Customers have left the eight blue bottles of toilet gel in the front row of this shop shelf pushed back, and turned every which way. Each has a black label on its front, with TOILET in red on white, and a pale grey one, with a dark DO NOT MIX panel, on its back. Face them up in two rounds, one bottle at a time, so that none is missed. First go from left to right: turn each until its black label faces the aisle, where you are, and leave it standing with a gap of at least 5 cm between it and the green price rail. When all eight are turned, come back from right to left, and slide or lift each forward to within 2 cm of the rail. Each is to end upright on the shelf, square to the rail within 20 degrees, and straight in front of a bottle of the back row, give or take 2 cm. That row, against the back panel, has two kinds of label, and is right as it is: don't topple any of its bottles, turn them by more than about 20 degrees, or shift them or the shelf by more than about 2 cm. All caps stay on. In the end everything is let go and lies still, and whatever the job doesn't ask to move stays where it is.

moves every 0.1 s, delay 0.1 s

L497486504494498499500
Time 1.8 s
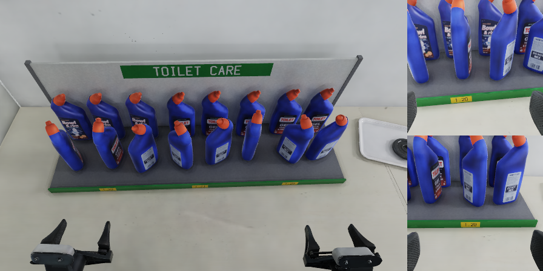C555 R578673308501530595600495501100 L432670306503523597600503496100

L494471508488496498500
L488455519482492497500
L483447529478489495500
L477452541477486496489
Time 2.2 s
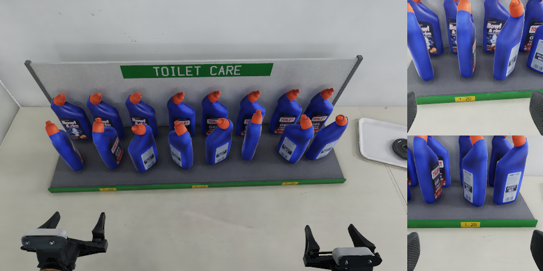C555 R578673308501530595600495501100 L430660310499536593600501501100

L474459548477484496489
L471470555478481498483
L470477558479480498488
L468486561481479499485
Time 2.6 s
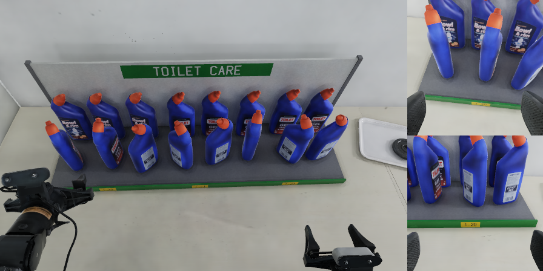C555 R578673308501530595600495501100 L422647324487556582599499516084

L467493562483478500490
L466503562485477502492
L465510562486476503500
L465515558488476504500
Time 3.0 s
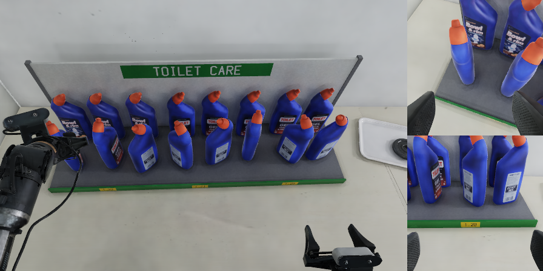C555 R578673308501530595600495501100 L410644348468573561591506541067

L467520554489477504500
L472521541492480504500
L477519530494484503500
L486511516497490502500
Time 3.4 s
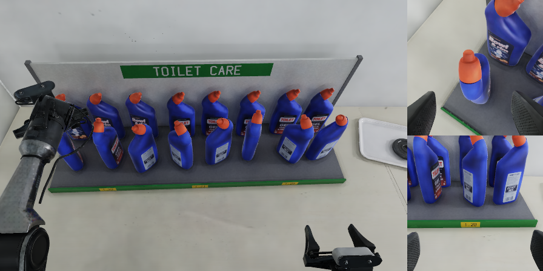C555 R578673308501530595600495501100 L401651366453577543579516559067

L492504506498494502500
L496500500499497501500
L497499499
L497499500
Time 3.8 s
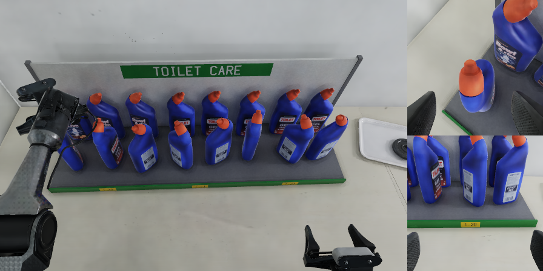C555 R578673308501530595600495501100 L399653368450577539576518563067

L498499500
hold
hold
hold
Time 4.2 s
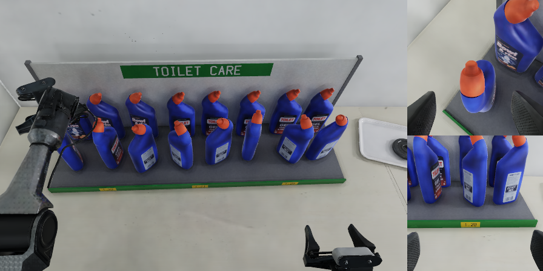C555 R578673308501530595600495501100 L398653368449577538575518563067

hold
hold
L494510504500497500500
L488519508500495501500
L483528511500494501500
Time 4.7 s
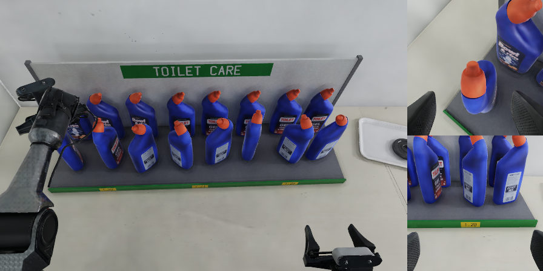C555 R578673308501530595600495501100 L397654369448577536574519565067

L483529513501495501500
L487524512501497500500
L490520509500498500490
L493516507500499500490
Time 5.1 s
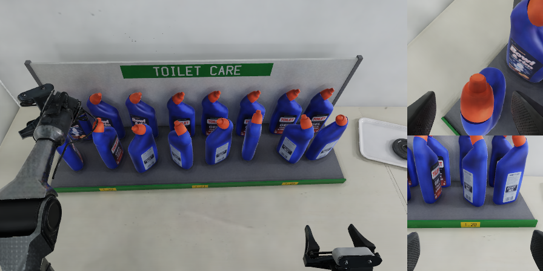C555 R578673308501530595600495501100 L392663372445577532569520570064

L496509506501499500460
L499504505502500500460
L500501504502501500460
L501499503501501500472
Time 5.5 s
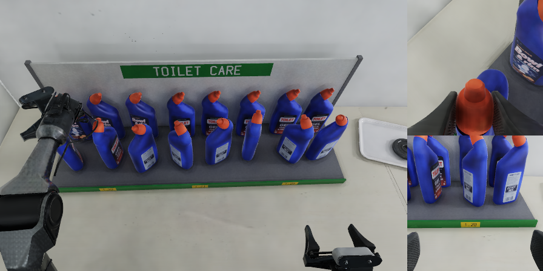C555 R578673308501530595600495501100 L390666372444577530567521571029

L501499503501501500472
L501499503501501500472
L501492503502501501490
L501485503
L500480503503501501490
L500475502503501501490
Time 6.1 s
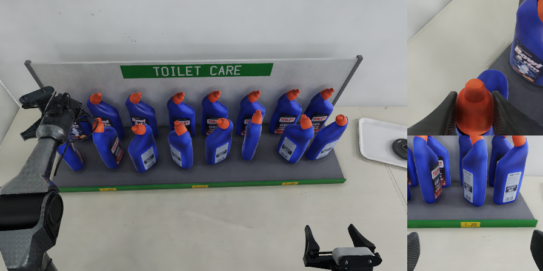C555 R578673308501530595600495501100 L390666373444577530567521571029

L500476501504501501490
L500477501504501501490
L500478501504501502490
L499478501504501502490
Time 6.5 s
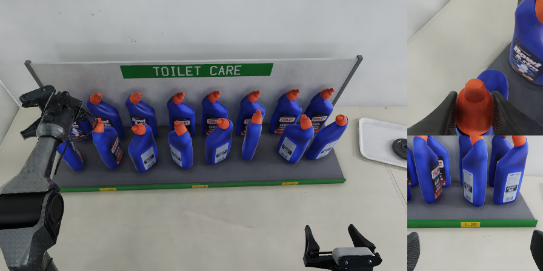C555 R578673308501530595600495501100 L390666373445578530568521570029

L499478501505500502490
L499478501505500502490
L499480501504500502490
L499483500504500501490
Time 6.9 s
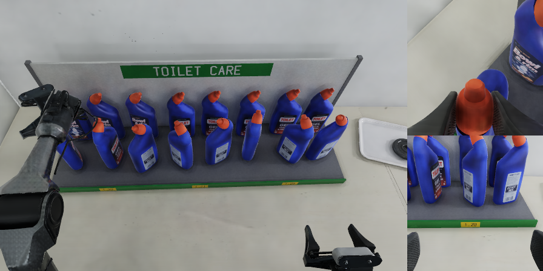C555 R578673308501530595600495501100 L390664373445578530568521571029

L499489500
L499495500
hold
hold
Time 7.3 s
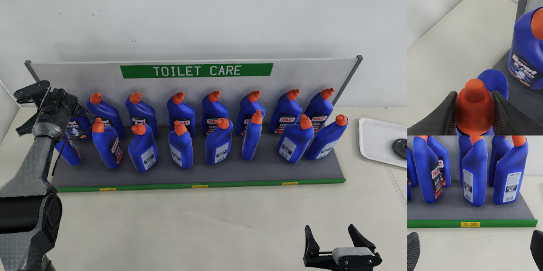C555 R578673308501530595600495501100 L390661373444576532567519571029

hold
L501501500500507501490
L501501500500514501490
L503501500500523501490
L503501500500528500490
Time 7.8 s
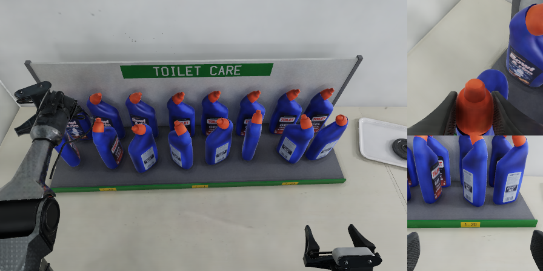C555 R578673308501530595600495501100 L390660372446576537573521565029

L504502500500532499490
L506502502501534499490
L507502503502533499490
L507501504503532499490
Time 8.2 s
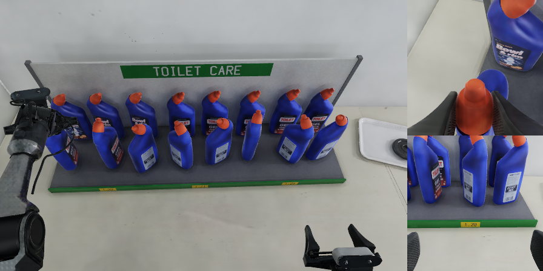C555 R578673308501530595600495501100 L390661371461577551591522536029

L507500504504530499490
L507499505504528498490
L507499505505527498490
L507498505505526498490
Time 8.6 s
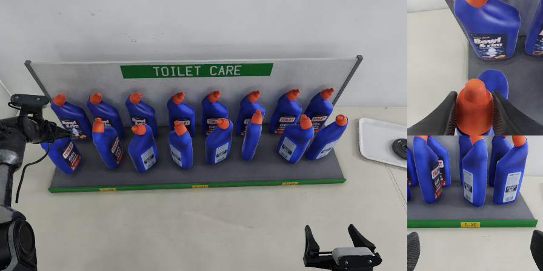C555 R578673308501530595600495501100 L391662370481578559598522502029

L507498505505526498490
L507499504505526497490
L507499504504521496490
L507500506504517496490
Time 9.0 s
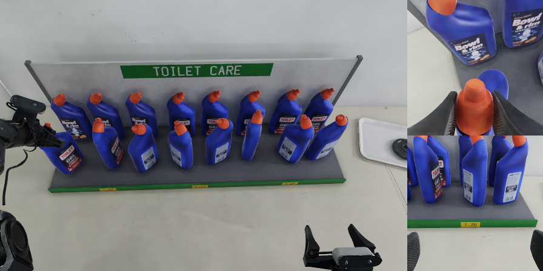C555 R578673308501530595600495501100 L392662369500577563593523473029

L506504507503509495490
L506508508503504495490
L505510508503500494490
L504511507503498494490
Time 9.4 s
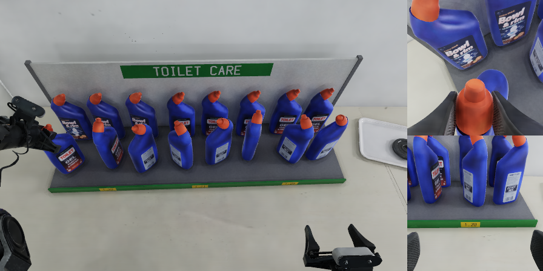C555 R578673308501530595600495501100 L393663369507577563589524461029

L503510507503497494490
L502508508503497494490
L502505508503497494538
L502502508503497494538
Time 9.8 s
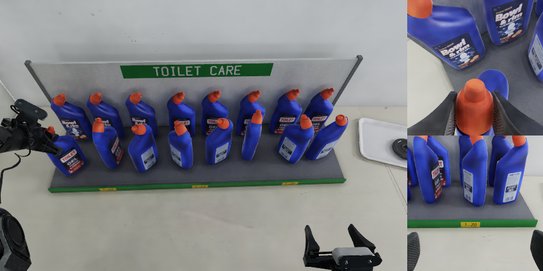C555 R578673308501530595600495501100 L393665369508577564588524460032

L501497503504497494531
L503500495502498493511
L504505493500499494500
L506511495499499494500
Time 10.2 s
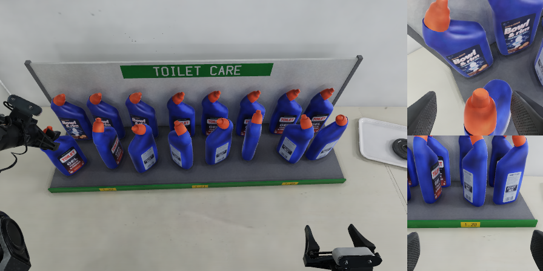C555 R578673308501530595600495501100 L392660370506572569590526464065

L507516497497500494500
L506517498497500494500
L506516498497500494500
L506516498497500494500
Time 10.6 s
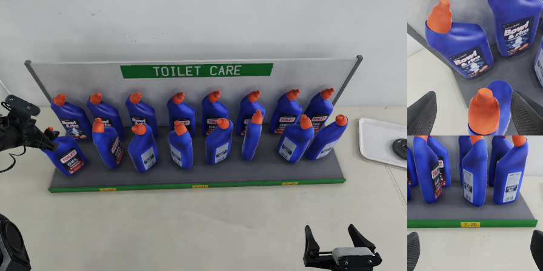C555 R578673308501530595600495501100 L392659369507571570590526464065

L505515498497500495500
L503512499497500497500
L502509499498500498500
L501506499
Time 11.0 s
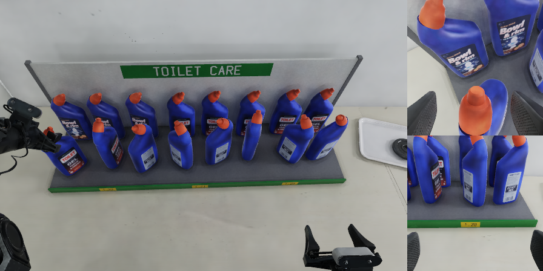C555 R578673308501530595600495501100 L393661369509572569591523464065

L501503499
hold
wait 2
L500497496499496503500
L499493492498492507500
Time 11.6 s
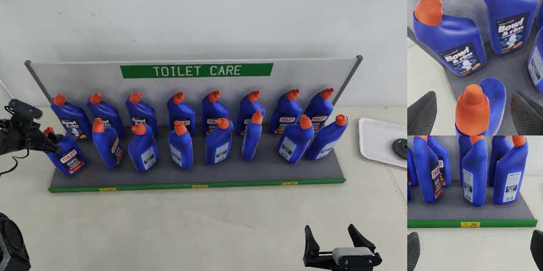C555 R578673308501530595600495501100 L393663368509573568591521465065

L498491491497487511500
L497487493498485515500
L496488496498485515500
L496490497498485513500
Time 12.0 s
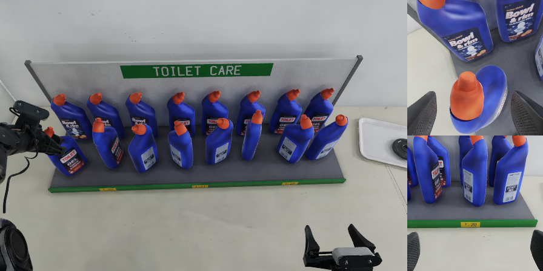C555 R578673308501530595600495501100 L393663365494577563592528474065

L496491499498488511500
L497490500499491509500
L498489501501495506500
L498489501502497504500
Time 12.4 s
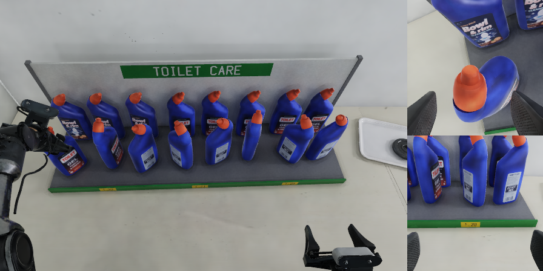C555 R578673308501530595600495501100 L393663364478579557592536484065

L499489502502499503500
L500489502502500502500
L500489502502501502500
L500490502502500502500
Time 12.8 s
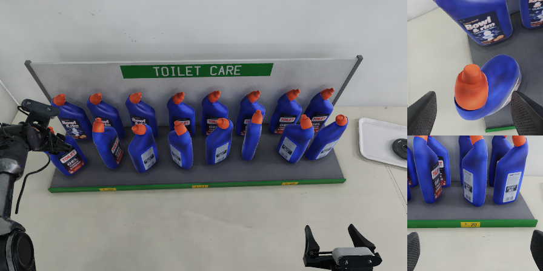C555 R578673308501530595600495501100 L392663364476579556592537486065

L500493501
L500496501
hold
hold
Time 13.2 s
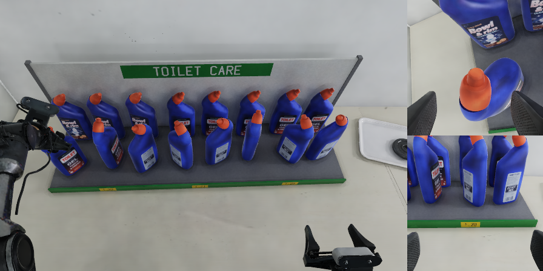C555 R578673308501530595600495501100 L392661365475578558591539486065

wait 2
L499507506
L498513512501501500500
L497513511
L497515512501501500491
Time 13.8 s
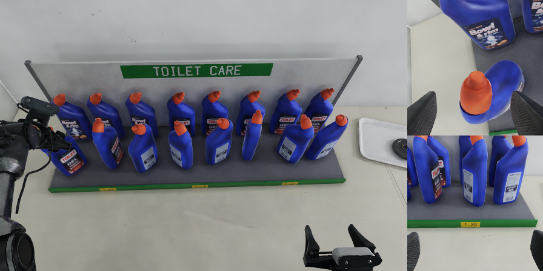C555 R578673308501530595600495501100 L392661365475578558591539487065

L497515511500500499491
L498513509500500499460
L498510506500500500460
L498506504500500500460
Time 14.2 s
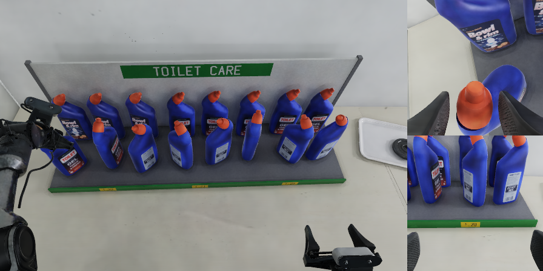C555 R578673308501530595600495501100 L392665368475578558591539486036

L499505504500500500472
L499505504500500500472
L499505504500500499472
L499498503501500500490
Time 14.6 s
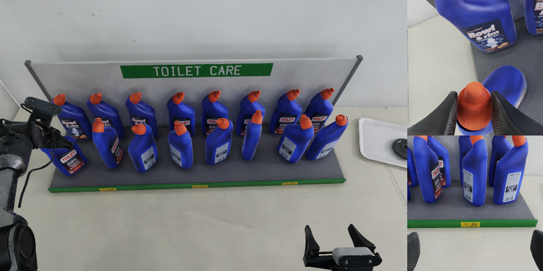C555 R578673308501530595600495501100 L391665368475577558591539486029

L499490503
L499485502
L499480502502500501490
L500481501503501501490
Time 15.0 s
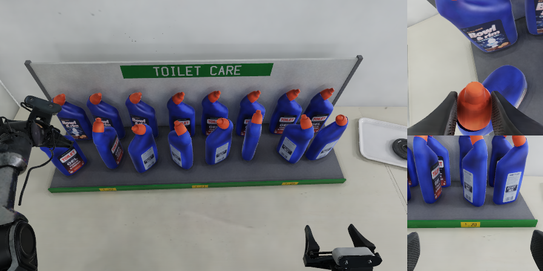C555 R578673308501530595600495501100 L391665369475578557591539486029

L501482501504501501490
L500482502504501501490
L500482502504501501490
L500482502505500501490
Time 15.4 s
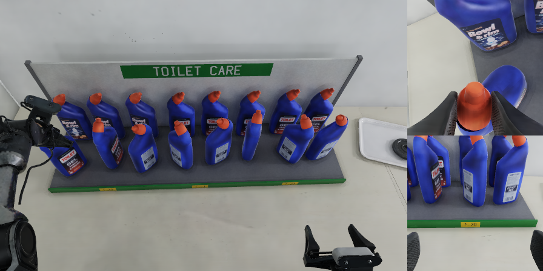C555 R578673308501530595600495501100 L391665369476579556591538485029

L500482502505500501490
L500483502505500501490
L499483502504500501490
L499485502504500501490
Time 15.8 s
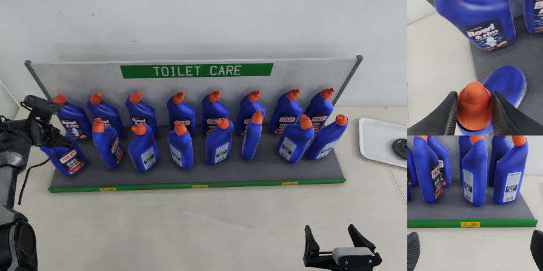C555 R578673308501530595600495501100 L392664368476579556591538485029

L499488502503500501490
L500493502
L500498502
hold
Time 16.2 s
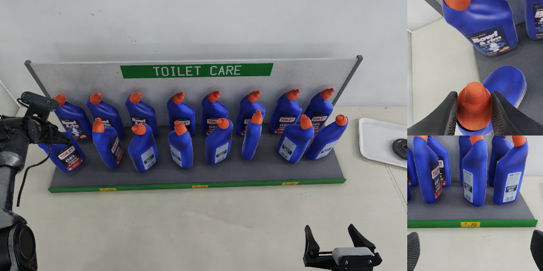C555 R578673308501530595600495501100 L391660369476577559591539486029

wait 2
L500500501501505500490
L500499502501510501490
L501499503501517501490
L502499504500522501490
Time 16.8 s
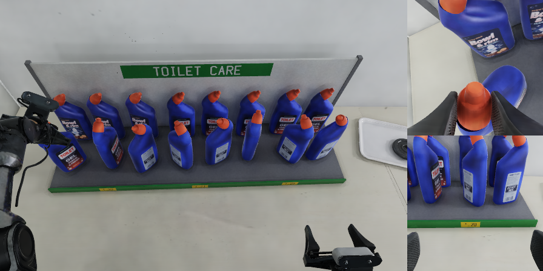C555 R578673308501530595600495501100 L392660369480577560590539481029

L504500504500527500490
L505501505500530500490
L507505505499532499490
L509508504498533498490
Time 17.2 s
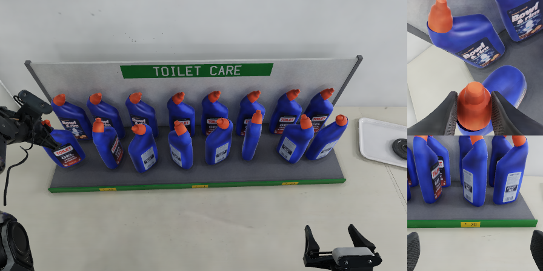C555 R578673308501530595600495501100 L392658371496576565580541457029

L511509503498532498490
L512508502498531497490
L512507501499526496490
L512506500499521496490
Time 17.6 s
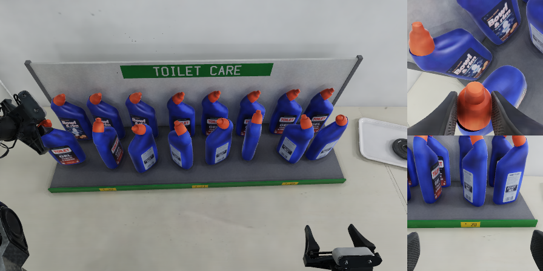C555 R578673308501530595600495501100 L392659372516576563561542433029

L512510499498513495490
L511514499498507495490
L510516498498504494490
L510517498498503494490
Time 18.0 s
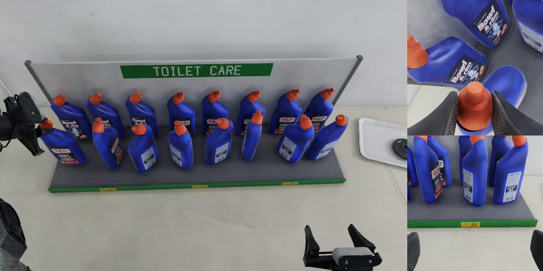C555 R578673308501530595600495501100 L393660372523576560551543426029

L509516499498502494490
L508514499498501494490
L508511499498501494538
L509508499498501494538
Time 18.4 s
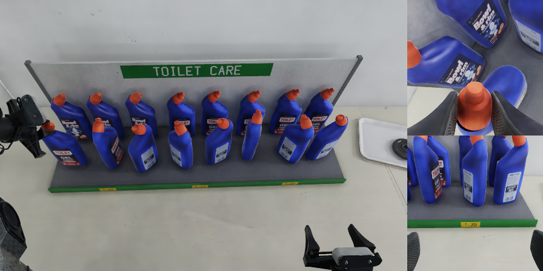C555 R578673308501530595600495501100 L393662372524576560551543425032

L507503495500502494531
L506504489499502493511
L505509488497502494500
L507515489495503494500
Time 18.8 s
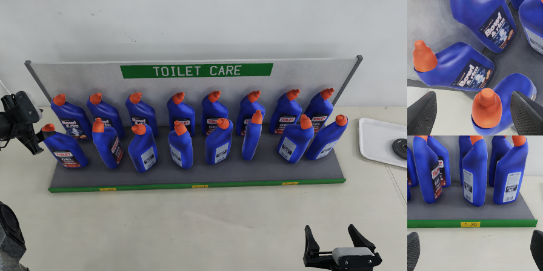C555 R578673308501530595600495501100 L392657373523572565552547429065

L510520490493503494500
L511521491493504494500
L510521491493503494500
L510521491493503494500
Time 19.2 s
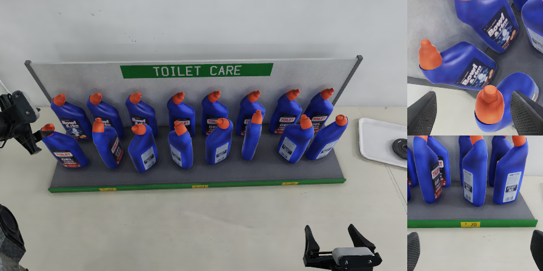C555 R578673308501530595600495501100 L392656372523571566553548430065

L508518493494503495500
L505513496496502497500
L502509498498501498500
L500506499
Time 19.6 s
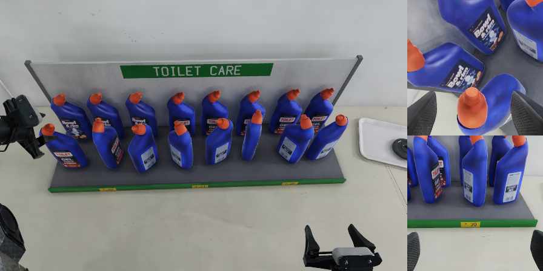C555 R578673308501530595600495501100 L394659370528573562553543426065

L500503500
hold
hold
hold
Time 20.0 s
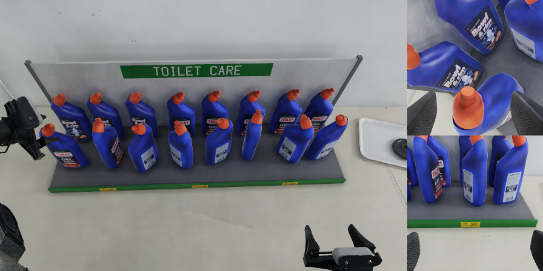C555 R578673308501530595600495501100 L394661370528573562553542426065

L505491495499494500500
L510482489498489499500
L518478489498478498500
L524477494498470498500
L527482499498467498500
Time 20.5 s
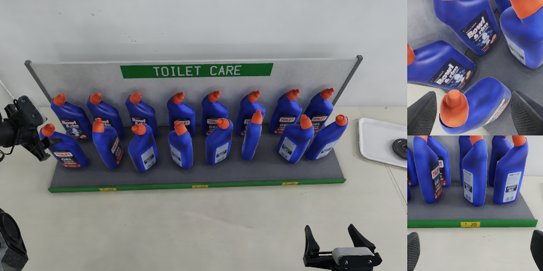C555 R578673308501530595600495501100 L399658367523575562564536432065

L526486502499467497500
L525487503500469498500
L525488504500470498500
L524487505501471498500
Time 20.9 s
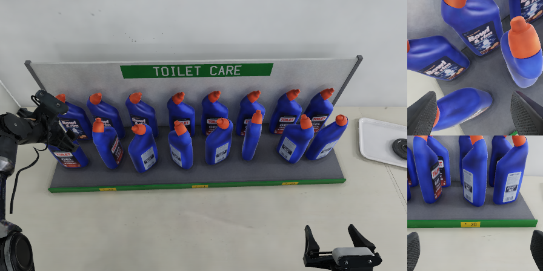C555 R578673308501530595600495501100 L409656367504579561585530456065

L524487505502472498500
L525487506503471498500
L527485507503469497500
L527487508502467496500
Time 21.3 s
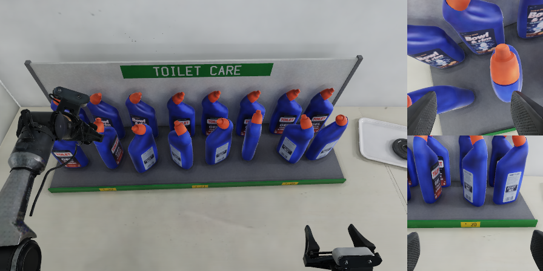C555 R578673308501530595600495501100 L419655368488581558595526484065

L525492508501465496500
L520496508501471497500
L516497507502476498500
L508495506503486499500
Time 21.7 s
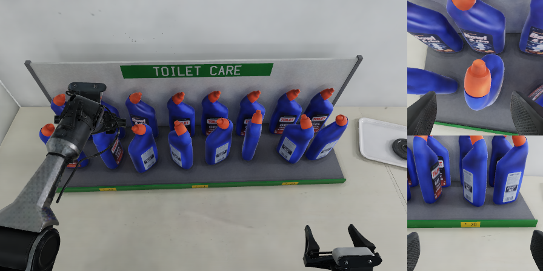C555 R578673308501530595600495501100 L428655370473583549596522517065

L502493505503493500500
L499492504503498501500
L498491504503499502500
L498492504503499502500
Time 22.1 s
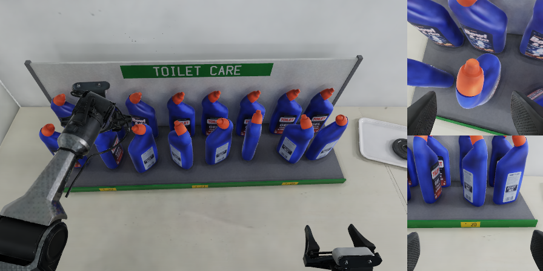C555 R578673308501530595600495501100 L430655370470583547595520525065

L498492504503500502500
L499494503503500502500
L500496502
L501497502
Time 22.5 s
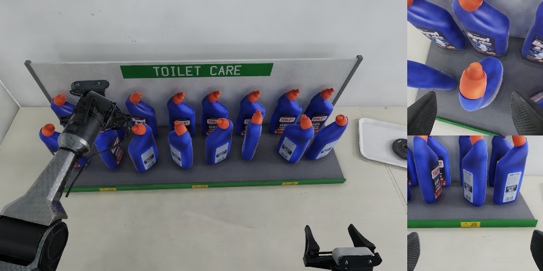C555 R578673308501530595600495501100 L429654371468582548594522526065

L501498501
L501498501
hold
hold
L497508506500499499500
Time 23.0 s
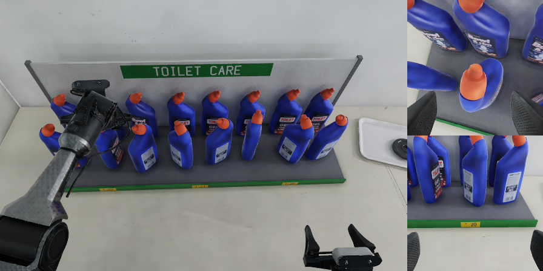C555 R578673308501530595600495501100 L429654371468581548594522526065

L493517510500497499500
L490527514500495500500
L488532515499495500500
L488529511498496500500
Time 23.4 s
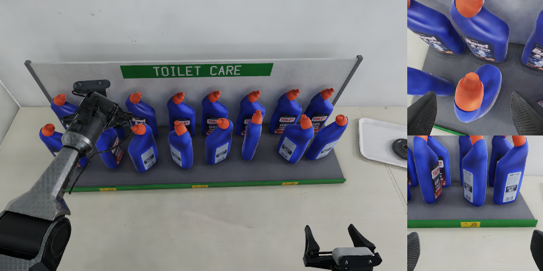C555 R578673308501530595600495501100 L428658374467581549594521529065

L490523508498496500491
L492519506498497500491
L494514503499498501460
L495509501499498501460
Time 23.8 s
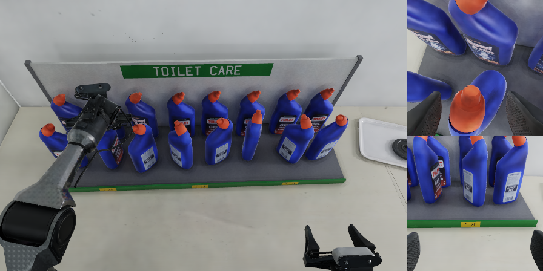C555 R578673308501530595600495501100 L426664377466581547593521532050

L496506499499499500460
L497507499498499500471
L497507499498499500471
L498507499498499500471
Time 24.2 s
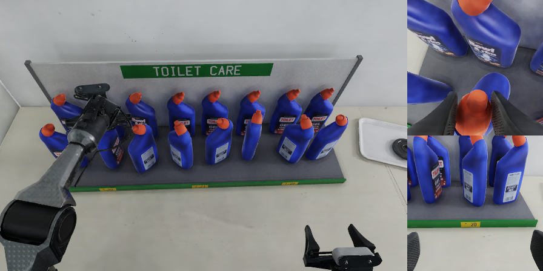C555 R578673308501530595600495501100 L425664378465581548592521533030

L498500499
L498493499499500500490
L499487499500500501490
L499483499
L499484499
L498484498
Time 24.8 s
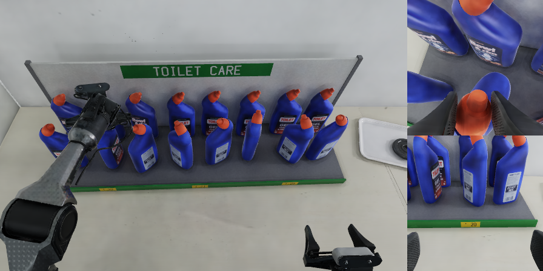C555 R578673308501530595600495501100 L425664378464581546592521533030

L498484499
L498484499
L498484499
L498484499
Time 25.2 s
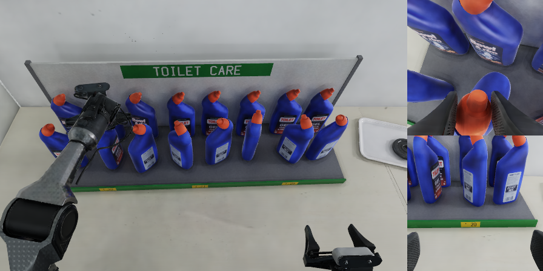C555 R578673308501530595600495501100 L425664378464582545592522533030

L499485500
L500486501504500500490
L500487503504500499490
L500489503504500499490
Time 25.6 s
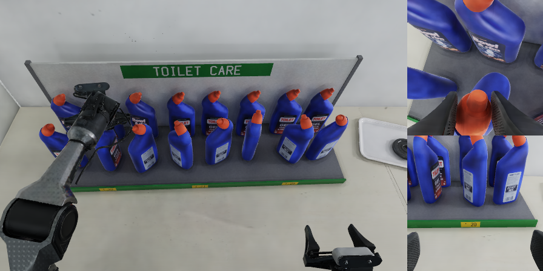C555 R578673308501530595600495501100 L425663377464582544592523532030

L500492502503500499490
L501495501
L501498501
L501500501
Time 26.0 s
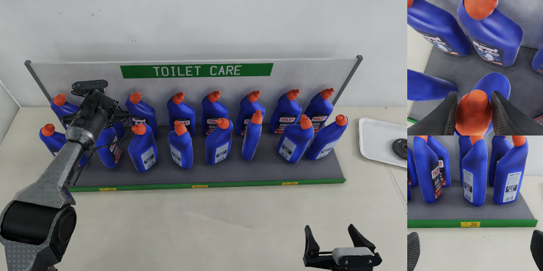C555 R578673308501530595600495501100 L425661377464581546592522533030

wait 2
L500499501501507500490
L500498501501514500490
L499499500501524500490
L498501498500530501490
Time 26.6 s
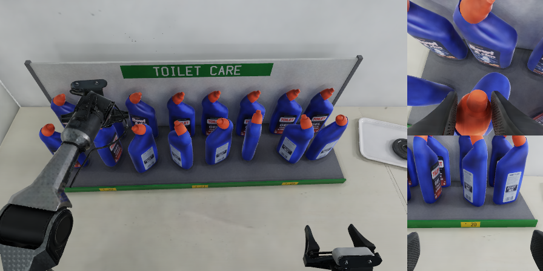C555 R578673308501530595600495501100 L425660377469581550595520525030

L498502498501534501490
L500502498501535501490
L501501499502535500490
L503500500503534499490
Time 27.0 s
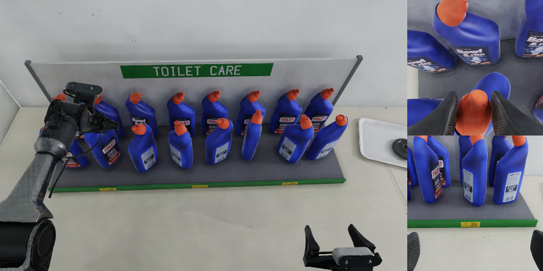C555 R578673308501530595600495501100 L423660376489581557597520490030

L504500500503534499490
L505500500503534499490
L505500500503535499490
L506502499502536498490
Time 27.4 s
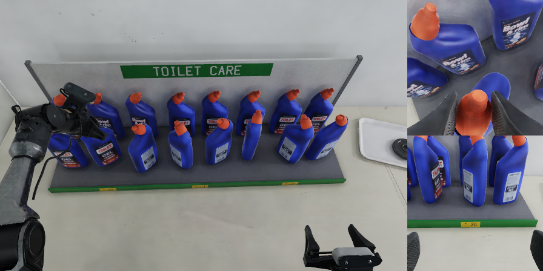C555 R578673308501530595600495501100 L423659375511580559587521455030

L507503499501535498490
L508504499500534497490
L509504499500528497490
L509504498499522496490
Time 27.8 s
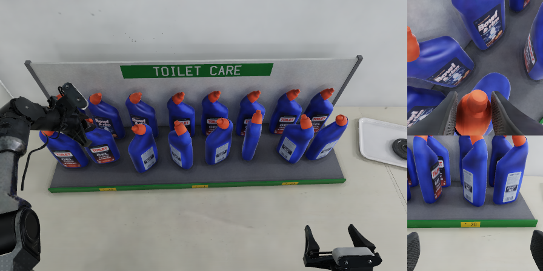C555 R578673308501530595600495501100 L422659374530580552564524427030

L510507499499513495490
L510511500499507494490
L510513501499503494490
L509514501498502494490
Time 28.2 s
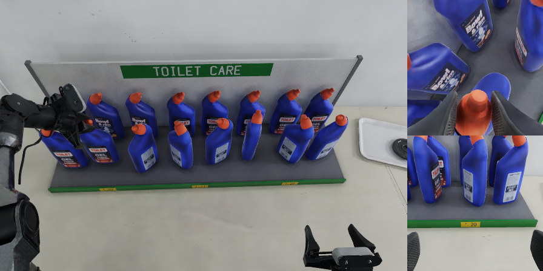C555 R578673308501530595600495501100 L422660374537580548553525419030

L508514501498501494490
L508512501498501494490
L508508501499500494537
L508505502499500494537
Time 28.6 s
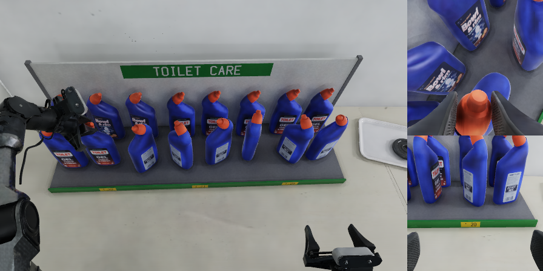C555 R578673308501530595600495501100 L423662374538580547552524418032

L506500499500500493531
L503502492498501493511
L503508491497501493500
L505513492495502494500
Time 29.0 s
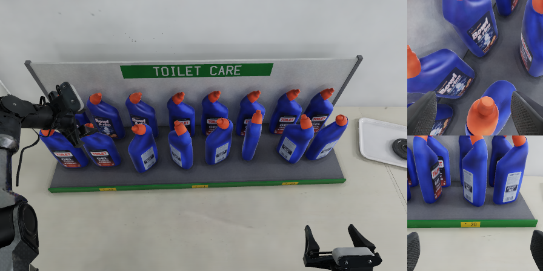C555 R578673308501530595600495501100 L422656375537576553553529421065

L509519493493502494500
L510522493492502494500
L510521493492502494500
L509521493492502494500
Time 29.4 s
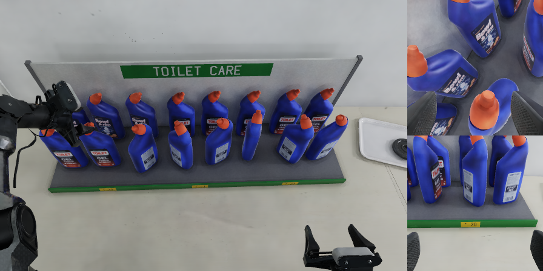C555 R578673308501530595600495501100 L421655375537575554554530421065

L508519494493502494500
L506516495494502495500
L503511497497501497500
L501505499
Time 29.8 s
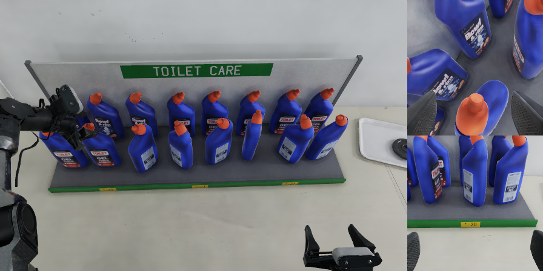C555 R578673308501530595600495501100 L423659373542576549554523419065

hold
hold
hold
hold
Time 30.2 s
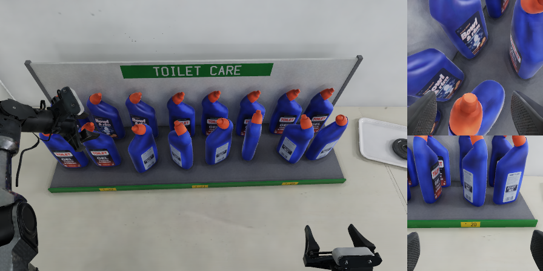C555 R578673308501530595600495501100 L423660373543576549553522418065

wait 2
L503489493501503501500
L506479486503506503500
L527474483508514506500
L546472482512521510500
L559480486514524511500
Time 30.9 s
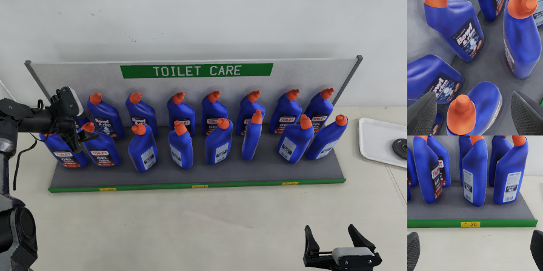C555 R578673308501530595600495501100 L427656370544576548546527416066

L564487491514525511500
L550494497512519509500
L538497501511513507500
L520497502507506504500
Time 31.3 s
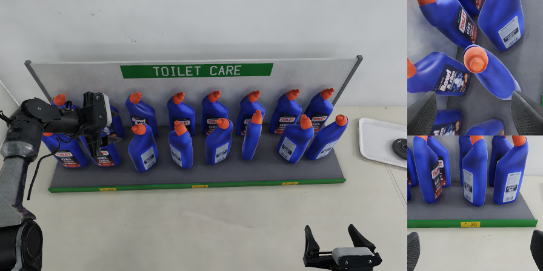C555 R578673308501530595600495501100 L446653366549575544519541411066

L509496502505502502500
L502494501503500501500
L501494501503500501500
L501494501
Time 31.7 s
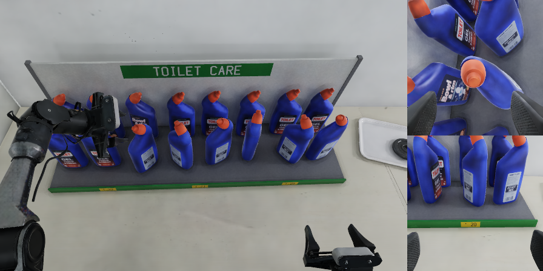C555 R578673308501530595600495501100 L450654367550574545515544411066

L501494501
L501495500
L501496500
hold
hold
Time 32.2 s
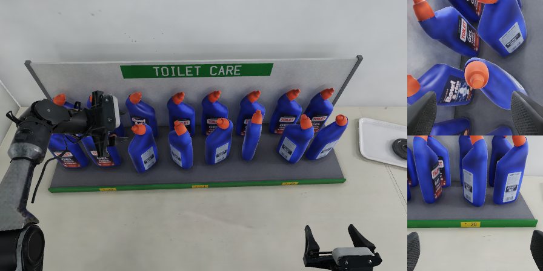C555 R578673308501530595600495501100 L450652367549574546514546412066

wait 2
L505510506
L512520511
L517530516500501499500
L517535517
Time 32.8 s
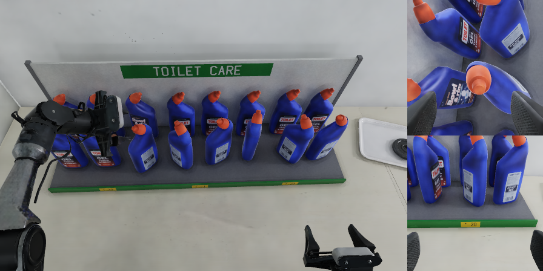C555 R578673308501530595600495501100 L452654369549573548514547413066

L515533516
L511526513498500499490
L509521511498500499490
L505514506498500499460
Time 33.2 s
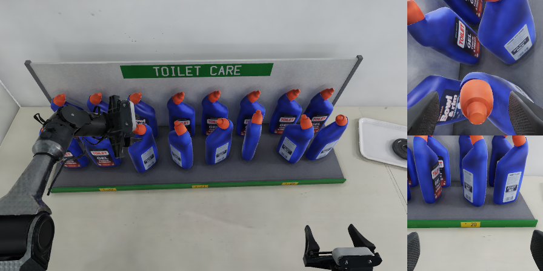C555 R578673308501530595600495501100 L457663373550573547513547413059

L503509504499500499460
L501506502499500499460
L501506502499500499472
L501506502499499499472
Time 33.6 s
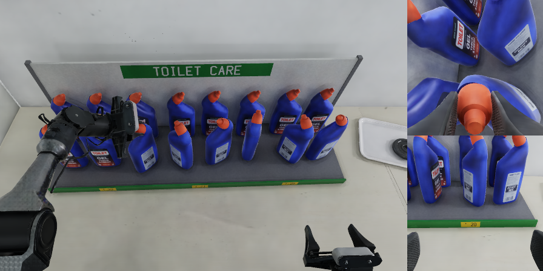C555 R578673308501530595600495501100 L458665374550573546513547413029

L500506502499499499472
L500498502
L500491501
L500486501500500499490
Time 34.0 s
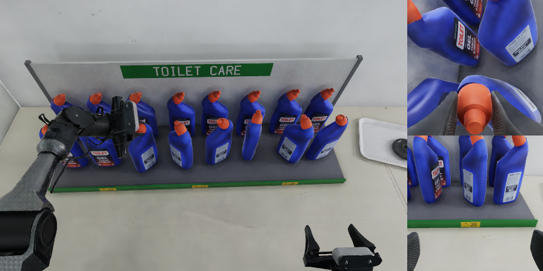C555 R578673308501530595600495501100 L458665374550573547514547413029

L501481500
L501482500
L500483500
L500483500503500499490
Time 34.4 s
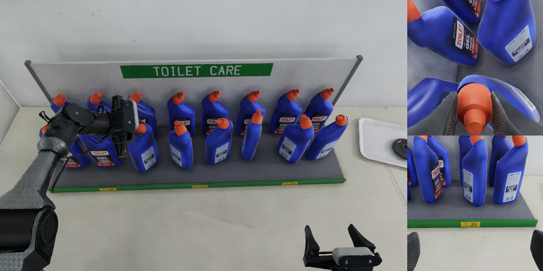C555 R578673308501530595600495501100 L458665374550574545514545412029

L500483500503500499490
L500483500503500499490
L500483501503500499490
L500484501503499499490
L500485502503499499490
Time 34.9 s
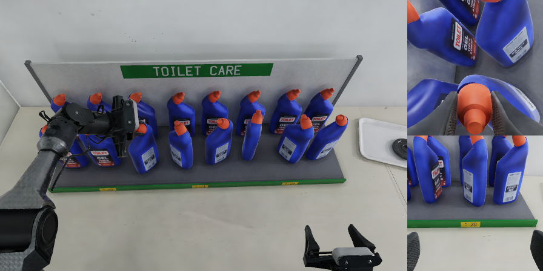C555 R578673308501530595600495501100 L458664374551574544513544411029

L500486502504499500490
L500489502503499500490
L499493501
L499498501
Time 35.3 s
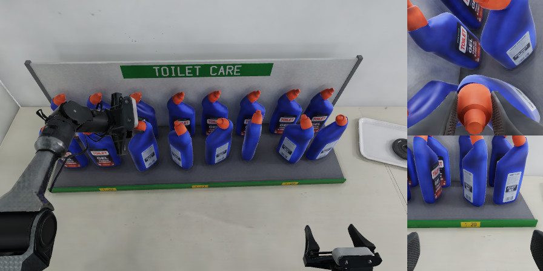C555 R578673308501530595600495501100 L458661374551573546514546412029

hold
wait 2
L498500502501493500490
L496500503501487500490
L495500504501478500490
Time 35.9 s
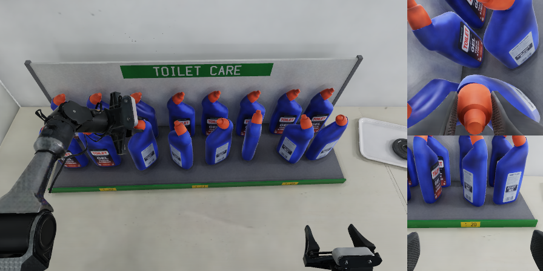C555 R578673308501530595600495501100 L458660374549572548518546413029

L495501504501473500490
L495501504501471500490
L494500504502471500490
L494499505502473501490
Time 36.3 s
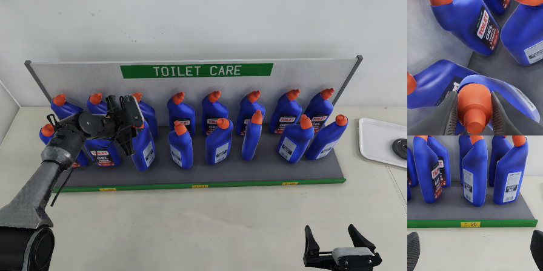C555 R578673308501530595600495501100 L456661375533573560541546421029

L494497506503475501490
L494496506504477501490
L494495506505478501490
L494495506505477502490
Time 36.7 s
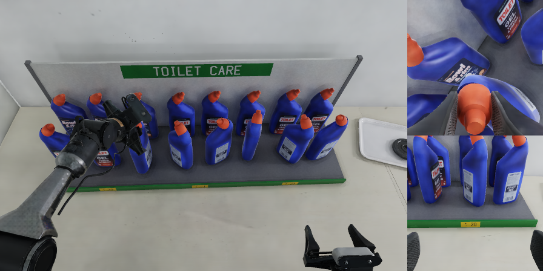C555 R578673308501530595600495501100 L454661375514574566562545436029

L495495506504476502490
L493497505503473502490
L491498506503471502490
L491500506503470502490
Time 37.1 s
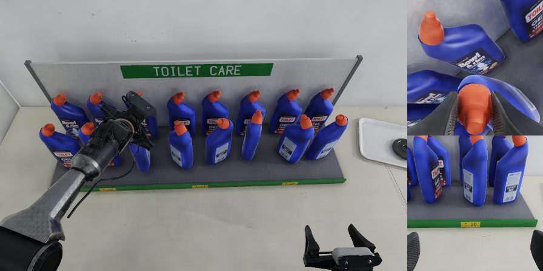C555 R578673308501530595600495501100 L453660375494573569578547458029

L490500506503471503490
L491500505502477504490
L491499504502482505490
L493503503501490505490
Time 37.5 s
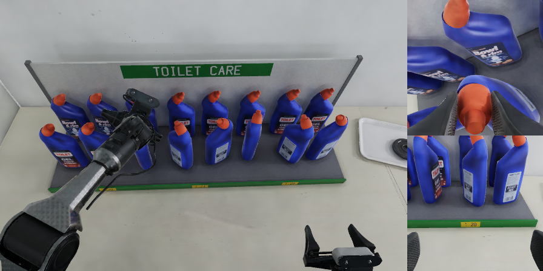C555 R578673308501530595600495501100 L451660376474572564588546485029

L494507504501496506490
L495509504500499506490
L496510504500501506490
L496510504500501507490
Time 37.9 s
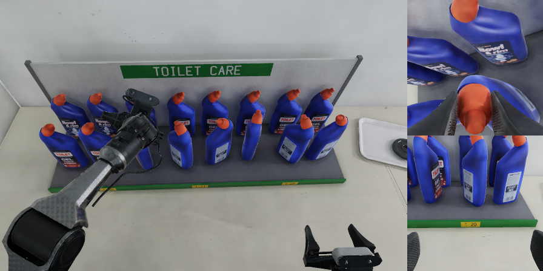C555 R578673308501530595600495501100 L450661376469572563589545492029

L496509504500502507490
L497505504500502506538
L498502504501502506538
L499497500502502507531
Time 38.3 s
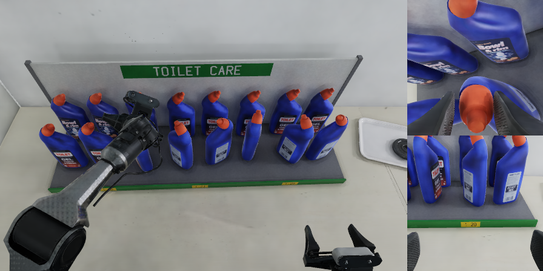C555 R578673308501530595600495501100 L450662376469571563589546492044

L501500494501502508512
L500506493499501507500
L497513494497500507500
L494518495495500507500
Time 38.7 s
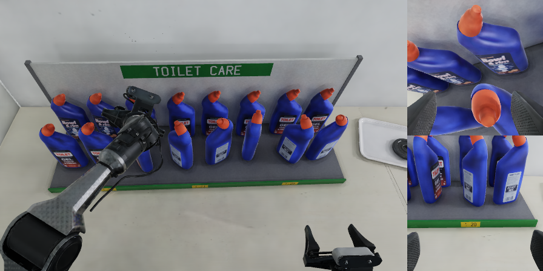C555 R578673308501530595600495501100 L452656376470566568588546494066

L494520496494500507500
L494520496494500507500
L494519496494500507500
L495517497495500507500
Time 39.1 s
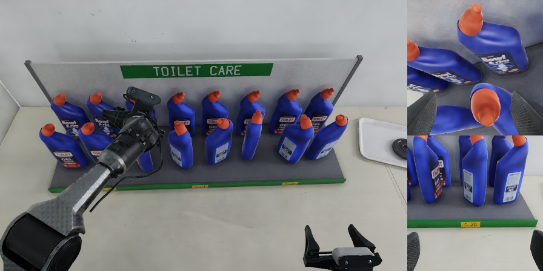C555 R578673308501530595600495501100 L452656376469567568588547494066

L497514498496500505500
L498510499497500503500
L499505500
hold
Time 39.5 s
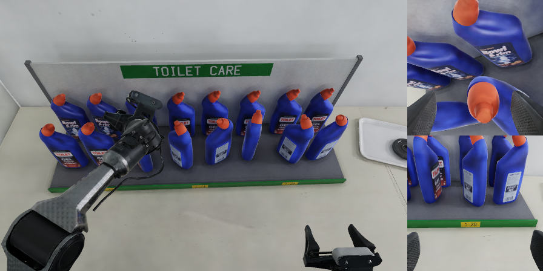C555 R578673308501530595600495501100 L451660375467567566586551491066

hold
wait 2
L501497498500508501500
L503495496500515502500
L503494495499526504500
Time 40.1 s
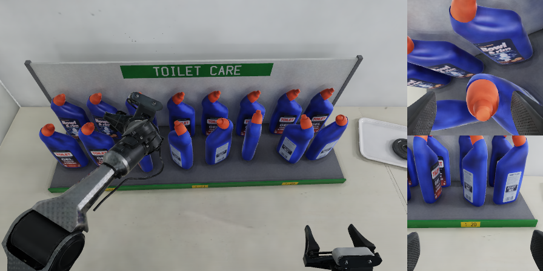C555 R578673308501530595600495501100 L451661374467568566584553487066

L504492497500533503500
L504493498500535503500
L504494498501536503500
L504494498502532503500
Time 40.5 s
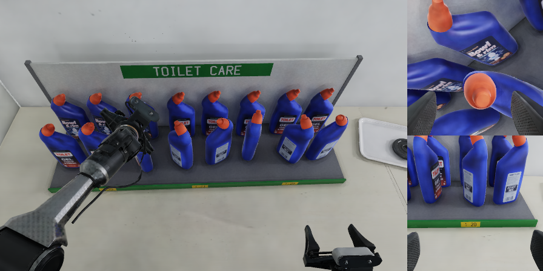C555 R578673308501530595600495501100 L451661373487569571571556458066

L504493499503529502500
L504493499503525501500
L504492500504523501500
L503492500504521500500
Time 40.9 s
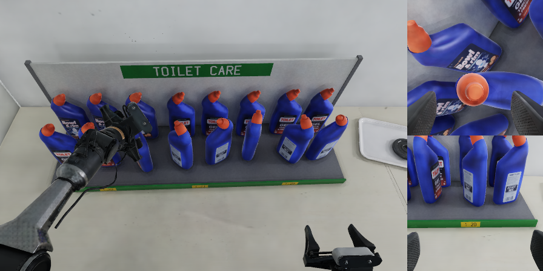C555 R578673308501530595600495501100 L451662372507571570552557436066

L503491500504520501500
L502491501504520501500
L501492500504520501500
L501492500504518501500
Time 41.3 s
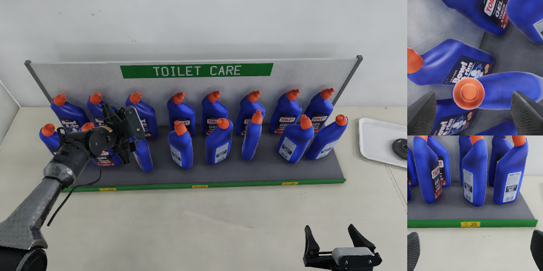C555 R578673308501530595600495501100 L452662371522571567533559427066

L501493501503515500500
L502495502502509499500
L501496502501504499500
L501496502
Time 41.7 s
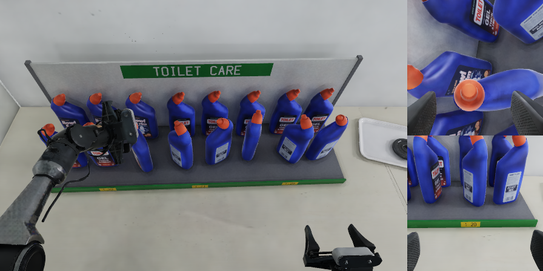C555 R578673308501530595600495501100 L452661371532570564521561423066

L500496503
L500496503
L500496503
L500496502
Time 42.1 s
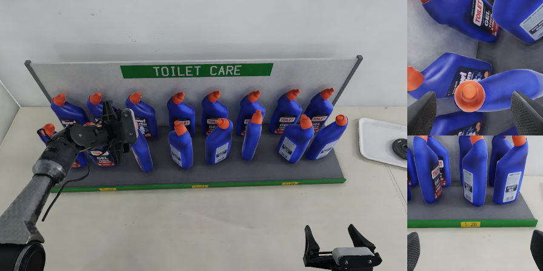C555 R578673308501530595600495501100 L452661371533570564519561423066

L500498501
hold
hold
hold
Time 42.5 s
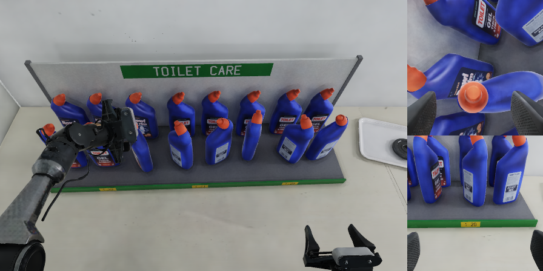C555 R578673308501530595600495501100 L452660371533569564521561424066

L501507506
L503513512501499500500
L502511511
L501509512502498500490
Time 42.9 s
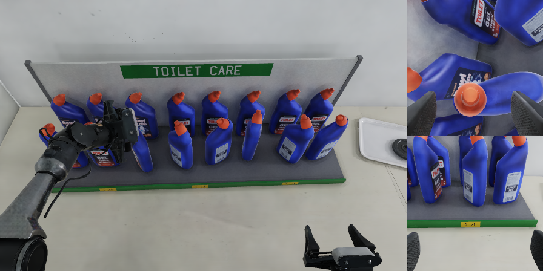C555 R578673308501530595600495501100 L452663373533570564521560423066

L503508511502499500490
L503505508502500500460
L502502505502500501460
L502498503502500501460
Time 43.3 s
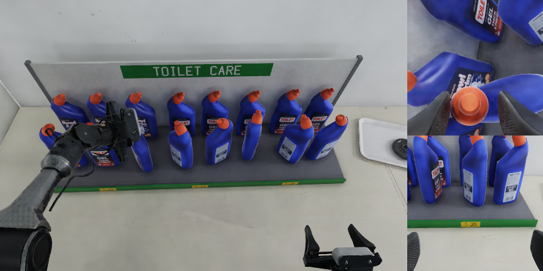C555 R578673308501530595600495501100 L452666375533569564522560423043

L502500501500500501472
L502500501500500501472
L502500500501500501472
L502493500
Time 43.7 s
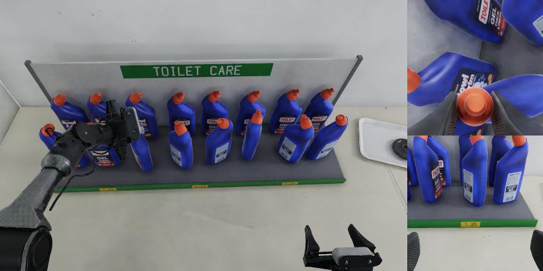C555 R578673308501530595600495501100 L452665376532569565523561424029

L501486500502500500490
L501481500
L501476500
L500477501503500499490
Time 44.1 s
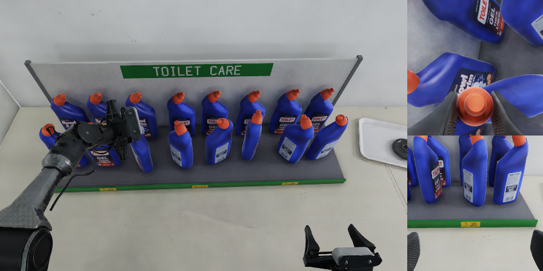C555 R578673308501530595600495501100 L453665376532570564522560423029

L500477503505500499490
L499477504506499499490
L499477505506499499490
L499477505506499499490
L499477505506499499490
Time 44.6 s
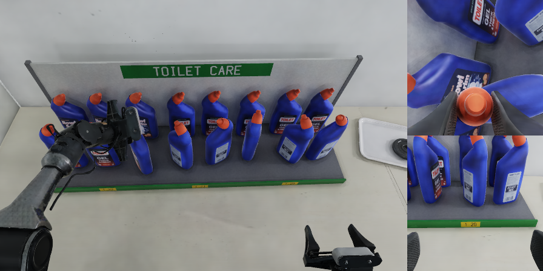C555 R578673308501530595600495501100 L453665375533571562521559422029

L498479505506499499490
L498481504505498499490
L498486503504499499490
L498491502503499499490
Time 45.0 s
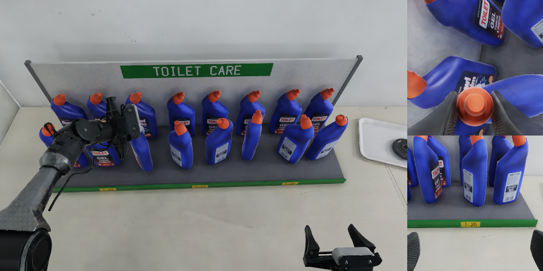C555 R578673308501530595600495501100 L453662376533569564521561424029

L499497501
hold
hold
hold
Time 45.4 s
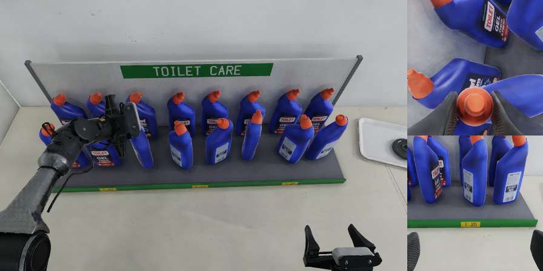C555 R578673308501530595600495501100 L454660376533568566522562425029

hold
hold
hold
hold
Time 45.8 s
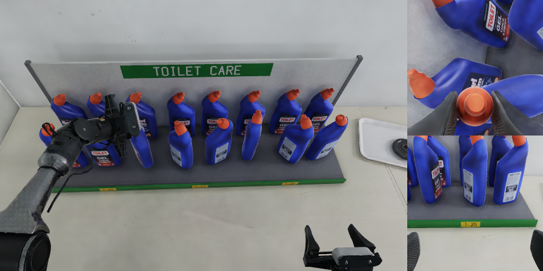C555 R578673308501530595600495501100 L454660376533568566522563425029

hold
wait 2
L499499500500495500490
L498499501500491500490
L497499501500486500490
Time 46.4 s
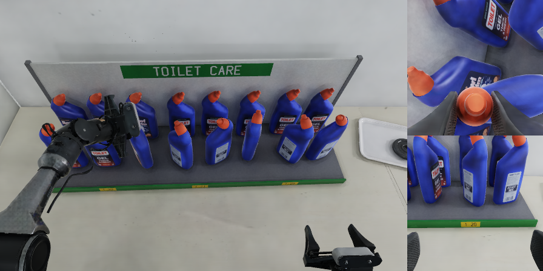C555 R578673308501530595600495501100 L453660376531568567524562426029

L499499501501484501490
L500499500501483501490
L499498501501483501490
L498498501501483501490
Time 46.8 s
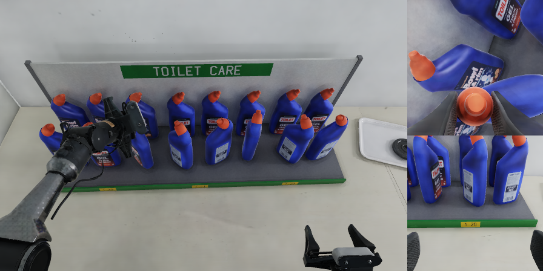C555 R578673308501530595600495501100 L452660376519569570537561430029

L498497502502483502490
L497497501502482502490
L497498500501480503490
L494499500501475503490
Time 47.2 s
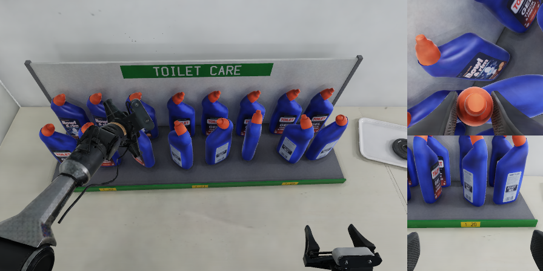C555 R578673308501530595600495501100 L452660375504568573550562440029

L493499502501471503490
L491500503502468503490
L490501502502466504490
L489500500501467505490
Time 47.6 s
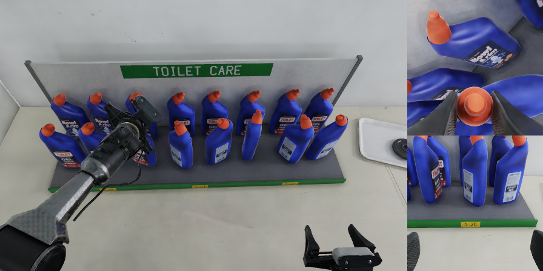C555 R578673308501530595600495501100 L452660375482568571567561458029

L487499499501468505490
L487498499501474506490
L487497499501479507490
L488501499501487507490
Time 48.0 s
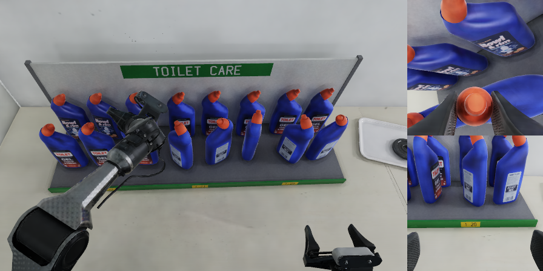C555 R578673308501530595600495501100 L451661375462569562578560480029

L489504500501493508490
L490506500501496508490
L490507500500497508490
L491507501500498508490
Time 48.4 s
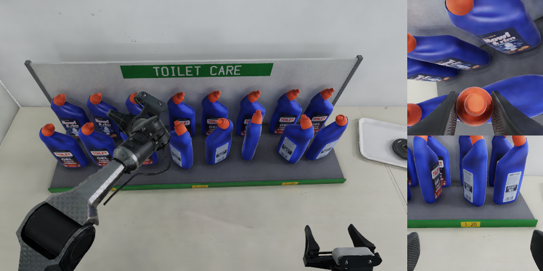C555 R578673308501530595600495501100 L450662374458569559579560487029

L492505501500499508490
L492502502501499508538
L492499502501499508538
L494495498502499509531
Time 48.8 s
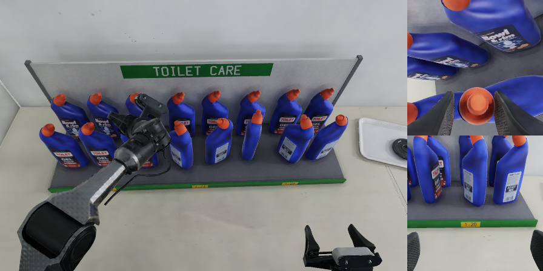C555 R578673308501530595600495501100 L450663375458568560579560487045

L497495492501498510511
L497501491499498509500
L494507492497497509500
L490511494496496509500
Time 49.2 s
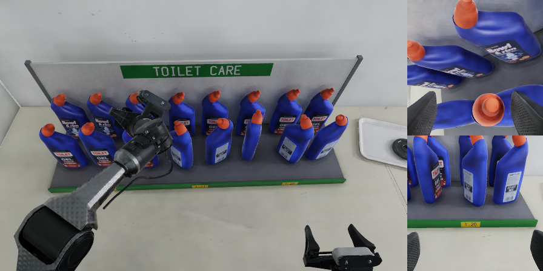C555 R578673308501530595600495501100 L453658375459564565578561489065

L489512494496496509500
L489513494496496508500
L490513494496496508500
L491513495496497507500
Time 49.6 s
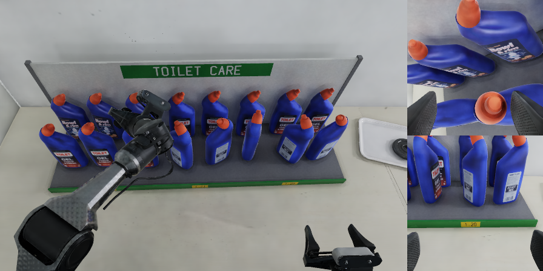C555 R578673308501530595600495501100 L452657374457563564577563490065

L494512497496498505500
L497509499497499503500
L498506499
L498506499
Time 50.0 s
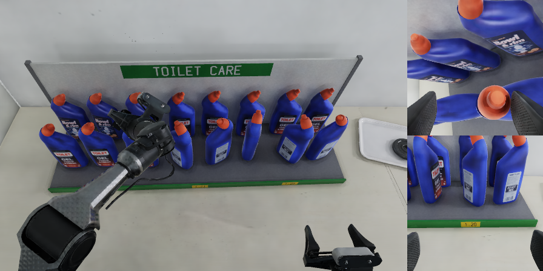C555 R578673308501530595600495501100 L451659374453562563574566490065

L498506499
L499505499
hold
L501496500
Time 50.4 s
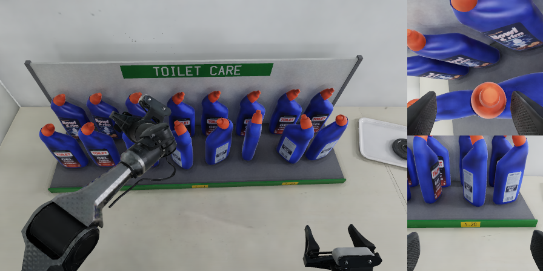C555 R578673308501530595600495501100 L450662373451563560573568488065

L501495501
L501495501
L501495501
L501495501
L501496501
L501496501
L501497501
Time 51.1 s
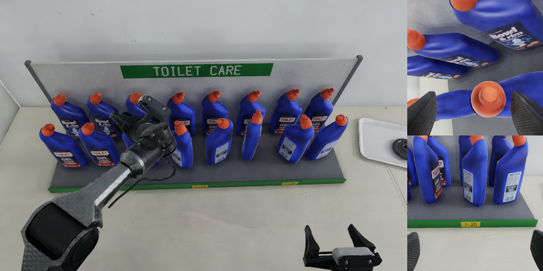C555 R578673308501530595600495501100 L450661373452563560573567488065

L501498501
hold
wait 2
L510491494501504498500
L519481487503508496500
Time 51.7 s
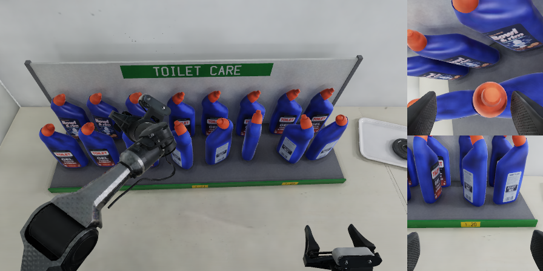C555 R578673308501530595600495501100 L450660373452563561573567489065

L531477483507506486500
L541481483510502478500
L545489487510496471500
L546494489509491468500
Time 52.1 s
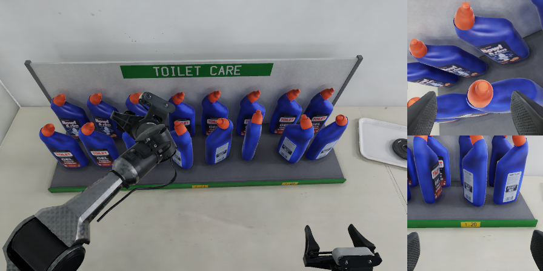C555 R578673308501530595600495501100 L459652369464564568583555492065

L545497492507488467500
L545497495507486466500
L542500497505484467500
L541505499503483468500
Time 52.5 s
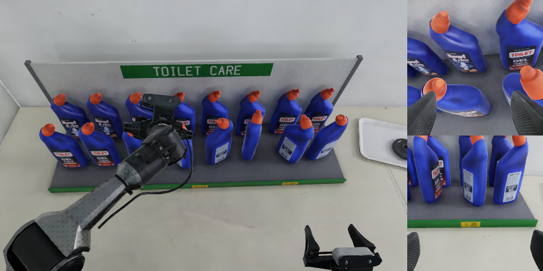C555 R578673308501530595600495501100 L472649366478567571597522509065

L536511500501483471500
L532514501500482473500
L524516502499484479500
L519518503499486485500
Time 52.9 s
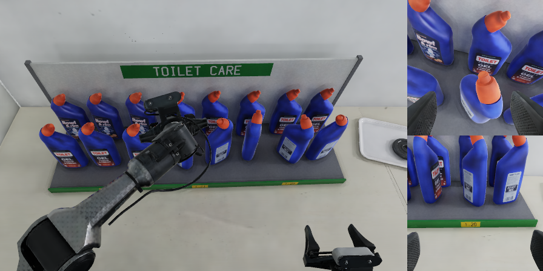C555 R578673308501530595600495501100 L483650366487570570595488529065

L512515502498492493500
L507512500498496498500
L503510499
L502509498
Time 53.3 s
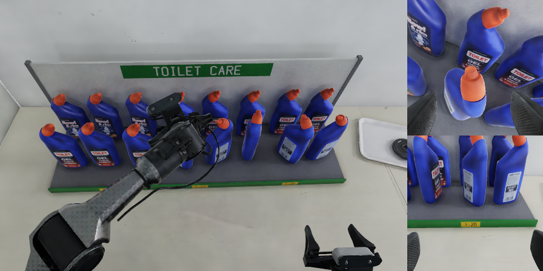C555 R578673308501530595600495501100 L486652367488571569590478538065

L502508499
L502508499
L502507499
L501505499
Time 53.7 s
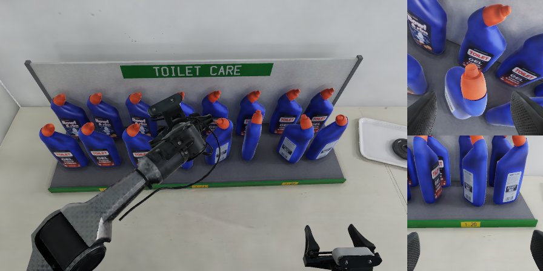C555 R578673308501530595600495501100 L486653367487572569590480538065

L500502499
hold
hold
L498510507500497500500
L497519515500494500500
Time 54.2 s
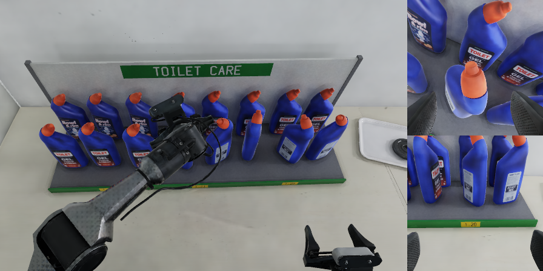C555 R578673308501530595600495501100 L487654367487572568590480539065

L496527522500492500500
L495526526501492500500
L495519523502494500500
L497512519502496500491
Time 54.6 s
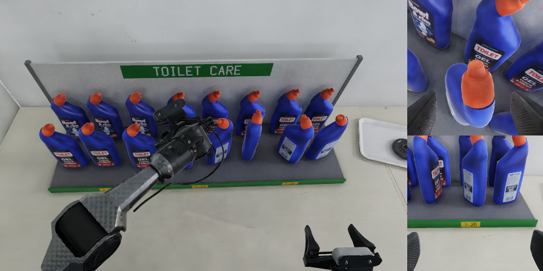C555 R578673308501530595600495501100 L486664371480574565587482547065

L498507516503497500491
L499502512503498499460
L499499509503499499460
L499496507502500499460
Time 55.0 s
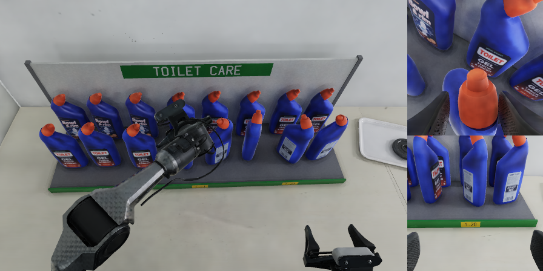C555 R578673308501530595600495501100 L485668375478573564585482550038

L499496506502500500469
L499496506502500500469
L499496506502500500469
L499488505503501500490
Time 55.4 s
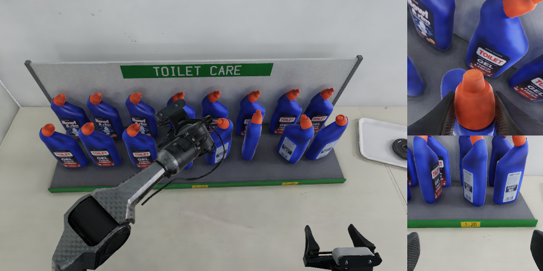C555 R578673308501530595600495501100 L485668375477573564584482550032

L499481505503501499490
L499476504504501499490
L499470503504500499490
L500471501504500499490
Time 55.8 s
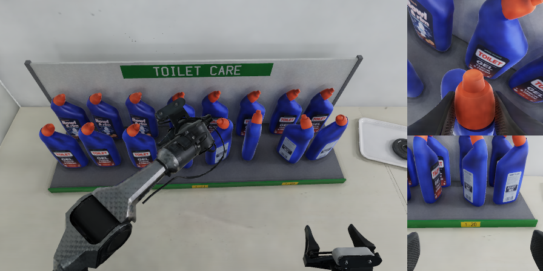C555 R578673308501530595600495501100 L485667376477574564584482551032

L499473501505501499490
L499476501505501499490
L499478501504501499490
L499478501504501499490
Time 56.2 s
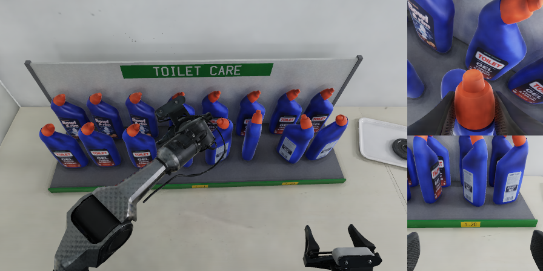C555 R578673308501530595600495501100 L485666376477574564584482551032

L499478501505501499490
L499480501504501499490
L499482501504500499490
L499487501503500499490
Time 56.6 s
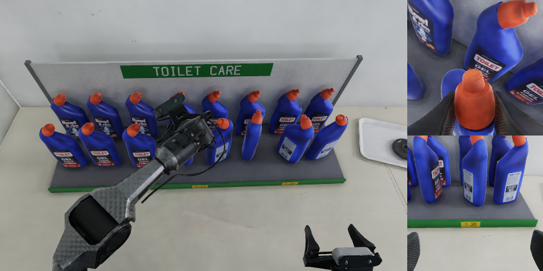C555 R578673308501530595600495501100 L485663376477573565584481551032

L499493501
hold
hold
hold
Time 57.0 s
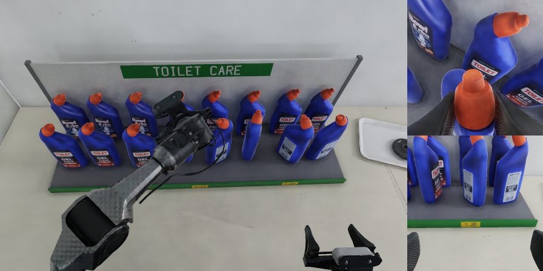C555 R578673308501530595600495501100 L485661376478571566584480550032

L501501499500507500490
L502501499500515501490
L504501498500525501490
L506502499500531501490
L507502499500535500490
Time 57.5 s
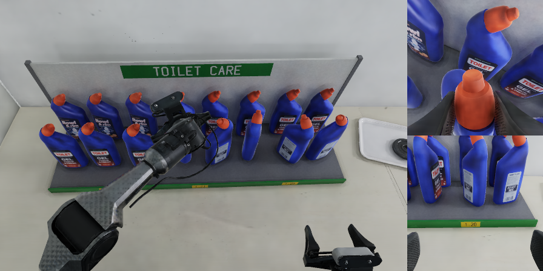C555 R578673308501530595600495501100 L485660376488571569592482535032

L509501499500537500490
L510501500501536499490
L511500500501534498490
L512499500502532496490
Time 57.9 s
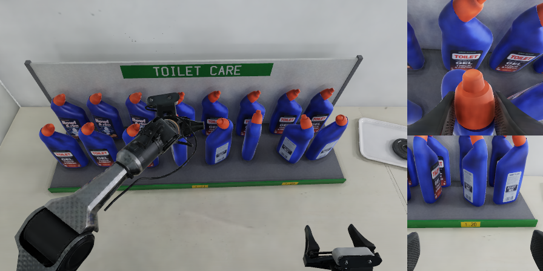C555 R578673308501530595600495501100 L484661375509573568599485503032

L512498500502530495490
L511497500503528494490
L510496501504527494490
L509495501504529494490
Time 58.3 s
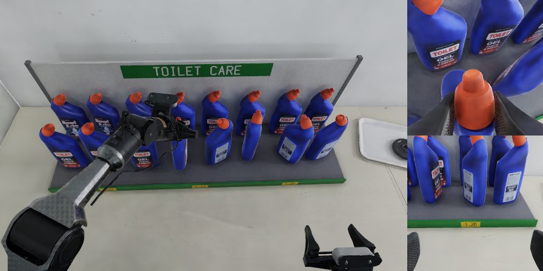C555 R578673308501530595600495501100 L486663374534575557592484465032

L508496501503531494490
L509498500502532494490
L510500500501531494490
L511500500501525493490
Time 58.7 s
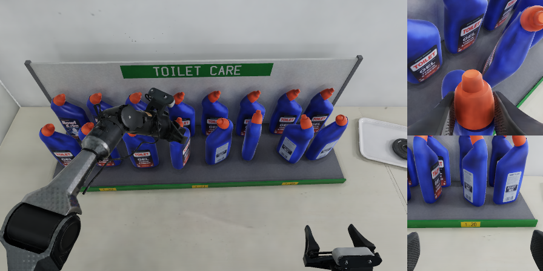C555 R578673308501530595600495501100 L486663373553574542574485434031

L511498500500520493490
L511501501499511493490
L510505501498504493490
L510507502498500492490
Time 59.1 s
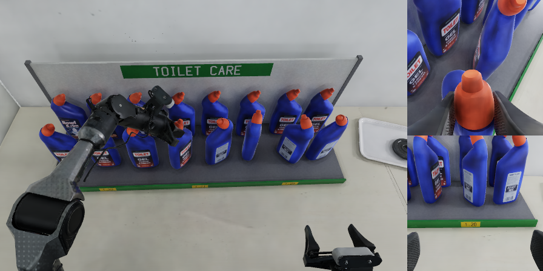C555 R578673308501530595600495501100 L486664373561573531557486419031

L509508502498499492490
L509507503498498492490
L509505504498497492490
L509502504498497493536
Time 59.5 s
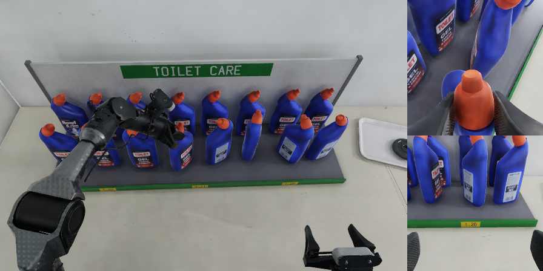C555 R578673308501530595600495501100 L486666372562573529555486418031

L509499504498497493536
L505494502498497491529
L500496498497497491509
L500504496495498492500
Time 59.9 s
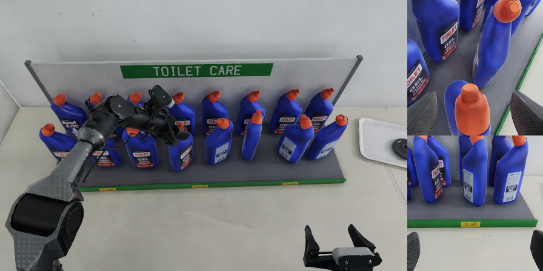C555 R578673308501530595600495501100 L487661373564570533556488418065

L501512496494499494500
L504517496492499495500
L505519495492499495500
L506519495492499495500
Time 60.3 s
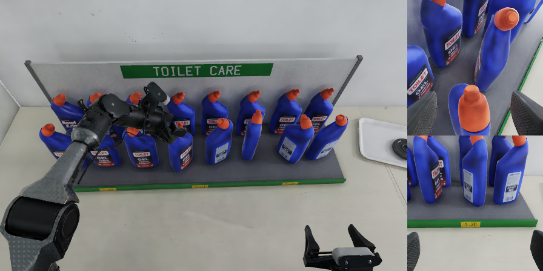C555 R578673308501530595600495501100 L485659373565568535556488418065

L506519495492499495500
L504515497494499497500
L503512499495500498500
L501509500497500499500
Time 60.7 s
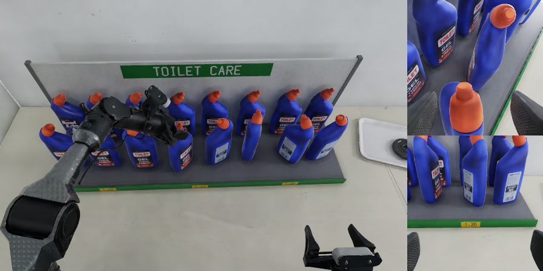C555 R578673308501530595600495501100 L487661372567567532556483419065

L501505500
L500502499
hold
hold
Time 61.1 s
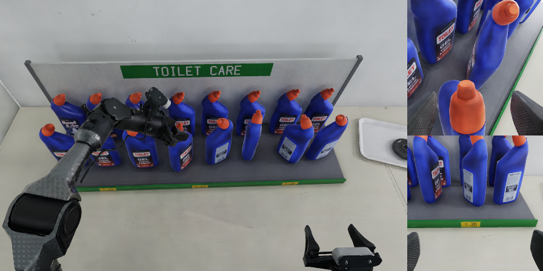C555 R578673308501530595600495501100 L487663372567567531556481420065

L497498498503495503500
L495495497506489505500
L493492498510481509500
L495487499513477512500
L496487500512477513500
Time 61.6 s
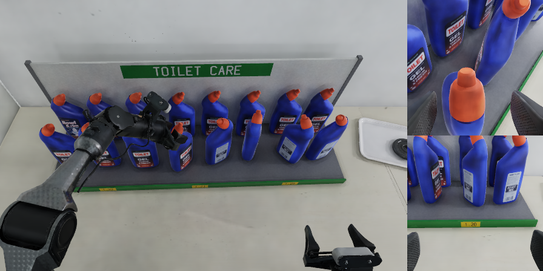C555 R578673308501530595600495501100 L485664371558570541567488427065

L497489501511479512500
L497490502509482511500
L497490503508483510500
L498489503507487508500
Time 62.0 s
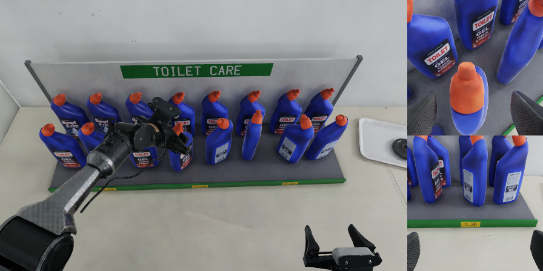C555 R578673308501530595600495501100 L484664370536574557582504443065

L498488503506490506500
L499488503505494503500
L500488502504497501500
L501488503504499500500
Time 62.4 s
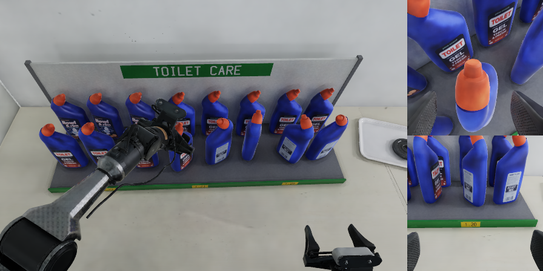C555 R578673308501530595600495501100 L483664370524575562587512452065

L502488502504500499500
L502489502504500499500
L502489502503500499500
L502491502
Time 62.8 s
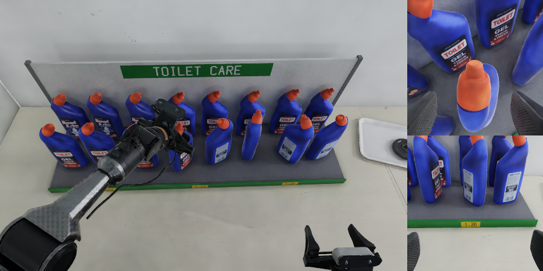C555 R578673308501530595600495501100 L483663370523574563587513453065

L502494502
L501497500
hold
hold
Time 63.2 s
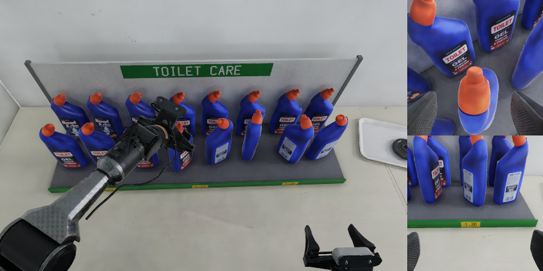C555 R578673308501530595600495501100 L484661370524573564587513453065

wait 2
L502507506
L505513512
L506517514500501500491
L505520513500501500491
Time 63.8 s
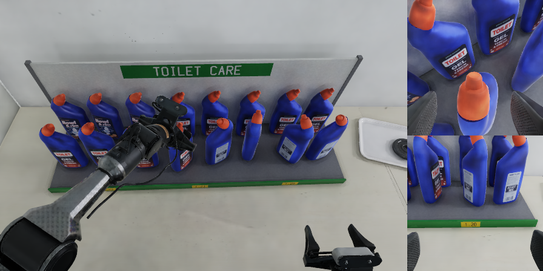C555 R578673308501530595600495501100 L485662372525572565587513453063

L501515509500500501460
L500510506499500501460
L498509503499500501460
L498509502498500501472
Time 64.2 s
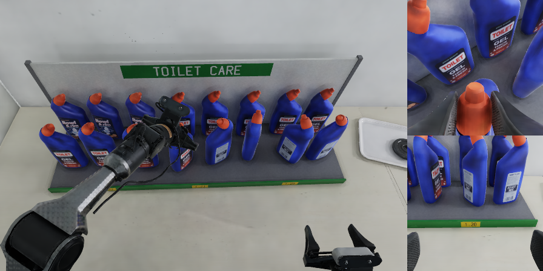C555 R578673308501530595600495501100 L486664374525571566587513452029

L498509502498500501472
L498509502498500501472
L499500501499500501490
L500492501500500500490
L500487500
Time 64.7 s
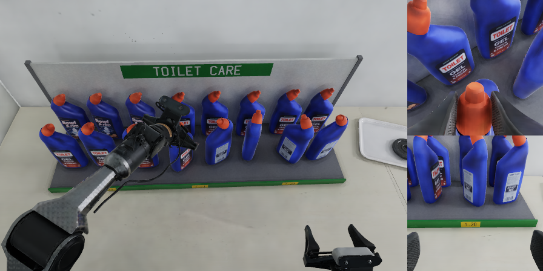C555 R578673308501530595600495501100 L486664375525571566587513452029

L499481500
L499482500
L500483500
L500483501504500498490
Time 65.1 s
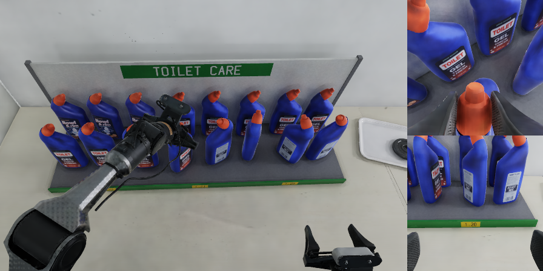C555 R578673308501530595600495501100 L486664374524573564587513452029

L500483501504500498490
L500483501504500498490
L501483501504500498490
L501483501504500498490
L501484501504500498490
L500485502504500498490
L501487502504500498490
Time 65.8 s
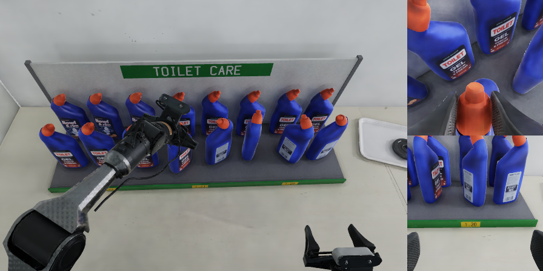C555 R578673308501530595600495501100 L486663374524573564587513452029

L501490503503500498490
L502493503
L502495503
L502496503
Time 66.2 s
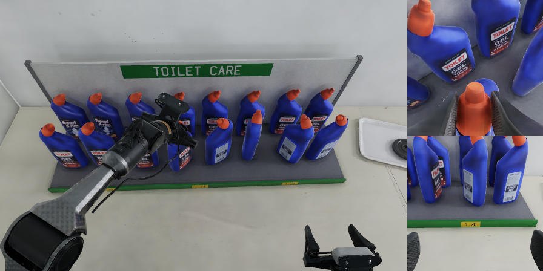C555 R578673308501530595600495501100 L486661374524572565587513452029

L501497502
hold
hold
hold
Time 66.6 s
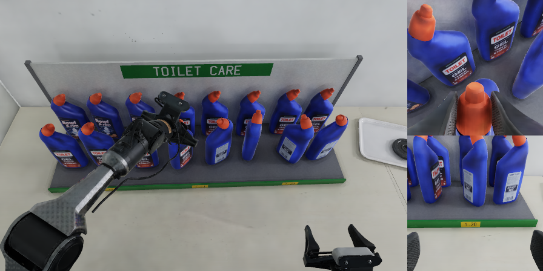C555 R578673308501530595600495501100 L486660374525571566587513452029

hold
L501500500500505500490
L501499501500509500490
L502499501500516500490
L503499500500520499490
L505500499500525499490
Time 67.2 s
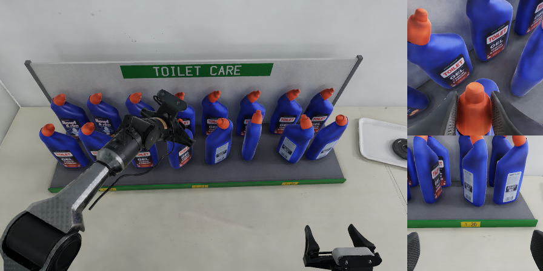C555 R578673308501530595600495501100 L486660375532571562581513443029

L506502498500527499490
L507505497499531499490
L508509496498534500490
L509511494497535500490
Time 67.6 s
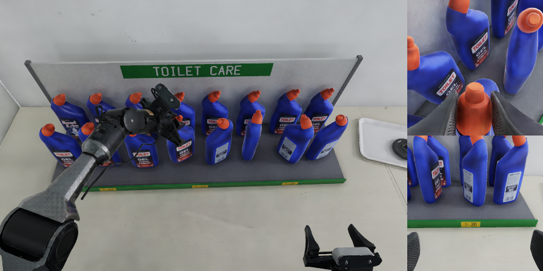C555 R578673308501530595600495501100 L486657376550569553562515423029

L511510493496535499490
L511509491496529498490
L511508489495523498490
L510512488495515498490
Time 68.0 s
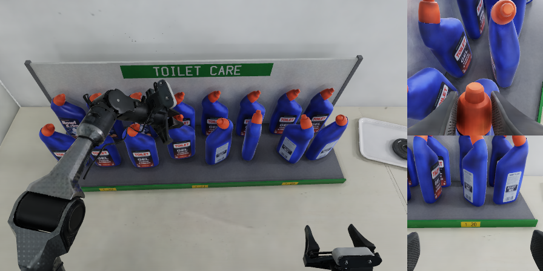C555 R578673308501530595600495501100 L486658378563569536534517407029

L509515488494509497490
L509517488494506497490
L508518489493504497490
L508517489493503497490
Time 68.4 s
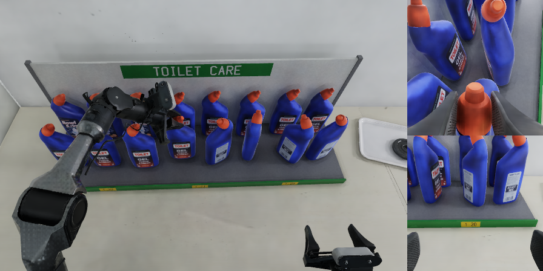C555 R578673308501530595600495501100 L487660377565569531527518405029

L507516491493503497490
L507512491494503497538
L507509491494503496538
L503504489494503495531
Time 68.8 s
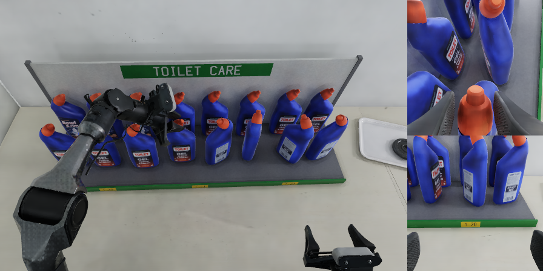C555 R578673308501530595600495501100 L487660378566568532527518405044

L498508484493504496512
L498516483491504497500
L501523483489504498500
L504528483488505499500
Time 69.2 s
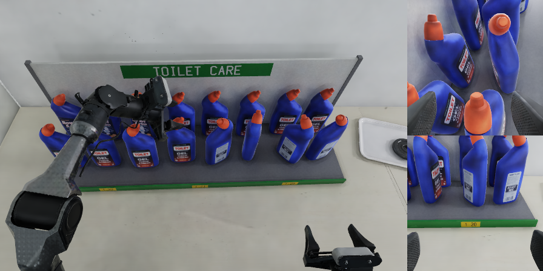C555 R578673308501530595600495501100 L486654378568564536529522407066

L504530483488505500500
L505530483488505500500
L505530483488505500500
L505526486489505500500
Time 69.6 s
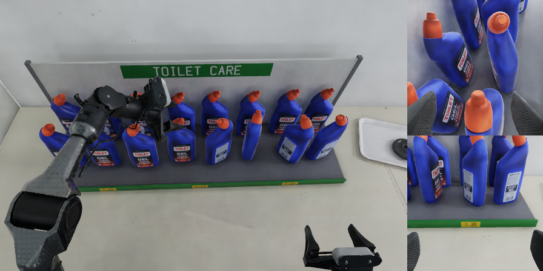C555 R578673308501530595600495501100 L486654378568564536529521407066

L503519490492504500500
L502513494495502500500
L501506497
hold
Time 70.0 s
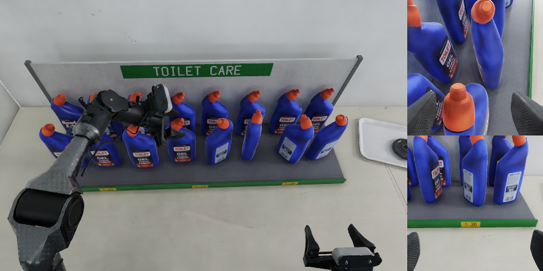C555 R578673308501530595600495501100 L487660374570566528526513404066

hold
hold
R495486504496496497500 L490492494500498500500
R491472508491493494500 L480484487500496500500
R485454518487490490500 L468477471501488500500
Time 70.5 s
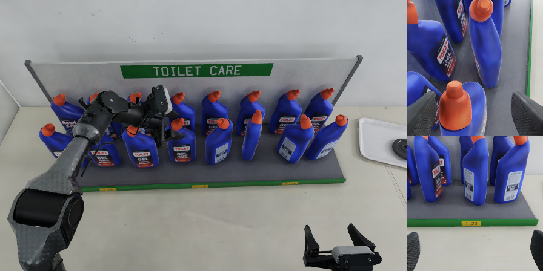C555 R577671308499533594600494503100 L486661373569567527526511404066

R483445527485488486500 L460471461502480499500
R479448538484488483494 L457472453502473499500
R477453545484488482494 L456475453503469499500
R474463551486491482488 L459481456504468499500
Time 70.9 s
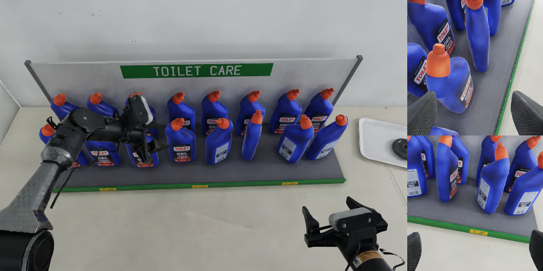C555 R571654317491548587596483520096 L474653359564566539545509411066

R472469553488493482490 L461484459504468500500
R467477555490494482486 L470488470504473500500
R464481555492495483490 L477490480503479500500
R459488554494496483488 L487493491503487500500
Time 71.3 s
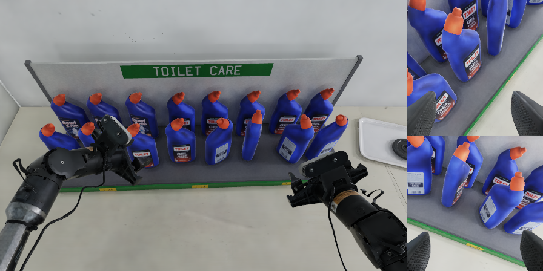C555 R560645334493561579589468533079 L463650345549566558570510430066

R456495553494496483492 L493494498503493501500
R453499549496497484493 L496494501503497501500
R450503547497498484500 L497494502503498501500
R447508542499498484500 L497493502504499501500
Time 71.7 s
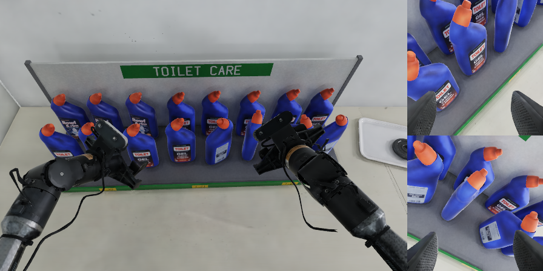C555 R544644351500567574579455541067 L461649343544566560575509435066

R446511538501499485500 L497493502504499501500
R446515532502499486500 L498495502503499501500
R447517527502500487500 L498497501
R458515519503500489500
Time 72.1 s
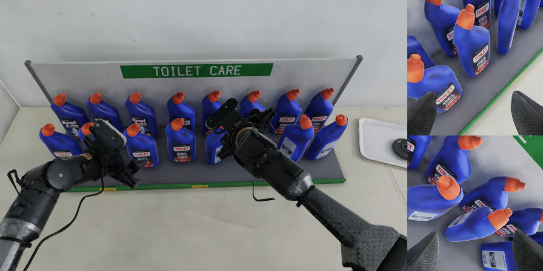C555 R524650364508567574569443544067 L461648343543565563576512436066

R467512513503501491500
R484505508503501494500
R495499504502502497500
R503496502
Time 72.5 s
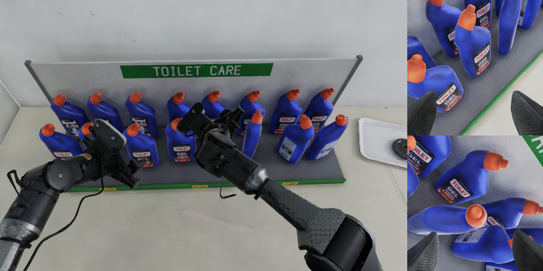C555 R513655367512565575563437545067 L460648343543565563576512436066

R504494502
R504495502
R504496502
R503497501
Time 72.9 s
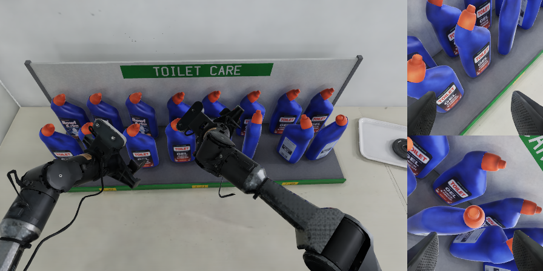C555 R513655368513564575563436544067 L460648343543565563576512436066

R502498501
R501499500
hold
hold
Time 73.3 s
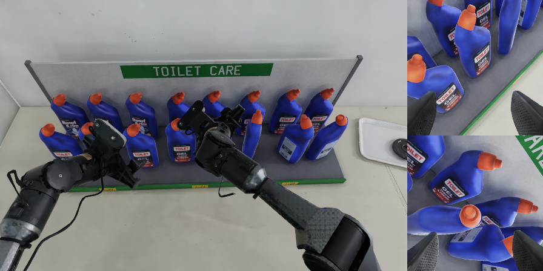C555 R514654368514564576563436543067 L460648343543565563576512436066

hold
R502511510500503500500
R504522520500506500500
R505521520500506500500
R506524524500506500500
R506524527501506500500
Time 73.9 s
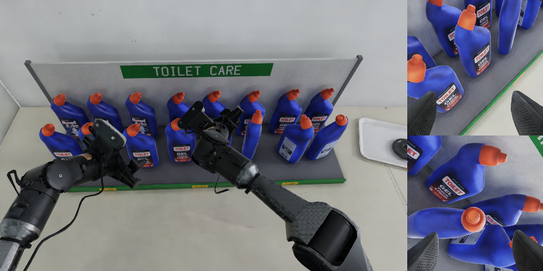C555 R515660372519564574565435540067 L460648343543565563576512436066

R505524529501506501500
R504516521501504501500
R502512516501503501490
R501509515501503501490
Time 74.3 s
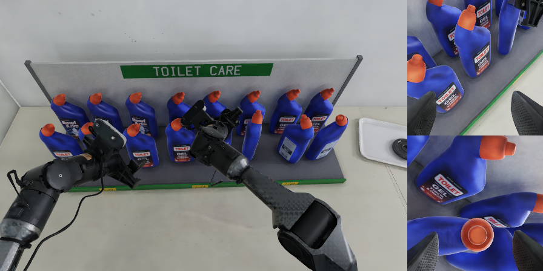C555 R517668379525564572567435536064 L460648343543565563576512436066

R501505512501502502460
R502503507501502501460
R502500504501501501460
R500502501500500501472
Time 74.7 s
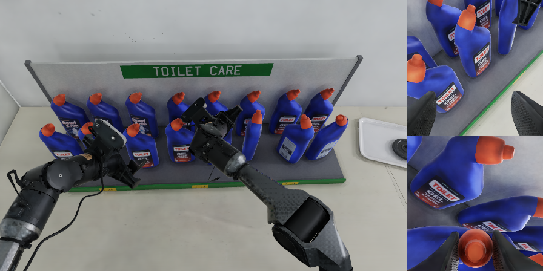C555 R517670382526563573568434533029 L460648343543565563576512436066

R499502501500500501472
R499502501499500501472
R499493501500500501490
R500485501
R500479500502500501490
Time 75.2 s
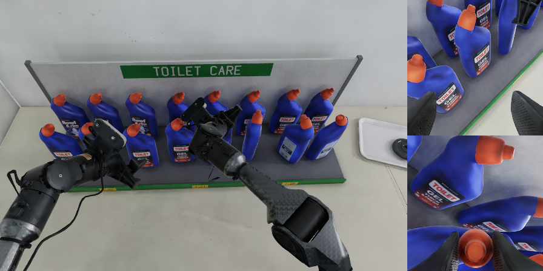C555 R517670383526564573568434533029 L460648343543565563576512436066

R500473500503499501490
R500474500503499501490
R500475500503499501490
R500475500504499502490
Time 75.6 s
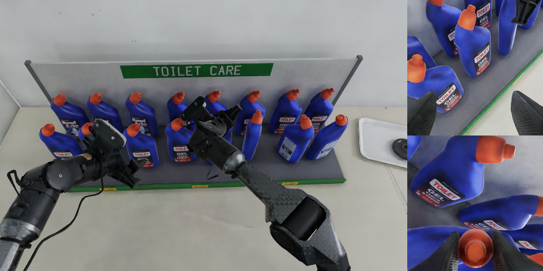C555 R517670382527565571568435534029 L460648343543565563576512436066

R500475501504499502490
R500475501505499502490
R500475501505499502490
R500477501504499502490
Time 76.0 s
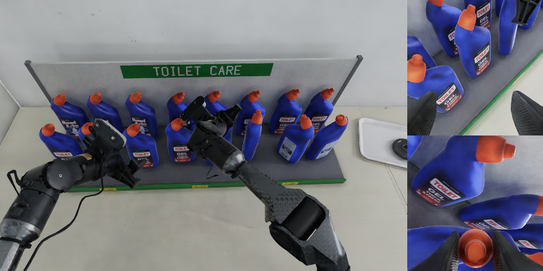C555 R517669382527565571568435534029 L460648343543565563576512436066

R500479501504499501490
R500483501503499501490
R500491500
R500498500
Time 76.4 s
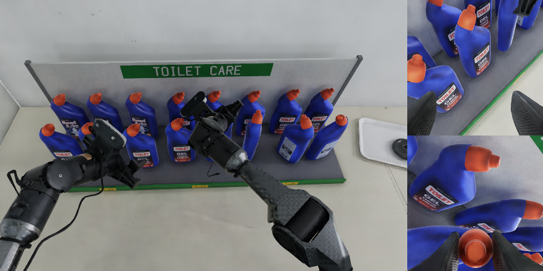C555 R516664383525564573569435533029 L460648343543565563576512436066

hold
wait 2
R499502500500493499490
R498502500501486499490
R494501500501476499490
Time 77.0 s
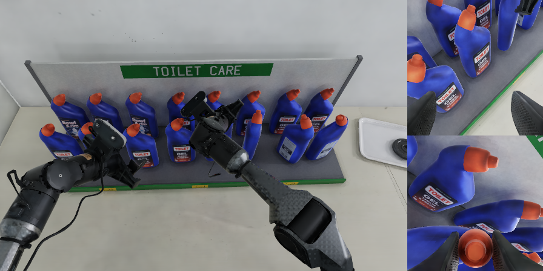C555 R517664382523564574568435535029 L460648343543565563576512436066

R493500501501470500490
R492498501501466501490
R490499500501465503490
R488499499502467503490
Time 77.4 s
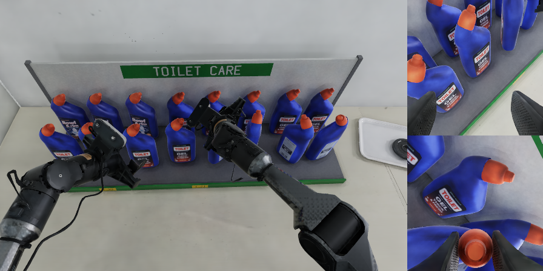C555 R516664382501564577552434554029 L460648343543565563576512436066

R487499499502469504490
R488498499503473505490
R489495500503477506490
R491493501504480506490
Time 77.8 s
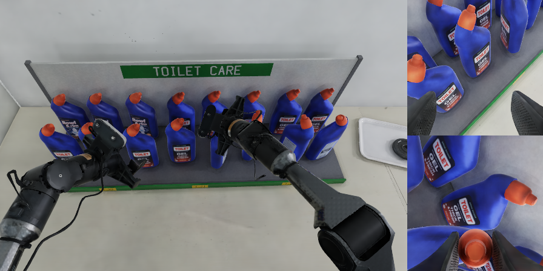C555 R515666380478566572532435569029 L460648343543565563576512436066

R492491503504482507490
R493490503504483507490
R494490504504484507490
R495491504503486507490
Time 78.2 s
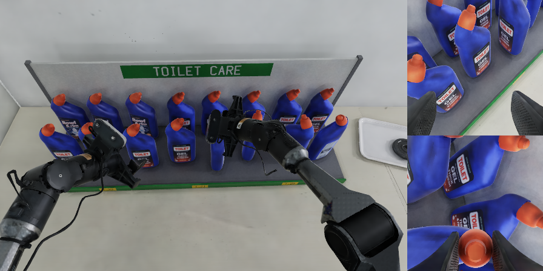C555 R513667379458565563512435575029 L460648343543565563576512436066

R495493503501489507490
R495498505501494507490
R496502506500499506490
R497504507500502506490
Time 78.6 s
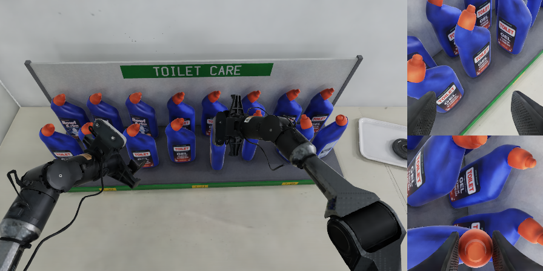C555 R512667378448564557501434575029 L460648343543565563576512436066

R499506507499504506490
R499505507499505506490
R500504508499505507490
R500500508500505507538
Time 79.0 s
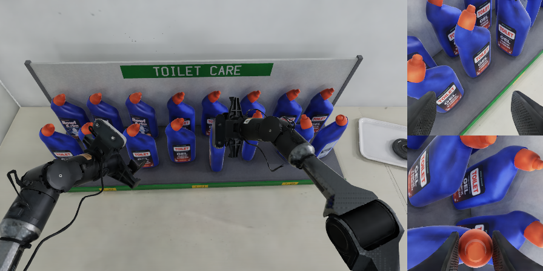C555 R511669377448565556500435576029 L460648343543565563576512436066

R500497508500505507538
R503493504501505507531
R506501497498504507511
R506509497497504506500
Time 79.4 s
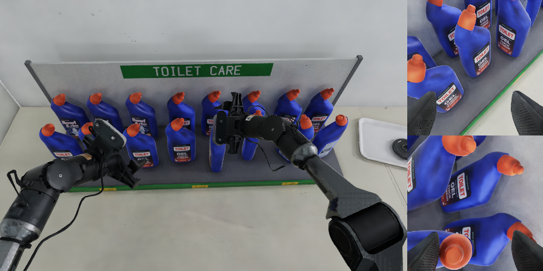C555 R511663379446559560503430572065 L460648343543565563576512436066

R505514499495504505500
R503520501494504504500
R503522502493504503500
R503522501493503503500
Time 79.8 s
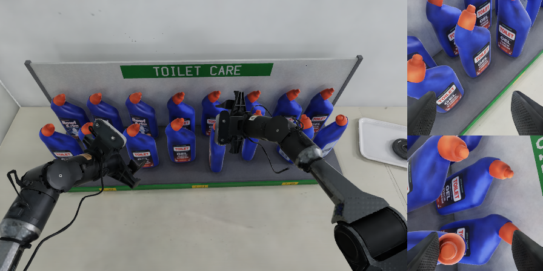C555 R512660378445556562505428570066 L460648343543565563576512436066

R503522501493503503500
R503520501494503502500
R501517501495502501500
R499512500497501500500
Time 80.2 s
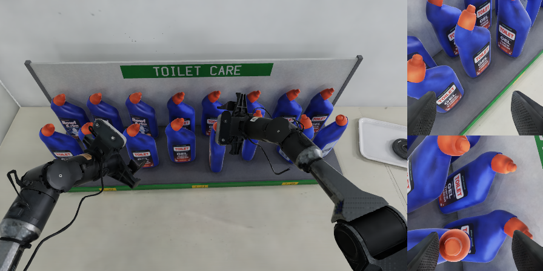C555 R513663378445557561508431572066 L460648343543565563576512436066

R499506500
hold
hold
hold
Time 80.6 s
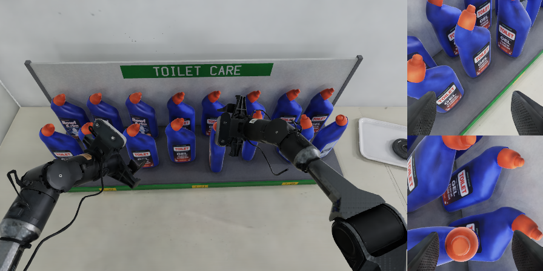C555 R513666378446558561509432573066 L460648343543565563576512436066

R500498497497506504500
R502497496495512506500
R502496495493518509500
R500493495493521510500
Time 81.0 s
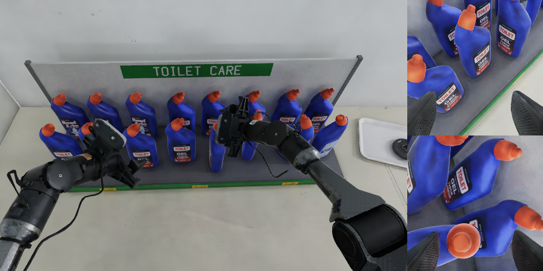C555 R514667378449559562520437575066 L460648343543565563576512436066

R499492496494521510500
R500492497495520510500
R501493497497518509500
R500493497497517509500
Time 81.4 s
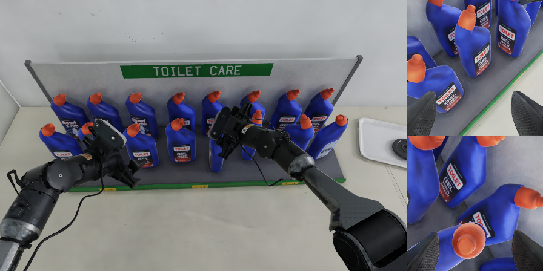C555 R513667377459561568544448573066 L460648343543565563576512436066

R499492497498516509500
R499492498498516509500
R499492498498516509500
R499492497498517509500
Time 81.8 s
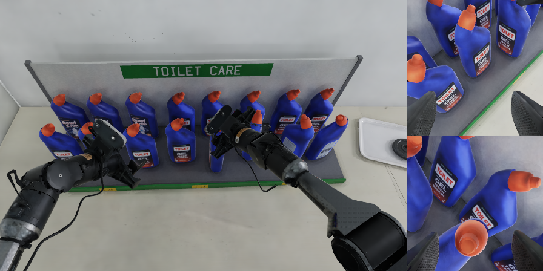C555 R513667376468561573564457564066 L460648343543565563576512436066

R500494497498519510500
R501495497497522511500
R502495497497526514500
R502496498497530515500
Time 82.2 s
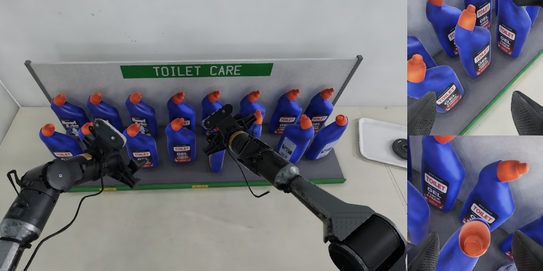C555 R512666375477560576582469549066 L460648343543565563576512436066

R501496499497532517500
R501495500498533517500
R502495500499533517500
R503495500501533517500
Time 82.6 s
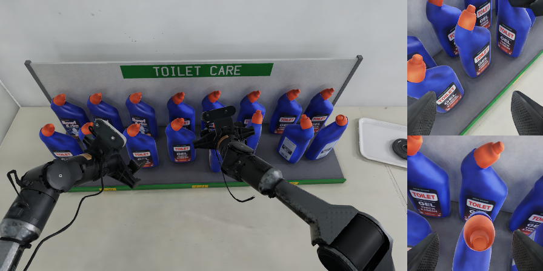C555 R511666375493561579598489517066 L460648343543565563576512436066

R504495500502532516500
R504495500503532515500
R504494500503526512500
R505493499503521509500
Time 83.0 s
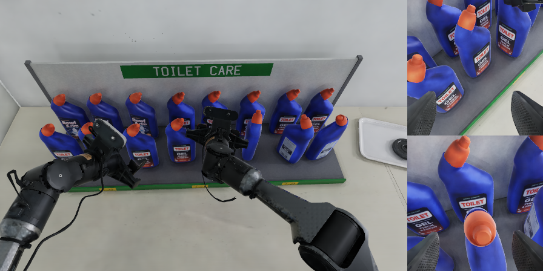C555 R510666375508562578598510482066 L460648343543565563576512436066

R504492500503512504500
R504492501502506500500
R503493501502503498500
R503494501502502498500
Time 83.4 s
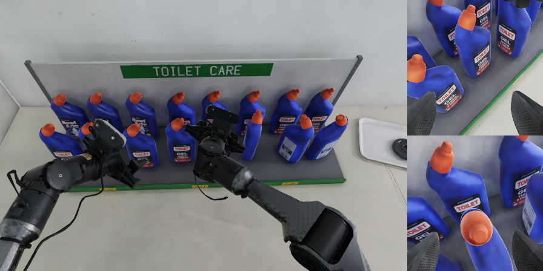C555 R511666375514562577594517469066 L460648343543565563576512436066

R503494500502501498500
R503494500502501497500
R502494500
R502495501
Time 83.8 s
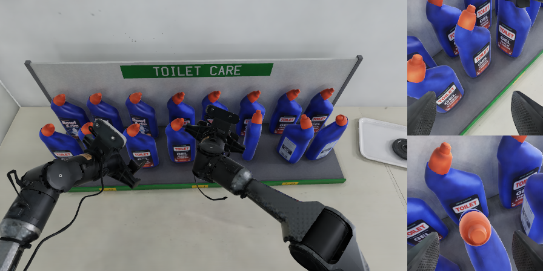C555 R511666375516561577593516468066 L460648343543565563576512436066

R501497501
hold
hold
hold
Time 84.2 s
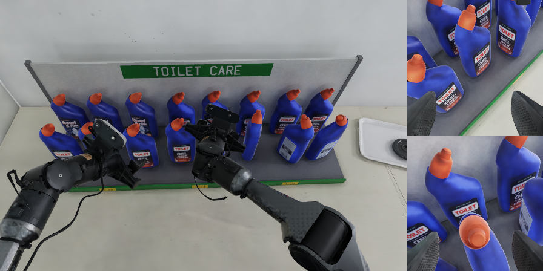C555 R512664376517560578594515468066 L460648343543565563576512436066

hold
R501505507
R502511513500501500500
R502513515500501500490
R504512516500501500490
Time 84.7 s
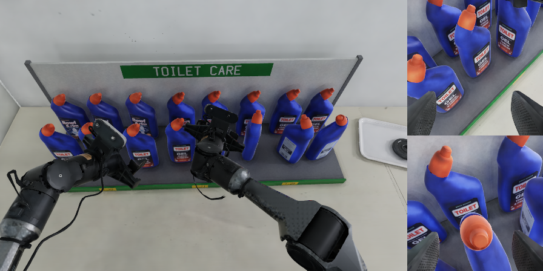C555 R512666377518560578594514468064 L460648343543565563576512436066

R503506511500501500460
R500502507500500501460
R499499504501499501460
R500499503500499501470
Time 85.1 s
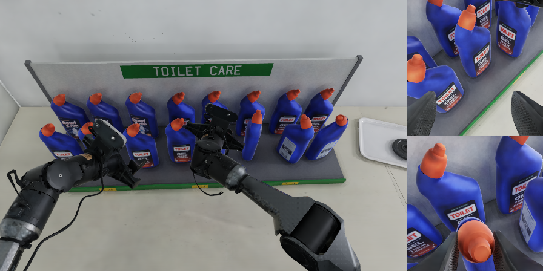C555 R513669380520560577593513466030 L460648343543565563576512436066

R500499503500500501471
R500499503500499501471
R500491502501500502490
R500483502
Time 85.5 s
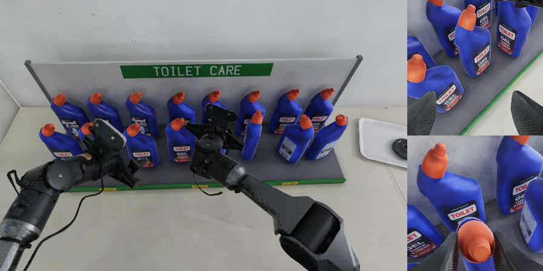C555 R512669380520560577593513466030 L460648343543565563576512436066

R500477502502500502490
R500471501503500502490
R500472500504500502490
R500473500504500502490
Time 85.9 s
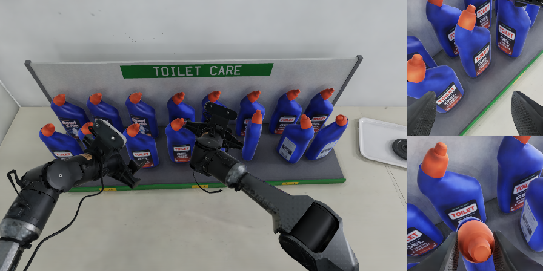C555 R512669380519562576593513466030 L460648343543565563576512436066

R500474501505499502490
R500474501505499502490
R500475501505499502490
R501475501505500501490
R501476501505500501490
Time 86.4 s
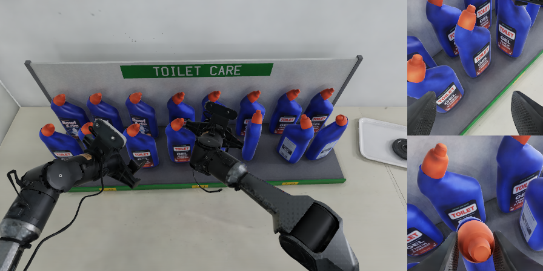C555 R512668380519562576593513466030 L460648343543565563576512436066

R500480501504499501490
R500487500
R499494500
hold
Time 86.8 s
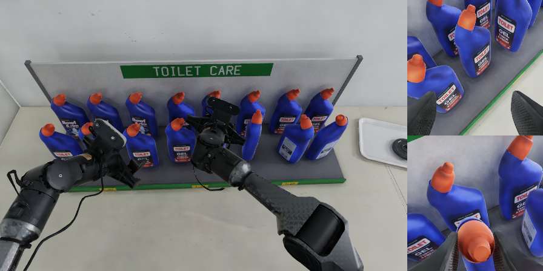C555 R512662380518559578593516467030 L460648343543565563576512436066

R499502500
R499502500
R500502500
R500502501
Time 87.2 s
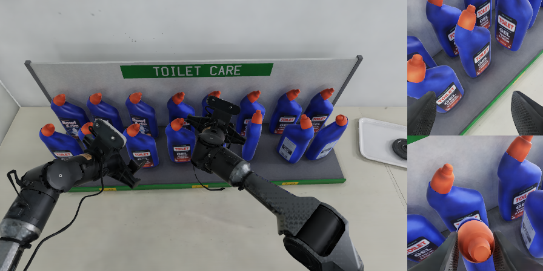C555 R513662380519559578593515466030 L460648343543565563576512436066

R500502500
R498502500500493500490
R497502500500487500490
R495502500500477500490
R495500501500470500490
R494498502501467501490
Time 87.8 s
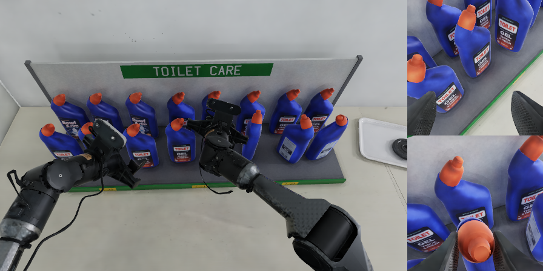C555 R512663380507560580597514482030 L460648343543565563576512436066

R492497501501466502490
R491496500501470504490
R490495499501474505490
R490493499502479505490
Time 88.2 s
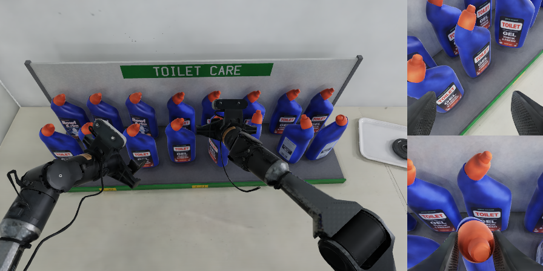C555 R511664379481561577598512515030 L460648343543565563576512436066

R491491500503483506490
R492489502503486507490
R493487504504488508490
R495486505504488508490
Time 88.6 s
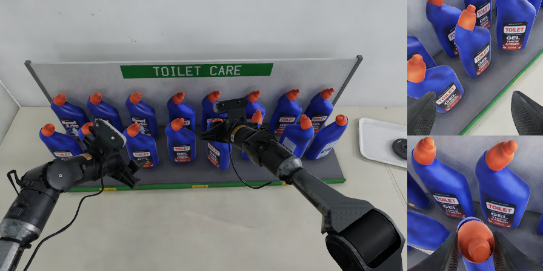C555 R510666377466564569593512535030 L460648343543565563576512436066

R497485506504489508490
R498487506504488507490
R498489506503487507490
R497490505503481507490
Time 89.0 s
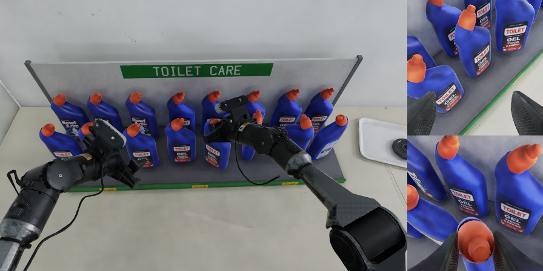C555 R508665376452563561584513552030 L460648343543565563576512436066

R496491505502476507490
R495491505502472507490
R494491503502469508490
R493491501501470508490
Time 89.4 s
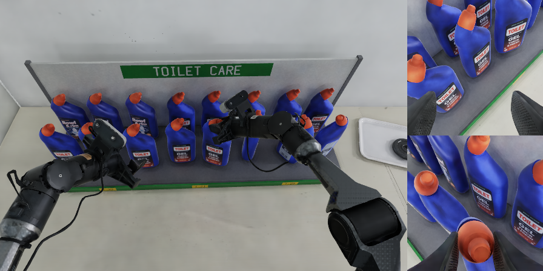C555 R508665375435562544564513576030 L460648343543565563576512436066

R492490498500470508490
R492489497499476508490
R492488496499481509490
R493492497499490509490
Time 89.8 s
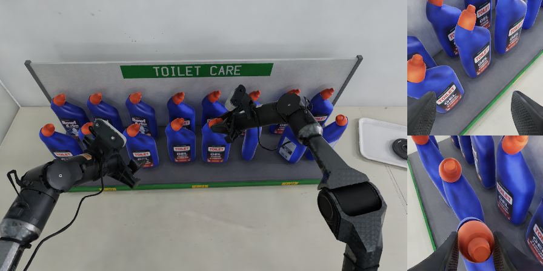C555 R508666374424561521536513592030 L460648343543565563576512436066

R494497499498496508490
R494499501498500508490
R494498502497502509490
R494497502497502509490
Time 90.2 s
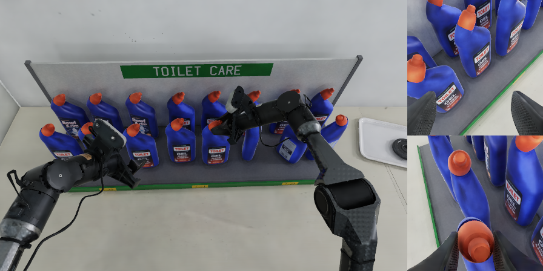C555 R508668373423561516529512595030 L460648343543565563576512436066

R494496502497503509490
R493492503497503510537
R493490504497503510537
R499487502497503511530
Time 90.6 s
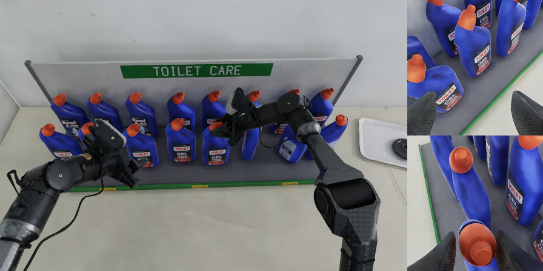C555 R508667373422560515528512595046 L460648343543565563576512436066

R506492501496503510510
R506501500495503508500
R503507500493502507500
R499511499493502506500
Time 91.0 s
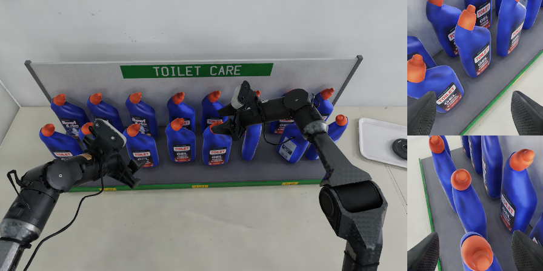C555 R509661374419556519529509595065 L460648343543565563576512436066

R497512499492502506500
R497512499492501506500
R497512499492502506500
R498511500493501505500
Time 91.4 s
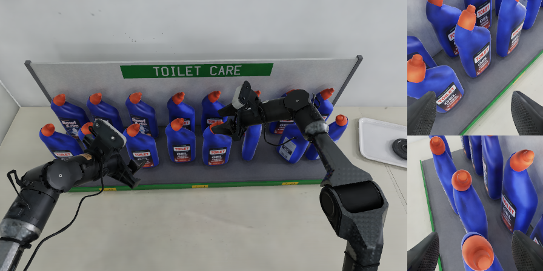C555 R509661374418554519529511595065 L460648343543565563576512436066

R499511500495501503500
R500507500497500501500
R500503499
hold
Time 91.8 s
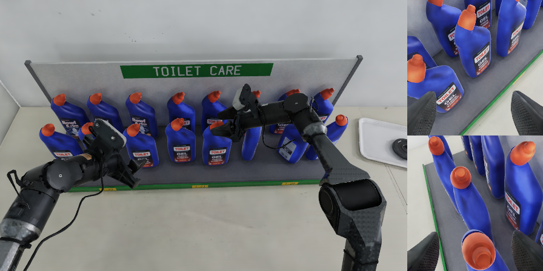C555 R509663374417553517530517594065 L460648343543565563576512436066

hold
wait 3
R514493500499503499500
R527488499498505499500
R542484499493514496500
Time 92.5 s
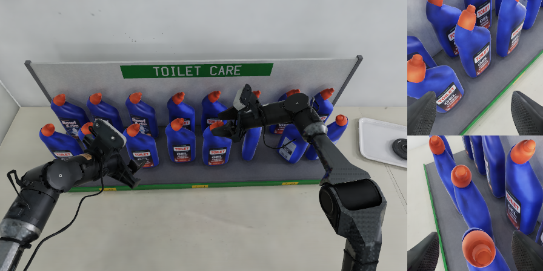C555 R510663374417553517531518594065 L460648343543565563576512436066

R550483499489522493500
R553486500485527492500
R554489503484530492500
R553493507484532493500
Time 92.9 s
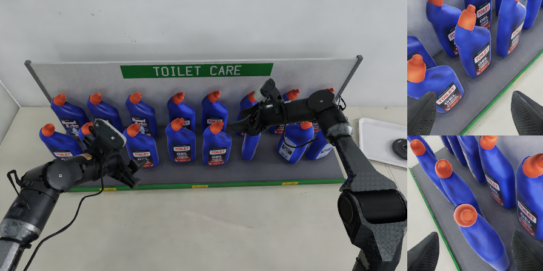C555 R525657373425560527551527582065 L460648343543565563576512436066

R551495508484532494500
R544496508486531495500
R538497508487530495500
R529497508491525496500
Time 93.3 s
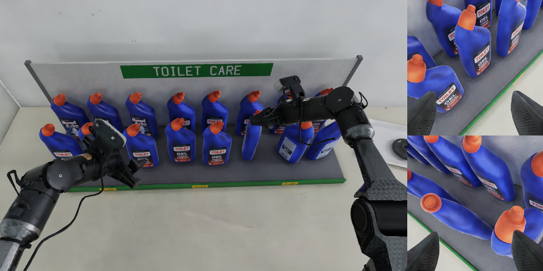C555 R540656376440571536576537554065 L460648343543565563576512436066

R523497509494520497500
R515495508498512497500
R509493507501507498500
R506494506503504498500
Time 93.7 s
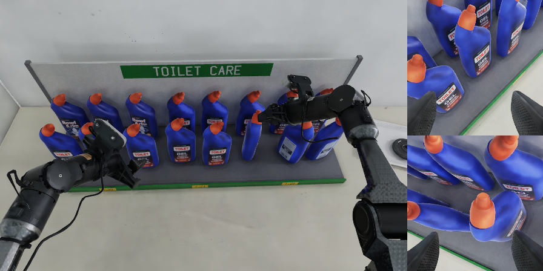C555 R546657377449577539585539534065 L460648343543565563576512436066

R504495504503502498500
R504495504503502498500
R504496504503502498500
R503495504503501498500
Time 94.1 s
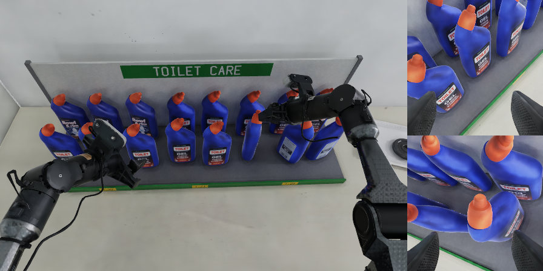C555 R546657378450577540586539533065 L460648343543565563576512436066

R501496503
R500497501
R499498500
hold
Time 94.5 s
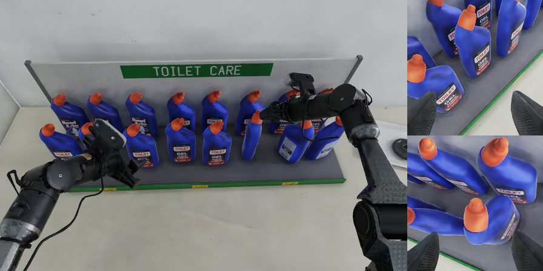C555 R547656379452577542587537533065 L460648343543565563576512436066

hold
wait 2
R493510506
R487520512501500501500
R482530517
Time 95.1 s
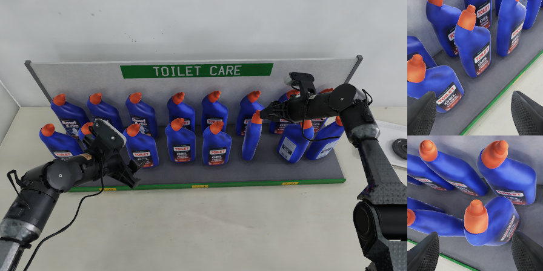C555 R547656380452576543587536533065 L460648343543565563576512436066

R481537517
R483535514
R487529510498500502491
R489523508498500502491
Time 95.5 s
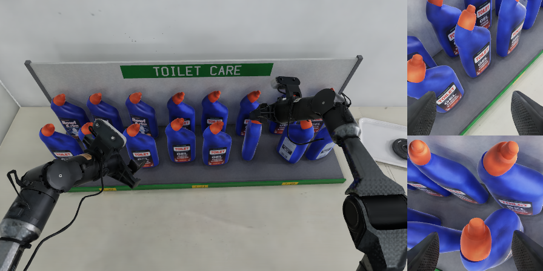C555 R541664385452576544587535534064 L460648343543565563576512436066

R493516504498500502460
R496512502498500501460
R497508500498500501460
R497507499499500501472
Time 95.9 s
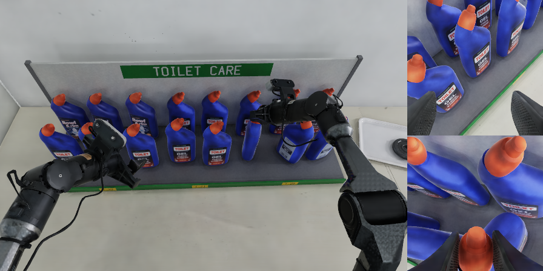C555 R539668386452576544587536534029 L460648343543565563576512436066

R498507500498500501472
R499507500498500501472
R499499500499500501490
R499491500500500502490
R498485500
R498479499
R498480499
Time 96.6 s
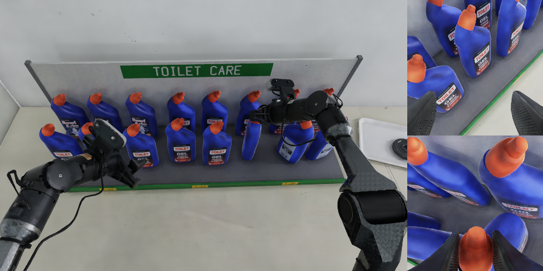C555 R539668386451576543587536534029 L460648343543565563576512436066

R499481499
R499482499503500502490
R499481499503500502490
R499482499503500502490
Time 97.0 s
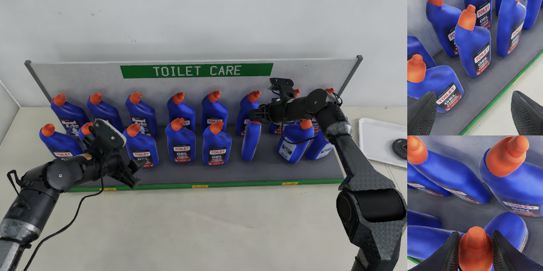C555 R539667386451577542587537534029 L460648343543565563576512436066

R499482499503501502490
R499482499503500502490
R499483500503500501490
R500485501503501501490
R500487503504501501490
R501491503503501501490
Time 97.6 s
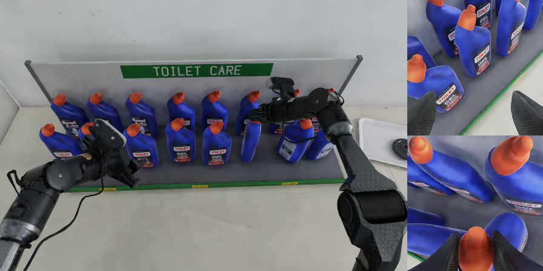C555 R538665385451576541586538534029 L460648343543565563576512436066

R501495504
R501498504
R501500503
R501501502
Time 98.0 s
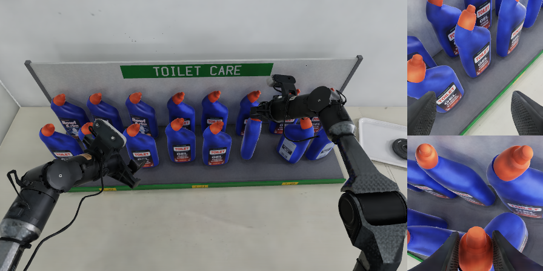C555 R538663385450575543586538534029 L460648343543565563576512436066

R501501502
hold
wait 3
R501502499500507500490
R502502498500514500490
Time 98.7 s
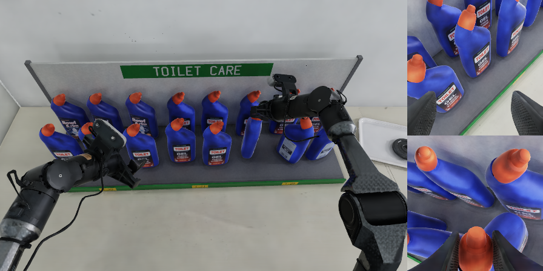C555 R539663386450575544586538533029 L460648343543565563576512436066

R503502496500524500490
R504500494501531499490
R502499492501532499490
R503498493502531499490
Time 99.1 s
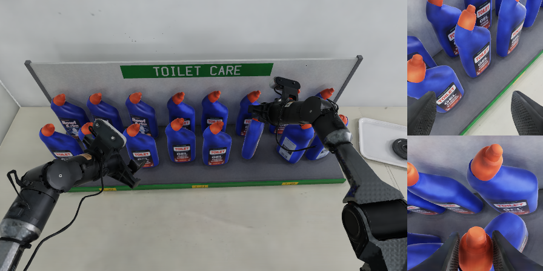C555 R540664386464575555592537509029 L460648343543565563576512436066

R505497495503529499490
R506497496504528499490
R507496497504528499490
R507495497504529498490
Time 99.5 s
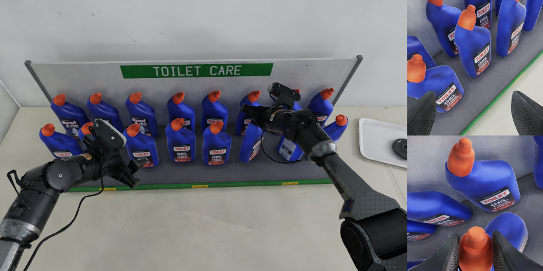C555 R541665385485576563590537477029 L460648343543565563576512436066

R508495496504531498490
R510496495503534497490
R511496496503535496490
R513497496503535496490
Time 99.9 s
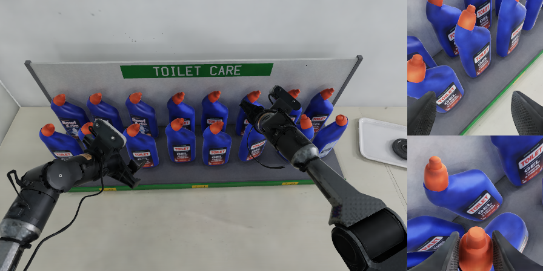C555 R543664384508575566576538447029 L460648343543565563576512436066

R514497496503529495490
R514496497502523495490
R513500499502514494490
R512503500502508493490
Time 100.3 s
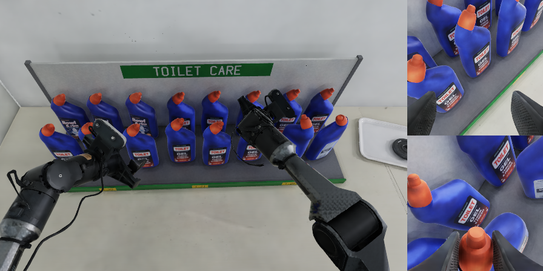C555 R543664383526575561557539428029 L460648343543565563576512436066

R511505500502503492490
R510506500501502491490
R510506500501501491490
R508505501501500492490
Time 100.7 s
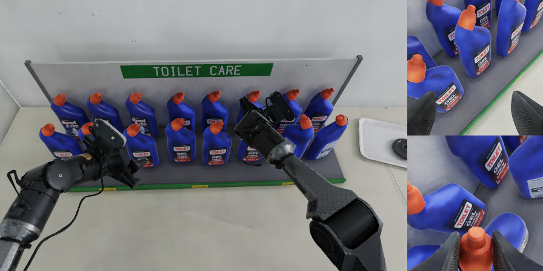C555 R545666383529575560553539425029 L460648343543565563576512436066

R508502501501500492538
R508498501502500492538
R506494497503500492531
R505498491502501491511
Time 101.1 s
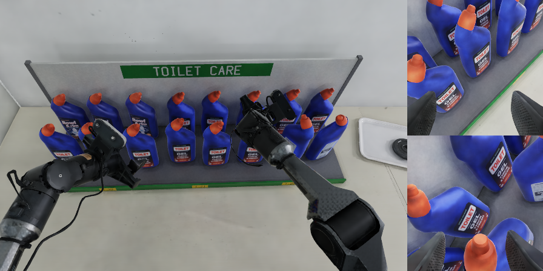C555 R545663384528573563554542427060 L460648343543565563576512436066

R504506491499501491500
R506513492497501491500
R509518493495502490500
R511519494495502490500
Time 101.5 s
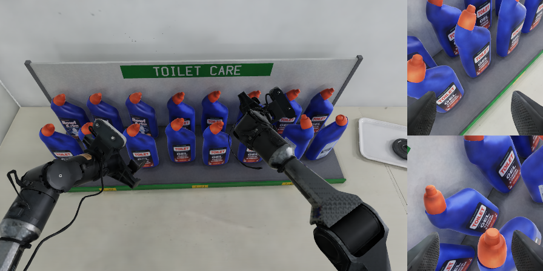C555 R543658383527570566555546430065 L460648343543565563576512436066

R511519494495502490500
R512519494495502490500
R510516495496502492500
R507513497497502495500
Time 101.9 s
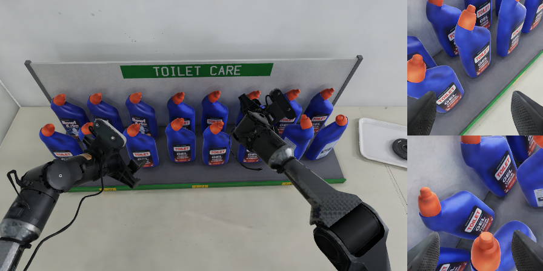C555 R545660383531569565557542429065 L460648343543565563576512436066

R503509498498501497500
R500505499
hold
hold
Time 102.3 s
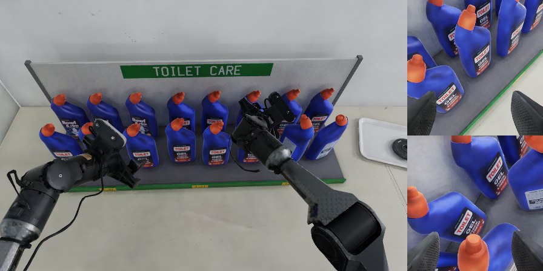C555 R546663382534569564557539428065 L460648343543565563576512436066

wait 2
R504493494499495499500
R507486488498489498500
R513483488496478495500
R516482493496469495500
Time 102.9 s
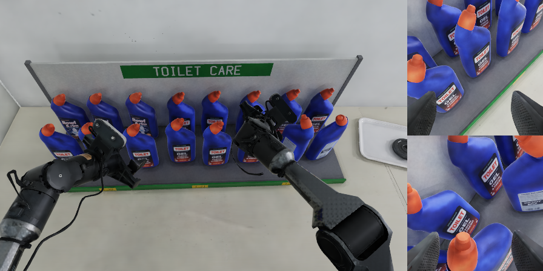C555 R548662379532570563563534430065 L460648343543565563576512436066

R521486498496465494500
R522489500497465493500
R521490501498467494500
R519490502499469494500
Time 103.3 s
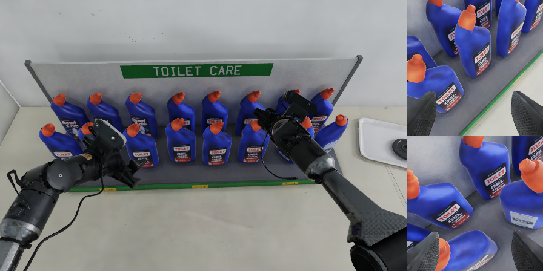C555 R555660376515574566586523455065 L460648343543565563576512436066

R518490503500472495500
R517490504501473495500
R518490505502474496500
R519489505503474496500
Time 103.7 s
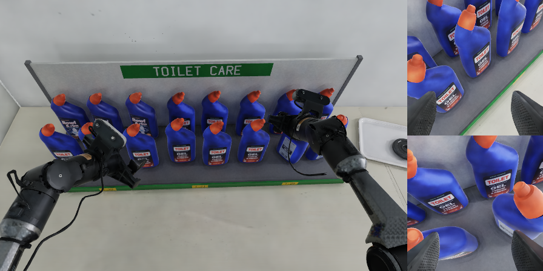C555 R562661375499577563597515483065 L460648343543565563576512436066

R521488506503473495500
R522488506503472494500
R523489506503469493500
R524492507503466492500
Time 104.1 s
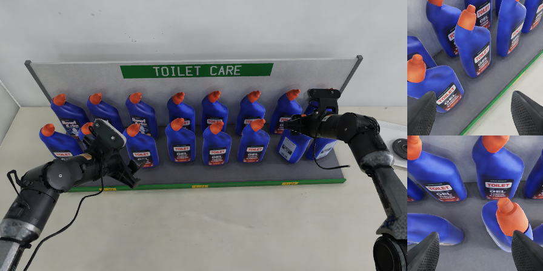C555 R570660375485579560599509513065 L460648343543565563576512436066

R523493507504465492500
R521494507504465493500
R517495507504471495500
R514495507504477496500
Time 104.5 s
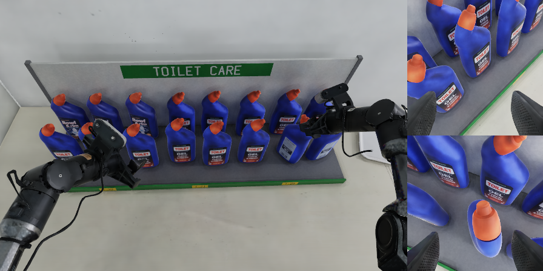C555 R578661375470581551587501550065 L460648343543565563576512436066

R508494505504487499500
R503492505504494500500
R500491504504498501500
R499490505504500502500
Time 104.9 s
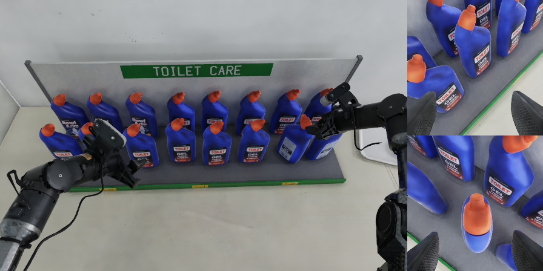C555 R581662375465582546578498562065 L460648343543565563576512436066

R499490505504500502500
R499490505503500502500
R500491504503501502500
R501495502
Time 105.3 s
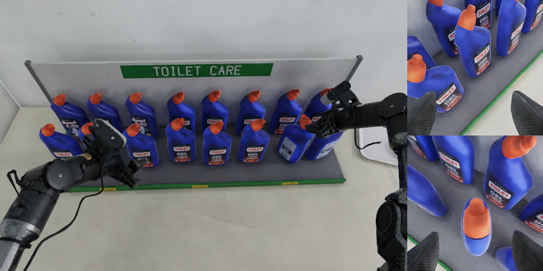C555 R581661376464580547578498563065 L460648343543565563576512436066

R501498501
hold
hold
hold
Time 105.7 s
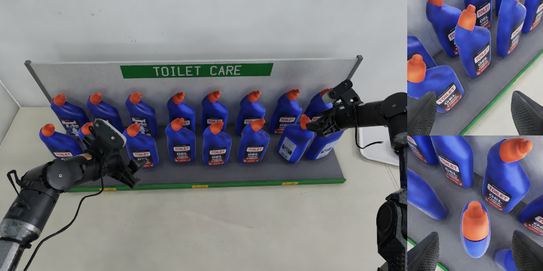C555 R581660376463579548578498562065 L460648343543565563576512436066

R495512508
R490522514
R488525515500499500500
R487528514499499500491
R488525512499499500491
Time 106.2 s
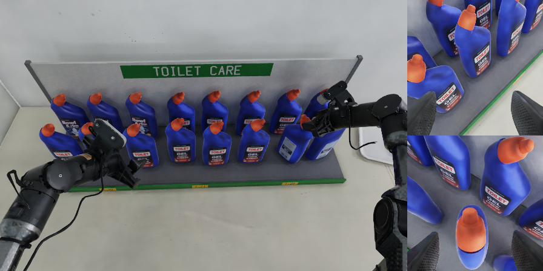C555 R580665380463579549578498562063 L460648343543565563576512436066

R490519510499499500495
R493513506499500500460
R495508503499500500460
R497504502500500500460
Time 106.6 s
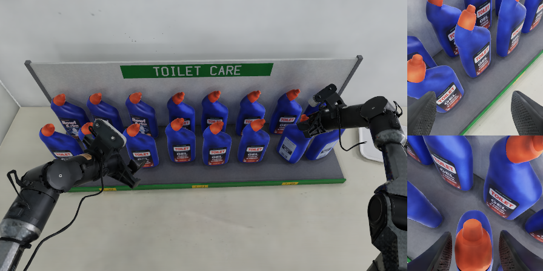C555 R577670382463580548578499563036 L460648343543565563576512436066

R497503501500500500471
R497503501500500500472
R497503501500500500472
R498496501
R499489501501500500490
R500483501
R500478501502500500490
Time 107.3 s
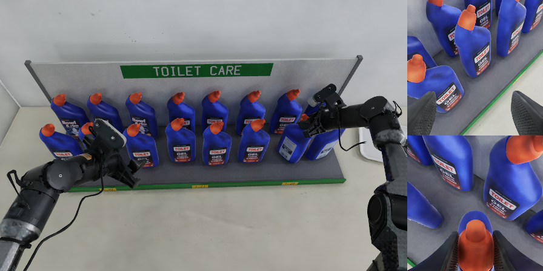C555 R577670382463580548578499563029 L460648343543565563576512436066

R499479500
R498480500503500500490
R497480500504499500490
R498480500504499500490
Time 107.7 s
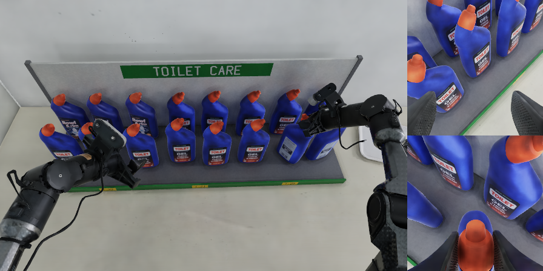C555 R577670382463580547578500563029 L460648343543565563576512436066

R498480500504499500490
R497480500504500500490
R498481501504500500490
R499483502504500499490
R500486502503500499490
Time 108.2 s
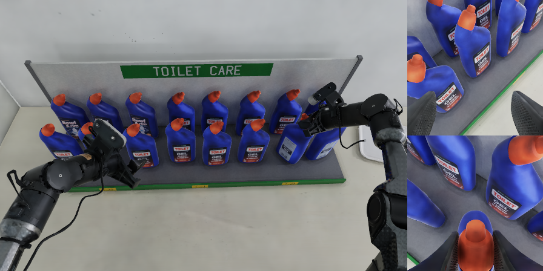C555 R576668382462580546577500563029 L460648343543565563576512436066

R500491501
R500497500
hold
hold
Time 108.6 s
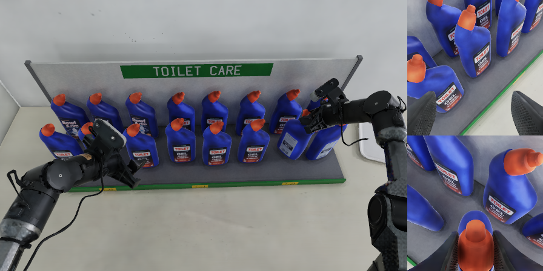C555 R576665383463579548577498563029 L460648343543565563576512436066

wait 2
R500501500500507500490
R501501500500513500490
R502501499501523500490
R502500500502529500490
R503499501503533500490
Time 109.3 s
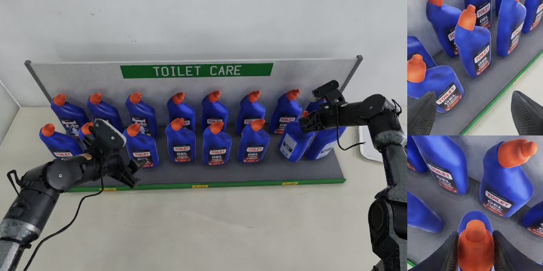C555 R576665381471580552586498551029 L460648343543565563576512436066

R505499502503534499490
R507498503504533499490
R507498503504532499490
R507498504505530498490
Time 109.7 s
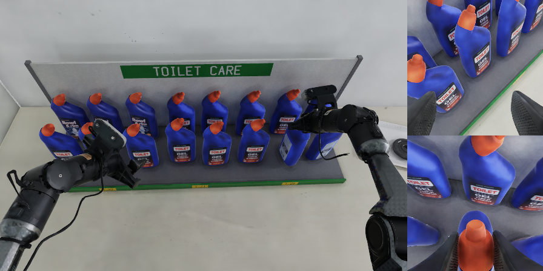C555 R575666381492581558598498517029 L460648343543565563576512436066

R507497504505529498490
R507496504506528498490
R507496504506527498490
R507497503504522497490
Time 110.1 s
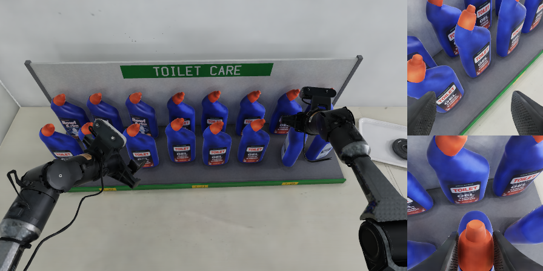C555 R576666381513580558599497483029 L460648343543565563576512436066

R507498503503518497490
R506503504502510496490
R506507505502504496490
R505508506502500496490
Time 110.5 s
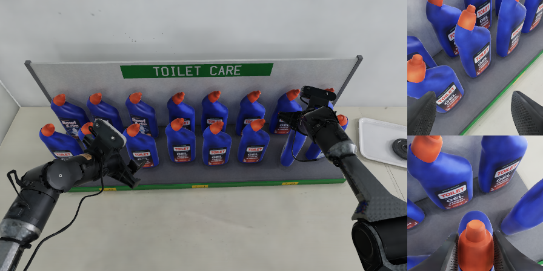C555 R576667381524580556593498463029 L460648343543565563576512436066

R505510506501499495490
R504509506501498495490
R503507507501497496490
R503503506502497496538
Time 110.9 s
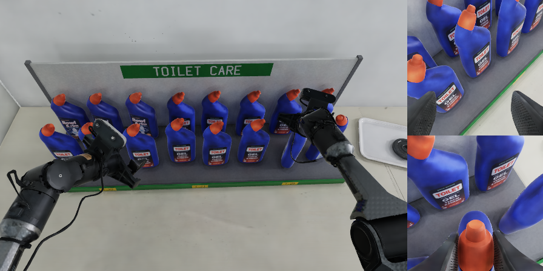C555 R577669380526580555592497462029 L460648343543565563576512436066

R502501507502497496538
R501497502503497495531
R501501495501498494511
R502507493499500496500
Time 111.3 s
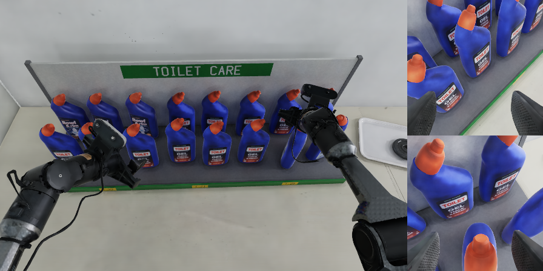C555 R577664383525575561593498464066 L460648343543565563576512436066

R502513494497500497500
R503517495495500497500
R503519496495500497500
R503519496495500497500
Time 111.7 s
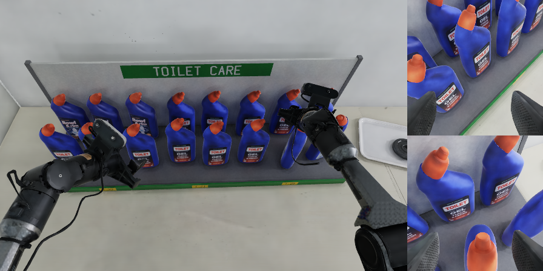C555 R576662382526574563593498464066 L460648343543565563576512436066

R504519496495500497500
R503516497495500498500
R502512498497500498500
R501508499
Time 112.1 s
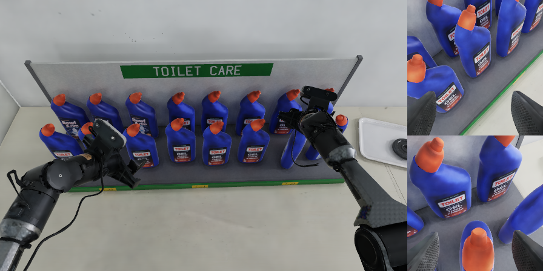C555 R577664381527575561593496464066 L460648343543565563576512436066

R501505499
R500502500
hold
hold
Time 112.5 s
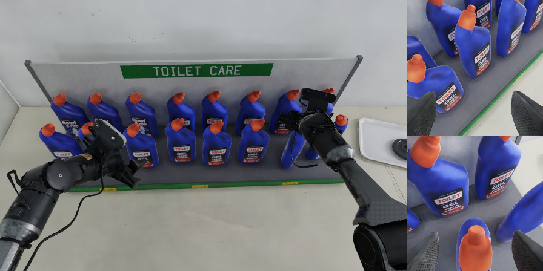C555 R577666381528575560593494464066 L460648343543565563576512436066

hold
R500497497501495504500
R499495494502490508500
R499493493503486512500
R500491494505484514500
R501491496504484514500
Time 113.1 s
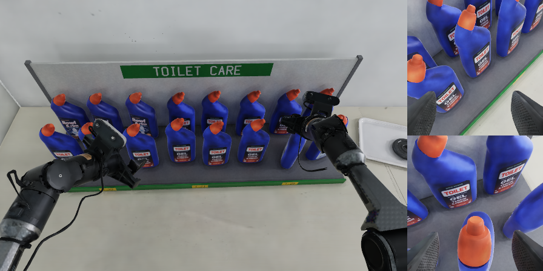C555 R577667378515577562596502474066 L460648343543565563576512436066

R501492497503485514500
R500493498502485514500
R500493498501485514500
R499494497500486513500
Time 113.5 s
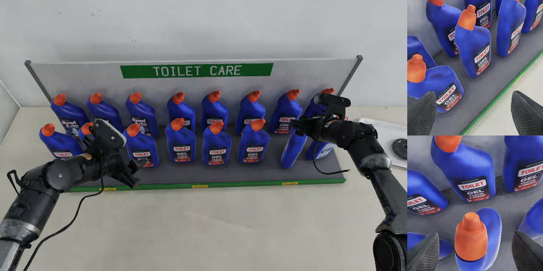C555 R577666377493577563598518490066 L460648343543565563576512436066

R498495497499487511500
R498495500500491508500
R498494501501495504500
R498493502501498502500
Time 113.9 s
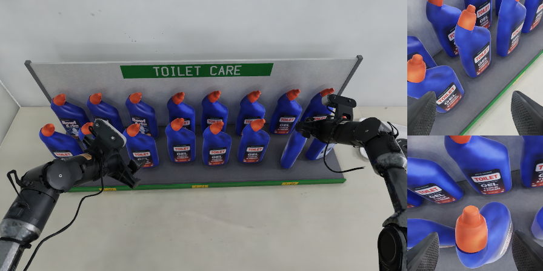C555 R576666375477577559596528501066 L460648343543565563576512436066

R499493502
R499494502
R499494502
R500495502
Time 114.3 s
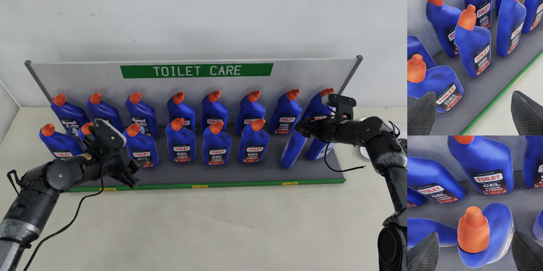C555 R576665375476577559596528502066 L460648343543565563576512436066

R500497501
hold
hold
hold
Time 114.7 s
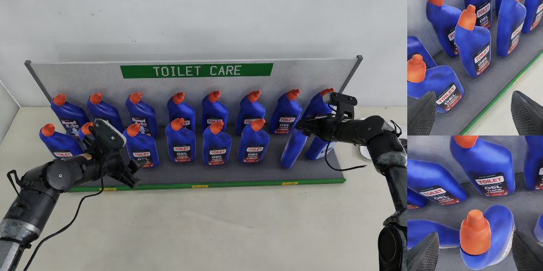C555 R576664376475576560596529502066 L460648343543565563576512436066

hold
R498507506
R495514511
R496512511
R496509511502501500490
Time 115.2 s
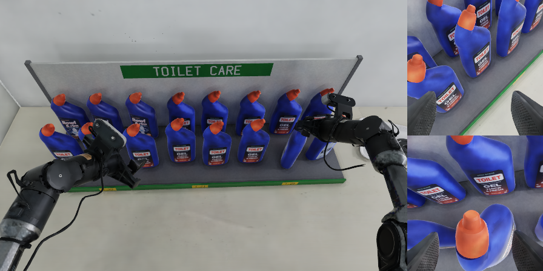C555 R576667377475577559595530502066 L460648343543565563576512436066

R495506512503501500490
R496503510503501499460
R497502506502500499460
R498500504502500499460
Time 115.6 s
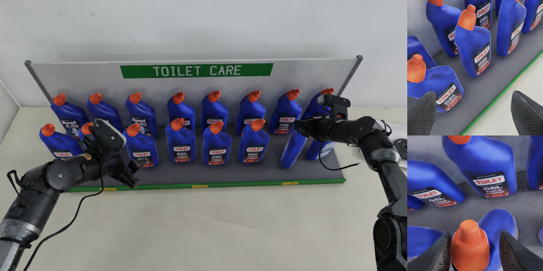C555 R575670379475577559595530501036 L460648343543565563576512436066

R498499503502500499472
R499499503501500499472
R499499503501501499472
R499492503502501500490
R501485503
R501480502503501500490
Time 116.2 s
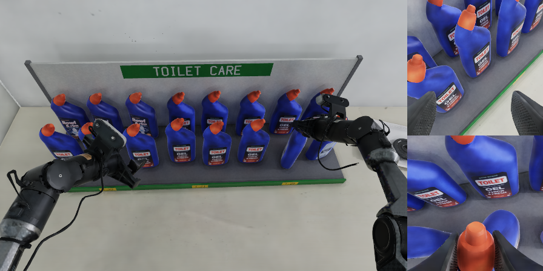C555 R574670380475576559595530502029 L460648343543565563576512436066

R501475502504500500490
R499476502504500500490
R500477502504500500490
R501477503505501499490
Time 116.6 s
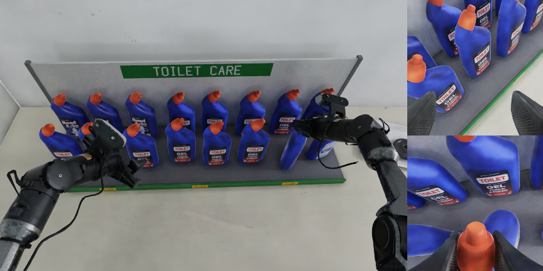C555 R574670379474577558595530502029 L460648343543565563576512436066

R501477504506501499490
R501477504506501499490
R501477504506501499490
R501478504505501499490
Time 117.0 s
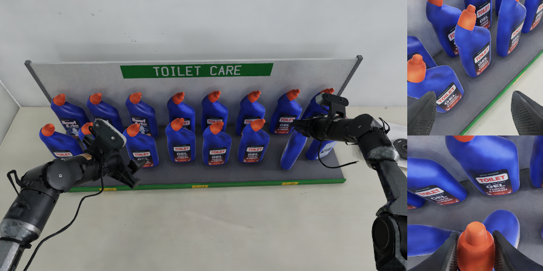C555 R574669379475578558595530501029 L460648343543565563576512436066

R500482503505500500490
R500487501503500500490
R499495500
hold
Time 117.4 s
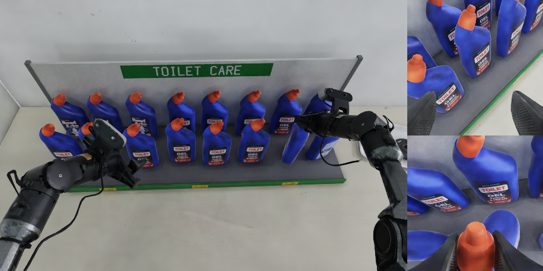C555 R574665380476575561596529502029 L460648343543565563576512436066

hold
hold
R500500500500506501490
R500500501500512501490
R502500502501519501490
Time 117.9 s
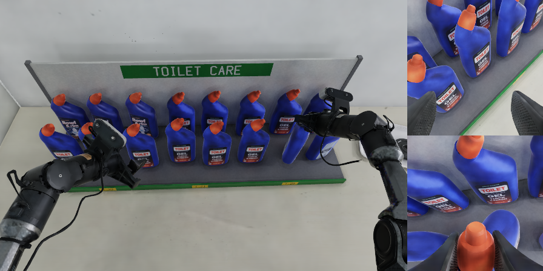C555 R574664380477575561595530500029 L460648343543565563576512436066

R503500504501523500490
R505501504501524499490
R506500505501524499490
R507500505501524499490
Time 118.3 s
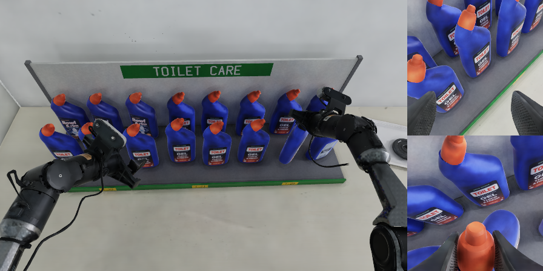C555 R574664381491577564592530476029 L460648343543565563576512436066

R507499505502524498490
R507498506503525498490
R507499507502526498490
R507502506502529497490
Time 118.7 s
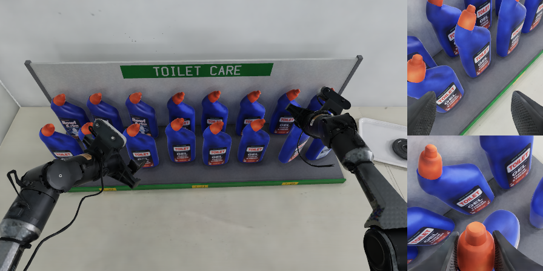C555 R575664382510577564582530451029 L460648343543565563576512436066

R507504504501531497490
R508504503501531497490
R510502502501530496490
R510501501501524495490
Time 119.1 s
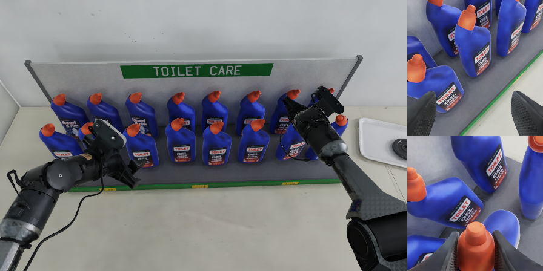C555 R575664384530576557561531427029 L460648343543565563576512436066

R511501500500519495490
R512505499499511494490
R511509499499506494490
R510511500499502493490
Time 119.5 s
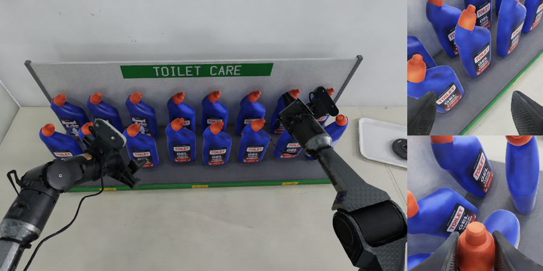C555 R576665385539576552545533417029 L460648343543565563576512436066

R510512500499501493490
R509511500498500493490
R508510501498499493490
R507506501499499493538
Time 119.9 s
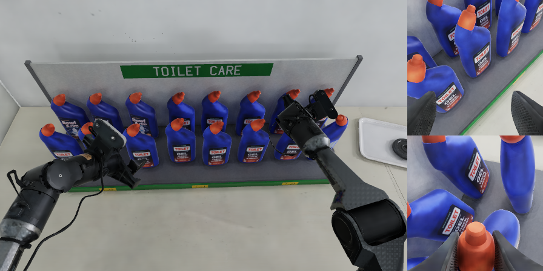C555 R577667384541576550544532416029 L460648343543565563576512436066

R507503501499499493538
R505499498500499492531
R502502492499500492511
R503510491497501493500
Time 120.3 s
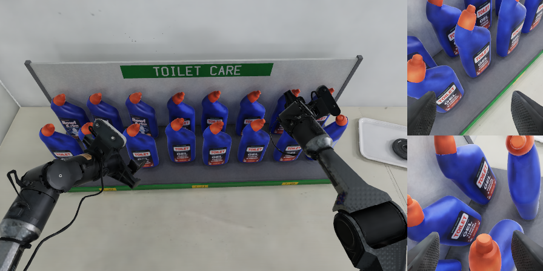C555 R577662386542572555545536419065 L460648343543565563576512436066

R505517492494501493500
R508523493492501493500
R510524493492501493500
R510524493492501493500
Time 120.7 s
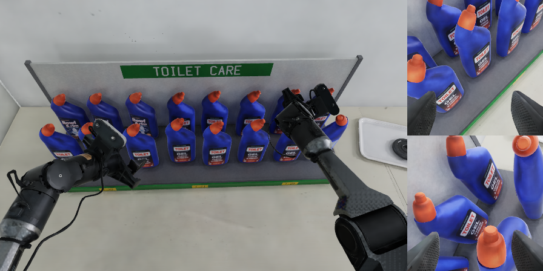C555 R575659385541570558546539420065 L460648343543565563576512436066

R510524493492501493500
R508520494493501495500
R505515496495501496500
R504510497497501498500
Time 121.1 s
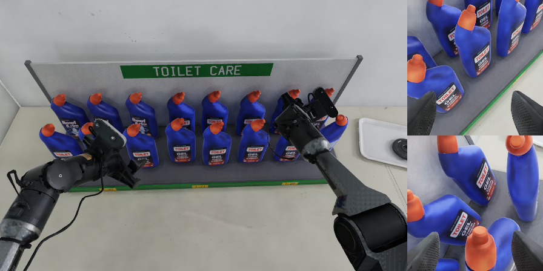C555 R576663384544571555548534419065 L460648343543565563576512436066

R502504499
R501501500
hold
hold
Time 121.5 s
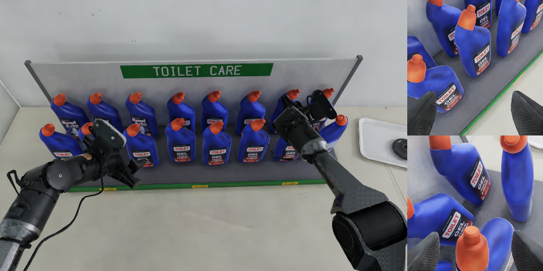C555 R577665383545572553548531418065 L460648343543565563576512436066

hold
R501489494498499497500
R503480488496498494500
R519476489491495486500
R533473494488492481500
R543479501485490478500
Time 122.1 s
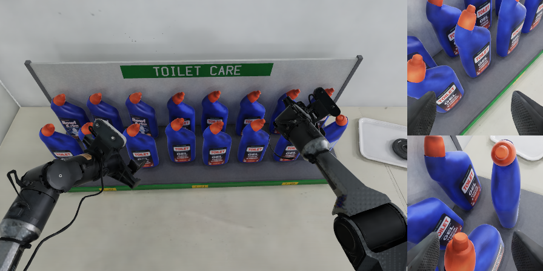C555 R581662381551571549553519417065 L460648343543565563576512436066

R551485506484491478500
R544493508486494482500
R534499508489495487500
R518500506494497493500
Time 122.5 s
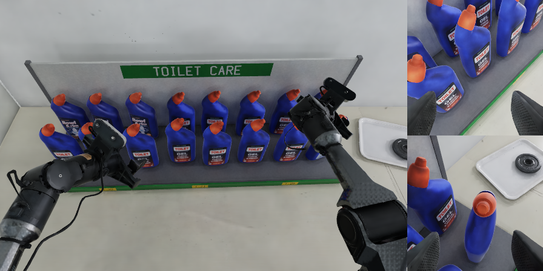C555 R596659382561566543562493421065 L460648343543565563576512436066

R508498504498498497500
R502496503
R501496503
R501496503
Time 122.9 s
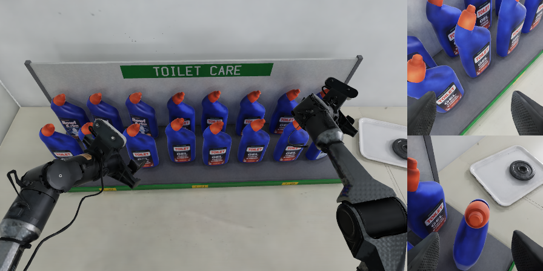C555 R599660382563566541563487423065 L460648343543565563576512436066

R501496503
R500497502
R500498501
hold
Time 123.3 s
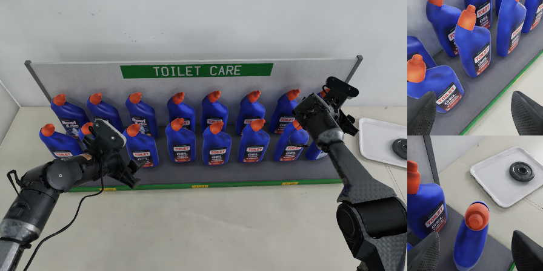C555 R599659382564565541563487423065 L460648343543565563576512436066

hold
R508507505500501500500
R515515510500503499500
R522523515500504499500
R522526516501504500500
R517521513501503501500
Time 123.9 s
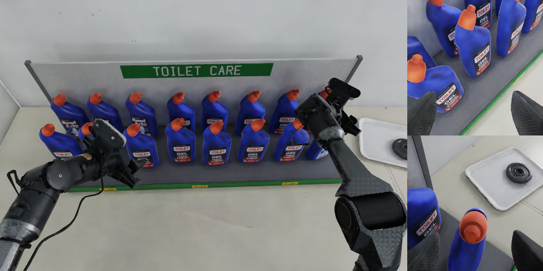C555 R605664385566565538560485421065 L460648343543565563576512436066

R512515511502502501491
R509510509502501501491
R505506507502501500460
R502503504501500500460
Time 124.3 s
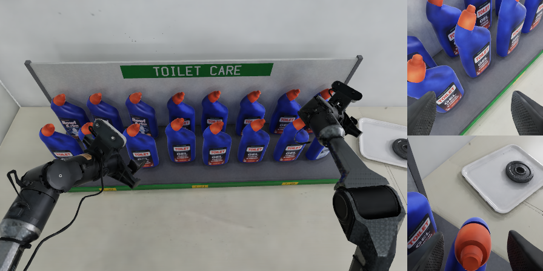C555 R610669388567565536558485420050 L460648343543565563576512436066

R499501503501500501460
R498501502501500501472
R499501502501500501472
R499501501501500501472
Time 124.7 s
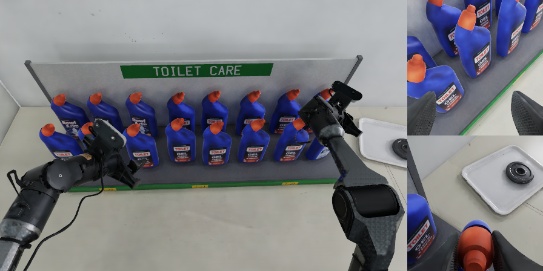C555 R610670388567565536558485420029 L460648343543565563576512436066

R499493501502500501490
R499485501
R499479501503500500490
R499473501503500499490
R499474500504500499490
R499475500504500499490
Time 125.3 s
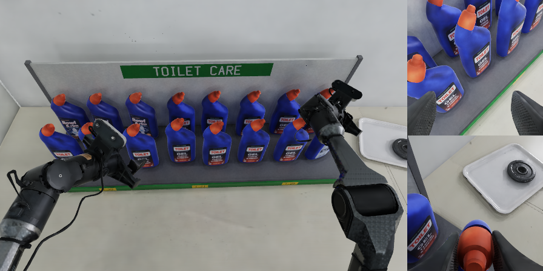C555 R610670389566566536558486420029 L460648343543565563576512436066

R500477499504500499490
R500477499504500498490
R500477500504500498490
R500477500504500498490
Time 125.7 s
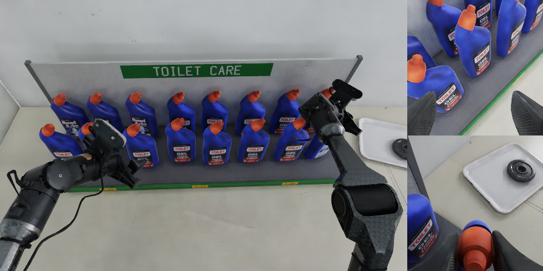C555 R610669389566566536557486419029 L460648343543565563576512436066

R500479500504499498490
R500483500503499499490
R500488500
R500494500
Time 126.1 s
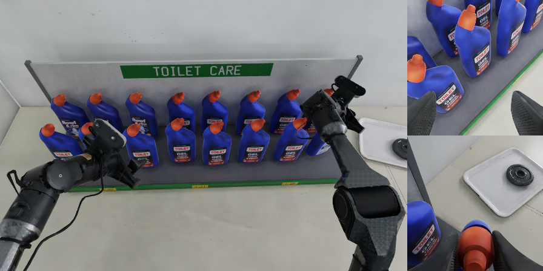C555 R610665389566565537557488419029 L460648343543565563576512436066

hold
hold
hold
hold
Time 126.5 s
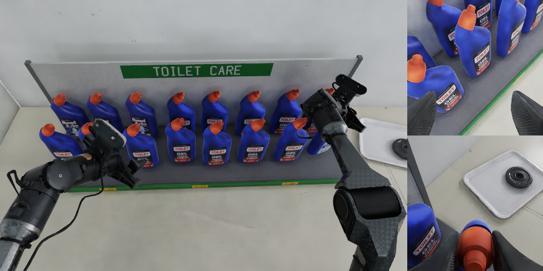C555 R610663389567564538557488419029 L460648343543565563576512436066

hold
R500501501500494499490
R499501501500487499490
R498501503500477499490
R498501505501471499490
R497501506501468499490
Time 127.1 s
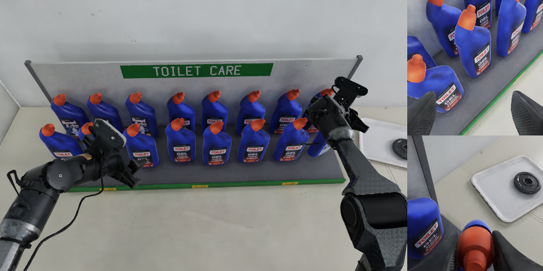C555 R609663388561564547569486429029 L460648343543565563576512436066

R494501506501466500490
R492501506502467501490
R491499507503469502490
R491498507504474502490
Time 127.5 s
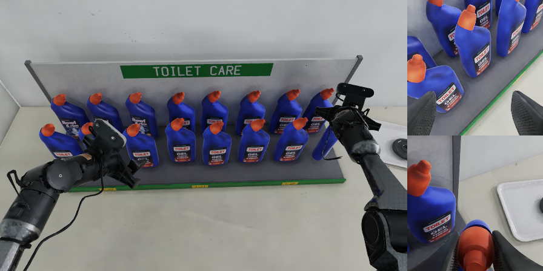C555 R609664388545564563587484454029 L460648343543565563576512436066

R492495508505478502490
R493494508506482503490
R495492508507484503490
R497491507507486503490
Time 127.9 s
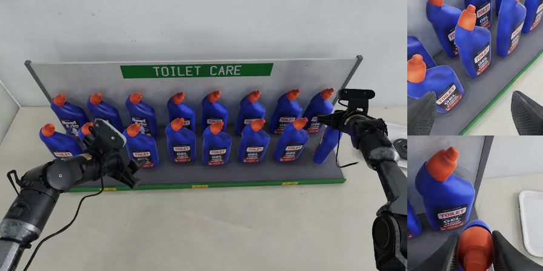C555 R606666387524567571597484482029 L460648343543565563576512436066

R499490507507487502490
R500489507508487503490
R501490506507486503490
R501493505506483504490
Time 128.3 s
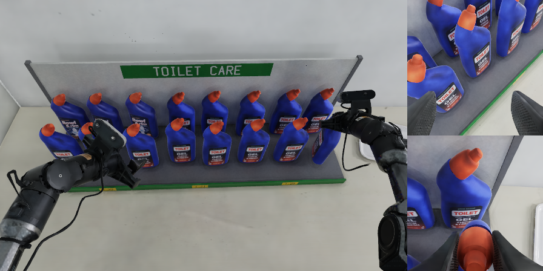C555 R604665387509566575599485502029 L460648343543565563576512436066

R500494505505480504490
R498494506506475504490
R497494506506472504490
R496493505506471505490
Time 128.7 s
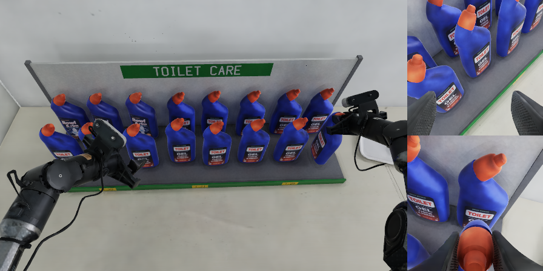C555 R603665386487565575594485530028 L460648343543565563576512436066

R494493504505472505490
R494492504505478506490
R493492504504483507490
R494496505504491508490
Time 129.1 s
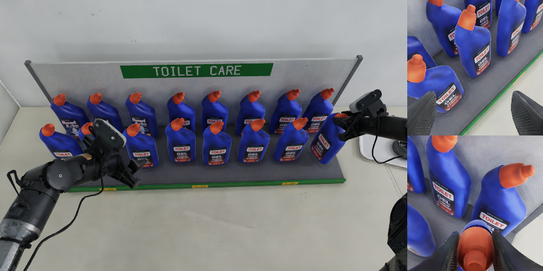C555 R602666385465565568580483558028 L460648343543565563576512436066

R495500506504497508490
R497501507504501508490
R497502507504503509490
R498502507503503509490
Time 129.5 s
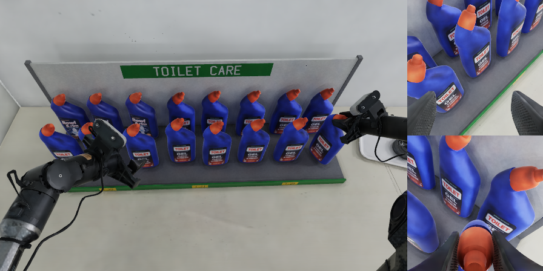C555 R601667384460564565575482564028 L460648343543565563576512436066

R499501508503504509490
R500497508503504509538
R500494508503504509539
R502490504504504510531
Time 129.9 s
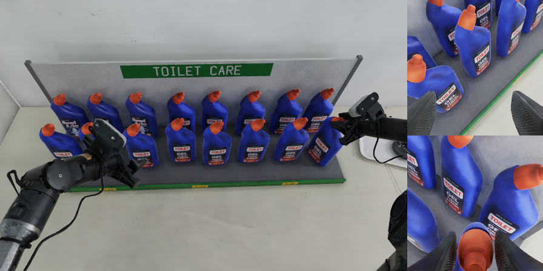C555 R601667384459563566575482564045 L460648343543565563576512436066

R505496497503504510511
R505503497501503510500
R502509498500503509500
R498514500498502509500
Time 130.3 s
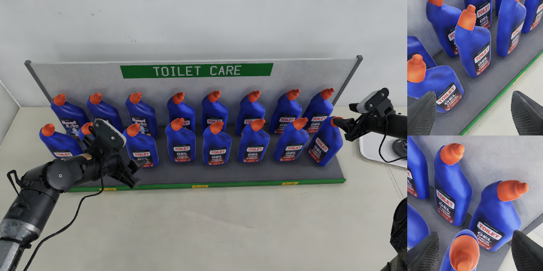C555 R603661385460559571576479561065 L460648343543565563576512436066

R497515501498502509500
R498515502498502509500
R497515501497502509500
R499513502498502508500
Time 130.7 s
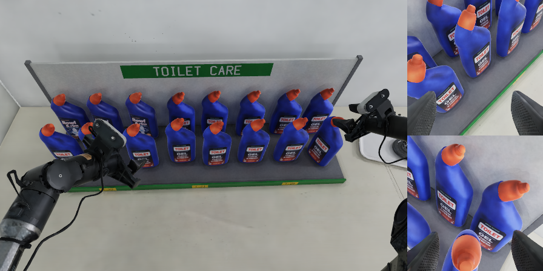C555 R603661384459558571577480561065 L460648343543565563576512436066

R500511501498502506500
R500507501499501504500
R500503500
hold
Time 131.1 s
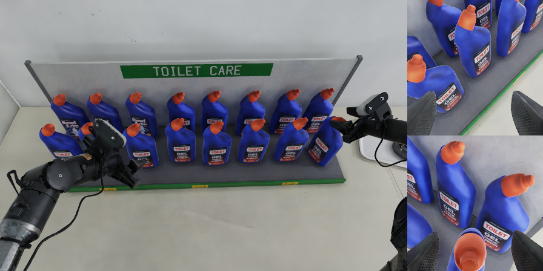C555 R602664385457556571579486559065 L460648343543565563576512436066

hold
hold
R501499498497506502500
R502497496495512506500
R503496496493521510500
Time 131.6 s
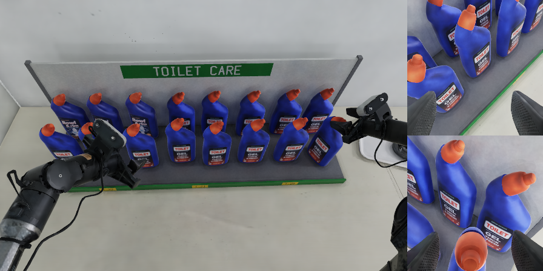C555 R602664384457557570581489558065 L460648343543565563576512436066

R503493497493527512500
R501494498493530513500
R499494498494531514500
R499494499494532515500
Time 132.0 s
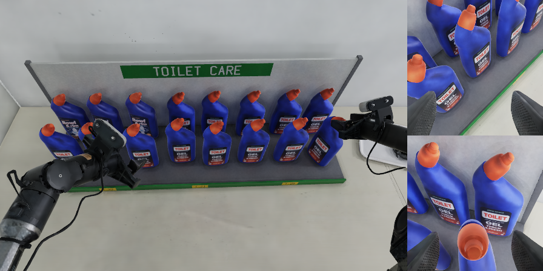C555 R603664383470559575594506533065 L460648343543565563576512436066

R501495498495532515500
R501495498496532515500
R501495498497532515500
R501495498498530514500
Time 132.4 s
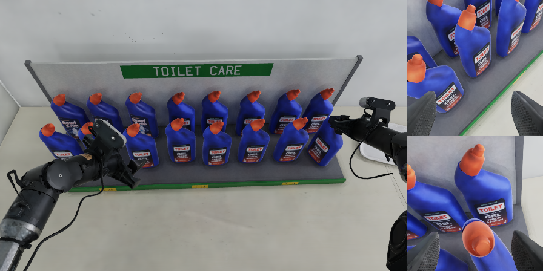C555 R602664383487561578597525497065 L460648343543565563576512436066

R502494498499528513500
R501494499500525511500
R501493499501523509500
R502492499502520507500
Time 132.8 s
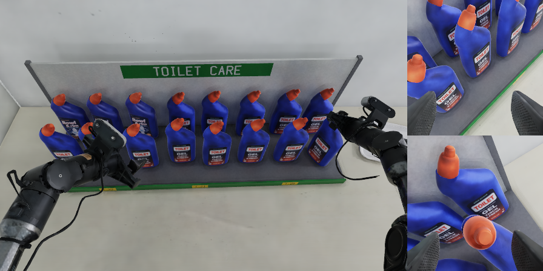C555 R602664383501564577586539466065 L460648343543565563576512436066

R502491500503518507500
R501491501503517506500
R500491501504516506500
R500490501504516506500
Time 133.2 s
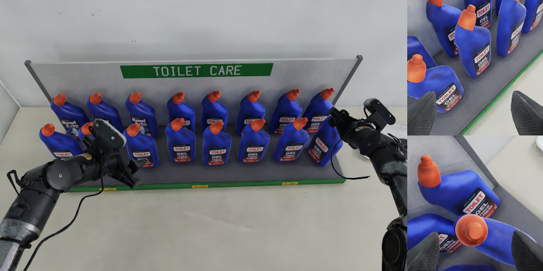C555 R603665382512567574572546447065 L460648343543565563576512436066

R499488502505516506500
R498488502505517507500
R498489502505518508500
R498489502505520509500
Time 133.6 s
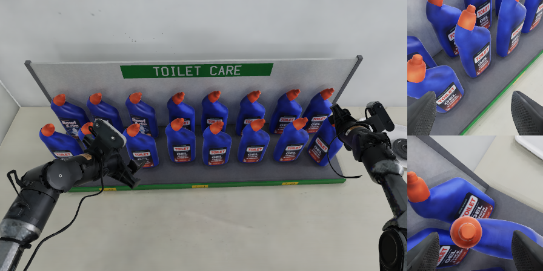C555 R604665382521567571554552434065 L460648343543565563576512436066

R498489502506522509500
R498490502505519507500
R499493503504515505500
R500493503503508502500
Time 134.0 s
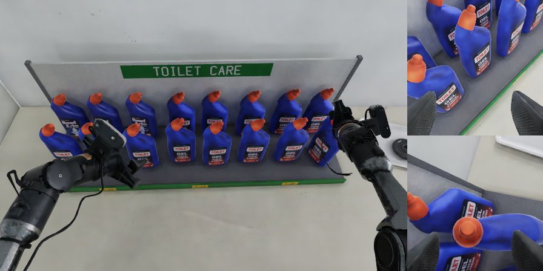C555 R604664382530567567532560426065 L460648343543565563576512436066

R500493504502504500500
R500492504
R499492504
R499493504502498497500
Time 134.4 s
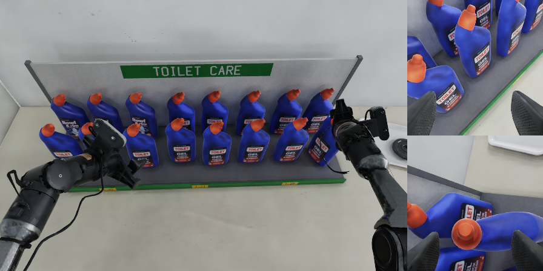C555 R604664382533568566525561425065 L460648343543565563576512436066

R498493504502498498500
R499494504
R498495504
R498496503
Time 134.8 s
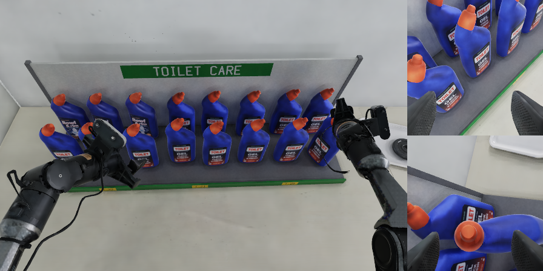C555 R605663382534567566526561425065 L460648343543565563576512436066

R498498502
hold
hold
hold
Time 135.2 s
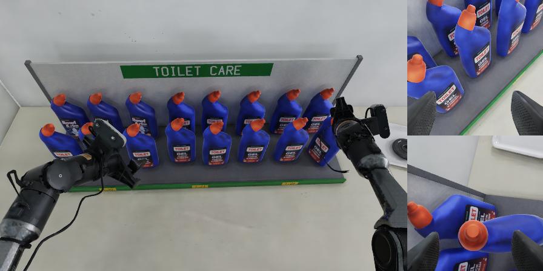C555 R604662382533566567527561426065 L460648343543565563576512436066

hold
hold
hold
R503506506
R505512513
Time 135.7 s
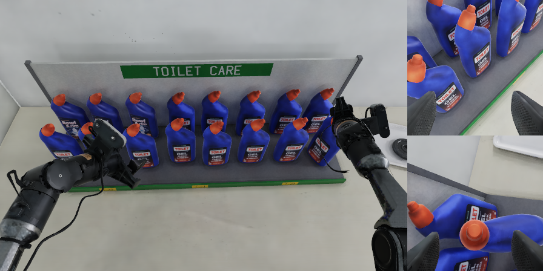C555 R604662383533566567527562426065 L460648343543565563576512436066

R505514515500499500491
R506513514500500500491
R506507508501501500460
R506503503501501500460
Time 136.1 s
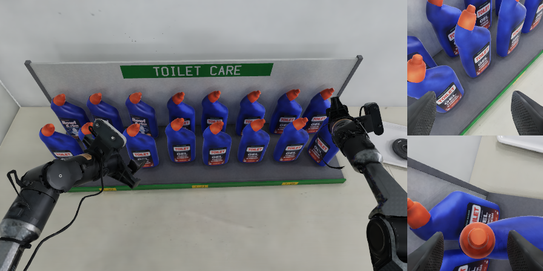C555 R604667387532566568529561426050 L460648343543565563576512436066

R505500500501502500460
R505499499501502501472
R504500499500501501472
R504500499500501501472
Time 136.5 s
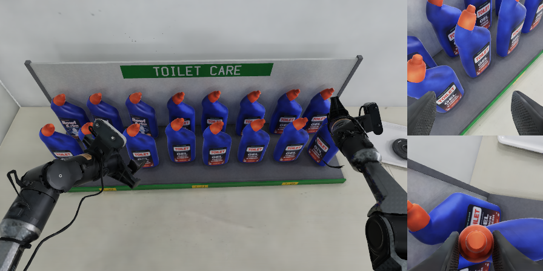C555 R604667388532566568529561427029 L460648343543565563576512436066

R504492499501501500490
R503484499
R502479500502501500490
R502474500
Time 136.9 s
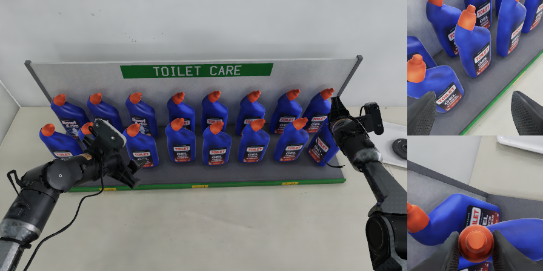C555 R605667388532567567529561426029 L460648343543565563576512436066

R502475500503500499490
R501476502504500499490
R500476503506499499490
R500476503506499499490
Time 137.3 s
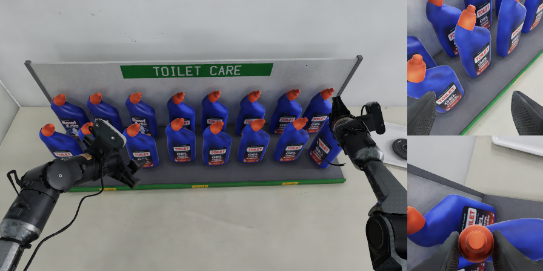C555 R606667387533569565528559424029 L460648343543565563576512436066

R499476503506499499490
R500476503506499499490
R499477503506499499490
R499480503505499499490
R499486503503500500490
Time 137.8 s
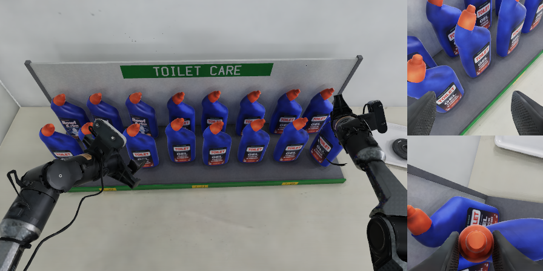C555 R606664387533567567528561426029 L460648343543565563576512436066

R499494502
hold
R499503499
R499503499
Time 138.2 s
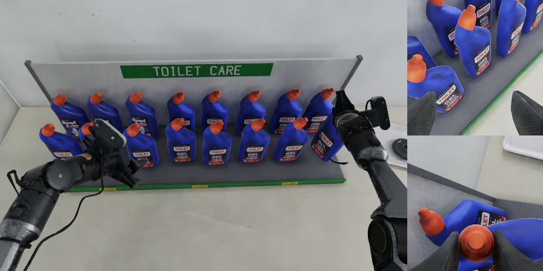C555 R606660388533565569529562427029 L460648343543565563576512436066

R499502500500495500490
R498502500500490500490
R498501500501486500490
R497499501502483500490
R496498502502483500490
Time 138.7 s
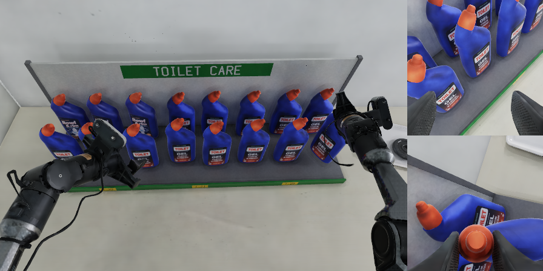C555 R605661387526566570536561429029 L460648343543565563576512436066

R496497502503484500490
R497496503504484500490
R498496502504485500490
R499496502504484500490
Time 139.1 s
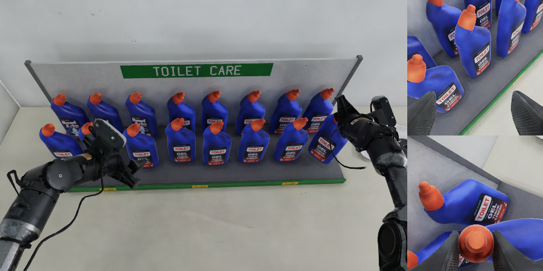C555 R603662387511567573549561437029 L460648343543565563576512436066

R498497501503483501490
R496500500502478502490
R494502500502473502490
R493502502502469502490
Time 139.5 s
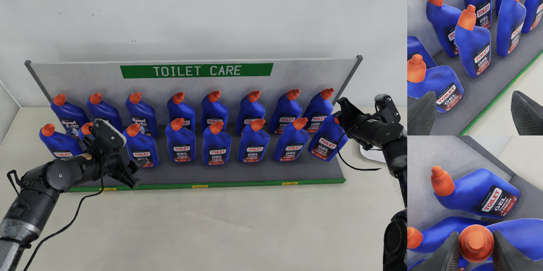C555 R602661385494565575561562451029 L460648343543565563576512436066

R493502502502466502490
R492502500502466503490
R490502498502467504490
R489501498501473505490
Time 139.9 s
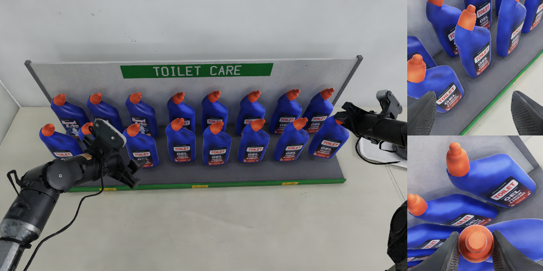C555 R601662385468565569576561477029 L460648343543565563576512436066

R488499498501479505490
R489502499501487506490
R490506499501493506490
R492509500500497507490
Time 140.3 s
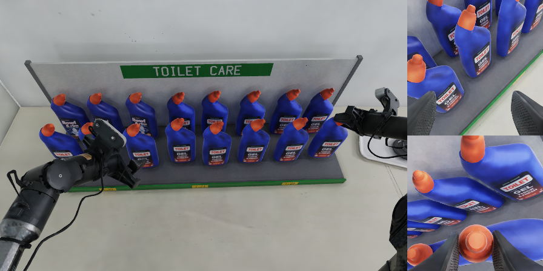C555 R600663383455565561579561494029 L460648343543565563576512436066

R493509500500498507490
R493508500500499508490
R493507500500500508490
R493504500500500507538
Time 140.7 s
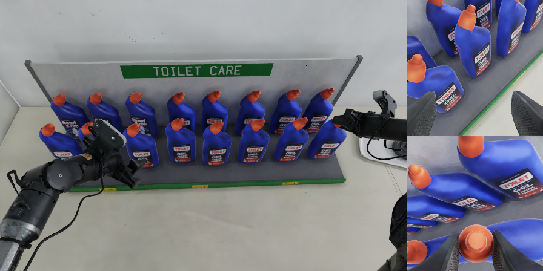C555 R600665383454565560580560496029 L460648343543565563576512436066

R493501501500500507538
R497497497501500508531
R500499492500500509511
R499507491498499508500
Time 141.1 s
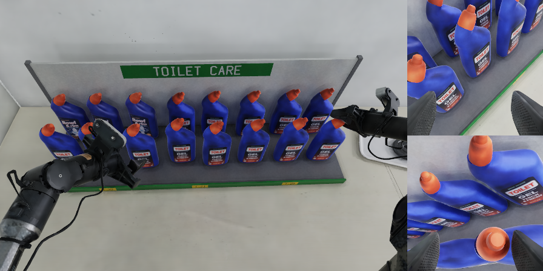C555 R600660384454561564579561498065 L460648343543565563576512436066

R496513492496499508500
R492518494495498508500
R491520494494498508500
R491520494494498508500
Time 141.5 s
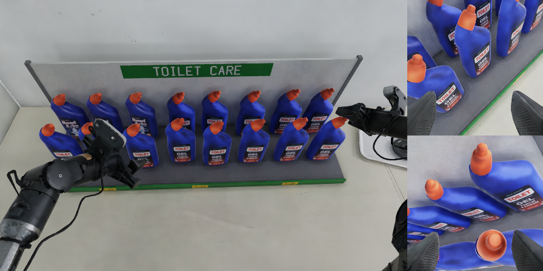C555 R602658384455559567579561499066 L460648343543565563576512436066

R491520494494498508500
R492518495495498507500
R496514497496499505500
R499509499498499503500
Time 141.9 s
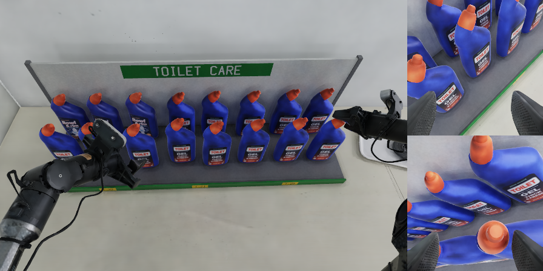C555 R600661382451559564576565498066 L460648343543565563576512436066

R500504500
hold
hold
hold
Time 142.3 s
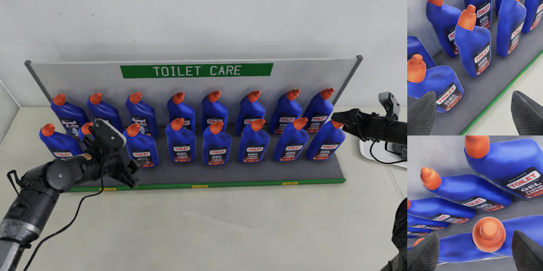C555 R600663382449559563574567497066 L460648343543565563576512436066

R504497498498506498500
R508495495496511496500
R510495497493518494500
R511496501491522492500
R508498503492520493500
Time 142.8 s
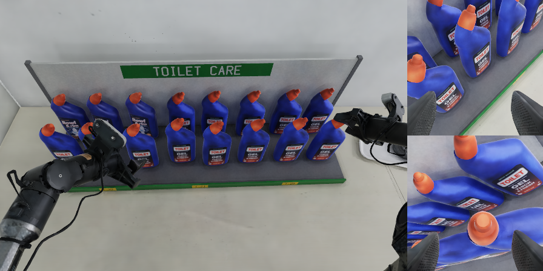C555 R602662381458564564575565485066 L460648343543565563576512436066

R505499503493517494500
R504499502496510495500
R504497501499506496500
R504496501501503497500
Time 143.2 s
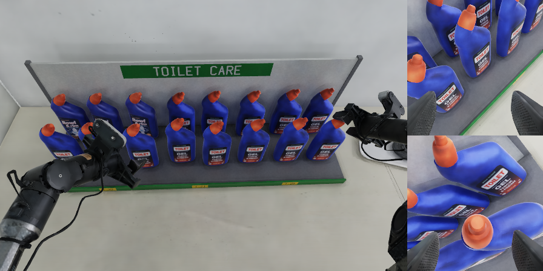C555 R603663382470571564574559468066 L460648343543565563576512436066

R502495502501502497500
R502495502501502497500
R502495502501502497500
R502496502502501498500
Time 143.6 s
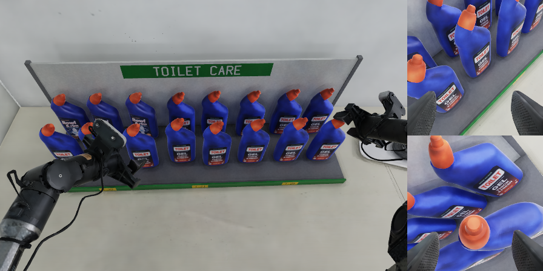C555 R603663381472572564574558466066 L460648343543565563576512436066

R501497501
hold
hold
hold
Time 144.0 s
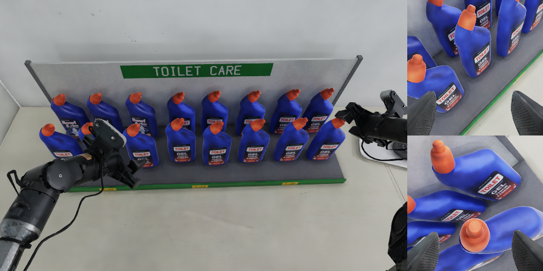C555 R604662382474571565575558467066 L460648343543565563576512436066

hold
hold
hold
hold
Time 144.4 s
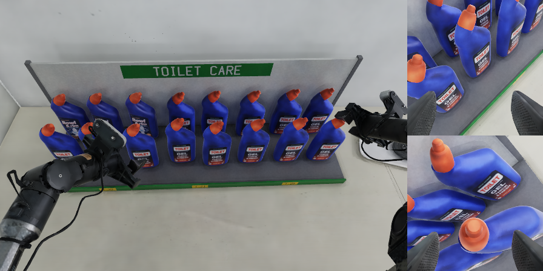C555 R604663382474571565575557467066 L460648343543565563576512436066

hold
R497506506
R495512513
R495515515500501500490
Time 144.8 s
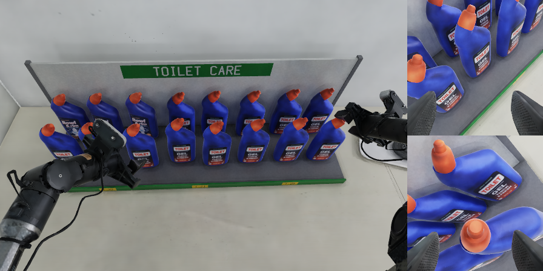C555 R604662383474571566575558467066 L460648343543565563576512436066

R496517514499501501490
R499512509499501500460
R500507505500501500460
R502503503500501500460
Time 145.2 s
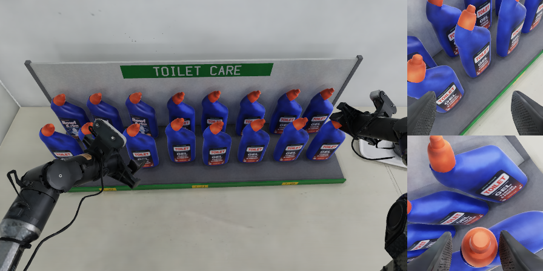C555 R601667386474571565575558467036 L460648343543565563576512436066

R502502502500500500472
R501502502500500500472
R501502502500500500472
R501494502
R501487502501500500490
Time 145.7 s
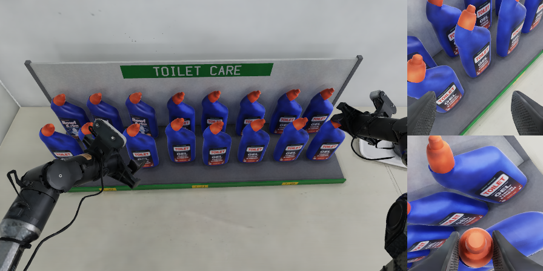C555 R601667386474571565575558467029 L460648343543565563576512436066

R501481502
R500476501502500500490
R500477500
R500478500504500500490
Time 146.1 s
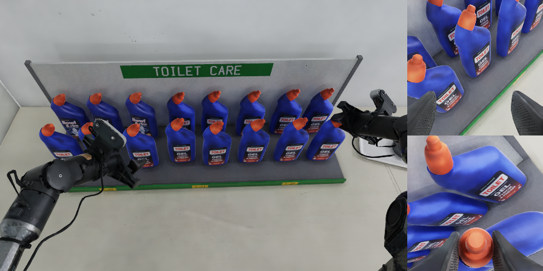C555 R601667386474572564574558466029 L460648343543565563576512436066

R500478501504500499490
R501478501504500499490
R501478501504500499490
R501478501504500499490
R501480502504501499490
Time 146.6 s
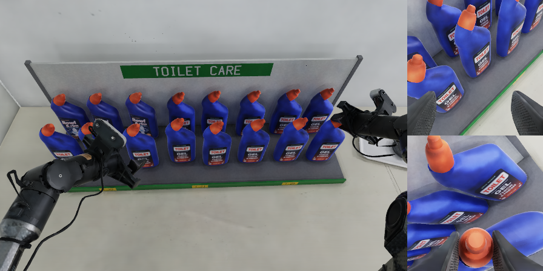C555 R601666386473572563574558466029 L460648343543565563576512436066

R502483501504501499490
R502487501503501499490
R502492501
R502497501
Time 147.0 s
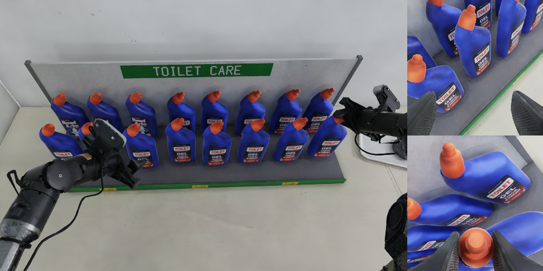C555 R601662387474571566575558467029 L460648343543565563576512436066

hold
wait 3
R500501492
R499502485
R499505473
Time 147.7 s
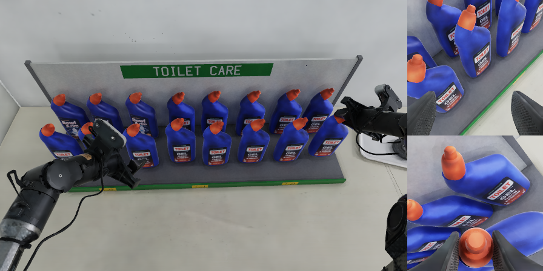C555 R602661385474571566575558467029 L460648343543565563576512436066

R499507467
R499509467501499501490
R499510469
R499509476
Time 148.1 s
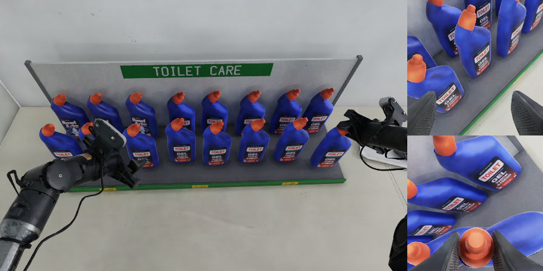C555 R601662375473571565575558468029 L460648343543565563576512436066

R499507481
R499509490
R499512496
R499514499
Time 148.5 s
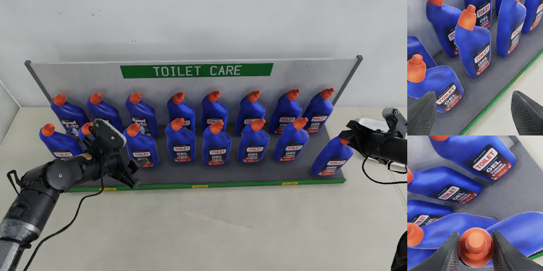C555 R601664369473570566575558469029 L460648343543565563576512436066

R499514500499500501490
R499512500
R498511500
R498510500499500502538
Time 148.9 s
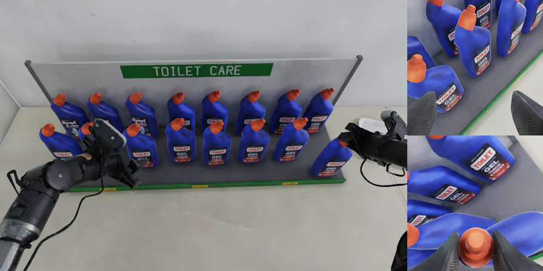C555 R601665368474570567576558469029 L460648343543565563576512436066

R498509500499500502538
R499504496500500503531
R500505490499499503511
R500513489497498503500
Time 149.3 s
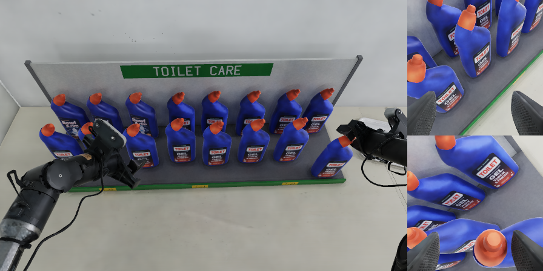C555 R602661369475566571575559471065 L460648343543565563576512436066

R496520491495497503500
R493525492494497504500
R492526492493497504500
R492526492493497504500
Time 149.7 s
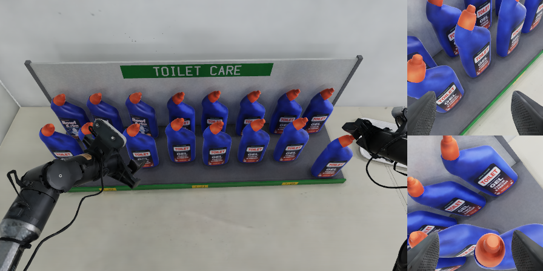C555 R604658369477564573576559472065 L460648343543565563576512436066

R492527493493497504500
R494523494493497504500
R496517496495498503500
R498510498497499502500
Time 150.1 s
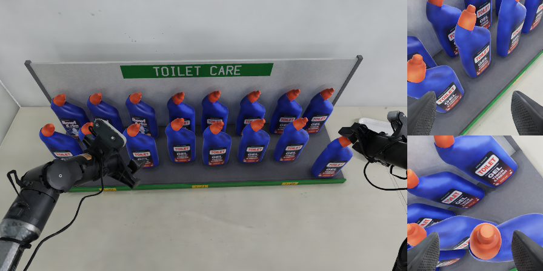C555 R602663367474566570575560471065 L460648343543565563576512436066

R500505499
R501502500
hold
hold
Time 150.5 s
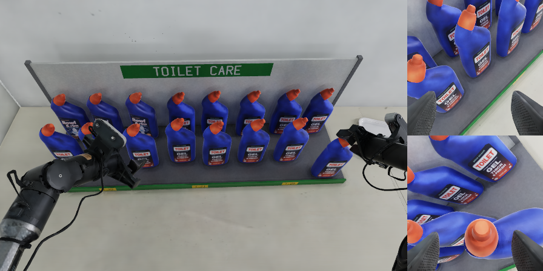C555 R602664367472567568574561470065 L460648343543565563576512436066

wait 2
R494489495500504498500
R487478489499507497500
R473474494499512495500
R463474502499516494500
R461480509500517494500
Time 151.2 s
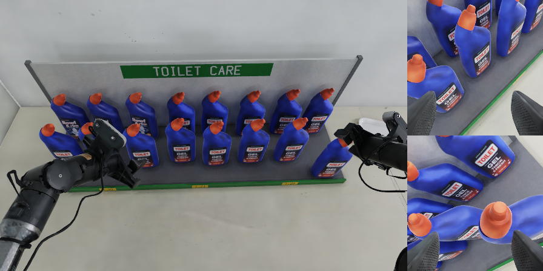C555 R596660365479570568574557463065 L460648343543565563576512436066

R465484511500516495500
R468486513500514495500
R470485515501514495500
R470482518502514495500
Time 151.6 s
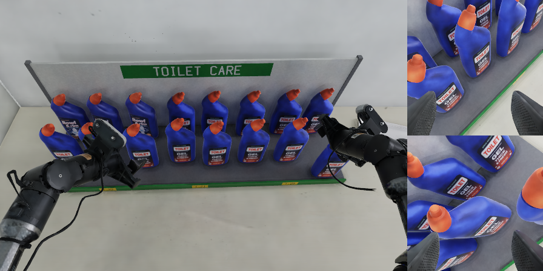C555 R584658367494576565570550448065 L460648343543565563576512436066

R469485520502514495500
R472490519501512496500
R475495516499510497500
R485496511500506498500
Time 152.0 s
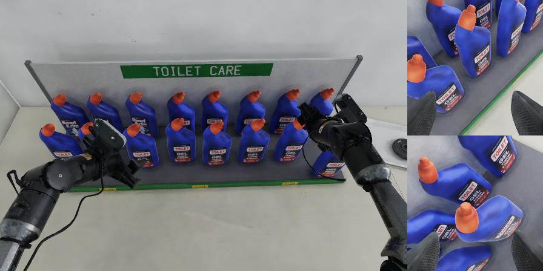C555 R574655373508576565565545439065 L460648343543565563576512436066

R493496506501503499500
R497495503
R497494503
R496494503
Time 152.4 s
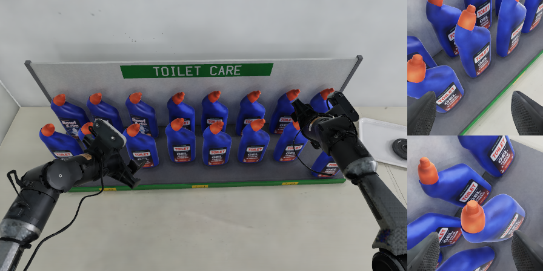C555 R573656374512577563562544435065 L460648343543565563576512436066

R496495503
R497496502
R498498501
R499498501
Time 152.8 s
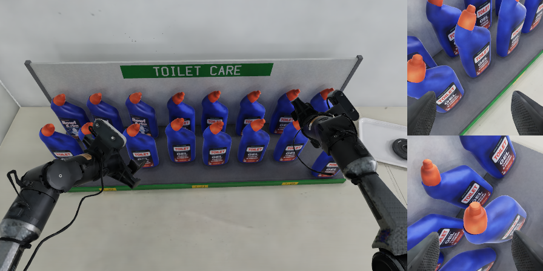C555 R572655375512576564562544435065 L460648343543565563576512436066

R499498501
hold
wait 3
R501510509
R503520517
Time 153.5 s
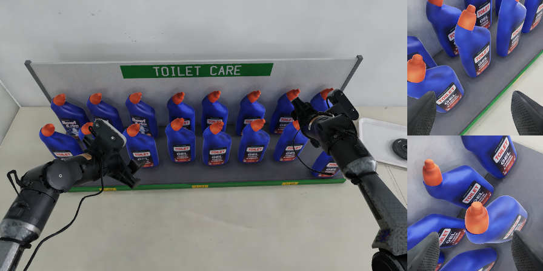C555 R572655375512576564563544436065 L460648343543565563576512436066

R503529524
R505531525
R506526521
R506519516500500500491
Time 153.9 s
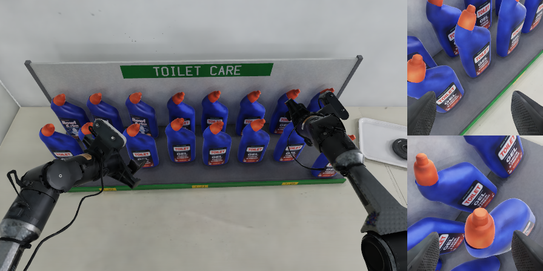C555 R572664382512576564563544436065 L460648343543565563576512436066

R506514514500500500491
R505507509501500500460
R504503505501500500460
R503500502501500500460
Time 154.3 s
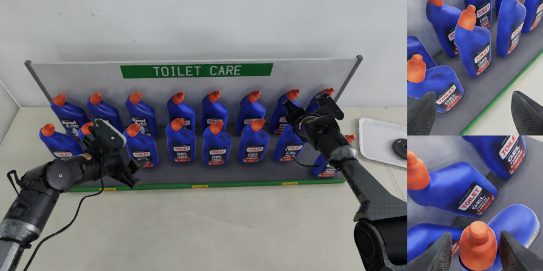C555 R573669385512576563563543436036 L460648343543565563576512436066

R503500501501500500473
R503499501501500500473
R503499501501500500473
R502492501
R502484501502500500490
R502479501
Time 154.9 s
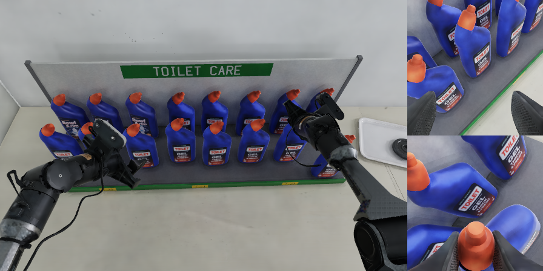C555 R573669385512576563563544436028 L460648343543565563576512436066

R502474501503500500490
R501475501504500500490
R500476503505500500490
R499476504505500501490
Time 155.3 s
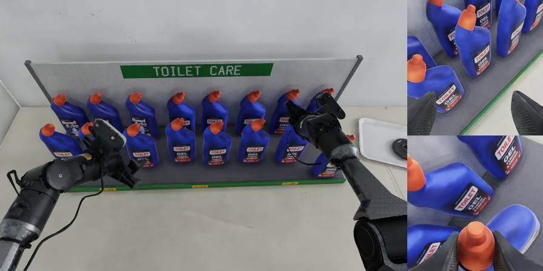C555 R574669385512578561563541435028 L460648343543565563576512436066

R499476504505500501490
R499476504506499501490
R498475504506499501490
R498478504506499501490
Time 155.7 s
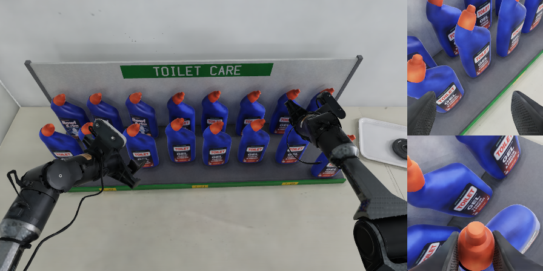C555 R574669385513578561563541434028 L460648343543565563576512436066

R499481503505499501490
R499487502504500501490
R499494501
hold
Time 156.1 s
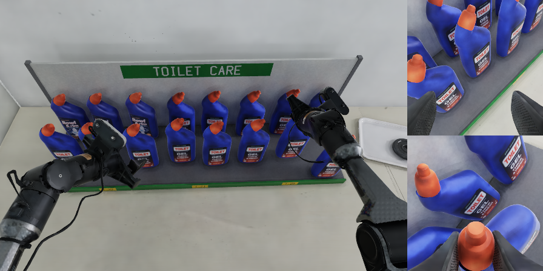C555 R574663385512576564563544436028 L460648343543565563576512436066

hold
hold
R500501494
R501501486500501499490
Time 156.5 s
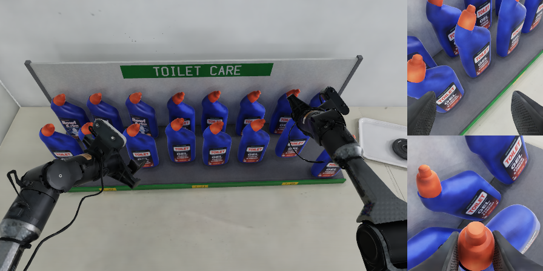C555 R573663386511575565563545436028 L460648343543565563576512436066

R502505475
R502508467498502498490
R502512466498502499490
R502513468498502499490
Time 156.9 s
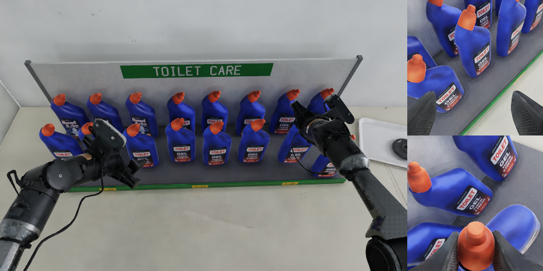C555 R575663378513575565561545435028 L460648343543565563576512436066

R500511475
R500509481499501499490
R500511489
R499513495
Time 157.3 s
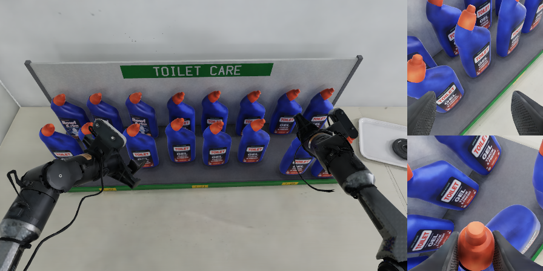C555 R576665370515575564559545433028 L460648343543565563576512436066

R499515498
R499515498
R499514498
R499514498498499498490
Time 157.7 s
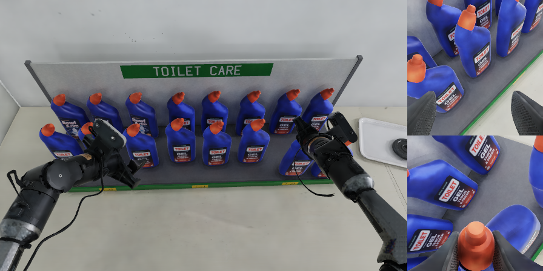C555 R576667369515574565559546434028 L460648343543565563576512436066

R500511498497499498539
R500509498497499498539
R499504494498499498531
R500510486496500497511
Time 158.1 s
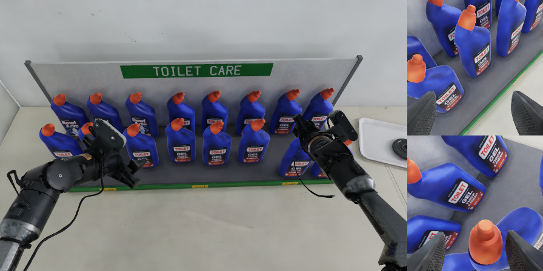C555 R575663371513571569559550437060 L460648343543565563576512436066

R501518485494501496500
R502525486492502497500
R504531488490502497500
R504532489489502497500
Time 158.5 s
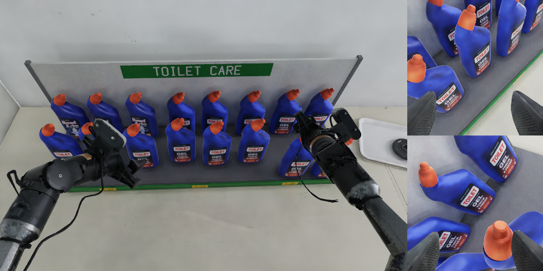C555 R574658370513567573560553441065 L460648343543565563576512436066

R504532489489502497500
R504532489489502497500
R505529491490502498500
R505522493493502498500
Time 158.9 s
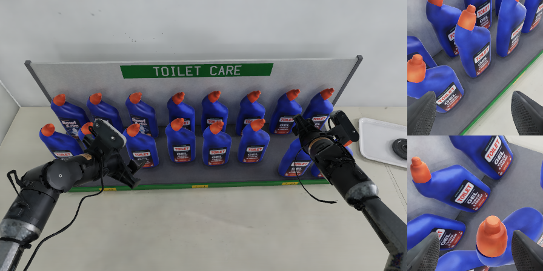C555 R574662369514570570561550438065 L460648343543565563576512436066

R503512496496501499500
R501505498
hold
hold
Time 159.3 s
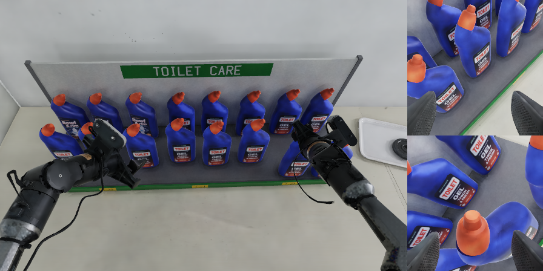C555 R575666367516573567561546435065 L460648343543565563576512436066

hold
R490489495500499501500
R480478489499498501500
R459469494499494504500
R442461503501491507500
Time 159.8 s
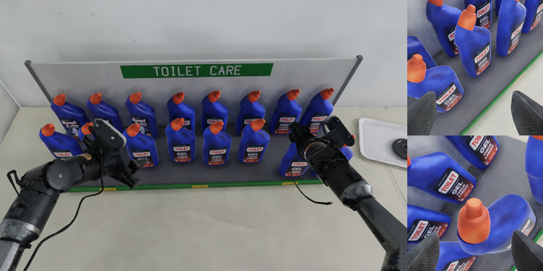C555 R571665365515575565562544435065 L460648343543565563576512436066

R434465513501490508500
R433473519499489508500
R446486519498491506500
R458493518498493505500
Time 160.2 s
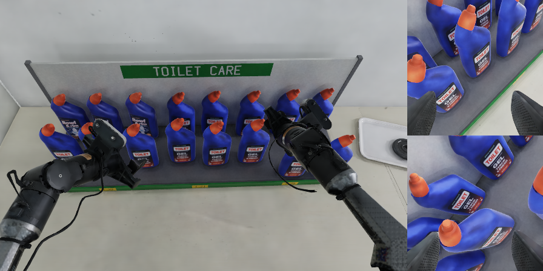C555 R550655369502575566565549442065 L460648343543565563576512436066

R476496511499496503500
R489496505
R495496502
R497495501
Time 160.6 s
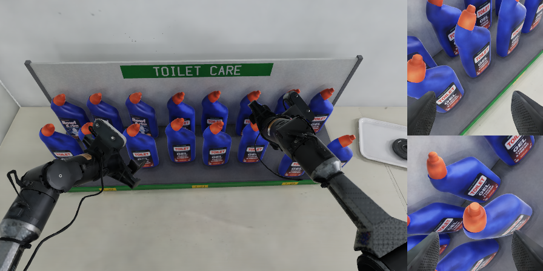C555 R542655372497577564567549444065 L460648343543565563576512436066

R497495501
R498494501
R498495501
R499497501
R499498500
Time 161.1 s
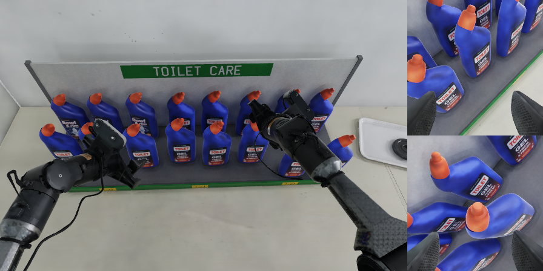C555 R542654372497576565567550445065 L460648343543565563576512436066

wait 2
R500510509
R500520518
R499529525
R500531528
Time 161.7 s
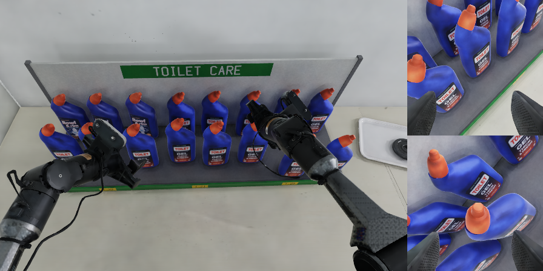C555 R541658375496577564567549444065 L460648343543565563576512436066

R500526525
R501519521502500501491
R501513518503500501491
R502506513503500501460
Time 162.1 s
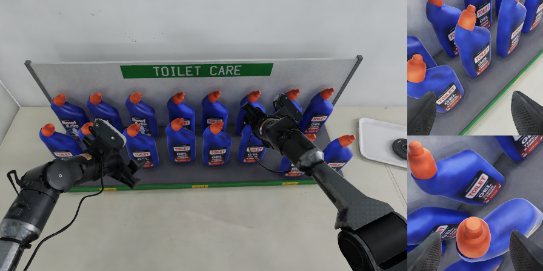C555 R540667381496578563567549444059 L460648343543565563576512436066

R502501508503500500460
R503499506502500500460
R504499504502500500472
R504499504502500500472
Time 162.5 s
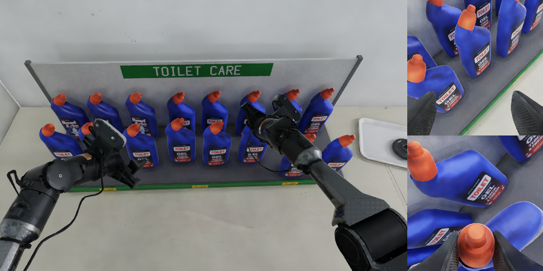C555 R540669382495577564567550445029 L460648343543565563576512436066

R504499504502500500472
R503491504
R503484503
R502478503503500500490
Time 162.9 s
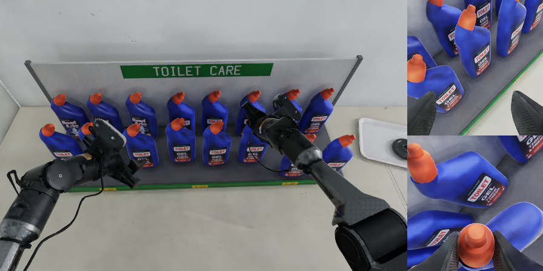C555 R540669383495577564567550445029 L460648343543565563576512436066

R502473502504500500490
R501474502504500501490
R499475502505500501490
R498475503506499502490
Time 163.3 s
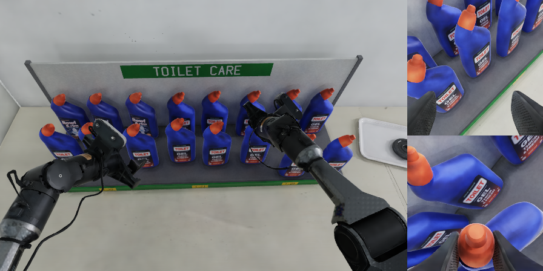C555 R542669383497579562567547443029 L460648343543565563576512436066

R496475504506499502490
R496475504506499502490
R496475504506499502490
R497477503506499502490
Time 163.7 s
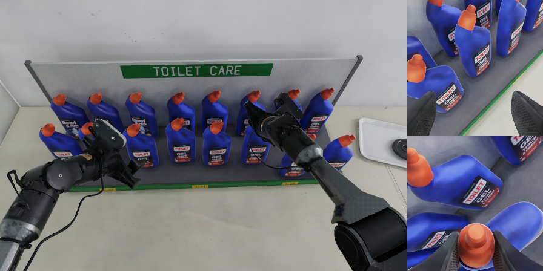C555 R542668383497578562567548443029 L460648343543565563576512436066

R497481502505499502490
R498486501503499501490
R498492501
R498497501
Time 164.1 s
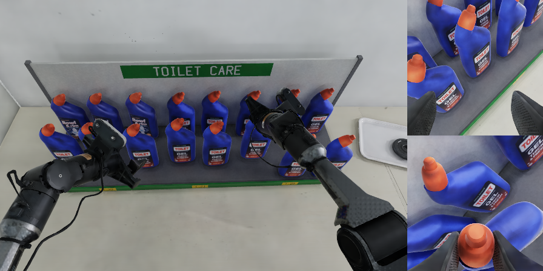C555 R541663384496576565567551445029 L460648343543565563576512436066

hold
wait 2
R499502492
R500502485
R501505474499501500490
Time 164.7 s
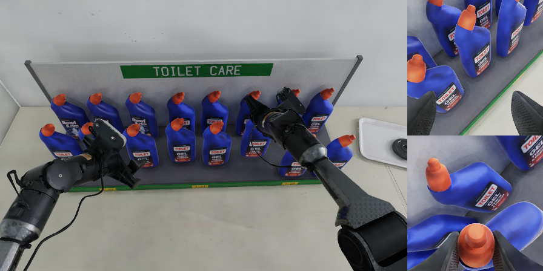C555 R541662383496576565566551445029 L460648343543565563576512436066

R501508467498502499490
R501511467
R501513469
R502512475
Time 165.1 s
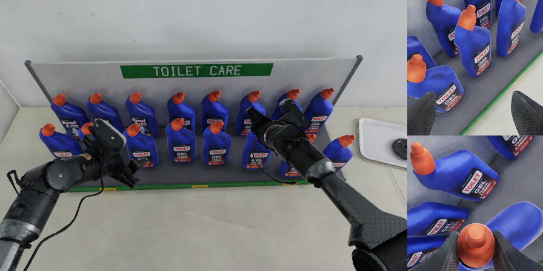C555 R542663374496577564565550444029 L460648343543565563576512436066

R502510481
R502510490
R501512496
R501514499
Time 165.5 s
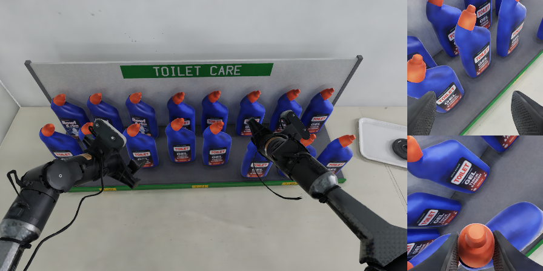C555 R542665366497577564565550443029 L460648343543565563576512436066

R501515500
R501513500
R501512499
R501510499498500498538
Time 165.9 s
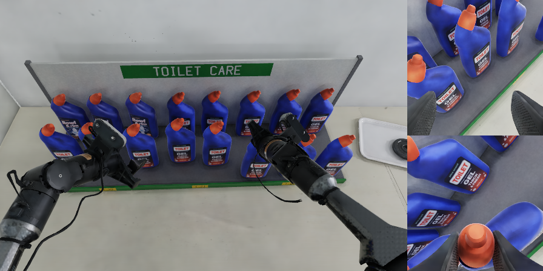C555 R542667367496576565565552444029 L460648343543565563576512436066

R502509499498500498538
R502505495499500498531
R504508489499501497511
R507517488496502496500
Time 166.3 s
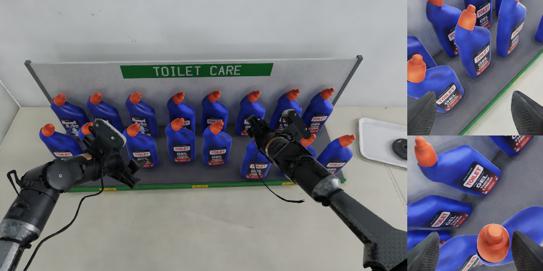C555 R541661368494571570564557448065 L460648343543565563576512436066

R507524489494502496500
R507530491492502495500
R507532492491502495500
R508532492491502495500
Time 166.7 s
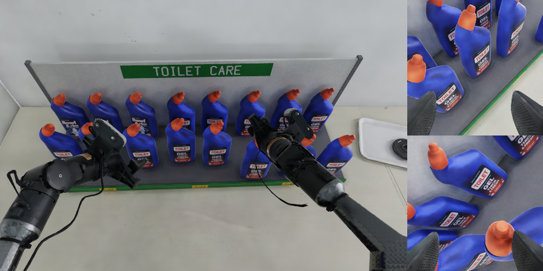C555 R540658367493569572564559450066 L460648343543565563576512436066

R508533492491502495500
R507529493492502495500
R505521495494502496500
R504512497496501498500
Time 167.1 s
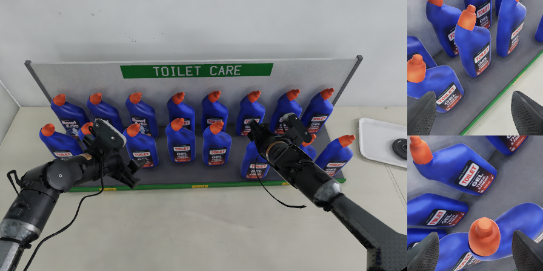C555 R542664365496573568565554447066 L460648343543565563576512436066

R502504499
hold
hold
hold
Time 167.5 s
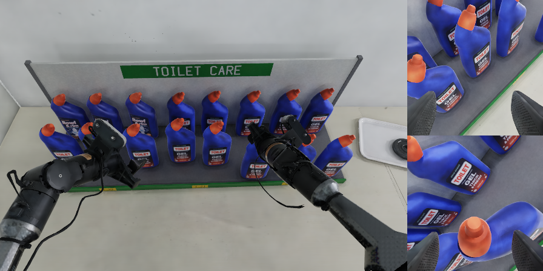C555 R542666365497574567566552446066 L460648343543565563576512436066

hold
hold
hold
hold
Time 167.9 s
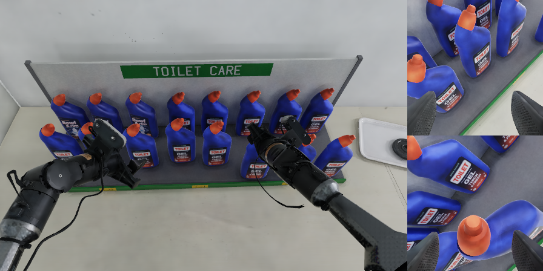C555 R542666365497574567566552445066 L460648343543565563576512436066

R492488494
R484477488500499500500
R464469494500497500500
R448463502501495501500
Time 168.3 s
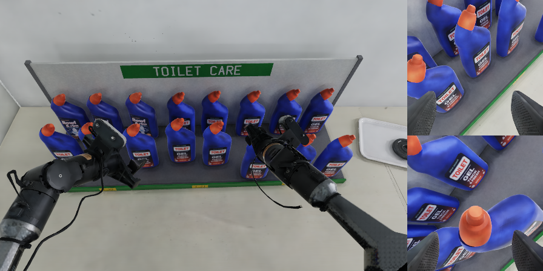C555 R539664363497576565566550445066 L460648343543565563576512436066

R439468512501494501500
R438478517499494501500
R451489517498495500500
R463494515499496500500
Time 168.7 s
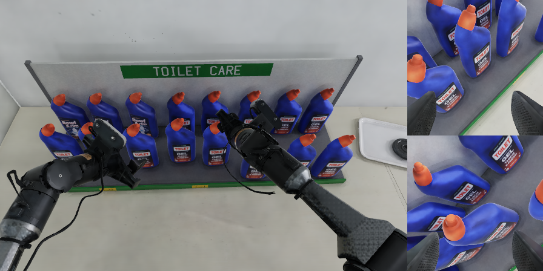C555 R519655366492575565570551450066 L460648343543565563576512436066

R480497509
R492497505
R498496502
R499495501
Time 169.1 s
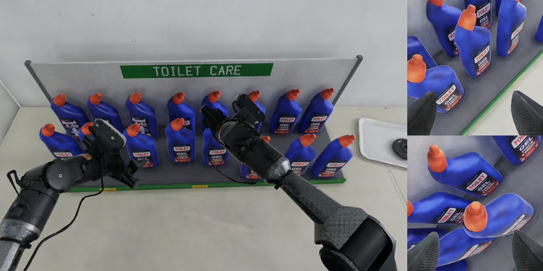C555 R512655369491576564571550451066 L460648343543565563576512436066

R499496501
R500498501
R500499500
hold
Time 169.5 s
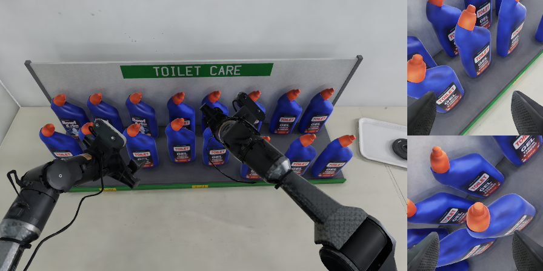C555 R512654369490576564571550451066 L460648343543565563576512436066

hold
R499510509
R497520517500499500500
R496530525
R496532528
R497525525
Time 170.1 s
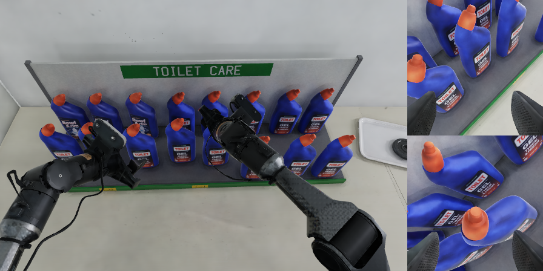C555 R511661373491577563572549451066 L460648343543565563576512436066

R497517520502498502490
R497512517502498502490
R498506512502499502460
R499502507501499501460
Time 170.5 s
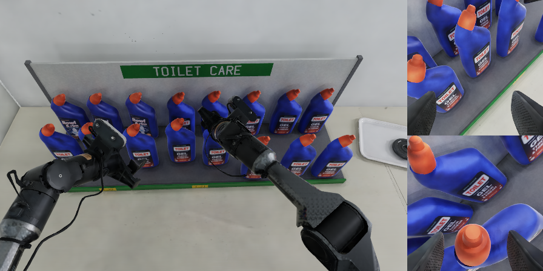C555 R510668379490577563572549452050 L460648343543565563576512436066

R499499504501500501460
R501500503501500500472
R502500503501500501472
R502500503501501501472
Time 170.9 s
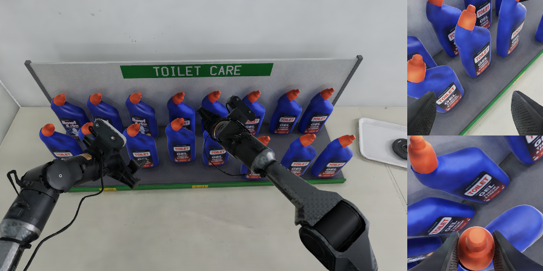C555 R509669380489577563573550452029 L460648343543565563576512436066

R501492503
R501483503502500501490
R502478502
R502472502503500502490
R501473501504500502490
R500474502505500502490
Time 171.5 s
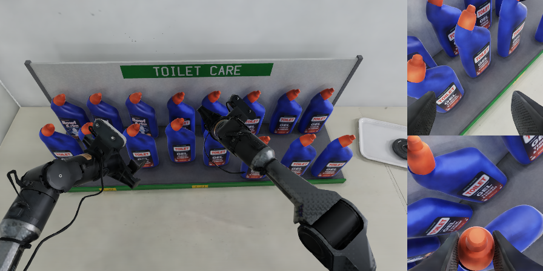C555 R510669379490578562573548451029 L460648343543565563576512436066

R499474503506499502490
R498474503506499503490
R498474503506499503490
R498474503506499503490
R498475503505499502490
R498478503505499502490
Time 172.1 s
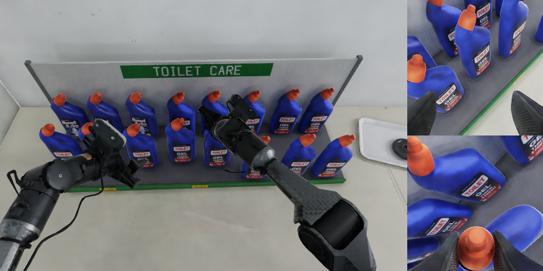C555 R510668380490578562572548450029 L460648343543565563576512436066

R499483502504499502490
R499491501
R499498501
R499501501
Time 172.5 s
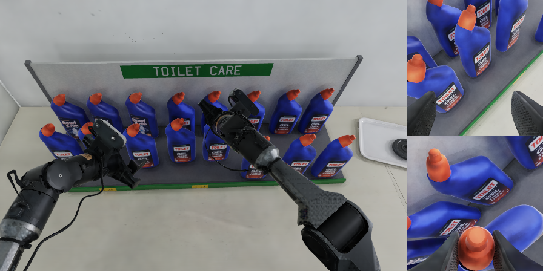C555 R510662380489576564571551452029 L460648343543565563576512436066

R499501501
R499502495500501499490
R500503488500502499490
R500506477499504499490
R499508469498506498490
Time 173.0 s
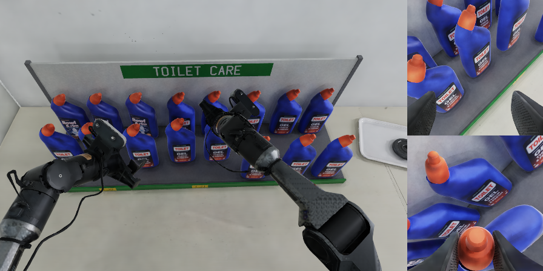C555 R511662379490575565571551452029 L460648343543565563576512436066

R498510468498506499490
R500512469498506499490
R504512474498506499490
R505510480498505498490
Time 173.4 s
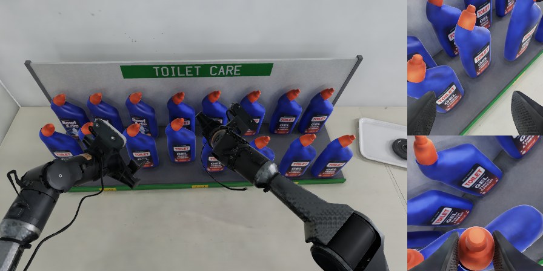C555 R509664369493575565569551449029 L460648343543565563576512436066

R506512488498504498490
R506514493498503498490
R506515495498502497490
R504515496499501498490
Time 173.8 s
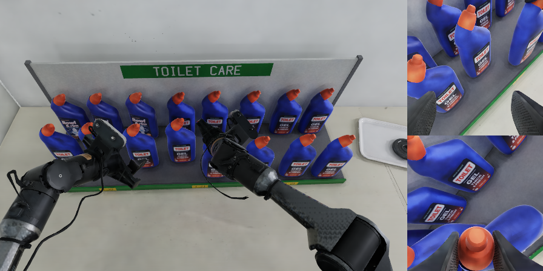C555 R510666366495576565567551446029 L460648343543565563576512436066

R502512497
R502511498
R502506498499501498538
R502504497499501498538
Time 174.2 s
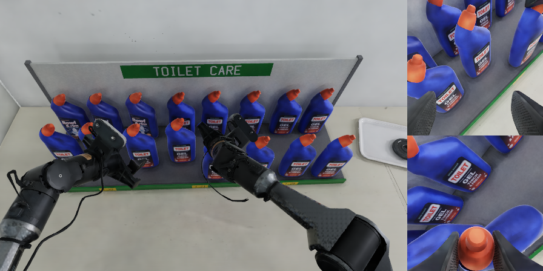C555 R510668366495576565567551446032 L460648343543565563576512436066

R503500493500501498531
R505508487498502496511
R506519487496503495500
R507527488494503494500
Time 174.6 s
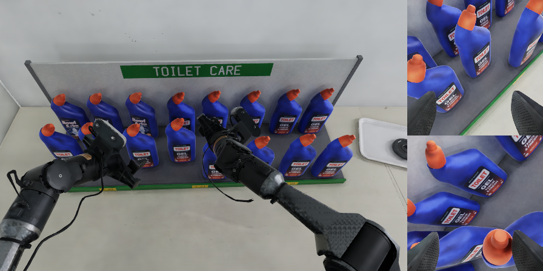C555 R509658367491570571566558452066 L460648343543565563576512436066

R508532491492503494500
R508533492492503494500
R508532492492503494500
R507533491492503494500
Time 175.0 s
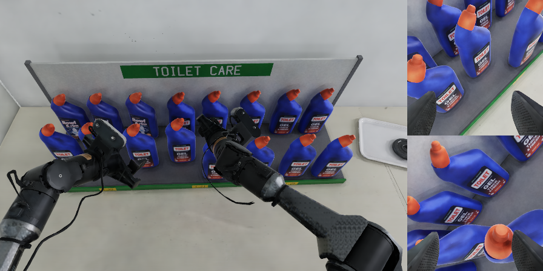C555 R509658366491569572566558452066 L460648343543565563576512436066

R507528493493503495500
R506522495494503496500
R504513497496502497500
R501506498
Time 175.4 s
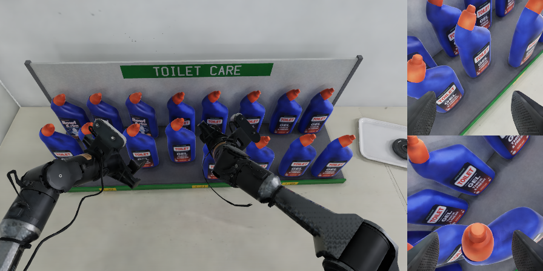C555 R511665364495573568567553448066 L460648343543565563576512436066

R500502499
hold
hold
hold
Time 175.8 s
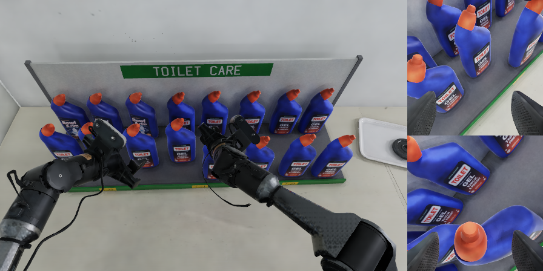C555 R511666364497574567567551447066 L460648343543565563576512436066

R507490491 L503494503501502503500
R514481481501498499500 L506488506502503507500
R533475473502496496500 L517491521503506511500
R548471469504493493500 L526501534503507514500
R559474470504492492500 L533511545502508515500
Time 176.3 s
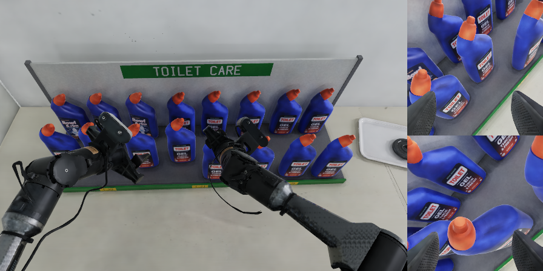C555 R515662359496574567569551449066 L463644346541565564573519434066

R566477475505492491500 L534513550503507515500
R565480479505492491500 L532512549504506514500
R562482482506490492500 L530512546504506514500
R549485486505491493500 L524511537503505510500
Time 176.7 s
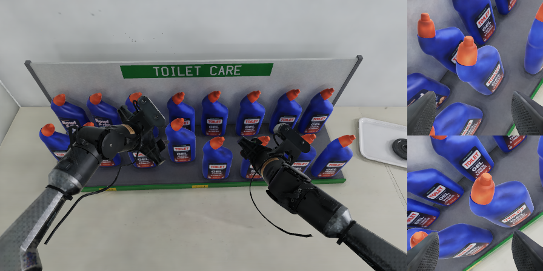C555 R539654348498572569579543457066 L475649362535571561560532427066

R537488490505492494500 L518510529502504507500
R519492495504494497500 L510507516501502504500
R508495499503496499500 L505503508
R501496501503498500500 L502501503
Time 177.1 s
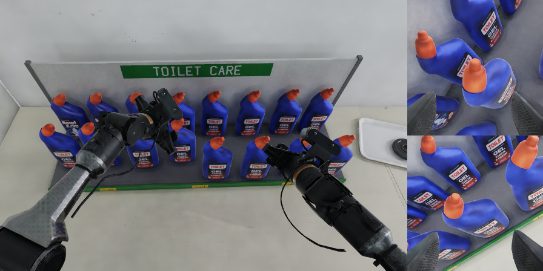C555 R551652345498570571585539464066 L480652370533573561555538425066

R499496502 L501500502
R499495502 L501501502
R499495502503499501500 L501501501
R500495501
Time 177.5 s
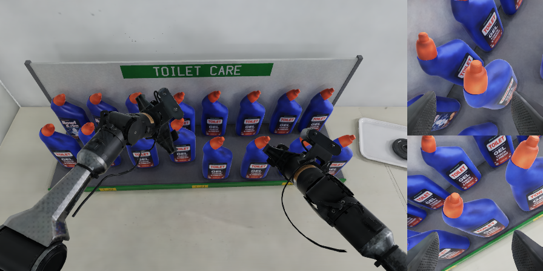C555 R551652345497570571585539465066 L481652371532572561554539425066

R501497501
R501498501
hold
hold
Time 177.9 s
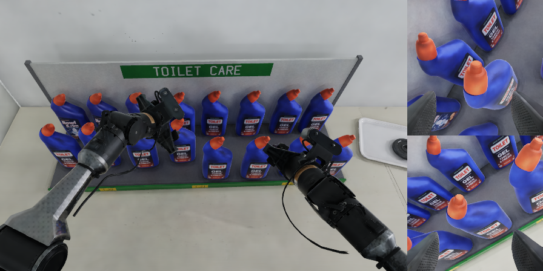C555 R550651345496569573585540466066 L481652371532572561554539425066

hold
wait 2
L503510508
L507521515
L511530522
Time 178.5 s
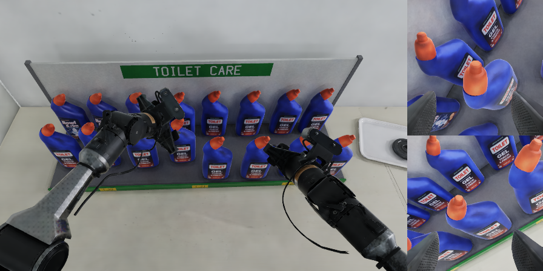C555 R551651345496569573585540466066 L481654372532573560554538425066

L512529524
L510522521
L508514517502499499490
L507509514502499499490
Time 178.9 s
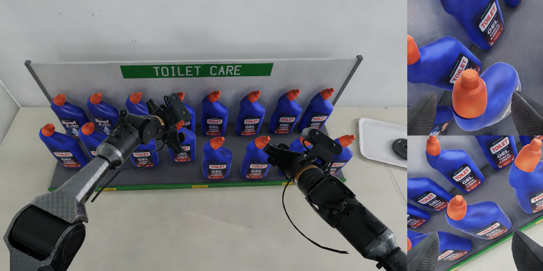C555 R551651345496569573585540466066 L484665378531575559554537424064

L505503510502499499460
L503499506502500499460
L501497504502500499460
L501498502502500499472
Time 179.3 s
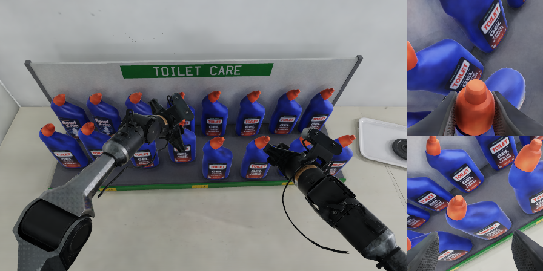C555 R551651345496569573585540466066 L485667380531574559554538425029

L501498502502500499472
L501498502502500499472
L501490502
L501482502503500498490
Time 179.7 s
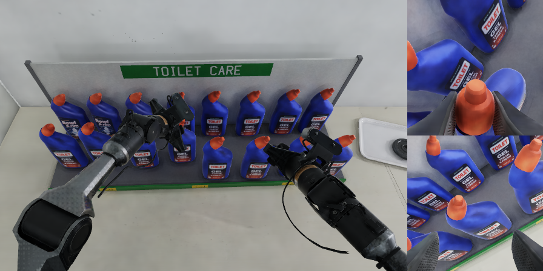C555 R551651345496569573585540466066 L485667380531574560554538425029

L501476502503500498490
L501471502504500498490
L501471502504500498490
L501472503505500497490
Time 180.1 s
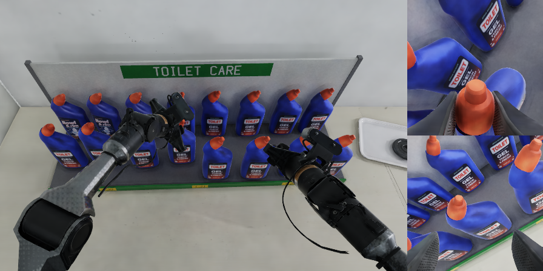C555 R551651345496569573585540466066 L485667380530576558554536424029

L502472504506500497490
L502472505507500497490
L502472505507500497490
L502472506507500497490
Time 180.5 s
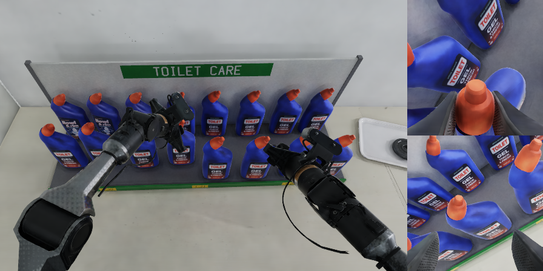C555 R551651345496569573585540466066 L485667379530577557554536424029

L502474505506500497490
L501479503505500497490
L500485502504500498490
L500492501
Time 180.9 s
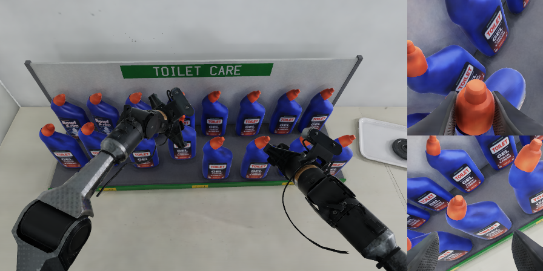C555 R551651345496569573585540466066 L486662380531574560554538425029

L500497502
L500498502
L500499502
hold
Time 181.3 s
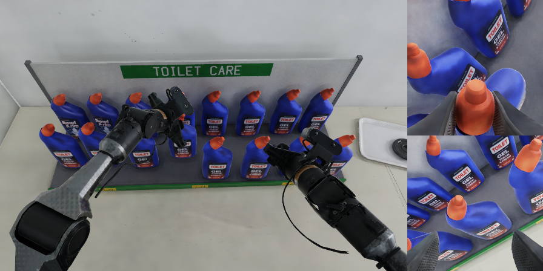C555 R551651345496569573585540466066 L486661380532573561554539425029

hold
hold
hold
hold
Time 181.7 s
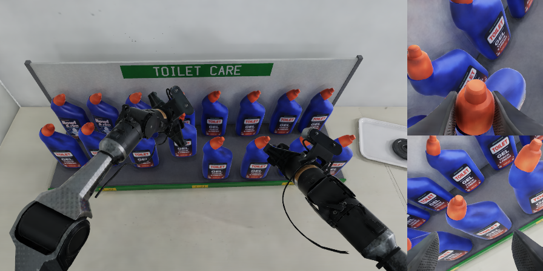C555 R551651345496569573585540466066 L486660381532572561554539426029

L500501492
L500501483499501500490
L500505472498502500490
L501509463497503501490
L502513461497503501490
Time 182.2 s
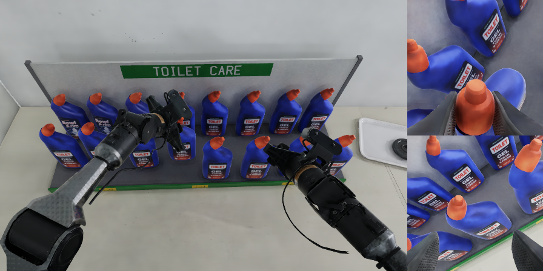C555 R551651345496569573585540466066 L485660375533572561554539425029

L502516462497503501490
L501514470498503501490
L501511477
L501511487
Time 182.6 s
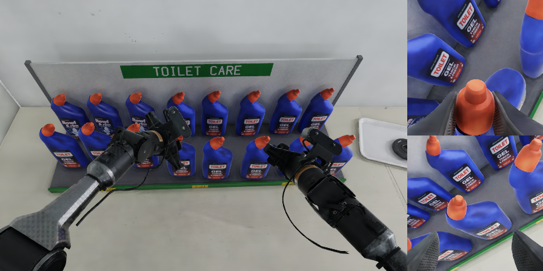C555 R551651345496569573585540466066 L485663364534574558552537423029

L501513494
L500514498
L500514498
L500513498
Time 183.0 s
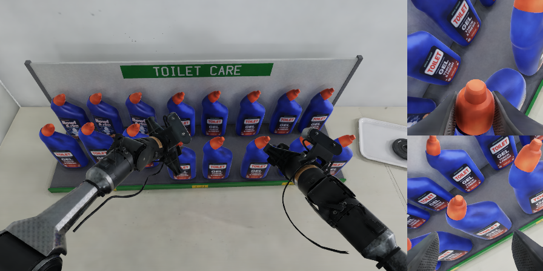C555 R551651345496569573585540466066 L486665362535573559551537423029

L500513498
L500510498499501502538
L500508498499501502538
L498505494499501501531
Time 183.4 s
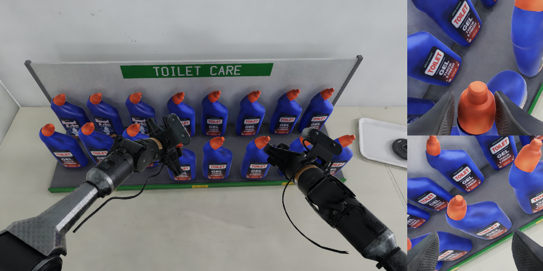C555 R551651345496569573585540466066 L486664363536571561552539424045

L494513486496501503511
L493523484493501504500
L494531485491501505500
L495536488490501506500
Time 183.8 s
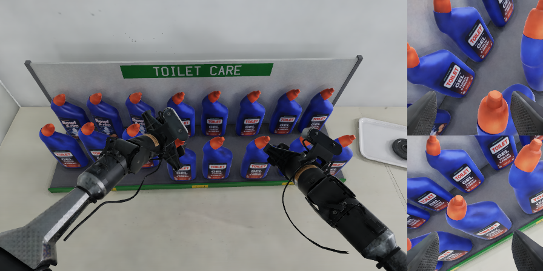C555 R551651345496569573585540466066 L486656363539564567554543428065

L495537488489501506500
L495537489489501506500
L495537489489501506500
L496532490490501506500
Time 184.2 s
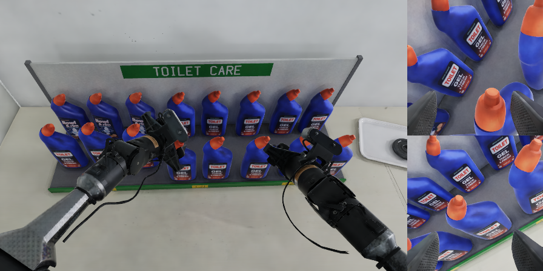C555 R551651345496569573585540466066 L486657362539565566553542427065

L497525493492500505500
L498515496495500503500
L499507498
L500502500
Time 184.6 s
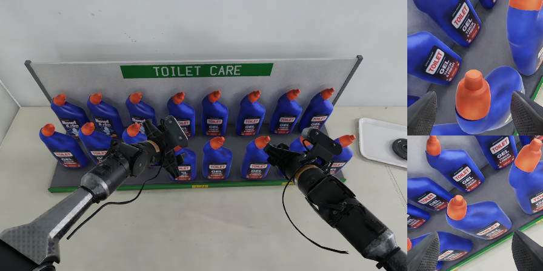C555 R551651345496569573585540466066 L485664360536571560552538424065

hold
hold
hold
hold
hold
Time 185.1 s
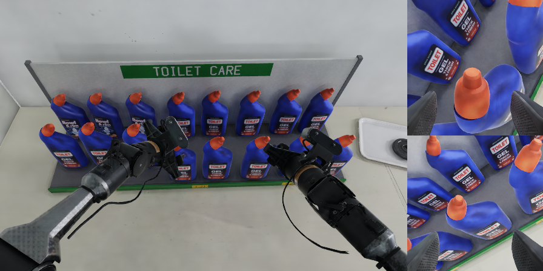C555 R551651345496569573585540466066 L485665360536572560551539423065

L490489495501499500500
L479479489501498501500
L457471492501494503500
L439466499502490505500
L431471508502488506500
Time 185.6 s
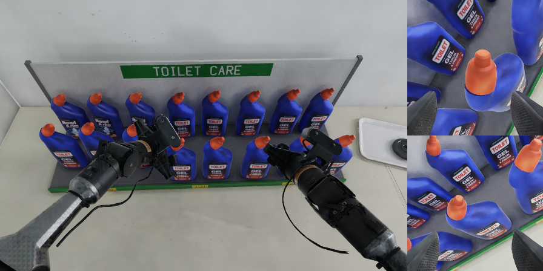C555 R551651345496569573585540466066 L477660358532573561554539425065

L431473515503488507500
L445480517503491506500
L458486516503493505500
L476491510502496503500
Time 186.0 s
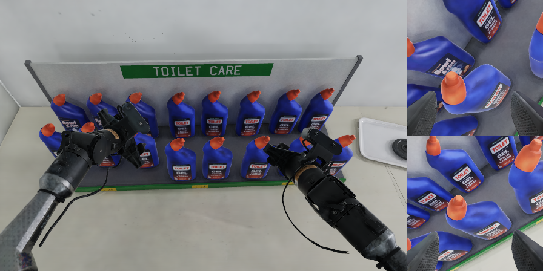C555 R551651345496569573585540466066 L456654362518574565561543433065

L489495506
L496497503
L498497502
L498496502
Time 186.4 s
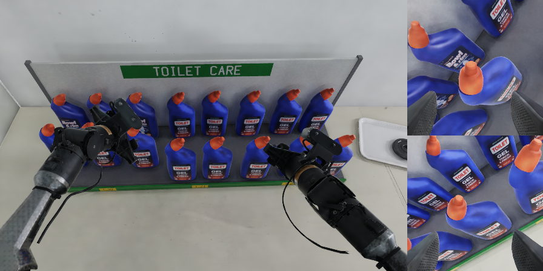C555 R551651345496569573585540466066 L452653364516574565562545435065

L498496502
L498497502
L499498501
hold
hold
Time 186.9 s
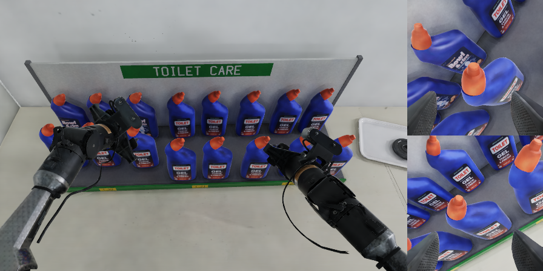C555 R551651345496569573585540466066 L452652364516573566561545435065

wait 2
L501510508
L503520516500499500500
L504528524
L504528526502498499500
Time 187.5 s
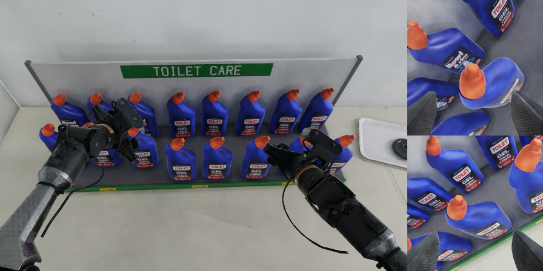C555 R551651345496569573585540466066 L452656367515575565561545435065

L503524523502498499500
L503519517502498499491
L502515513502498499491
L502508509502499499460
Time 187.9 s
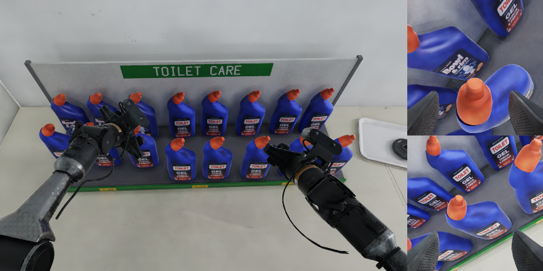C555 R551651345496569573585540466066 L453665374514574565562545436059

L502504505501499499460
L502501502501500499460
L501500501501500499472
L501500501501500499472
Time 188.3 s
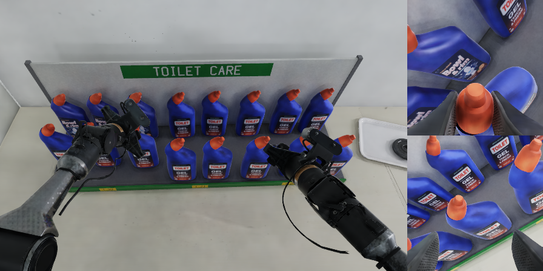C555 R551651345496569573585540466066 L453666375514574566562545436029

L502500501501500499472
L502492501
L501485501502499499490
L501480501503499499490
L501475501503499499490
L501475502504500499490
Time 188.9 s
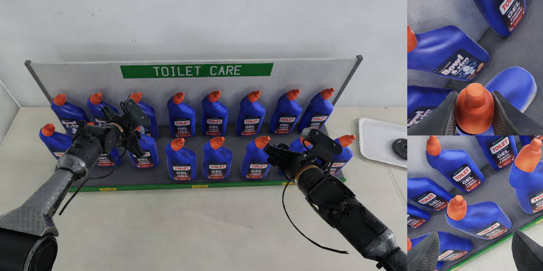C555 R551651345496569573585540466066 L452666375513575565563544436029

L502476503505500499490
L502476504506500499490
L502476505507500499490
L502476505507500499490
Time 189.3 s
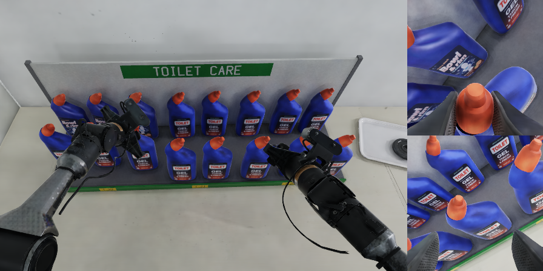C555 R551651345496569573585540466066 L452666374513576563563543435029

L502476505507500499490
L502477505506500498490
L502479504506500498490
L501484503505500499490
L501491502503500499490
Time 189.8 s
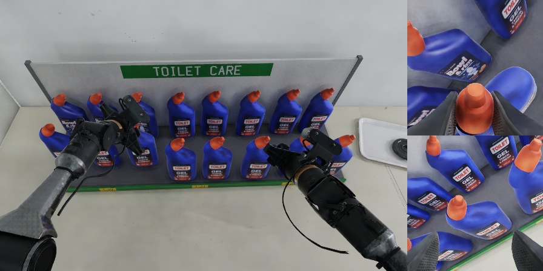C555 R551651345496569573585540466066 L453662375513574566563545437029

L501496502
L501499502
hold
hold
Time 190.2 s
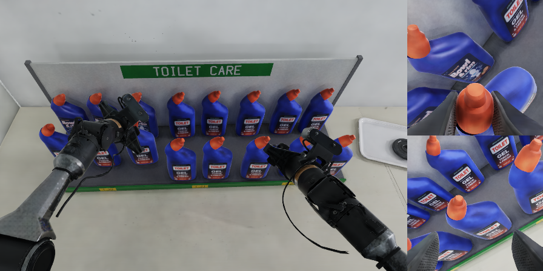C555 R551651345496569573585540466066 L453661375514573567563546437029

hold
hold
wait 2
L500501493499501500490
L499502486
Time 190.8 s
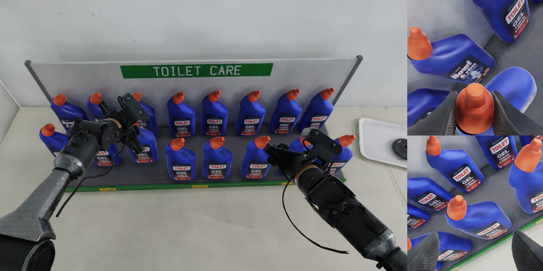C555 R551651345496569573585540466066 L453660375514573567563546438029

L498504476498503501490
L498507470498504501490
L498510469498504501490
L497511470498503501490
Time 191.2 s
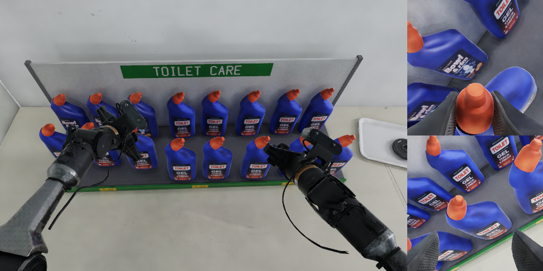C555 R551651345496569573585540466066 L453661368516573566561545435029

L497509477
L497507482499502501490
L498509489
L499512494
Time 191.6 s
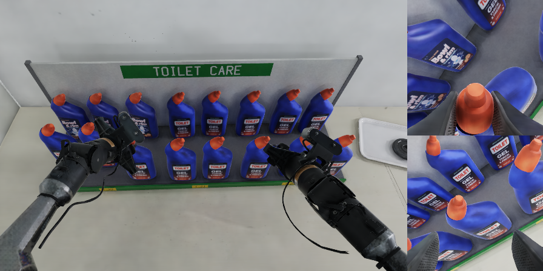C555 R551651345496569573585540466066 L452663361517574565559545433029

L498514497
L498514498
L498512498
L498511499
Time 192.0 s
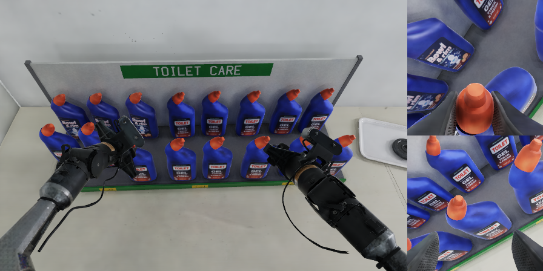C555 R551651345496569573585540466066 L452665360518573566559546433028

L498509499498500500538
L498507498498500500538
L497504494499500500531
L495511484496500501511
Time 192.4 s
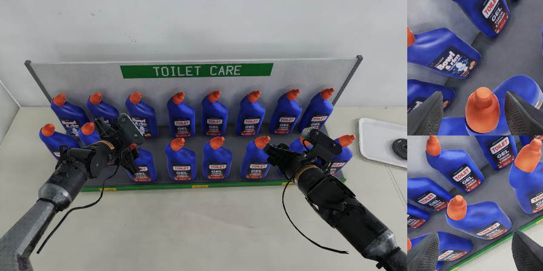C555 R551651345496569573585540466066 L453660362519568571560549437059

L495519483493500502500
L495527484490500502500
L495532487488500502500
L495534487488500503500
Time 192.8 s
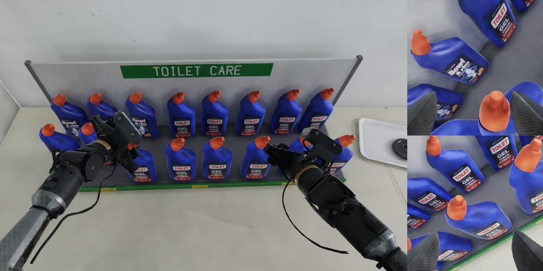C555 R551651345496569573585540466066 L453656362520564574560552439065

L496534487488500503500
L496534487488500503500
L496529489489500502500
L497522492492500502500
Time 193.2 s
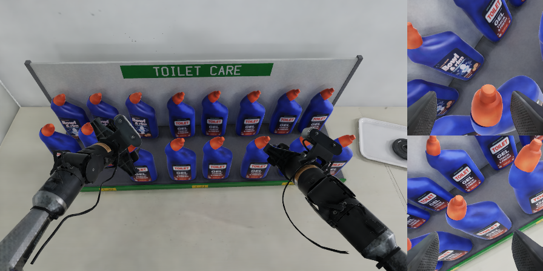C555 R551651345496569573585540466066 L453659360519567571560550437065

L498514496495500502500
L500507499
L500502500
hold
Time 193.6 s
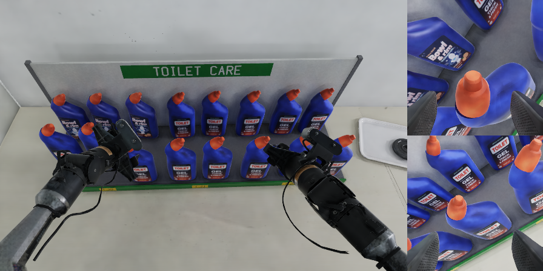C555 R551651345496569573585540466066 L452664358518572567559547435065

hold
hold
L491488495
L481477489500498501500
L461468495501494503500
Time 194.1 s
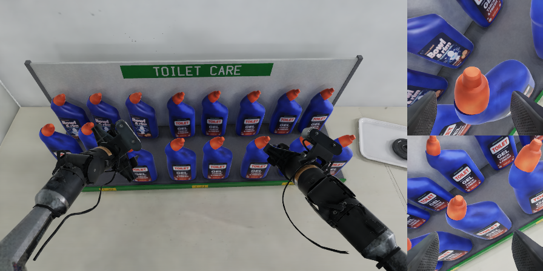C555 R551651345496569573585540466066 L450664357517573566559546434065

L447462504502490504500
L439466514502489505500
L439472519501489505500
L451484520500492505500
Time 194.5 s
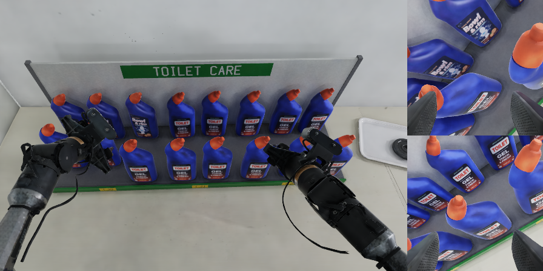C555 R551651345496569573585540466066 L433654359506573568564549441065

L464494519499494504500
L481498512499497502500
L492498506
L497497503
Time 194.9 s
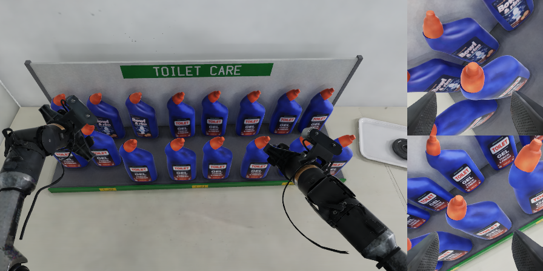C555 R551651345496569573585540466066 L421652364498574567567551446065

L499496502
L500496502
L500496501
L500497501
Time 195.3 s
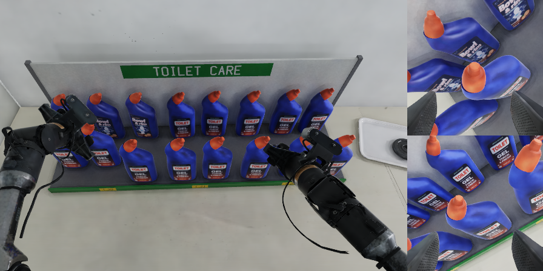C555 R551651345496569573585540466066 L421652364498574567567551446065

hold
hold
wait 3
L500510509
L499521517
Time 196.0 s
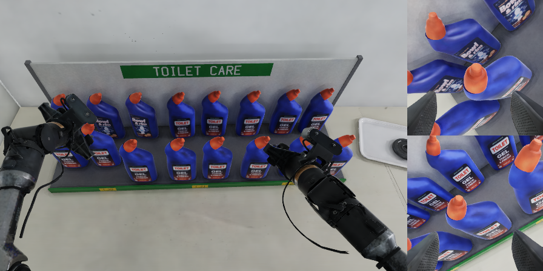C555 R551651345496569573585540466066 L421652365498574567566551445065

L498529525501499500500
L498530526
L499527523
L500521517502499500491
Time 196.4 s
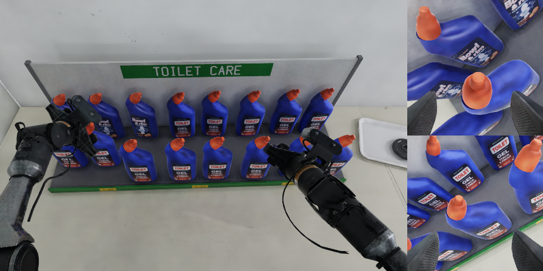C555 R551651345496569573585540466066 L419660372498574567567551446065

L501517514502499500491
L501510509501499500460
L501506504501500500460
L502502502501500500460
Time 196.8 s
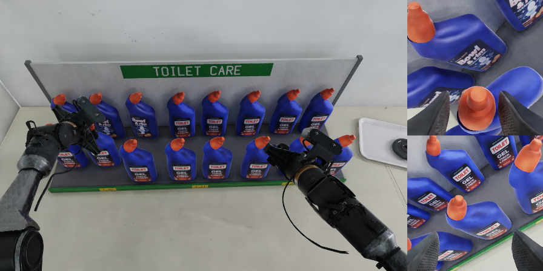C555 R551651345496569573585540466066 L419665375497574567567551446036

L502500502501500500471
L501500501501500500471
L501500501501500500471
L501493501502500500490
L501486501
L501480501503500500490
L501475501503500500490
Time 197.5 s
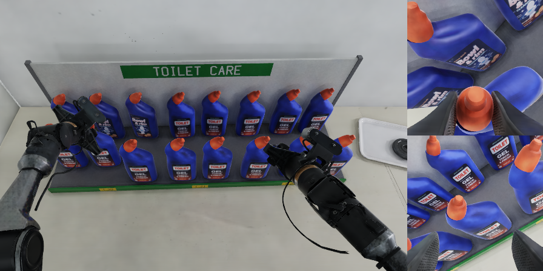C555 R551651345496569573585540466066 L419666375497575567567551446029

L501476502504500501490
L500477503505500501490
L500476505506500501490
L500476505506500501490
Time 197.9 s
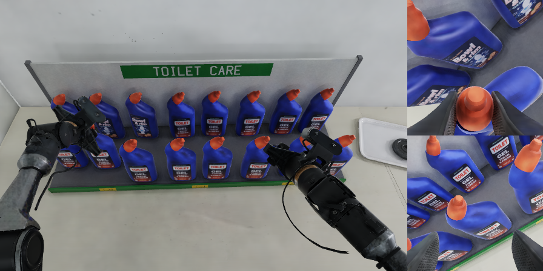C555 R551651345496569573585540466066 L420666374498576565567549444029

L500477505506500501490
L499477505507500500490
L499478506507500500490
L499480505506500500490
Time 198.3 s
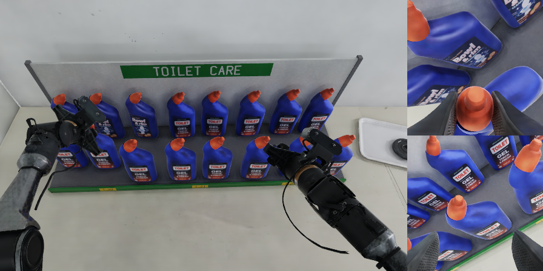C555 R551651345496569573585540466066 L420665374498576564567549444029

L499483504505499500490
L499489503504499500490
L499496501
hold
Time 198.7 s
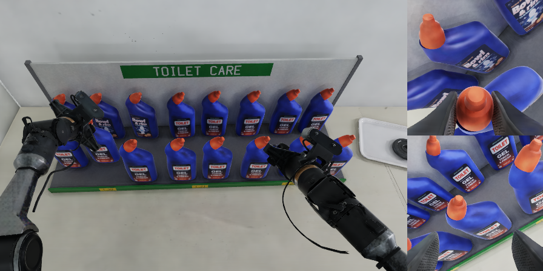C555 R551651345496569573585540466066 L420660376497573568567552447029

hold
hold
L500502499
hold
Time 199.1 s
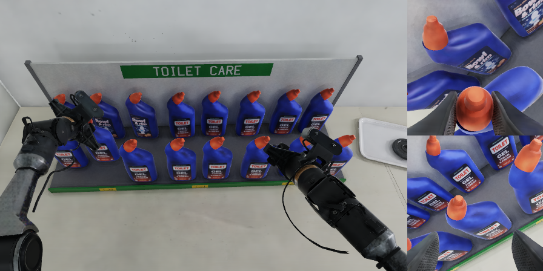C555 R551651345496569573585540466066 L420660376497573569567552447029

hold
hold
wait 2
L500500493
L501501486499501500490
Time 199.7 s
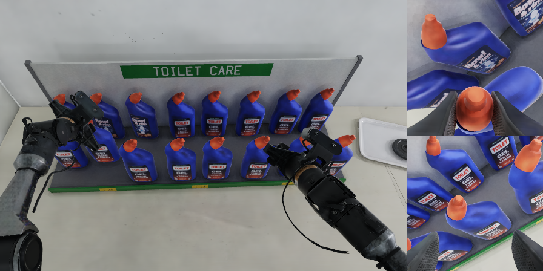C555 R551651345496569573585540466066 L419660375497573568567552448029

L501504475
L502506468498502500490
L503509466
L503510468
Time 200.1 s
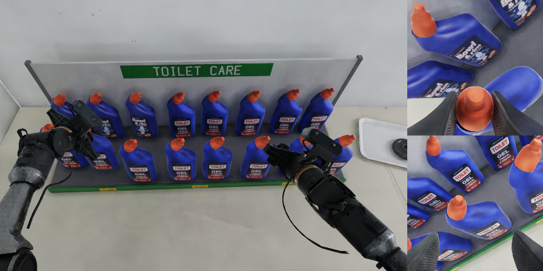C555 R551651345496569573585540466066 L420661367497573568566552446029

L502508476
L502505482
L501507491
L501510497
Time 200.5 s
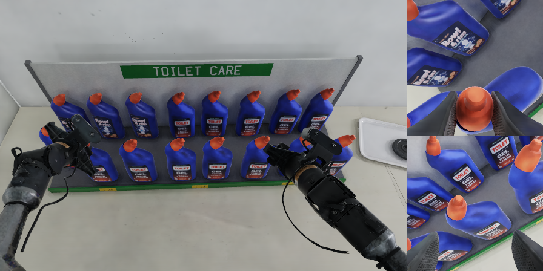C555 R551651345496569573585540466066 L421663359498574567566552445029

L501512500
L501512501
L501510501
L501509501
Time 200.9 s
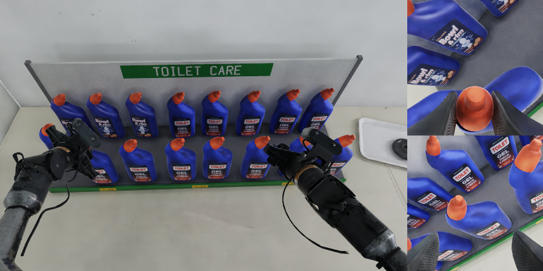C555 R551651345496569573585540466066 L421665358498573568566553446029

L501507501498501499538
L501505501498501499538
L501501497499501499531
L502508487497501498511
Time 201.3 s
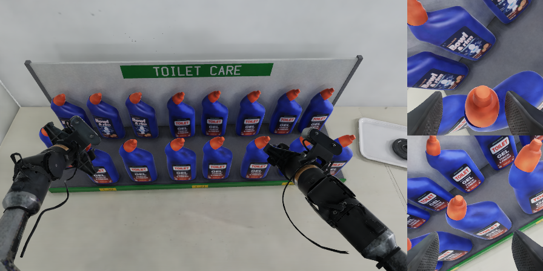C555 R551651345496569573585540466066 L420661360497568573565556450060

L503517485494501498500
L504524487491501498500
L504529490489501498500
L503530490489501498500
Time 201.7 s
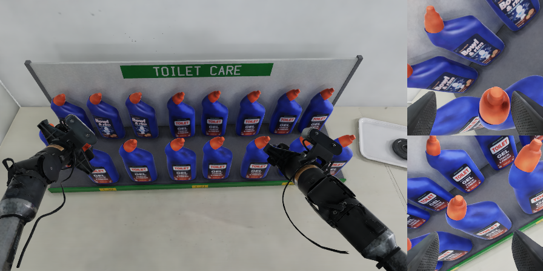C555 R551651345496569573585540466066 L420656359497564577565559453066

L503530490489501498500
L503530490489501498500
L503527491490501498500
L503521494492501499500
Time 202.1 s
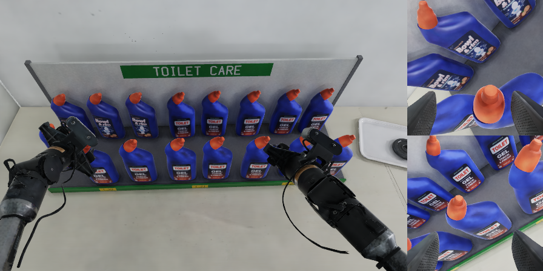C555 R551651345496569573585540466066 L420659358497567574566557451066

L502513496495501499500
L501506499
L500502500
hold
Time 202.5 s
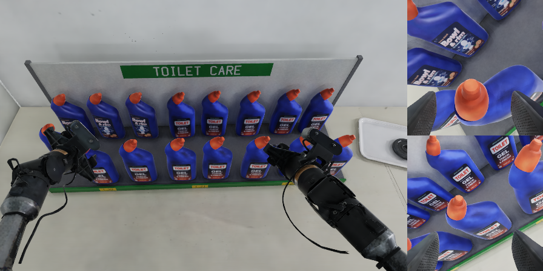C555 R551651345496569573585540466066 L421663356499571570565554447066

hold
hold
L492488494
L484477488
L464468495499501499500
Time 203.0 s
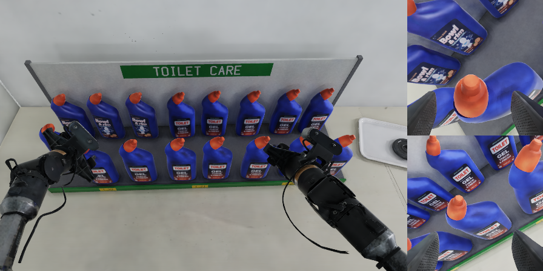C555 R551651345496569573585540466066 L419664355499572569566552446066

L450462505500503498500
L442467516501504498500
L443478521500505498500
L455488521499504498500
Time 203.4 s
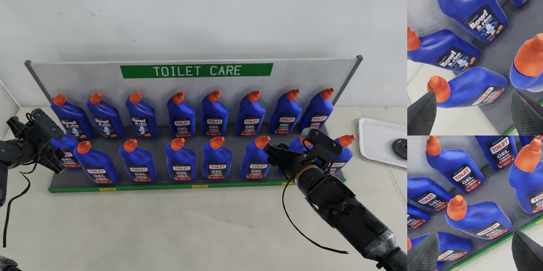C555 R551651345496569573585540466066 L402653357501573569567550445066

L466494519499503499500
L483496511
L494497506
L500496502
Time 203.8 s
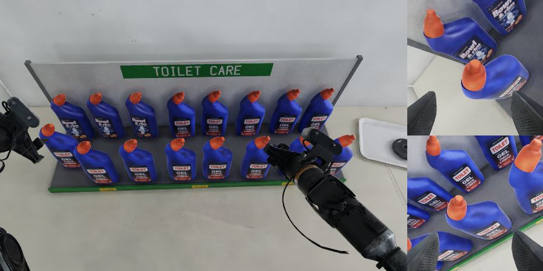C555 R551651345496569573585540466066 L391652362504574567567548443066

L501495502
L501495502
L501496502
L501497501
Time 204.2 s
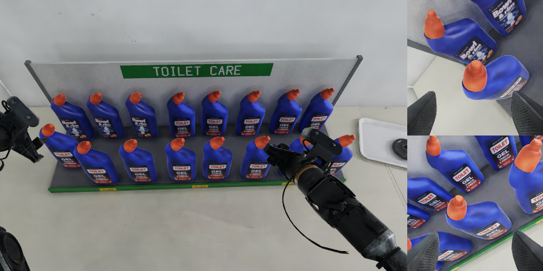C555 R551651345496569573585540466066 L391652363504574567566549443066

hold
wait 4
L500510508
L501520517
L501530525
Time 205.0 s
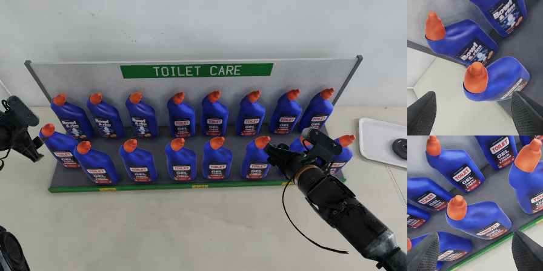C555 R551651345496569573585540466066 L391653364505574568566549443066

L500532526
L500530523
L500523518501499500490
L500518514501499500490
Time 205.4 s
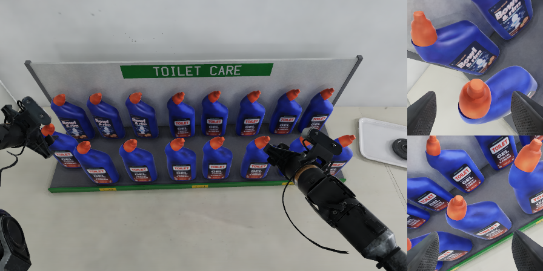C555 R551651345496569573585540466066 L392662372505574567566548442064

L499512508501499500460
L499508504500499501460
L499505502500500501460
L500503501500499501471
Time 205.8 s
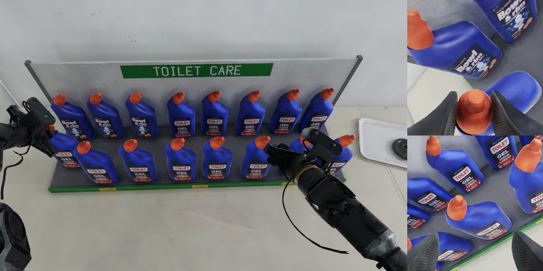C555 R551651345496569573585540466066 L392665374505573568566548443029

L499503501500499501472
L499504501500499500472
L499496501
L499489500501499501490
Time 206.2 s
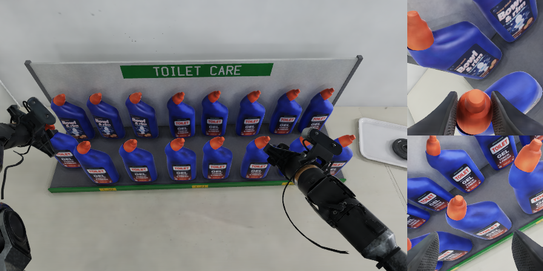C555 R551651345496569573585540466066 L392665374505573568566549443029

L499483500
L499479500502500501490
L499479500
L499480501503500501490
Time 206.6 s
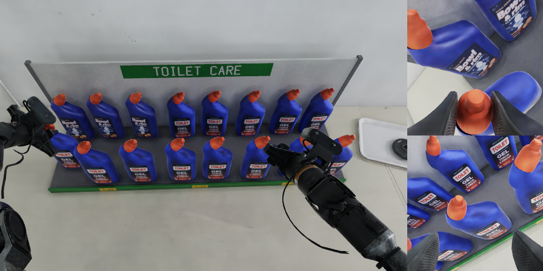C555 R551651345496569573585540466066 L392665374505574567566547442029

L498480502504500501490
L498480502504499501490
L498480502504499501490
L497480502504499501490
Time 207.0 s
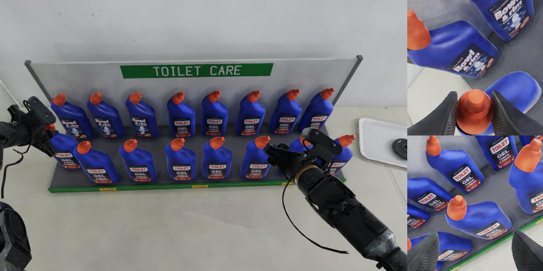C555 R551651345496569573585540466066 L392665374506575566566547441029

L497481502505499501490
L497483503505499502490
L498486502504499502490
L498488502504499502490
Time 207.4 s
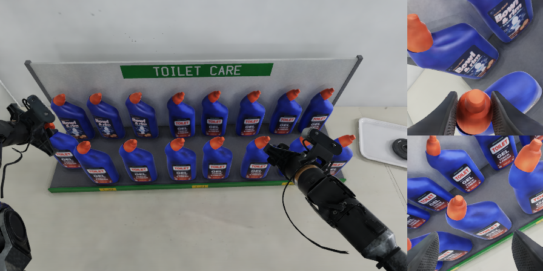C555 R551651345496569573585540466066 L392663374506575566566547441029

L498491502503499501490
L499495502
L499498501
hold
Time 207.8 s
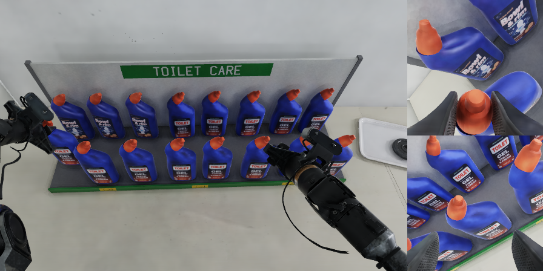C555 R551651345496569573585540466066 L392661374505573568566549443029

hold
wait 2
L500501493
L501502485499501500490
L502504474499501499490
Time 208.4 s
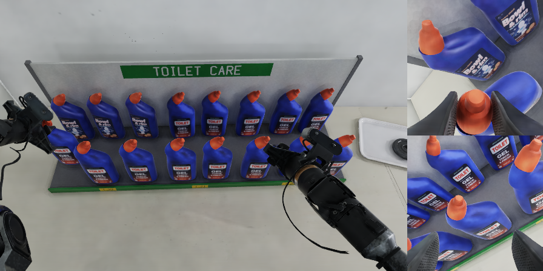C555 R551651345496569573585540466066 L392660374505572569566550444029

L503507467498502498490
L504510465498502497490
L506512466497502498490
L508512472497502498490
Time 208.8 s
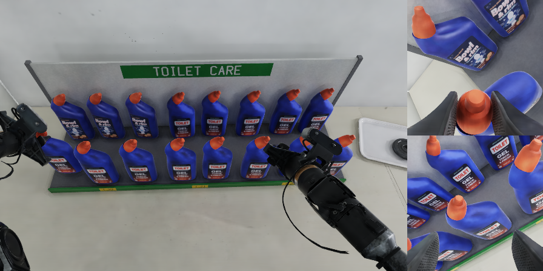C555 R551651345496569573585540466066 L391660364504572570566550444029

L509511478497502498490
L508513487498502497490
L506515493498502497490
L505516497498502497490
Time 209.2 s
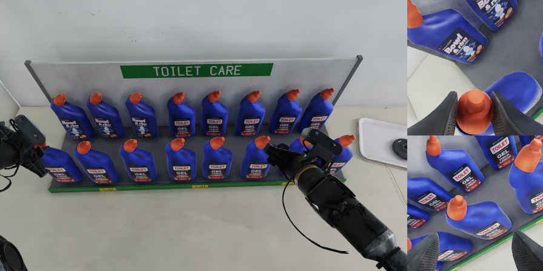C555 R551651345496569573585540466066 L393662358505572569566550443029

L504516498498501498490
L503515498
L503515498498501498490
L504512498498501498538
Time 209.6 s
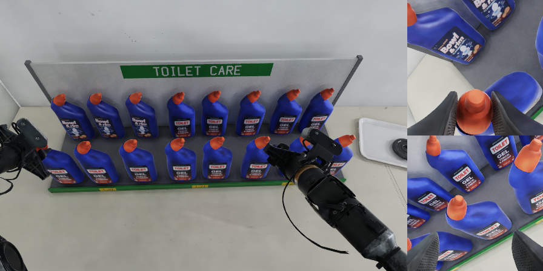C555 R551651345496569573585540466066 L393663357505572570565550443029

L504509499497501497538
L503505494498501497531
L506509487497502496511
L507516487496503495500
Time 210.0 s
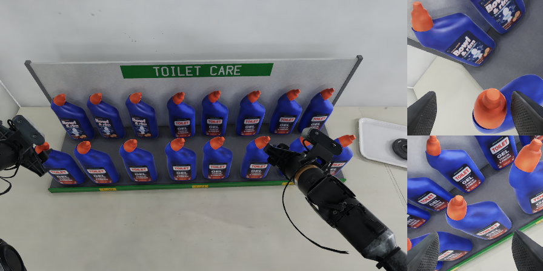C555 R551651345496569573585540466066 L391658358502568574565555448066

L510523489494504495500
L511529491492504494500
L512530491491504494500
L511530491491504494500
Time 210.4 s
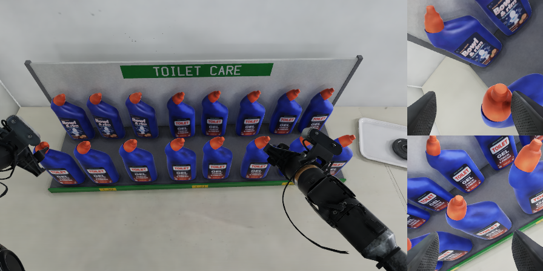C555 R551651345496569573585540466066 L391656357501565576565557450066

L511529491491504494500
L510525493492504495500
L506519495494503497500
L503513497496501498500
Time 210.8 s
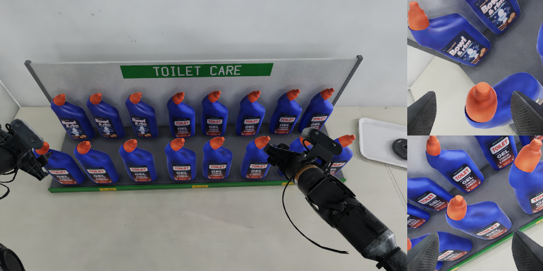C555 R551651345496569573585540466066 L392659356505568573566553447066

L501507499
L500502500
hold
hold
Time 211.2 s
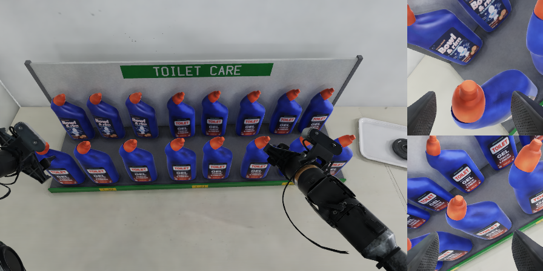C555 R551651345496569573585540466066 L394663355507570571566549444066

hold
L503490491
L507481480500499499500
L522471469502496496500
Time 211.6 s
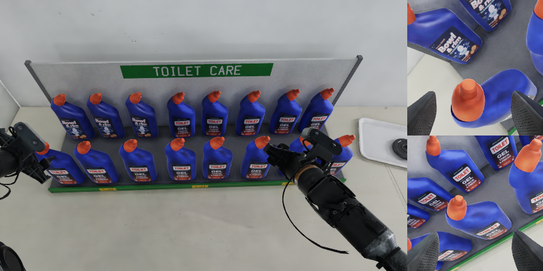C555 R551651345496569573585540466066 L394662354507571570567549444066

L535465462503493494500
L544468463504491492500
L548472467504491491500
L542480475504492492500
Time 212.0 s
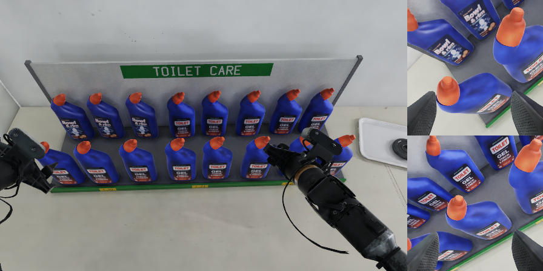C555 R551651345496569573585540466066 L404652343506568573574545451066

L534485482504493493500
L519491490503495496500
L507493496503497498500
L500494499503498501500
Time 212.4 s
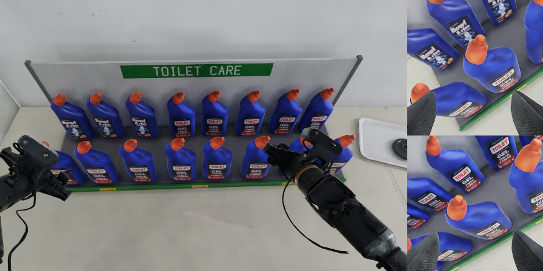C555 R551651345496569573585540466066 L415649337507567574581540456066

L499494500503499501500
L499493501503499501500
L499493501503499502500
L499494501
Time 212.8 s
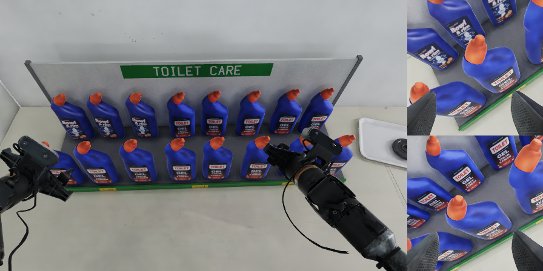C555 R551651345496569573585540466066 L415649336507567574581540457066

L499496501
hold
hold
hold
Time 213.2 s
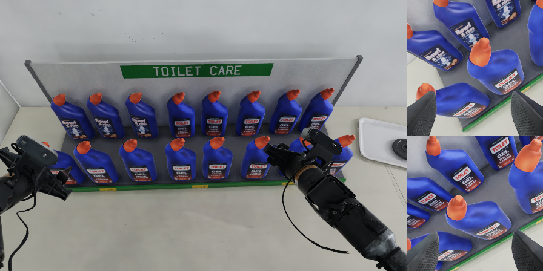C555 R551651345496569573585540466066 L415648337505565576581542458066

hold
hold
hold
hold
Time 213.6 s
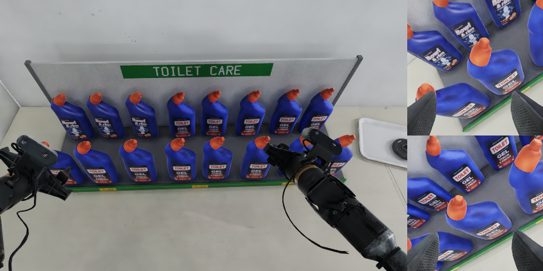C555 R551651345496569573585540466066 L415648337505565576581542458066

hold
hold
hold
hold
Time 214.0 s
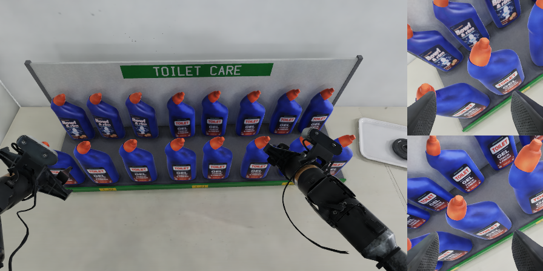C555 R551651345496569573585540466066 L415648337505565576581542458066

hold
hold
hold
hold
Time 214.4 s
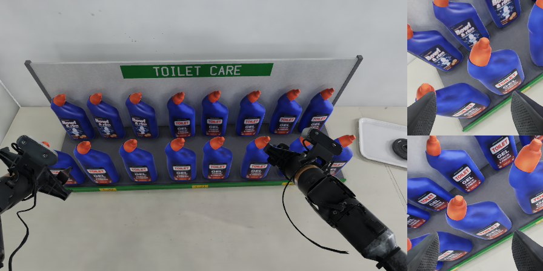C555 R551651345496569573585540466066 L415648337505565576581542458066

done
